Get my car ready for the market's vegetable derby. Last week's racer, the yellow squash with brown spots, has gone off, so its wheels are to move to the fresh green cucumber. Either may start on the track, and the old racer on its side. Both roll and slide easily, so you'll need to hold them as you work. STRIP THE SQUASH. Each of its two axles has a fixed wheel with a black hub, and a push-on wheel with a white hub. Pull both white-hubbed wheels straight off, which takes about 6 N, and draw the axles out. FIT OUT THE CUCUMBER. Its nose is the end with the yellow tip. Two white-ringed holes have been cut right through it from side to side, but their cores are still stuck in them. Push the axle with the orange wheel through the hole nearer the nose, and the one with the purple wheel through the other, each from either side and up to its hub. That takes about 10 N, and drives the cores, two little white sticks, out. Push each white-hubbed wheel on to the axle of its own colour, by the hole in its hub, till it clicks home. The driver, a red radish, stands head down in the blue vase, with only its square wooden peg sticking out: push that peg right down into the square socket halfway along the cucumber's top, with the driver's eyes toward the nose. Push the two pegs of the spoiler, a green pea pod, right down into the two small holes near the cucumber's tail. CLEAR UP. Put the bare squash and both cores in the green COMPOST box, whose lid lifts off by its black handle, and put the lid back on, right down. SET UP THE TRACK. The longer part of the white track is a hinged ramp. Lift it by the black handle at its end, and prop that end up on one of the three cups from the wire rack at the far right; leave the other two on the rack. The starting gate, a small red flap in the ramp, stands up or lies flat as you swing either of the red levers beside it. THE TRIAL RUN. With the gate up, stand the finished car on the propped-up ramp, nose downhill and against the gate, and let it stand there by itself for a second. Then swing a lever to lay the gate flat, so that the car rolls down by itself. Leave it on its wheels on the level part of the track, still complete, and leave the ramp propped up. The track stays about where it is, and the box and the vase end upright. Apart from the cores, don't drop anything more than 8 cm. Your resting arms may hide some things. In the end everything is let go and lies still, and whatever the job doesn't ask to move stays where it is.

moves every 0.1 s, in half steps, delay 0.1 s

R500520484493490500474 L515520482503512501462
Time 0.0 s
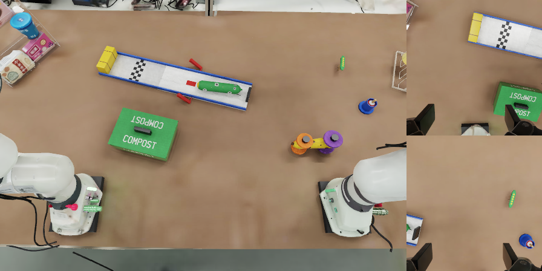C568 R617661437503600505600497500088e633604316 L378647426503599487600497496088e374601318

R502540467486478499474 L529540465503526501462
R500540468486480499477 L529542463504524502465
R499534470488482500487 L524538465504522502475
R500536463484478500500 L524540465504526502485
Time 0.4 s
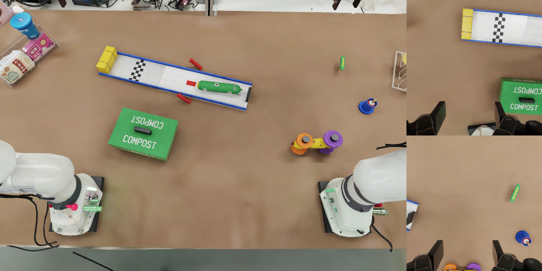C568 R617668431504600497599497513063e633604316 L383653420501599488598497481060e374599310

R502536467487482501500 L525540467504522502495
R502536471487482501500 L526538465505522501500
R501538465485478502500 L525540463503528501500
R500536468485482502500 L524540465504524502500
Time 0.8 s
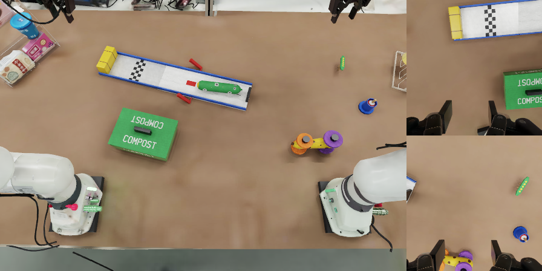C568 R617676424505599487596499529061e633604316 L388661412498600490593498463050e375598301

R499536470488480502500 L528538468504522502500
R501538465484476504500 L528540464504526502500
R500536468486482503500 L525538467502522503500
R499536470487484505500 L525538467504522502500
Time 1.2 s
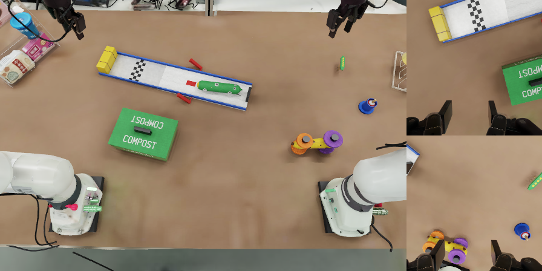C568 R618685416506597475590506544061e633604317 L395671404494600493583501445050e375598292

R499536466485478506500 L526540465501528502500
R500536468487482505500 L524540465502524503500
R500536472487482505500 L527538466502522503500
R502538467483480507500 L527540466502526503500
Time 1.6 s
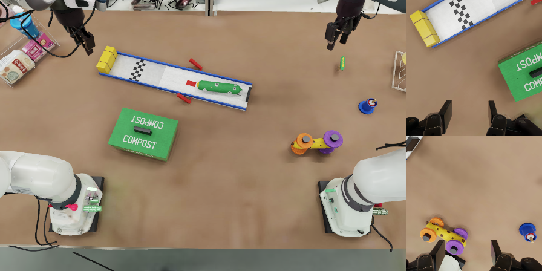C568 R618691410507594467583513554061e633604318 L400678398492599494573502432050e374598286

R500536468485484506500 L525538467501522502500
R500538472486482508500 L525538467504524502500
R501538465484478509500 L526538465502528503500
R500536468485484506500 L527538466502522503500
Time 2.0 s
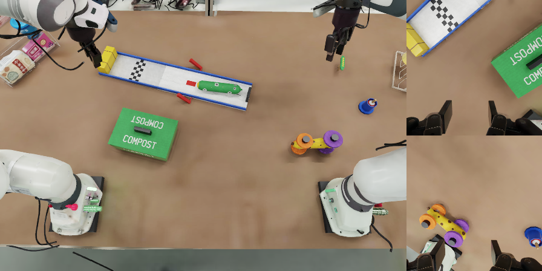C568 R618701402508590456572526565061e633605321 L407687389488599497556504417050e373599281

R500536472486484508500 L527538466502522503500
R501536469485480511500 L527540466499526503500
R500536468486484508500 L525538467499522503500
R499538470487486510500 L526538469502522503500
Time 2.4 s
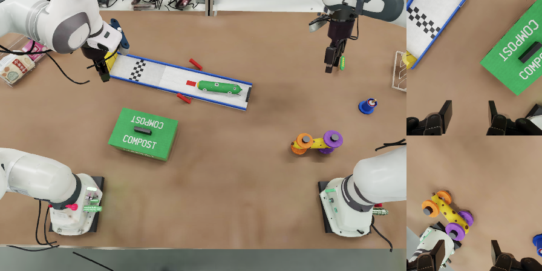C568 R618709396509585448562537569061e633607324 L413695382486599498542504409050e372599277

R500538468484482512500 L527538466500528504500
R503536468485484511500 L528538464500524504500
R500538472485484511500 L526536469500522504500
R502536467485482513500 L525538467500526504500
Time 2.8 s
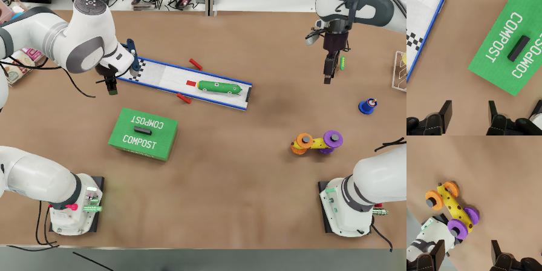C568 R618716390509580440551548572061e633608327 L418702376483599500526505404050e371600276

R503534468485486511500 L527538466499522503500
R502538471485486511500 L528538468499522503500
R501538469485484513500 L526538469498526504500
R501536469485486511500 L528538468500522504500
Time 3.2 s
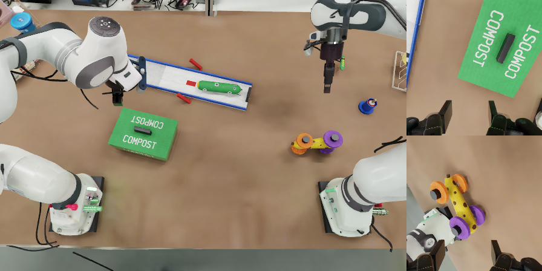C568 R618723383509573433538560571061e633610331 L423710369480598502508504400050e371600276

R502538471486486512500 L528540468500522504500
R503538468484484516500 L528540468499526505500
R503534468486488512500 L528538468498522504500
R501536474486490512500 L527536471498520504500
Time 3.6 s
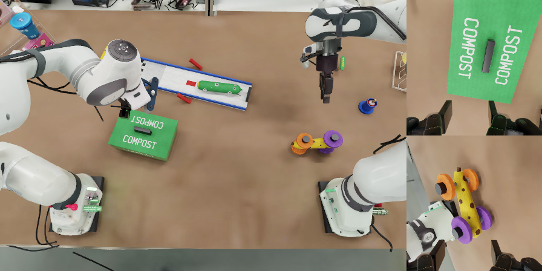C568 R619731376510566425524571566061e634613336 L429718361477597505489502401050e372599278

R501530474487488514500 L522532474498522504500
R500532472486488512500 L525534472499520505500
R502524483491492508500 L518524483499512503500
R502516487494494506500 L507508496
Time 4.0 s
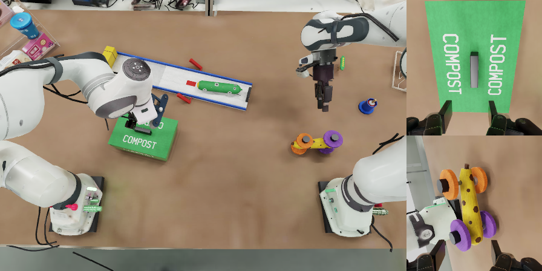C568 R619739370510559420511579560061e634617341 L434725355475597506474500403050e374599281

R502514487493494508500
R501516486492494507500
R501516490494496506500
R500512493496496505500
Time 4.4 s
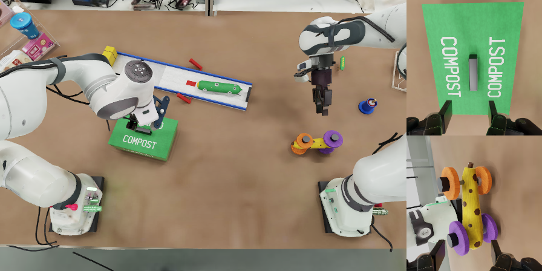C568 R619742367510555417505583556061e635619343 L435725355475597506474500403050e374598282

R501508495496496505500
R502510492496496505500
R502512492496496505500
R501508495
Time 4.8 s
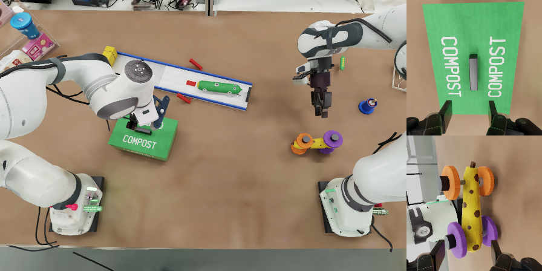C568 R619744365511553416501584554061e635620345 L435725355475597506474500403050e374598282

R501504497
hold
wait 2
R491514480498504501500 L509530495
R481528458497508502500 L518558492
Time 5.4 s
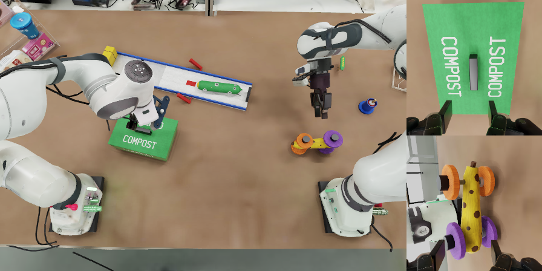C568 R618745364510553416501585553061e635621346 L435726355475597506474500403050e376598284

R478530457498508504500 L523564492
R482530460499506503500 L512560500
R480528456499508503500 L502558503
R487524461500506500500 L500550500
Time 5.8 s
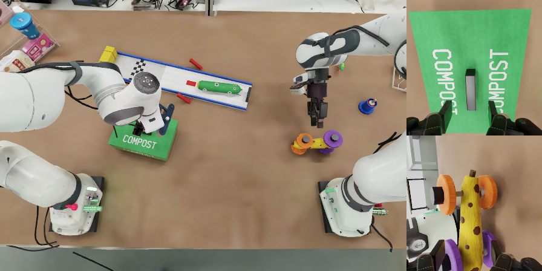C568 R615750356505551414501586551061e635621346 L437738353475597506474500403050e381598291

R495522466 L498546501
R498514473 L493536508
R497518467 L491542505
R497514479 L497532502
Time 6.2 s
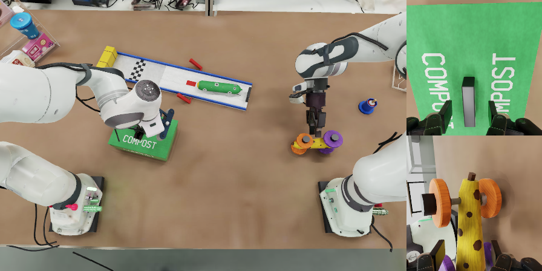C568 R614755348504551414502586551061e635620345 L436747354475597506474500403050e385598298

R498510485 L499510503
R498508485
R499510482
R498508485
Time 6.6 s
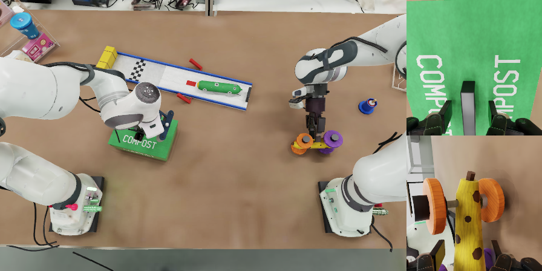C568 R614757344504551414502586551061e635620345 L436749354475597506474500403050e386599301

R498506488
R498506488
R498508488
R497506490
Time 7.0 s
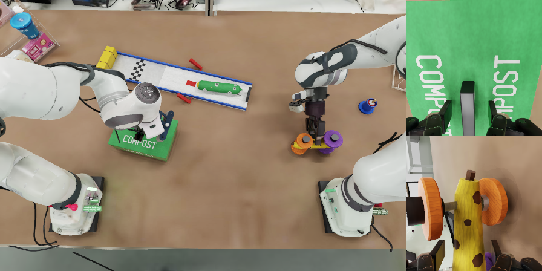C568 R614759342504551414502586552061e635620345 L436750354475597506474500403050e386599301

R497502495
hold
hold
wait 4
R500500500498500501460 L500500500500498500460
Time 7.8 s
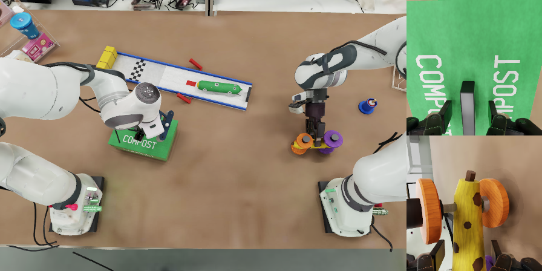C568 R614759341504552414502586552061e635620345 L436750354475597506474500403050e386599301

R500500500498500501460 L500500500500498500460
R501502502500500500460 L500500500500500500460
R501502502500500500460 L502500499500500500464
R500500500500500500460 L500500500500500500473
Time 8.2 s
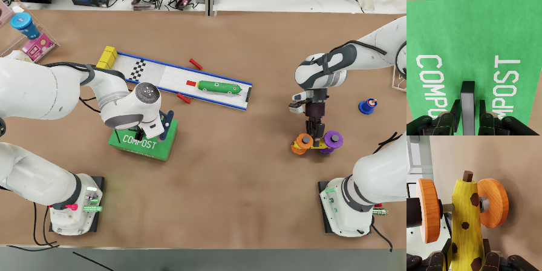C568 R614759341504551414502586552040e635620345 L436750354475597506475500403022e386599301

R500500500500500500460 L500500500500500500483
R500500500500500500460 L500500500500500500483
L500500500500500500483
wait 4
R500464500 L500478500
R500426500 L500454500
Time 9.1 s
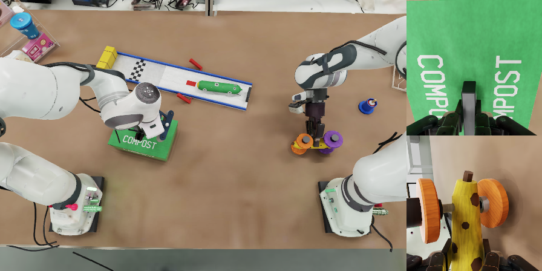C568 R614759341504551414502586551040e635619343 L436749354475597506475500403017e386599300

R498406501 L488446511501498502490
R498414501 L476458523501494502490
R499430498 L470476531497492499490
R500460500 L484486521
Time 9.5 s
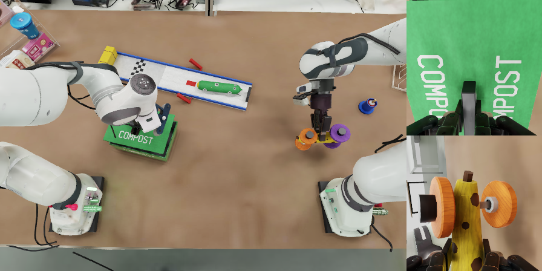C568 R614742342504552415502585552040e634611333 L433741357475597506478500403017e382598293

R489474525509502499490 L475490526500494500490
R476482546517502497490 L461496536501490502490
R470472561520500495490 L442498556500488500490
R480476534511498496490 L464498537
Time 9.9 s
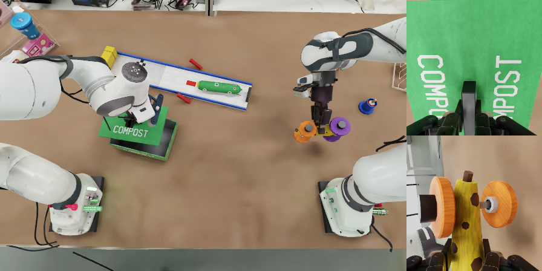C568 R610736350504560420504580560040e633609328 L424739365475597503485499401017e381598294

R479492533513500495490 L471500530502494499490
R474504547520502495490 L460498535503490501490
R464498567525502495490 L439498551500488500490
R478492538513500495490 L462500534500494500490
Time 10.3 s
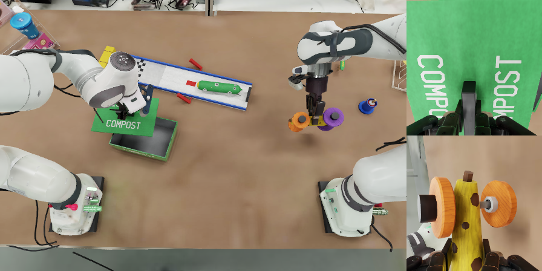C568 R604735360506570429506571570040e631608326 L415739372475597501493500400017e380598296

R480498534514500497490 L469500530500494500490
R474502543520502495490 L458498531501490502490
R461498552527502494490 L435498547501486502490
R476494527515500494490 L458500531500494500490
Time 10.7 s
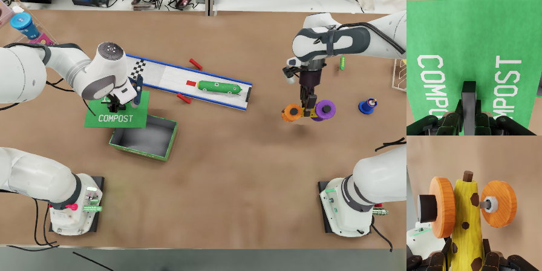C568 R599736368506578437508562578040e630607325 L407739378475597500499500400017e379598298

R480498525516500496490 L466500524500494500490
R471500535520502495490 L453498527501490502490
R458498543527502494490 L432498539501488502490
R474496519516500496490 L458498527500494500490
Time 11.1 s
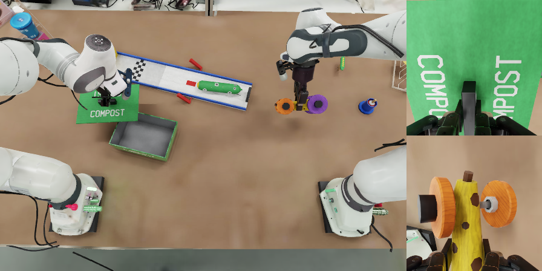C568 R592736375508586449511550586040e628606322 L397739384475597498506500400017e378598301

R479498519516500496490 L464498521500494500490
R473500525520502495490 L449498524501488502490
R454496529528502496490 L428498535501486502490
R470496512516500496490 L454500524500494500490
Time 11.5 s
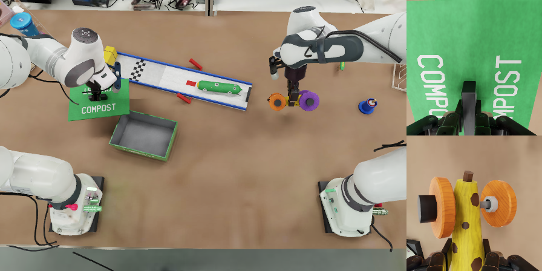C568 R585736380510592461513538592040e626606320 L387739389475597496514500401017e377598303

R477498513516502496490 L466512517500494500490
R468500521521502497490 L454522517501490502490
R449498520528500496490 L434532526501490502490
R450498505527502494490 L446544522501492502490
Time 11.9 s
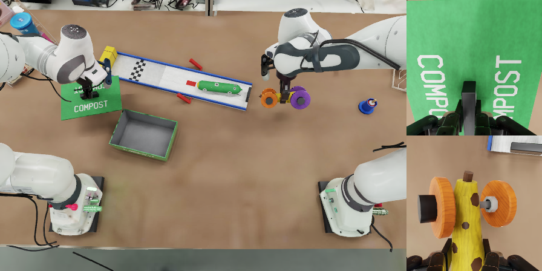C568 R576736383513596477514522597040e624605317 L375744393475597494522500402017e375599311

R453498506528504496490 L462552515501494502490
R455498505528502496490 L469558513501496502490
R446498494529502495490 L471558514500496500490
R437498490532504496490 L477556513
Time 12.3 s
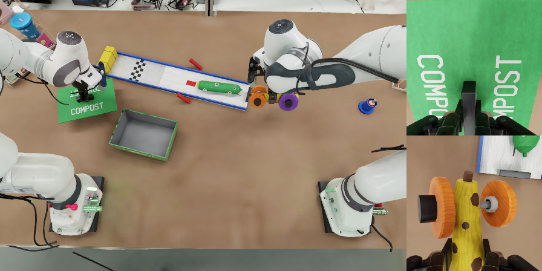C568 R567736384515599493516505599040e622604313 L368754394475597493525499403017e374602321

R451498491527502498490 L487540510
R456498488526502497490 L492534507
R451496487529502497490 L496532505
R442498480526502497490 L499534503
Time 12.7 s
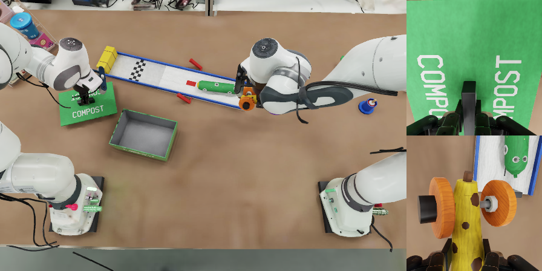C568 R555735381517598512518485597040e620604310 L366763395476597492526499403017e373606330

R445504472524502498490 L500520504
R450508480526502497490 L499500505
R440512472529502497490 L498494504
R445524469524502498490
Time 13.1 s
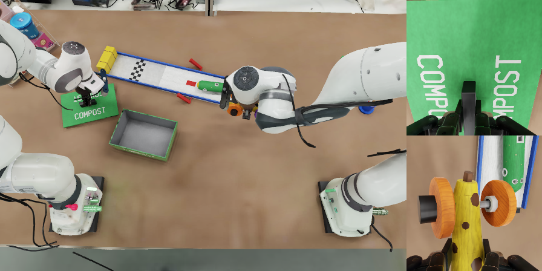C568 R543737375519594529518468593040e616605311 L366767396476597493526499403017e373608334

R454534476521502500490
R458544478519502501490
R471528486513500499490
R472526488513500499490
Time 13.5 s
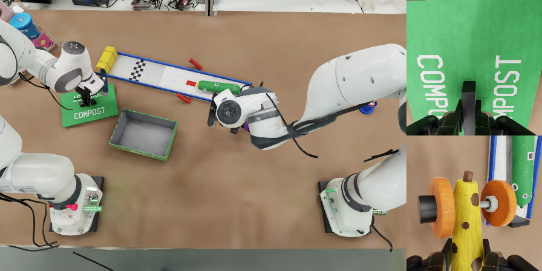C568 R534745368520589541519456588040e608609316 L366766396475597493526499403017e373608333

R475528489512502500490
R471540482512500500490
R476530486509500499490
R487508501507500500490
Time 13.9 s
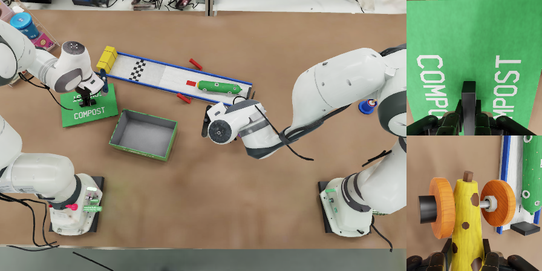C568 R529753364521585548519449584040e602614321 L366766396475597493526499403017e373607333

R495510503
R498514504
R497520502
R494514501
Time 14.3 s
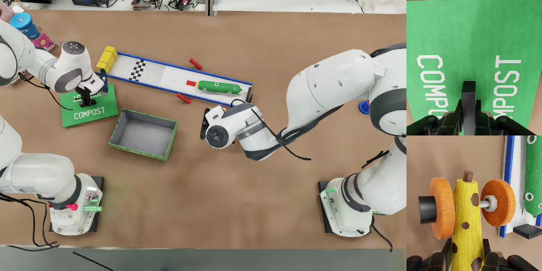C568 R529757364522585548519448583040e599616322 L366766396475597493526499403017e373607333

R494508501
R494510501
R497512502
R495512503
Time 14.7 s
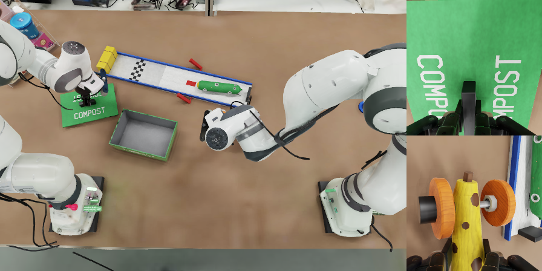C568 R528759364522585548519448583040e598618324 L366766396475597493526499403017e373607333

R495504503
R497498502
R497494502
R497494502
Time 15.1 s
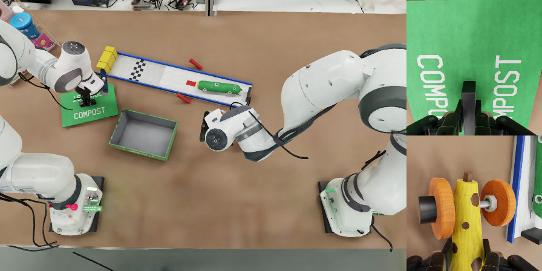C568 R528761364522585548519448583040e597619325 L366766396475597493526499403017e373607333

R497494502
R498496501
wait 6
R500506500
R500512500
R500514500
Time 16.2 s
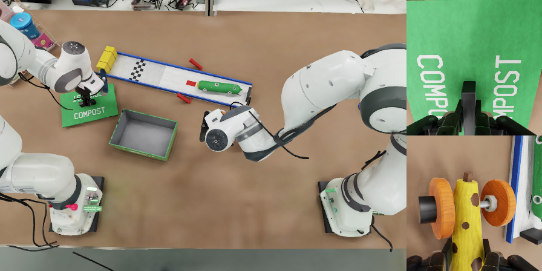C568 R528761364521585549519447583040e597619325 L366766396475597493526499403017e373607333

R498514501503500501490
R497514502
R498514501
R499514503
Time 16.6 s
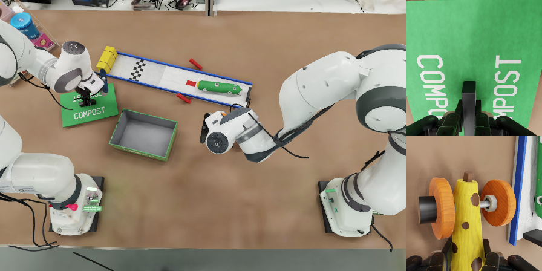C568 R528764363521584550519447582040e595620326 L366766396475597493526499403017e373607333

R498514504
R498514501
R497510499
R500500500
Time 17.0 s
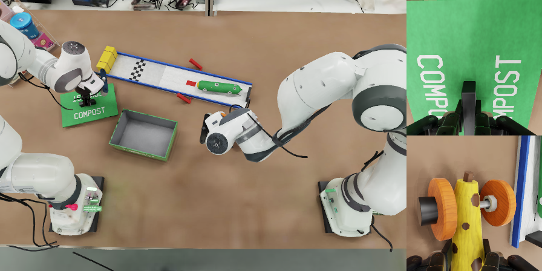C568 R528765364520584550519446582040e595621326 L366766396475597493526499403017e373607333

hold
hold
hold
hold
R500500500500500500520 L500500500500498500538
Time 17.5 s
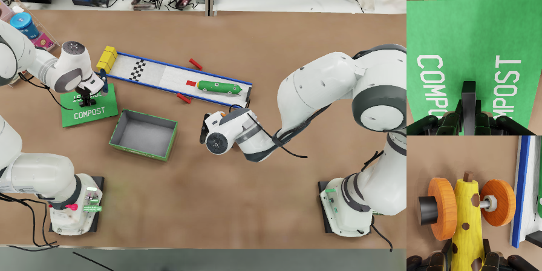C568 R528765364521584550519446582040e595621326 L366766396475597493526499403017e373607333

R500500500500500500520 L500500500500498500538
R500500500500500500520 L500500500500500500538
R500502500500500500513 L500502500500500500528
R502504499 L500502500500500500519
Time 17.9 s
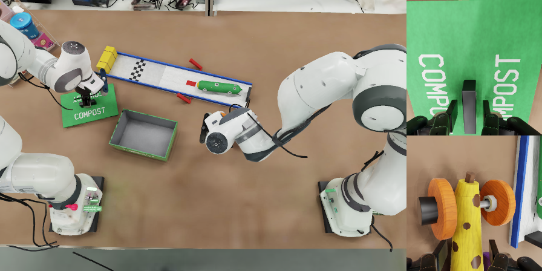C568 R528764364520584550519446582058e595621326 L366766396475597493526500404040e373607333

L500502500500500500510
hold
hold
hold
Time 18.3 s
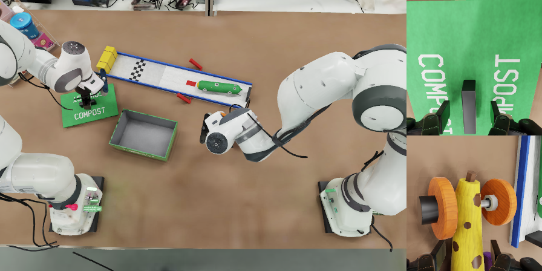C568 R528765364521584550519446582060e595621326 L366767396475597493526500404055e373606331

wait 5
R500500500495500503500 L502470499
R500498500490500503500 L503440498
R503496501489500501500 L503432494
R502494499488500502500 L523448480497502495500
R500498493484500504500 L545466470497506490500
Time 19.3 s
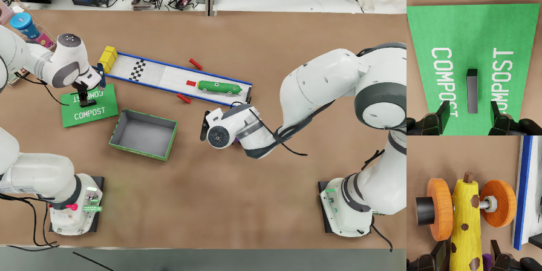C568 R528765364519587545520452585060e597620327 L367756396475597493526500403055e374603323

R503498498484500504500 L550464467497506490500
R505498501486500503500 L551462464497506490500
R501498495484500504500 L556474465498506488500
R501496495483500503500 L564480463497508486500
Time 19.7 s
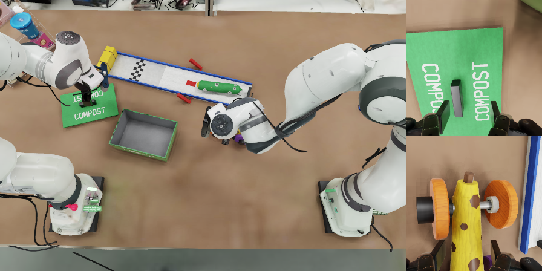C568 R528765364516592535522462590060e600620329 L377750390482598493521497402055e375600313

R502496499483500503500 L562476464498508488500
R501498497484502504500 L561472465498508488500
R500500496484500504500 L562474467498508488500
R502500496484500504500 L564476468497508486500
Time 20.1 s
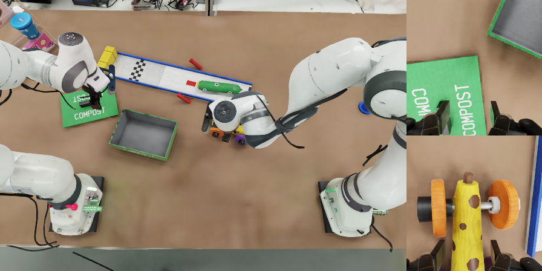C568 R527765364513596525524473593060e603619332 L390745384490599493515494401055e376598304

R501500497484500504500 L564476470497508486500
R501498497484500504500 L564476470498508488500
R501500495483500503500 L563476473499508487500
R500498496484500504500 L565476472499508487500
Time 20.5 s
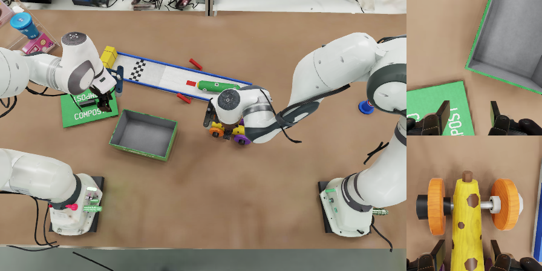C568 R528765364510599513525485596060e606620335 L405740378499600492507492401055e376598297

R499498498484500504500 L563474473499508487500
R499498498484500504500 L564474475498508488500
R498500497484500504500 L566476478499508487500
R498498497484500504500 L567476480499508487500
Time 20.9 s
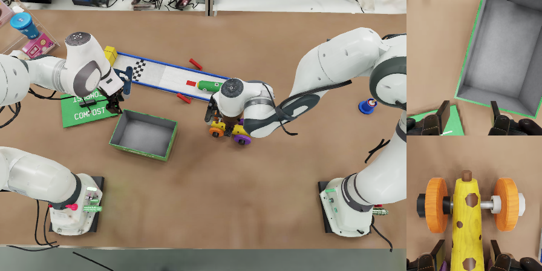C568 R528765364507600504526495596060e609621338 L417735374507599492501492400055e375598292

R501498497484500504500 L568474482499508487500
R501498497482500505500 L568474482499508487500
R501498497483500503500 L566474483499508487500
R498498497483500503500 L567476485499508487500
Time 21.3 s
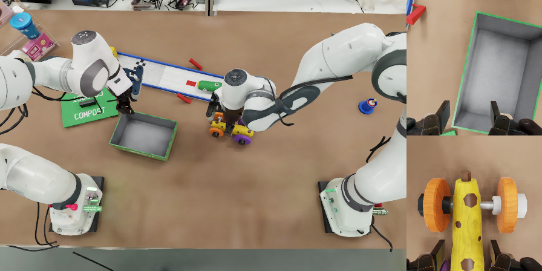C568 R528765363503600491526508596060e613623343 L433730371516598491494492401055e374598290

R498496497484500504500 L566474487499508487500
R498496497482500505500 L567476489500508488500
R502496499484500504500 L567478489500508488500
R499496498484498504500 L570478490499508487500
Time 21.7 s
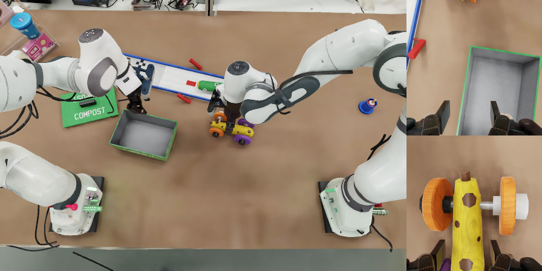C568 R528765363500598482527518595060e616626347 L445725369523597491488493401055e374598290

R500496496484498504500 L568476493501508486500
R500496496484500504500 L569476495502508487500
R499496498484500504500 L570478497502508487500
R498496497484500504500 L565480497500506488500
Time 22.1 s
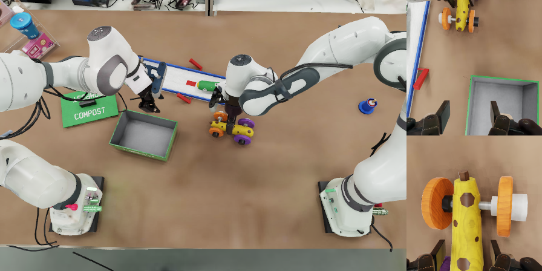C568 R528765363497596471526528592060e619629351 L459720368531595490482496402055e375598292

R498496497489500504500 L541488499499504491500
R499496498492500502500 L531490498500504493500
R500496496492500502500 L531490498500504493500
R498496497492498502500 L536488498501504495500
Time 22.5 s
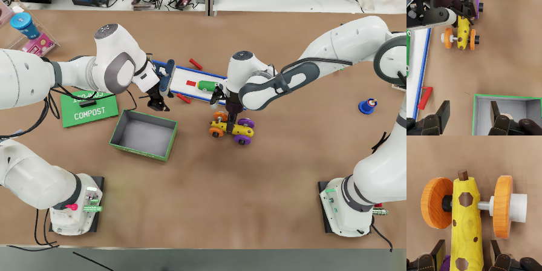C568 R528765362495593464526536590060e621632354 L469717368537592490478498402055e377598295

R498496501492498502500 L530492499500502496500
R499496498494500501500 L522492499500502496500
R499494498 L517494497
R501496497497500502500 L517494497501502497500
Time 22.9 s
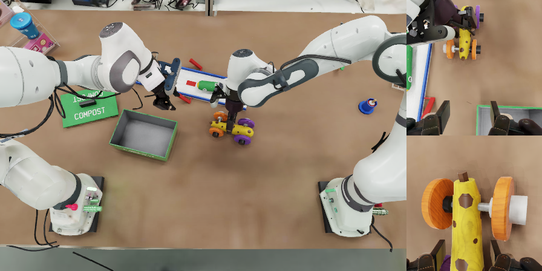C568 R528765363494592461525539588060e622634356 L473715368539592490477499403055e379598297

R501496497 L515496498500502496500
R499496498495500503500 L516496500
L515496498501502497500
L511496499
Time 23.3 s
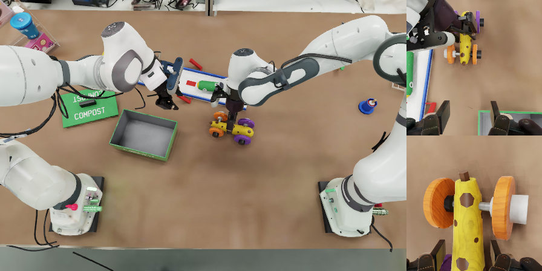C568 R528765363493591459525541588060e623634356 L476714368540591489476499403055e379598297

L505498497
hold
hold
hold
R500500500497500499460
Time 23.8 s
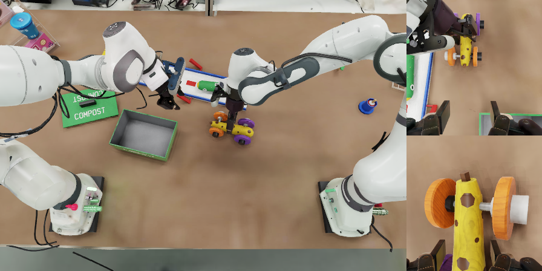C568 R527765362493591459525542587060e623634356 L477714368540591490475500403055e380598298

R500500500497500499460
R500500500500498500460
R500500500500500500460
R502500499500500500460
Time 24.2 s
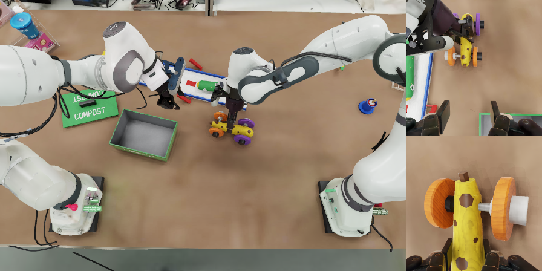C568 R527765362493590458524543587040e623635357 L477714368540591490475500403055e380598298

R500500500500500500460
R500500500500500500460
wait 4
R500464500504500500490
R500428500508500498490
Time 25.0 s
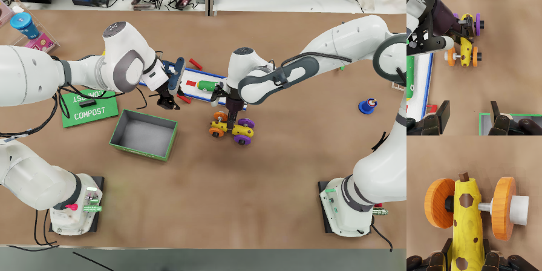C568 R527764363493591458524542587040e623633355 L477714368540591490475500403055e380598297

R496428498522500494490
R494456494532500491490
R487492489539500492490
R488500495539500492490
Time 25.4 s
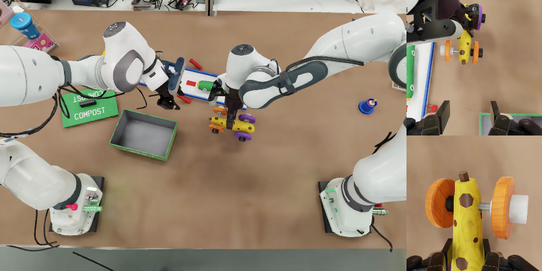C568 R526753361498598478525522594040e620621343 L477714368540591490475500403055e380598297

R490498503539500492490
R490498503539500492490
R489498501539500492490
R487496501539500492490
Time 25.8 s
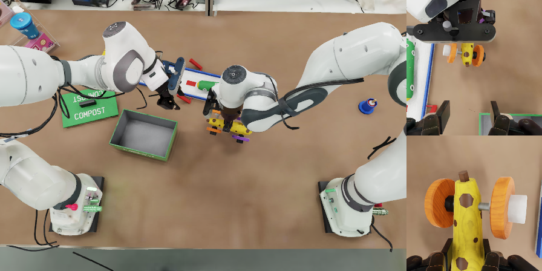C568 R524753361504600502525497597040e613616333 L477714368540591490475500403055e380598297

R488496502539500492490
R490496503541500491490
R490496503541500491490
R488494502539500492490
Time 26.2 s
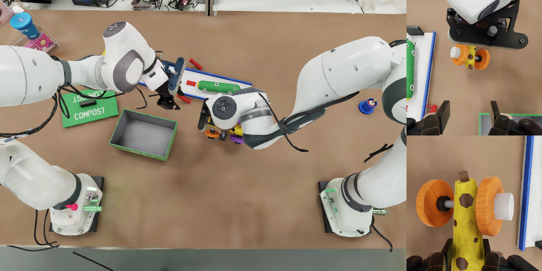C568 R522752361510595530523469592040e606614325 L477714368540591490475500403055e380598297

R484492504539500492490
R484494504539500492490
R485496502541500491490
R486494503542500492490
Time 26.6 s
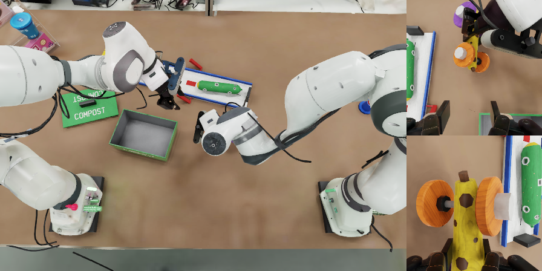C568 R520751360516582555520443580040e598616321 L477714368540591490475500403055e380598297

R486494503542500492490
R483494503539498492490
R485494502539500492490
R482496501539500492490
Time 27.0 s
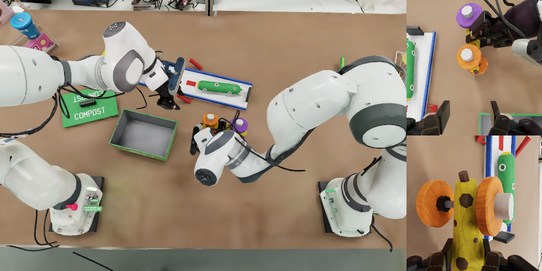C568 R518751360520562576515422561040e587623318 L477714368540591490475500403055e380598297

R488502502528500493490
R490508503517500497490
R495506507509500499490
R494504506511500499490
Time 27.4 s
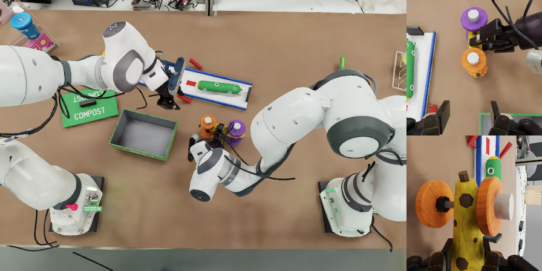C568 R517753359522548585511412547040e578630316 L477714368540591490475500403055e380598297

R493508500513500499490
R493504500511500499490
R495498503
R497490506
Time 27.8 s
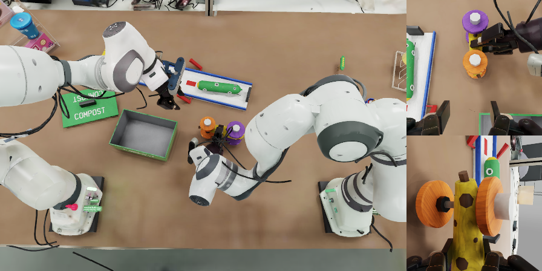C568 R516755359523543587510410542040e575634315 L477714368540591490475500403055e380598297

R499490505
R498494501
R498496501
hold
hold
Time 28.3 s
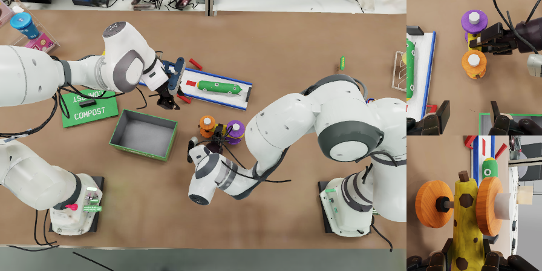C568 R516754360523542588510409541040e575634315 L477714368540591490475500403055e380598297

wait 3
R500506500
R500512500
R500518500
R498518501
R498516501
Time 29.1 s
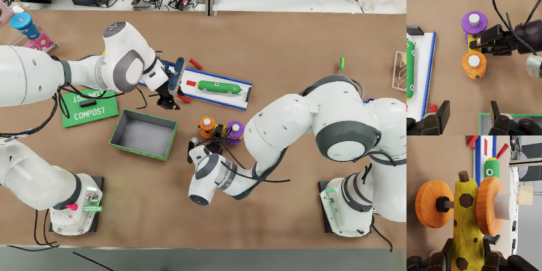C568 R516756360523542588510409541040e574635315 L477714368540591490475500403055e380598297

R500516500
R500518500
R500514500
R500500500
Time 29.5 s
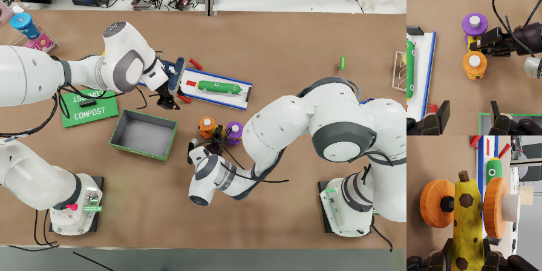C568 R516758360523542588509409540040e573636315 L477714368540591490475500403055e380598297

R500500500500500500490
hold
R502504499
R502504499
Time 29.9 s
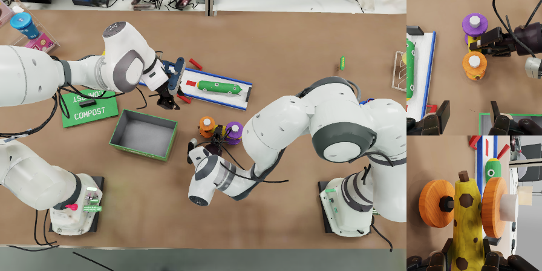C568 R515757360523541588509409540040e573636315 L477714368540591490475500403055e380598298

R502504499
R502504499 L526510492499492505500
L554520485496484514500
L570526485498482517500
L567524492497482515500
L558522492497482515500
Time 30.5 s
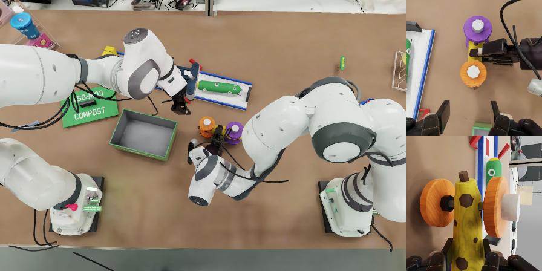C568 R516758360523541588509409540040e573636315 L488718364533594492488495401055e387599303

L560520489497482515500
L565522488498482517500
L563524489498480517500
L561522490500482516500
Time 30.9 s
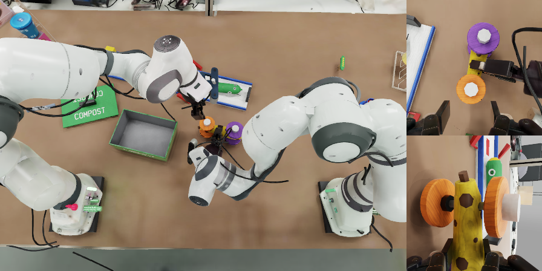C568 R516758360523541588509409540040e573636315 L501723361523597494503493400055e396603311

L562522488502482515500
L561522490501480518500
L561522490502482515500
L562524492502482515500
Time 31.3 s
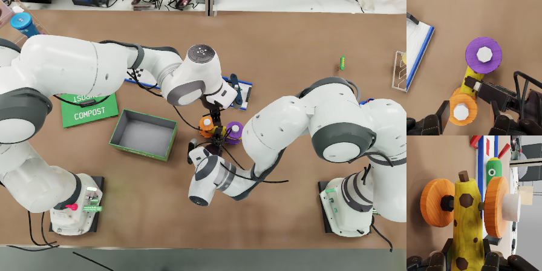C568 R516758360523541588509409540040e573636315 L514727357513599496517494402055e407609318

L561524490503480517500
L563522489503480517500
L553532495505484513500
L535542501503488510500
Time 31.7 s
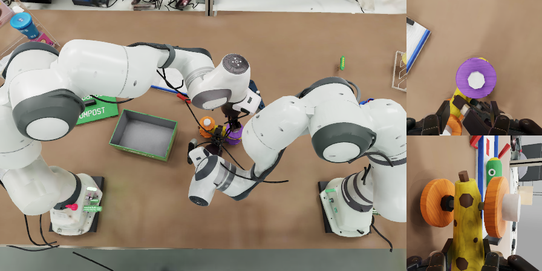C568 R516758360523541588509409540040e573636315 L526733354504600498531497405055e418617322

L526540501502490508500
L524530502503494505500
L513512502
L504514502
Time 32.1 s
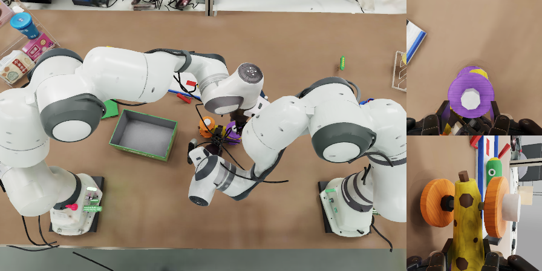C568 R516758360523541588509409540040e573636315 L530739354501600499535499406055e425622323

L499518505
L500524504
L502522503
L500516504
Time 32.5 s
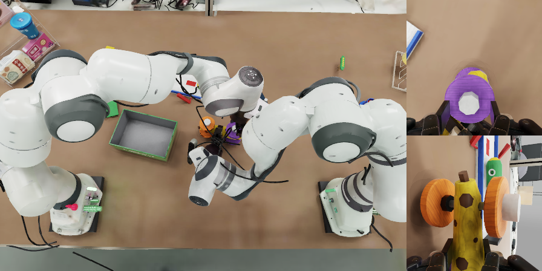C568 R516758360523541588509409540040e573636315 L530742354500600499535499406055e426624324

L500516504
L502518503
L502516503
L502508503
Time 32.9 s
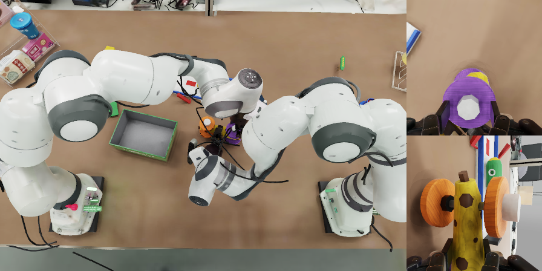C568 R516758360523541588509409540040e573636315 L530745354500600499535499406055e427625324

L500504504
L500502504
L500502504
L499502503
L499502503
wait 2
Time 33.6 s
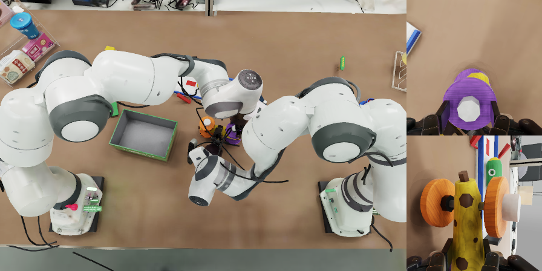C568 R516758360523541588509409540040e573636315 L530745354500600500535500406055e427625324

hold
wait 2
L500502500500498500460
L500500500500498500460
L502500499500500500460
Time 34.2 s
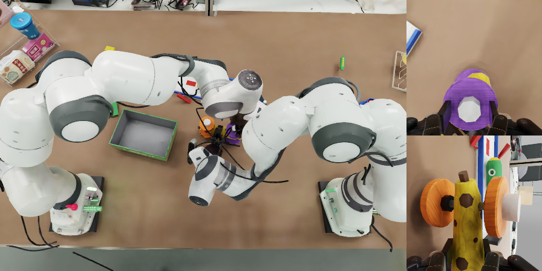C568 R516758360523541588509409540040e573636315 L530746354500600500536500407046e427625324

L500500500500500500460
L500500500500500500468
L500500500498500501472
L500500500498500501472
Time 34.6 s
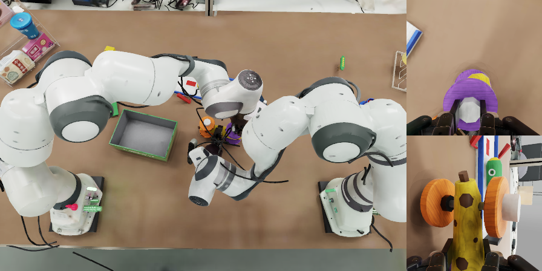C568 R516758360523541588509409540040e573636315 L530746354500600500536500407028e427625324

L500500500498500501472
hold
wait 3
L500484500
L500466500
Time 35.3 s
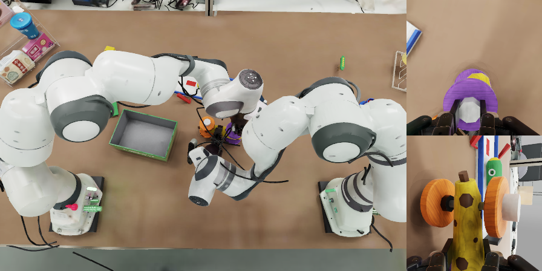C568 R516758360523541588509409540040e573636315 L530745354500600499536500407028e427625324

L500452500
L499446498
L478452517500496500490
L461454536500492500490
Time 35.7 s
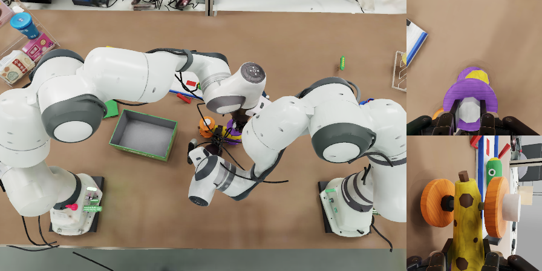C568 R516758360523541588509409540040e573637315 L530737354500600500536500407028e424622323

L443470549500488500490
L440490541500490500490
L443508537502490499490
L444504539502488499490
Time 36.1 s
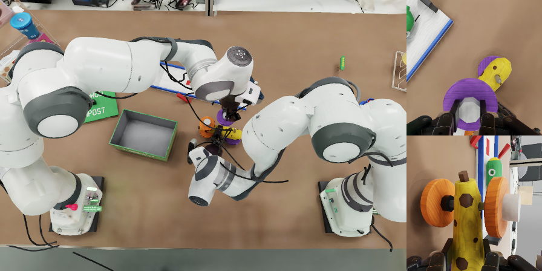C568 R516758360523541588509409540040e573637315 L519732364499600499543500410028e417617323

L439496538502488499490
L439496535500490500490
L437500531501490497490
L436502532501488497490
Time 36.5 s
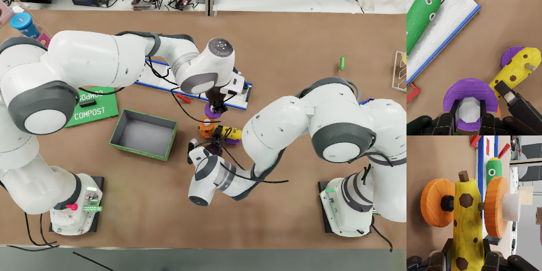C568 R516758360523541588509409540040e573637315 L505733373499600499552500414028e411612323

L434500529502488499490
L435506523500490500490
L437514522500490500490
L438520521502490499490
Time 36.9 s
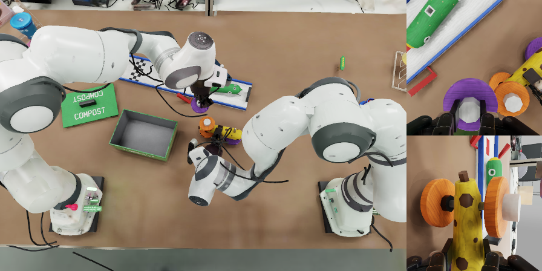C568 R516758360523541588509409540040e573637315 L493734378499600499558500418028e405609322

L447532516502492499490
L458544510501494497490
L459556509501494497490
L459558512502494499490
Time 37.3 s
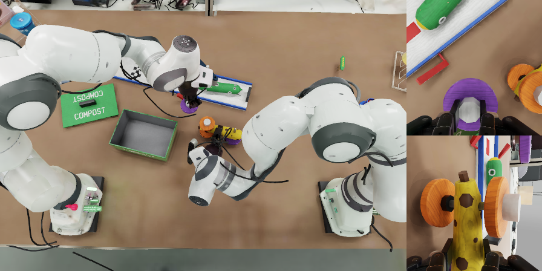C568 R516758360523541588509409540040e573637315 L482744381500600499563500422028e403609324

L459556509502494499490
L466552508502494499490
L479530507
L488526507
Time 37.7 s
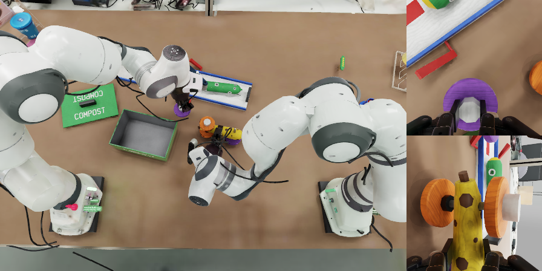C568 R516758360523541588509409540040e573636315 L474755383500600499566499425028e404611327

L493528504503498501490
L489538504
L491530505
L497516502
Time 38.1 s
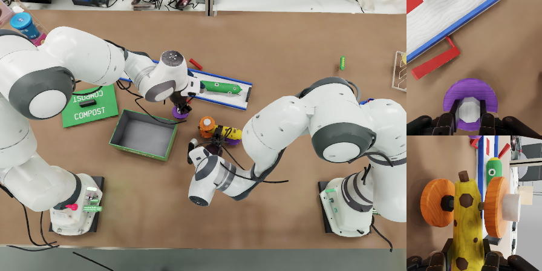C568 R516758360523541588509409540040e573636315 L473760383500600499567500426028e406613330

L498514501
L498516501
L499516503
L499512503
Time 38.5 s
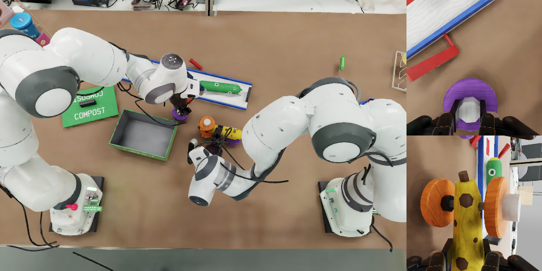C568 R516758360523541588509409540040e573636315 L472764383500600499567500426028e407615331

L501512502
L500512504
L500506504
hold
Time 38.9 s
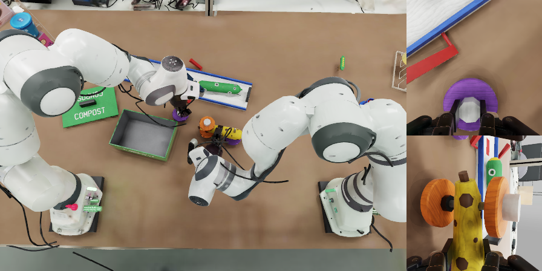C568 R516758360523541588509409540040e573636315 L472766383500600500567500426028e408616333

hold
hold
hold
hold
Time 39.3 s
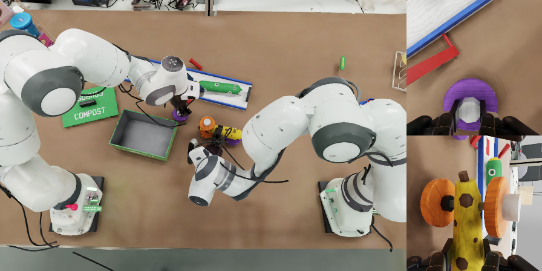C568 R516758360523541588509409540040e573636315 L473767383500600500567500426028e409616333

hold
L500498500500500500527
L500498500500500500527
L499500498500500500527
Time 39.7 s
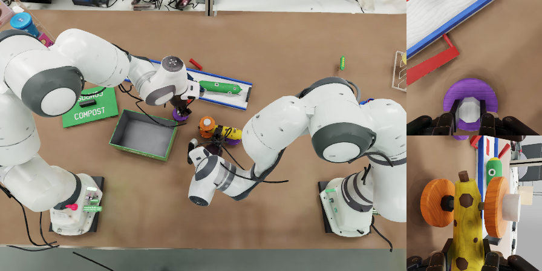C568 R516758360523541588509409540040e573636315 L473766384500600500567500426036e409616332

L499500498498500501519
L500500500498500501510
hold
hold
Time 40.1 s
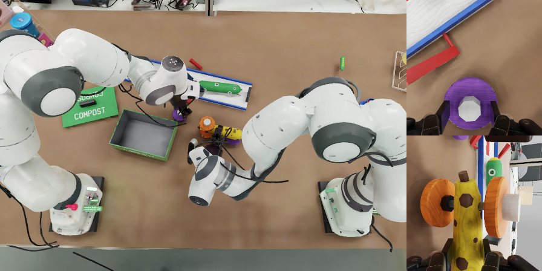C568 R516758360523541588509409540040e573636315 L472766383499600500567500426055e409616332

hold
hold
hold
hold
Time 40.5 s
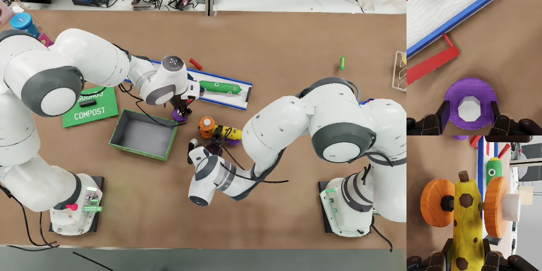C568 R516758360523541588509409540040e573636315 L472766383499600500567500426055e408615332

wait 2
L502462499
L504422495
L521392481500506500500
L535400464500510500500
L554422453500512500500
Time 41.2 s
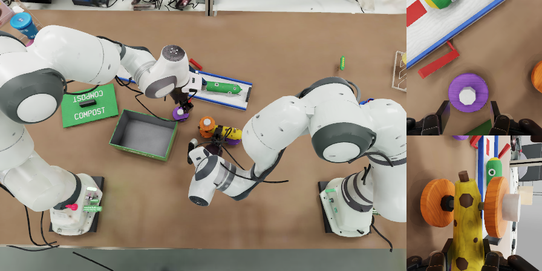C568 R516758360523541588509409540040e573636315 L476750381500600500565500424055e403610325

L559428455500514500500
L558452456500514500500
L553478456500512500500
L552496459501512502500
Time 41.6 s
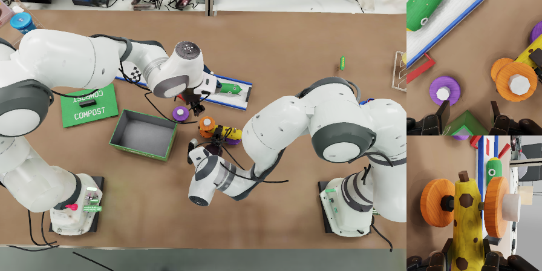C568 R516758360523541588509409540040e573636315 L490737370500600500555499417055e402607319

L534496478501508502500
L531500482501506502500
L529510481500508500500
L540514473500510500500
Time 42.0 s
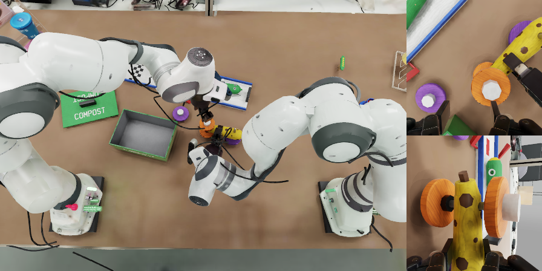C568 R516758360523541588509409540040e573636315 L497738365500600499550499413055e406609319

L532510479503506501500
L515512494
L503520498
L503522501
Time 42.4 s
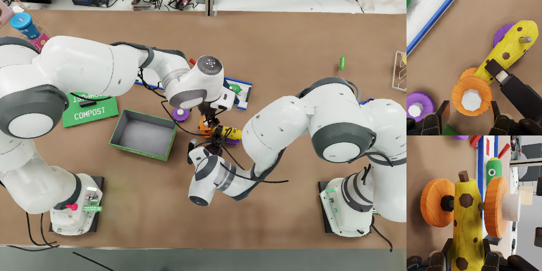C568 R516758360523541588509409540040e573636315 L502741361499600499547500412055e409611321

L502518503502502499500
L501512502
L501512502
L500516500
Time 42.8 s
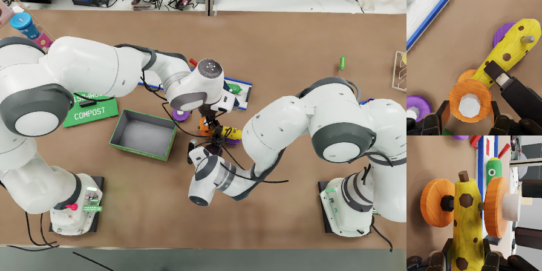C568 R516758360523541588509409540040e573636315 L502743361500600499546500411055e410612322

L503514501
L501508502
hold
hold
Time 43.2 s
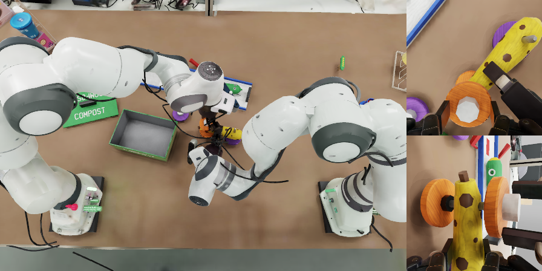C568 R516758360523541588509409540040e573636315 L502746361500600499546499411055e411613323

hold
hold
hold
hold
hold
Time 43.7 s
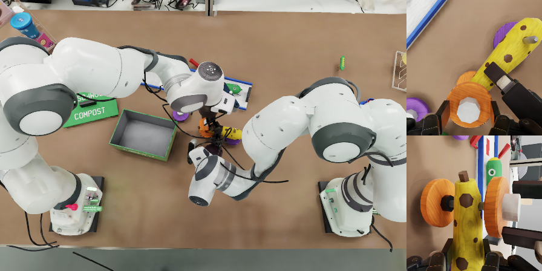C568 R516758360523541588509409540040e573636315 L502746361500600500546500411055e411613322

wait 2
L499500498500500500460
L500500500500500500460
L500500500500500500460
L500500500500500500460
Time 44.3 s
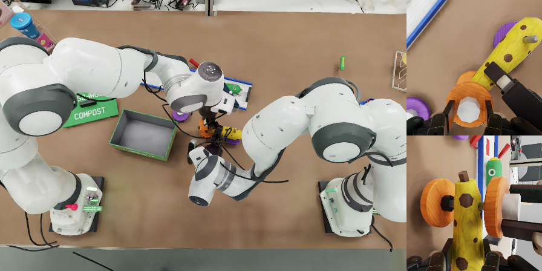C568 R516758360523541588509409540040e573636315 L502746361500600500546500411037e411612322

L500500500500500500468
L500500500500500500471
L500500500500500500471
L500500500500500500471
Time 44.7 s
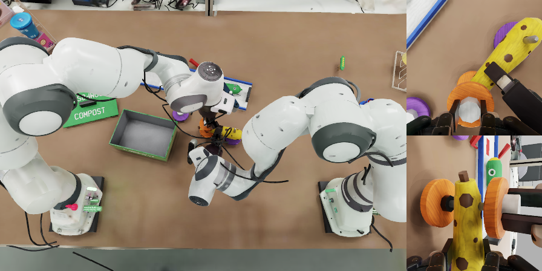C568 R516758360523541588509409540040e573636315 L502746361500600500546500411029e411612322

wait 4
L500482500
L500466500
L499452498
L501452497
L475462512498494501490
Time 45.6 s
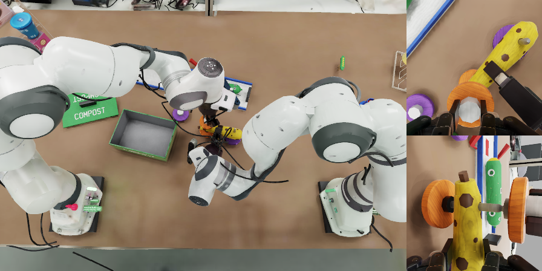C568 R516758360523541588509409540040e573636315 L502739361500600501546501411029e408610320

L451470523498490501490
L451480523497492499490
L454492520497490499490
L450504522497488499490
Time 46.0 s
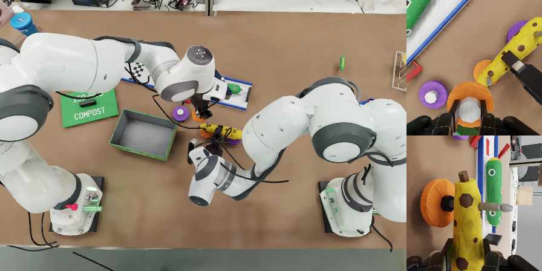C568 R516758360523541588509409540040e573636315 L493733366499600500553500415029e402606317

L436506532500486500490
L461500520501492497490
L465506515499494498490
L458518519497490499490
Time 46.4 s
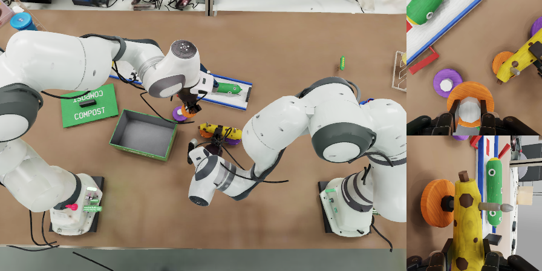C568 R516758360523541588509409540040e573636315 L484734371500600501559501419029e398604316

L437524534500486500490
L463512519499492498490
L468514512499494498490
L459522521500490500490
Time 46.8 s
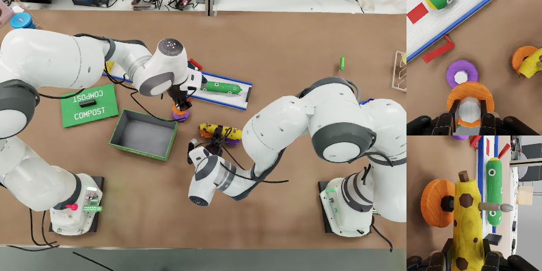C568 R516758360523541588509409540040e573636315 L474738376500600500565500424029e396604317

L440534532500486500490
L465520520500492500490
L472520516500494500490
L462528522500492500490
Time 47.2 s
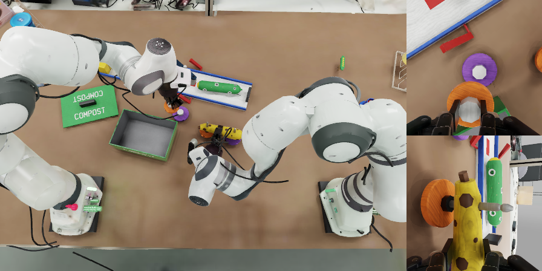C568 R516758360523541588509409540040e573636315 L465742381499600500570500429029e395604318

L443540533500488500490
L465526523501494497490
L474524515501494497490
L464532518500490500490
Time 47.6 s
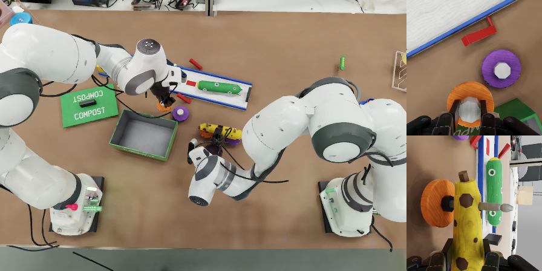C568 R516758360523541588509409540040e573636315 L456749385500600500575500434029e394605322

L450544526498490501490
L466544524500494500490
L482536513500496500490
L486532508
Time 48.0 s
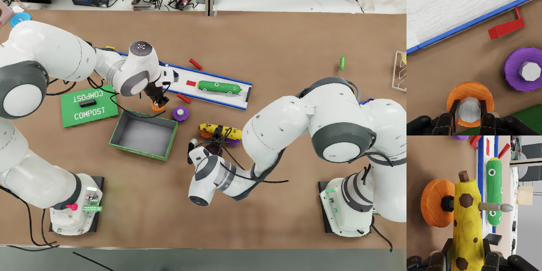C568 R516758360523541588509409540040e573636315 L448757389499600500579500438029e395607326

L486524508500496500490
L494520506
L501518502
L503518501
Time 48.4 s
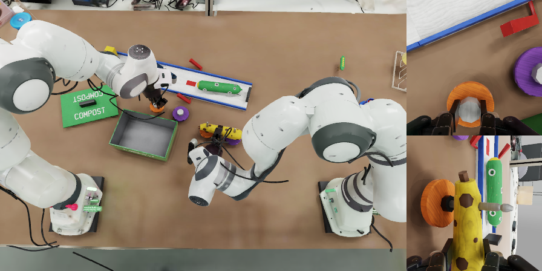C568 R516758360523541588509409540040e573636315 L446761390499600500580500440029e396609329

L502518503
L500514504
L499516503
L501516502
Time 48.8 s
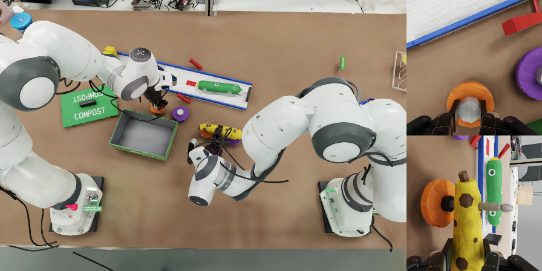C568 R516758360523541588509409540040e573636315 L446765390500600500580500440029e398611331

L501510502
L502502503
L502498503
hold
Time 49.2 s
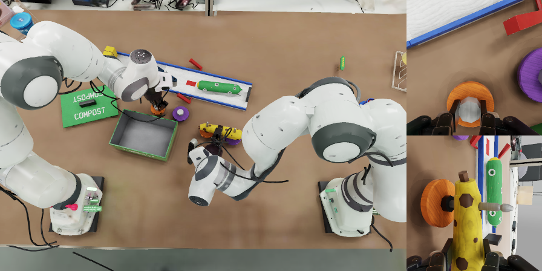C568 R516758360523541588509409540040e573636315 L446766390500600500580500440029e398611332

hold
hold
L498500501500500500526
L500500500500500500526
L500500500500500500526
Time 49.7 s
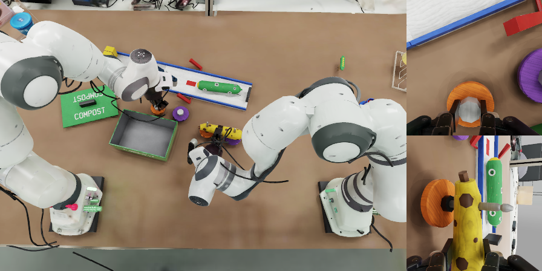C568 R516758360523541588509409540040e573636315 L446766391500600500580500440033e398611332

L500500500500502500518
L500500500500500500509
hold
hold
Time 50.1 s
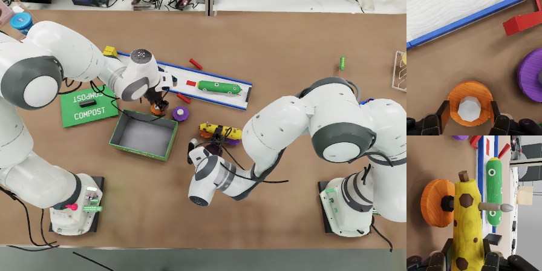C568 R516758360523541588509409540040e573636315 L446766391500600500580500440055e398611332

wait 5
L498470501
L496440500
L495434499
L476446495
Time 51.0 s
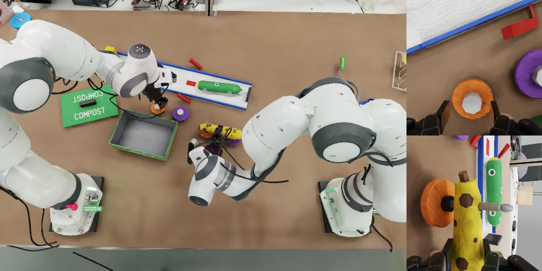C568 R516758360523541588509409540040e573636315 L446758391499600500580501440055e395608328

L464456498
L457448502
L458440499
L457448497
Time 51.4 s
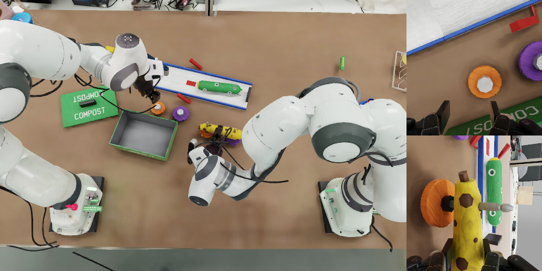C568 R516758360523541588509409540040e573636315 L438746391499600500580500440055e388602318

L453450499
L453448502
L456446500
L456448500
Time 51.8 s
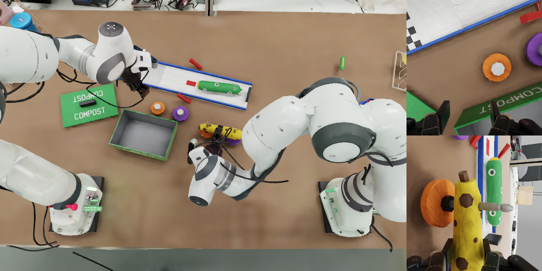C568 R516758360523541588509409540040e573636315 L429735392500600500580500440055e380599307

R500474500 L444438500
R500448500 L436426500
R500430500 L431418500
R503434498 L434420501
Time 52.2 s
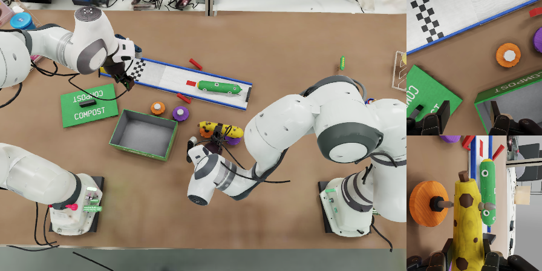C568 R515749360523541588510409540040e576632314 L416719392500600500580500440055e374598297

R505442501 L462458501
R503442501 L487490501
R496438500494500501490 L504510500
R490440499490500503490 L502506503
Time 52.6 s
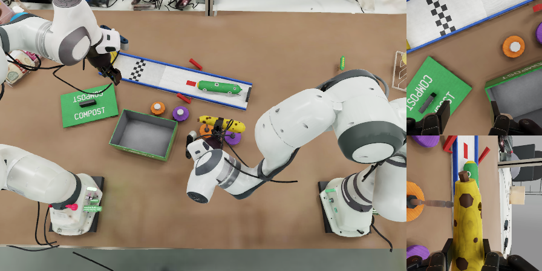C568 R515738360523542588510409541040e582625312 L411714392500600499580500440055e371598290

R474464499476498507490
R464488498465496511490
R454500501461498513490
R454498501463498512490
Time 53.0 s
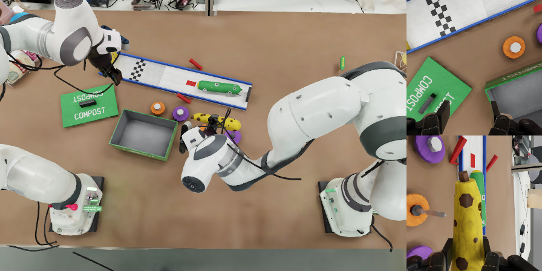C568 R509732359519559579515419557040e589618312 L411714393500600500580500440055e371598291

R445500492463498512490
R441500494464498514490
R436498497466498513490
R431504496468498512490
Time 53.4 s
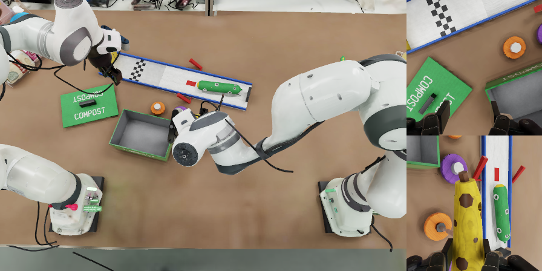C568 R497731358511579560521439576040e592618317 L411714393500600500580500440055e371598291

R447502496477498508490
R445500497481498506490
R439500494479498507490
R425500497475498509490
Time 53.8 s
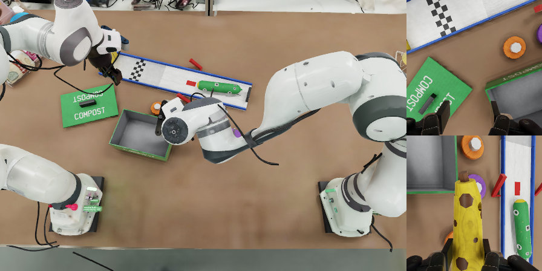C568 R485732357505589546524454586040e590622322 L411714393500600500580500440055e371598291

R455502503487498505490
R458502499490498506490
R445500492489498509490
R422500496484498512490
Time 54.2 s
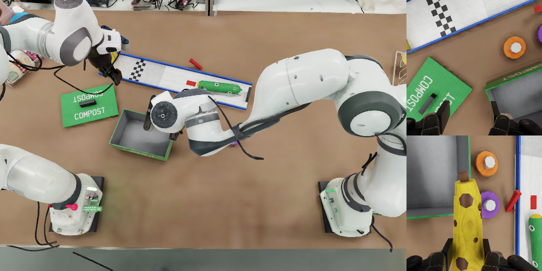C568 R473732356500593536525466590040e586628326 L411714393500600500580500440055e371598291

R449504504490498506490
R452508500490498506490
R442508496489498509490
R423512498486498512490
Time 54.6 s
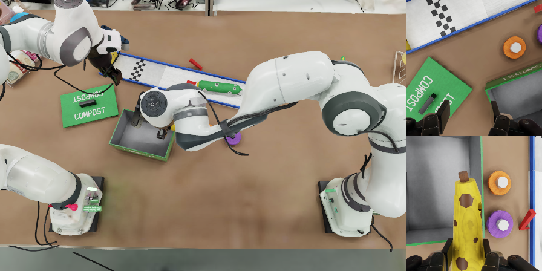C568 R462734356494596527526475593040e580636328 L411714393500600500580500440055e371598291

R448512502491500508490
R451508498489498509490
R441504497485498513490
R424512500482498517490
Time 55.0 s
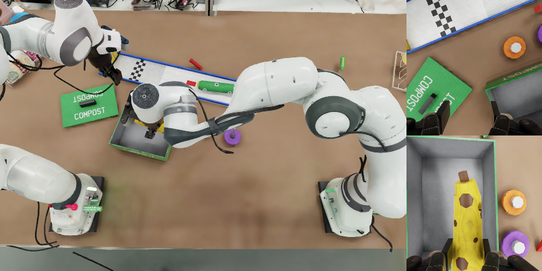C568 R449736355487597518527486595040e575645330 L411714393500600500580500440055e371598291

R454514504490498510490
R465526499492498509490
R466538497490498510490
R464546502490498510490
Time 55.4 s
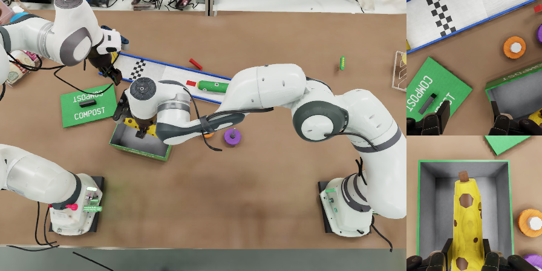C568 R440741354479597510526496596040e570655330 L411714393500600500580500440055e371598291

R480552505496500505490
R492538502
R497536502
R496524505
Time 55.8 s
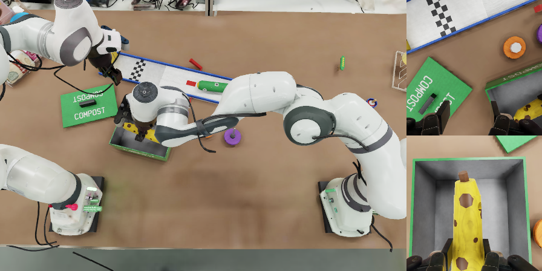C568 R437753354477597506526500597040e568663330 L411714393500600500580500440055e371598291

R497518506
R499514505
R498520504
R496520505
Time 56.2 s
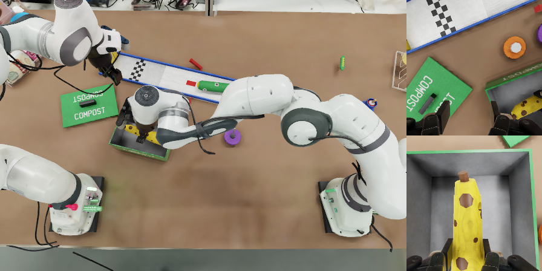C568 R437758354477597506526500597040e567666330 L411714393500600500580500440055e371598291

R496512505
R497508506
R498510504
R498514504
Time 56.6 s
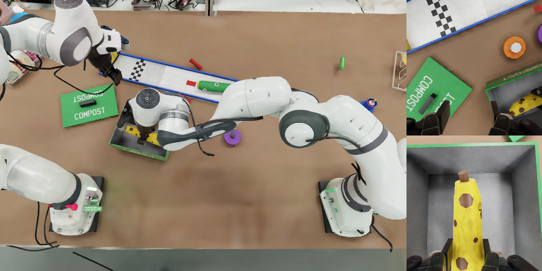C568 R437760354476597506526500597040e567668330 L411714393500600500580500440055e371598291

R498510504
R499502505
R499502505
R499502505
R499502505
R499502505
R498502504
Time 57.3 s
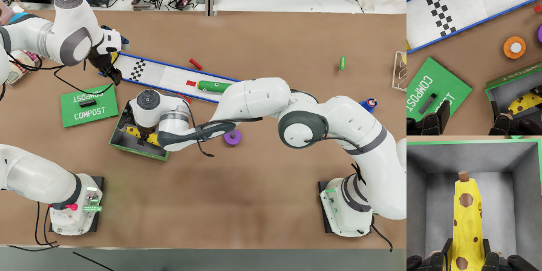C568 R436761354476597506526500597040e566669330 L411714393500600500580500440055e371598291

hold
hold
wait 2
R500500500501500502522
R500500500501500502522
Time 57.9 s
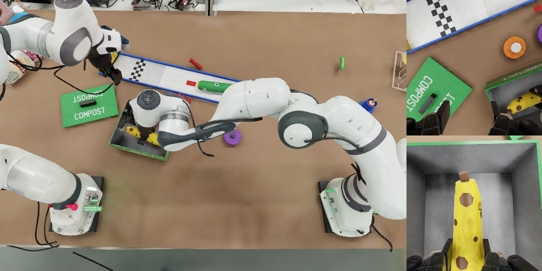C568 R436762355476597507526500596040e567669330 L411714393500600500580500440055e371598291

R502500499498500501522
R502496499499500498515
R501496497499498498506
hold
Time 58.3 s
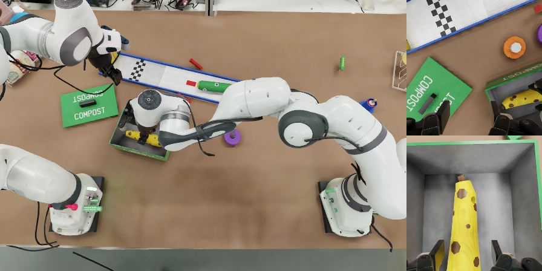C568 R436762355476597507526500597062e567669331 L411714393500600500580500440055e371598291

hold
hold
hold
hold
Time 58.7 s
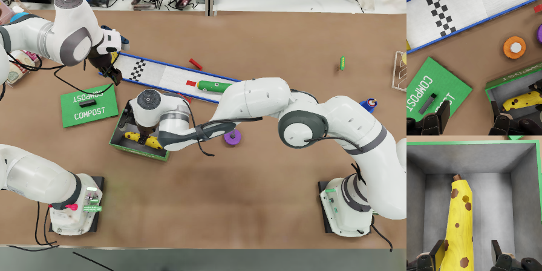C568 R436762355476597507526500597062e567669330 L411714393500600500580500440055e371598291

hold
hold
R503464501
R507430500
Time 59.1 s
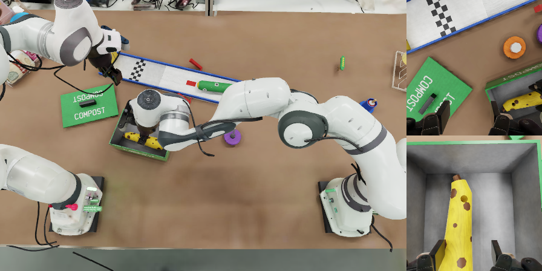C568 R436761355475597506526500597062e567668331 L411714393500600500580500440055e371598291

R513406499
R518412499
R512424500
R512424500
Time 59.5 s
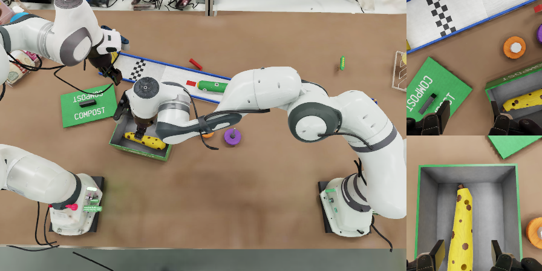C568 R437743355475597507526500597062e570658331 L411714393500600500580500440055e371598291

R509454499
R506488499
R502512499
R499506503
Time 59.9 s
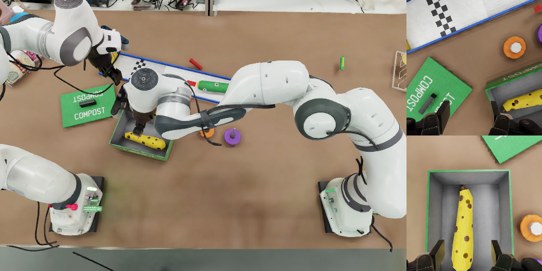C568 R438736354476597506525501597062e572653331 L411714393500600500580500440055e371598291

R502494503
R501498502
R503502501
hold
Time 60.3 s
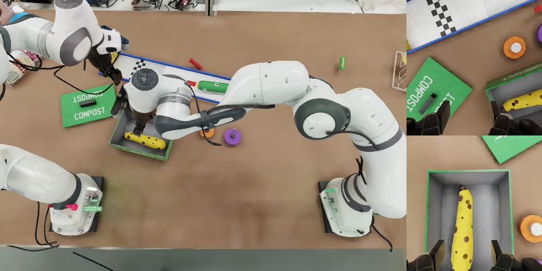C568 R439735355476597506525500597062e572653331 L411714393500600500580500440055e371598291

R507504508e504496502
R525512532500498496500e507494508
R553526560498496488500e513492515
R581534585495494482500e519492521
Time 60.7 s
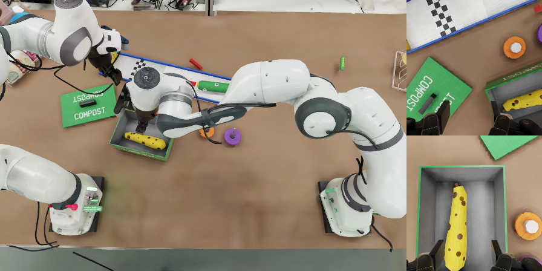C568 R444738361480598506524499597062e573652333 L411714393500600500580500440055e371598291

R603536603493492479500e524486526
R622534612490490478500e529480527
R634528617486490480500e532480528
R644522615484492484500e536476528
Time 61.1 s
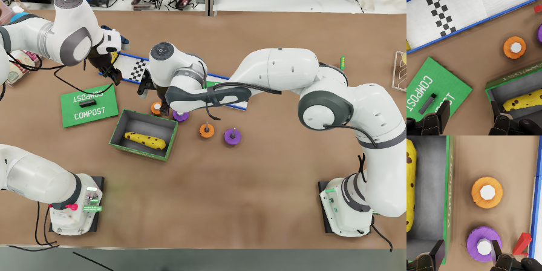C568 R469746386495600499518502598062e579650339 L411714393500600500580500440055e371598291

R651512612480492489500e540474526
R650502601478494494500e539474524
R639492591478496499500e538476522
R626488575482496501500e535478517
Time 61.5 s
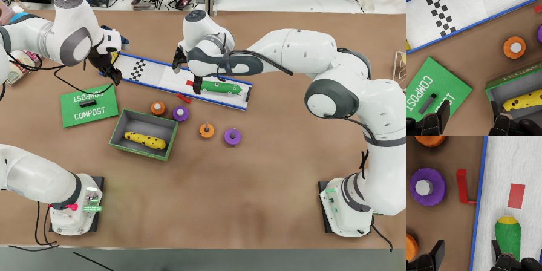C568 R502747409502599484515515598062e587645345 L411714393500600500580500440055e371598291

R609484562484496504500e531480514
R587484547486498508500e528480509
R563484533491500508500e521484504
R535490517494500506500e510490501
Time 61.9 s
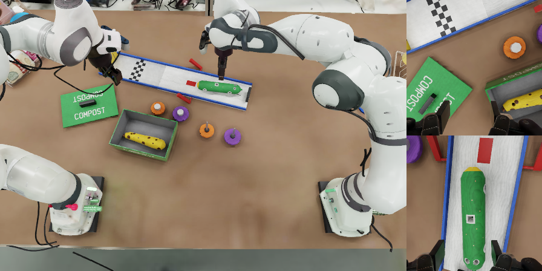C568 R520745420498597476513524596062e593642347 L411714393500600500580500440055e371598291

R509496499e502494496
R496500493
R496500498
hold
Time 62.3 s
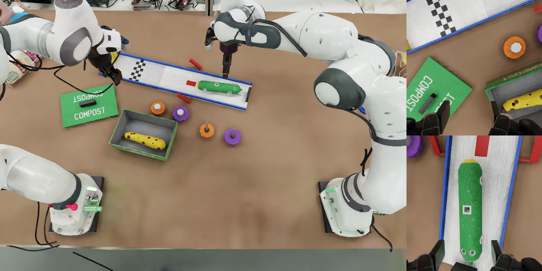C568 R523744421497596474512526596062e594641348 L411714393500600500580500440055e371598291

hold
hold
hold
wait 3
R486526496492500502500 L528500496500514496480
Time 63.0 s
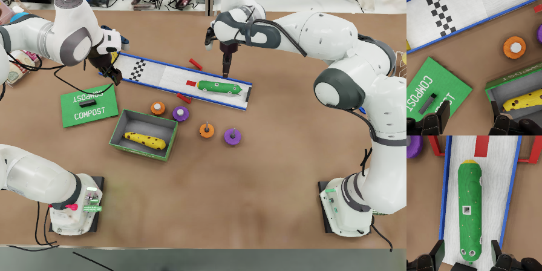C568 R523744421497596474513526596062e593644349 L411714393500600500580500440055e371598291

R473554493485500502500 L554500494499526491480
R472556495485500502500 L554500494497520490484
R473550497485500502500 L549500497497520490493
R472542491483500503500 L554498494499528489500
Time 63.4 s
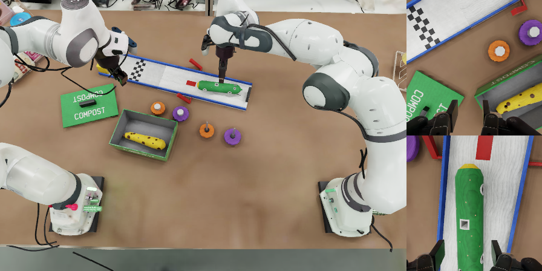C568 R518754419495593464512536592062e591656353 L421714392505600499569495427035e371598293

R476542495485500502500 L551500492499522491500
R483554491493502500500 L552502491499522489500
R491546480 L560500491499530487500
R495528482 L548500491499520491500
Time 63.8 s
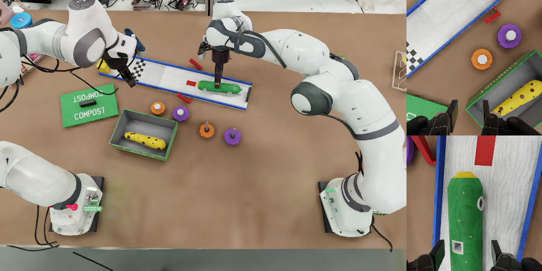C568 R515764417495590458512543590062e589669356 L431714389511599497555491417035e372598295

R498512492 L544500489500518493500
R502496503 L554500485502528487500
R503496501 L549498486500520488500
R501500497 L544502489501518490500
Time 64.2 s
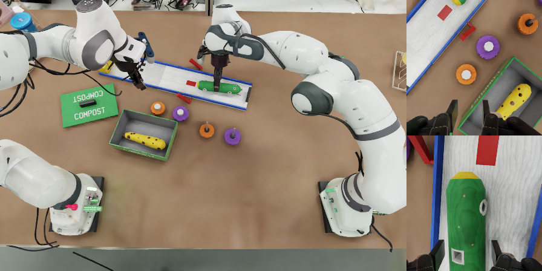C568 R514766416495591458512542590062e588668355 L442714386518598496539489409035e373598296

L553500484503528489500
L548500484501520490500
L544502484501518490500
L549498481504528486500
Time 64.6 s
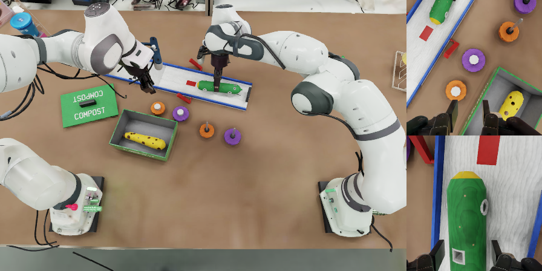C568 R514766415495591458512542590062e588668355 L451714383523597494523489403035e374598298

L545498479503520489500
L544502480504518491500
L549502477505526488500
L544502477503518489500
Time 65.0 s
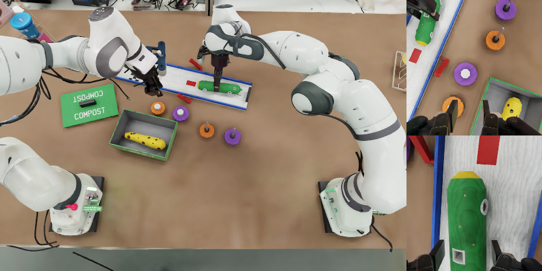C568 R514766415495591458512542590062e588668355 L460714379530595493505491401035e375598298

L537504481504516491500
L534500478506520490500
L543498471505520488500
L524502486503510494500
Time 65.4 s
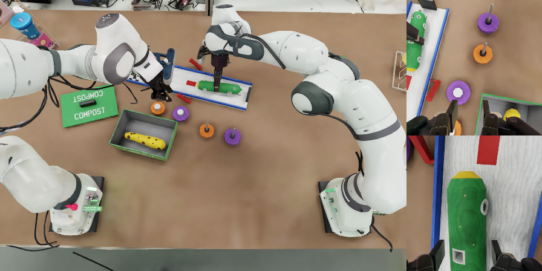C568 R514766415495591458512543590062e588668355 L470714372536593491488495401035e376598299

L516502491502508496500
L519500489502510496500
L524498486501510495500
L517500490501508495500
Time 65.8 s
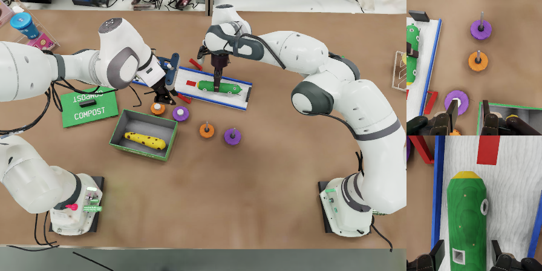C568 R514766415495591458512543590062e589668355 L473714370538592490482497402035e377598299

L515500494501506495500
L516500491502506496500
L516502491502506496500
L514502492502506496500
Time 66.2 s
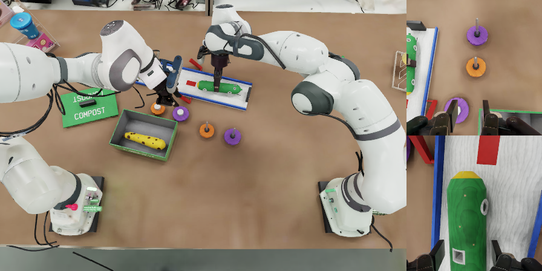C568 R514766415495591458512543590062e589668355 L475714369540591490478499403035e377598299

L510502494
L505500497
hold
hold
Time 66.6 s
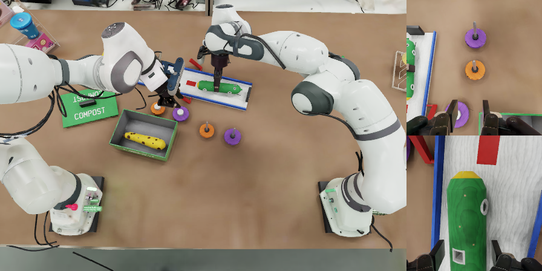C568 R514766415495591458512542590062e589668355 L476714368541591490476500403035e377598299

hold
R500500500498500501460
R500500500498500501460
R501500502498500501460
R498500501500498500460
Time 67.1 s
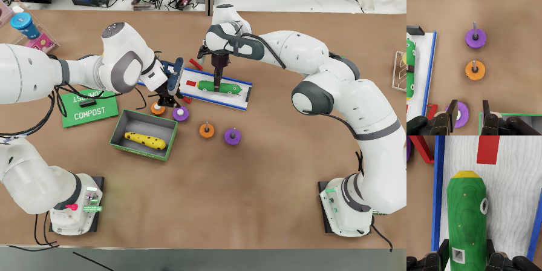C568 R514766415495590457512543589047e589668355 L477714368541591490476500403035e377598299

R498500501500498500460
R498500501500500500460
R501500502500500500460
hold
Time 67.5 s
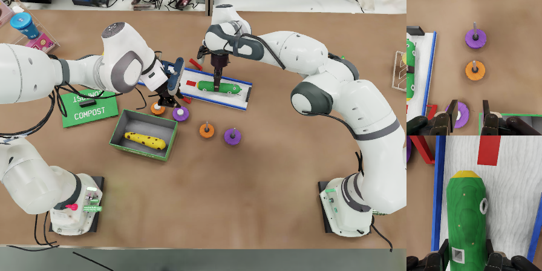C568 R514766415495590457512543590046e589667355 L477714368541591490476500403035e377598299

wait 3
R500464500511500499490
R500430500520500498490
R501398495523500496490
R504400491523500496490
R515426482525502495490
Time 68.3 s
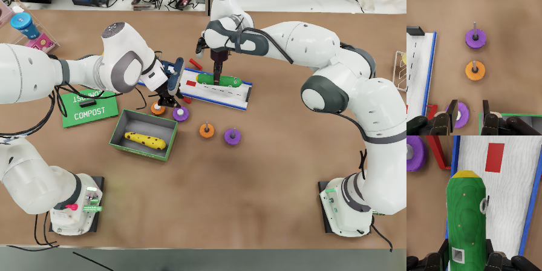C568 R514751416496595470512531594046e590649348 L477714368541591490476500403035e377598299

R525434463528502493490
R533444444532502491490
R532458443536504491490
R523486464524502493490
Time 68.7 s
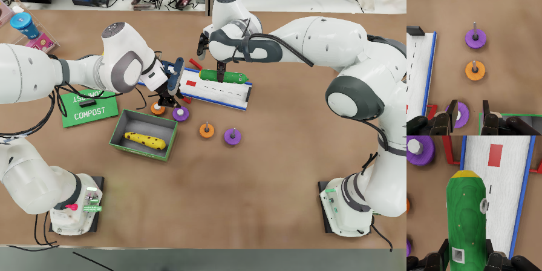C568 R518737409500600490515510598046e594628335 L477714368541591490476500403035e377598299

R519486464525502495490
R521472465531504494490
R523464439541502491490
R519468429541502491490
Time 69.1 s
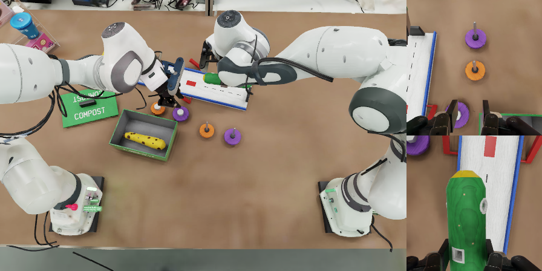C568 R522732401505599511517488598046e599616322 L477714368541591490476500403035e377598299

R515488445539504492490
R513498451540504493490
R506498446540502493490
R501494442540502493490
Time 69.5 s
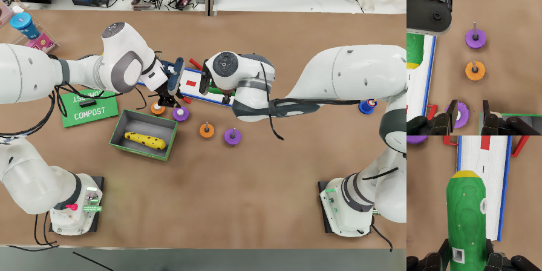C568 R524729387513590542517457589046e603609309 L477714368541591490476500403035e377598299

R499494445540502493490
R495496447540502493490
R489496444540502493490
R484496444540502493490
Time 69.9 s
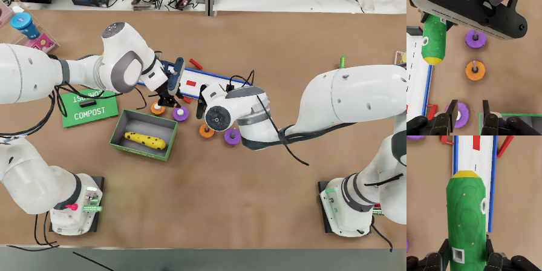C568 R523729376518574565516433573046e601609302 L477714368541591490476500403035e377598299

R478496446540502493490
R476496447538502494490
R485496469524500498490
R485500474520500498490
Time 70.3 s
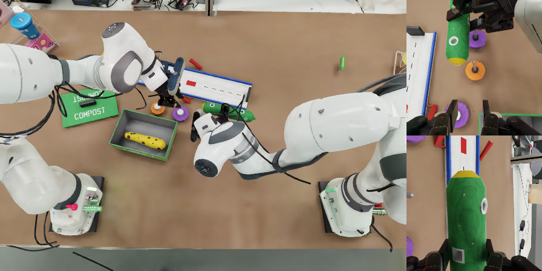C568 R520728366522557580513418555046e594612296 L477714368541591490476500403035e377598299

R488502479520500498490
R480506465523500496490
R483506470515498498490
R493504495507500500490
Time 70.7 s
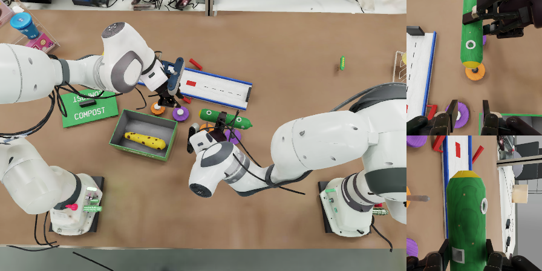C568 R517730360523545586512411543046e587616293 L477714368541591490476500403035e377598299

R499510505
R500518500
R497516495
R496512498
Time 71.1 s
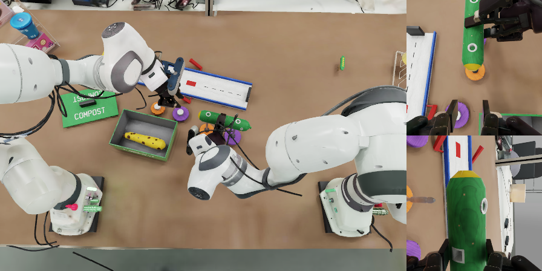C568 R517733360523543587512410542046e585618293 L477714368541591490476500403035e377598299

R496510498502498499490
R496514498
R496508498
R496500498
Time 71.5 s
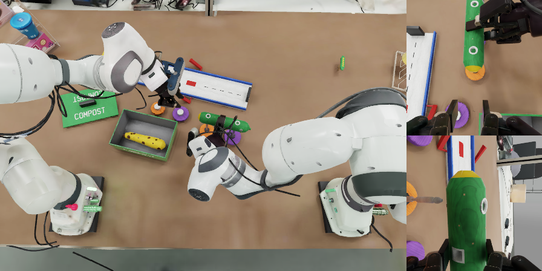C568 R516735360524543587512410541046e583620292 L477714368541591490476500403035e377598299

R499496498
hold
hold
hold
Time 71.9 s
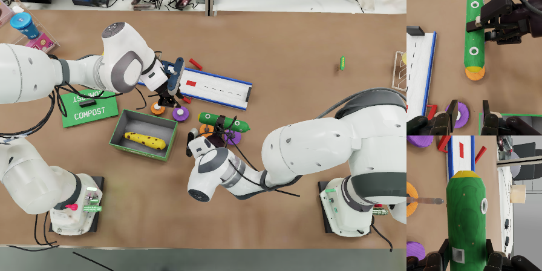C568 R516735360523543587512410541046e583620292 L477714368541591490476500403035e377598299

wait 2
R498506504503500501490
R495512507504500500490
R494520506
R495520503
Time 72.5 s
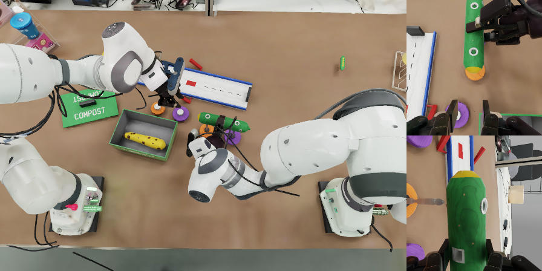C568 R516737360523541588511409540046e582621292 L477714368541591490476500403035e377598299

R497518502
R498518501
R497522502
R497522502
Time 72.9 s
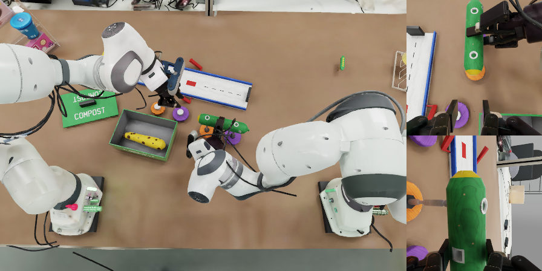C568 R516740361523540589511408539046e579623292 L477714368541591490476500403035e377598299

R497526499
R499530498
R499528498
R500524500
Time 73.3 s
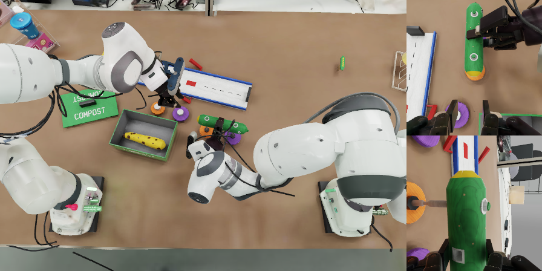C568 R516742361523540589511408539046e578625292 L477714368541591490476500403035e377598299

R498522501
R498520501
R498514501
R497506499
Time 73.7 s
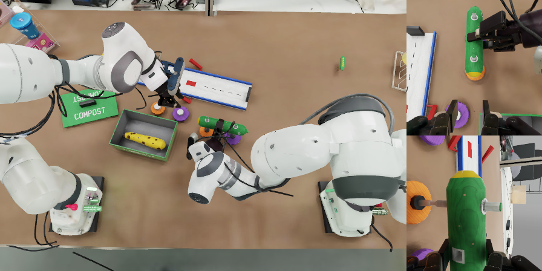C568 R516746360523540589511409539046e577626293 L477714368541591490476500403035e377598299

R498504501
R498504501
R500504500
R500504500
R500504500
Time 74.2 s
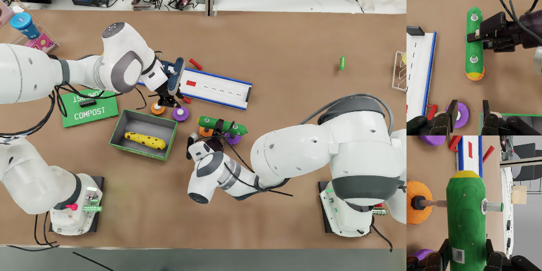C568 R515746361523541588511409539046e576626293 L477714368541591490476500403035e377598299

hold
hold
hold
hold
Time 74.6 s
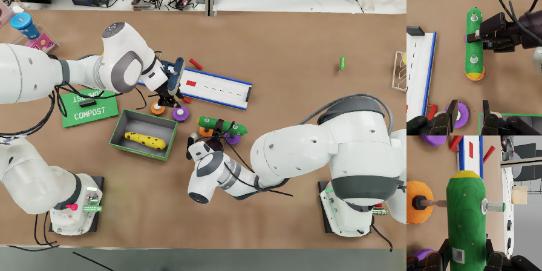C568 R515746361523541588511409539046e576626293 L477714368541591490476500403035e378598299

hold
L518510495496488509500
L533520490492476518500
L545524490495472524500
L541522495497470523500
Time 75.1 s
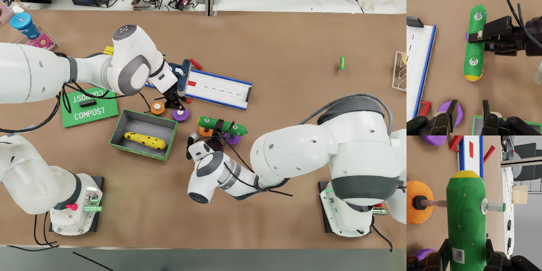C568 R515746361523541588511409539046e576626293 L481717366535593490487495401035e381598301

L535520496499470522500
L539522492497470523500
L540522493499470522500
L540520493500470521500
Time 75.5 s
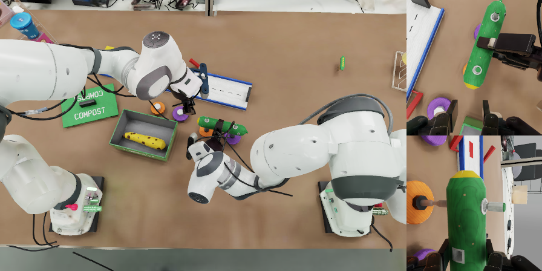C568 R515746361523541588511409539046e576626293 L489721364521598494511492401035e390600307

L539520492502468520500
L539524492501468522500
L538530494502472520500
L535528496504476516500
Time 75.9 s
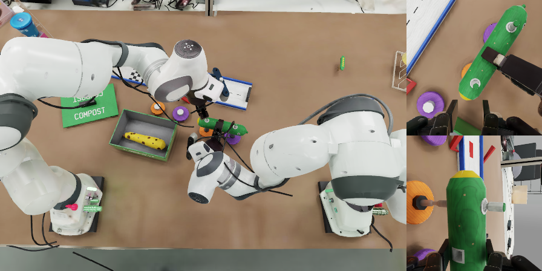C568 R515746361523541588511409539046e576627293 L497727362508600497534495406035e399604312

L526522497504482511500
L511518499502490508500
L504518502
L499520503
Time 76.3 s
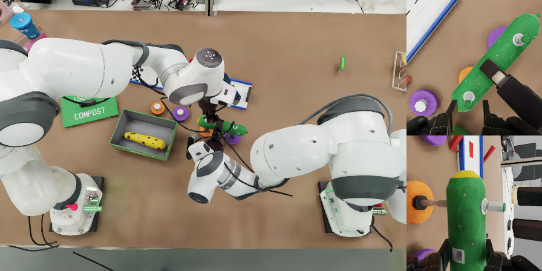C568 R515746361523541588511409539046e576627293 L502732361500600499545499411035e407608316

L503516501
L503514501503498501500
L503514501
L503514501
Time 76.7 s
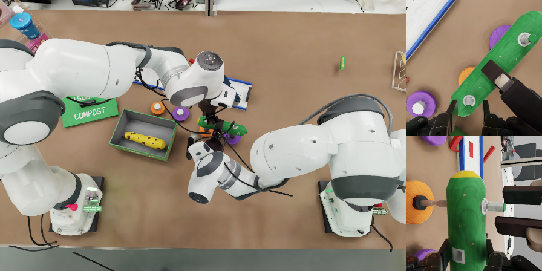C568 R515746361523541588511409539046e576627293 L502736361500600499545500411035e408609317

L503512501
L501506502
hold
hold
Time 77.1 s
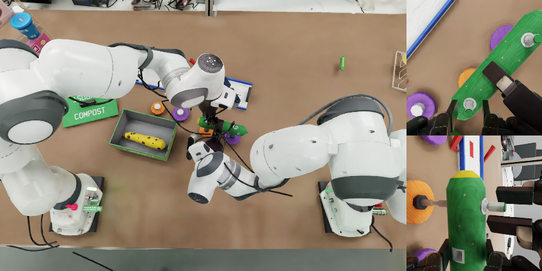C568 R516746360523541588511409539046e576627293 L502737361500600500545500411035e409609317

hold
L501500497500498500465
L501500497500498500465
L502500499500500500468
L499498503500500500479
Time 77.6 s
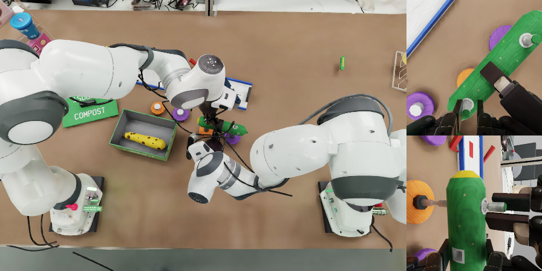C568 R515746360523541588511409539046e576627293 L502737361499600500546500411012e409609317

L500498500500500500488
L501498497500500500491
L501498497500500500491
L501498497500500500491
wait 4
L502476499
L502450499
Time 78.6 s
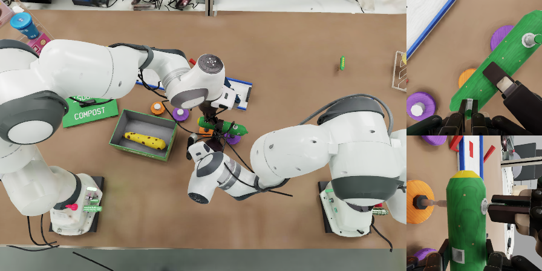C568 R516746360523541588511409539046e576626293 L502737361500600500546500411009e408609317

L471446498500512504491
L442462499501522511491
L446492506501514509491
L451500507502516508491
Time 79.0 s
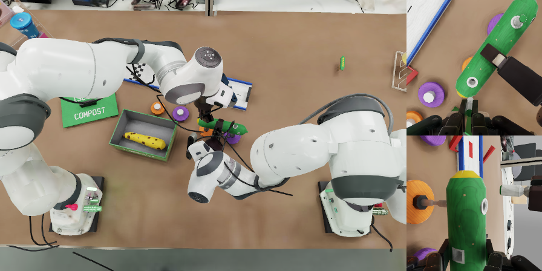C568 R515746361523541588511409539046e576626293 L496728360496600501537503407009e403605313

L438506505501526513491
L436504505501522511491
L439506507501520509491
L434516506501526513491
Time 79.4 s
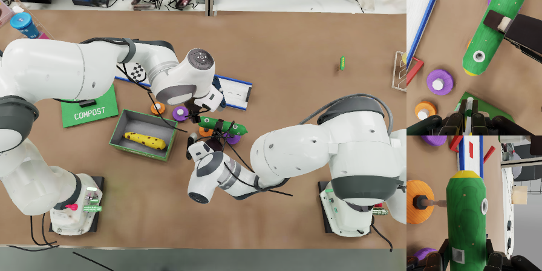C568 R515746361523541588511409539046e576626293 L485728360489599503522505403009e399603311

L440518504500520512491
L444518507501520509491
L437524506500524512491
L436528505500520512491
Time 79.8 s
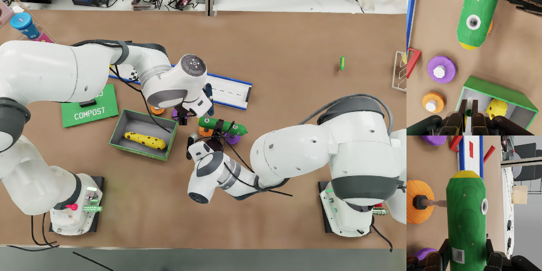C568 R515746361523541588511409539046e576626293 L473732360481598505505506400009e396602309

L443528505499520510491
L437526506498524513491
L437528504498522513491
L446536506497520511491
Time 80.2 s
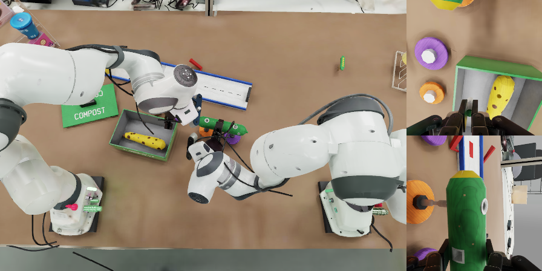C568 R515746361523541588511409539046e576626293 L461738360473596507488504401009e394602309

L451540507496518509491
L456544507498514508491
L473528509500510504491
L487524505
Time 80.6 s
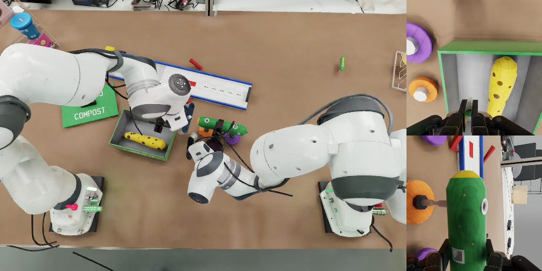C568 R515746361523541588511409539046e576626293 L451745360467594508476500403009e395602311

L496526505
L496532505
L497526506
L495516507
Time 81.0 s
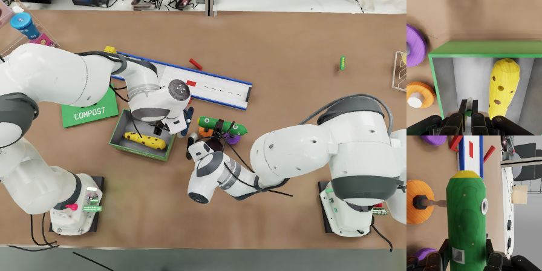C568 R515746361523541588511409539046e576626293 L451751360467594509475500403009e398603313

L495516507
L494518506
L496520505
L496516505
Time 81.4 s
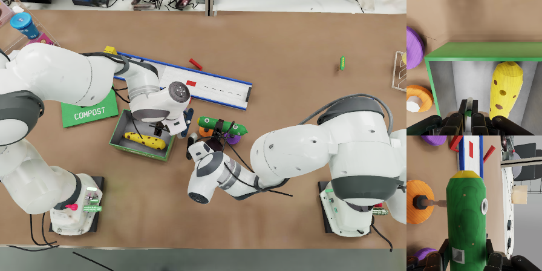C568 R515746361523541588511409539046e576626293 L451753360467594509475500403009e399604314

L497510506
L497504506
L497502506
L496502505
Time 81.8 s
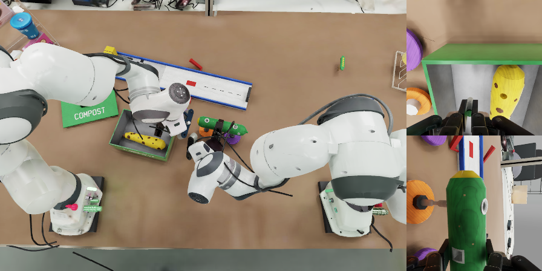C568 R515746361523541588511409539046e576626293 L451754360467594509475500403009e400605315

L496502505
L496502505
L496502505
hold
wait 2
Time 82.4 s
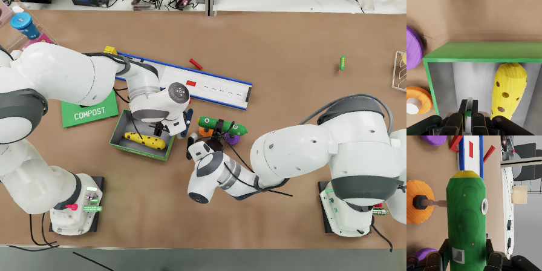C568 R515746361523541588511409539046e576626293 L450755361467594509475501403009e400605315

hold
L500500500498500501526
L500500500498500501526
L500500500498500501524
L502498499500500500515
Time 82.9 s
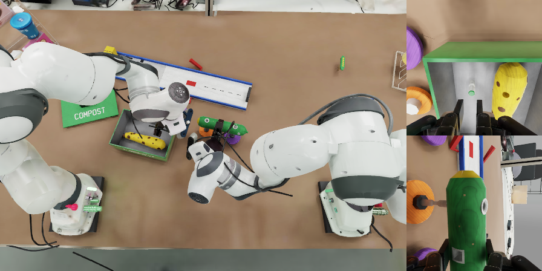C568 R515746361523541588511409539046e576626293 L450755361467594509475500403024e400605316

L501498497500500500506
hold
hold
hold
hold
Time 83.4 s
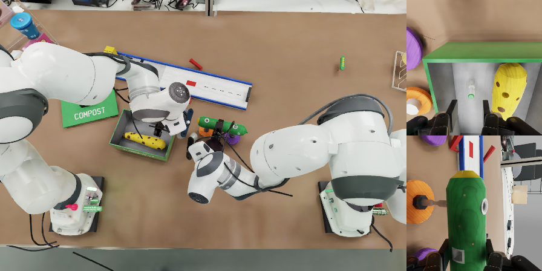C568 R515746361523541588511409539046e576626293 L450755361467594509475500403035e399604314

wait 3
L503456501
L504412500
L536394498501492495500
L566418494502486492500
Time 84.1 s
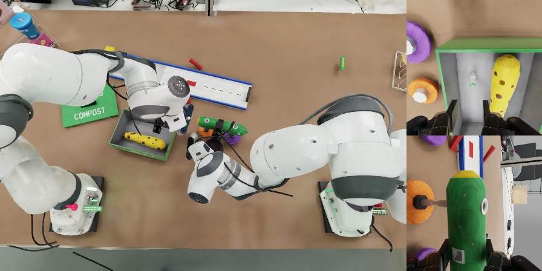C568 R515746361523541588511409539046e576626293 L453739360469595509477502403035e395602310

L578460495500486493500
L569472495500486493500
L563472496499486491500
L540480498500490496500
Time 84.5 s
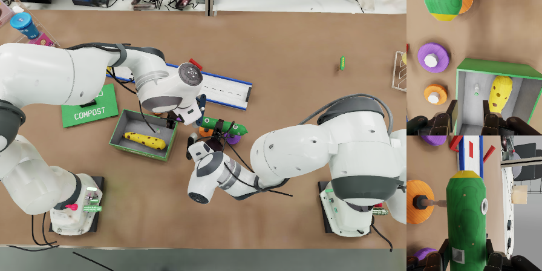C568 R515746361523541588511409539046e576626293 L466732359474596507486503401035e395602308

L545482497501490497500
L556480498501488495500
L570468497502488492500
L542478497500492496500
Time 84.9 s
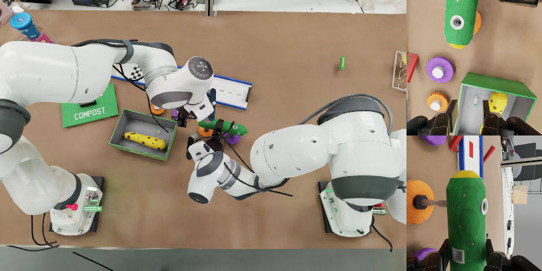C568 R515746361523541588511409539046e576626293 L479726358478597506496505400035e397603309

L540482498500490496500
L553480500500486493500
L571470499501486490500
L544482496500492496500
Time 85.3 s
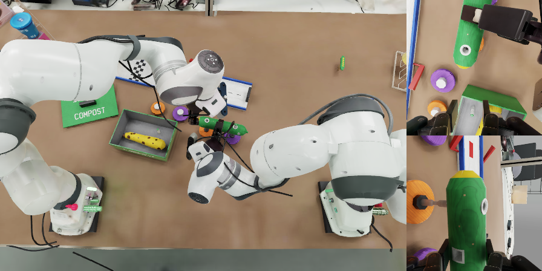C568 R515746361523541588511409539046e576626293 L488722357483598505503505400035e400604310

L541484499500492496500
L555478499499486494500
L572470498500486493500
L545482497501492497500
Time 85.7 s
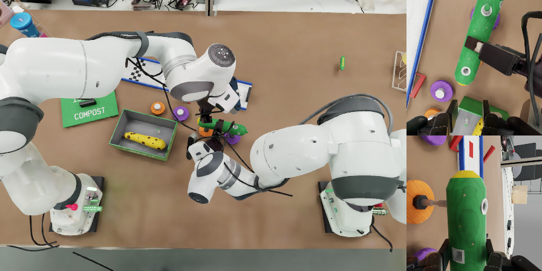C568 R515746361523541588511409539046e576626293 L499717356487599503512505401035e403605312

L546498499500490496500
L558506501500486493500
L580508498499484491500
L552508498500490496500
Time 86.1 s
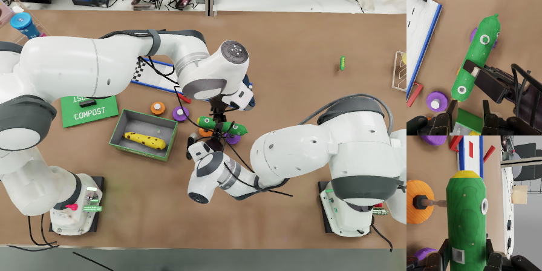C568 R515746361523541588511409539046e576626293 L512716355492600502522503403035e409609315

L545514502500490496500
L552522502499486494500
L572532498498486492500
L548526500499492494500
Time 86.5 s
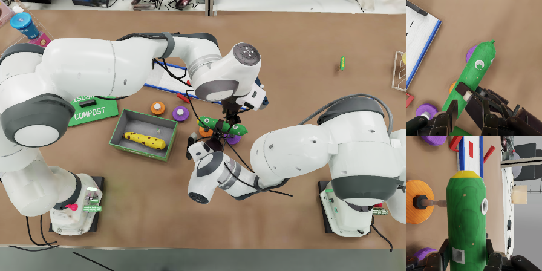C568 R515746361523541588511409539046e576626293 L523720354496600500531501405035e415613318

L530530504500494496500
L521538504501494497500
L526552501501494497500
L525546504
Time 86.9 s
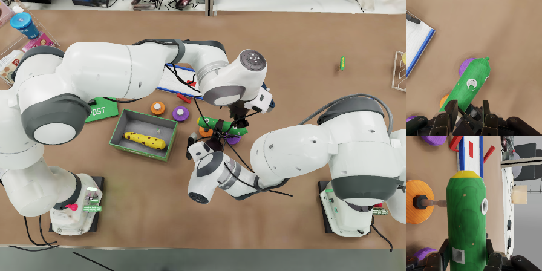C568 R515746361523541588511409539046e576626293 L528726353499600499534500406035e420617320

L513518506
L504514507
L501520506
L501526506
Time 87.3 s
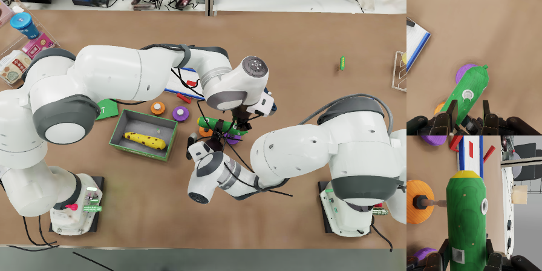C568 R515746361523541588511409539046e576626293 L530731353499600499535500406035e423620321

L503522505
L501516506
L500516504
L503518505
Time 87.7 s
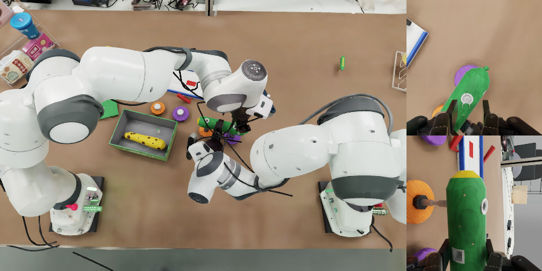C568 R515746361523541588511409539046e576626293 L530735353499600499535500406035e424622322

L503518505
L501512506
L501506506
L500502504
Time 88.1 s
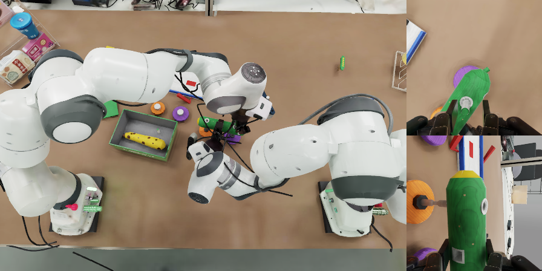C568 R515746361523541588511409539046e576626293 L530737353499600499535500406035e425622322

L500502504
L500502504
L500502504
hold
hold
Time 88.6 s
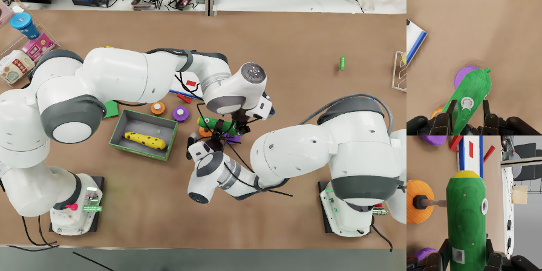C568 R515746361523541588511409539046e576626293 L530737354499600500535500406035e425622322

hold
L501500502500498500465
L501500502500498500465
L501500502499500498468
L502500499499500498478
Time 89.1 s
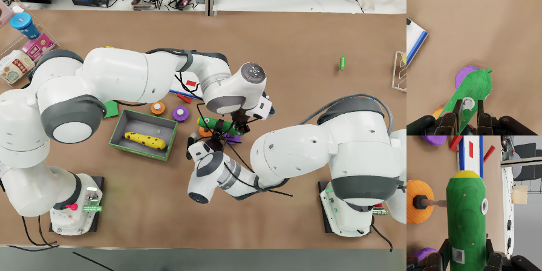C568 R516746361523541588511409539046e576626293 L530737354499600500536500407017e425622322

L501500497500500500488
L500500496500500500491
L500500496500500500491
L501500497500500500491
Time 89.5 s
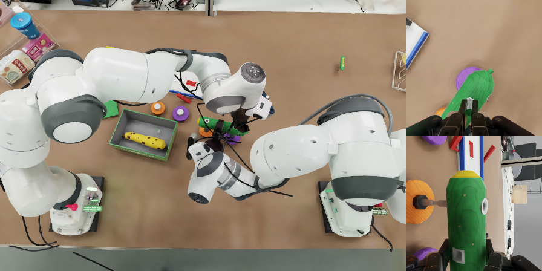C568 R516746360523541588511409539046e576626293 L530737354499600500535501406009e425622322

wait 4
L501476497
L501450497
L496426498
L493422500
R502502496 L483434507499502503491
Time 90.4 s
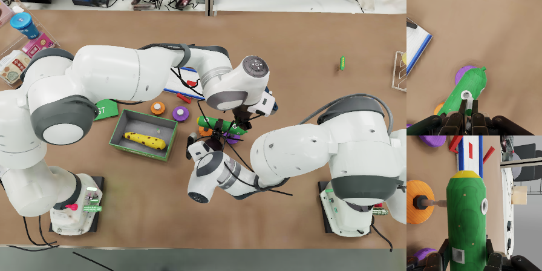C568 R515746361523541588511409539046e576627293 L530725353500600501535501406009e421618320

R503502494 L469442511500508504491
R502500496 L454446508501510506491
L448450509501510506491
L439470510500512507491
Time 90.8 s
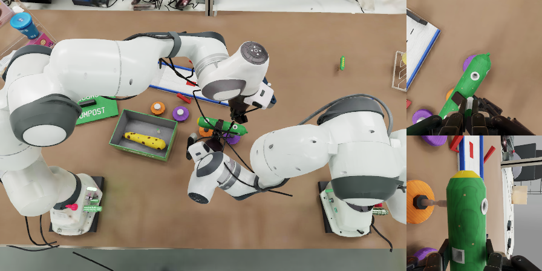C568 R515746361523541588511409539046e576627293 L524714354497600501530502405009e416614318

L430488510501514509491
L424498511501514509491
L449494508503510505491
R500508500 L450502510503510505491
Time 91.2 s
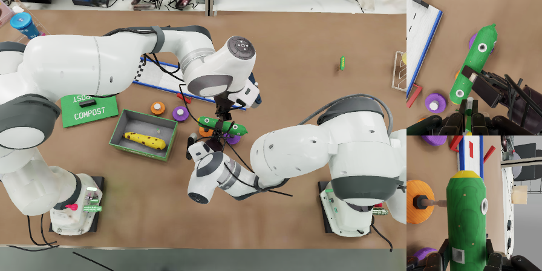C568 R515746361523541588511409539046e576627293 L511711355491600502521503402009e408608315

R500516500 L440516509502514508491
R500522500 L423522514501514509491
R499518498 L452508513500510504491
R497518499 L458516510500508504491
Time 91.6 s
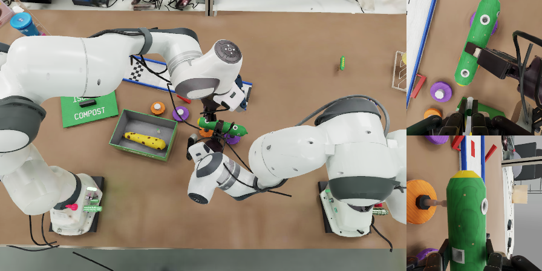C568 R516748361523541588511409539046e575628293 L499714356486599503512504401009e403605312

R497520499 L449528508501512506491
R497526499 L429538513502514508491
R497522499 L452520513502508503491
R497518499 L455518510500508504491
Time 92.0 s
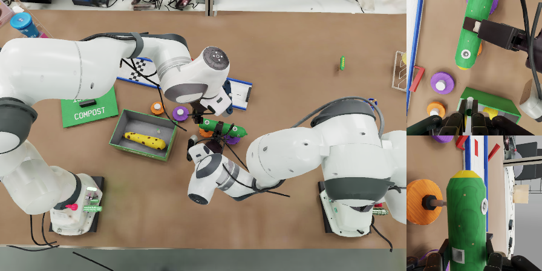C568 R516751360524540588511409539046e573630293 L487720357482598504503505400009e399603311

R497520499 L448526509500512507491
R500526500 L431536512501514509491
R498522501 L457522513502510503491
R498518501 L458520510501508506491
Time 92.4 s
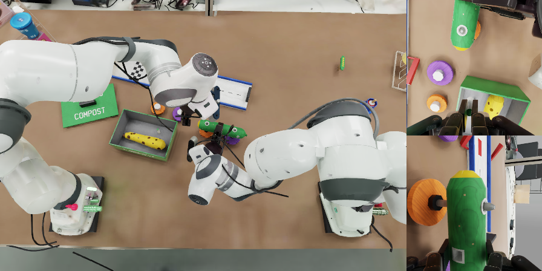C568 R516754360523540588511409539046e572632293 L477726358478597505495504400009e397602309

R497520499 L446524510501512509491
R499526498 L431534512501514509491
R497522499 L456522511501508502491
R497512499 L458520510500508504491
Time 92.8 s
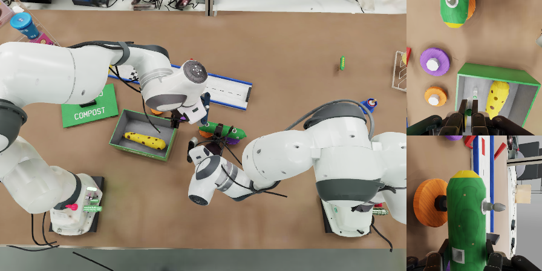C568 R516757360523541588511409539046e571633293 L467732358474596506487503401009e395602309

L446524510500512507491
L431534512499514510491
L456522511500508504491
L467530510500506504491
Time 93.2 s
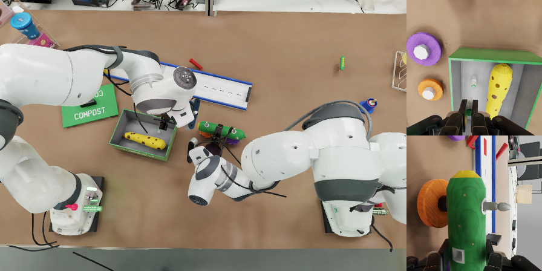C568 R515757360523541588511409539046e571634293 L457737359469595507480501402009e393601308

L468540509500508504491
L464552509500508504491
L476534511
L491524508
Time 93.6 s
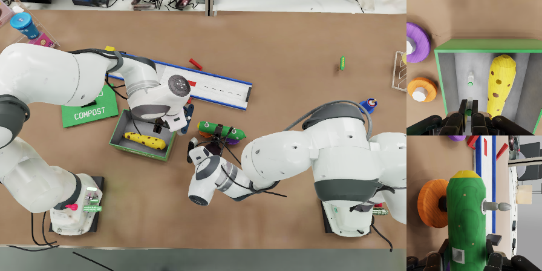C568 R515758360523541588511409539046e571634293 L451745360467594508475500403009e395602311

L497524506
L499528505
L500522507
L498514508
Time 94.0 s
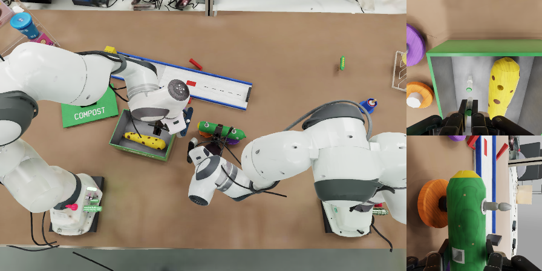C568 R515758360523541588511409539046e571634293 L450750360467594508475500403009e397603313

L498514508
L498516508
L500516507
L500514507
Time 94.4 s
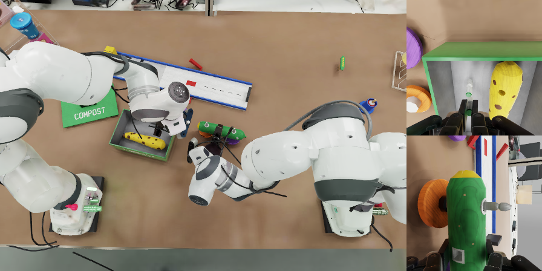C568 R515758360523541588511409539046e571634293 L450754360467594508475500403009e399604315

L500506507
L498504508
L497504506
L497504506
L497504506
L497504506
L497504506
L497504506
L497504506500500500540
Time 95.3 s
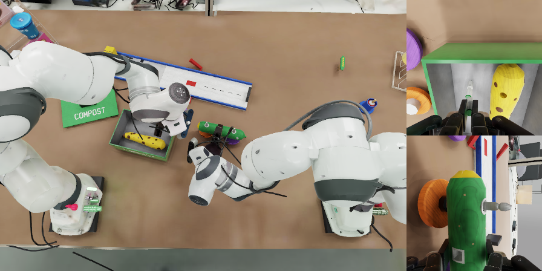C568 R515758360523541588511409539046e571634293 L450754360467594509475500403009e399605316

L499504505500500500540
L499504505500500500540
L499500505500502500535
L499496503500500500525
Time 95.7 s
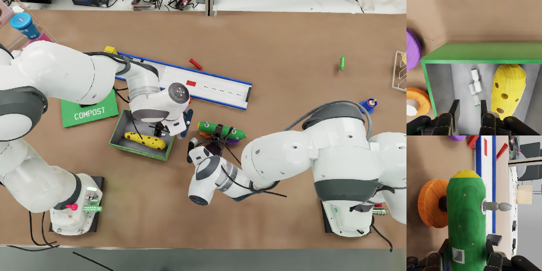C568 R515758360523541588511409539046e571634293 L450755360467594509474500403039e399605317

L498498501500500500516
L500498500500500500507
hold
hold
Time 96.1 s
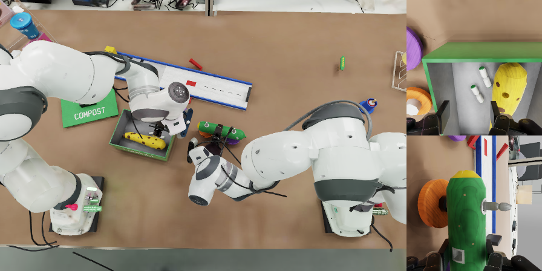C568 R515758360523541588511409539046e570634293 L450755361467594509475500403055e399605317

hold
hold
hold
hold
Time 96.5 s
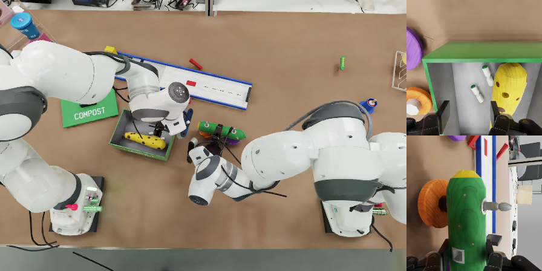C568 R515758360523541588511409539046e570634293 L450755361467594509474500403055e399605316

hold
L503466505502494499500
L507434512502488496500
L514440520505478493500
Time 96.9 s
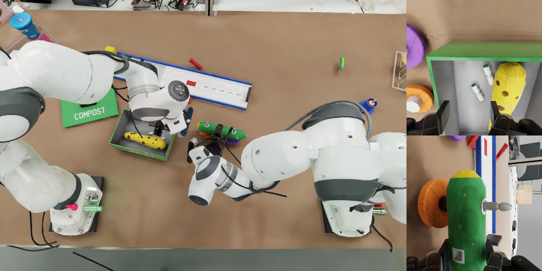C568 R515758360523541588511409539046e570634293 L451748362468594509479502402055e398604315

L516478521507468489500
L522514522507466489500
L527512526506468487500
L527504526505466488500
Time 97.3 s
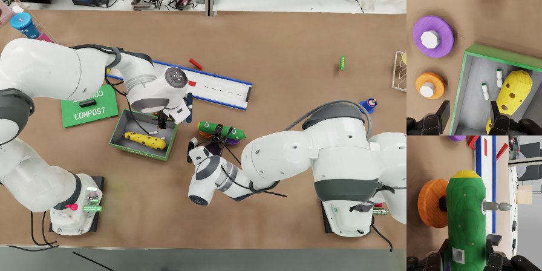C568 R515758360523541588511409539046e570634293 L455746366474596507503508400055e395603314

L522504527505466488500
L523508524505466488500
L525508523505466488500
L524506526505466488500
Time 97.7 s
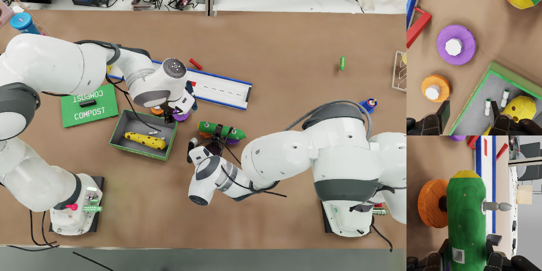C568 R515758360523541588511409539046e570634293 L459746370481598504527510404055e397604316

L525506527503466489500
L524508526503466489500
L523508524501466490500
L524508526501466490500
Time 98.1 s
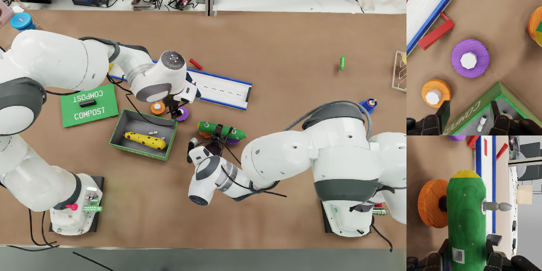C568 R515758360523541588511409539046e570634293 L464747375488599503551509415055e398605319

L524508526501466490500
L524512526501468490500
L521512520499472491500
L514510517500480493500
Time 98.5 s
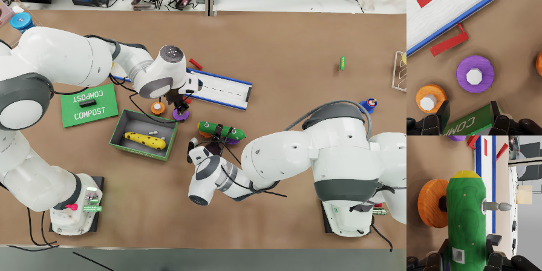C568 R515758360523541588511409539046e570634293 L469748380494600501571505430055e400607322

L510510513500484496500
L510512510500486496500
L510512513500488496500
L510512513500488496500
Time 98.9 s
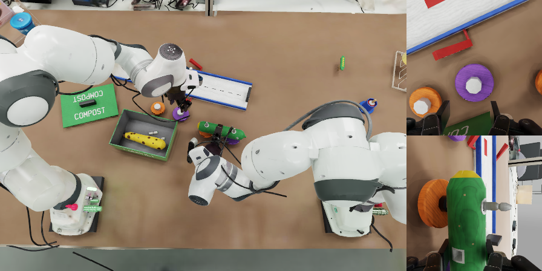C568 R515758360523541588511409539046e570634293 L471750382498600500580502440055e401609324

L509510511498486497500
L508510509499490498500
L504506507
L502504503
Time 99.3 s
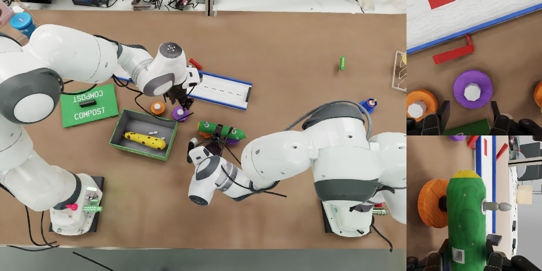C568 R515758360523541588511409539046e570634293 L472751384499600499584500445055e402610326

hold
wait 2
L499502503
hold
hold
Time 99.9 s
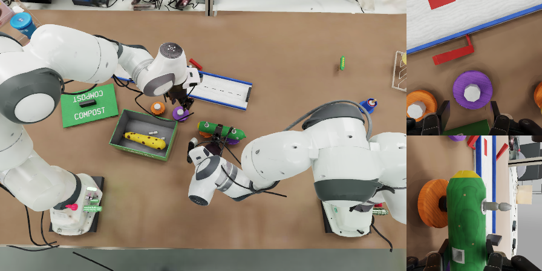C568 R515758360523541588511409539046e570634293 L473752384499600499584500445055e403610326

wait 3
L500524500
L500544500
L501552502
L501530502
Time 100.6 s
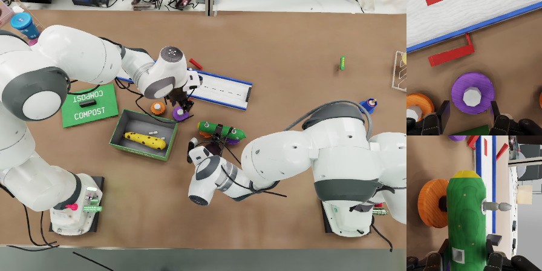C568 R515758360523541588511409539046e570634293 L472758384499600499584500445055e405612328

L501514502
L500516500
L500522500
L501520502
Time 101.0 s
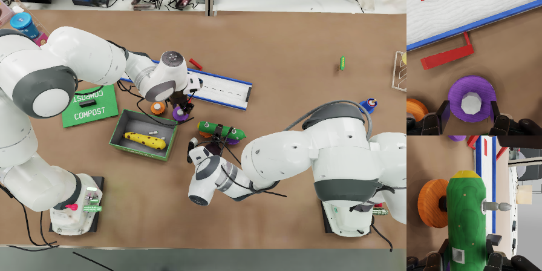C568 R515758360523541588511409539046e570634293 L472763384499600499584500445055e407614331

L501512502
L500510500
L500514500
L500514500
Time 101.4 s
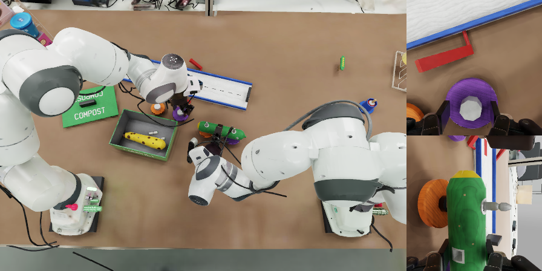C568 R515758360523541588511409539046e570634293 L472765384499600499584500445055e408616332

L501506502
hold
hold
hold
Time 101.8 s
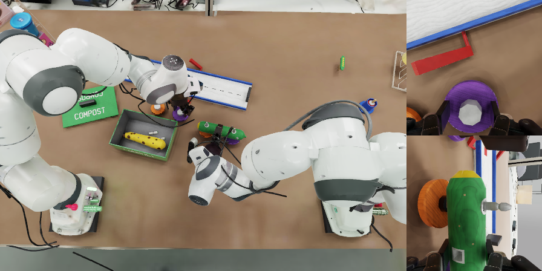C568 R515758360523541588511409539046e570634293 L473767384500600500584500445055e409617333

hold
L499500498502498499460
L499500498502498499460
L499500498500500500460
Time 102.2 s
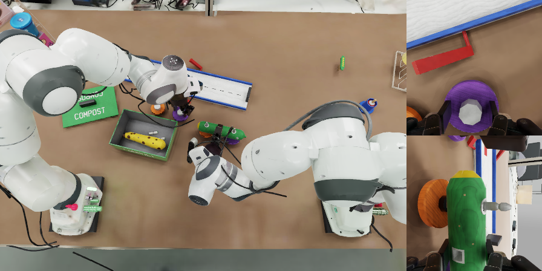C568 R515758360523541588511409539046e570634293 L473767384500600500584500446041e409617333

L498500501500500500460
L498500501500500500468
L500502500500500500472
L500502500500500500472
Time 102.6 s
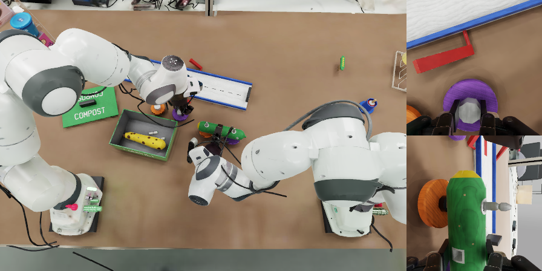C568 R515758360523541588511409539046e570634293 L472767384499600500584500446028e409616333

L500502500500500500472
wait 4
L502464499
L502428499
L513398490500504500490
L524398482498510501490
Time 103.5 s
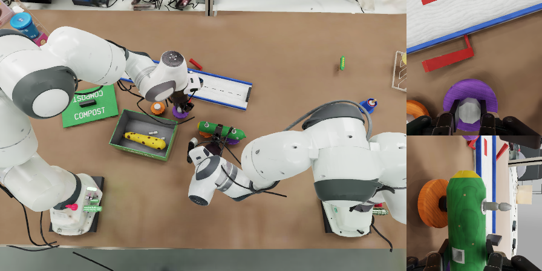C568 R515758360523541588511409539046e570634293 L474755384500600501583501445028e405612328

L541414472497512499490
L549416472497514499490
L559420466498518501490
L568428461498520501490
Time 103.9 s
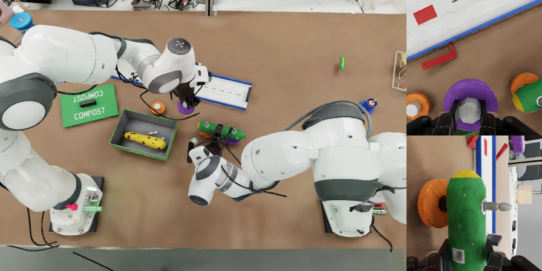C568 R515758360523541588511409539046e570634293 L484737379500600500576500435028e402608322

L570458462498520501490
L562480467498520501490
L556490473500518500490
L560486472500518500490
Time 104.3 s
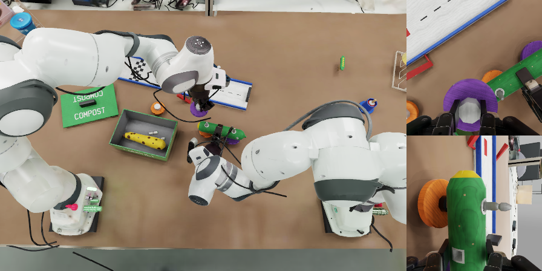C568 R515758360523541588511409539046e570634293 L496732372500600500567500426028e404608320

L560482468501518502490
L560488468499518503490
L561490470498518501490
L560488472500518500490
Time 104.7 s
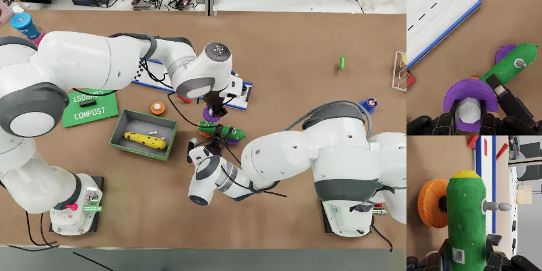C568 R515758360523541588511409539046e570634293 L510730364500600500554500416028e410612321

L559484473501518502490
L558492469501518502490
L552500475498516501490
L544506480500512500490
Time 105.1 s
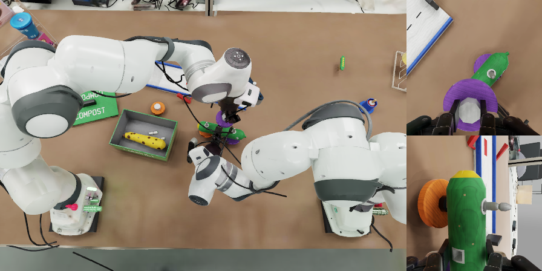C568 R515758360523541588511409539046e570634293 L521729359500600500544500410028e416615323

L532502484501510502490
L519494489
L509502495
L504512500500502500490
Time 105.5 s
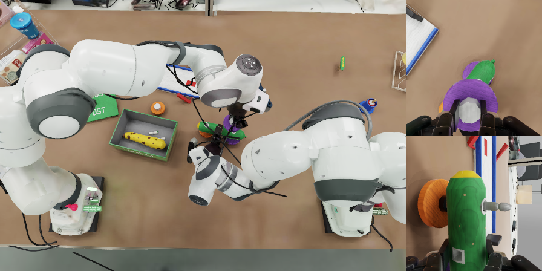C568 R515758360523541588511409539046e570634293 L527731356500600500539500408028e420619324

L509516495
L510510494
L507504496500502500490
L506506499
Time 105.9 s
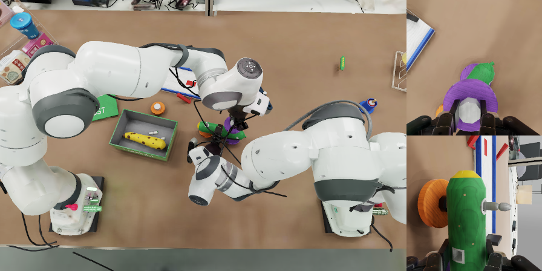C568 R515758360523541588511409539046e570634293 L528735355500600500538500407028e422621325

L508508498
L508506498
L505498497
L502494499
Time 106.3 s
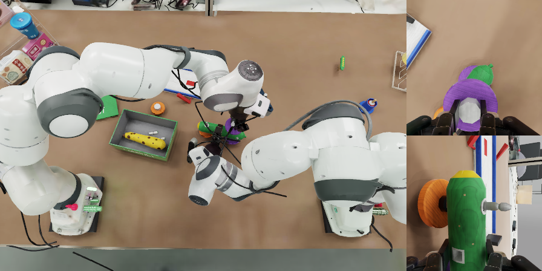C568 R515758360523541588511409539046e570634293 L529737355500600500537500407028e423622325

L500494500
L500494500
L499496498
hold
hold
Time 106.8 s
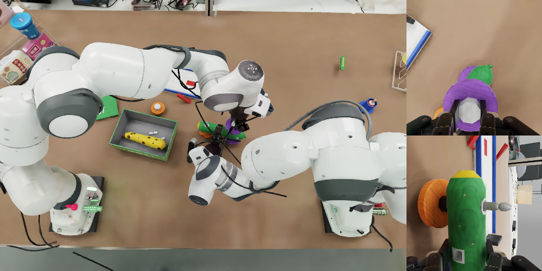C568 R515758360523541588511409539046e570634293 L529736355500600500537500407028e423622325

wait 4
L500506500500502500490
L501514502
L501520502
L504522502
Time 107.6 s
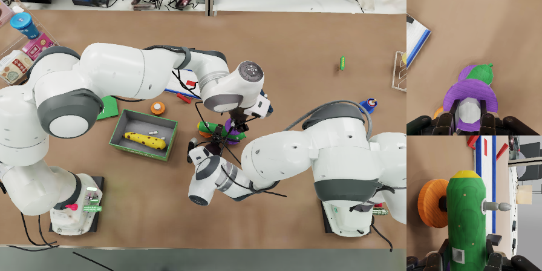C568 R515758360523541588511409539046e570634293 L529738355500600500536500407028e423622325

L503520501
L501522502
L499522503
L499522503
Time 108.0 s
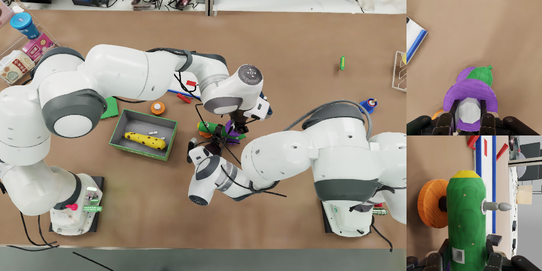C568 R515758360523541588511409539046e570634293 L530741355500600500536500407028e424624326

L499520503
L499518503
L498518504
L498518504
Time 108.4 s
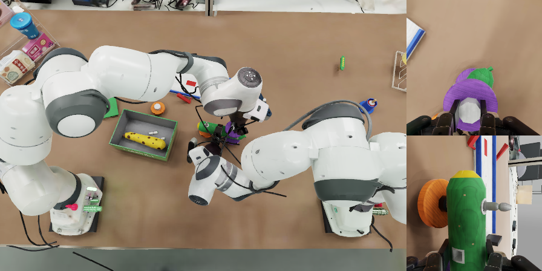C568 R515758360523541588511409539046e570634293 L530744355500600500536500407028e425625326

L499518503
L499514503
L498512504
L498512504
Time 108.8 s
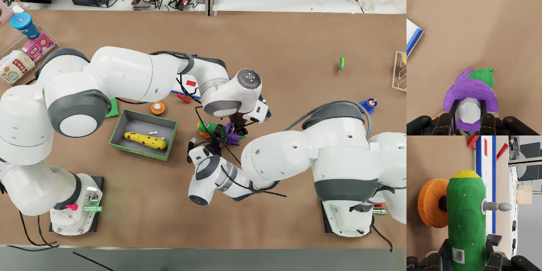C568 R515758360523541588511409539046e570634293 L530746355500600500536500407028e426625327

L498514504
L498514504
L498514504
L498514504
L498514504
L498514504
L498514504
L498514504
L498514504
L498514504
L498514504
L498508501500500500527
L498500501500500500527
L497468502500500500527
L495434503500500500519
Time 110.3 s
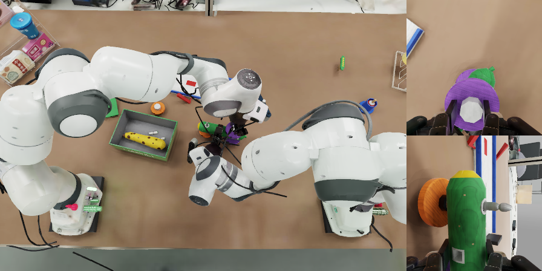C568 R516758360523541588511409539046e571634293 L530745355500600500536500407041e425625326

L472430511498494501509
L449456520498486501500
L442482524497484499500
L441492522499484498500
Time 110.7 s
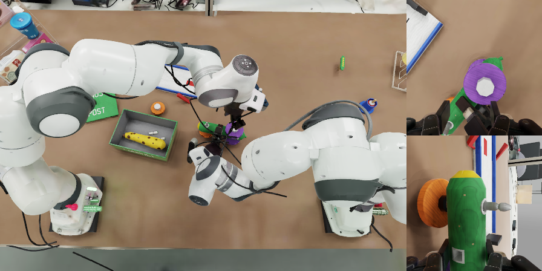C568 R516758360523541588512409539046e571634293 L523733359499600500542501409055e419618324

L440498520500484500500
L435510523499484498500
L459510517499488498500
L459506517499488498500
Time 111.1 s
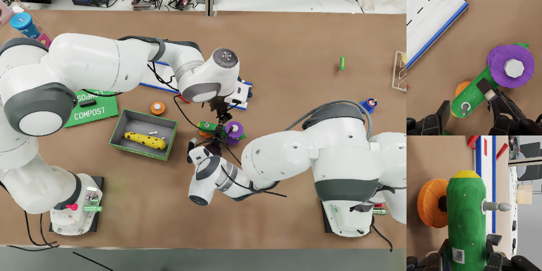C568 R515758360523541588511409539046e571634293 L510733364499600500553501415055e411613322

L453506518499486498500
L433512527499482498500
L454508520499488498500
L461508513500490500500
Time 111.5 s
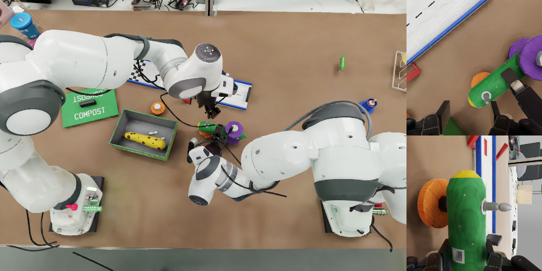C568 R515758360523541588511409539046e571634293 L499735369499600500562500421055e406609321

L454510517499486498500
L432512530499482498500
L454508520501488497500
L463510512500490500500
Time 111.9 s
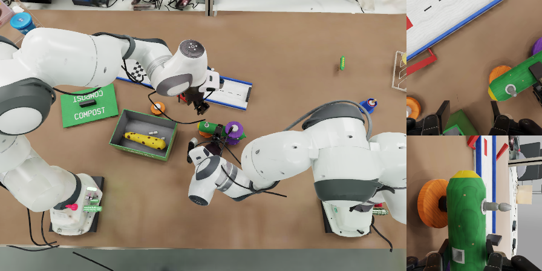C568 R515758360523541588511409539046e570634293 L488736373499600500570500428055e402607320

L456516516500486500500
L435520531499482498500
L456512520501488497500
L463512512499490498500
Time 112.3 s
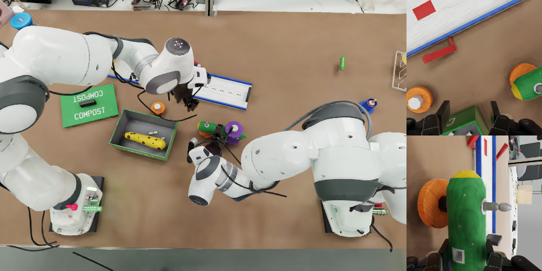C568 R515758360523541588511409539046e570634293 L477740378499600500577501436055e399606320

L456518516500486500500
L436526530500484500500
L458518519501490497500
L464514514501490497500
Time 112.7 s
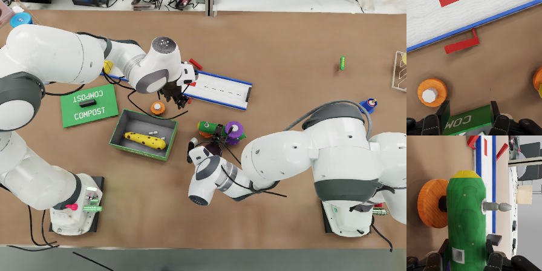C568 R515758360523541588511409539046e570634293 L467743382499600500583501444055e396605320

L454518517499486498500
L438524529500484500500
L461518520502490499500
L475514512502492499500
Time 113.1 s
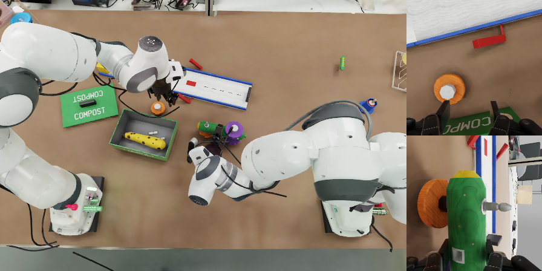C568 R515758360523541588511409539046e570634293 L457747386499600500588500452055e394605321

L474512510500490500500
L468514516500492500500
L477510513499494498500
L485510506
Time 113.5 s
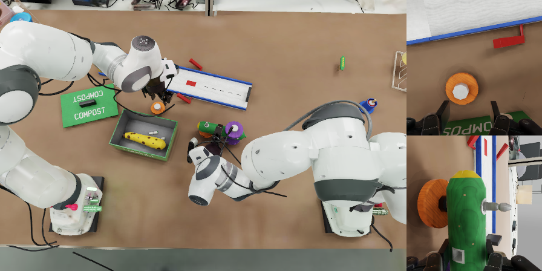C568 R515758360523541588511409539046e570634293 L451749389499600500591501458055e393605322

L488508507499496498500
L488508507
L490508506502496499500
L490508506
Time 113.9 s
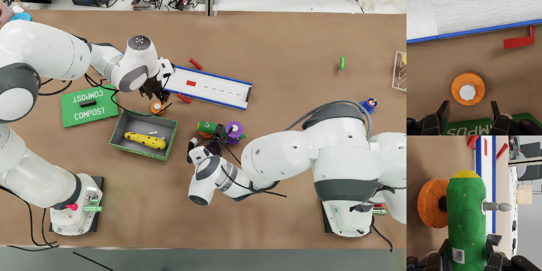C568 R515758360523541588511409539046e570634293 L448750390500600500592500460055e392605323

L488508507500496500500
L491504505
L498502504
hold
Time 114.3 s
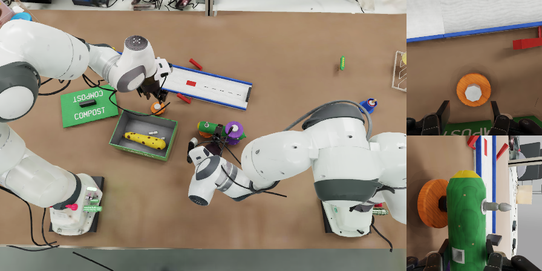C568 R515758360523541588511409539046e570634293 L446751391500600500593500462055e392605323

hold
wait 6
L502526499
L502544499
L504552502
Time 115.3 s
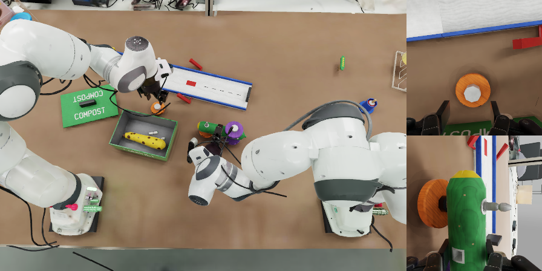C568 R515758360523541588511409539046e570634293 L446754391500600499593500462055e393606324

L501530506
L499516505
L498518501
L498524501
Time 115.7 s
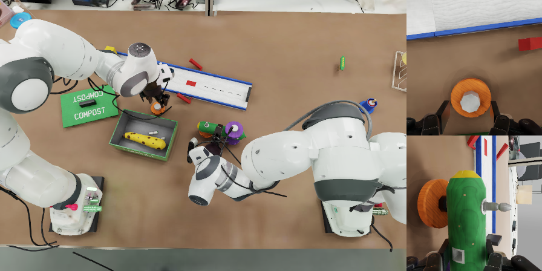C568 R515758360523541588511409539046e570634293 L447760391500600499593500462055e396609329

L499520503
L500512504
L501512502
L501516502
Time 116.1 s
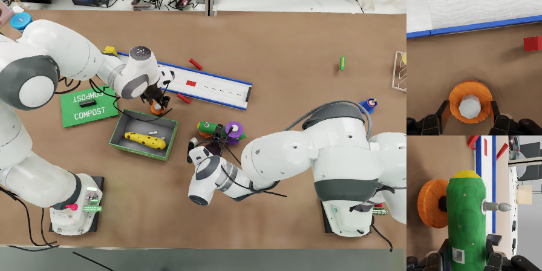C568 R515758360523541588511409539046e570634293 L447765391500600499593500462055e397611332

L499514503
L499506503
hold
hold
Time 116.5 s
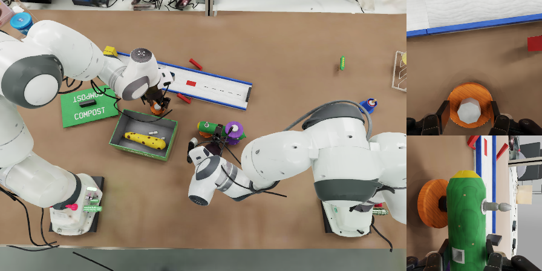C568 R515758360523541588511409539046e570634293 L447766391500600499593500462055e398612333

hold
hold
hold
L500500500502500499460
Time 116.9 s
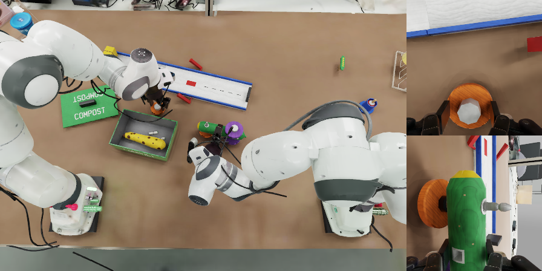C568 R515758360523541588511409539046e570634293 L447766391500600499593500462055e398612333

L499500498500500500460
L499500498500500500460
L500500500500500500460
L501500502500500500468
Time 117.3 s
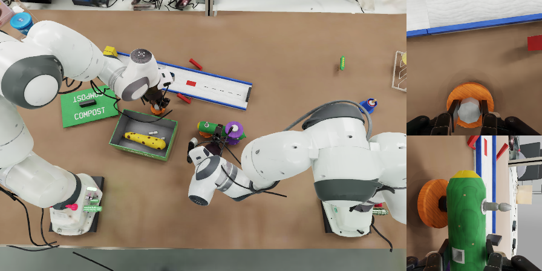C568 R515758360523541588511409539046e570634293 L446766391500600500593500462030e398612333

L500500500500500500471
L500500500500500500471
L500500500500500500471
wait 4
L502464499
L503426498
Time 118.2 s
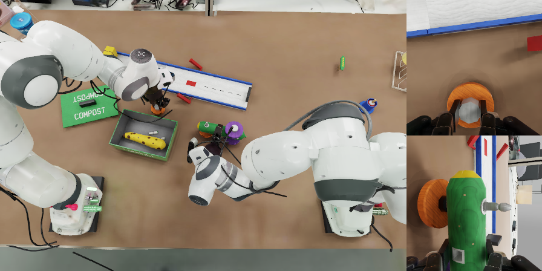C568 R515758360523541588511409539046e570634293 L447766391500600500593500462029e398611332

L527408482500510500490
L547422466498520501490
L560456461497520499490
L558466469497518499490
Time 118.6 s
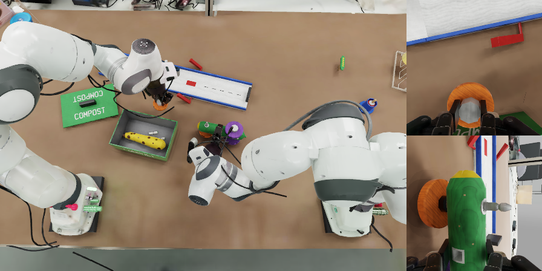C568 R515758360523541588511409539046e570634293 L454750387500600501589501454029e394605322

L550468474499518498490
L552468470500520500490
L556466468500520500490
L552466470498518501490
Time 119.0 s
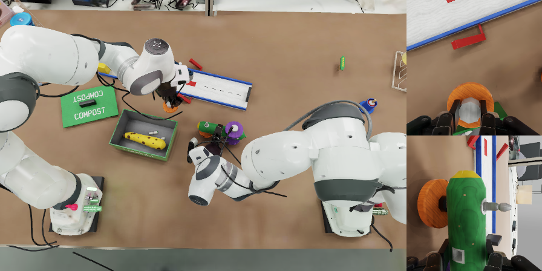C568 R515758360523541588511409539046e570634293 L467742380500600501580500440029e395604318

L551468473498518501490
L553470472498520501490
L557472470500520500490
L557478470500520500490
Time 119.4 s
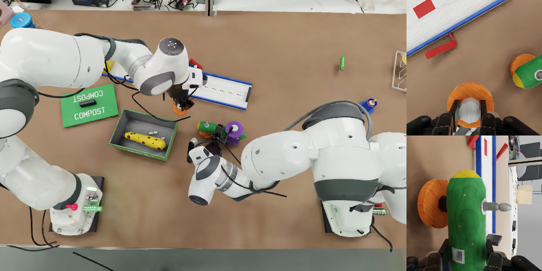C568 R515758360523541588511409539046e570634293 L477736375500600500571500430029e396604317

L558486469500520500490
L558490469498520501490
L556494473498520501490
L547498478498518501490
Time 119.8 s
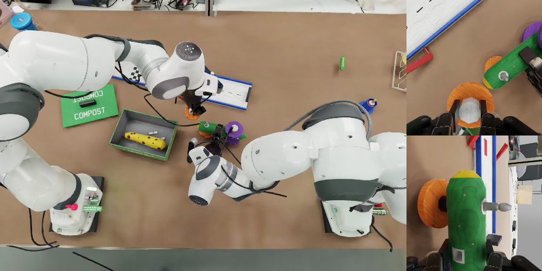C568 R515758360523541588511409539046e570634293 L489733368500600500560500420029e400605317

L540502482500514500490
L532502484500510500490
L524500489500508500490
L517506493500506500490
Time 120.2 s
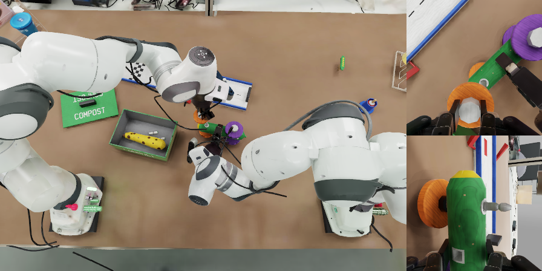C568 R515758360523541588511409539046e570634293 L497733364500600500552500415029e403607318

L513510495500506500490
L513512495
L513508495500504500490
L513508495
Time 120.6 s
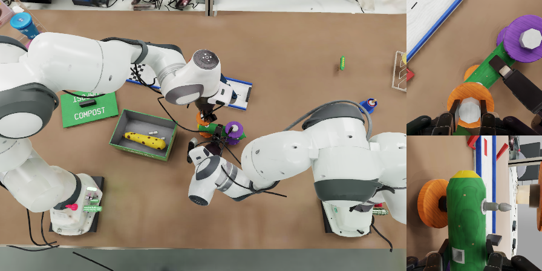C568 R515758360523541588511409539046e570634293 L500735363500600500549500413029e405608320

L512508493500504500490
L511508496
L506504499
L503502501
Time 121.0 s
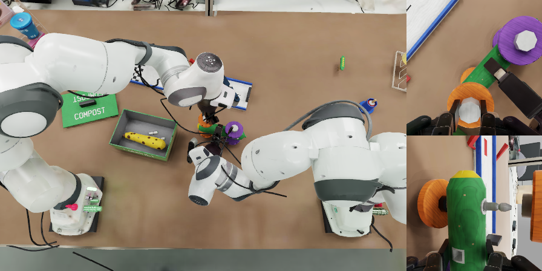C568 R515758360523541588511409539046e570634293 L501736362500600500547501412029e406609320

hold
hold
L503508501
L503516501
L501522502
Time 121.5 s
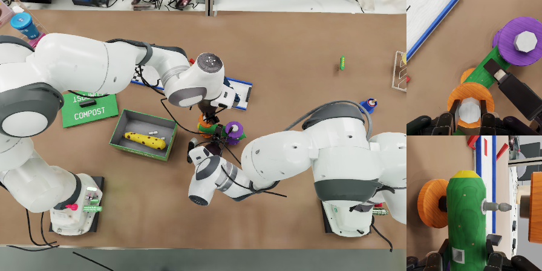C568 R515758360523541588511409539046e570634293 L502737362500600500547501412029e407610321

L501520502
L500516500
L500516500
L500518500
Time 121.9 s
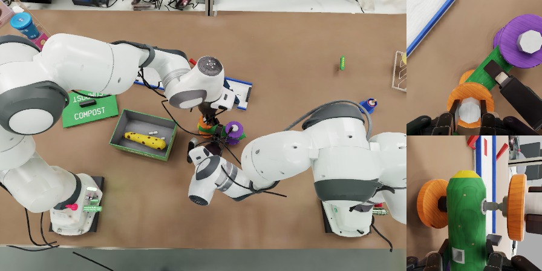C568 R515758360523541588511409539046e570634293 L502741362500600500547500412029e408611322

L500520500
L500518500
L500516500
L500514500
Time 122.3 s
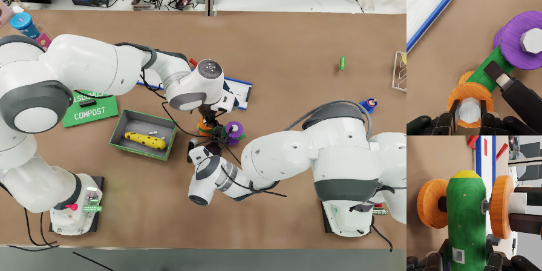C568 R515758360523541588511409539046e570634293 L502744362500600500547500412029e410612323

L500516500
L500514500
L500512500
L498512501
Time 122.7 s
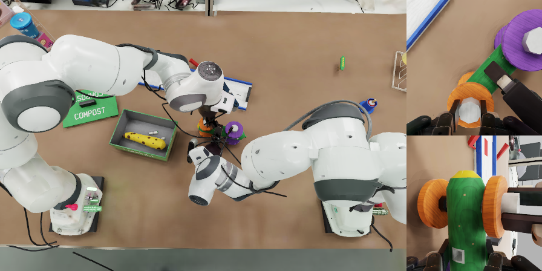C568 R515758360523541588511409539046e570634293 L502745362500600501547501412029e410613324

L498512501
L498514501
L498514501
L498516501
L498516501
L498516501
L498516501
L498516501
L498516501
L498516501
L498516501
L498516501
L500508500500502500526
L500500500500500500526
L498472501500500500526
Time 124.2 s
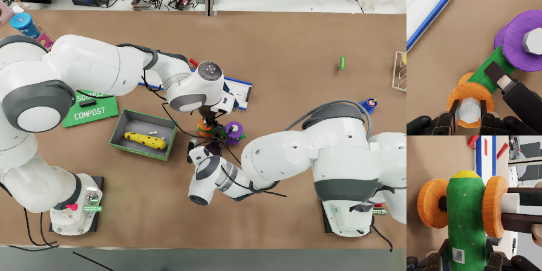C568 R515758360523541588512409539046e570634293 L502746362500600501547501412033e410612324

L497442502499502498518
R503504501 L473446522500514500509
R503504501 L454474540504522500500
L457502541503518498500
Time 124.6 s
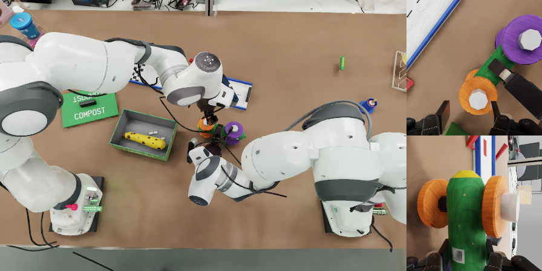C568 R515757360523541588511409539046e571634293 L499736365500600502541502409055e406609321

L462506538505520497500
L459504542506524499500
L455508546506522499500
L455510546506522499500
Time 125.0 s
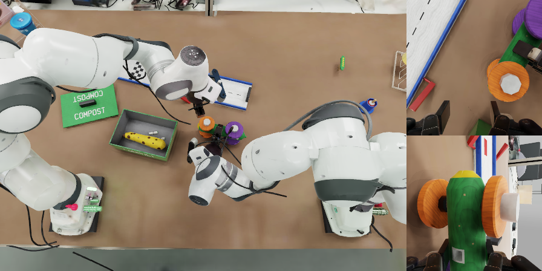C568 R516758360523541588511409539046e571634293 L490738375502600506526505404055e402607321

L456508544507524500500
L457506541507520500500
L454508545507520500500
L455508546507524500500
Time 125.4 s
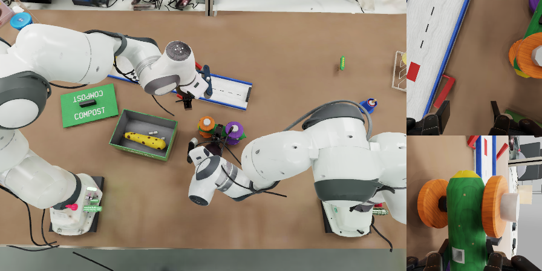C568 R516758360523541588511409539046e571634293 L480740385503599511508511401055e398607323

L457508545507522500500
L457508545507522500500
L454510545507524500500
L456508544505522501500
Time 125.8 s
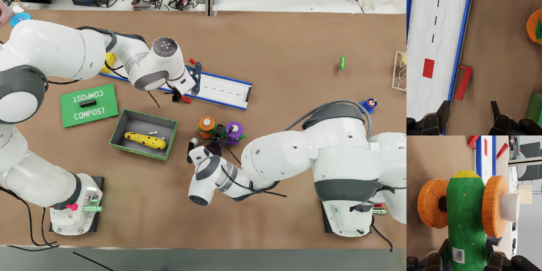C568 R516758360523541588511409539046e571633293 L473741394504599515492515401055e396607324

R500478500 L455508546505522501500
R502458499496500500490 L458508547508524502500
R503448498 L460510543508520502500
R512464493481500506490 L476508523503510501500
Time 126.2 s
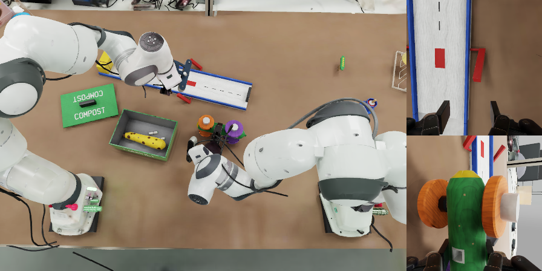C568 R515751360523543588512410541046e575629294 L462743406505598520474521406055e393607327

R516488488468500509490
R521496488462502510490 L506498494
R520494491466502508490
R515504482466500508490
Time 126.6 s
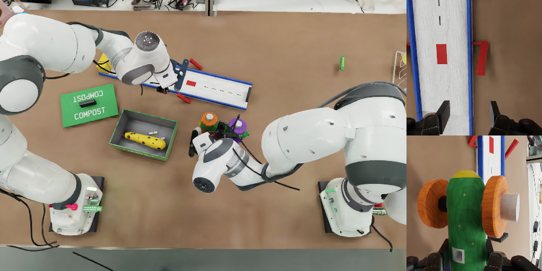C568 R518750359520561576517421559046e584620298 L462743406506598520473521406055e393607328

R517504481464502509490
R517498486464502509490
R517498486464502509490
R515502482464502509490
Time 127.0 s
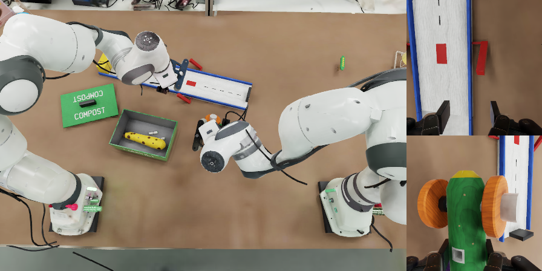C568 R521751356515582555523443579046e594613302 L461743406506598520473520406055e393607328

R515502482464502509490
R514500485464502509490
R515500482464500509490
R514500480464500509490
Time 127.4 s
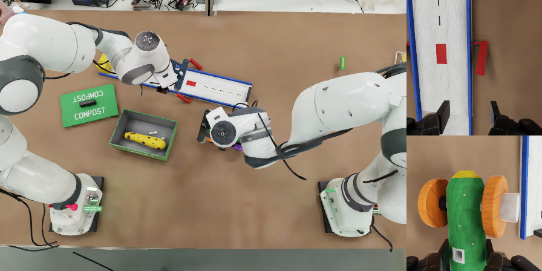C568 R523752353510593535527464589046e600610305 L462743406506598520473520406055e393607327

R514498480464502509490
R512498481462502510490
R511498482462502510490
R511500482462502510490
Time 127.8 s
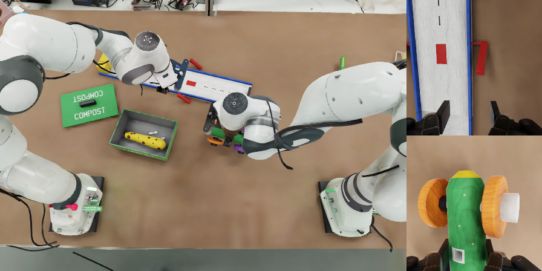C568 R527752350503600506530493595046e605608309 L462743406506598520473520406055e393607327

R511500480464502509490
R510500481464502509490
R509502483462502510490
R507510484462502510490
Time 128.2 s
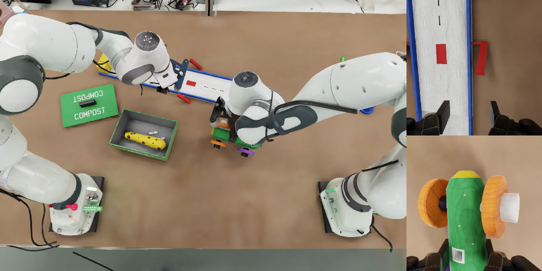C568 R530753346497598480531520593046e606609313 L462743406506598520473520406055e393607327

R508516486462502510490
R504524486474500508490
R498526492487500505490
R496524493494500501490
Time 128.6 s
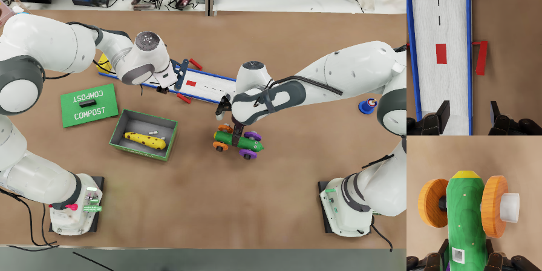C568 R532758345493592462530538588046e605612320 L462743406506598520473520406055e393607327

R496512493
R496508500
R497508499
R496512498
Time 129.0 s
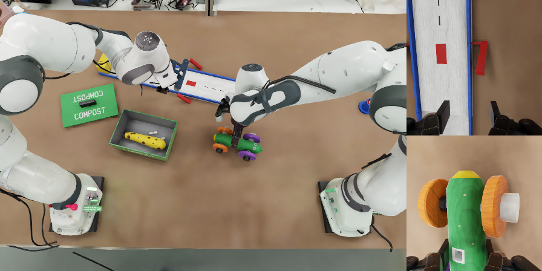C568 R532761344493592460529540587046e603614322 L462743406506598520473520406055e393607327

R496514498
R496512498
R496510498
R496506498
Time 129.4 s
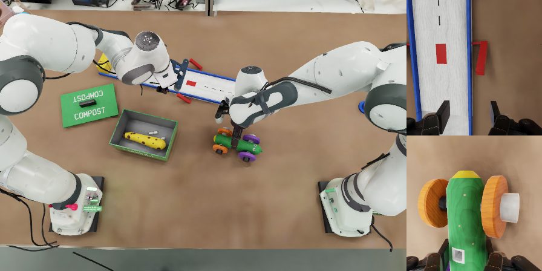C568 R532764344493592460529540587046e602615324 L461743406506598520473520406055e393607327

R496500498
R496496498
R496496498
R496496498
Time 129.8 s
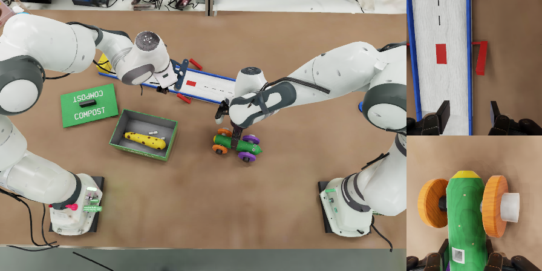C568 R531765344492592460529540587046e601616324 L461743406506598520473520406055e393607327

R499498498
hold
hold
hold
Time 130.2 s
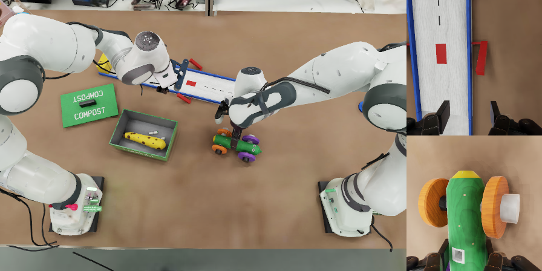C568 R531765344492591460530540587046e601616324 L461743406506598520473520406055e393607327

hold
hold
hold
hold
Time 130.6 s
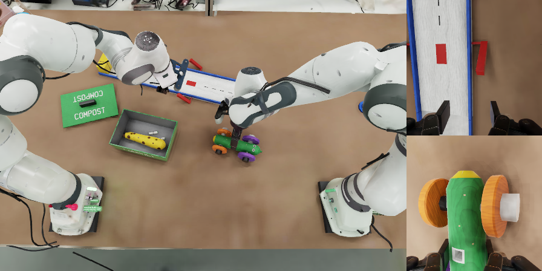C568 R531765344492591460530540587046e601616324 L461743406506598520473520406055e393607327

hold
hold
hold
R500500500500500500518 L500500500500500500460
R500500500500502500518 L500500500500500500460
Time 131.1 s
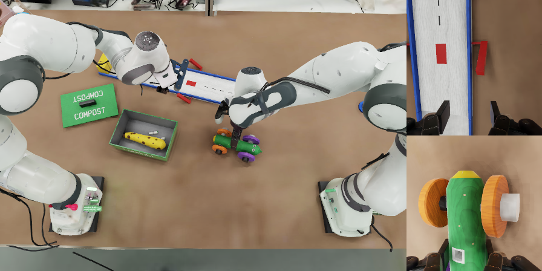C568 R531765344492591460530540587046e601616324 L461743406506598520473520406053e393607327

R500500500500502500518 L500500500500500500460
R502502499500500500512 L500500500500500500463
R502504499 L500500500500500500473
L500500500500500500483
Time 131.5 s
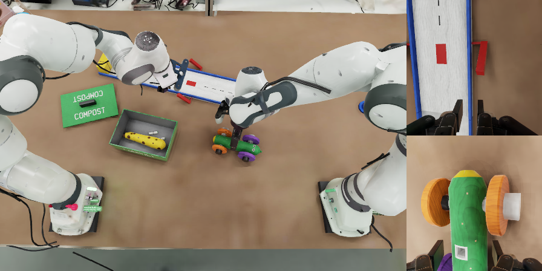C568 R531764344492591460530540586064e602615324 L461743406506598520473520406017e393607327

L500500500500500500493
hold
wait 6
R502472512
R505446525
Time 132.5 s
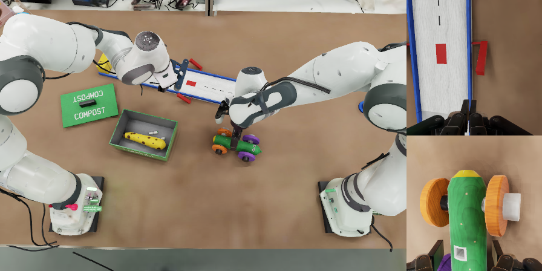C568 R531764344492591460530540587064e602615324 L461743406506598520473520406005e393607327

R507448521
R509452516
R505460513
R505450518
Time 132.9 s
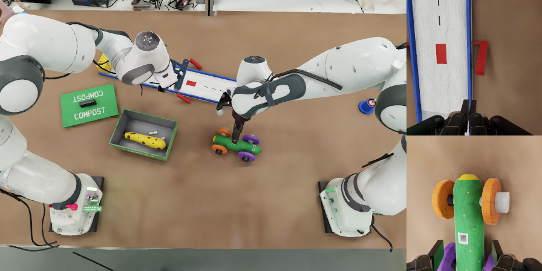C568 R532753349492592461530540587064e606612320 L462743406506598520473520406005e393607327

R506454510
R504470502
R502476499
R503476501
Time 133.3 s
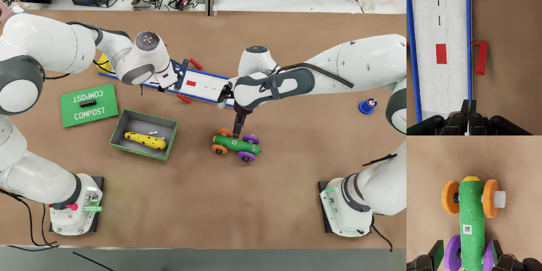C568 R532746351492591460530540587064e609609318 L462743406506598520473520406005e393607327

R503480501
R503484501
R503484501
R503482501
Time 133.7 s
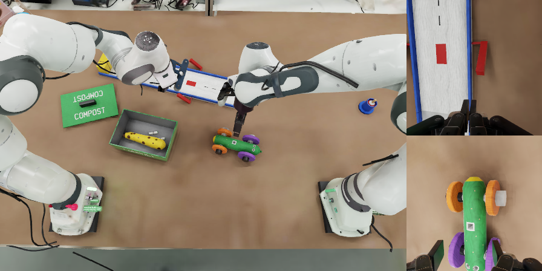C568 R533742351492591460530540587064e611608316 L462743406506598520473520406005e393607327

R503482501
R502488499
R502496499
hold
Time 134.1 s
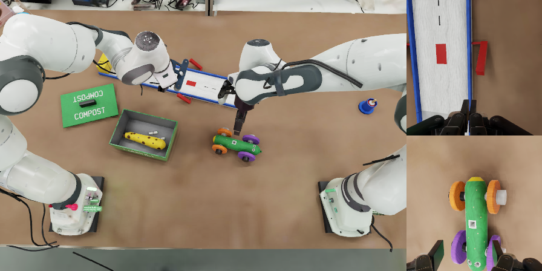C568 R533740352492591460530540587064e612608316 L462743406506598520473520406005e393607327

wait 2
R510500510500502500500e504498500
R533502541503508501500e514496504
R568504583507516500500e526494508
R609506617512522498500e537492509
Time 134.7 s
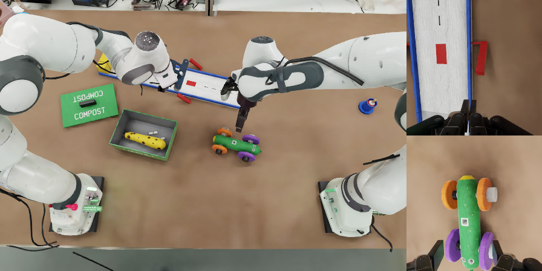C568 R537741358490592462534539586064e613607316 L462743406506598520473520406005e393607327

R644508632514526497500e546490508
R677508636516530496500e551490505
R711508631518534495500e558490501
R737506613518534492500e559488494
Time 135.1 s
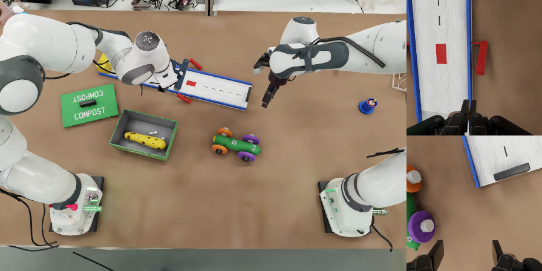C568 R577743390486596477557527578064e624605318 L462743406506598520473520406005e393607327

R753504583516536488500e558490488
R761502553514536488500e555490483
R759502522514536488500e551490476
R749500491512534489500e543490471
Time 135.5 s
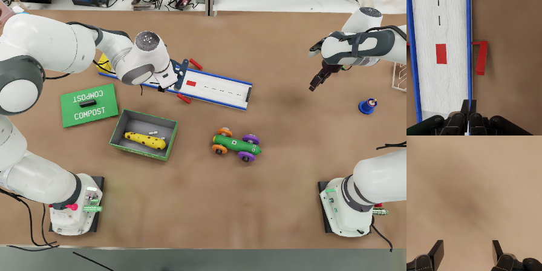C568 R633743404490599491579513560064e636603315 L462743406506598520473520406005e393607327

R725500463509530488500e535492468
R696498448507528489500e528492468
R662498442507524489500e520494470
R626500442505520493500e513496474
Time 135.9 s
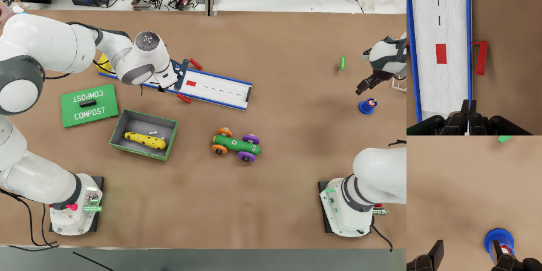C568 R672743395496600498590504543064e643602311 L462743406506598520473520406005e393607327

R586498453503514494500e510496481
R549498472502506496500e505498488
R513498490e500498496
hold
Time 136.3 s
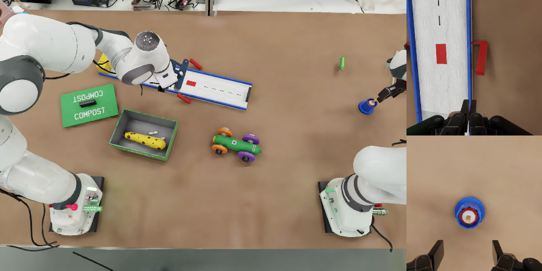C568 R689743387500600500594500535064e645602307 L462743406506598520473520406005e393607327

hold
hold
hold
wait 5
R495518515500516500471 L500530500
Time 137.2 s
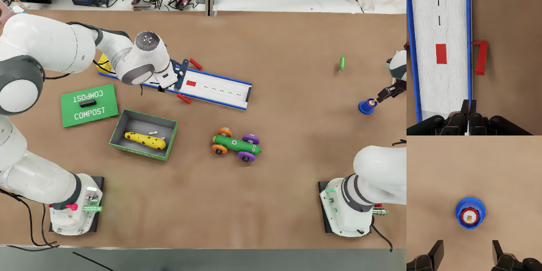C568 R689743387500600500594500535064e645602307 L462743406506598520473520406005e393608328

R489534529500530500471 L500560500
R491534528498522501474 L503558501
R495544519498512501484 L505550504
R499554510500512500494 L504542507
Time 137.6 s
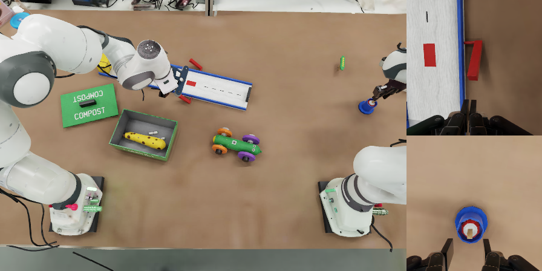C568 R687749391499600500598501521038e648604314 L461753405506598519473520406005e396611334

R498550508499508498500 L504540502
R500522507 L506548503
R502492503 L503546505
R501492497 L520534498
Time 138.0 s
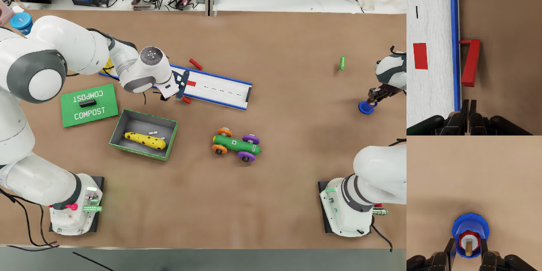C568 R686756393500600500599500517034e650606320 L462761405506598519473520406005e399615337

R501504497 L534512495
L536480498
L529472495
L532474491
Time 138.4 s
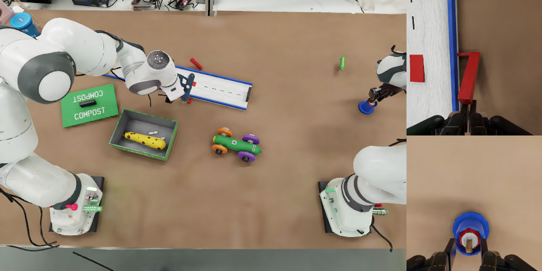C568 R686755392500600500599500517034e650606319 L468762404506598520473521406005e402617338

L533478490
L537484488
L540488489
L540498489
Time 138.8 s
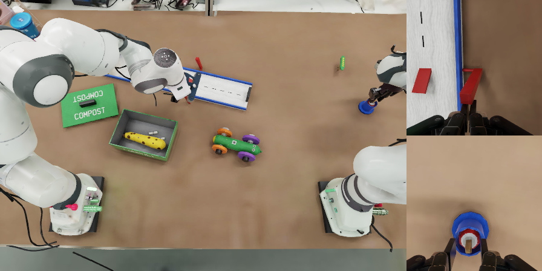C568 R686756392500600500599500517034e650606319 L474758402506598520473521406005e403616336

L539504492
L525508495
L521508497
L520508498
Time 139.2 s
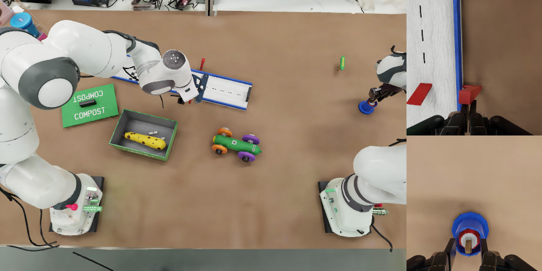C568 R686756392500600500599500517034e650606319 L480758400506598519473520406005e406617336

L523510496
L519510496
L509506499
L510506501
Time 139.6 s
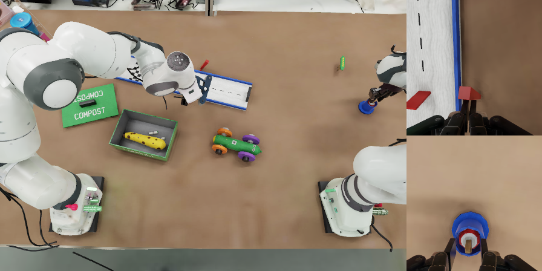C568 R686756392500600499599500517034e650606319 L484759399506598519473520406005e408619337

L512508500
L516510500
L515508498
L510504501
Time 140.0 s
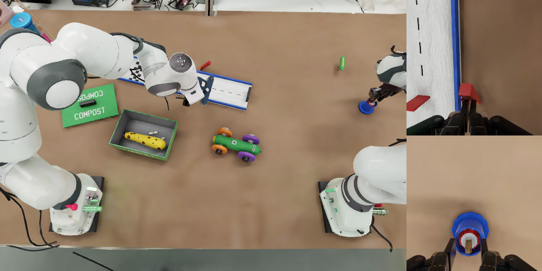C568 R686756392500600499599500517034e650606319 L486760398506598519473520406005e409619337

L504502502
L502502503
L499504503
hold
hold
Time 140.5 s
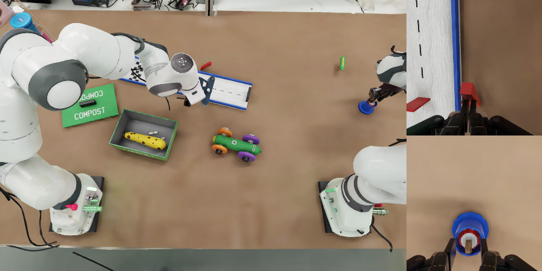C568 R686756392500600499599500517034e650606319 L486761398506598519473520406005e409620337

hold
hold
hold
hold
R500500500500500500465 L502500499502500499540
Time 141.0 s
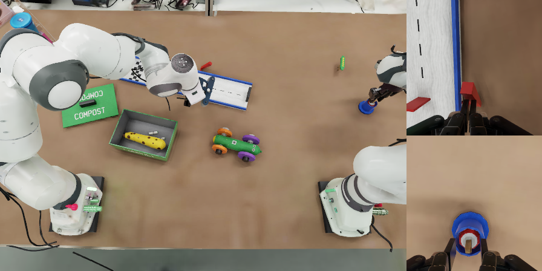C568 R686756392500600499599500517034e650606319 L486761399506598520473520406005e409620338

R500500500500500500465 L502500499502500499540
R500500500500500500469 L499500498500500500540
R500500500500500500478 L497500499500500500537
R500500500500500500488 L498500501500500500528
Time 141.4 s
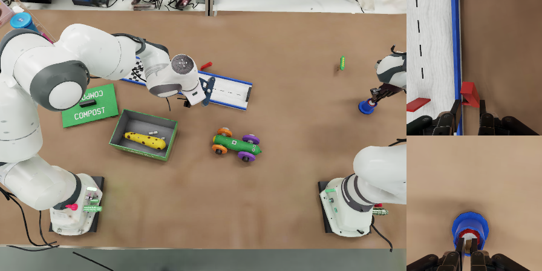C568 R686756392500600499599500517010e650606319 L486761399506598520473521406031e410620337

R500500500500500500492 L500498500500500500519
R500498500500500500492 L500498500500500500510
R500500500500500500492
L499500498
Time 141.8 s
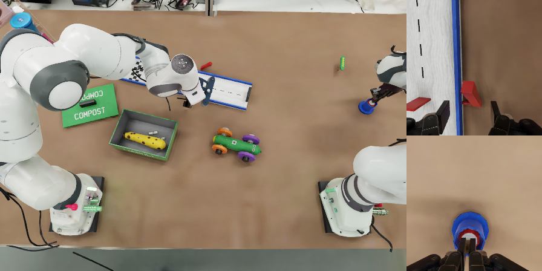C568 R686756392500600499599500517007e650606319 L486761399506598520473521406055e409620337

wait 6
R500480500 L492470502
R500462500 L482440505
R499452498 L480420502497496499500
R499460498 L487426498495492496500
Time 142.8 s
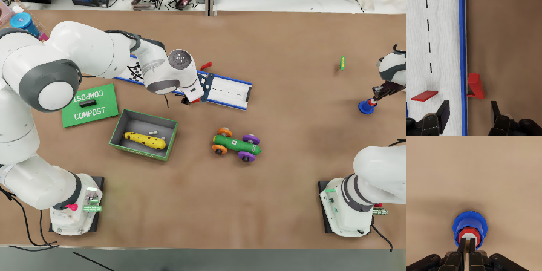C568 R687751393500600500599500517007e649605316 L485753400506598521474521406055e406616335

R499476498 L499448494494492494500
R500470500 L504466491491484489500
R500458500 L508476486488476484500
R497438499 L514480485486474483500
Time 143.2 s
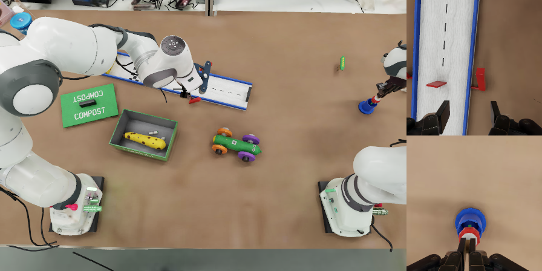C568 R687743393501600500599500517007e645602310 L485741398512598516489517402055e400610329

R496428498 L515480487487472485500
R497454499 L511488491492484491500
R473466502501500509492 L511490491492484493500
R452472505502500515492 L511486491489474493500
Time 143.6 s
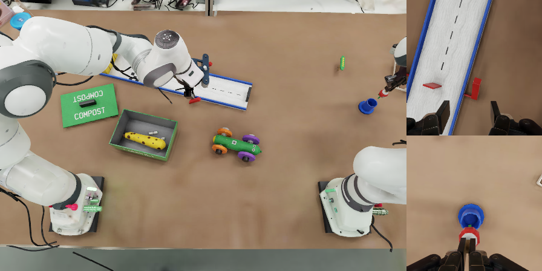C568 R686733392500600499599500516007e642601303 L487739396518598511504511401055e398609328

R457466506501500513492 L510486494491482496500
R452474505499502514492 L511484491492482498500
R438492505499502519492 L514484492491474496500
R439496510501500518492 L512486493493480495500
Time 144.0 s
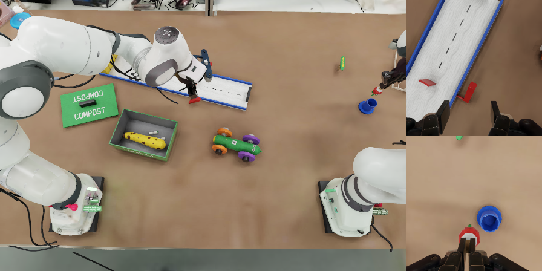C568 R676728393490599499598510515007e640600300 L490736394520598508521503402055e398609327

R442490508501500518492 L512484493492480498500
R437490506500502521493 L515484494490474499500
R440490509501502518492 L513484495493480500500
R440490509500500516492 L513486495494480497500
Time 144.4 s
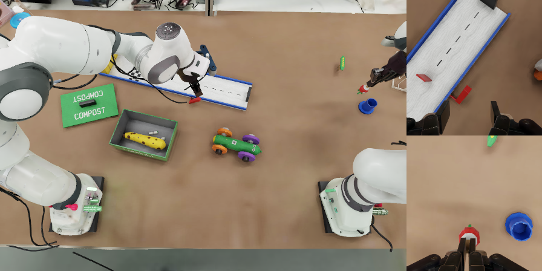C568 R662726395476597499596524514007e639600300 L493732393521598505539497408055e398608326

R435490507499500519492 L511486496491474496500
R442490508501500518492 L511486499494480497500
R443490509501502518493 L514484497494480497500
R437492506500502521493 L514484497492474493500
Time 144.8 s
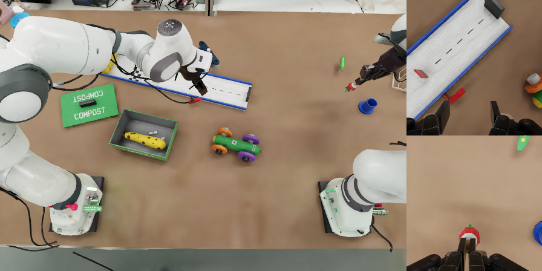C568 R651725396466594499593534513007e639600300 L495729392523597504552491415055e398608325

R440492509501500518493 L512486498494480494500
R443492509500502516493 L512486498493480492500
R436490509499502519493 L515486498492476491500
R440490509501500518493 L512488498494480490500
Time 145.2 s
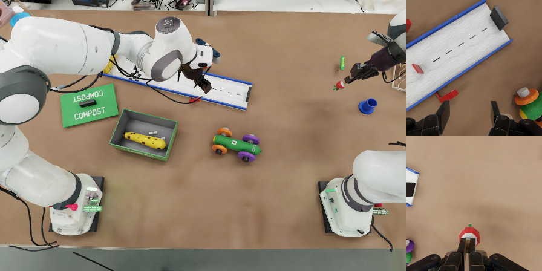C568 R637723397452588499587548511007e639600301 L499726391529596503567482428055e398607324

R441492510501500518493 L512486498493482488500
R438492508500502521493 L512486498491480484500
R443492509501500518493 L510488501495484487500
R441492510500500516493 L511490499494484485500
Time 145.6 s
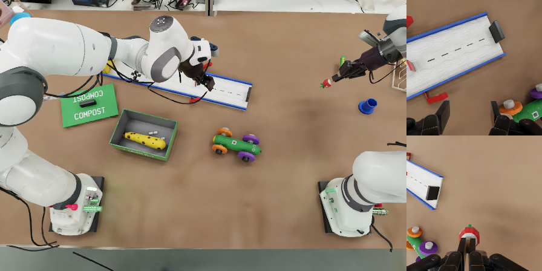C568 R625722398442581499581558510007e638600303 L501723391537593503574472439055e397606323

R434488510499502519493 L514486497492482482500
R443490509501502518493 L509488499493486483500
R445492508501502518493 L507490500493488483500
R438490508500502521493 L513488499493486479500
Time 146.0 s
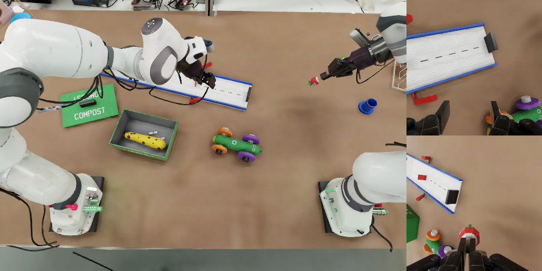C568 R613720399432574499573567508007e638601305 L504721391548588503577460450055e396606322

R440492509500500516493 L510490501494488481500
R441492510500500516493 L509492499494490481500
R437488511500502521493 L512488500491488475500
R443492509501502518493 L510490501493490479500
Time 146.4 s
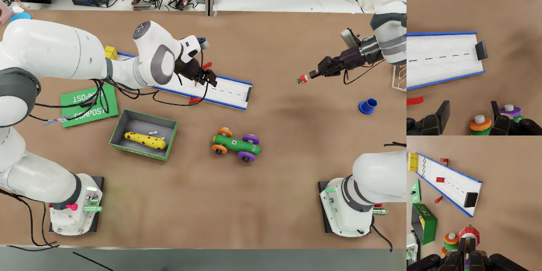C568 R602719400425566499565575507007e638601308 L505719391559581503574447459055e395606323

R443494509500500516493 L510494501493492479500
R435488512500500521493 L515490503491492475500
R441490510499502519493 L511490503492494477500
R444494511500502516493 L511492503493494479500
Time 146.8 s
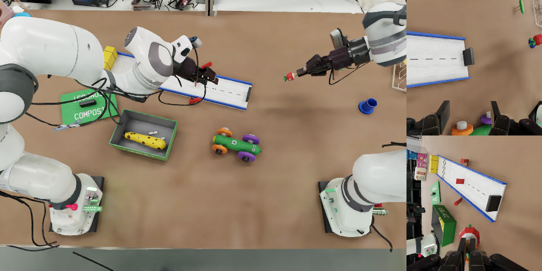C568 R589717402417555498555583506007e637602312 L507717391571571503568434468055e393606324

R437486511501502518493 L513488502492492474500
R441488510501500518493 L513492502493494476500
R444494511501502518493 L509492504492496477500
R440488511500502521493 L511488503490496474500
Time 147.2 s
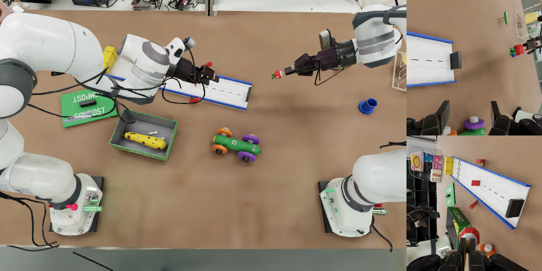C568 R577716403411545498545589505007e636604316 L509715391581559503558422475055e392607327

R442490508500502516493 L509490504493496476500
R441492510500500516493 L506494503494496478500
R439488514500502521493 L510490501491496475500
R444490511499502519493 L506492503492496477500
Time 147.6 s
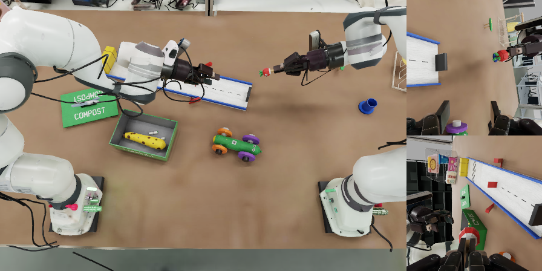C568 R565714404406533498533594503007e636606321 L511713392590544502544412483055e390608330

R443494509500502516493 L505496504493498476500
R437484511499502519493 L511490503491498473500
R441488510501500518493 L506492503493498476500
R444494511501500518493 L503496505493498476500
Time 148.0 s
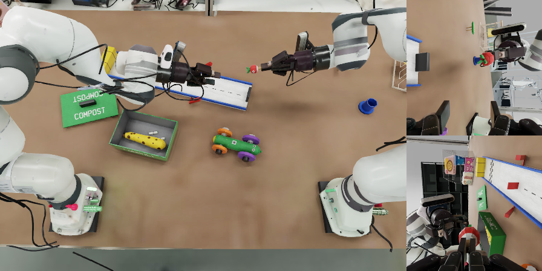C568 R552712405402521498521598501007e634609328 L512712392596528502528405489055e389610335

R448488514499502519493 L506490503492498477500
R446488510500502516493 L506494503493500479500
R467496507501502509493 L502496503498500488500
R477492508502502508493 L504494502498500488500
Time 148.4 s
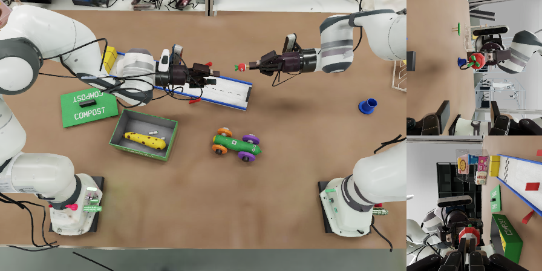C568 R542711406401510498510599500007e633612334 L513711392599514501514401495055e387613340

R480492509501502509493 L505494501496500489500
R472494507501500509493 L504496502496500489500
R476496507501502509493 L501498506497500490500
R482492508501502506493 L502496503498500492500
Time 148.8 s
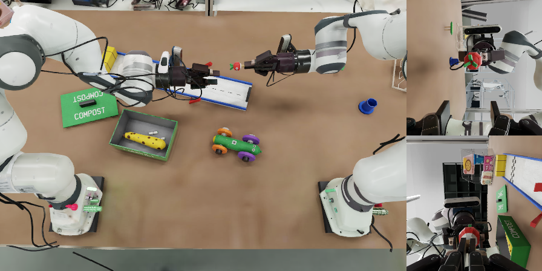C568 R537711407400505498505600500007e632614337 L513710392600507501507400498055e386615344

R484494504501502506493 L504498502499500494500
R484494504 L502496503499500494500
R484494504501502506493 L502496503498500492500
R485494506501500506493 L502498503498500492500
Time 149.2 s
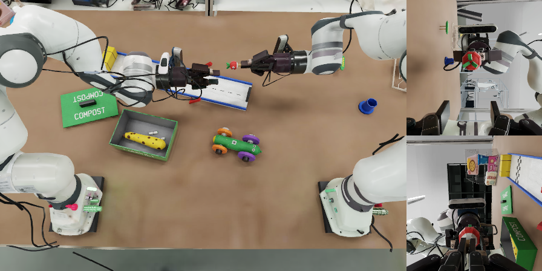C568 R534710407400502499502600500007e632615339 L514709392600503501503400499055e386617345

R491496508 L502500503
R497498506 L502498503
R501496502 L502496503
R501494502
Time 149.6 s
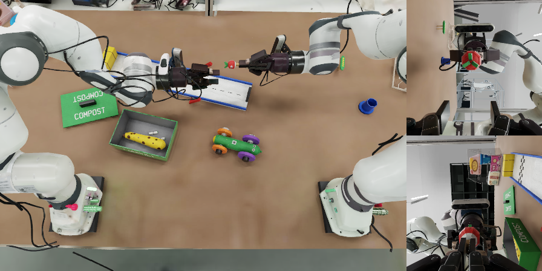C568 R533710408400500498500600499007e632617340 L514710393600500501500400500055e386618347

R501494502
hold
hold
hold
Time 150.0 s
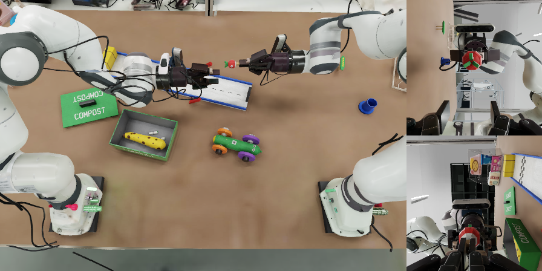C568 R533709408400500498500600500007e632616340 L514709393600500501500400500055e386619348

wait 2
L513500518
L528500537
L538502550
L534504543
L517502525
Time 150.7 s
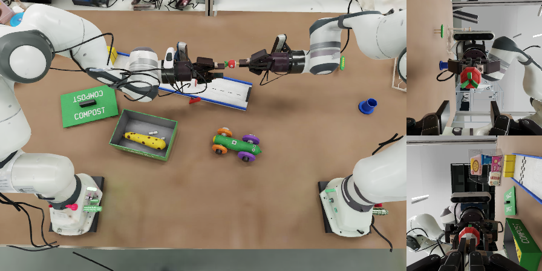C568 R533709408400500499500600500007e632616340 L519709400600499501499400500055e388622351

L515502519
L520502519
L526504522
L517504513
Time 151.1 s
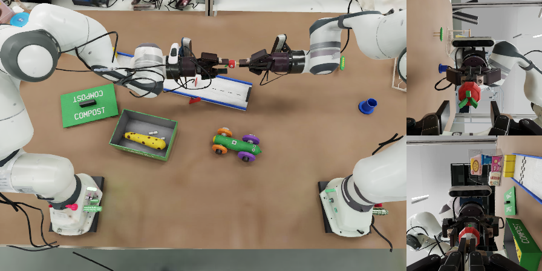C568 R533709408400500499500600500007e632616340 L523709404600500501500400500055e389625353

L511504507
L510502506
L514502508
L514502508
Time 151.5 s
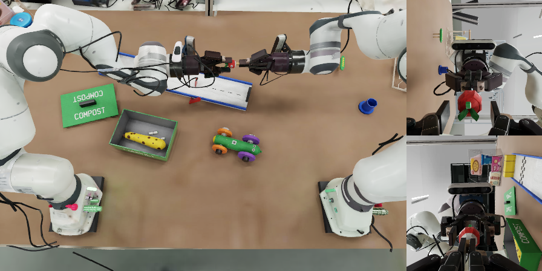C568 R533709408400500499500600500007e632616340 L527709406600500501500400500055e391627354

L513502506
L513502506
L509504504
L502502503
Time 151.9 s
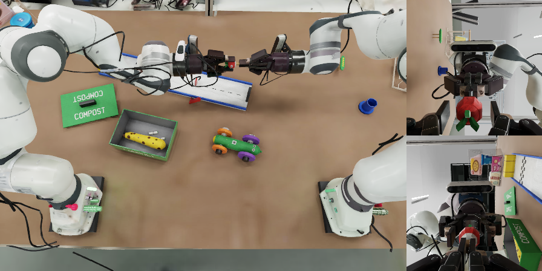C568 R533709408400500499500600500007e632616340 L529709407600500501500400500055e392628355

hold
hold
hold
L500502500500500500460
L500502500500500500460
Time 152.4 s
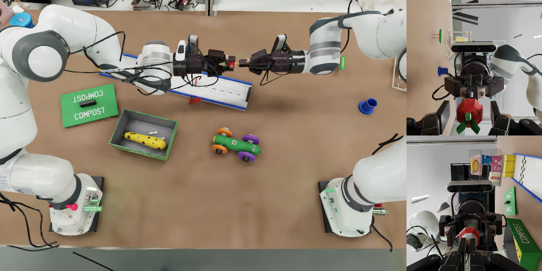C568 R533709408400500499500600500007e632616340 L529709408600500501500400500052e393628355

L500502500500500500460
L500500500500500500460
L499502498500500500468
L499502498500500500468
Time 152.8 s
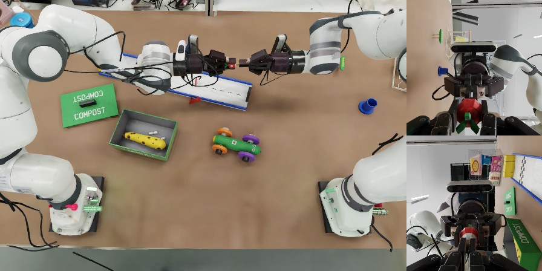C568 R533709408400500499500600500007e632616340 L529709408600500501500400500031e393628355

L499502498500500500468
hold
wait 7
R500500500500500500535
R500500500500500500535
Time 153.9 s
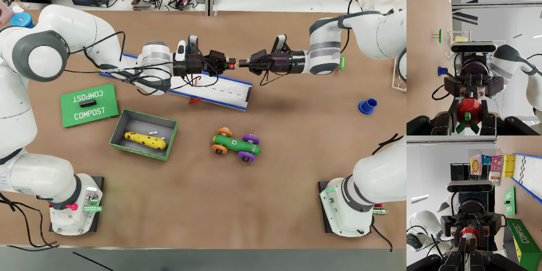C568 R533709408400500499500600500008e632616340 L529709407600500501500400500031e393628355

R521500500500500500533
R541504499499502498523 L502496503
R556506498499500498514 L503492505
R553506495499498498505 L502494503
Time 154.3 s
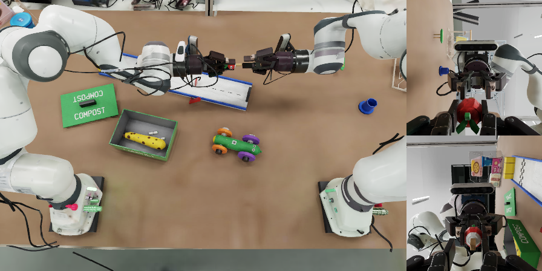C568 R540709409400500500500600500042e634616339 L529709407600500501500400500031e393628355

R550510499499498494500
R553514500499500489500
R558516504497500483500 L499502491508500514490
R559520506497498479500 L501508481517502530490
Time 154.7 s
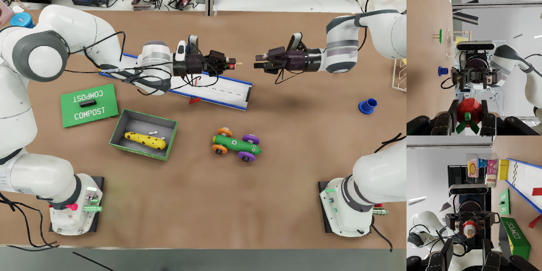C568 R551710410400506500506600499041e637614337 L529710407600503501503400498031e394626353

R556524509496498477500 L503504473519502537490
R554524510496500477500 L501504474517502534490
R554526510496500477500 L496514477518504531490
R556524509496500477500 L494514478519506533490
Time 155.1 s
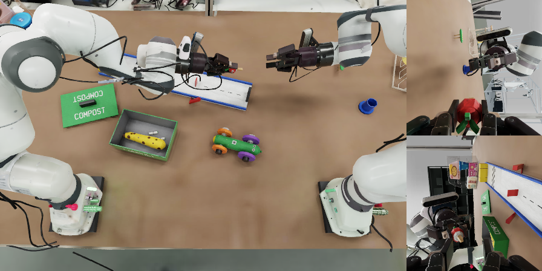C568 R563714413402522500522598497041e638612333 L529712402596528501528405483031e397619344

R557524511496500477500 L498510476519508533490
R557526511496500477500 L500508472519508533490
R555524512496500477500 L498514473518510531490
R555524512498500476500 L497514474518512531490
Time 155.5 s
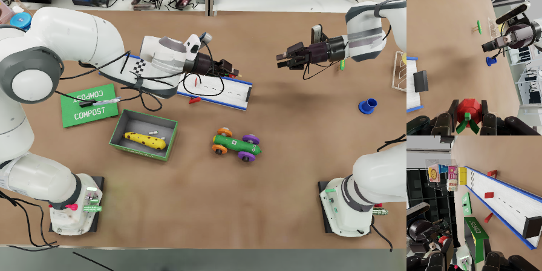C568 R574718416407537500537593494041e639610331 L529714396587549502547418467031e400615337

R557524511498500476500 L496512472518514531490
R557524511496500477500 L495512471518514531490
R555524512496502477500 L496512468519516529490
R556524514496502477500 L496514468519518529490
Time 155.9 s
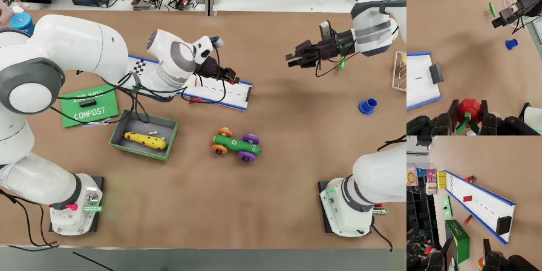C568 R585722419413549500549587492041e640609330 L529715391576565501557433453031e403613332

R557524511498500476500 L494514469519520529490
R557522511496500477500 L494514469519520526490
R558524513496502477500 L495514466518522524490
R556524514498502476500 L494514465518524524490
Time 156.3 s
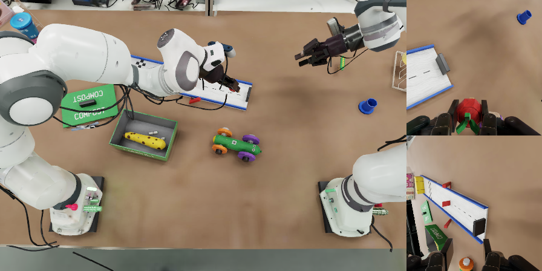C568 R598726423423564500564576490041e640609329 L529718383561579501558455433031e406611325

R556524514498502476500 L495512464517526522490
R555524512496502477500 L494512465516526521490
R558524513496502477500 L494516465516526521490
R559524515498502476500 L495514464516528521490
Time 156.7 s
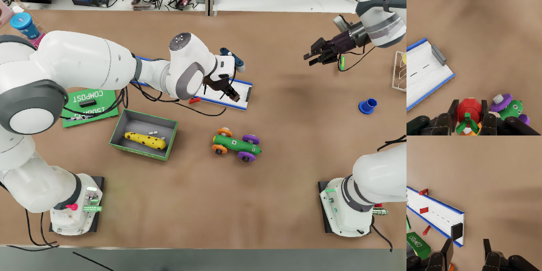C568 R610730426435576500575565487041e641609330 L528721375549587500548473417031e408610321

R556524514498502476500 L497512463515530519490
R556524514498502476500 L495512464514530517490
R557524516498502476500 L496512465513530515490
R557524516498502476500 L497512463512532516490
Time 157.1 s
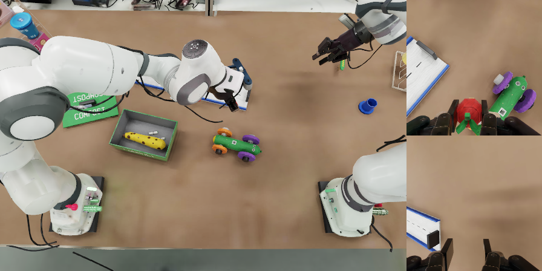C568 R622734429448586500584551484041e641610331 L528724366538593500530488405031e410610319

R556524514498502476500 L497512463510532517490
R556524514499502478500 L498514464510532517490
R559524515499502478500 L500514463510532517490
R559522515498502476500 L500514463510532517490
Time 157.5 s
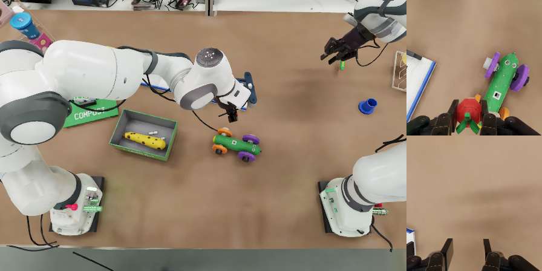C568 R633737432461592500590539482041e641611333 L528726359528596499509496401031e411611318

R557522516498502476500 L499512466508532518490
R556522517499502478500 L499512466506532519490
R560522516500502477500 L499514466503530521490
R560522516499502475500 L501514465503530521490
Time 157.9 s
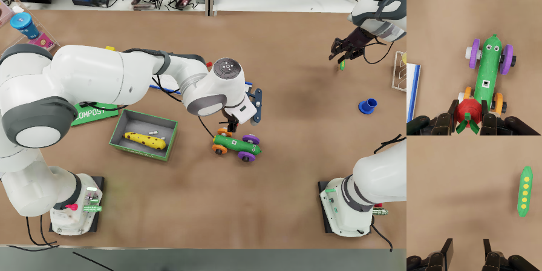C568 R645741435476597500595524480041e641613336 L527729351514599499485502401031e415613317

R549520513499502478500 L501532478502522515490
R539518512500502484500 L501546490501512509490
R535514510499502487500 L499550498500506504490
R524508505499500491500 L502528499501504502490
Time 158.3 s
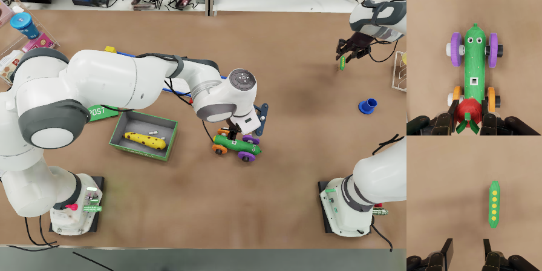C568 R655744438489599500597511478041e640615339 L527736346504600499471500404031e420616318

R517508506499500491500 L502516499
R517508506499500491500 L500518500
R520510507501500490500 L501524502
R515508505500500493500 L501522502
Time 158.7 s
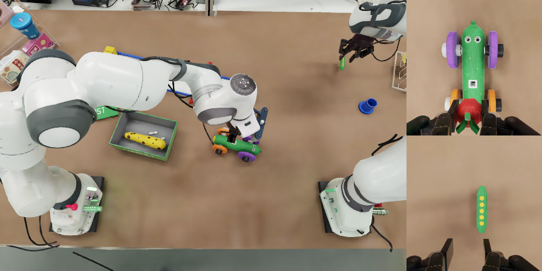C568 R659745439494600500597505477041e640616340 L528740345504600499470500405031e422618319

R513508502 L499514503
R514508501500500496500 L498514501
R514508504500500493500 L500516500
R512506505500500493500 L501516502
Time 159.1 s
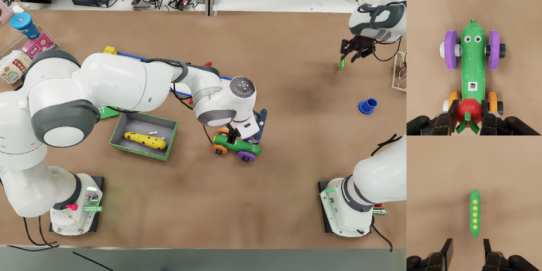C568 R662746440498600500597502476041e640617341 L528744345504600499470500405031e423620320

R506506503 L499510503
R505504501 L499504503
R503504501
hold
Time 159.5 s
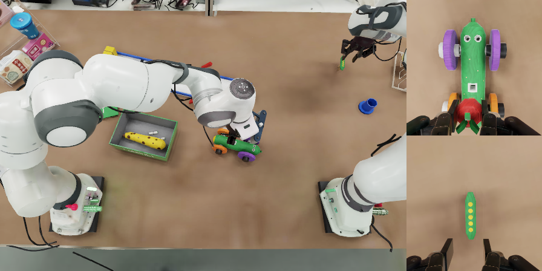C568 R663747440500600500597500476041e640617342 L528745345504600499470500405031e424620320

hold
hold
hold
hold
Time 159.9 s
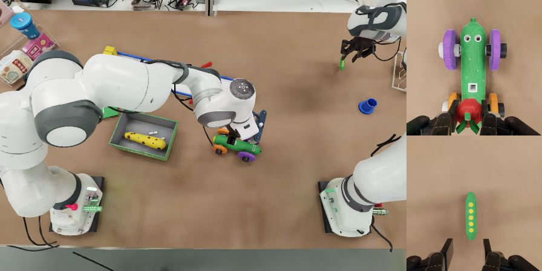C568 R663747440500600500597500477041e640617342 L528745346504600499470500405031e424621320

hold
L503504498
L506510499
L508510498498500501490
L507510500
L506508499
L505510497
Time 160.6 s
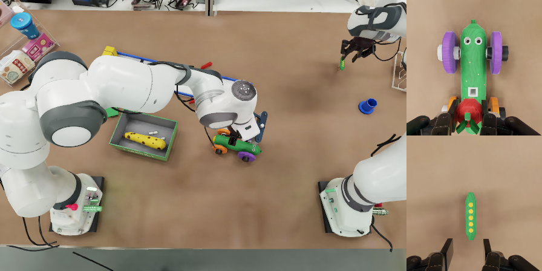C568 R663747440500600500597500477041e640617342 L529747345504600499470500405031e426622321

L505512497
L504512500
L503510501498500501490
L503510501
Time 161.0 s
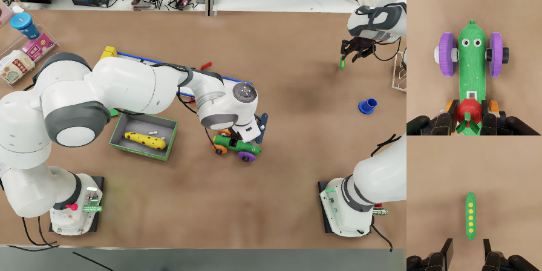C568 R663747440500600500597500477041e640617342 L530750345503600498470499405031e427624321

L503512501
L500512500
L502512499
L500512500
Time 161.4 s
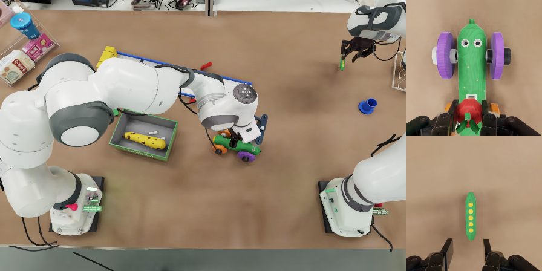C568 R663747440500600500597500477041e640617342 L530752345503600498470499404031e428625322

L500512500
L501512502
L502512499
L502510499
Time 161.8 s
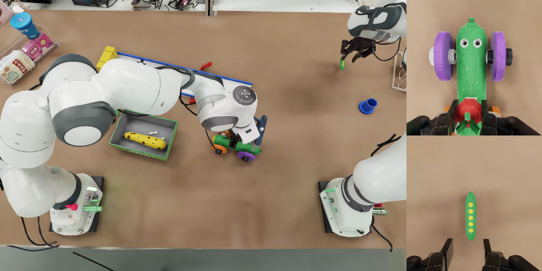C568 R663747440500600500597500477041e640617342 L530755345503600498470499405031e429626322

L502512499
L501512502
L501512502
L500500500
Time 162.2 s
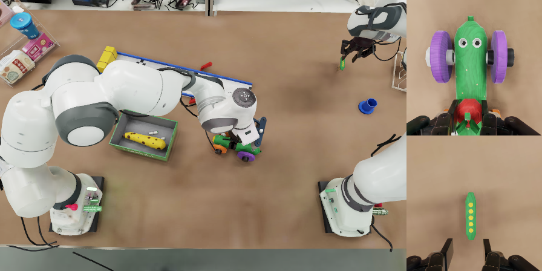C568 R663747440500600500597500477041e640618342 L530757345503600498470499405031e430627323

L500500500
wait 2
R506520515
R510538529
R512546537
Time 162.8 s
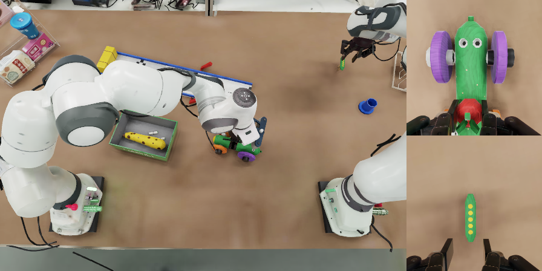C568 R664751442501600500597499477041e640619344 L530757345503600498470499405031e430627323

R506530527
R501516511
R499518503
R499524503
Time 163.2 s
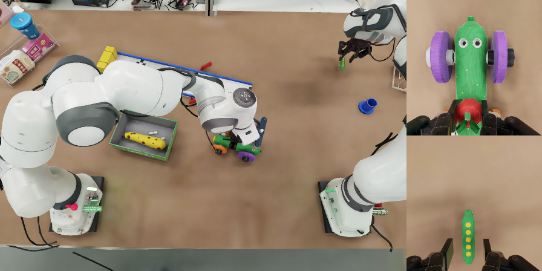C568 R665756446500600500597500477041e641624349 L530757345503600498470499405031e430627323

R500522504
R500514504
R500512504
R500514504
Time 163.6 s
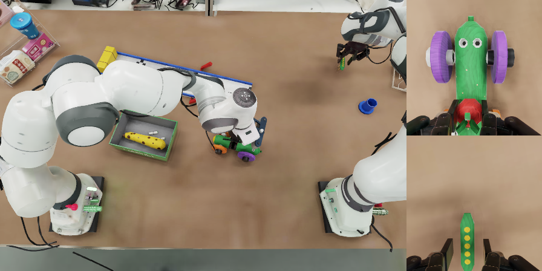C568 R665760446500600500597500477041e641626351 L530757345503600498470499405031e430627323

R499516503
R499510503
R499504503
hold
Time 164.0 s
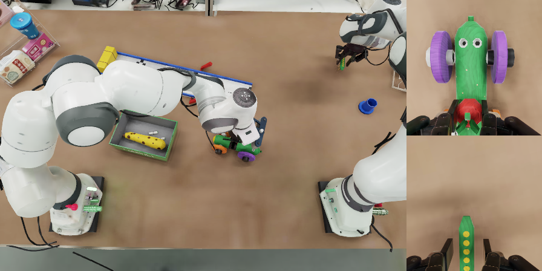C568 R665762446500600500597500477041e641627352 L530757345503600498470499405031e430627323

hold
hold
hold
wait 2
R500500500500502500460 L500500500500500500523
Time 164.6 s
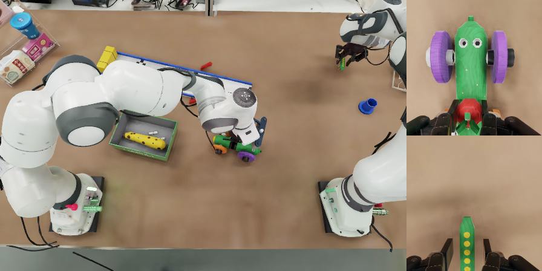C568 R665762446500600500597500477041e641628352 L530757345503600498470499405031e430627323

R500500500500502500460 L500500500500500500523
R500500500500500500462 L500500500500500500523
R500500500500500500472 L500498500500500500516
R500500500500500500481 L500498500500500500507
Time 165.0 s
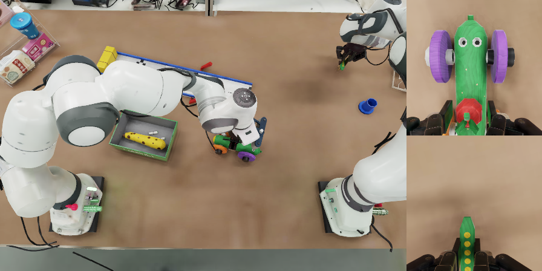C568 R665762446500600500597500476018e641628352 L530757345503600498470499405052e430627323

R500500500500500500482
R500500500500500500482
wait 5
R499470498 L498462501
R499442498 L498422501
R478436478 L485408506
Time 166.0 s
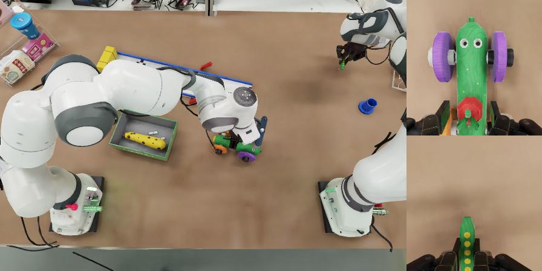C568 R665757447499600500597501476018e640625350 L531750345503600498470499405055e427625322

R460458458 L474428510498498501500
R457484458 L476462511
R462488462501502497490 L464482521498496501500
R462486457 L449492527499494503500
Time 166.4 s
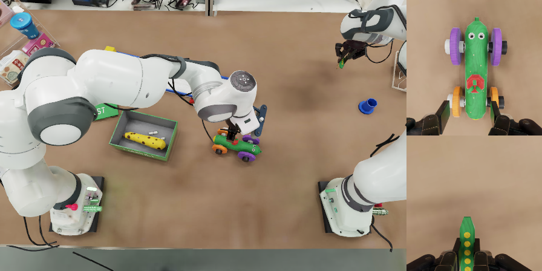C568 R657751440499600500597501476018e638619343 L526739348502600498472499404055e421618320

R451488450 L436498537499494503500
R467492471 L465498523
R474492471 L466498517498496501500
R467492463 L456502523499494503500
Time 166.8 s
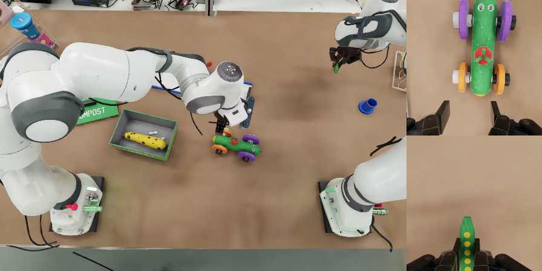C568 R649749433500600500597500475018e636613336 L516738354500600498475498403055e415614320

R447488447501502497490 L434500538499494503500
R463488468 L461496525
R472492472 L466498517498496501500
R468494465 L457502522499494503500
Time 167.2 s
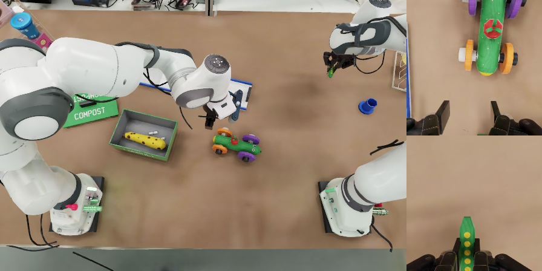C568 R640747425501600500597499474018e634609329 L505738359498600498479497402055e410611320

R448488449 L437500539499492503500
R465488467 L461498525
R474492471 L466500517500498500500
R467494466 L457502522499496503500
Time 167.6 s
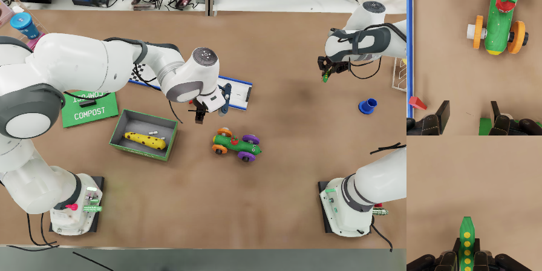C568 R632745418501600500597499475018e633606323 L496738365496600498483497402055e406609320

R446490450499502498490 L437498539499492503500
R465490467 L460496527
R474492471 L465500515501498502500
R466492464 L456502520499496503500
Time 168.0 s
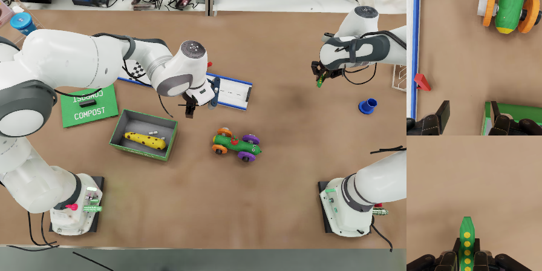C568 R624743411501600499596499473018e632604317 L485738371494600497487497401055e402607319

R445488448 L433500536499492503500
R467490466 L458498524
R474492471 L464500514501498502500
R467494466 L456502516501496502500
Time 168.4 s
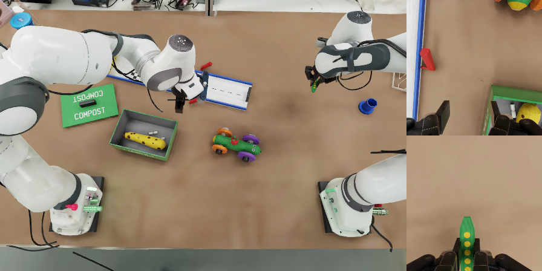C568 R616741403501600499596499474018e632602311 L475738376492600497491496401055e399606319

R445488448 L431500533502492503500
R467490466 L457498522
R474492471 L466502513501498502500
R466494464499502498490 L453504515499496503500
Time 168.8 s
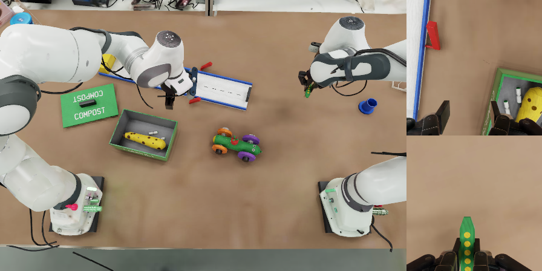C568 R608739396501600499596499474018e632601305 L465738381490600497495497400055e395604318

R445488448 L426502528499494503500
R467490466 L455498519
R475492473 L465500511501496502500
R464494465 L454504512501494502500
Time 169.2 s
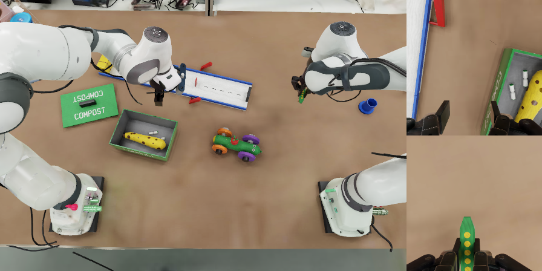C568 R600737389502600499596498473018e632600299 L454738384489599497498496400055e391603316

R443488449 L426502524502494503500
R466490464 L453498515
R474492471500502500490 L463502507501496502500
R464494465 L453504511499494503500
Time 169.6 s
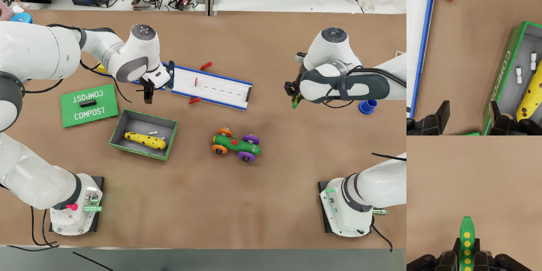C568 R592736382502600499596498473018e633600295 L443738387487599497502497400055e389602315

R443488449 L426504519499494503500
R467490466 L454500512
R474492471499502498490 L462502506501498502500
R463494464 L449504508502494503500
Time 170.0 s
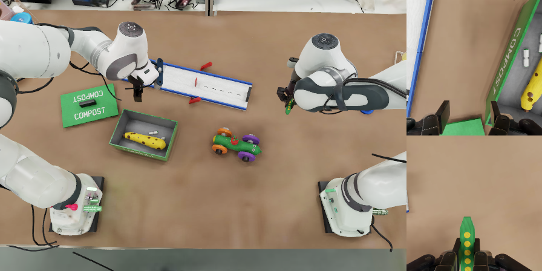C568 R583734374502600499596497472018e633600291 L432739390485599496506496400055e386601314

R443488449 L426504515502492503500
R467490466 L453500511
R477492472 L461502504500498500500
R464494465 L450504505499496503500
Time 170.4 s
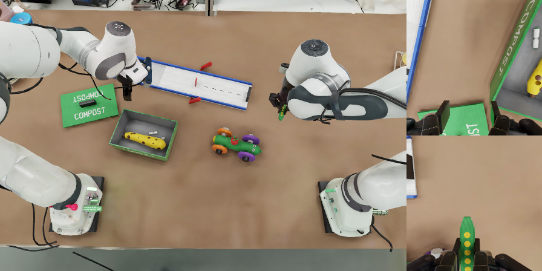C568 R575732367503600498596496472018e633600288 L420739391483599496510497401055e383600313

R443490449 L425504510500494504500
R467490466 L454500508
R472494472500502500490 L461502504501498502500
R464496465 L447504505501494502500
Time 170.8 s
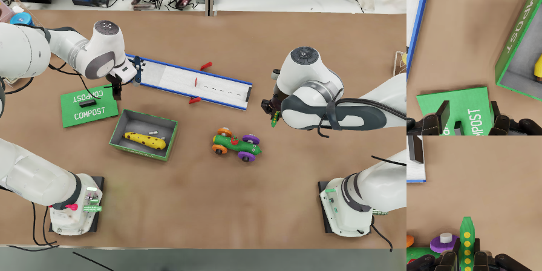C568 R567730359503600498596497471018e632600286 L409740392481598495513497401055e380600312

R445494448 L423506507501492502500
R466496469 L455502505
R472500475497502499490 L461502504501498502500
R461502465 L450504505502496503500
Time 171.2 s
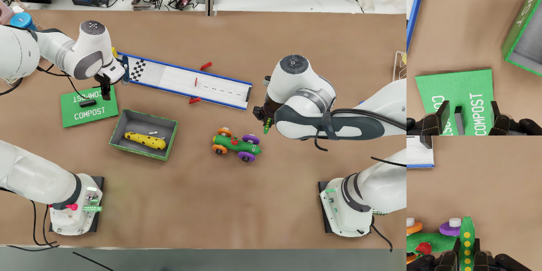C568 R559729352503600499596496471018e632600285 L397741393480598494517498402055e378599311

R442502448 L423506507500494504500
R466500469 L454502504
R480512481 L462502506501498502500
R477524481 L448504506501496502500
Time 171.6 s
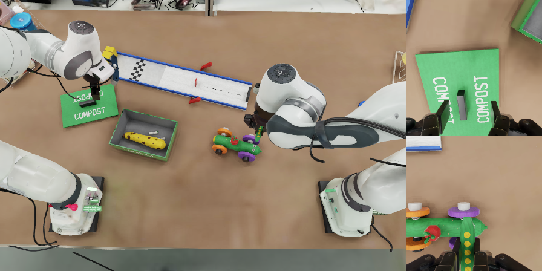C568 R551730345504600498596496471018e629600286 L386742394478597493520498402055e376599311

R466530469 L428506507501494502500
R476518479 L453504506
R494516497 L472502504501498502500
R501518502 L472502504
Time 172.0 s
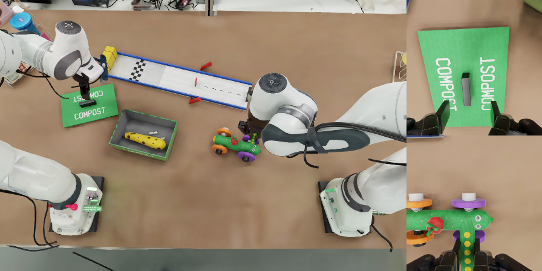C568 R546734340504600497596496471018e626600290 L375742395477597493524499403055e374599311

R503524501 L464502505501496502500
R501518502 L471502505
R501512502 L481504504501500502500
R500510500 L484504504
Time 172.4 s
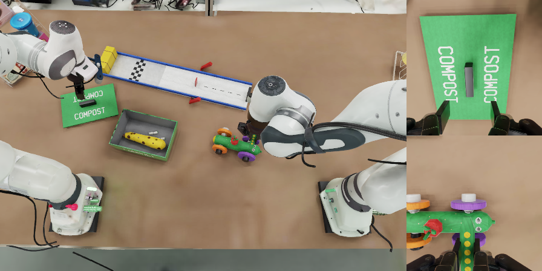C568 R546738340504600497596496471018e625600291 L369742395476597493526499403055e373599311

R501510502 L484504504501498502500
R501510502 L484502504
R503510501502502499490 L484502504
R502510499 L484502504
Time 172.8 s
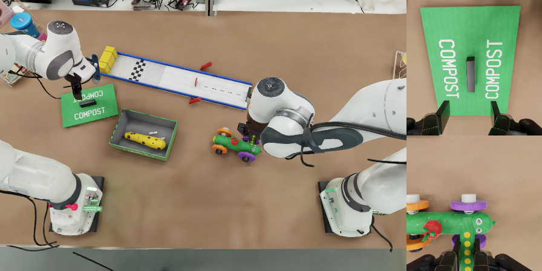C568 R546739340504600497595496470018e624601293 L366743395475597493526500404055e373599311

R500506500 L491502505
L498502504
hold
hold
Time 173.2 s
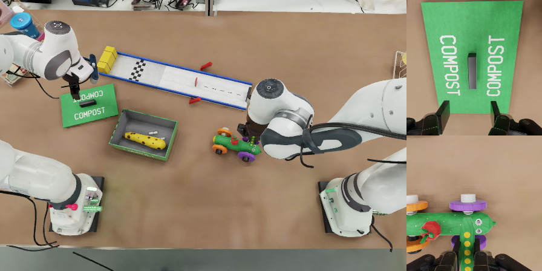C568 R546740340504600497595495470018e623601293 L364743395475597493526500404055e372599312

hold
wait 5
R504504500
R511508499
R511510499
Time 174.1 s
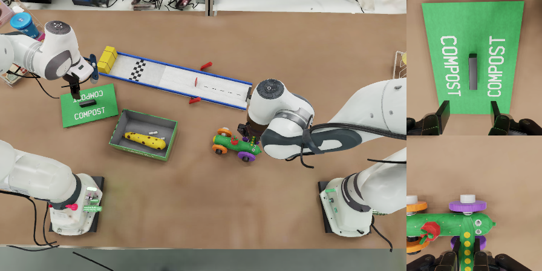C568 R546741340504600498595495470018e623601293 L364743396475597493526500404055e372599312

R509508499
R509508499
R509508499502498499490
R508508498
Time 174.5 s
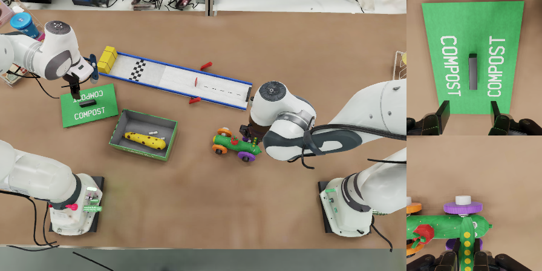C568 R548743340504600498595495470018e623601293 L364743396475597493526500404055e372599312

R506510499
R506510499
R504512500
R502512499
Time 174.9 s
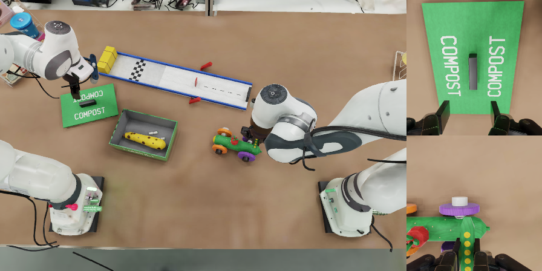C568 R550745339505600499595495470018e623601294 L364743396475597493526500404055e372599312

R500512500
R500512500
R501512502
R500512500
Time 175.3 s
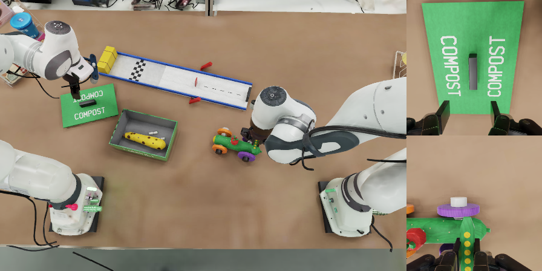C568 R550747339505600499595495470018e621601296 L364743396475597493526500404055e372599312

R500512500
R500512500
R501512502
R501512502
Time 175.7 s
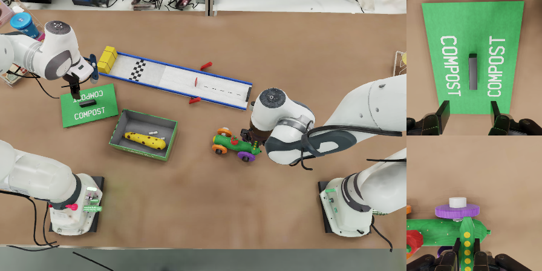C568 R550750339505600499595495470018e620602298 L364743396475597493526500404055e372599312

R501514502
R500512500
R500512500
R500512500
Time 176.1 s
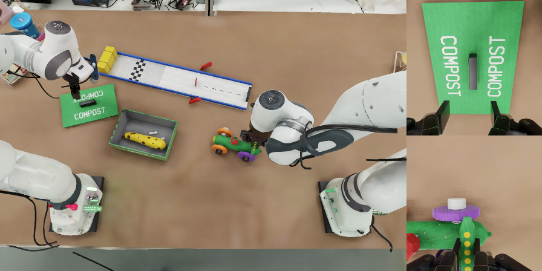C568 R550753339504600499595495470018e619602300 L364743396475597493526500404055e372599312

R501512502
R500500500
R500500500500500500490
hold
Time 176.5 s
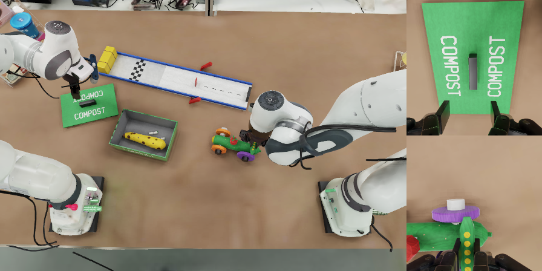C568 R549753340504600499595496470018e618602301 L364743396475597493526500404055e372599312

hold
hold
hold
R502500499500500500524 L500500500500498500495
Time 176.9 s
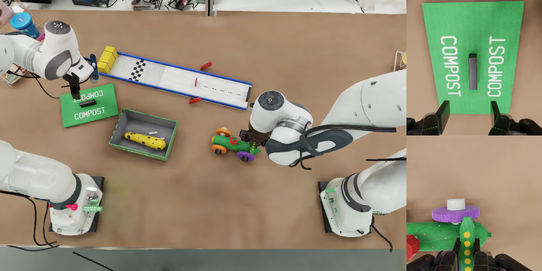C568 R549753340504600499595496470018e618602301 L364743396475597493526500404055e372599312

R502500499500500500524 L500500500500498500495
R502500499500500500524
R498498501500500500516
R498498501500500500506
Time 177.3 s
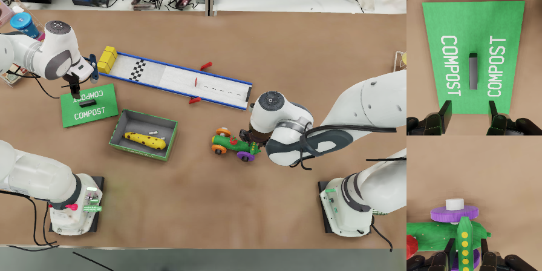C568 R550753339504600499595496470042e618602301 L364743396475597493527500404050e373600312

hold
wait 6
R500482500 L511528503
R498464501 L521556504
R497460499 L523562508
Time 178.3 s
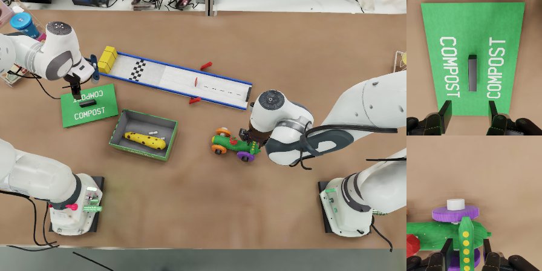C568 R549750340504600500595496470041e620602298 L367748396475597492527499404050e374601316

R498464497 L508554507
R499470498 L498542504
R500466500 L496546500
R500478500 L499532503
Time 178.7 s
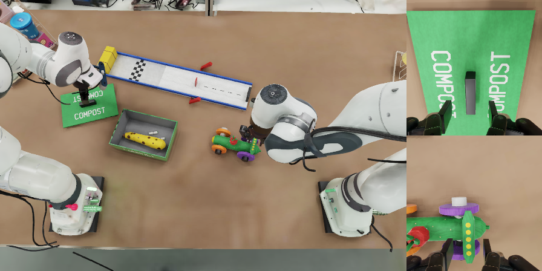C568 R549743340504600500595496470041e623601293 L368757396475597492527499404050e376603325

R500486500 L495520503
R500488500 L492516502
R500482500 L490524499
R500484500 L493522500
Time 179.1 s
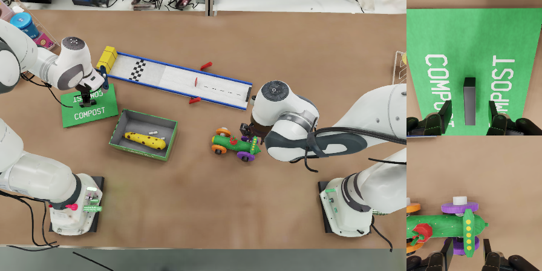C568 R549739340504600500595496470041e625600290 L367762396475597492527499404050e377606329

R500488500 L494514501
R498490501 L494512501
R500488500 L494514501
R500488500 L494516501
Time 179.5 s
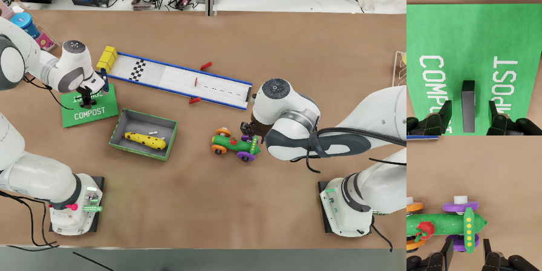C568 R549736340504600500595496470041e627600287 L367766396475597492527499404050e378607333

R500494500 L495510503
L497504502
hold
hold
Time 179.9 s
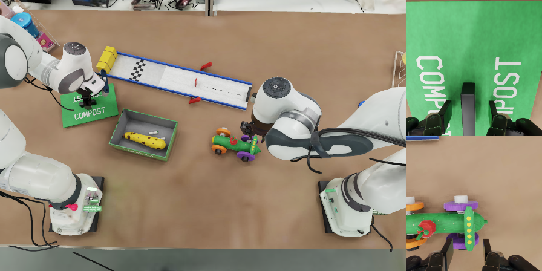C568 R549735340504600500595496470041e627600287 L366767396475597492527499404050e378608334

hold
hold
R500500507e497500506
R496496530499506498500e492500518
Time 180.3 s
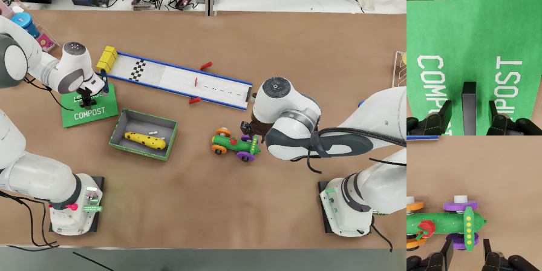C568 R549735340504600499595496470041e627600288 L366767396475597493527500404050e378608334

R495490563498516497500e482502538
R499486599499522494500e475504561
R512486634501528490500e472508576
R535488662504534486500e472514588
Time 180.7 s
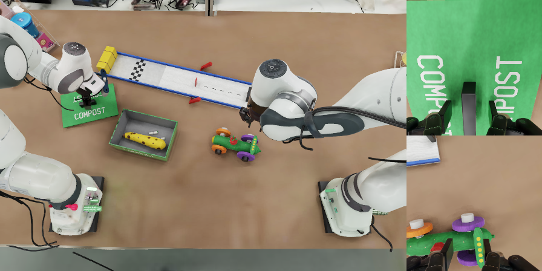C568 R549733355506600498591494458041e624601296 L366767396475597493527500404050e378608334

R563492690506540483500e474522600
R599496713509546479500e482530609
R644502727510550473500e491540618
R687508727512554468500e500550620
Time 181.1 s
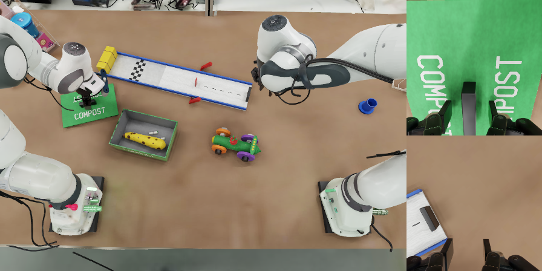C568 R567732396518598499571486431041e620606317 L366767396475597493527500404050e378608334

R730508712515556462500e509558617
R766504691516558456500e521566610
R795498661516558452500e532570604
R802492625515554450500e536576595
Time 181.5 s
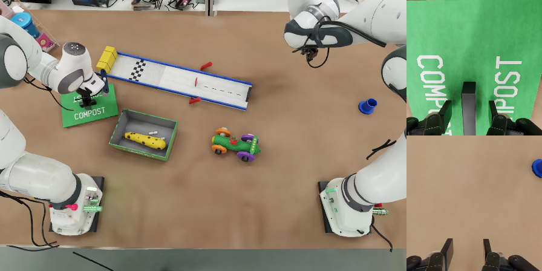C568 R628734442548587493523480405041e625620342 L366767396475597493527500404050e378608334

R794480587516550447500e541576580
R780468554514544448500e545572566
R750460530513538451500e545568555
R709458511512532456500e541560543
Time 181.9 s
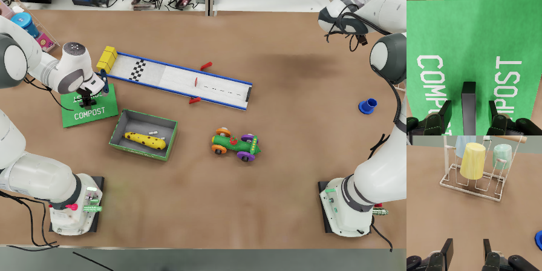C568 R689729454573565480483490402041e634634357 L366767396475597493527500404050e378608334

R663460499509526463500e534552531
R613466495505518472500e525538523
R562478499504510484500e514524513
R519492501503504494500e505508504
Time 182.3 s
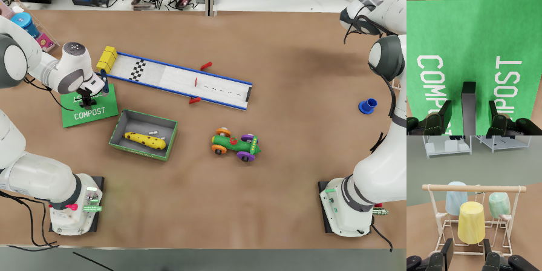C568 R714723454581551472469499405041e639642362 L366767396475597493527500404050e378608334

R500496500
hold
hold
hold
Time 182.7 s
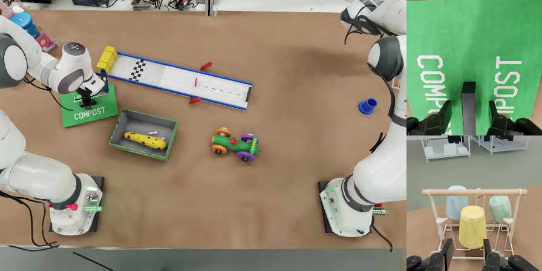C568 R715722454582550472468500405041e640643363 L366767396475597493527500404050e378608334

hold
hold
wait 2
R500498500500500500536 L500500500500502500460
R500500500500500500536 L500500500500502500460
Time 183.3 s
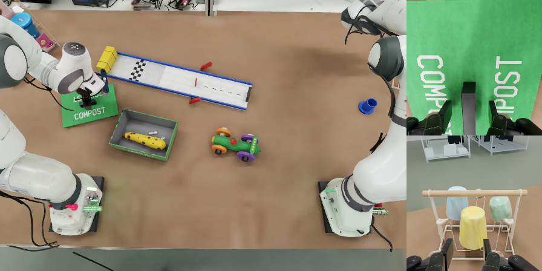C568 R715722454582550472468500405043e640643363 L366767396475597493527500404049e378608334

R500500500500500500533 L500500500500500500460
R500500500500500500524 L500500500500500500463
R500500500500500500515 L500500500500500500473
R500500500500500500505 L500500500500500500482
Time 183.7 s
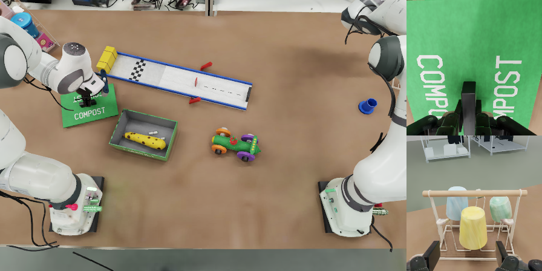C568 R715722454582550472468500405075e640643363 L366767396475597493527500404017e378608334

L500500500500500500483
L500500500500500500483
hold
hold
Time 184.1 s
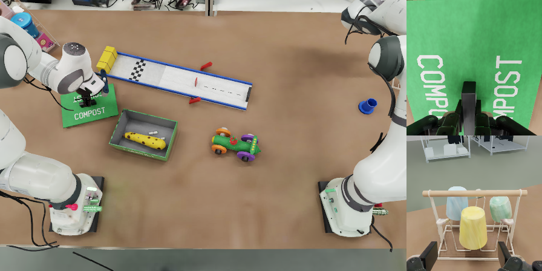C568 R715722454582550472468500405077e640643363 L366767396475597493527500404017e377607332

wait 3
L502470499
L502440499
L501436497
L512444493498502501490
L525450491497504499490
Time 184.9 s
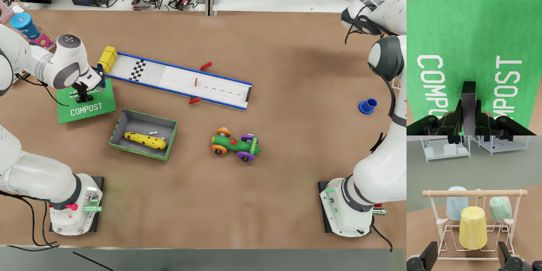C568 R715722454582550472468500405077e640643363 L366756396475597494526500403017e375603322

L530438492499504498490
L534436487500506500490
L541448483500508500490
L552454482498508501490
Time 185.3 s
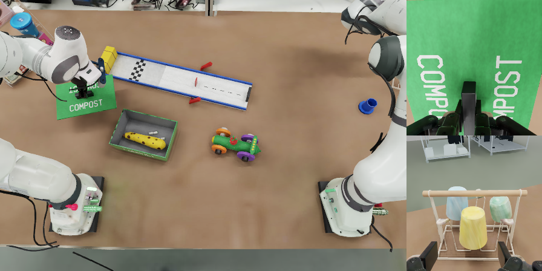C568 R715722454582550472468500405077e640643363 L374744394475597495521500402017e374600312

L531468489
L535484485499506498490
L554496481499510498490
L574492472500512500490
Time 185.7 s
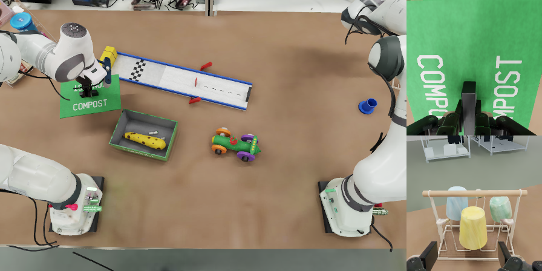C568 R715722454582550472468500405077e640643363 L381740391475597496516500401017e374598306

L546490483500506500490
L537494481500506500490
L548498475499510498490
L571496464500512500490
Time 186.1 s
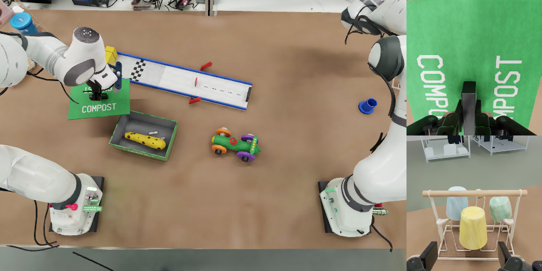C568 R715722454582550472468500405077e640643363 L392739387475597498509500400017e375598303

L544496477500506500490
R517510493 L535496480500506500490
R533518486 L547496473500510500490
R544524484 L568496459500514500490
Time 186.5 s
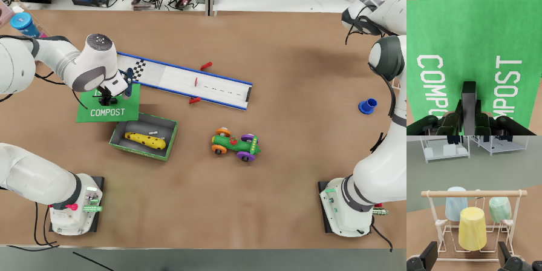C568 R717723453582550472467500406077e640643363 L402738382475597500502500400017e375598301

R527514491 L543496471500508500490
R518512492 L532496475500506500490
R524516489 L541496467500510500490
R539522484 L563496453500512500490
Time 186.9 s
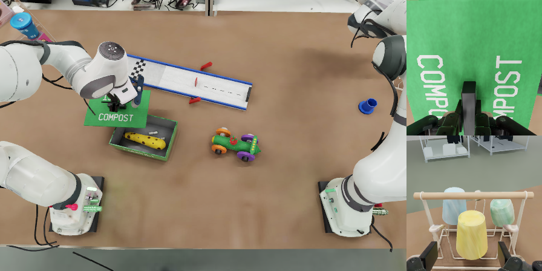C568 R724726450582550472467500406077e643643363 L412738375475597502494500400017e376598298

R530516492 L539496468
R522514494 L531496473498506501490
R519516494 L542496464498510501490
R532522488 L560494447500512500490
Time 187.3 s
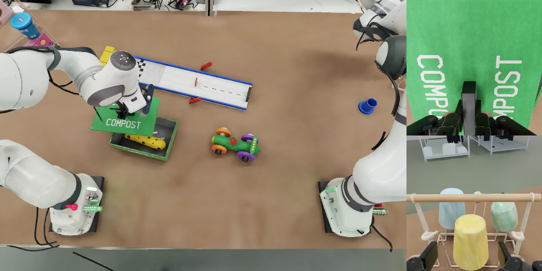C568 R730730448582550472467500405077e645643362 L421737368475597503486500401017e376598296

R524514493 L537494467500506500490
R520512495 L527498471500506500490
R518512495 L531504466498508501490
R526518492 L542504457500510500490
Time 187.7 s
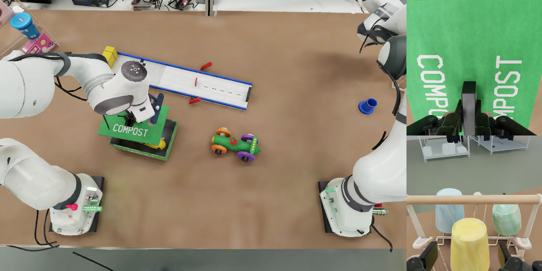C568 R735733446582550472467500405077e648644363 L430737361475597505480500402017e377598294

R525516495 L532504468500506500490
R511508499 L514502488
R509506499 L508512493
R512508498 L505520497
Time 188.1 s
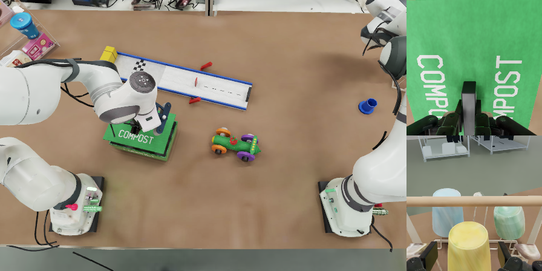C568 R739735445582550472467500405077e649645363 L435738355475597506476500403017e378598294

R518512495 L505524497
R514510497 L503518501
R511508499 L501514502
R509506499 L502514499501502502490
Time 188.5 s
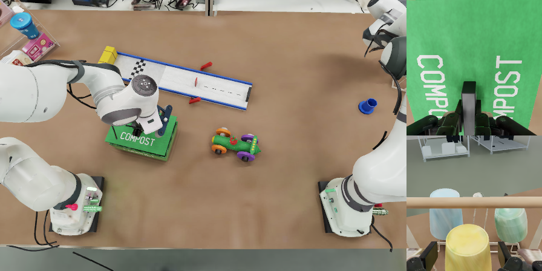C568 R742737443582550472467500405077e650646363 L435741354476597506476500403017e380598296

R511508499 L503516498
R511508499 L504514500
R505504501 L502508503
L500502504
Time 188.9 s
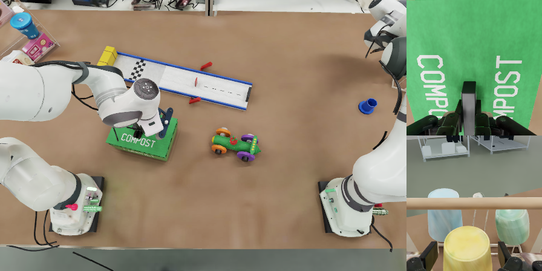C568 R743738443582550472467500405077e651646363 L436744354475597506475500403017e382598298

hold
hold
hold
L501504502
L501512502
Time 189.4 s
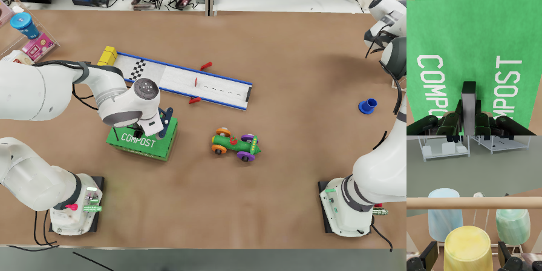C568 R743738443582550472468500405077e651646363 L436744354475597507475500403017e382598299

L501514502
L501514502
L501512502
L503512501
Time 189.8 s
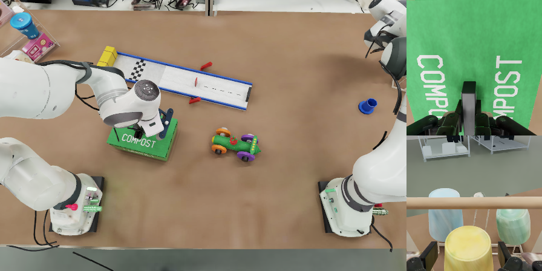C568 R743738443582550472468500405077e651646363 L435747354475597507475500403017e384598301

L503514501
L501514502
L501512502
L500514500
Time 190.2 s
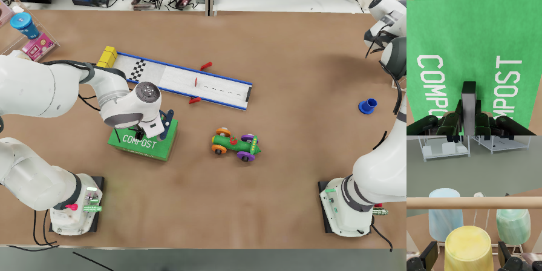C568 R743738443582550472468500405077e651647363 L436750354475597506475500403017e385599303

L500514500
L500516500
L500500500
hold
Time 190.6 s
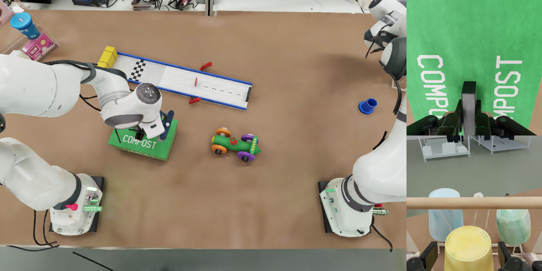C568 R743738443582550472468500405077e651647363 L436750355474596507475501403017e386599303

hold
hold
hold
R500500500500500500460 L500500500500500500540
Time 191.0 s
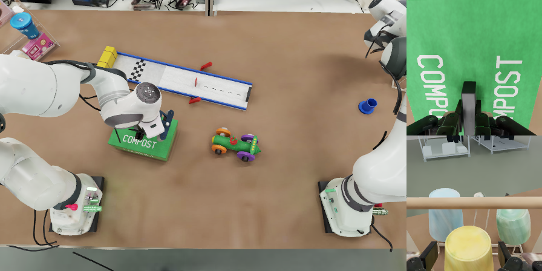C568 R743738443582550472468500405077e651647363 L436750355475597507475500403017e386599303

R500500500500500500460 L500500500501500502540
R500500500500500500460 L500500500501500502540
R500500500500500500460 L500500500501500502540
R500500500500500500460 L500500500500500500540
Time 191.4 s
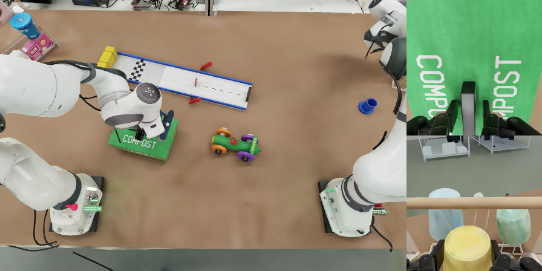C568 R743738443582550472468500405059e651647363 L436750354474596507475500403045e386599303

R500500500500500500460 L500500500500500500535
R500500500500500500460 L500500500500500500526
L500500500500500500517
L500500500500500500507
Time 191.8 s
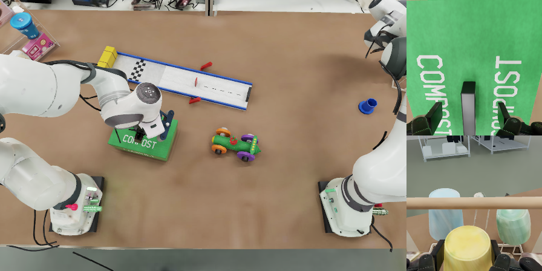C568 R743738443582550472468500405059e651646363 L436750354474596507475500403080e386599303

hold
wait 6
R500474500 L500490500
R499450498 L500480500
R496430498 L500472500
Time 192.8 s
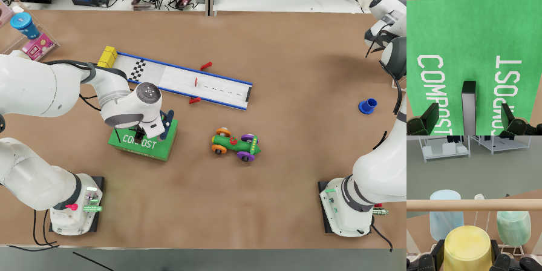C568 R744735444582550472468500405059e651645363 L436749355474596507475500403079e385599302

R495436496 L500472496
R496442498 L500476496
R498442497 L501476497
R495438499 L501474497
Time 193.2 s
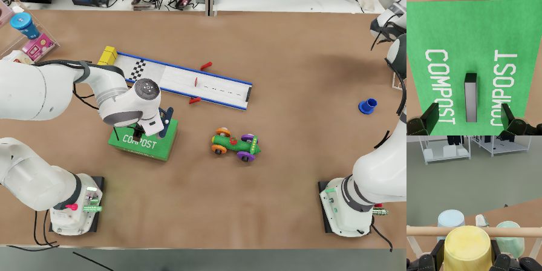C568 R743722444582550472468501405059e650639359 L436744355474596507475501403079e382598298

R492436498 L501474497
R469448506 L500476496
R451460512 L501480497
R443472514 L501484497
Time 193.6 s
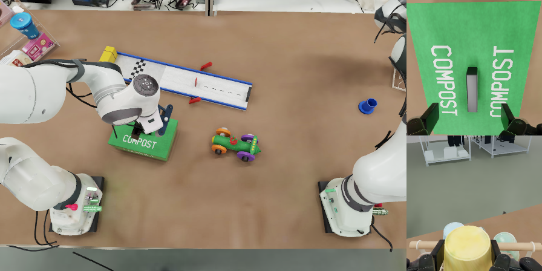C568 R738709446582550473468501405059e648634357 L436738355474596507475501403079e379598295

R471484505 L501492497
R483488503 L500492496
R480490505 L500492496
R467486510 L501490497
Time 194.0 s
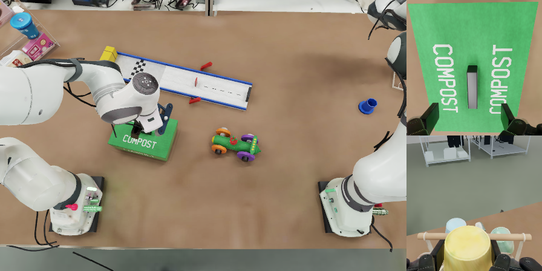C568 R733707447582550472468500405059e645634357 L436737355474596507475501403079e378598294

R471486505 L501492497
R483492503 L501494497
R489494501 L501494497
R488494502 L501494497
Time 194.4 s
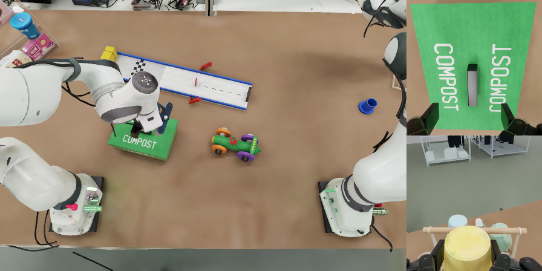C568 R728705449582550472468500405059e643634357 L436736355474596507475501403079e378598293

R485492502 L501496497
R485494502 L500496496
R488494502 L500494496
R494496501 L501496497
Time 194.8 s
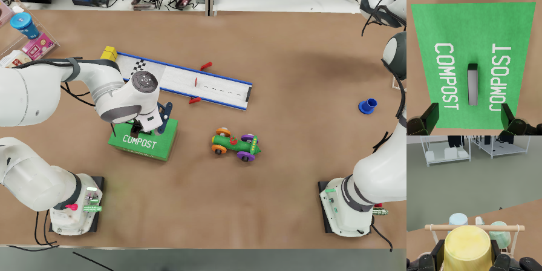C568 R725704450582550472468500405059e643634357 L436735355474596507475501403079e377598292

hold
hold
hold
hold
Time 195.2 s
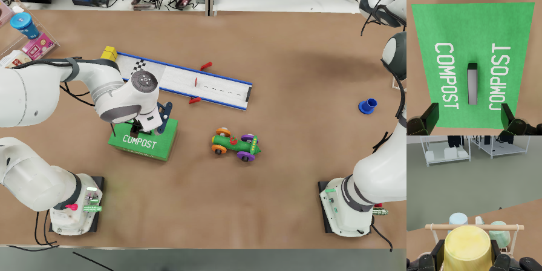C568 R725703450582550472468500405059e642634357 L436735355474596507475501403079e377598292

hold
R489502501500498500490e496498498
R458508508500494500490e482492497
R412516516499488498490e463486491
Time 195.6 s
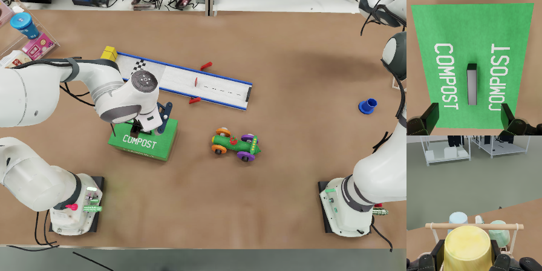C568 R723704450582550473469500405059e641634357 L436735355474596507475500403079e377598292

R367522516498482497490e443478484
R333526510500478496490e432472477
R312530497500474496490e423468466
R294534482501470495490e420464456
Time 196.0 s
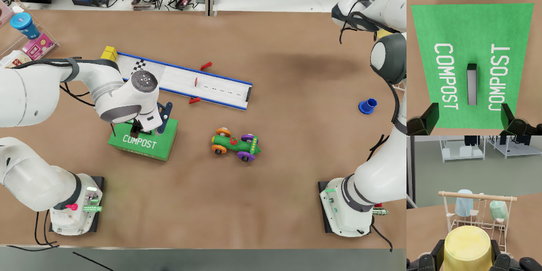C568 R693709454586549484483499402059e630630353 L436735355474596507475500403079e377598292

R283540463501466495490e418464445
R279542440501464495490e420464437
R285542418501462495490e428462426
R298540397503460494490e435462419
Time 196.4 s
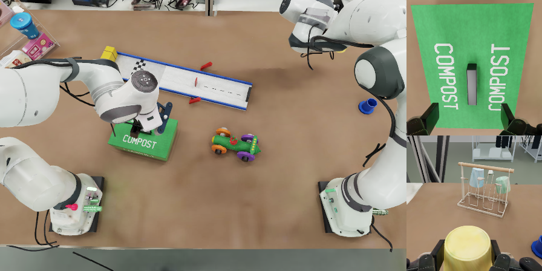C568 R645718445588546507508499400059e613623342 L436735355474596507475500403079e377598292

R318540379504460495490e449464414
R342538365504460495490e462464413
R368534361502462496490e475468415
R395532362502462496490e484470419
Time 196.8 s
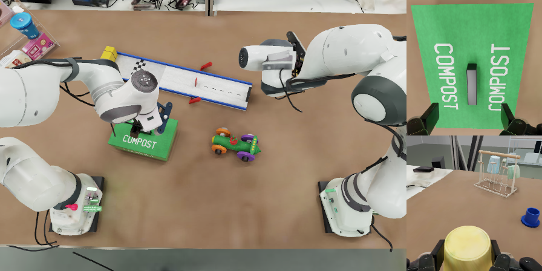C568 R602727415583542537541499409059e602616323 L436735355474596507475500403079e377598292

R421526370503464498490e492474426
R443522380503468498490e502476435
R461518400503474498490e506482446
R476516422504478500490e507486459
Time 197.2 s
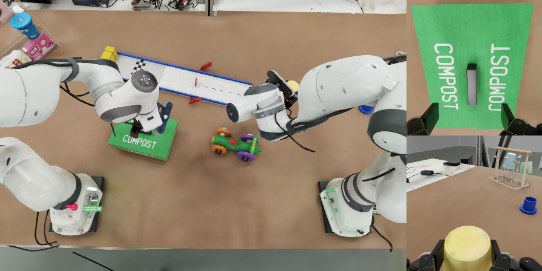C568 R587732390573540556561499421059e600611310 L436735355474596507475500403079e377598292

R489510444503484501490e508488470
R497506467500490500490e511492482
R500500493e506496494
hold
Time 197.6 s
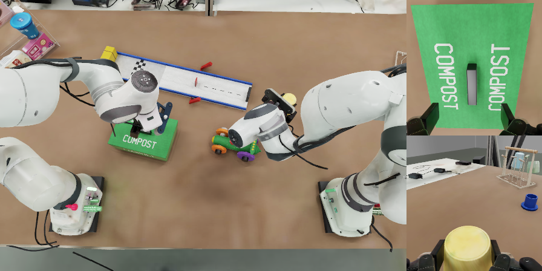C568 R586734382568539562567499426059e601609305 L436735355474596507475500403079e377598292

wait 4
L505498501e501500502
L527496507497500495500e510500513
L558494517494502490500e523502528
L587496526490502487500e539504549
L609496534488502484500e553508564
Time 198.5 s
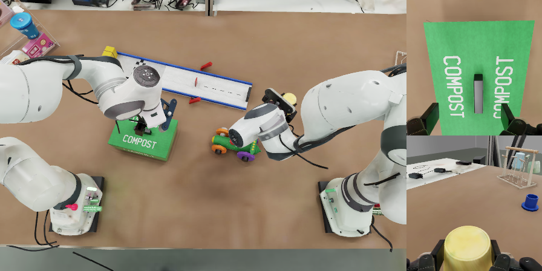C568 R586734382568539562567499426059e601609305 L444734357480598505474499403079e380598295

L628494542486502480500e560514572
L640494551486502476500e564522576
L650500557485502474500e572530581
L655506566486502471500e575540586
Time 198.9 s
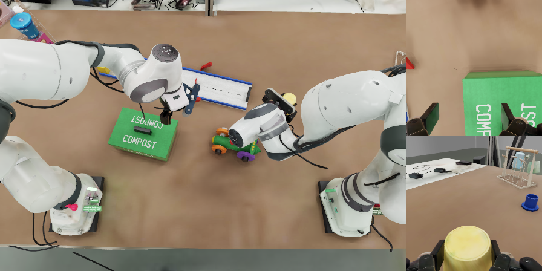C568 R586734382568539562567499426059e601609305 L475732367499600495472495404079e393603312

L656508572486502471500e574552589
L652512577488500470500e572560586
L648516577489500469500e571568579
L638522580492498470500e566576575
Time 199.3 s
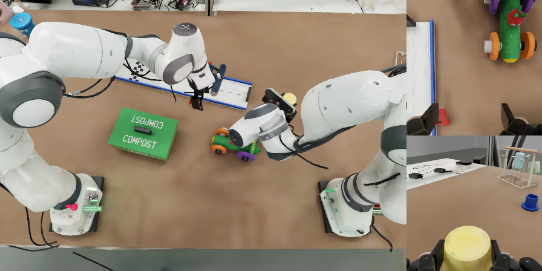C568 R586734382568539562567499426059e601609305 L507734383521597487470494405079e408614328

L623526582493498472500e561580566
L611528577496498472500e554582559
L595530573497496474500e548582548
L579530565499496478500e540576542
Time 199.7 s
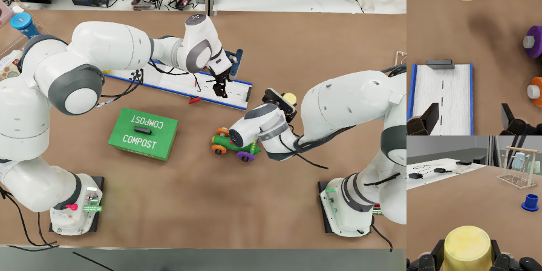C568 R586734382568539562567499426059e601609305 L527739397538591485471496404079e418628339

L565528557499498482500e533570534
L549524546499498487500e526560525
L533518534499498489500e519544517
L518510520500498493500e509524508
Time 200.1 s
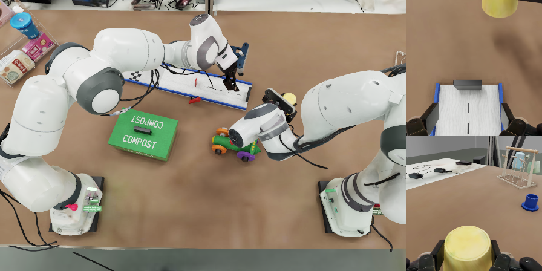C568 R586734382568539562567499426059e601609305 L539745408549586485473499404079e424640345

L507504508e502510503
hold
hold
hold
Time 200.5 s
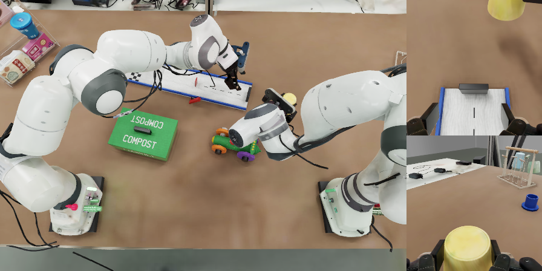C568 R586734382568539562567499426059e601609305 L541745409551585486473500404079e426644346

hold
L518524495498500501508
L536544486498500501508
L533540490500500500506
L528532496
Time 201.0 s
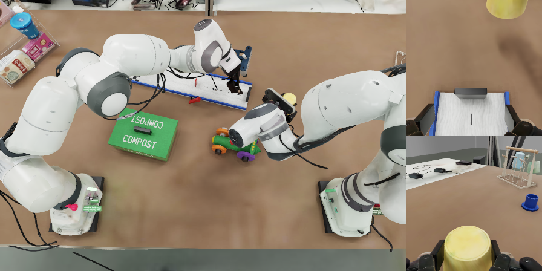C568 R586734382568539562567499426059e601609305 L546753407551585485473500404087e428648347

L518522499
L521530497
L517526497
L513516502
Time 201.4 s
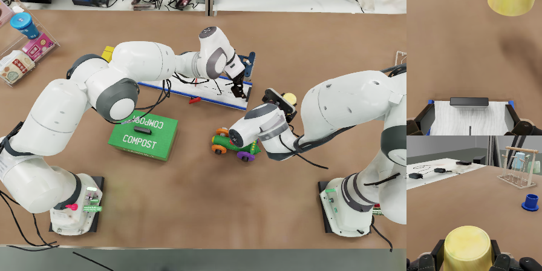C568 R586734382568539562567500426059e601609305 L549757406551585485473499404087e431653347

L510512501
L511516499
L511518499
L507512500
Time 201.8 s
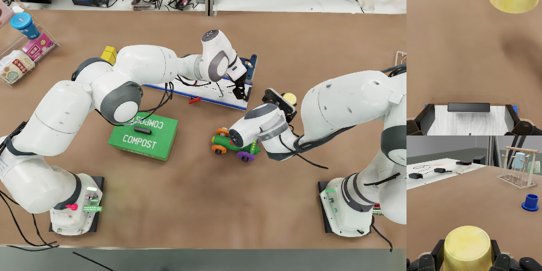C568 R586734382568539562567500426059e601609305 L551760405551585485473499404087e432657347

L507512500
L509514499
L507510500
L504506502
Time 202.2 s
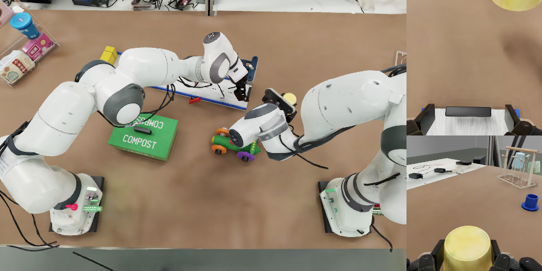C568 R586734382568539562567500426059e601609305 L552763405551585485473499404087e433659347

hold
hold
hold
hold
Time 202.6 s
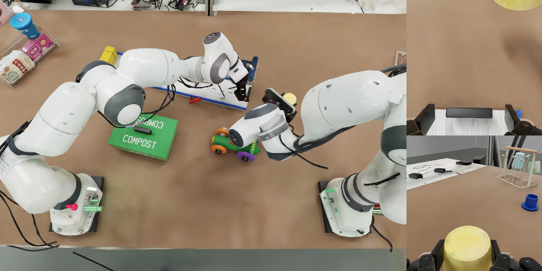C568 R586734382568539562567500426059e601609305 L552762405551585485473500404087e433660347

hold
hold
hold
hold
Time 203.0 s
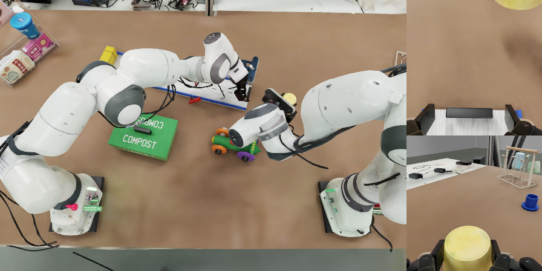C568 R586734382568539562567500426059e601609305 L552763405551585485473500404087e433660347

L500500500501502502460
L500500500500502500460
L502500499500500500460
L500500500500500500460
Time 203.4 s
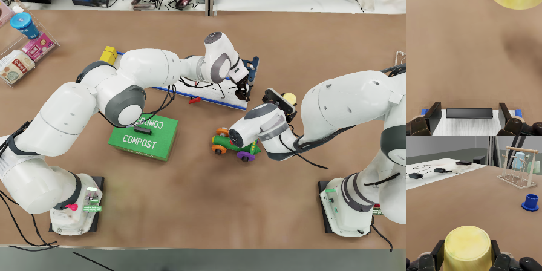C568 R586734382568539562567500426059e601609305 L552763405551585485472500404069e434660347

L502500499500500500460
L500498500500500500460
L500498500500500500460
L500500500500500500460
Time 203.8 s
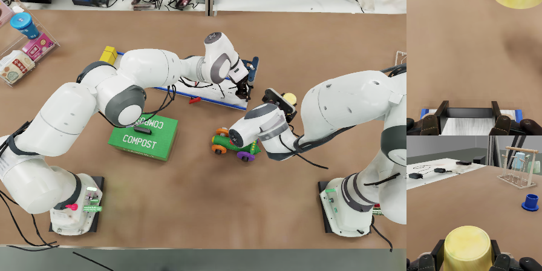C568 R586734382568539562567500426059e601609305 L552763405551585485473500404057e433660347

L500500500
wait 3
L497472499498500492490
L494444501497500486490
L489424501494500481490
L487428501495500482490
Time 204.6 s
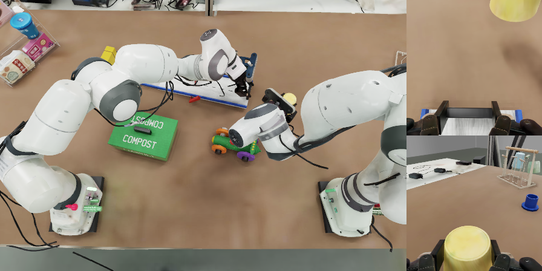C568 R586734382568539562567500426059e601609305 L552756406556581484473500404057e430655348

L487438501495500482490
L484440500495500482490
L482436501495500482490
L480436502495500482490
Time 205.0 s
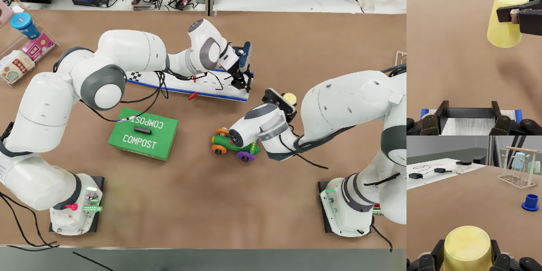C568 R586734382568539562567500426059e601609305 L549740407567572481473500404057e422645351

L479438503495500482490
L477438504495500482490
L472438504495500482490
L471438505495500482490
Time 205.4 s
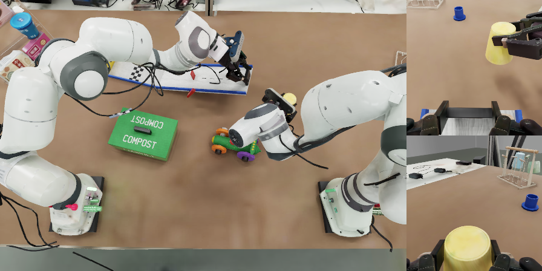C568 R586734382568539562567500426059e600610305 L544727408575562479473500404057e413638352

R474508508501494502490 L468440504495500482490
R449514515499490503490 L468442504495500482490
R435518519498488501490 L466442505495500482490
R438518520499488498490 L465444506495500482490
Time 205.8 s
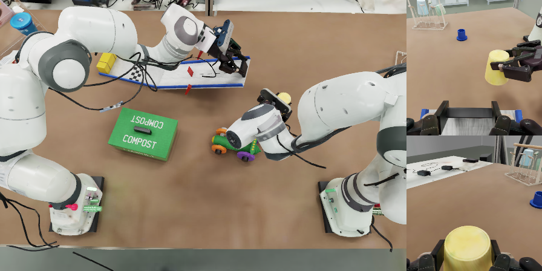C568 R577736384564540566572500430059e597611305 L538715410582552477473500404057e405632353

R439518519500486500490e462522494 L479466503497500490490
R441518518500488500490e463522491 L493490500
R439518519500488500490 L502506496
R440518520502488499490
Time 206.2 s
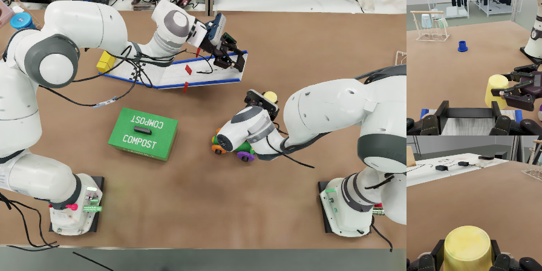C568 R565739388557540572578500438059e590616305 L536710410584548476473499404057e401630353

R441520522502488499490
R441518518500488500490
R440518520500488500490
R444520523501490497490
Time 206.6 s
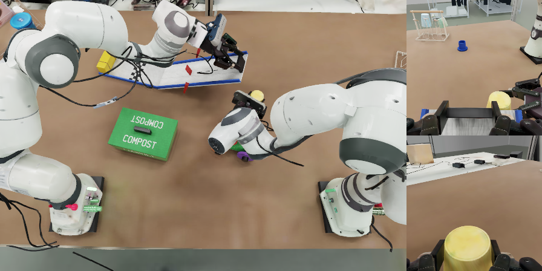C568 R554743392551540576583500445059e584620305 L536711410584548476473499404057e401630353

R449524527501492497490
R452526530502494499490
R474514519
R484514521
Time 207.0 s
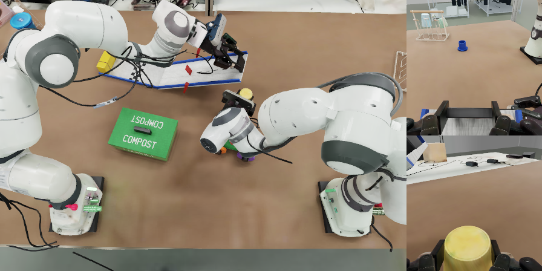C568 R544747397547539579586500449059e579626307 L536710410584548476473499404057e401630353

R484516521
R480520525
R488516516
R494510513
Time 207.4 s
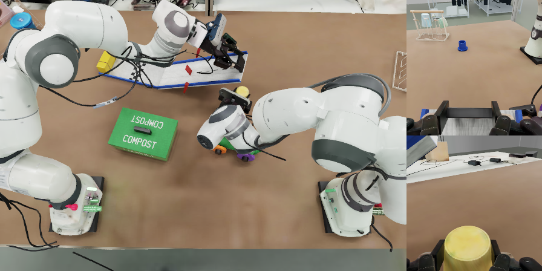C568 R541750401547539580586500449059e576630309 L536710410584548476473499404057e401630353

R498510513e490510494
R499514514e488512495
R500514512
R498510508
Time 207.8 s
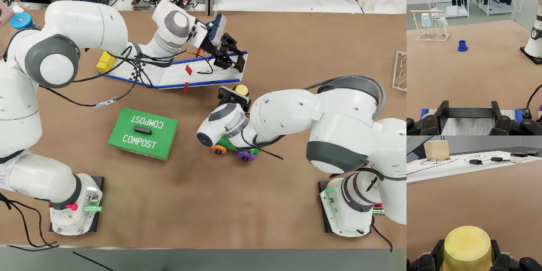C568 R541752404546539580586500450059e574632309 L536710410584548476473499404057e401630353

R498510513
R497512511
R499508505
hold
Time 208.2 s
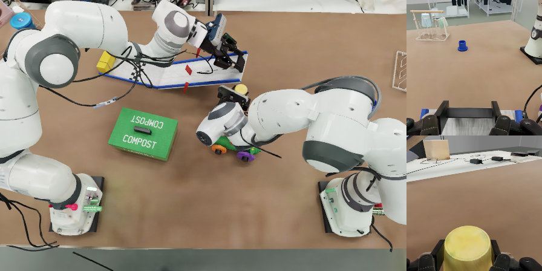C568 R541753406547539580586500449059e573634310 L536710410584548476473499404057e401630353

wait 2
R500506500
R500512500
R500512500
R498512501
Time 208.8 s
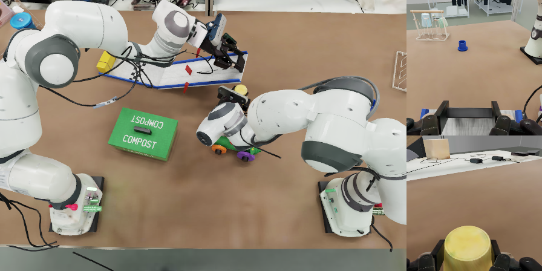C568 R541754405547539580586500450059e573635310 L536710410584548476473499404057e401630353

R498514501
R500512500
R500512500
R499516498
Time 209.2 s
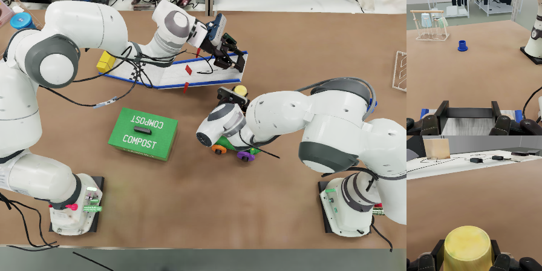C568 R541756406547538580586500450059e572636310 L536710410584548476473499404057e401630353

R499522498
R500500500
R500500500500500500490
hold
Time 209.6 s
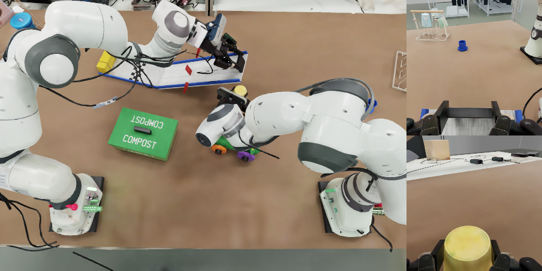C568 R540756406547538580586500450059e571636310 L536710410584548476473499404057e401630353

hold
hold
hold
hold
R500500500500500500529
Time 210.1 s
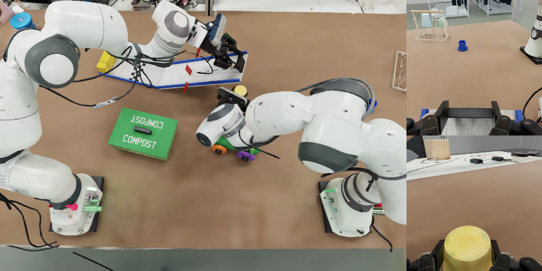C568 R541756406547538580586499450059e571636310 L536710410584548476473499404057e401630353

R500500500500500500529
R500500500500500500529
R500500500500500500521
R500500500500500500512
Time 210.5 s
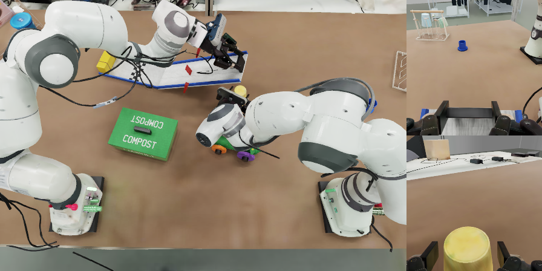C568 R541756406547538580586499450085e571636310 L536710410584548476473499404057e401630353

hold
hold
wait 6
R487486477
R474472455
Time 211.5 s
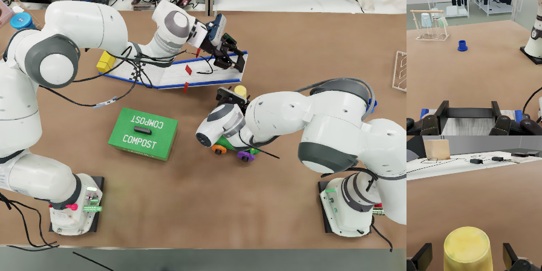C568 R540756405547538580586499450088e572636309 L536710410584548476473499404057e401630353

R475470452
R480470454
R480472456
R477468456
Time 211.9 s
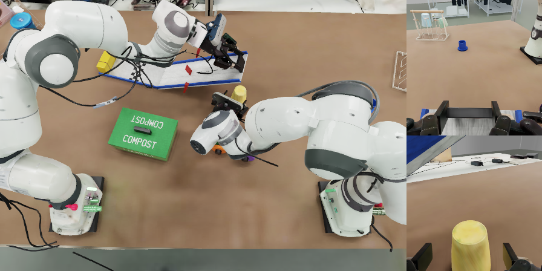C568 R535750396546538580587500450088e573633305 L536710410584548476473499404057e401630353

R478460453
R480460456496500498500
R478454453495498499500
R486468467
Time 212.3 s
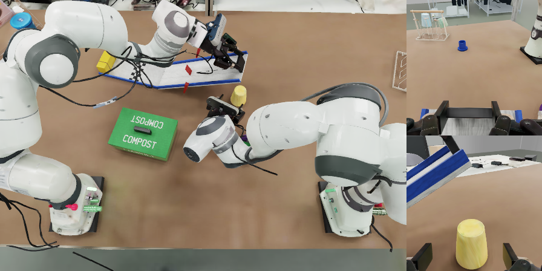C568 R528740386546539580587499451088e576628301 L536710410584548476473499404057e401630353

R498482469485492495500
R501488465472484491500
R500482461466478492500
R508484466470476492500
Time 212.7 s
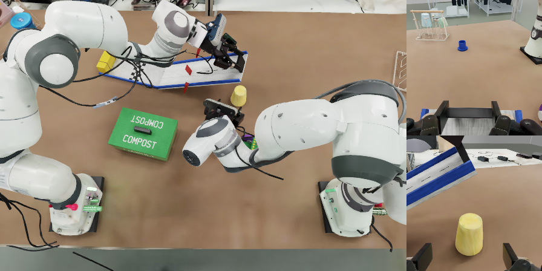C568 R527737379541547578591489459088e581622300 L536710410584548476473499404057e401630353

R513504474472476491500
R509504476473474493500
R508496477473474493500 L504508500501500502490
R511496475474472494500 L508516498502500503490
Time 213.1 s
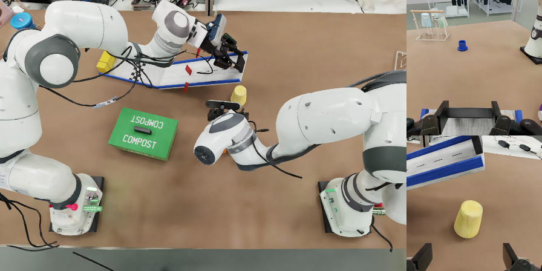C568 R528735373529562573595475483088e594613300 L536711410584548476473499404057e401630353

R510500473474470494500 L514524497502500508490
R509500472475470496500 L516524500502500508490
R508496474479470496500 L517520502503500505490
R508498474479468496500 L515516503502500503490
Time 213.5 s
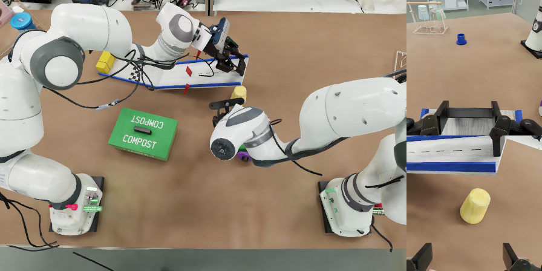C568 R530735368518572567595471506088e603607300 L538715409582552476473499404057e403631353

R507500473479466496500 L514518501503500505490
R510500473479466496500 L517520502503500505490
R510500473479468496500 L514520501503500505490
R509502472478468494500 L514520501503500505490
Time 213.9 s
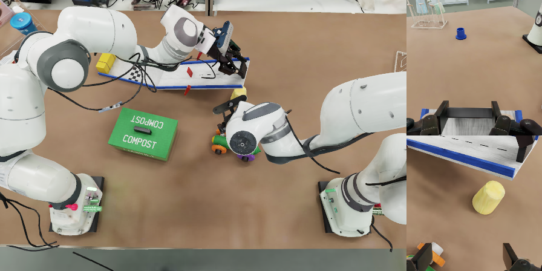C568 R531735362504581558588470537088e614603300 L540720408580556477473499404057e407633353

R507502473478468494500 L514520501501500506490
R509504472478470494500 L514520501502500508490
R511506471477470492500 L514520501501500506490
R509504472477468492500 L514518501503500505490
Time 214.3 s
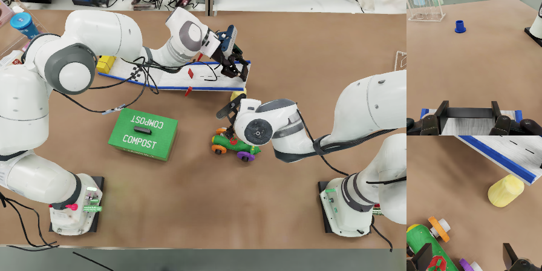C568 R532736357497588547577472558088e619602299 L542723408577559478473499404057e409635353

R506506471477470492500 L514520501503500505490
R509508472475470493500 L514520501503500505490
R508508470474470492500 L514520501503500505490
R508506470474470494500 L513520502503500505490
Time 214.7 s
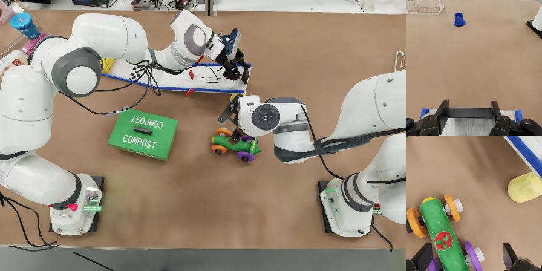C568 R534737352494595531559479578088e622601299 L544728407575563478473499404057e412637352

R506506471476474495500 L513520502503500505490
R505506476480478498500 L513516502503500505490
R503504482485482497500 L511512503
R501502490492490498500 L508506502
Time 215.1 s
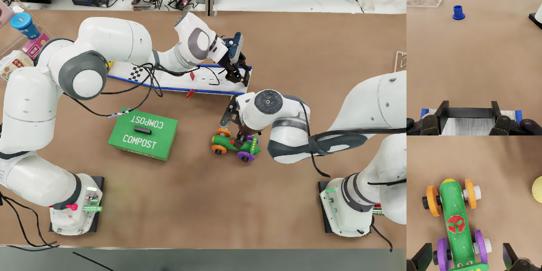C568 R535739347493599515543489590088e623601299 L545731407573565479473499404057e415639352

R501500490493490500500 L506506503501500502490
R502502487488486500500 L508508502
R504504484484484500500 L510512501502502503490
R504504486487486501500 L510510501
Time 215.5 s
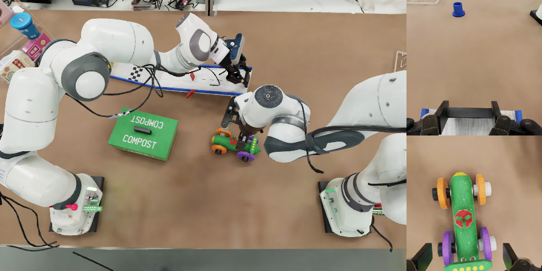C568 R536739344494600507534495594088e623601299 L546733407572567479473499404057e416640352

R499502491494492501500 L508504502
L506498503
L505496501
L505498501
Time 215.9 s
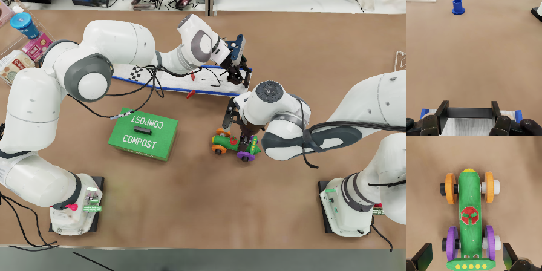C568 R536740343493600503530499596088e623601299 L546734407571567480473499404057e417641352

L505498501
L505498501
L504498500
L504498500
L503498498
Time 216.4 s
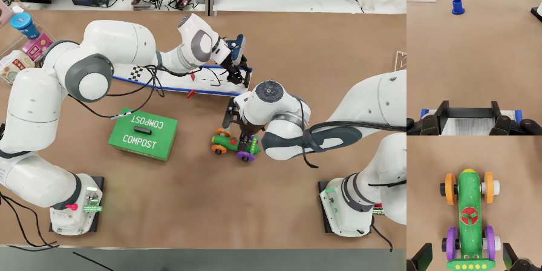C568 R536740343493600503530499596088e623601299 L546734407571567479472500404057e417641352

L503498498
L506502499501500502490
L508508498502498503490
L508508498
L506508499501498502490
L505510501499498503490
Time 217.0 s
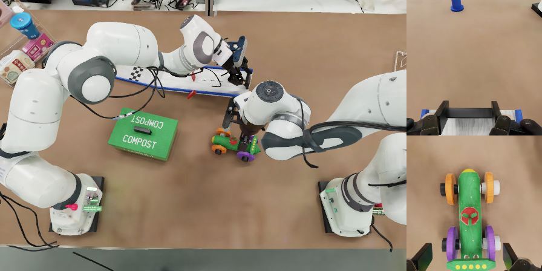C568 R536740343493600503530499596088e623601299 L547736407570569480472500404057e419642351

L504510500
L504512500500498504490
L503510498
L503510498
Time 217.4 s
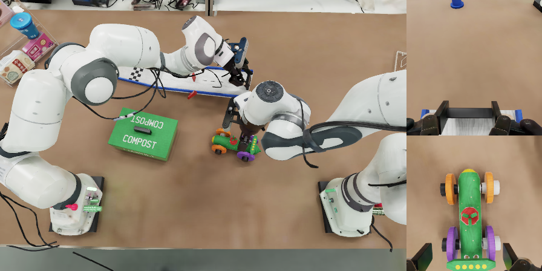C568 R536740343493600503530499596088e623601299 L548738407568571481472500404057e420643351

L504510500499498503490
L503516498500500504490
L500500500500500500490
L500500500
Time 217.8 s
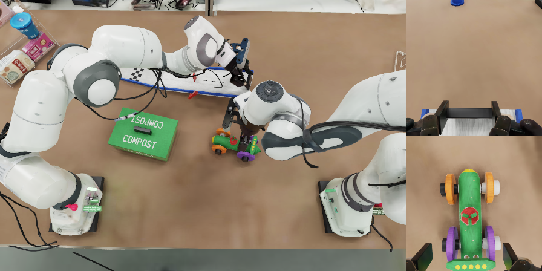C568 R536740343493600503530499596088e623601299 L549738407567571481472500404057e421644351

hold
hold
hold
R500500500500500500482 L498502501500500500531
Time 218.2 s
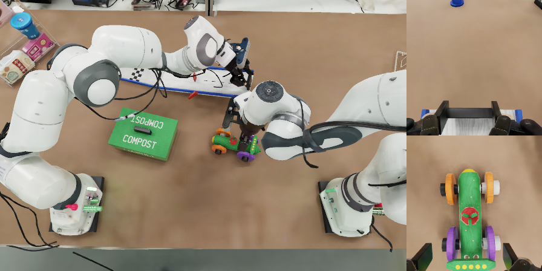C568 R536740343493600503530499596088e623601299 L549738407568571481472500404057e421644351

R500500500500500500482 L498502501500500500531
R500500500500500500485 L498502501501500502531
R500500500500500500495 L499502498498498501523
L499502498498498501514
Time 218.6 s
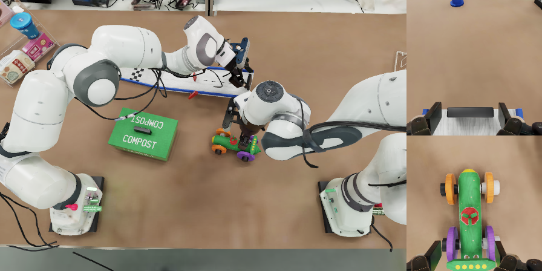C568 R536740343493600503530499596070e623601299 L549738407568571481472501404078e421644351

L499502498501500502505
hold
hold
hold
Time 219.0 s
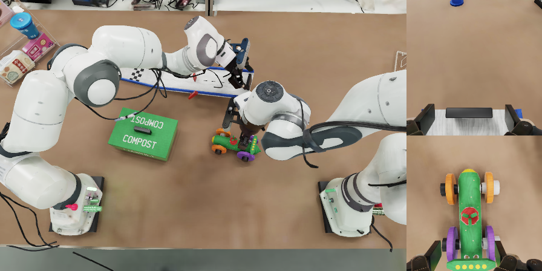C568 R536740343493600503530499596070e623601299 L549739407567571481472501404088e421644351

hold
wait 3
R487526505 L487486505
R473552509 L474474508
R468562512500498500500 L472470507
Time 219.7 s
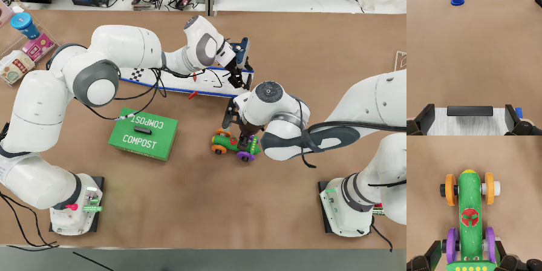C568 R534744344493600503530500596070e619602300 L547736408567572482473501404088e420642350

R474558508 L472472504
R486544503 L479476503
R490544503 L479476503
R490530503 L487484501
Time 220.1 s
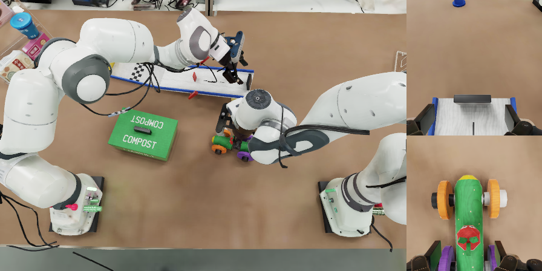C568 R531754345493600503529500596070e608606302 L542731409567572482473501404088e416637350

R494522501 L490490499
R497518499 L493490500
R498524501 L489484501
R496524500 L489486501
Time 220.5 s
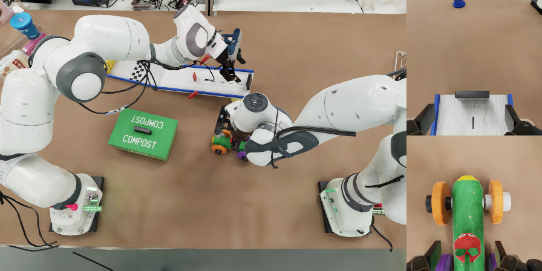C568 R530760345493600503529499596070e602608303 L539728410567572482473501404088e414635349

R496518500 L493492500
R496514500 L496492500
R498514501 L496490500
R497516502 L493490500
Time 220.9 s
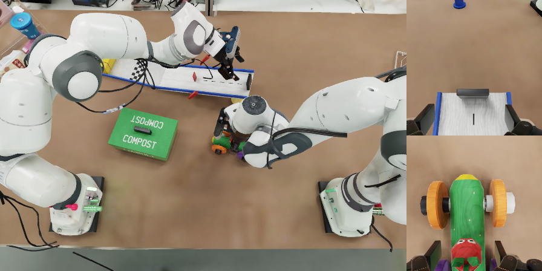C568 R530762345493600503529499596070e599610304 L538727410567572481473501404088e413633349

R497512499 L493494500
R497506499 L497496499
hold
hold
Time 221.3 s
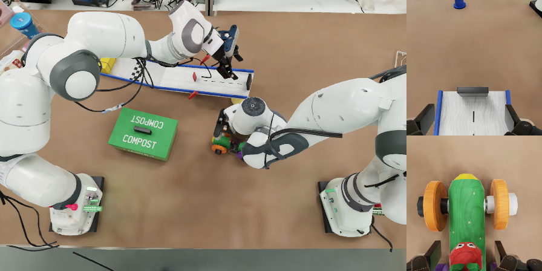C568 R530764345493600503529499596070e598611304 L537726410567572481473501404088e412632349

hold
R498500501500498500460
R500500500500498500460
R500500500500500500460
R500502500500500500460
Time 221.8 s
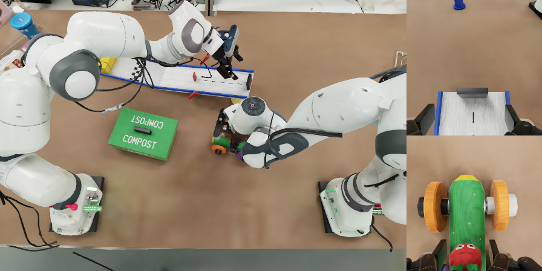C568 R530764345492600503528499596052e598611304 L537726410567572481472501404088e412632349

R500502500500500500460
R500502500500500500460
R500502500500500500460
R500502500500500500460
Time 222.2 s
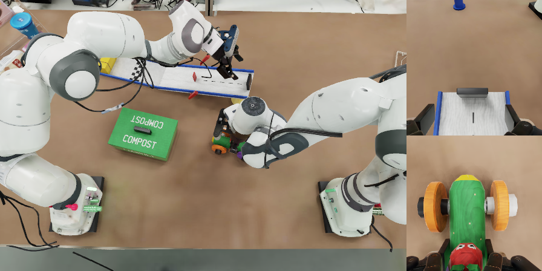C568 R529764345492600503528500596046e598611304 L537726410567572481472501404088e412632349

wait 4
R500476500 L471496505
R500452500 L442490512
R500434500 L424486511
R498430513499500498490 L428482507
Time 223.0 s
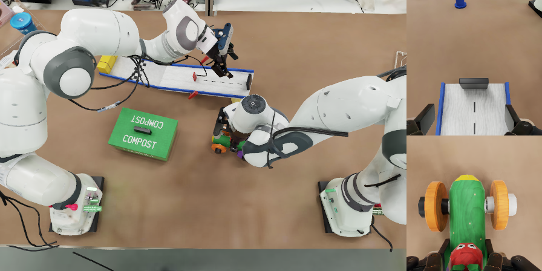C568 R529759345492600503528500596046e601609304 L530725413567571481473501404088e409629349

R496438525 L434488506
R491438533501500497490 L433490508
R490444543500500496490 L432488509
R488452551 L435486507
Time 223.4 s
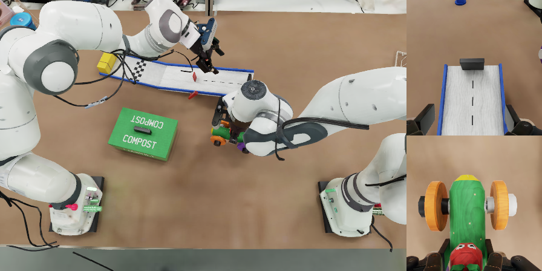C568 R528746351494600502528500596046e608606303 L514722416567571481472501404088e400622346

R484456565499500494490 L435488507
R489470541 L458494503
R489468536 L456494504
R486464545501500497490 L448492506
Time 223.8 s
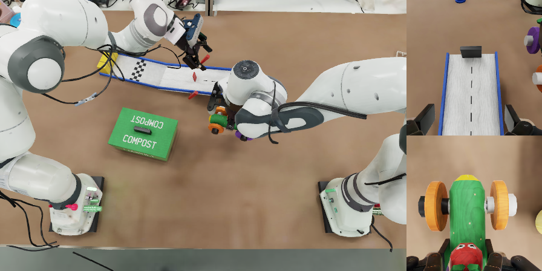C568 R525740360497600501528500596046e607606305 L504720417568571481472501404088e395618344

R484452565499500494490 L427486509
R489464545 L450488505
R487474542498500497490 L460492502
R487476549498500497490 L453494506
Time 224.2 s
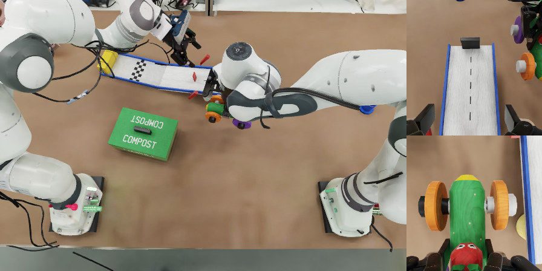C568 R523734370500600500528499596046e604608308 L494718419568571481472501404088e390615342

R481464571499500494490 L428490511
R487472546 L450490505
R488484539498500497490 L460492502
R486488552498500497490 L455494505
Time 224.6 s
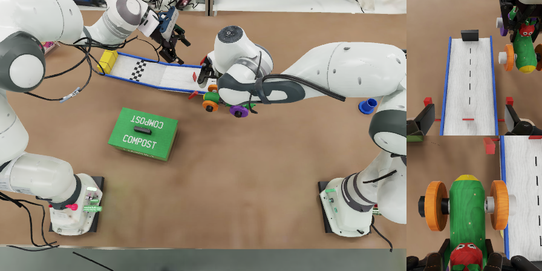C568 R520731380503600500528499596046e600612311 L483716421568571481472501404088e387613340

R479484576499500494490 L430488510
R485486550 L450490505
R484488541498500497490 L460492502
R486486552498500497490 L452494505
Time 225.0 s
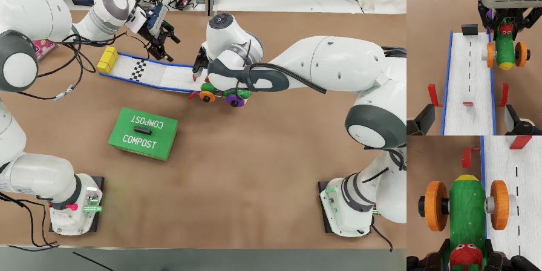C568 R517730391507600499528499596046e592619318 L473714424568571481472501404088e384611338

R482486577497500495490 L428488511
R488490551 L450490505
R483490542500500496490 L458494503
R483486551500500496490 L452494505
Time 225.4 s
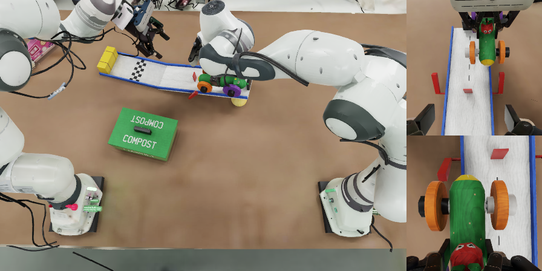C568 R514731402510600497528500596046e587626324 L462712426568571481472501404088e381610337

R481490575499500494490 L427488509
R490494554 L449490504
R491506528498500497490 L456494504
R493516516 L449494508
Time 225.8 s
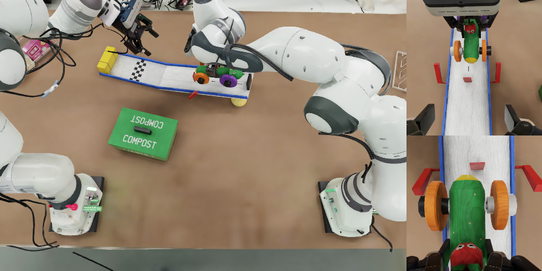C568 R512732414513599496528500596046e582636331 L452710428568571481472501404088e378609336

R494526526 L431488512
R498516524 L454490504
R501504509 L473494502
R499498498 L474498503
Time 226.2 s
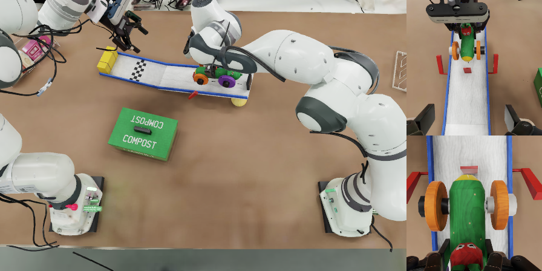C568 R511738417514599496528500596046e580642335 L442708430568571481472501404088e376609335

R502508499 L462496506
R504506502 L469494502
R502500503 L479496500
R501496502 L484496500
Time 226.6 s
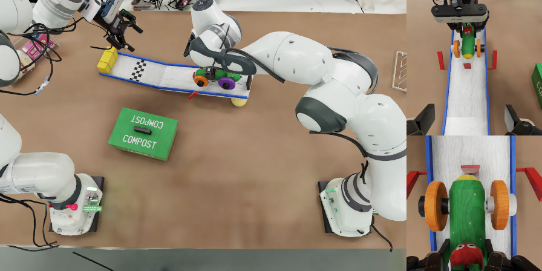C568 R511742417514599496528500596046e580642335 L436708431568571481472501404088e375609335

R501496502 L481496499
R502500503 L481496499
R502498503 L484498500
R501496502 L484498500
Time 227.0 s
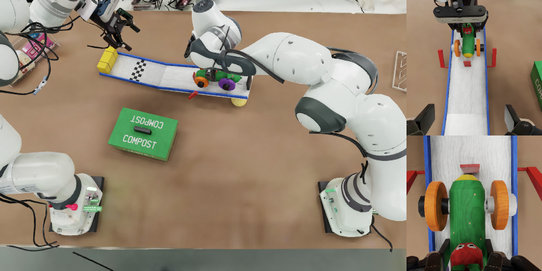C568 R511744417514599496528500596046e580642335 L433707431568571481472501404088e374609335

R501492502 L490498499
R499488503 L495500499
R499488503
R499488503
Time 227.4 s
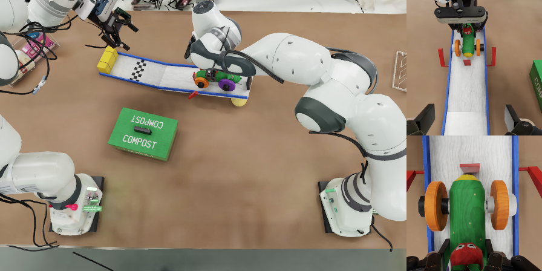C568 R511744417513599496528500596046e580643335 L432707432568571481472501404088e374609335

R503492501
R503496501
hold
hold
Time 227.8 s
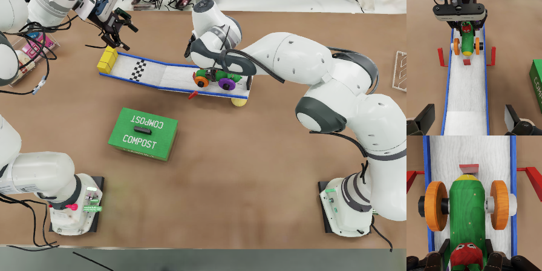C568 R511743417513599496528500596046e580642335 L432707431568571481472501404088e374609335

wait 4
R497504502
R494508506501498502490
R494510506
R494512506
R491512505502498503490
R491510505
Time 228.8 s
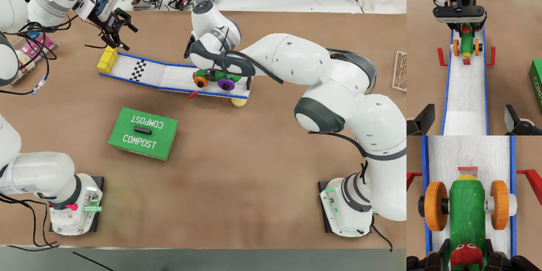C568 R510745418513599497527499596046e580643335 L432707431567571481472501404088e374609335

R497512502
R502514499
R501512502
R501514502
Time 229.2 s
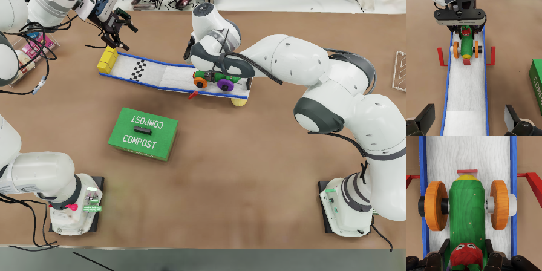C568 R510747418512599498527499596045e579644335 L432707431567571481472501404088e374609335

R500514500
R502514499
R502514499
R500500500
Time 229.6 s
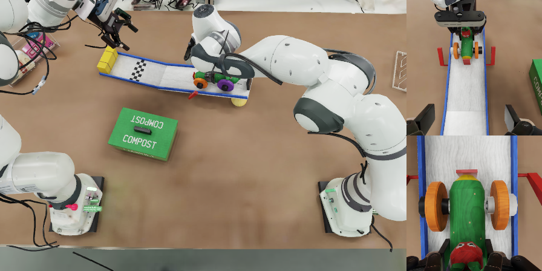C568 R510747418512599498527499596046e579644335 L432707431567571481472501404088e374609335

hold
hold
hold
hold
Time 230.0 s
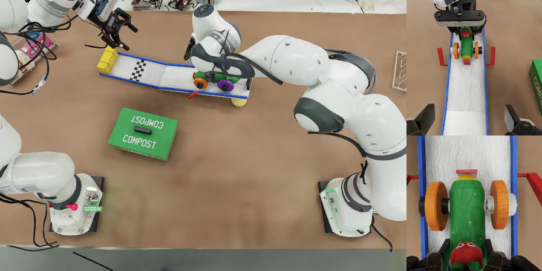C568 R510747418512599498527499596045e579644335 L432707431567571481472501404088e374609335

R500502500500500500524
R500502500500500500524
R500502500500500500524
R500502500500500500518
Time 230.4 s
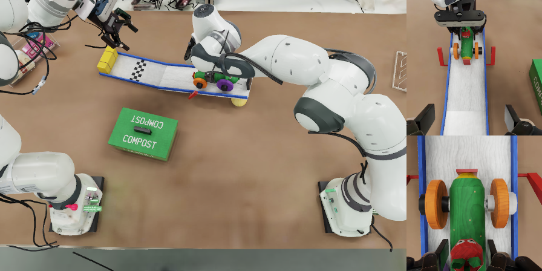C568 R510747418512599498527499596057e580644335 L432707431567571481472501404088e374609335

R500502500500500500508
hold
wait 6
R494472501
R488444502
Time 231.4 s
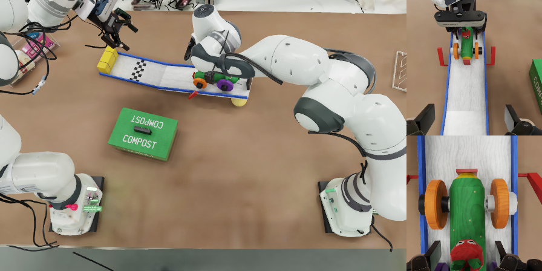C568 R510747418511599498527499596070e580643335 L432707431567571481472501404088e374609335

R485424502
R488430502
R487440505
R486438503
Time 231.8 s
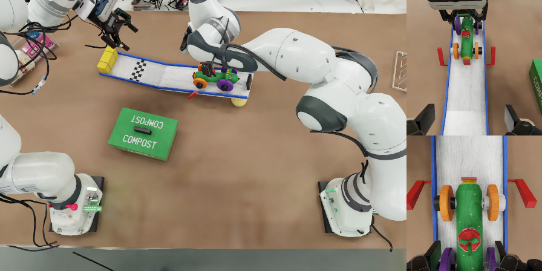C568 R507732419511599498527499596070e581642335 L432707431567571481472501404088e374609335

R491460501
R497490499
R501510502
R499504503
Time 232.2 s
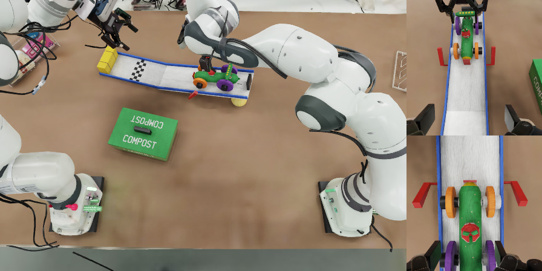C568 R506727419512599498527499596070e580643336 L432707431567571481472501404088e374609335

R500494500
R501496497
hold
hold
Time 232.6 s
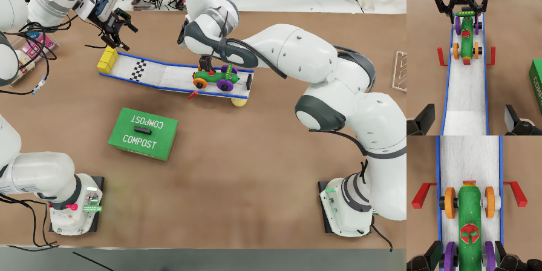C568 R506727419512599498527499596070e580644336 L432707431567571481472501404088e374609335

hold
hold
R488472475506498503460
R477446451514496508460
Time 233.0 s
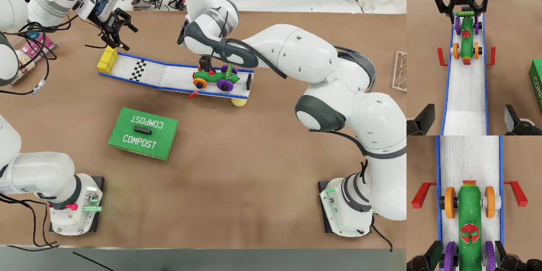C568 R505726419511599499526498596066e581640333 L432707431567571481472501404088e374609335

R473460428518494508460
R480498429518496508460
R479530443518496508460
R486516467513496506467
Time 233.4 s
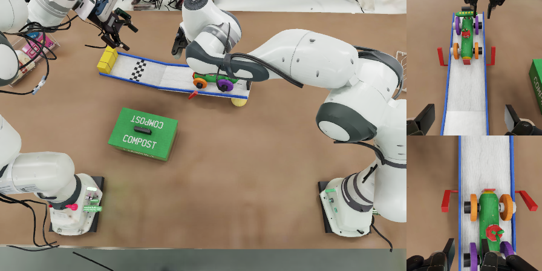C568 R499721406505599511523488597032e585627323 L432707431567571481472501404088e374609335

R493520472507498505477
R494544478506498503487
R488570468509498504500
R489542476506500503500
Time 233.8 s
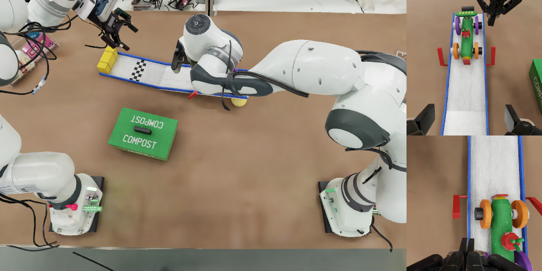C568 R496728399501598518521483596004e586624318 L432707431567571481472501404088e374609335

R503536494504500502500
R515548503
R510550497
R504550495
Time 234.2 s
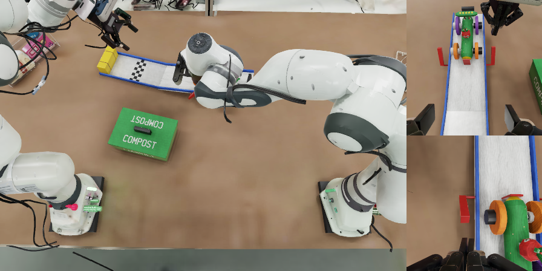C568 R497738396500598520521481596004e585625317 L432707431567571481472501404088e374609335

R510546501
R504554502
R490552506
R469516511
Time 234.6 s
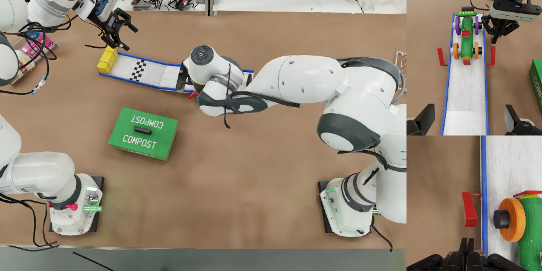C568 R497750396500598520521480596004e582628319 L432707431567571481472501404088e374609335

R461492513
R460484514
R460490514
R458500515
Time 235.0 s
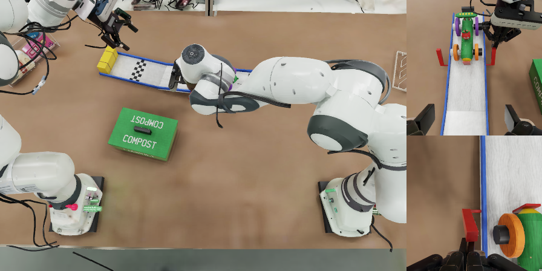C568 R490748398500598520521480596004e578633321 L432707431567571481472501404088e374609335

R457504513
R459508512
R460510511
R474508508
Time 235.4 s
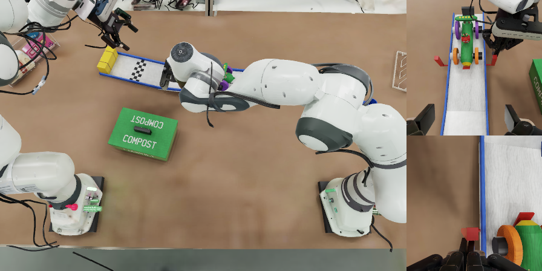C568 R481749400500598521521480596004e574640323 L432707431567571481472501404088e374609335

R481510506
R482512505
R479514507
R482512505
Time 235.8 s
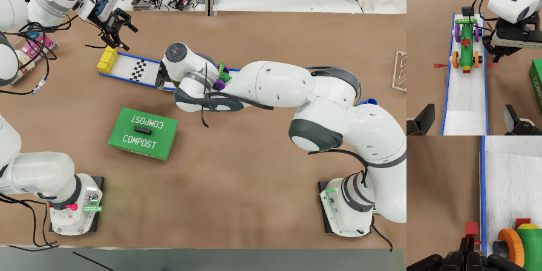C568 R478751401500598520521480596004e572645325 L432707431567571481472501404088e374609335

R489508504
R490508503
R489510504
R486512503
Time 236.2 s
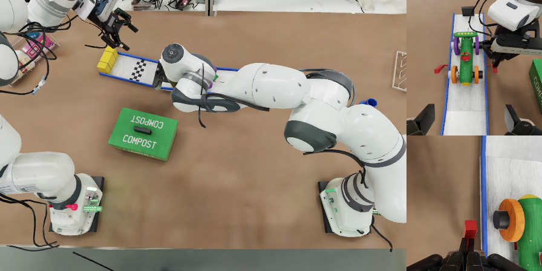C568 R475753402500598520521480596004e570649326 L432707431567571481472501404088e374609335

R490508503
R497504502
R498500501
hold
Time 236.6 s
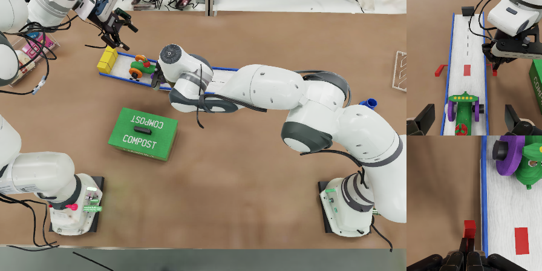C568 R474754402500598520521480596004e570652326 L432707431567571481472501404088e374609335

hold
hold
hold
hold
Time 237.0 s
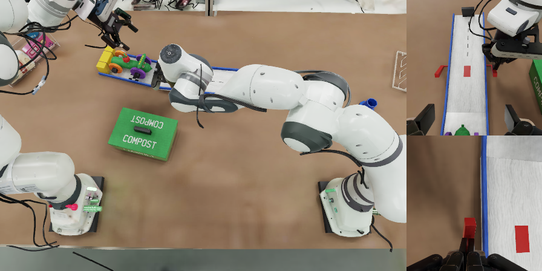C568 R474754402500598520522480596004e570652326 L432707431567571481472501404088e374609335

hold
hold
hold
R508472498500500500540
R516444496500500500540
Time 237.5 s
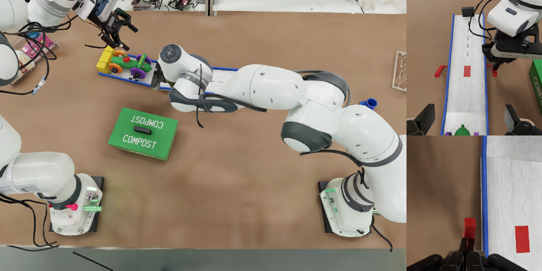C568 R474753402500598520522480596006e570651326 L432707431567571481472501404088e374609335

R516412496500500500540
R508404498502500499540
R497404499502500499536
R494402501502500499527
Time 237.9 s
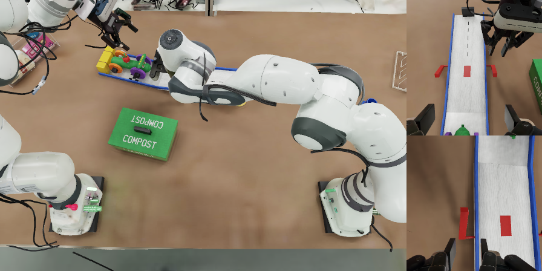C568 R475735402499598520522480596039e573643325 L432707431567571481472501404088e374609335

R497440502499500498518
R501484502499500498508
R499516503
R497508502
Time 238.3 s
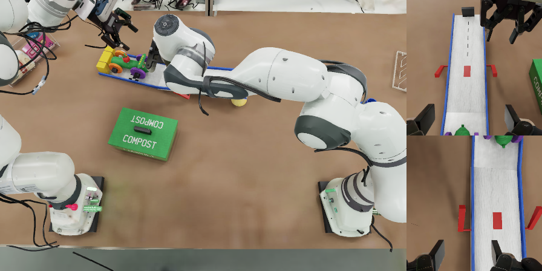C568 R475725402500598520521480596062e575641324 L432707431567571481472501404088e374609335

R502494499
R502496499
hold
hold
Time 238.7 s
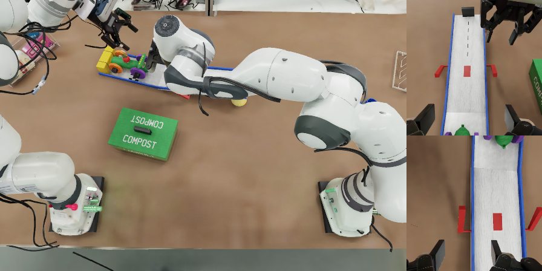C568 R475726402500598520521480596061e574641324 L432707431567571481472501404088e374609335

hold
hold
hold
hold
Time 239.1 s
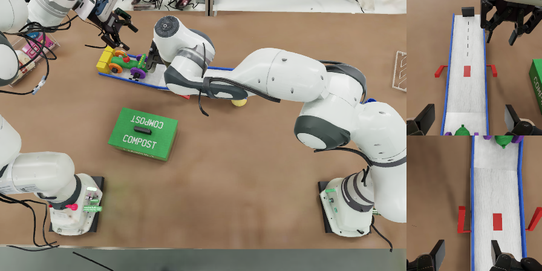C568 R475726402500598520522480596061e574641324 L432707431567571481472501404088e374609335

hold
hold
hold
hold
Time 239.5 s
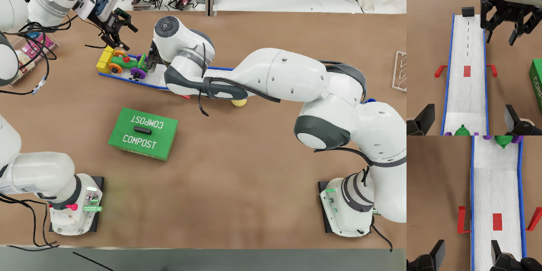C568 R475726402500598520522480596061e574641324 L432707431567571481472501404088e374609335

hold
hold
hold
hold
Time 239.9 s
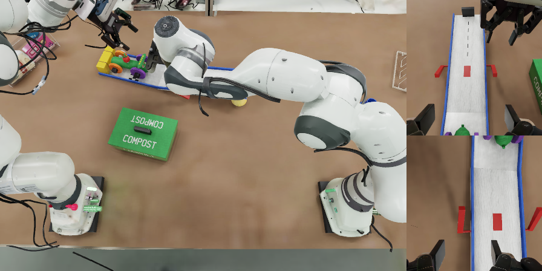C568 R475726402500598520522480596061e574641324 L432707431567571481472501404088e374609335

hold
hold
hold
hold
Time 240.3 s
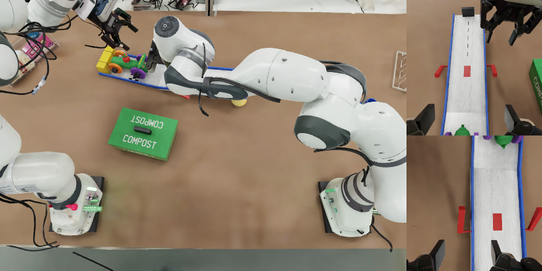C568 R475726402500598520522480596061e574641324 L432707431567571481472501404088e374609335

done
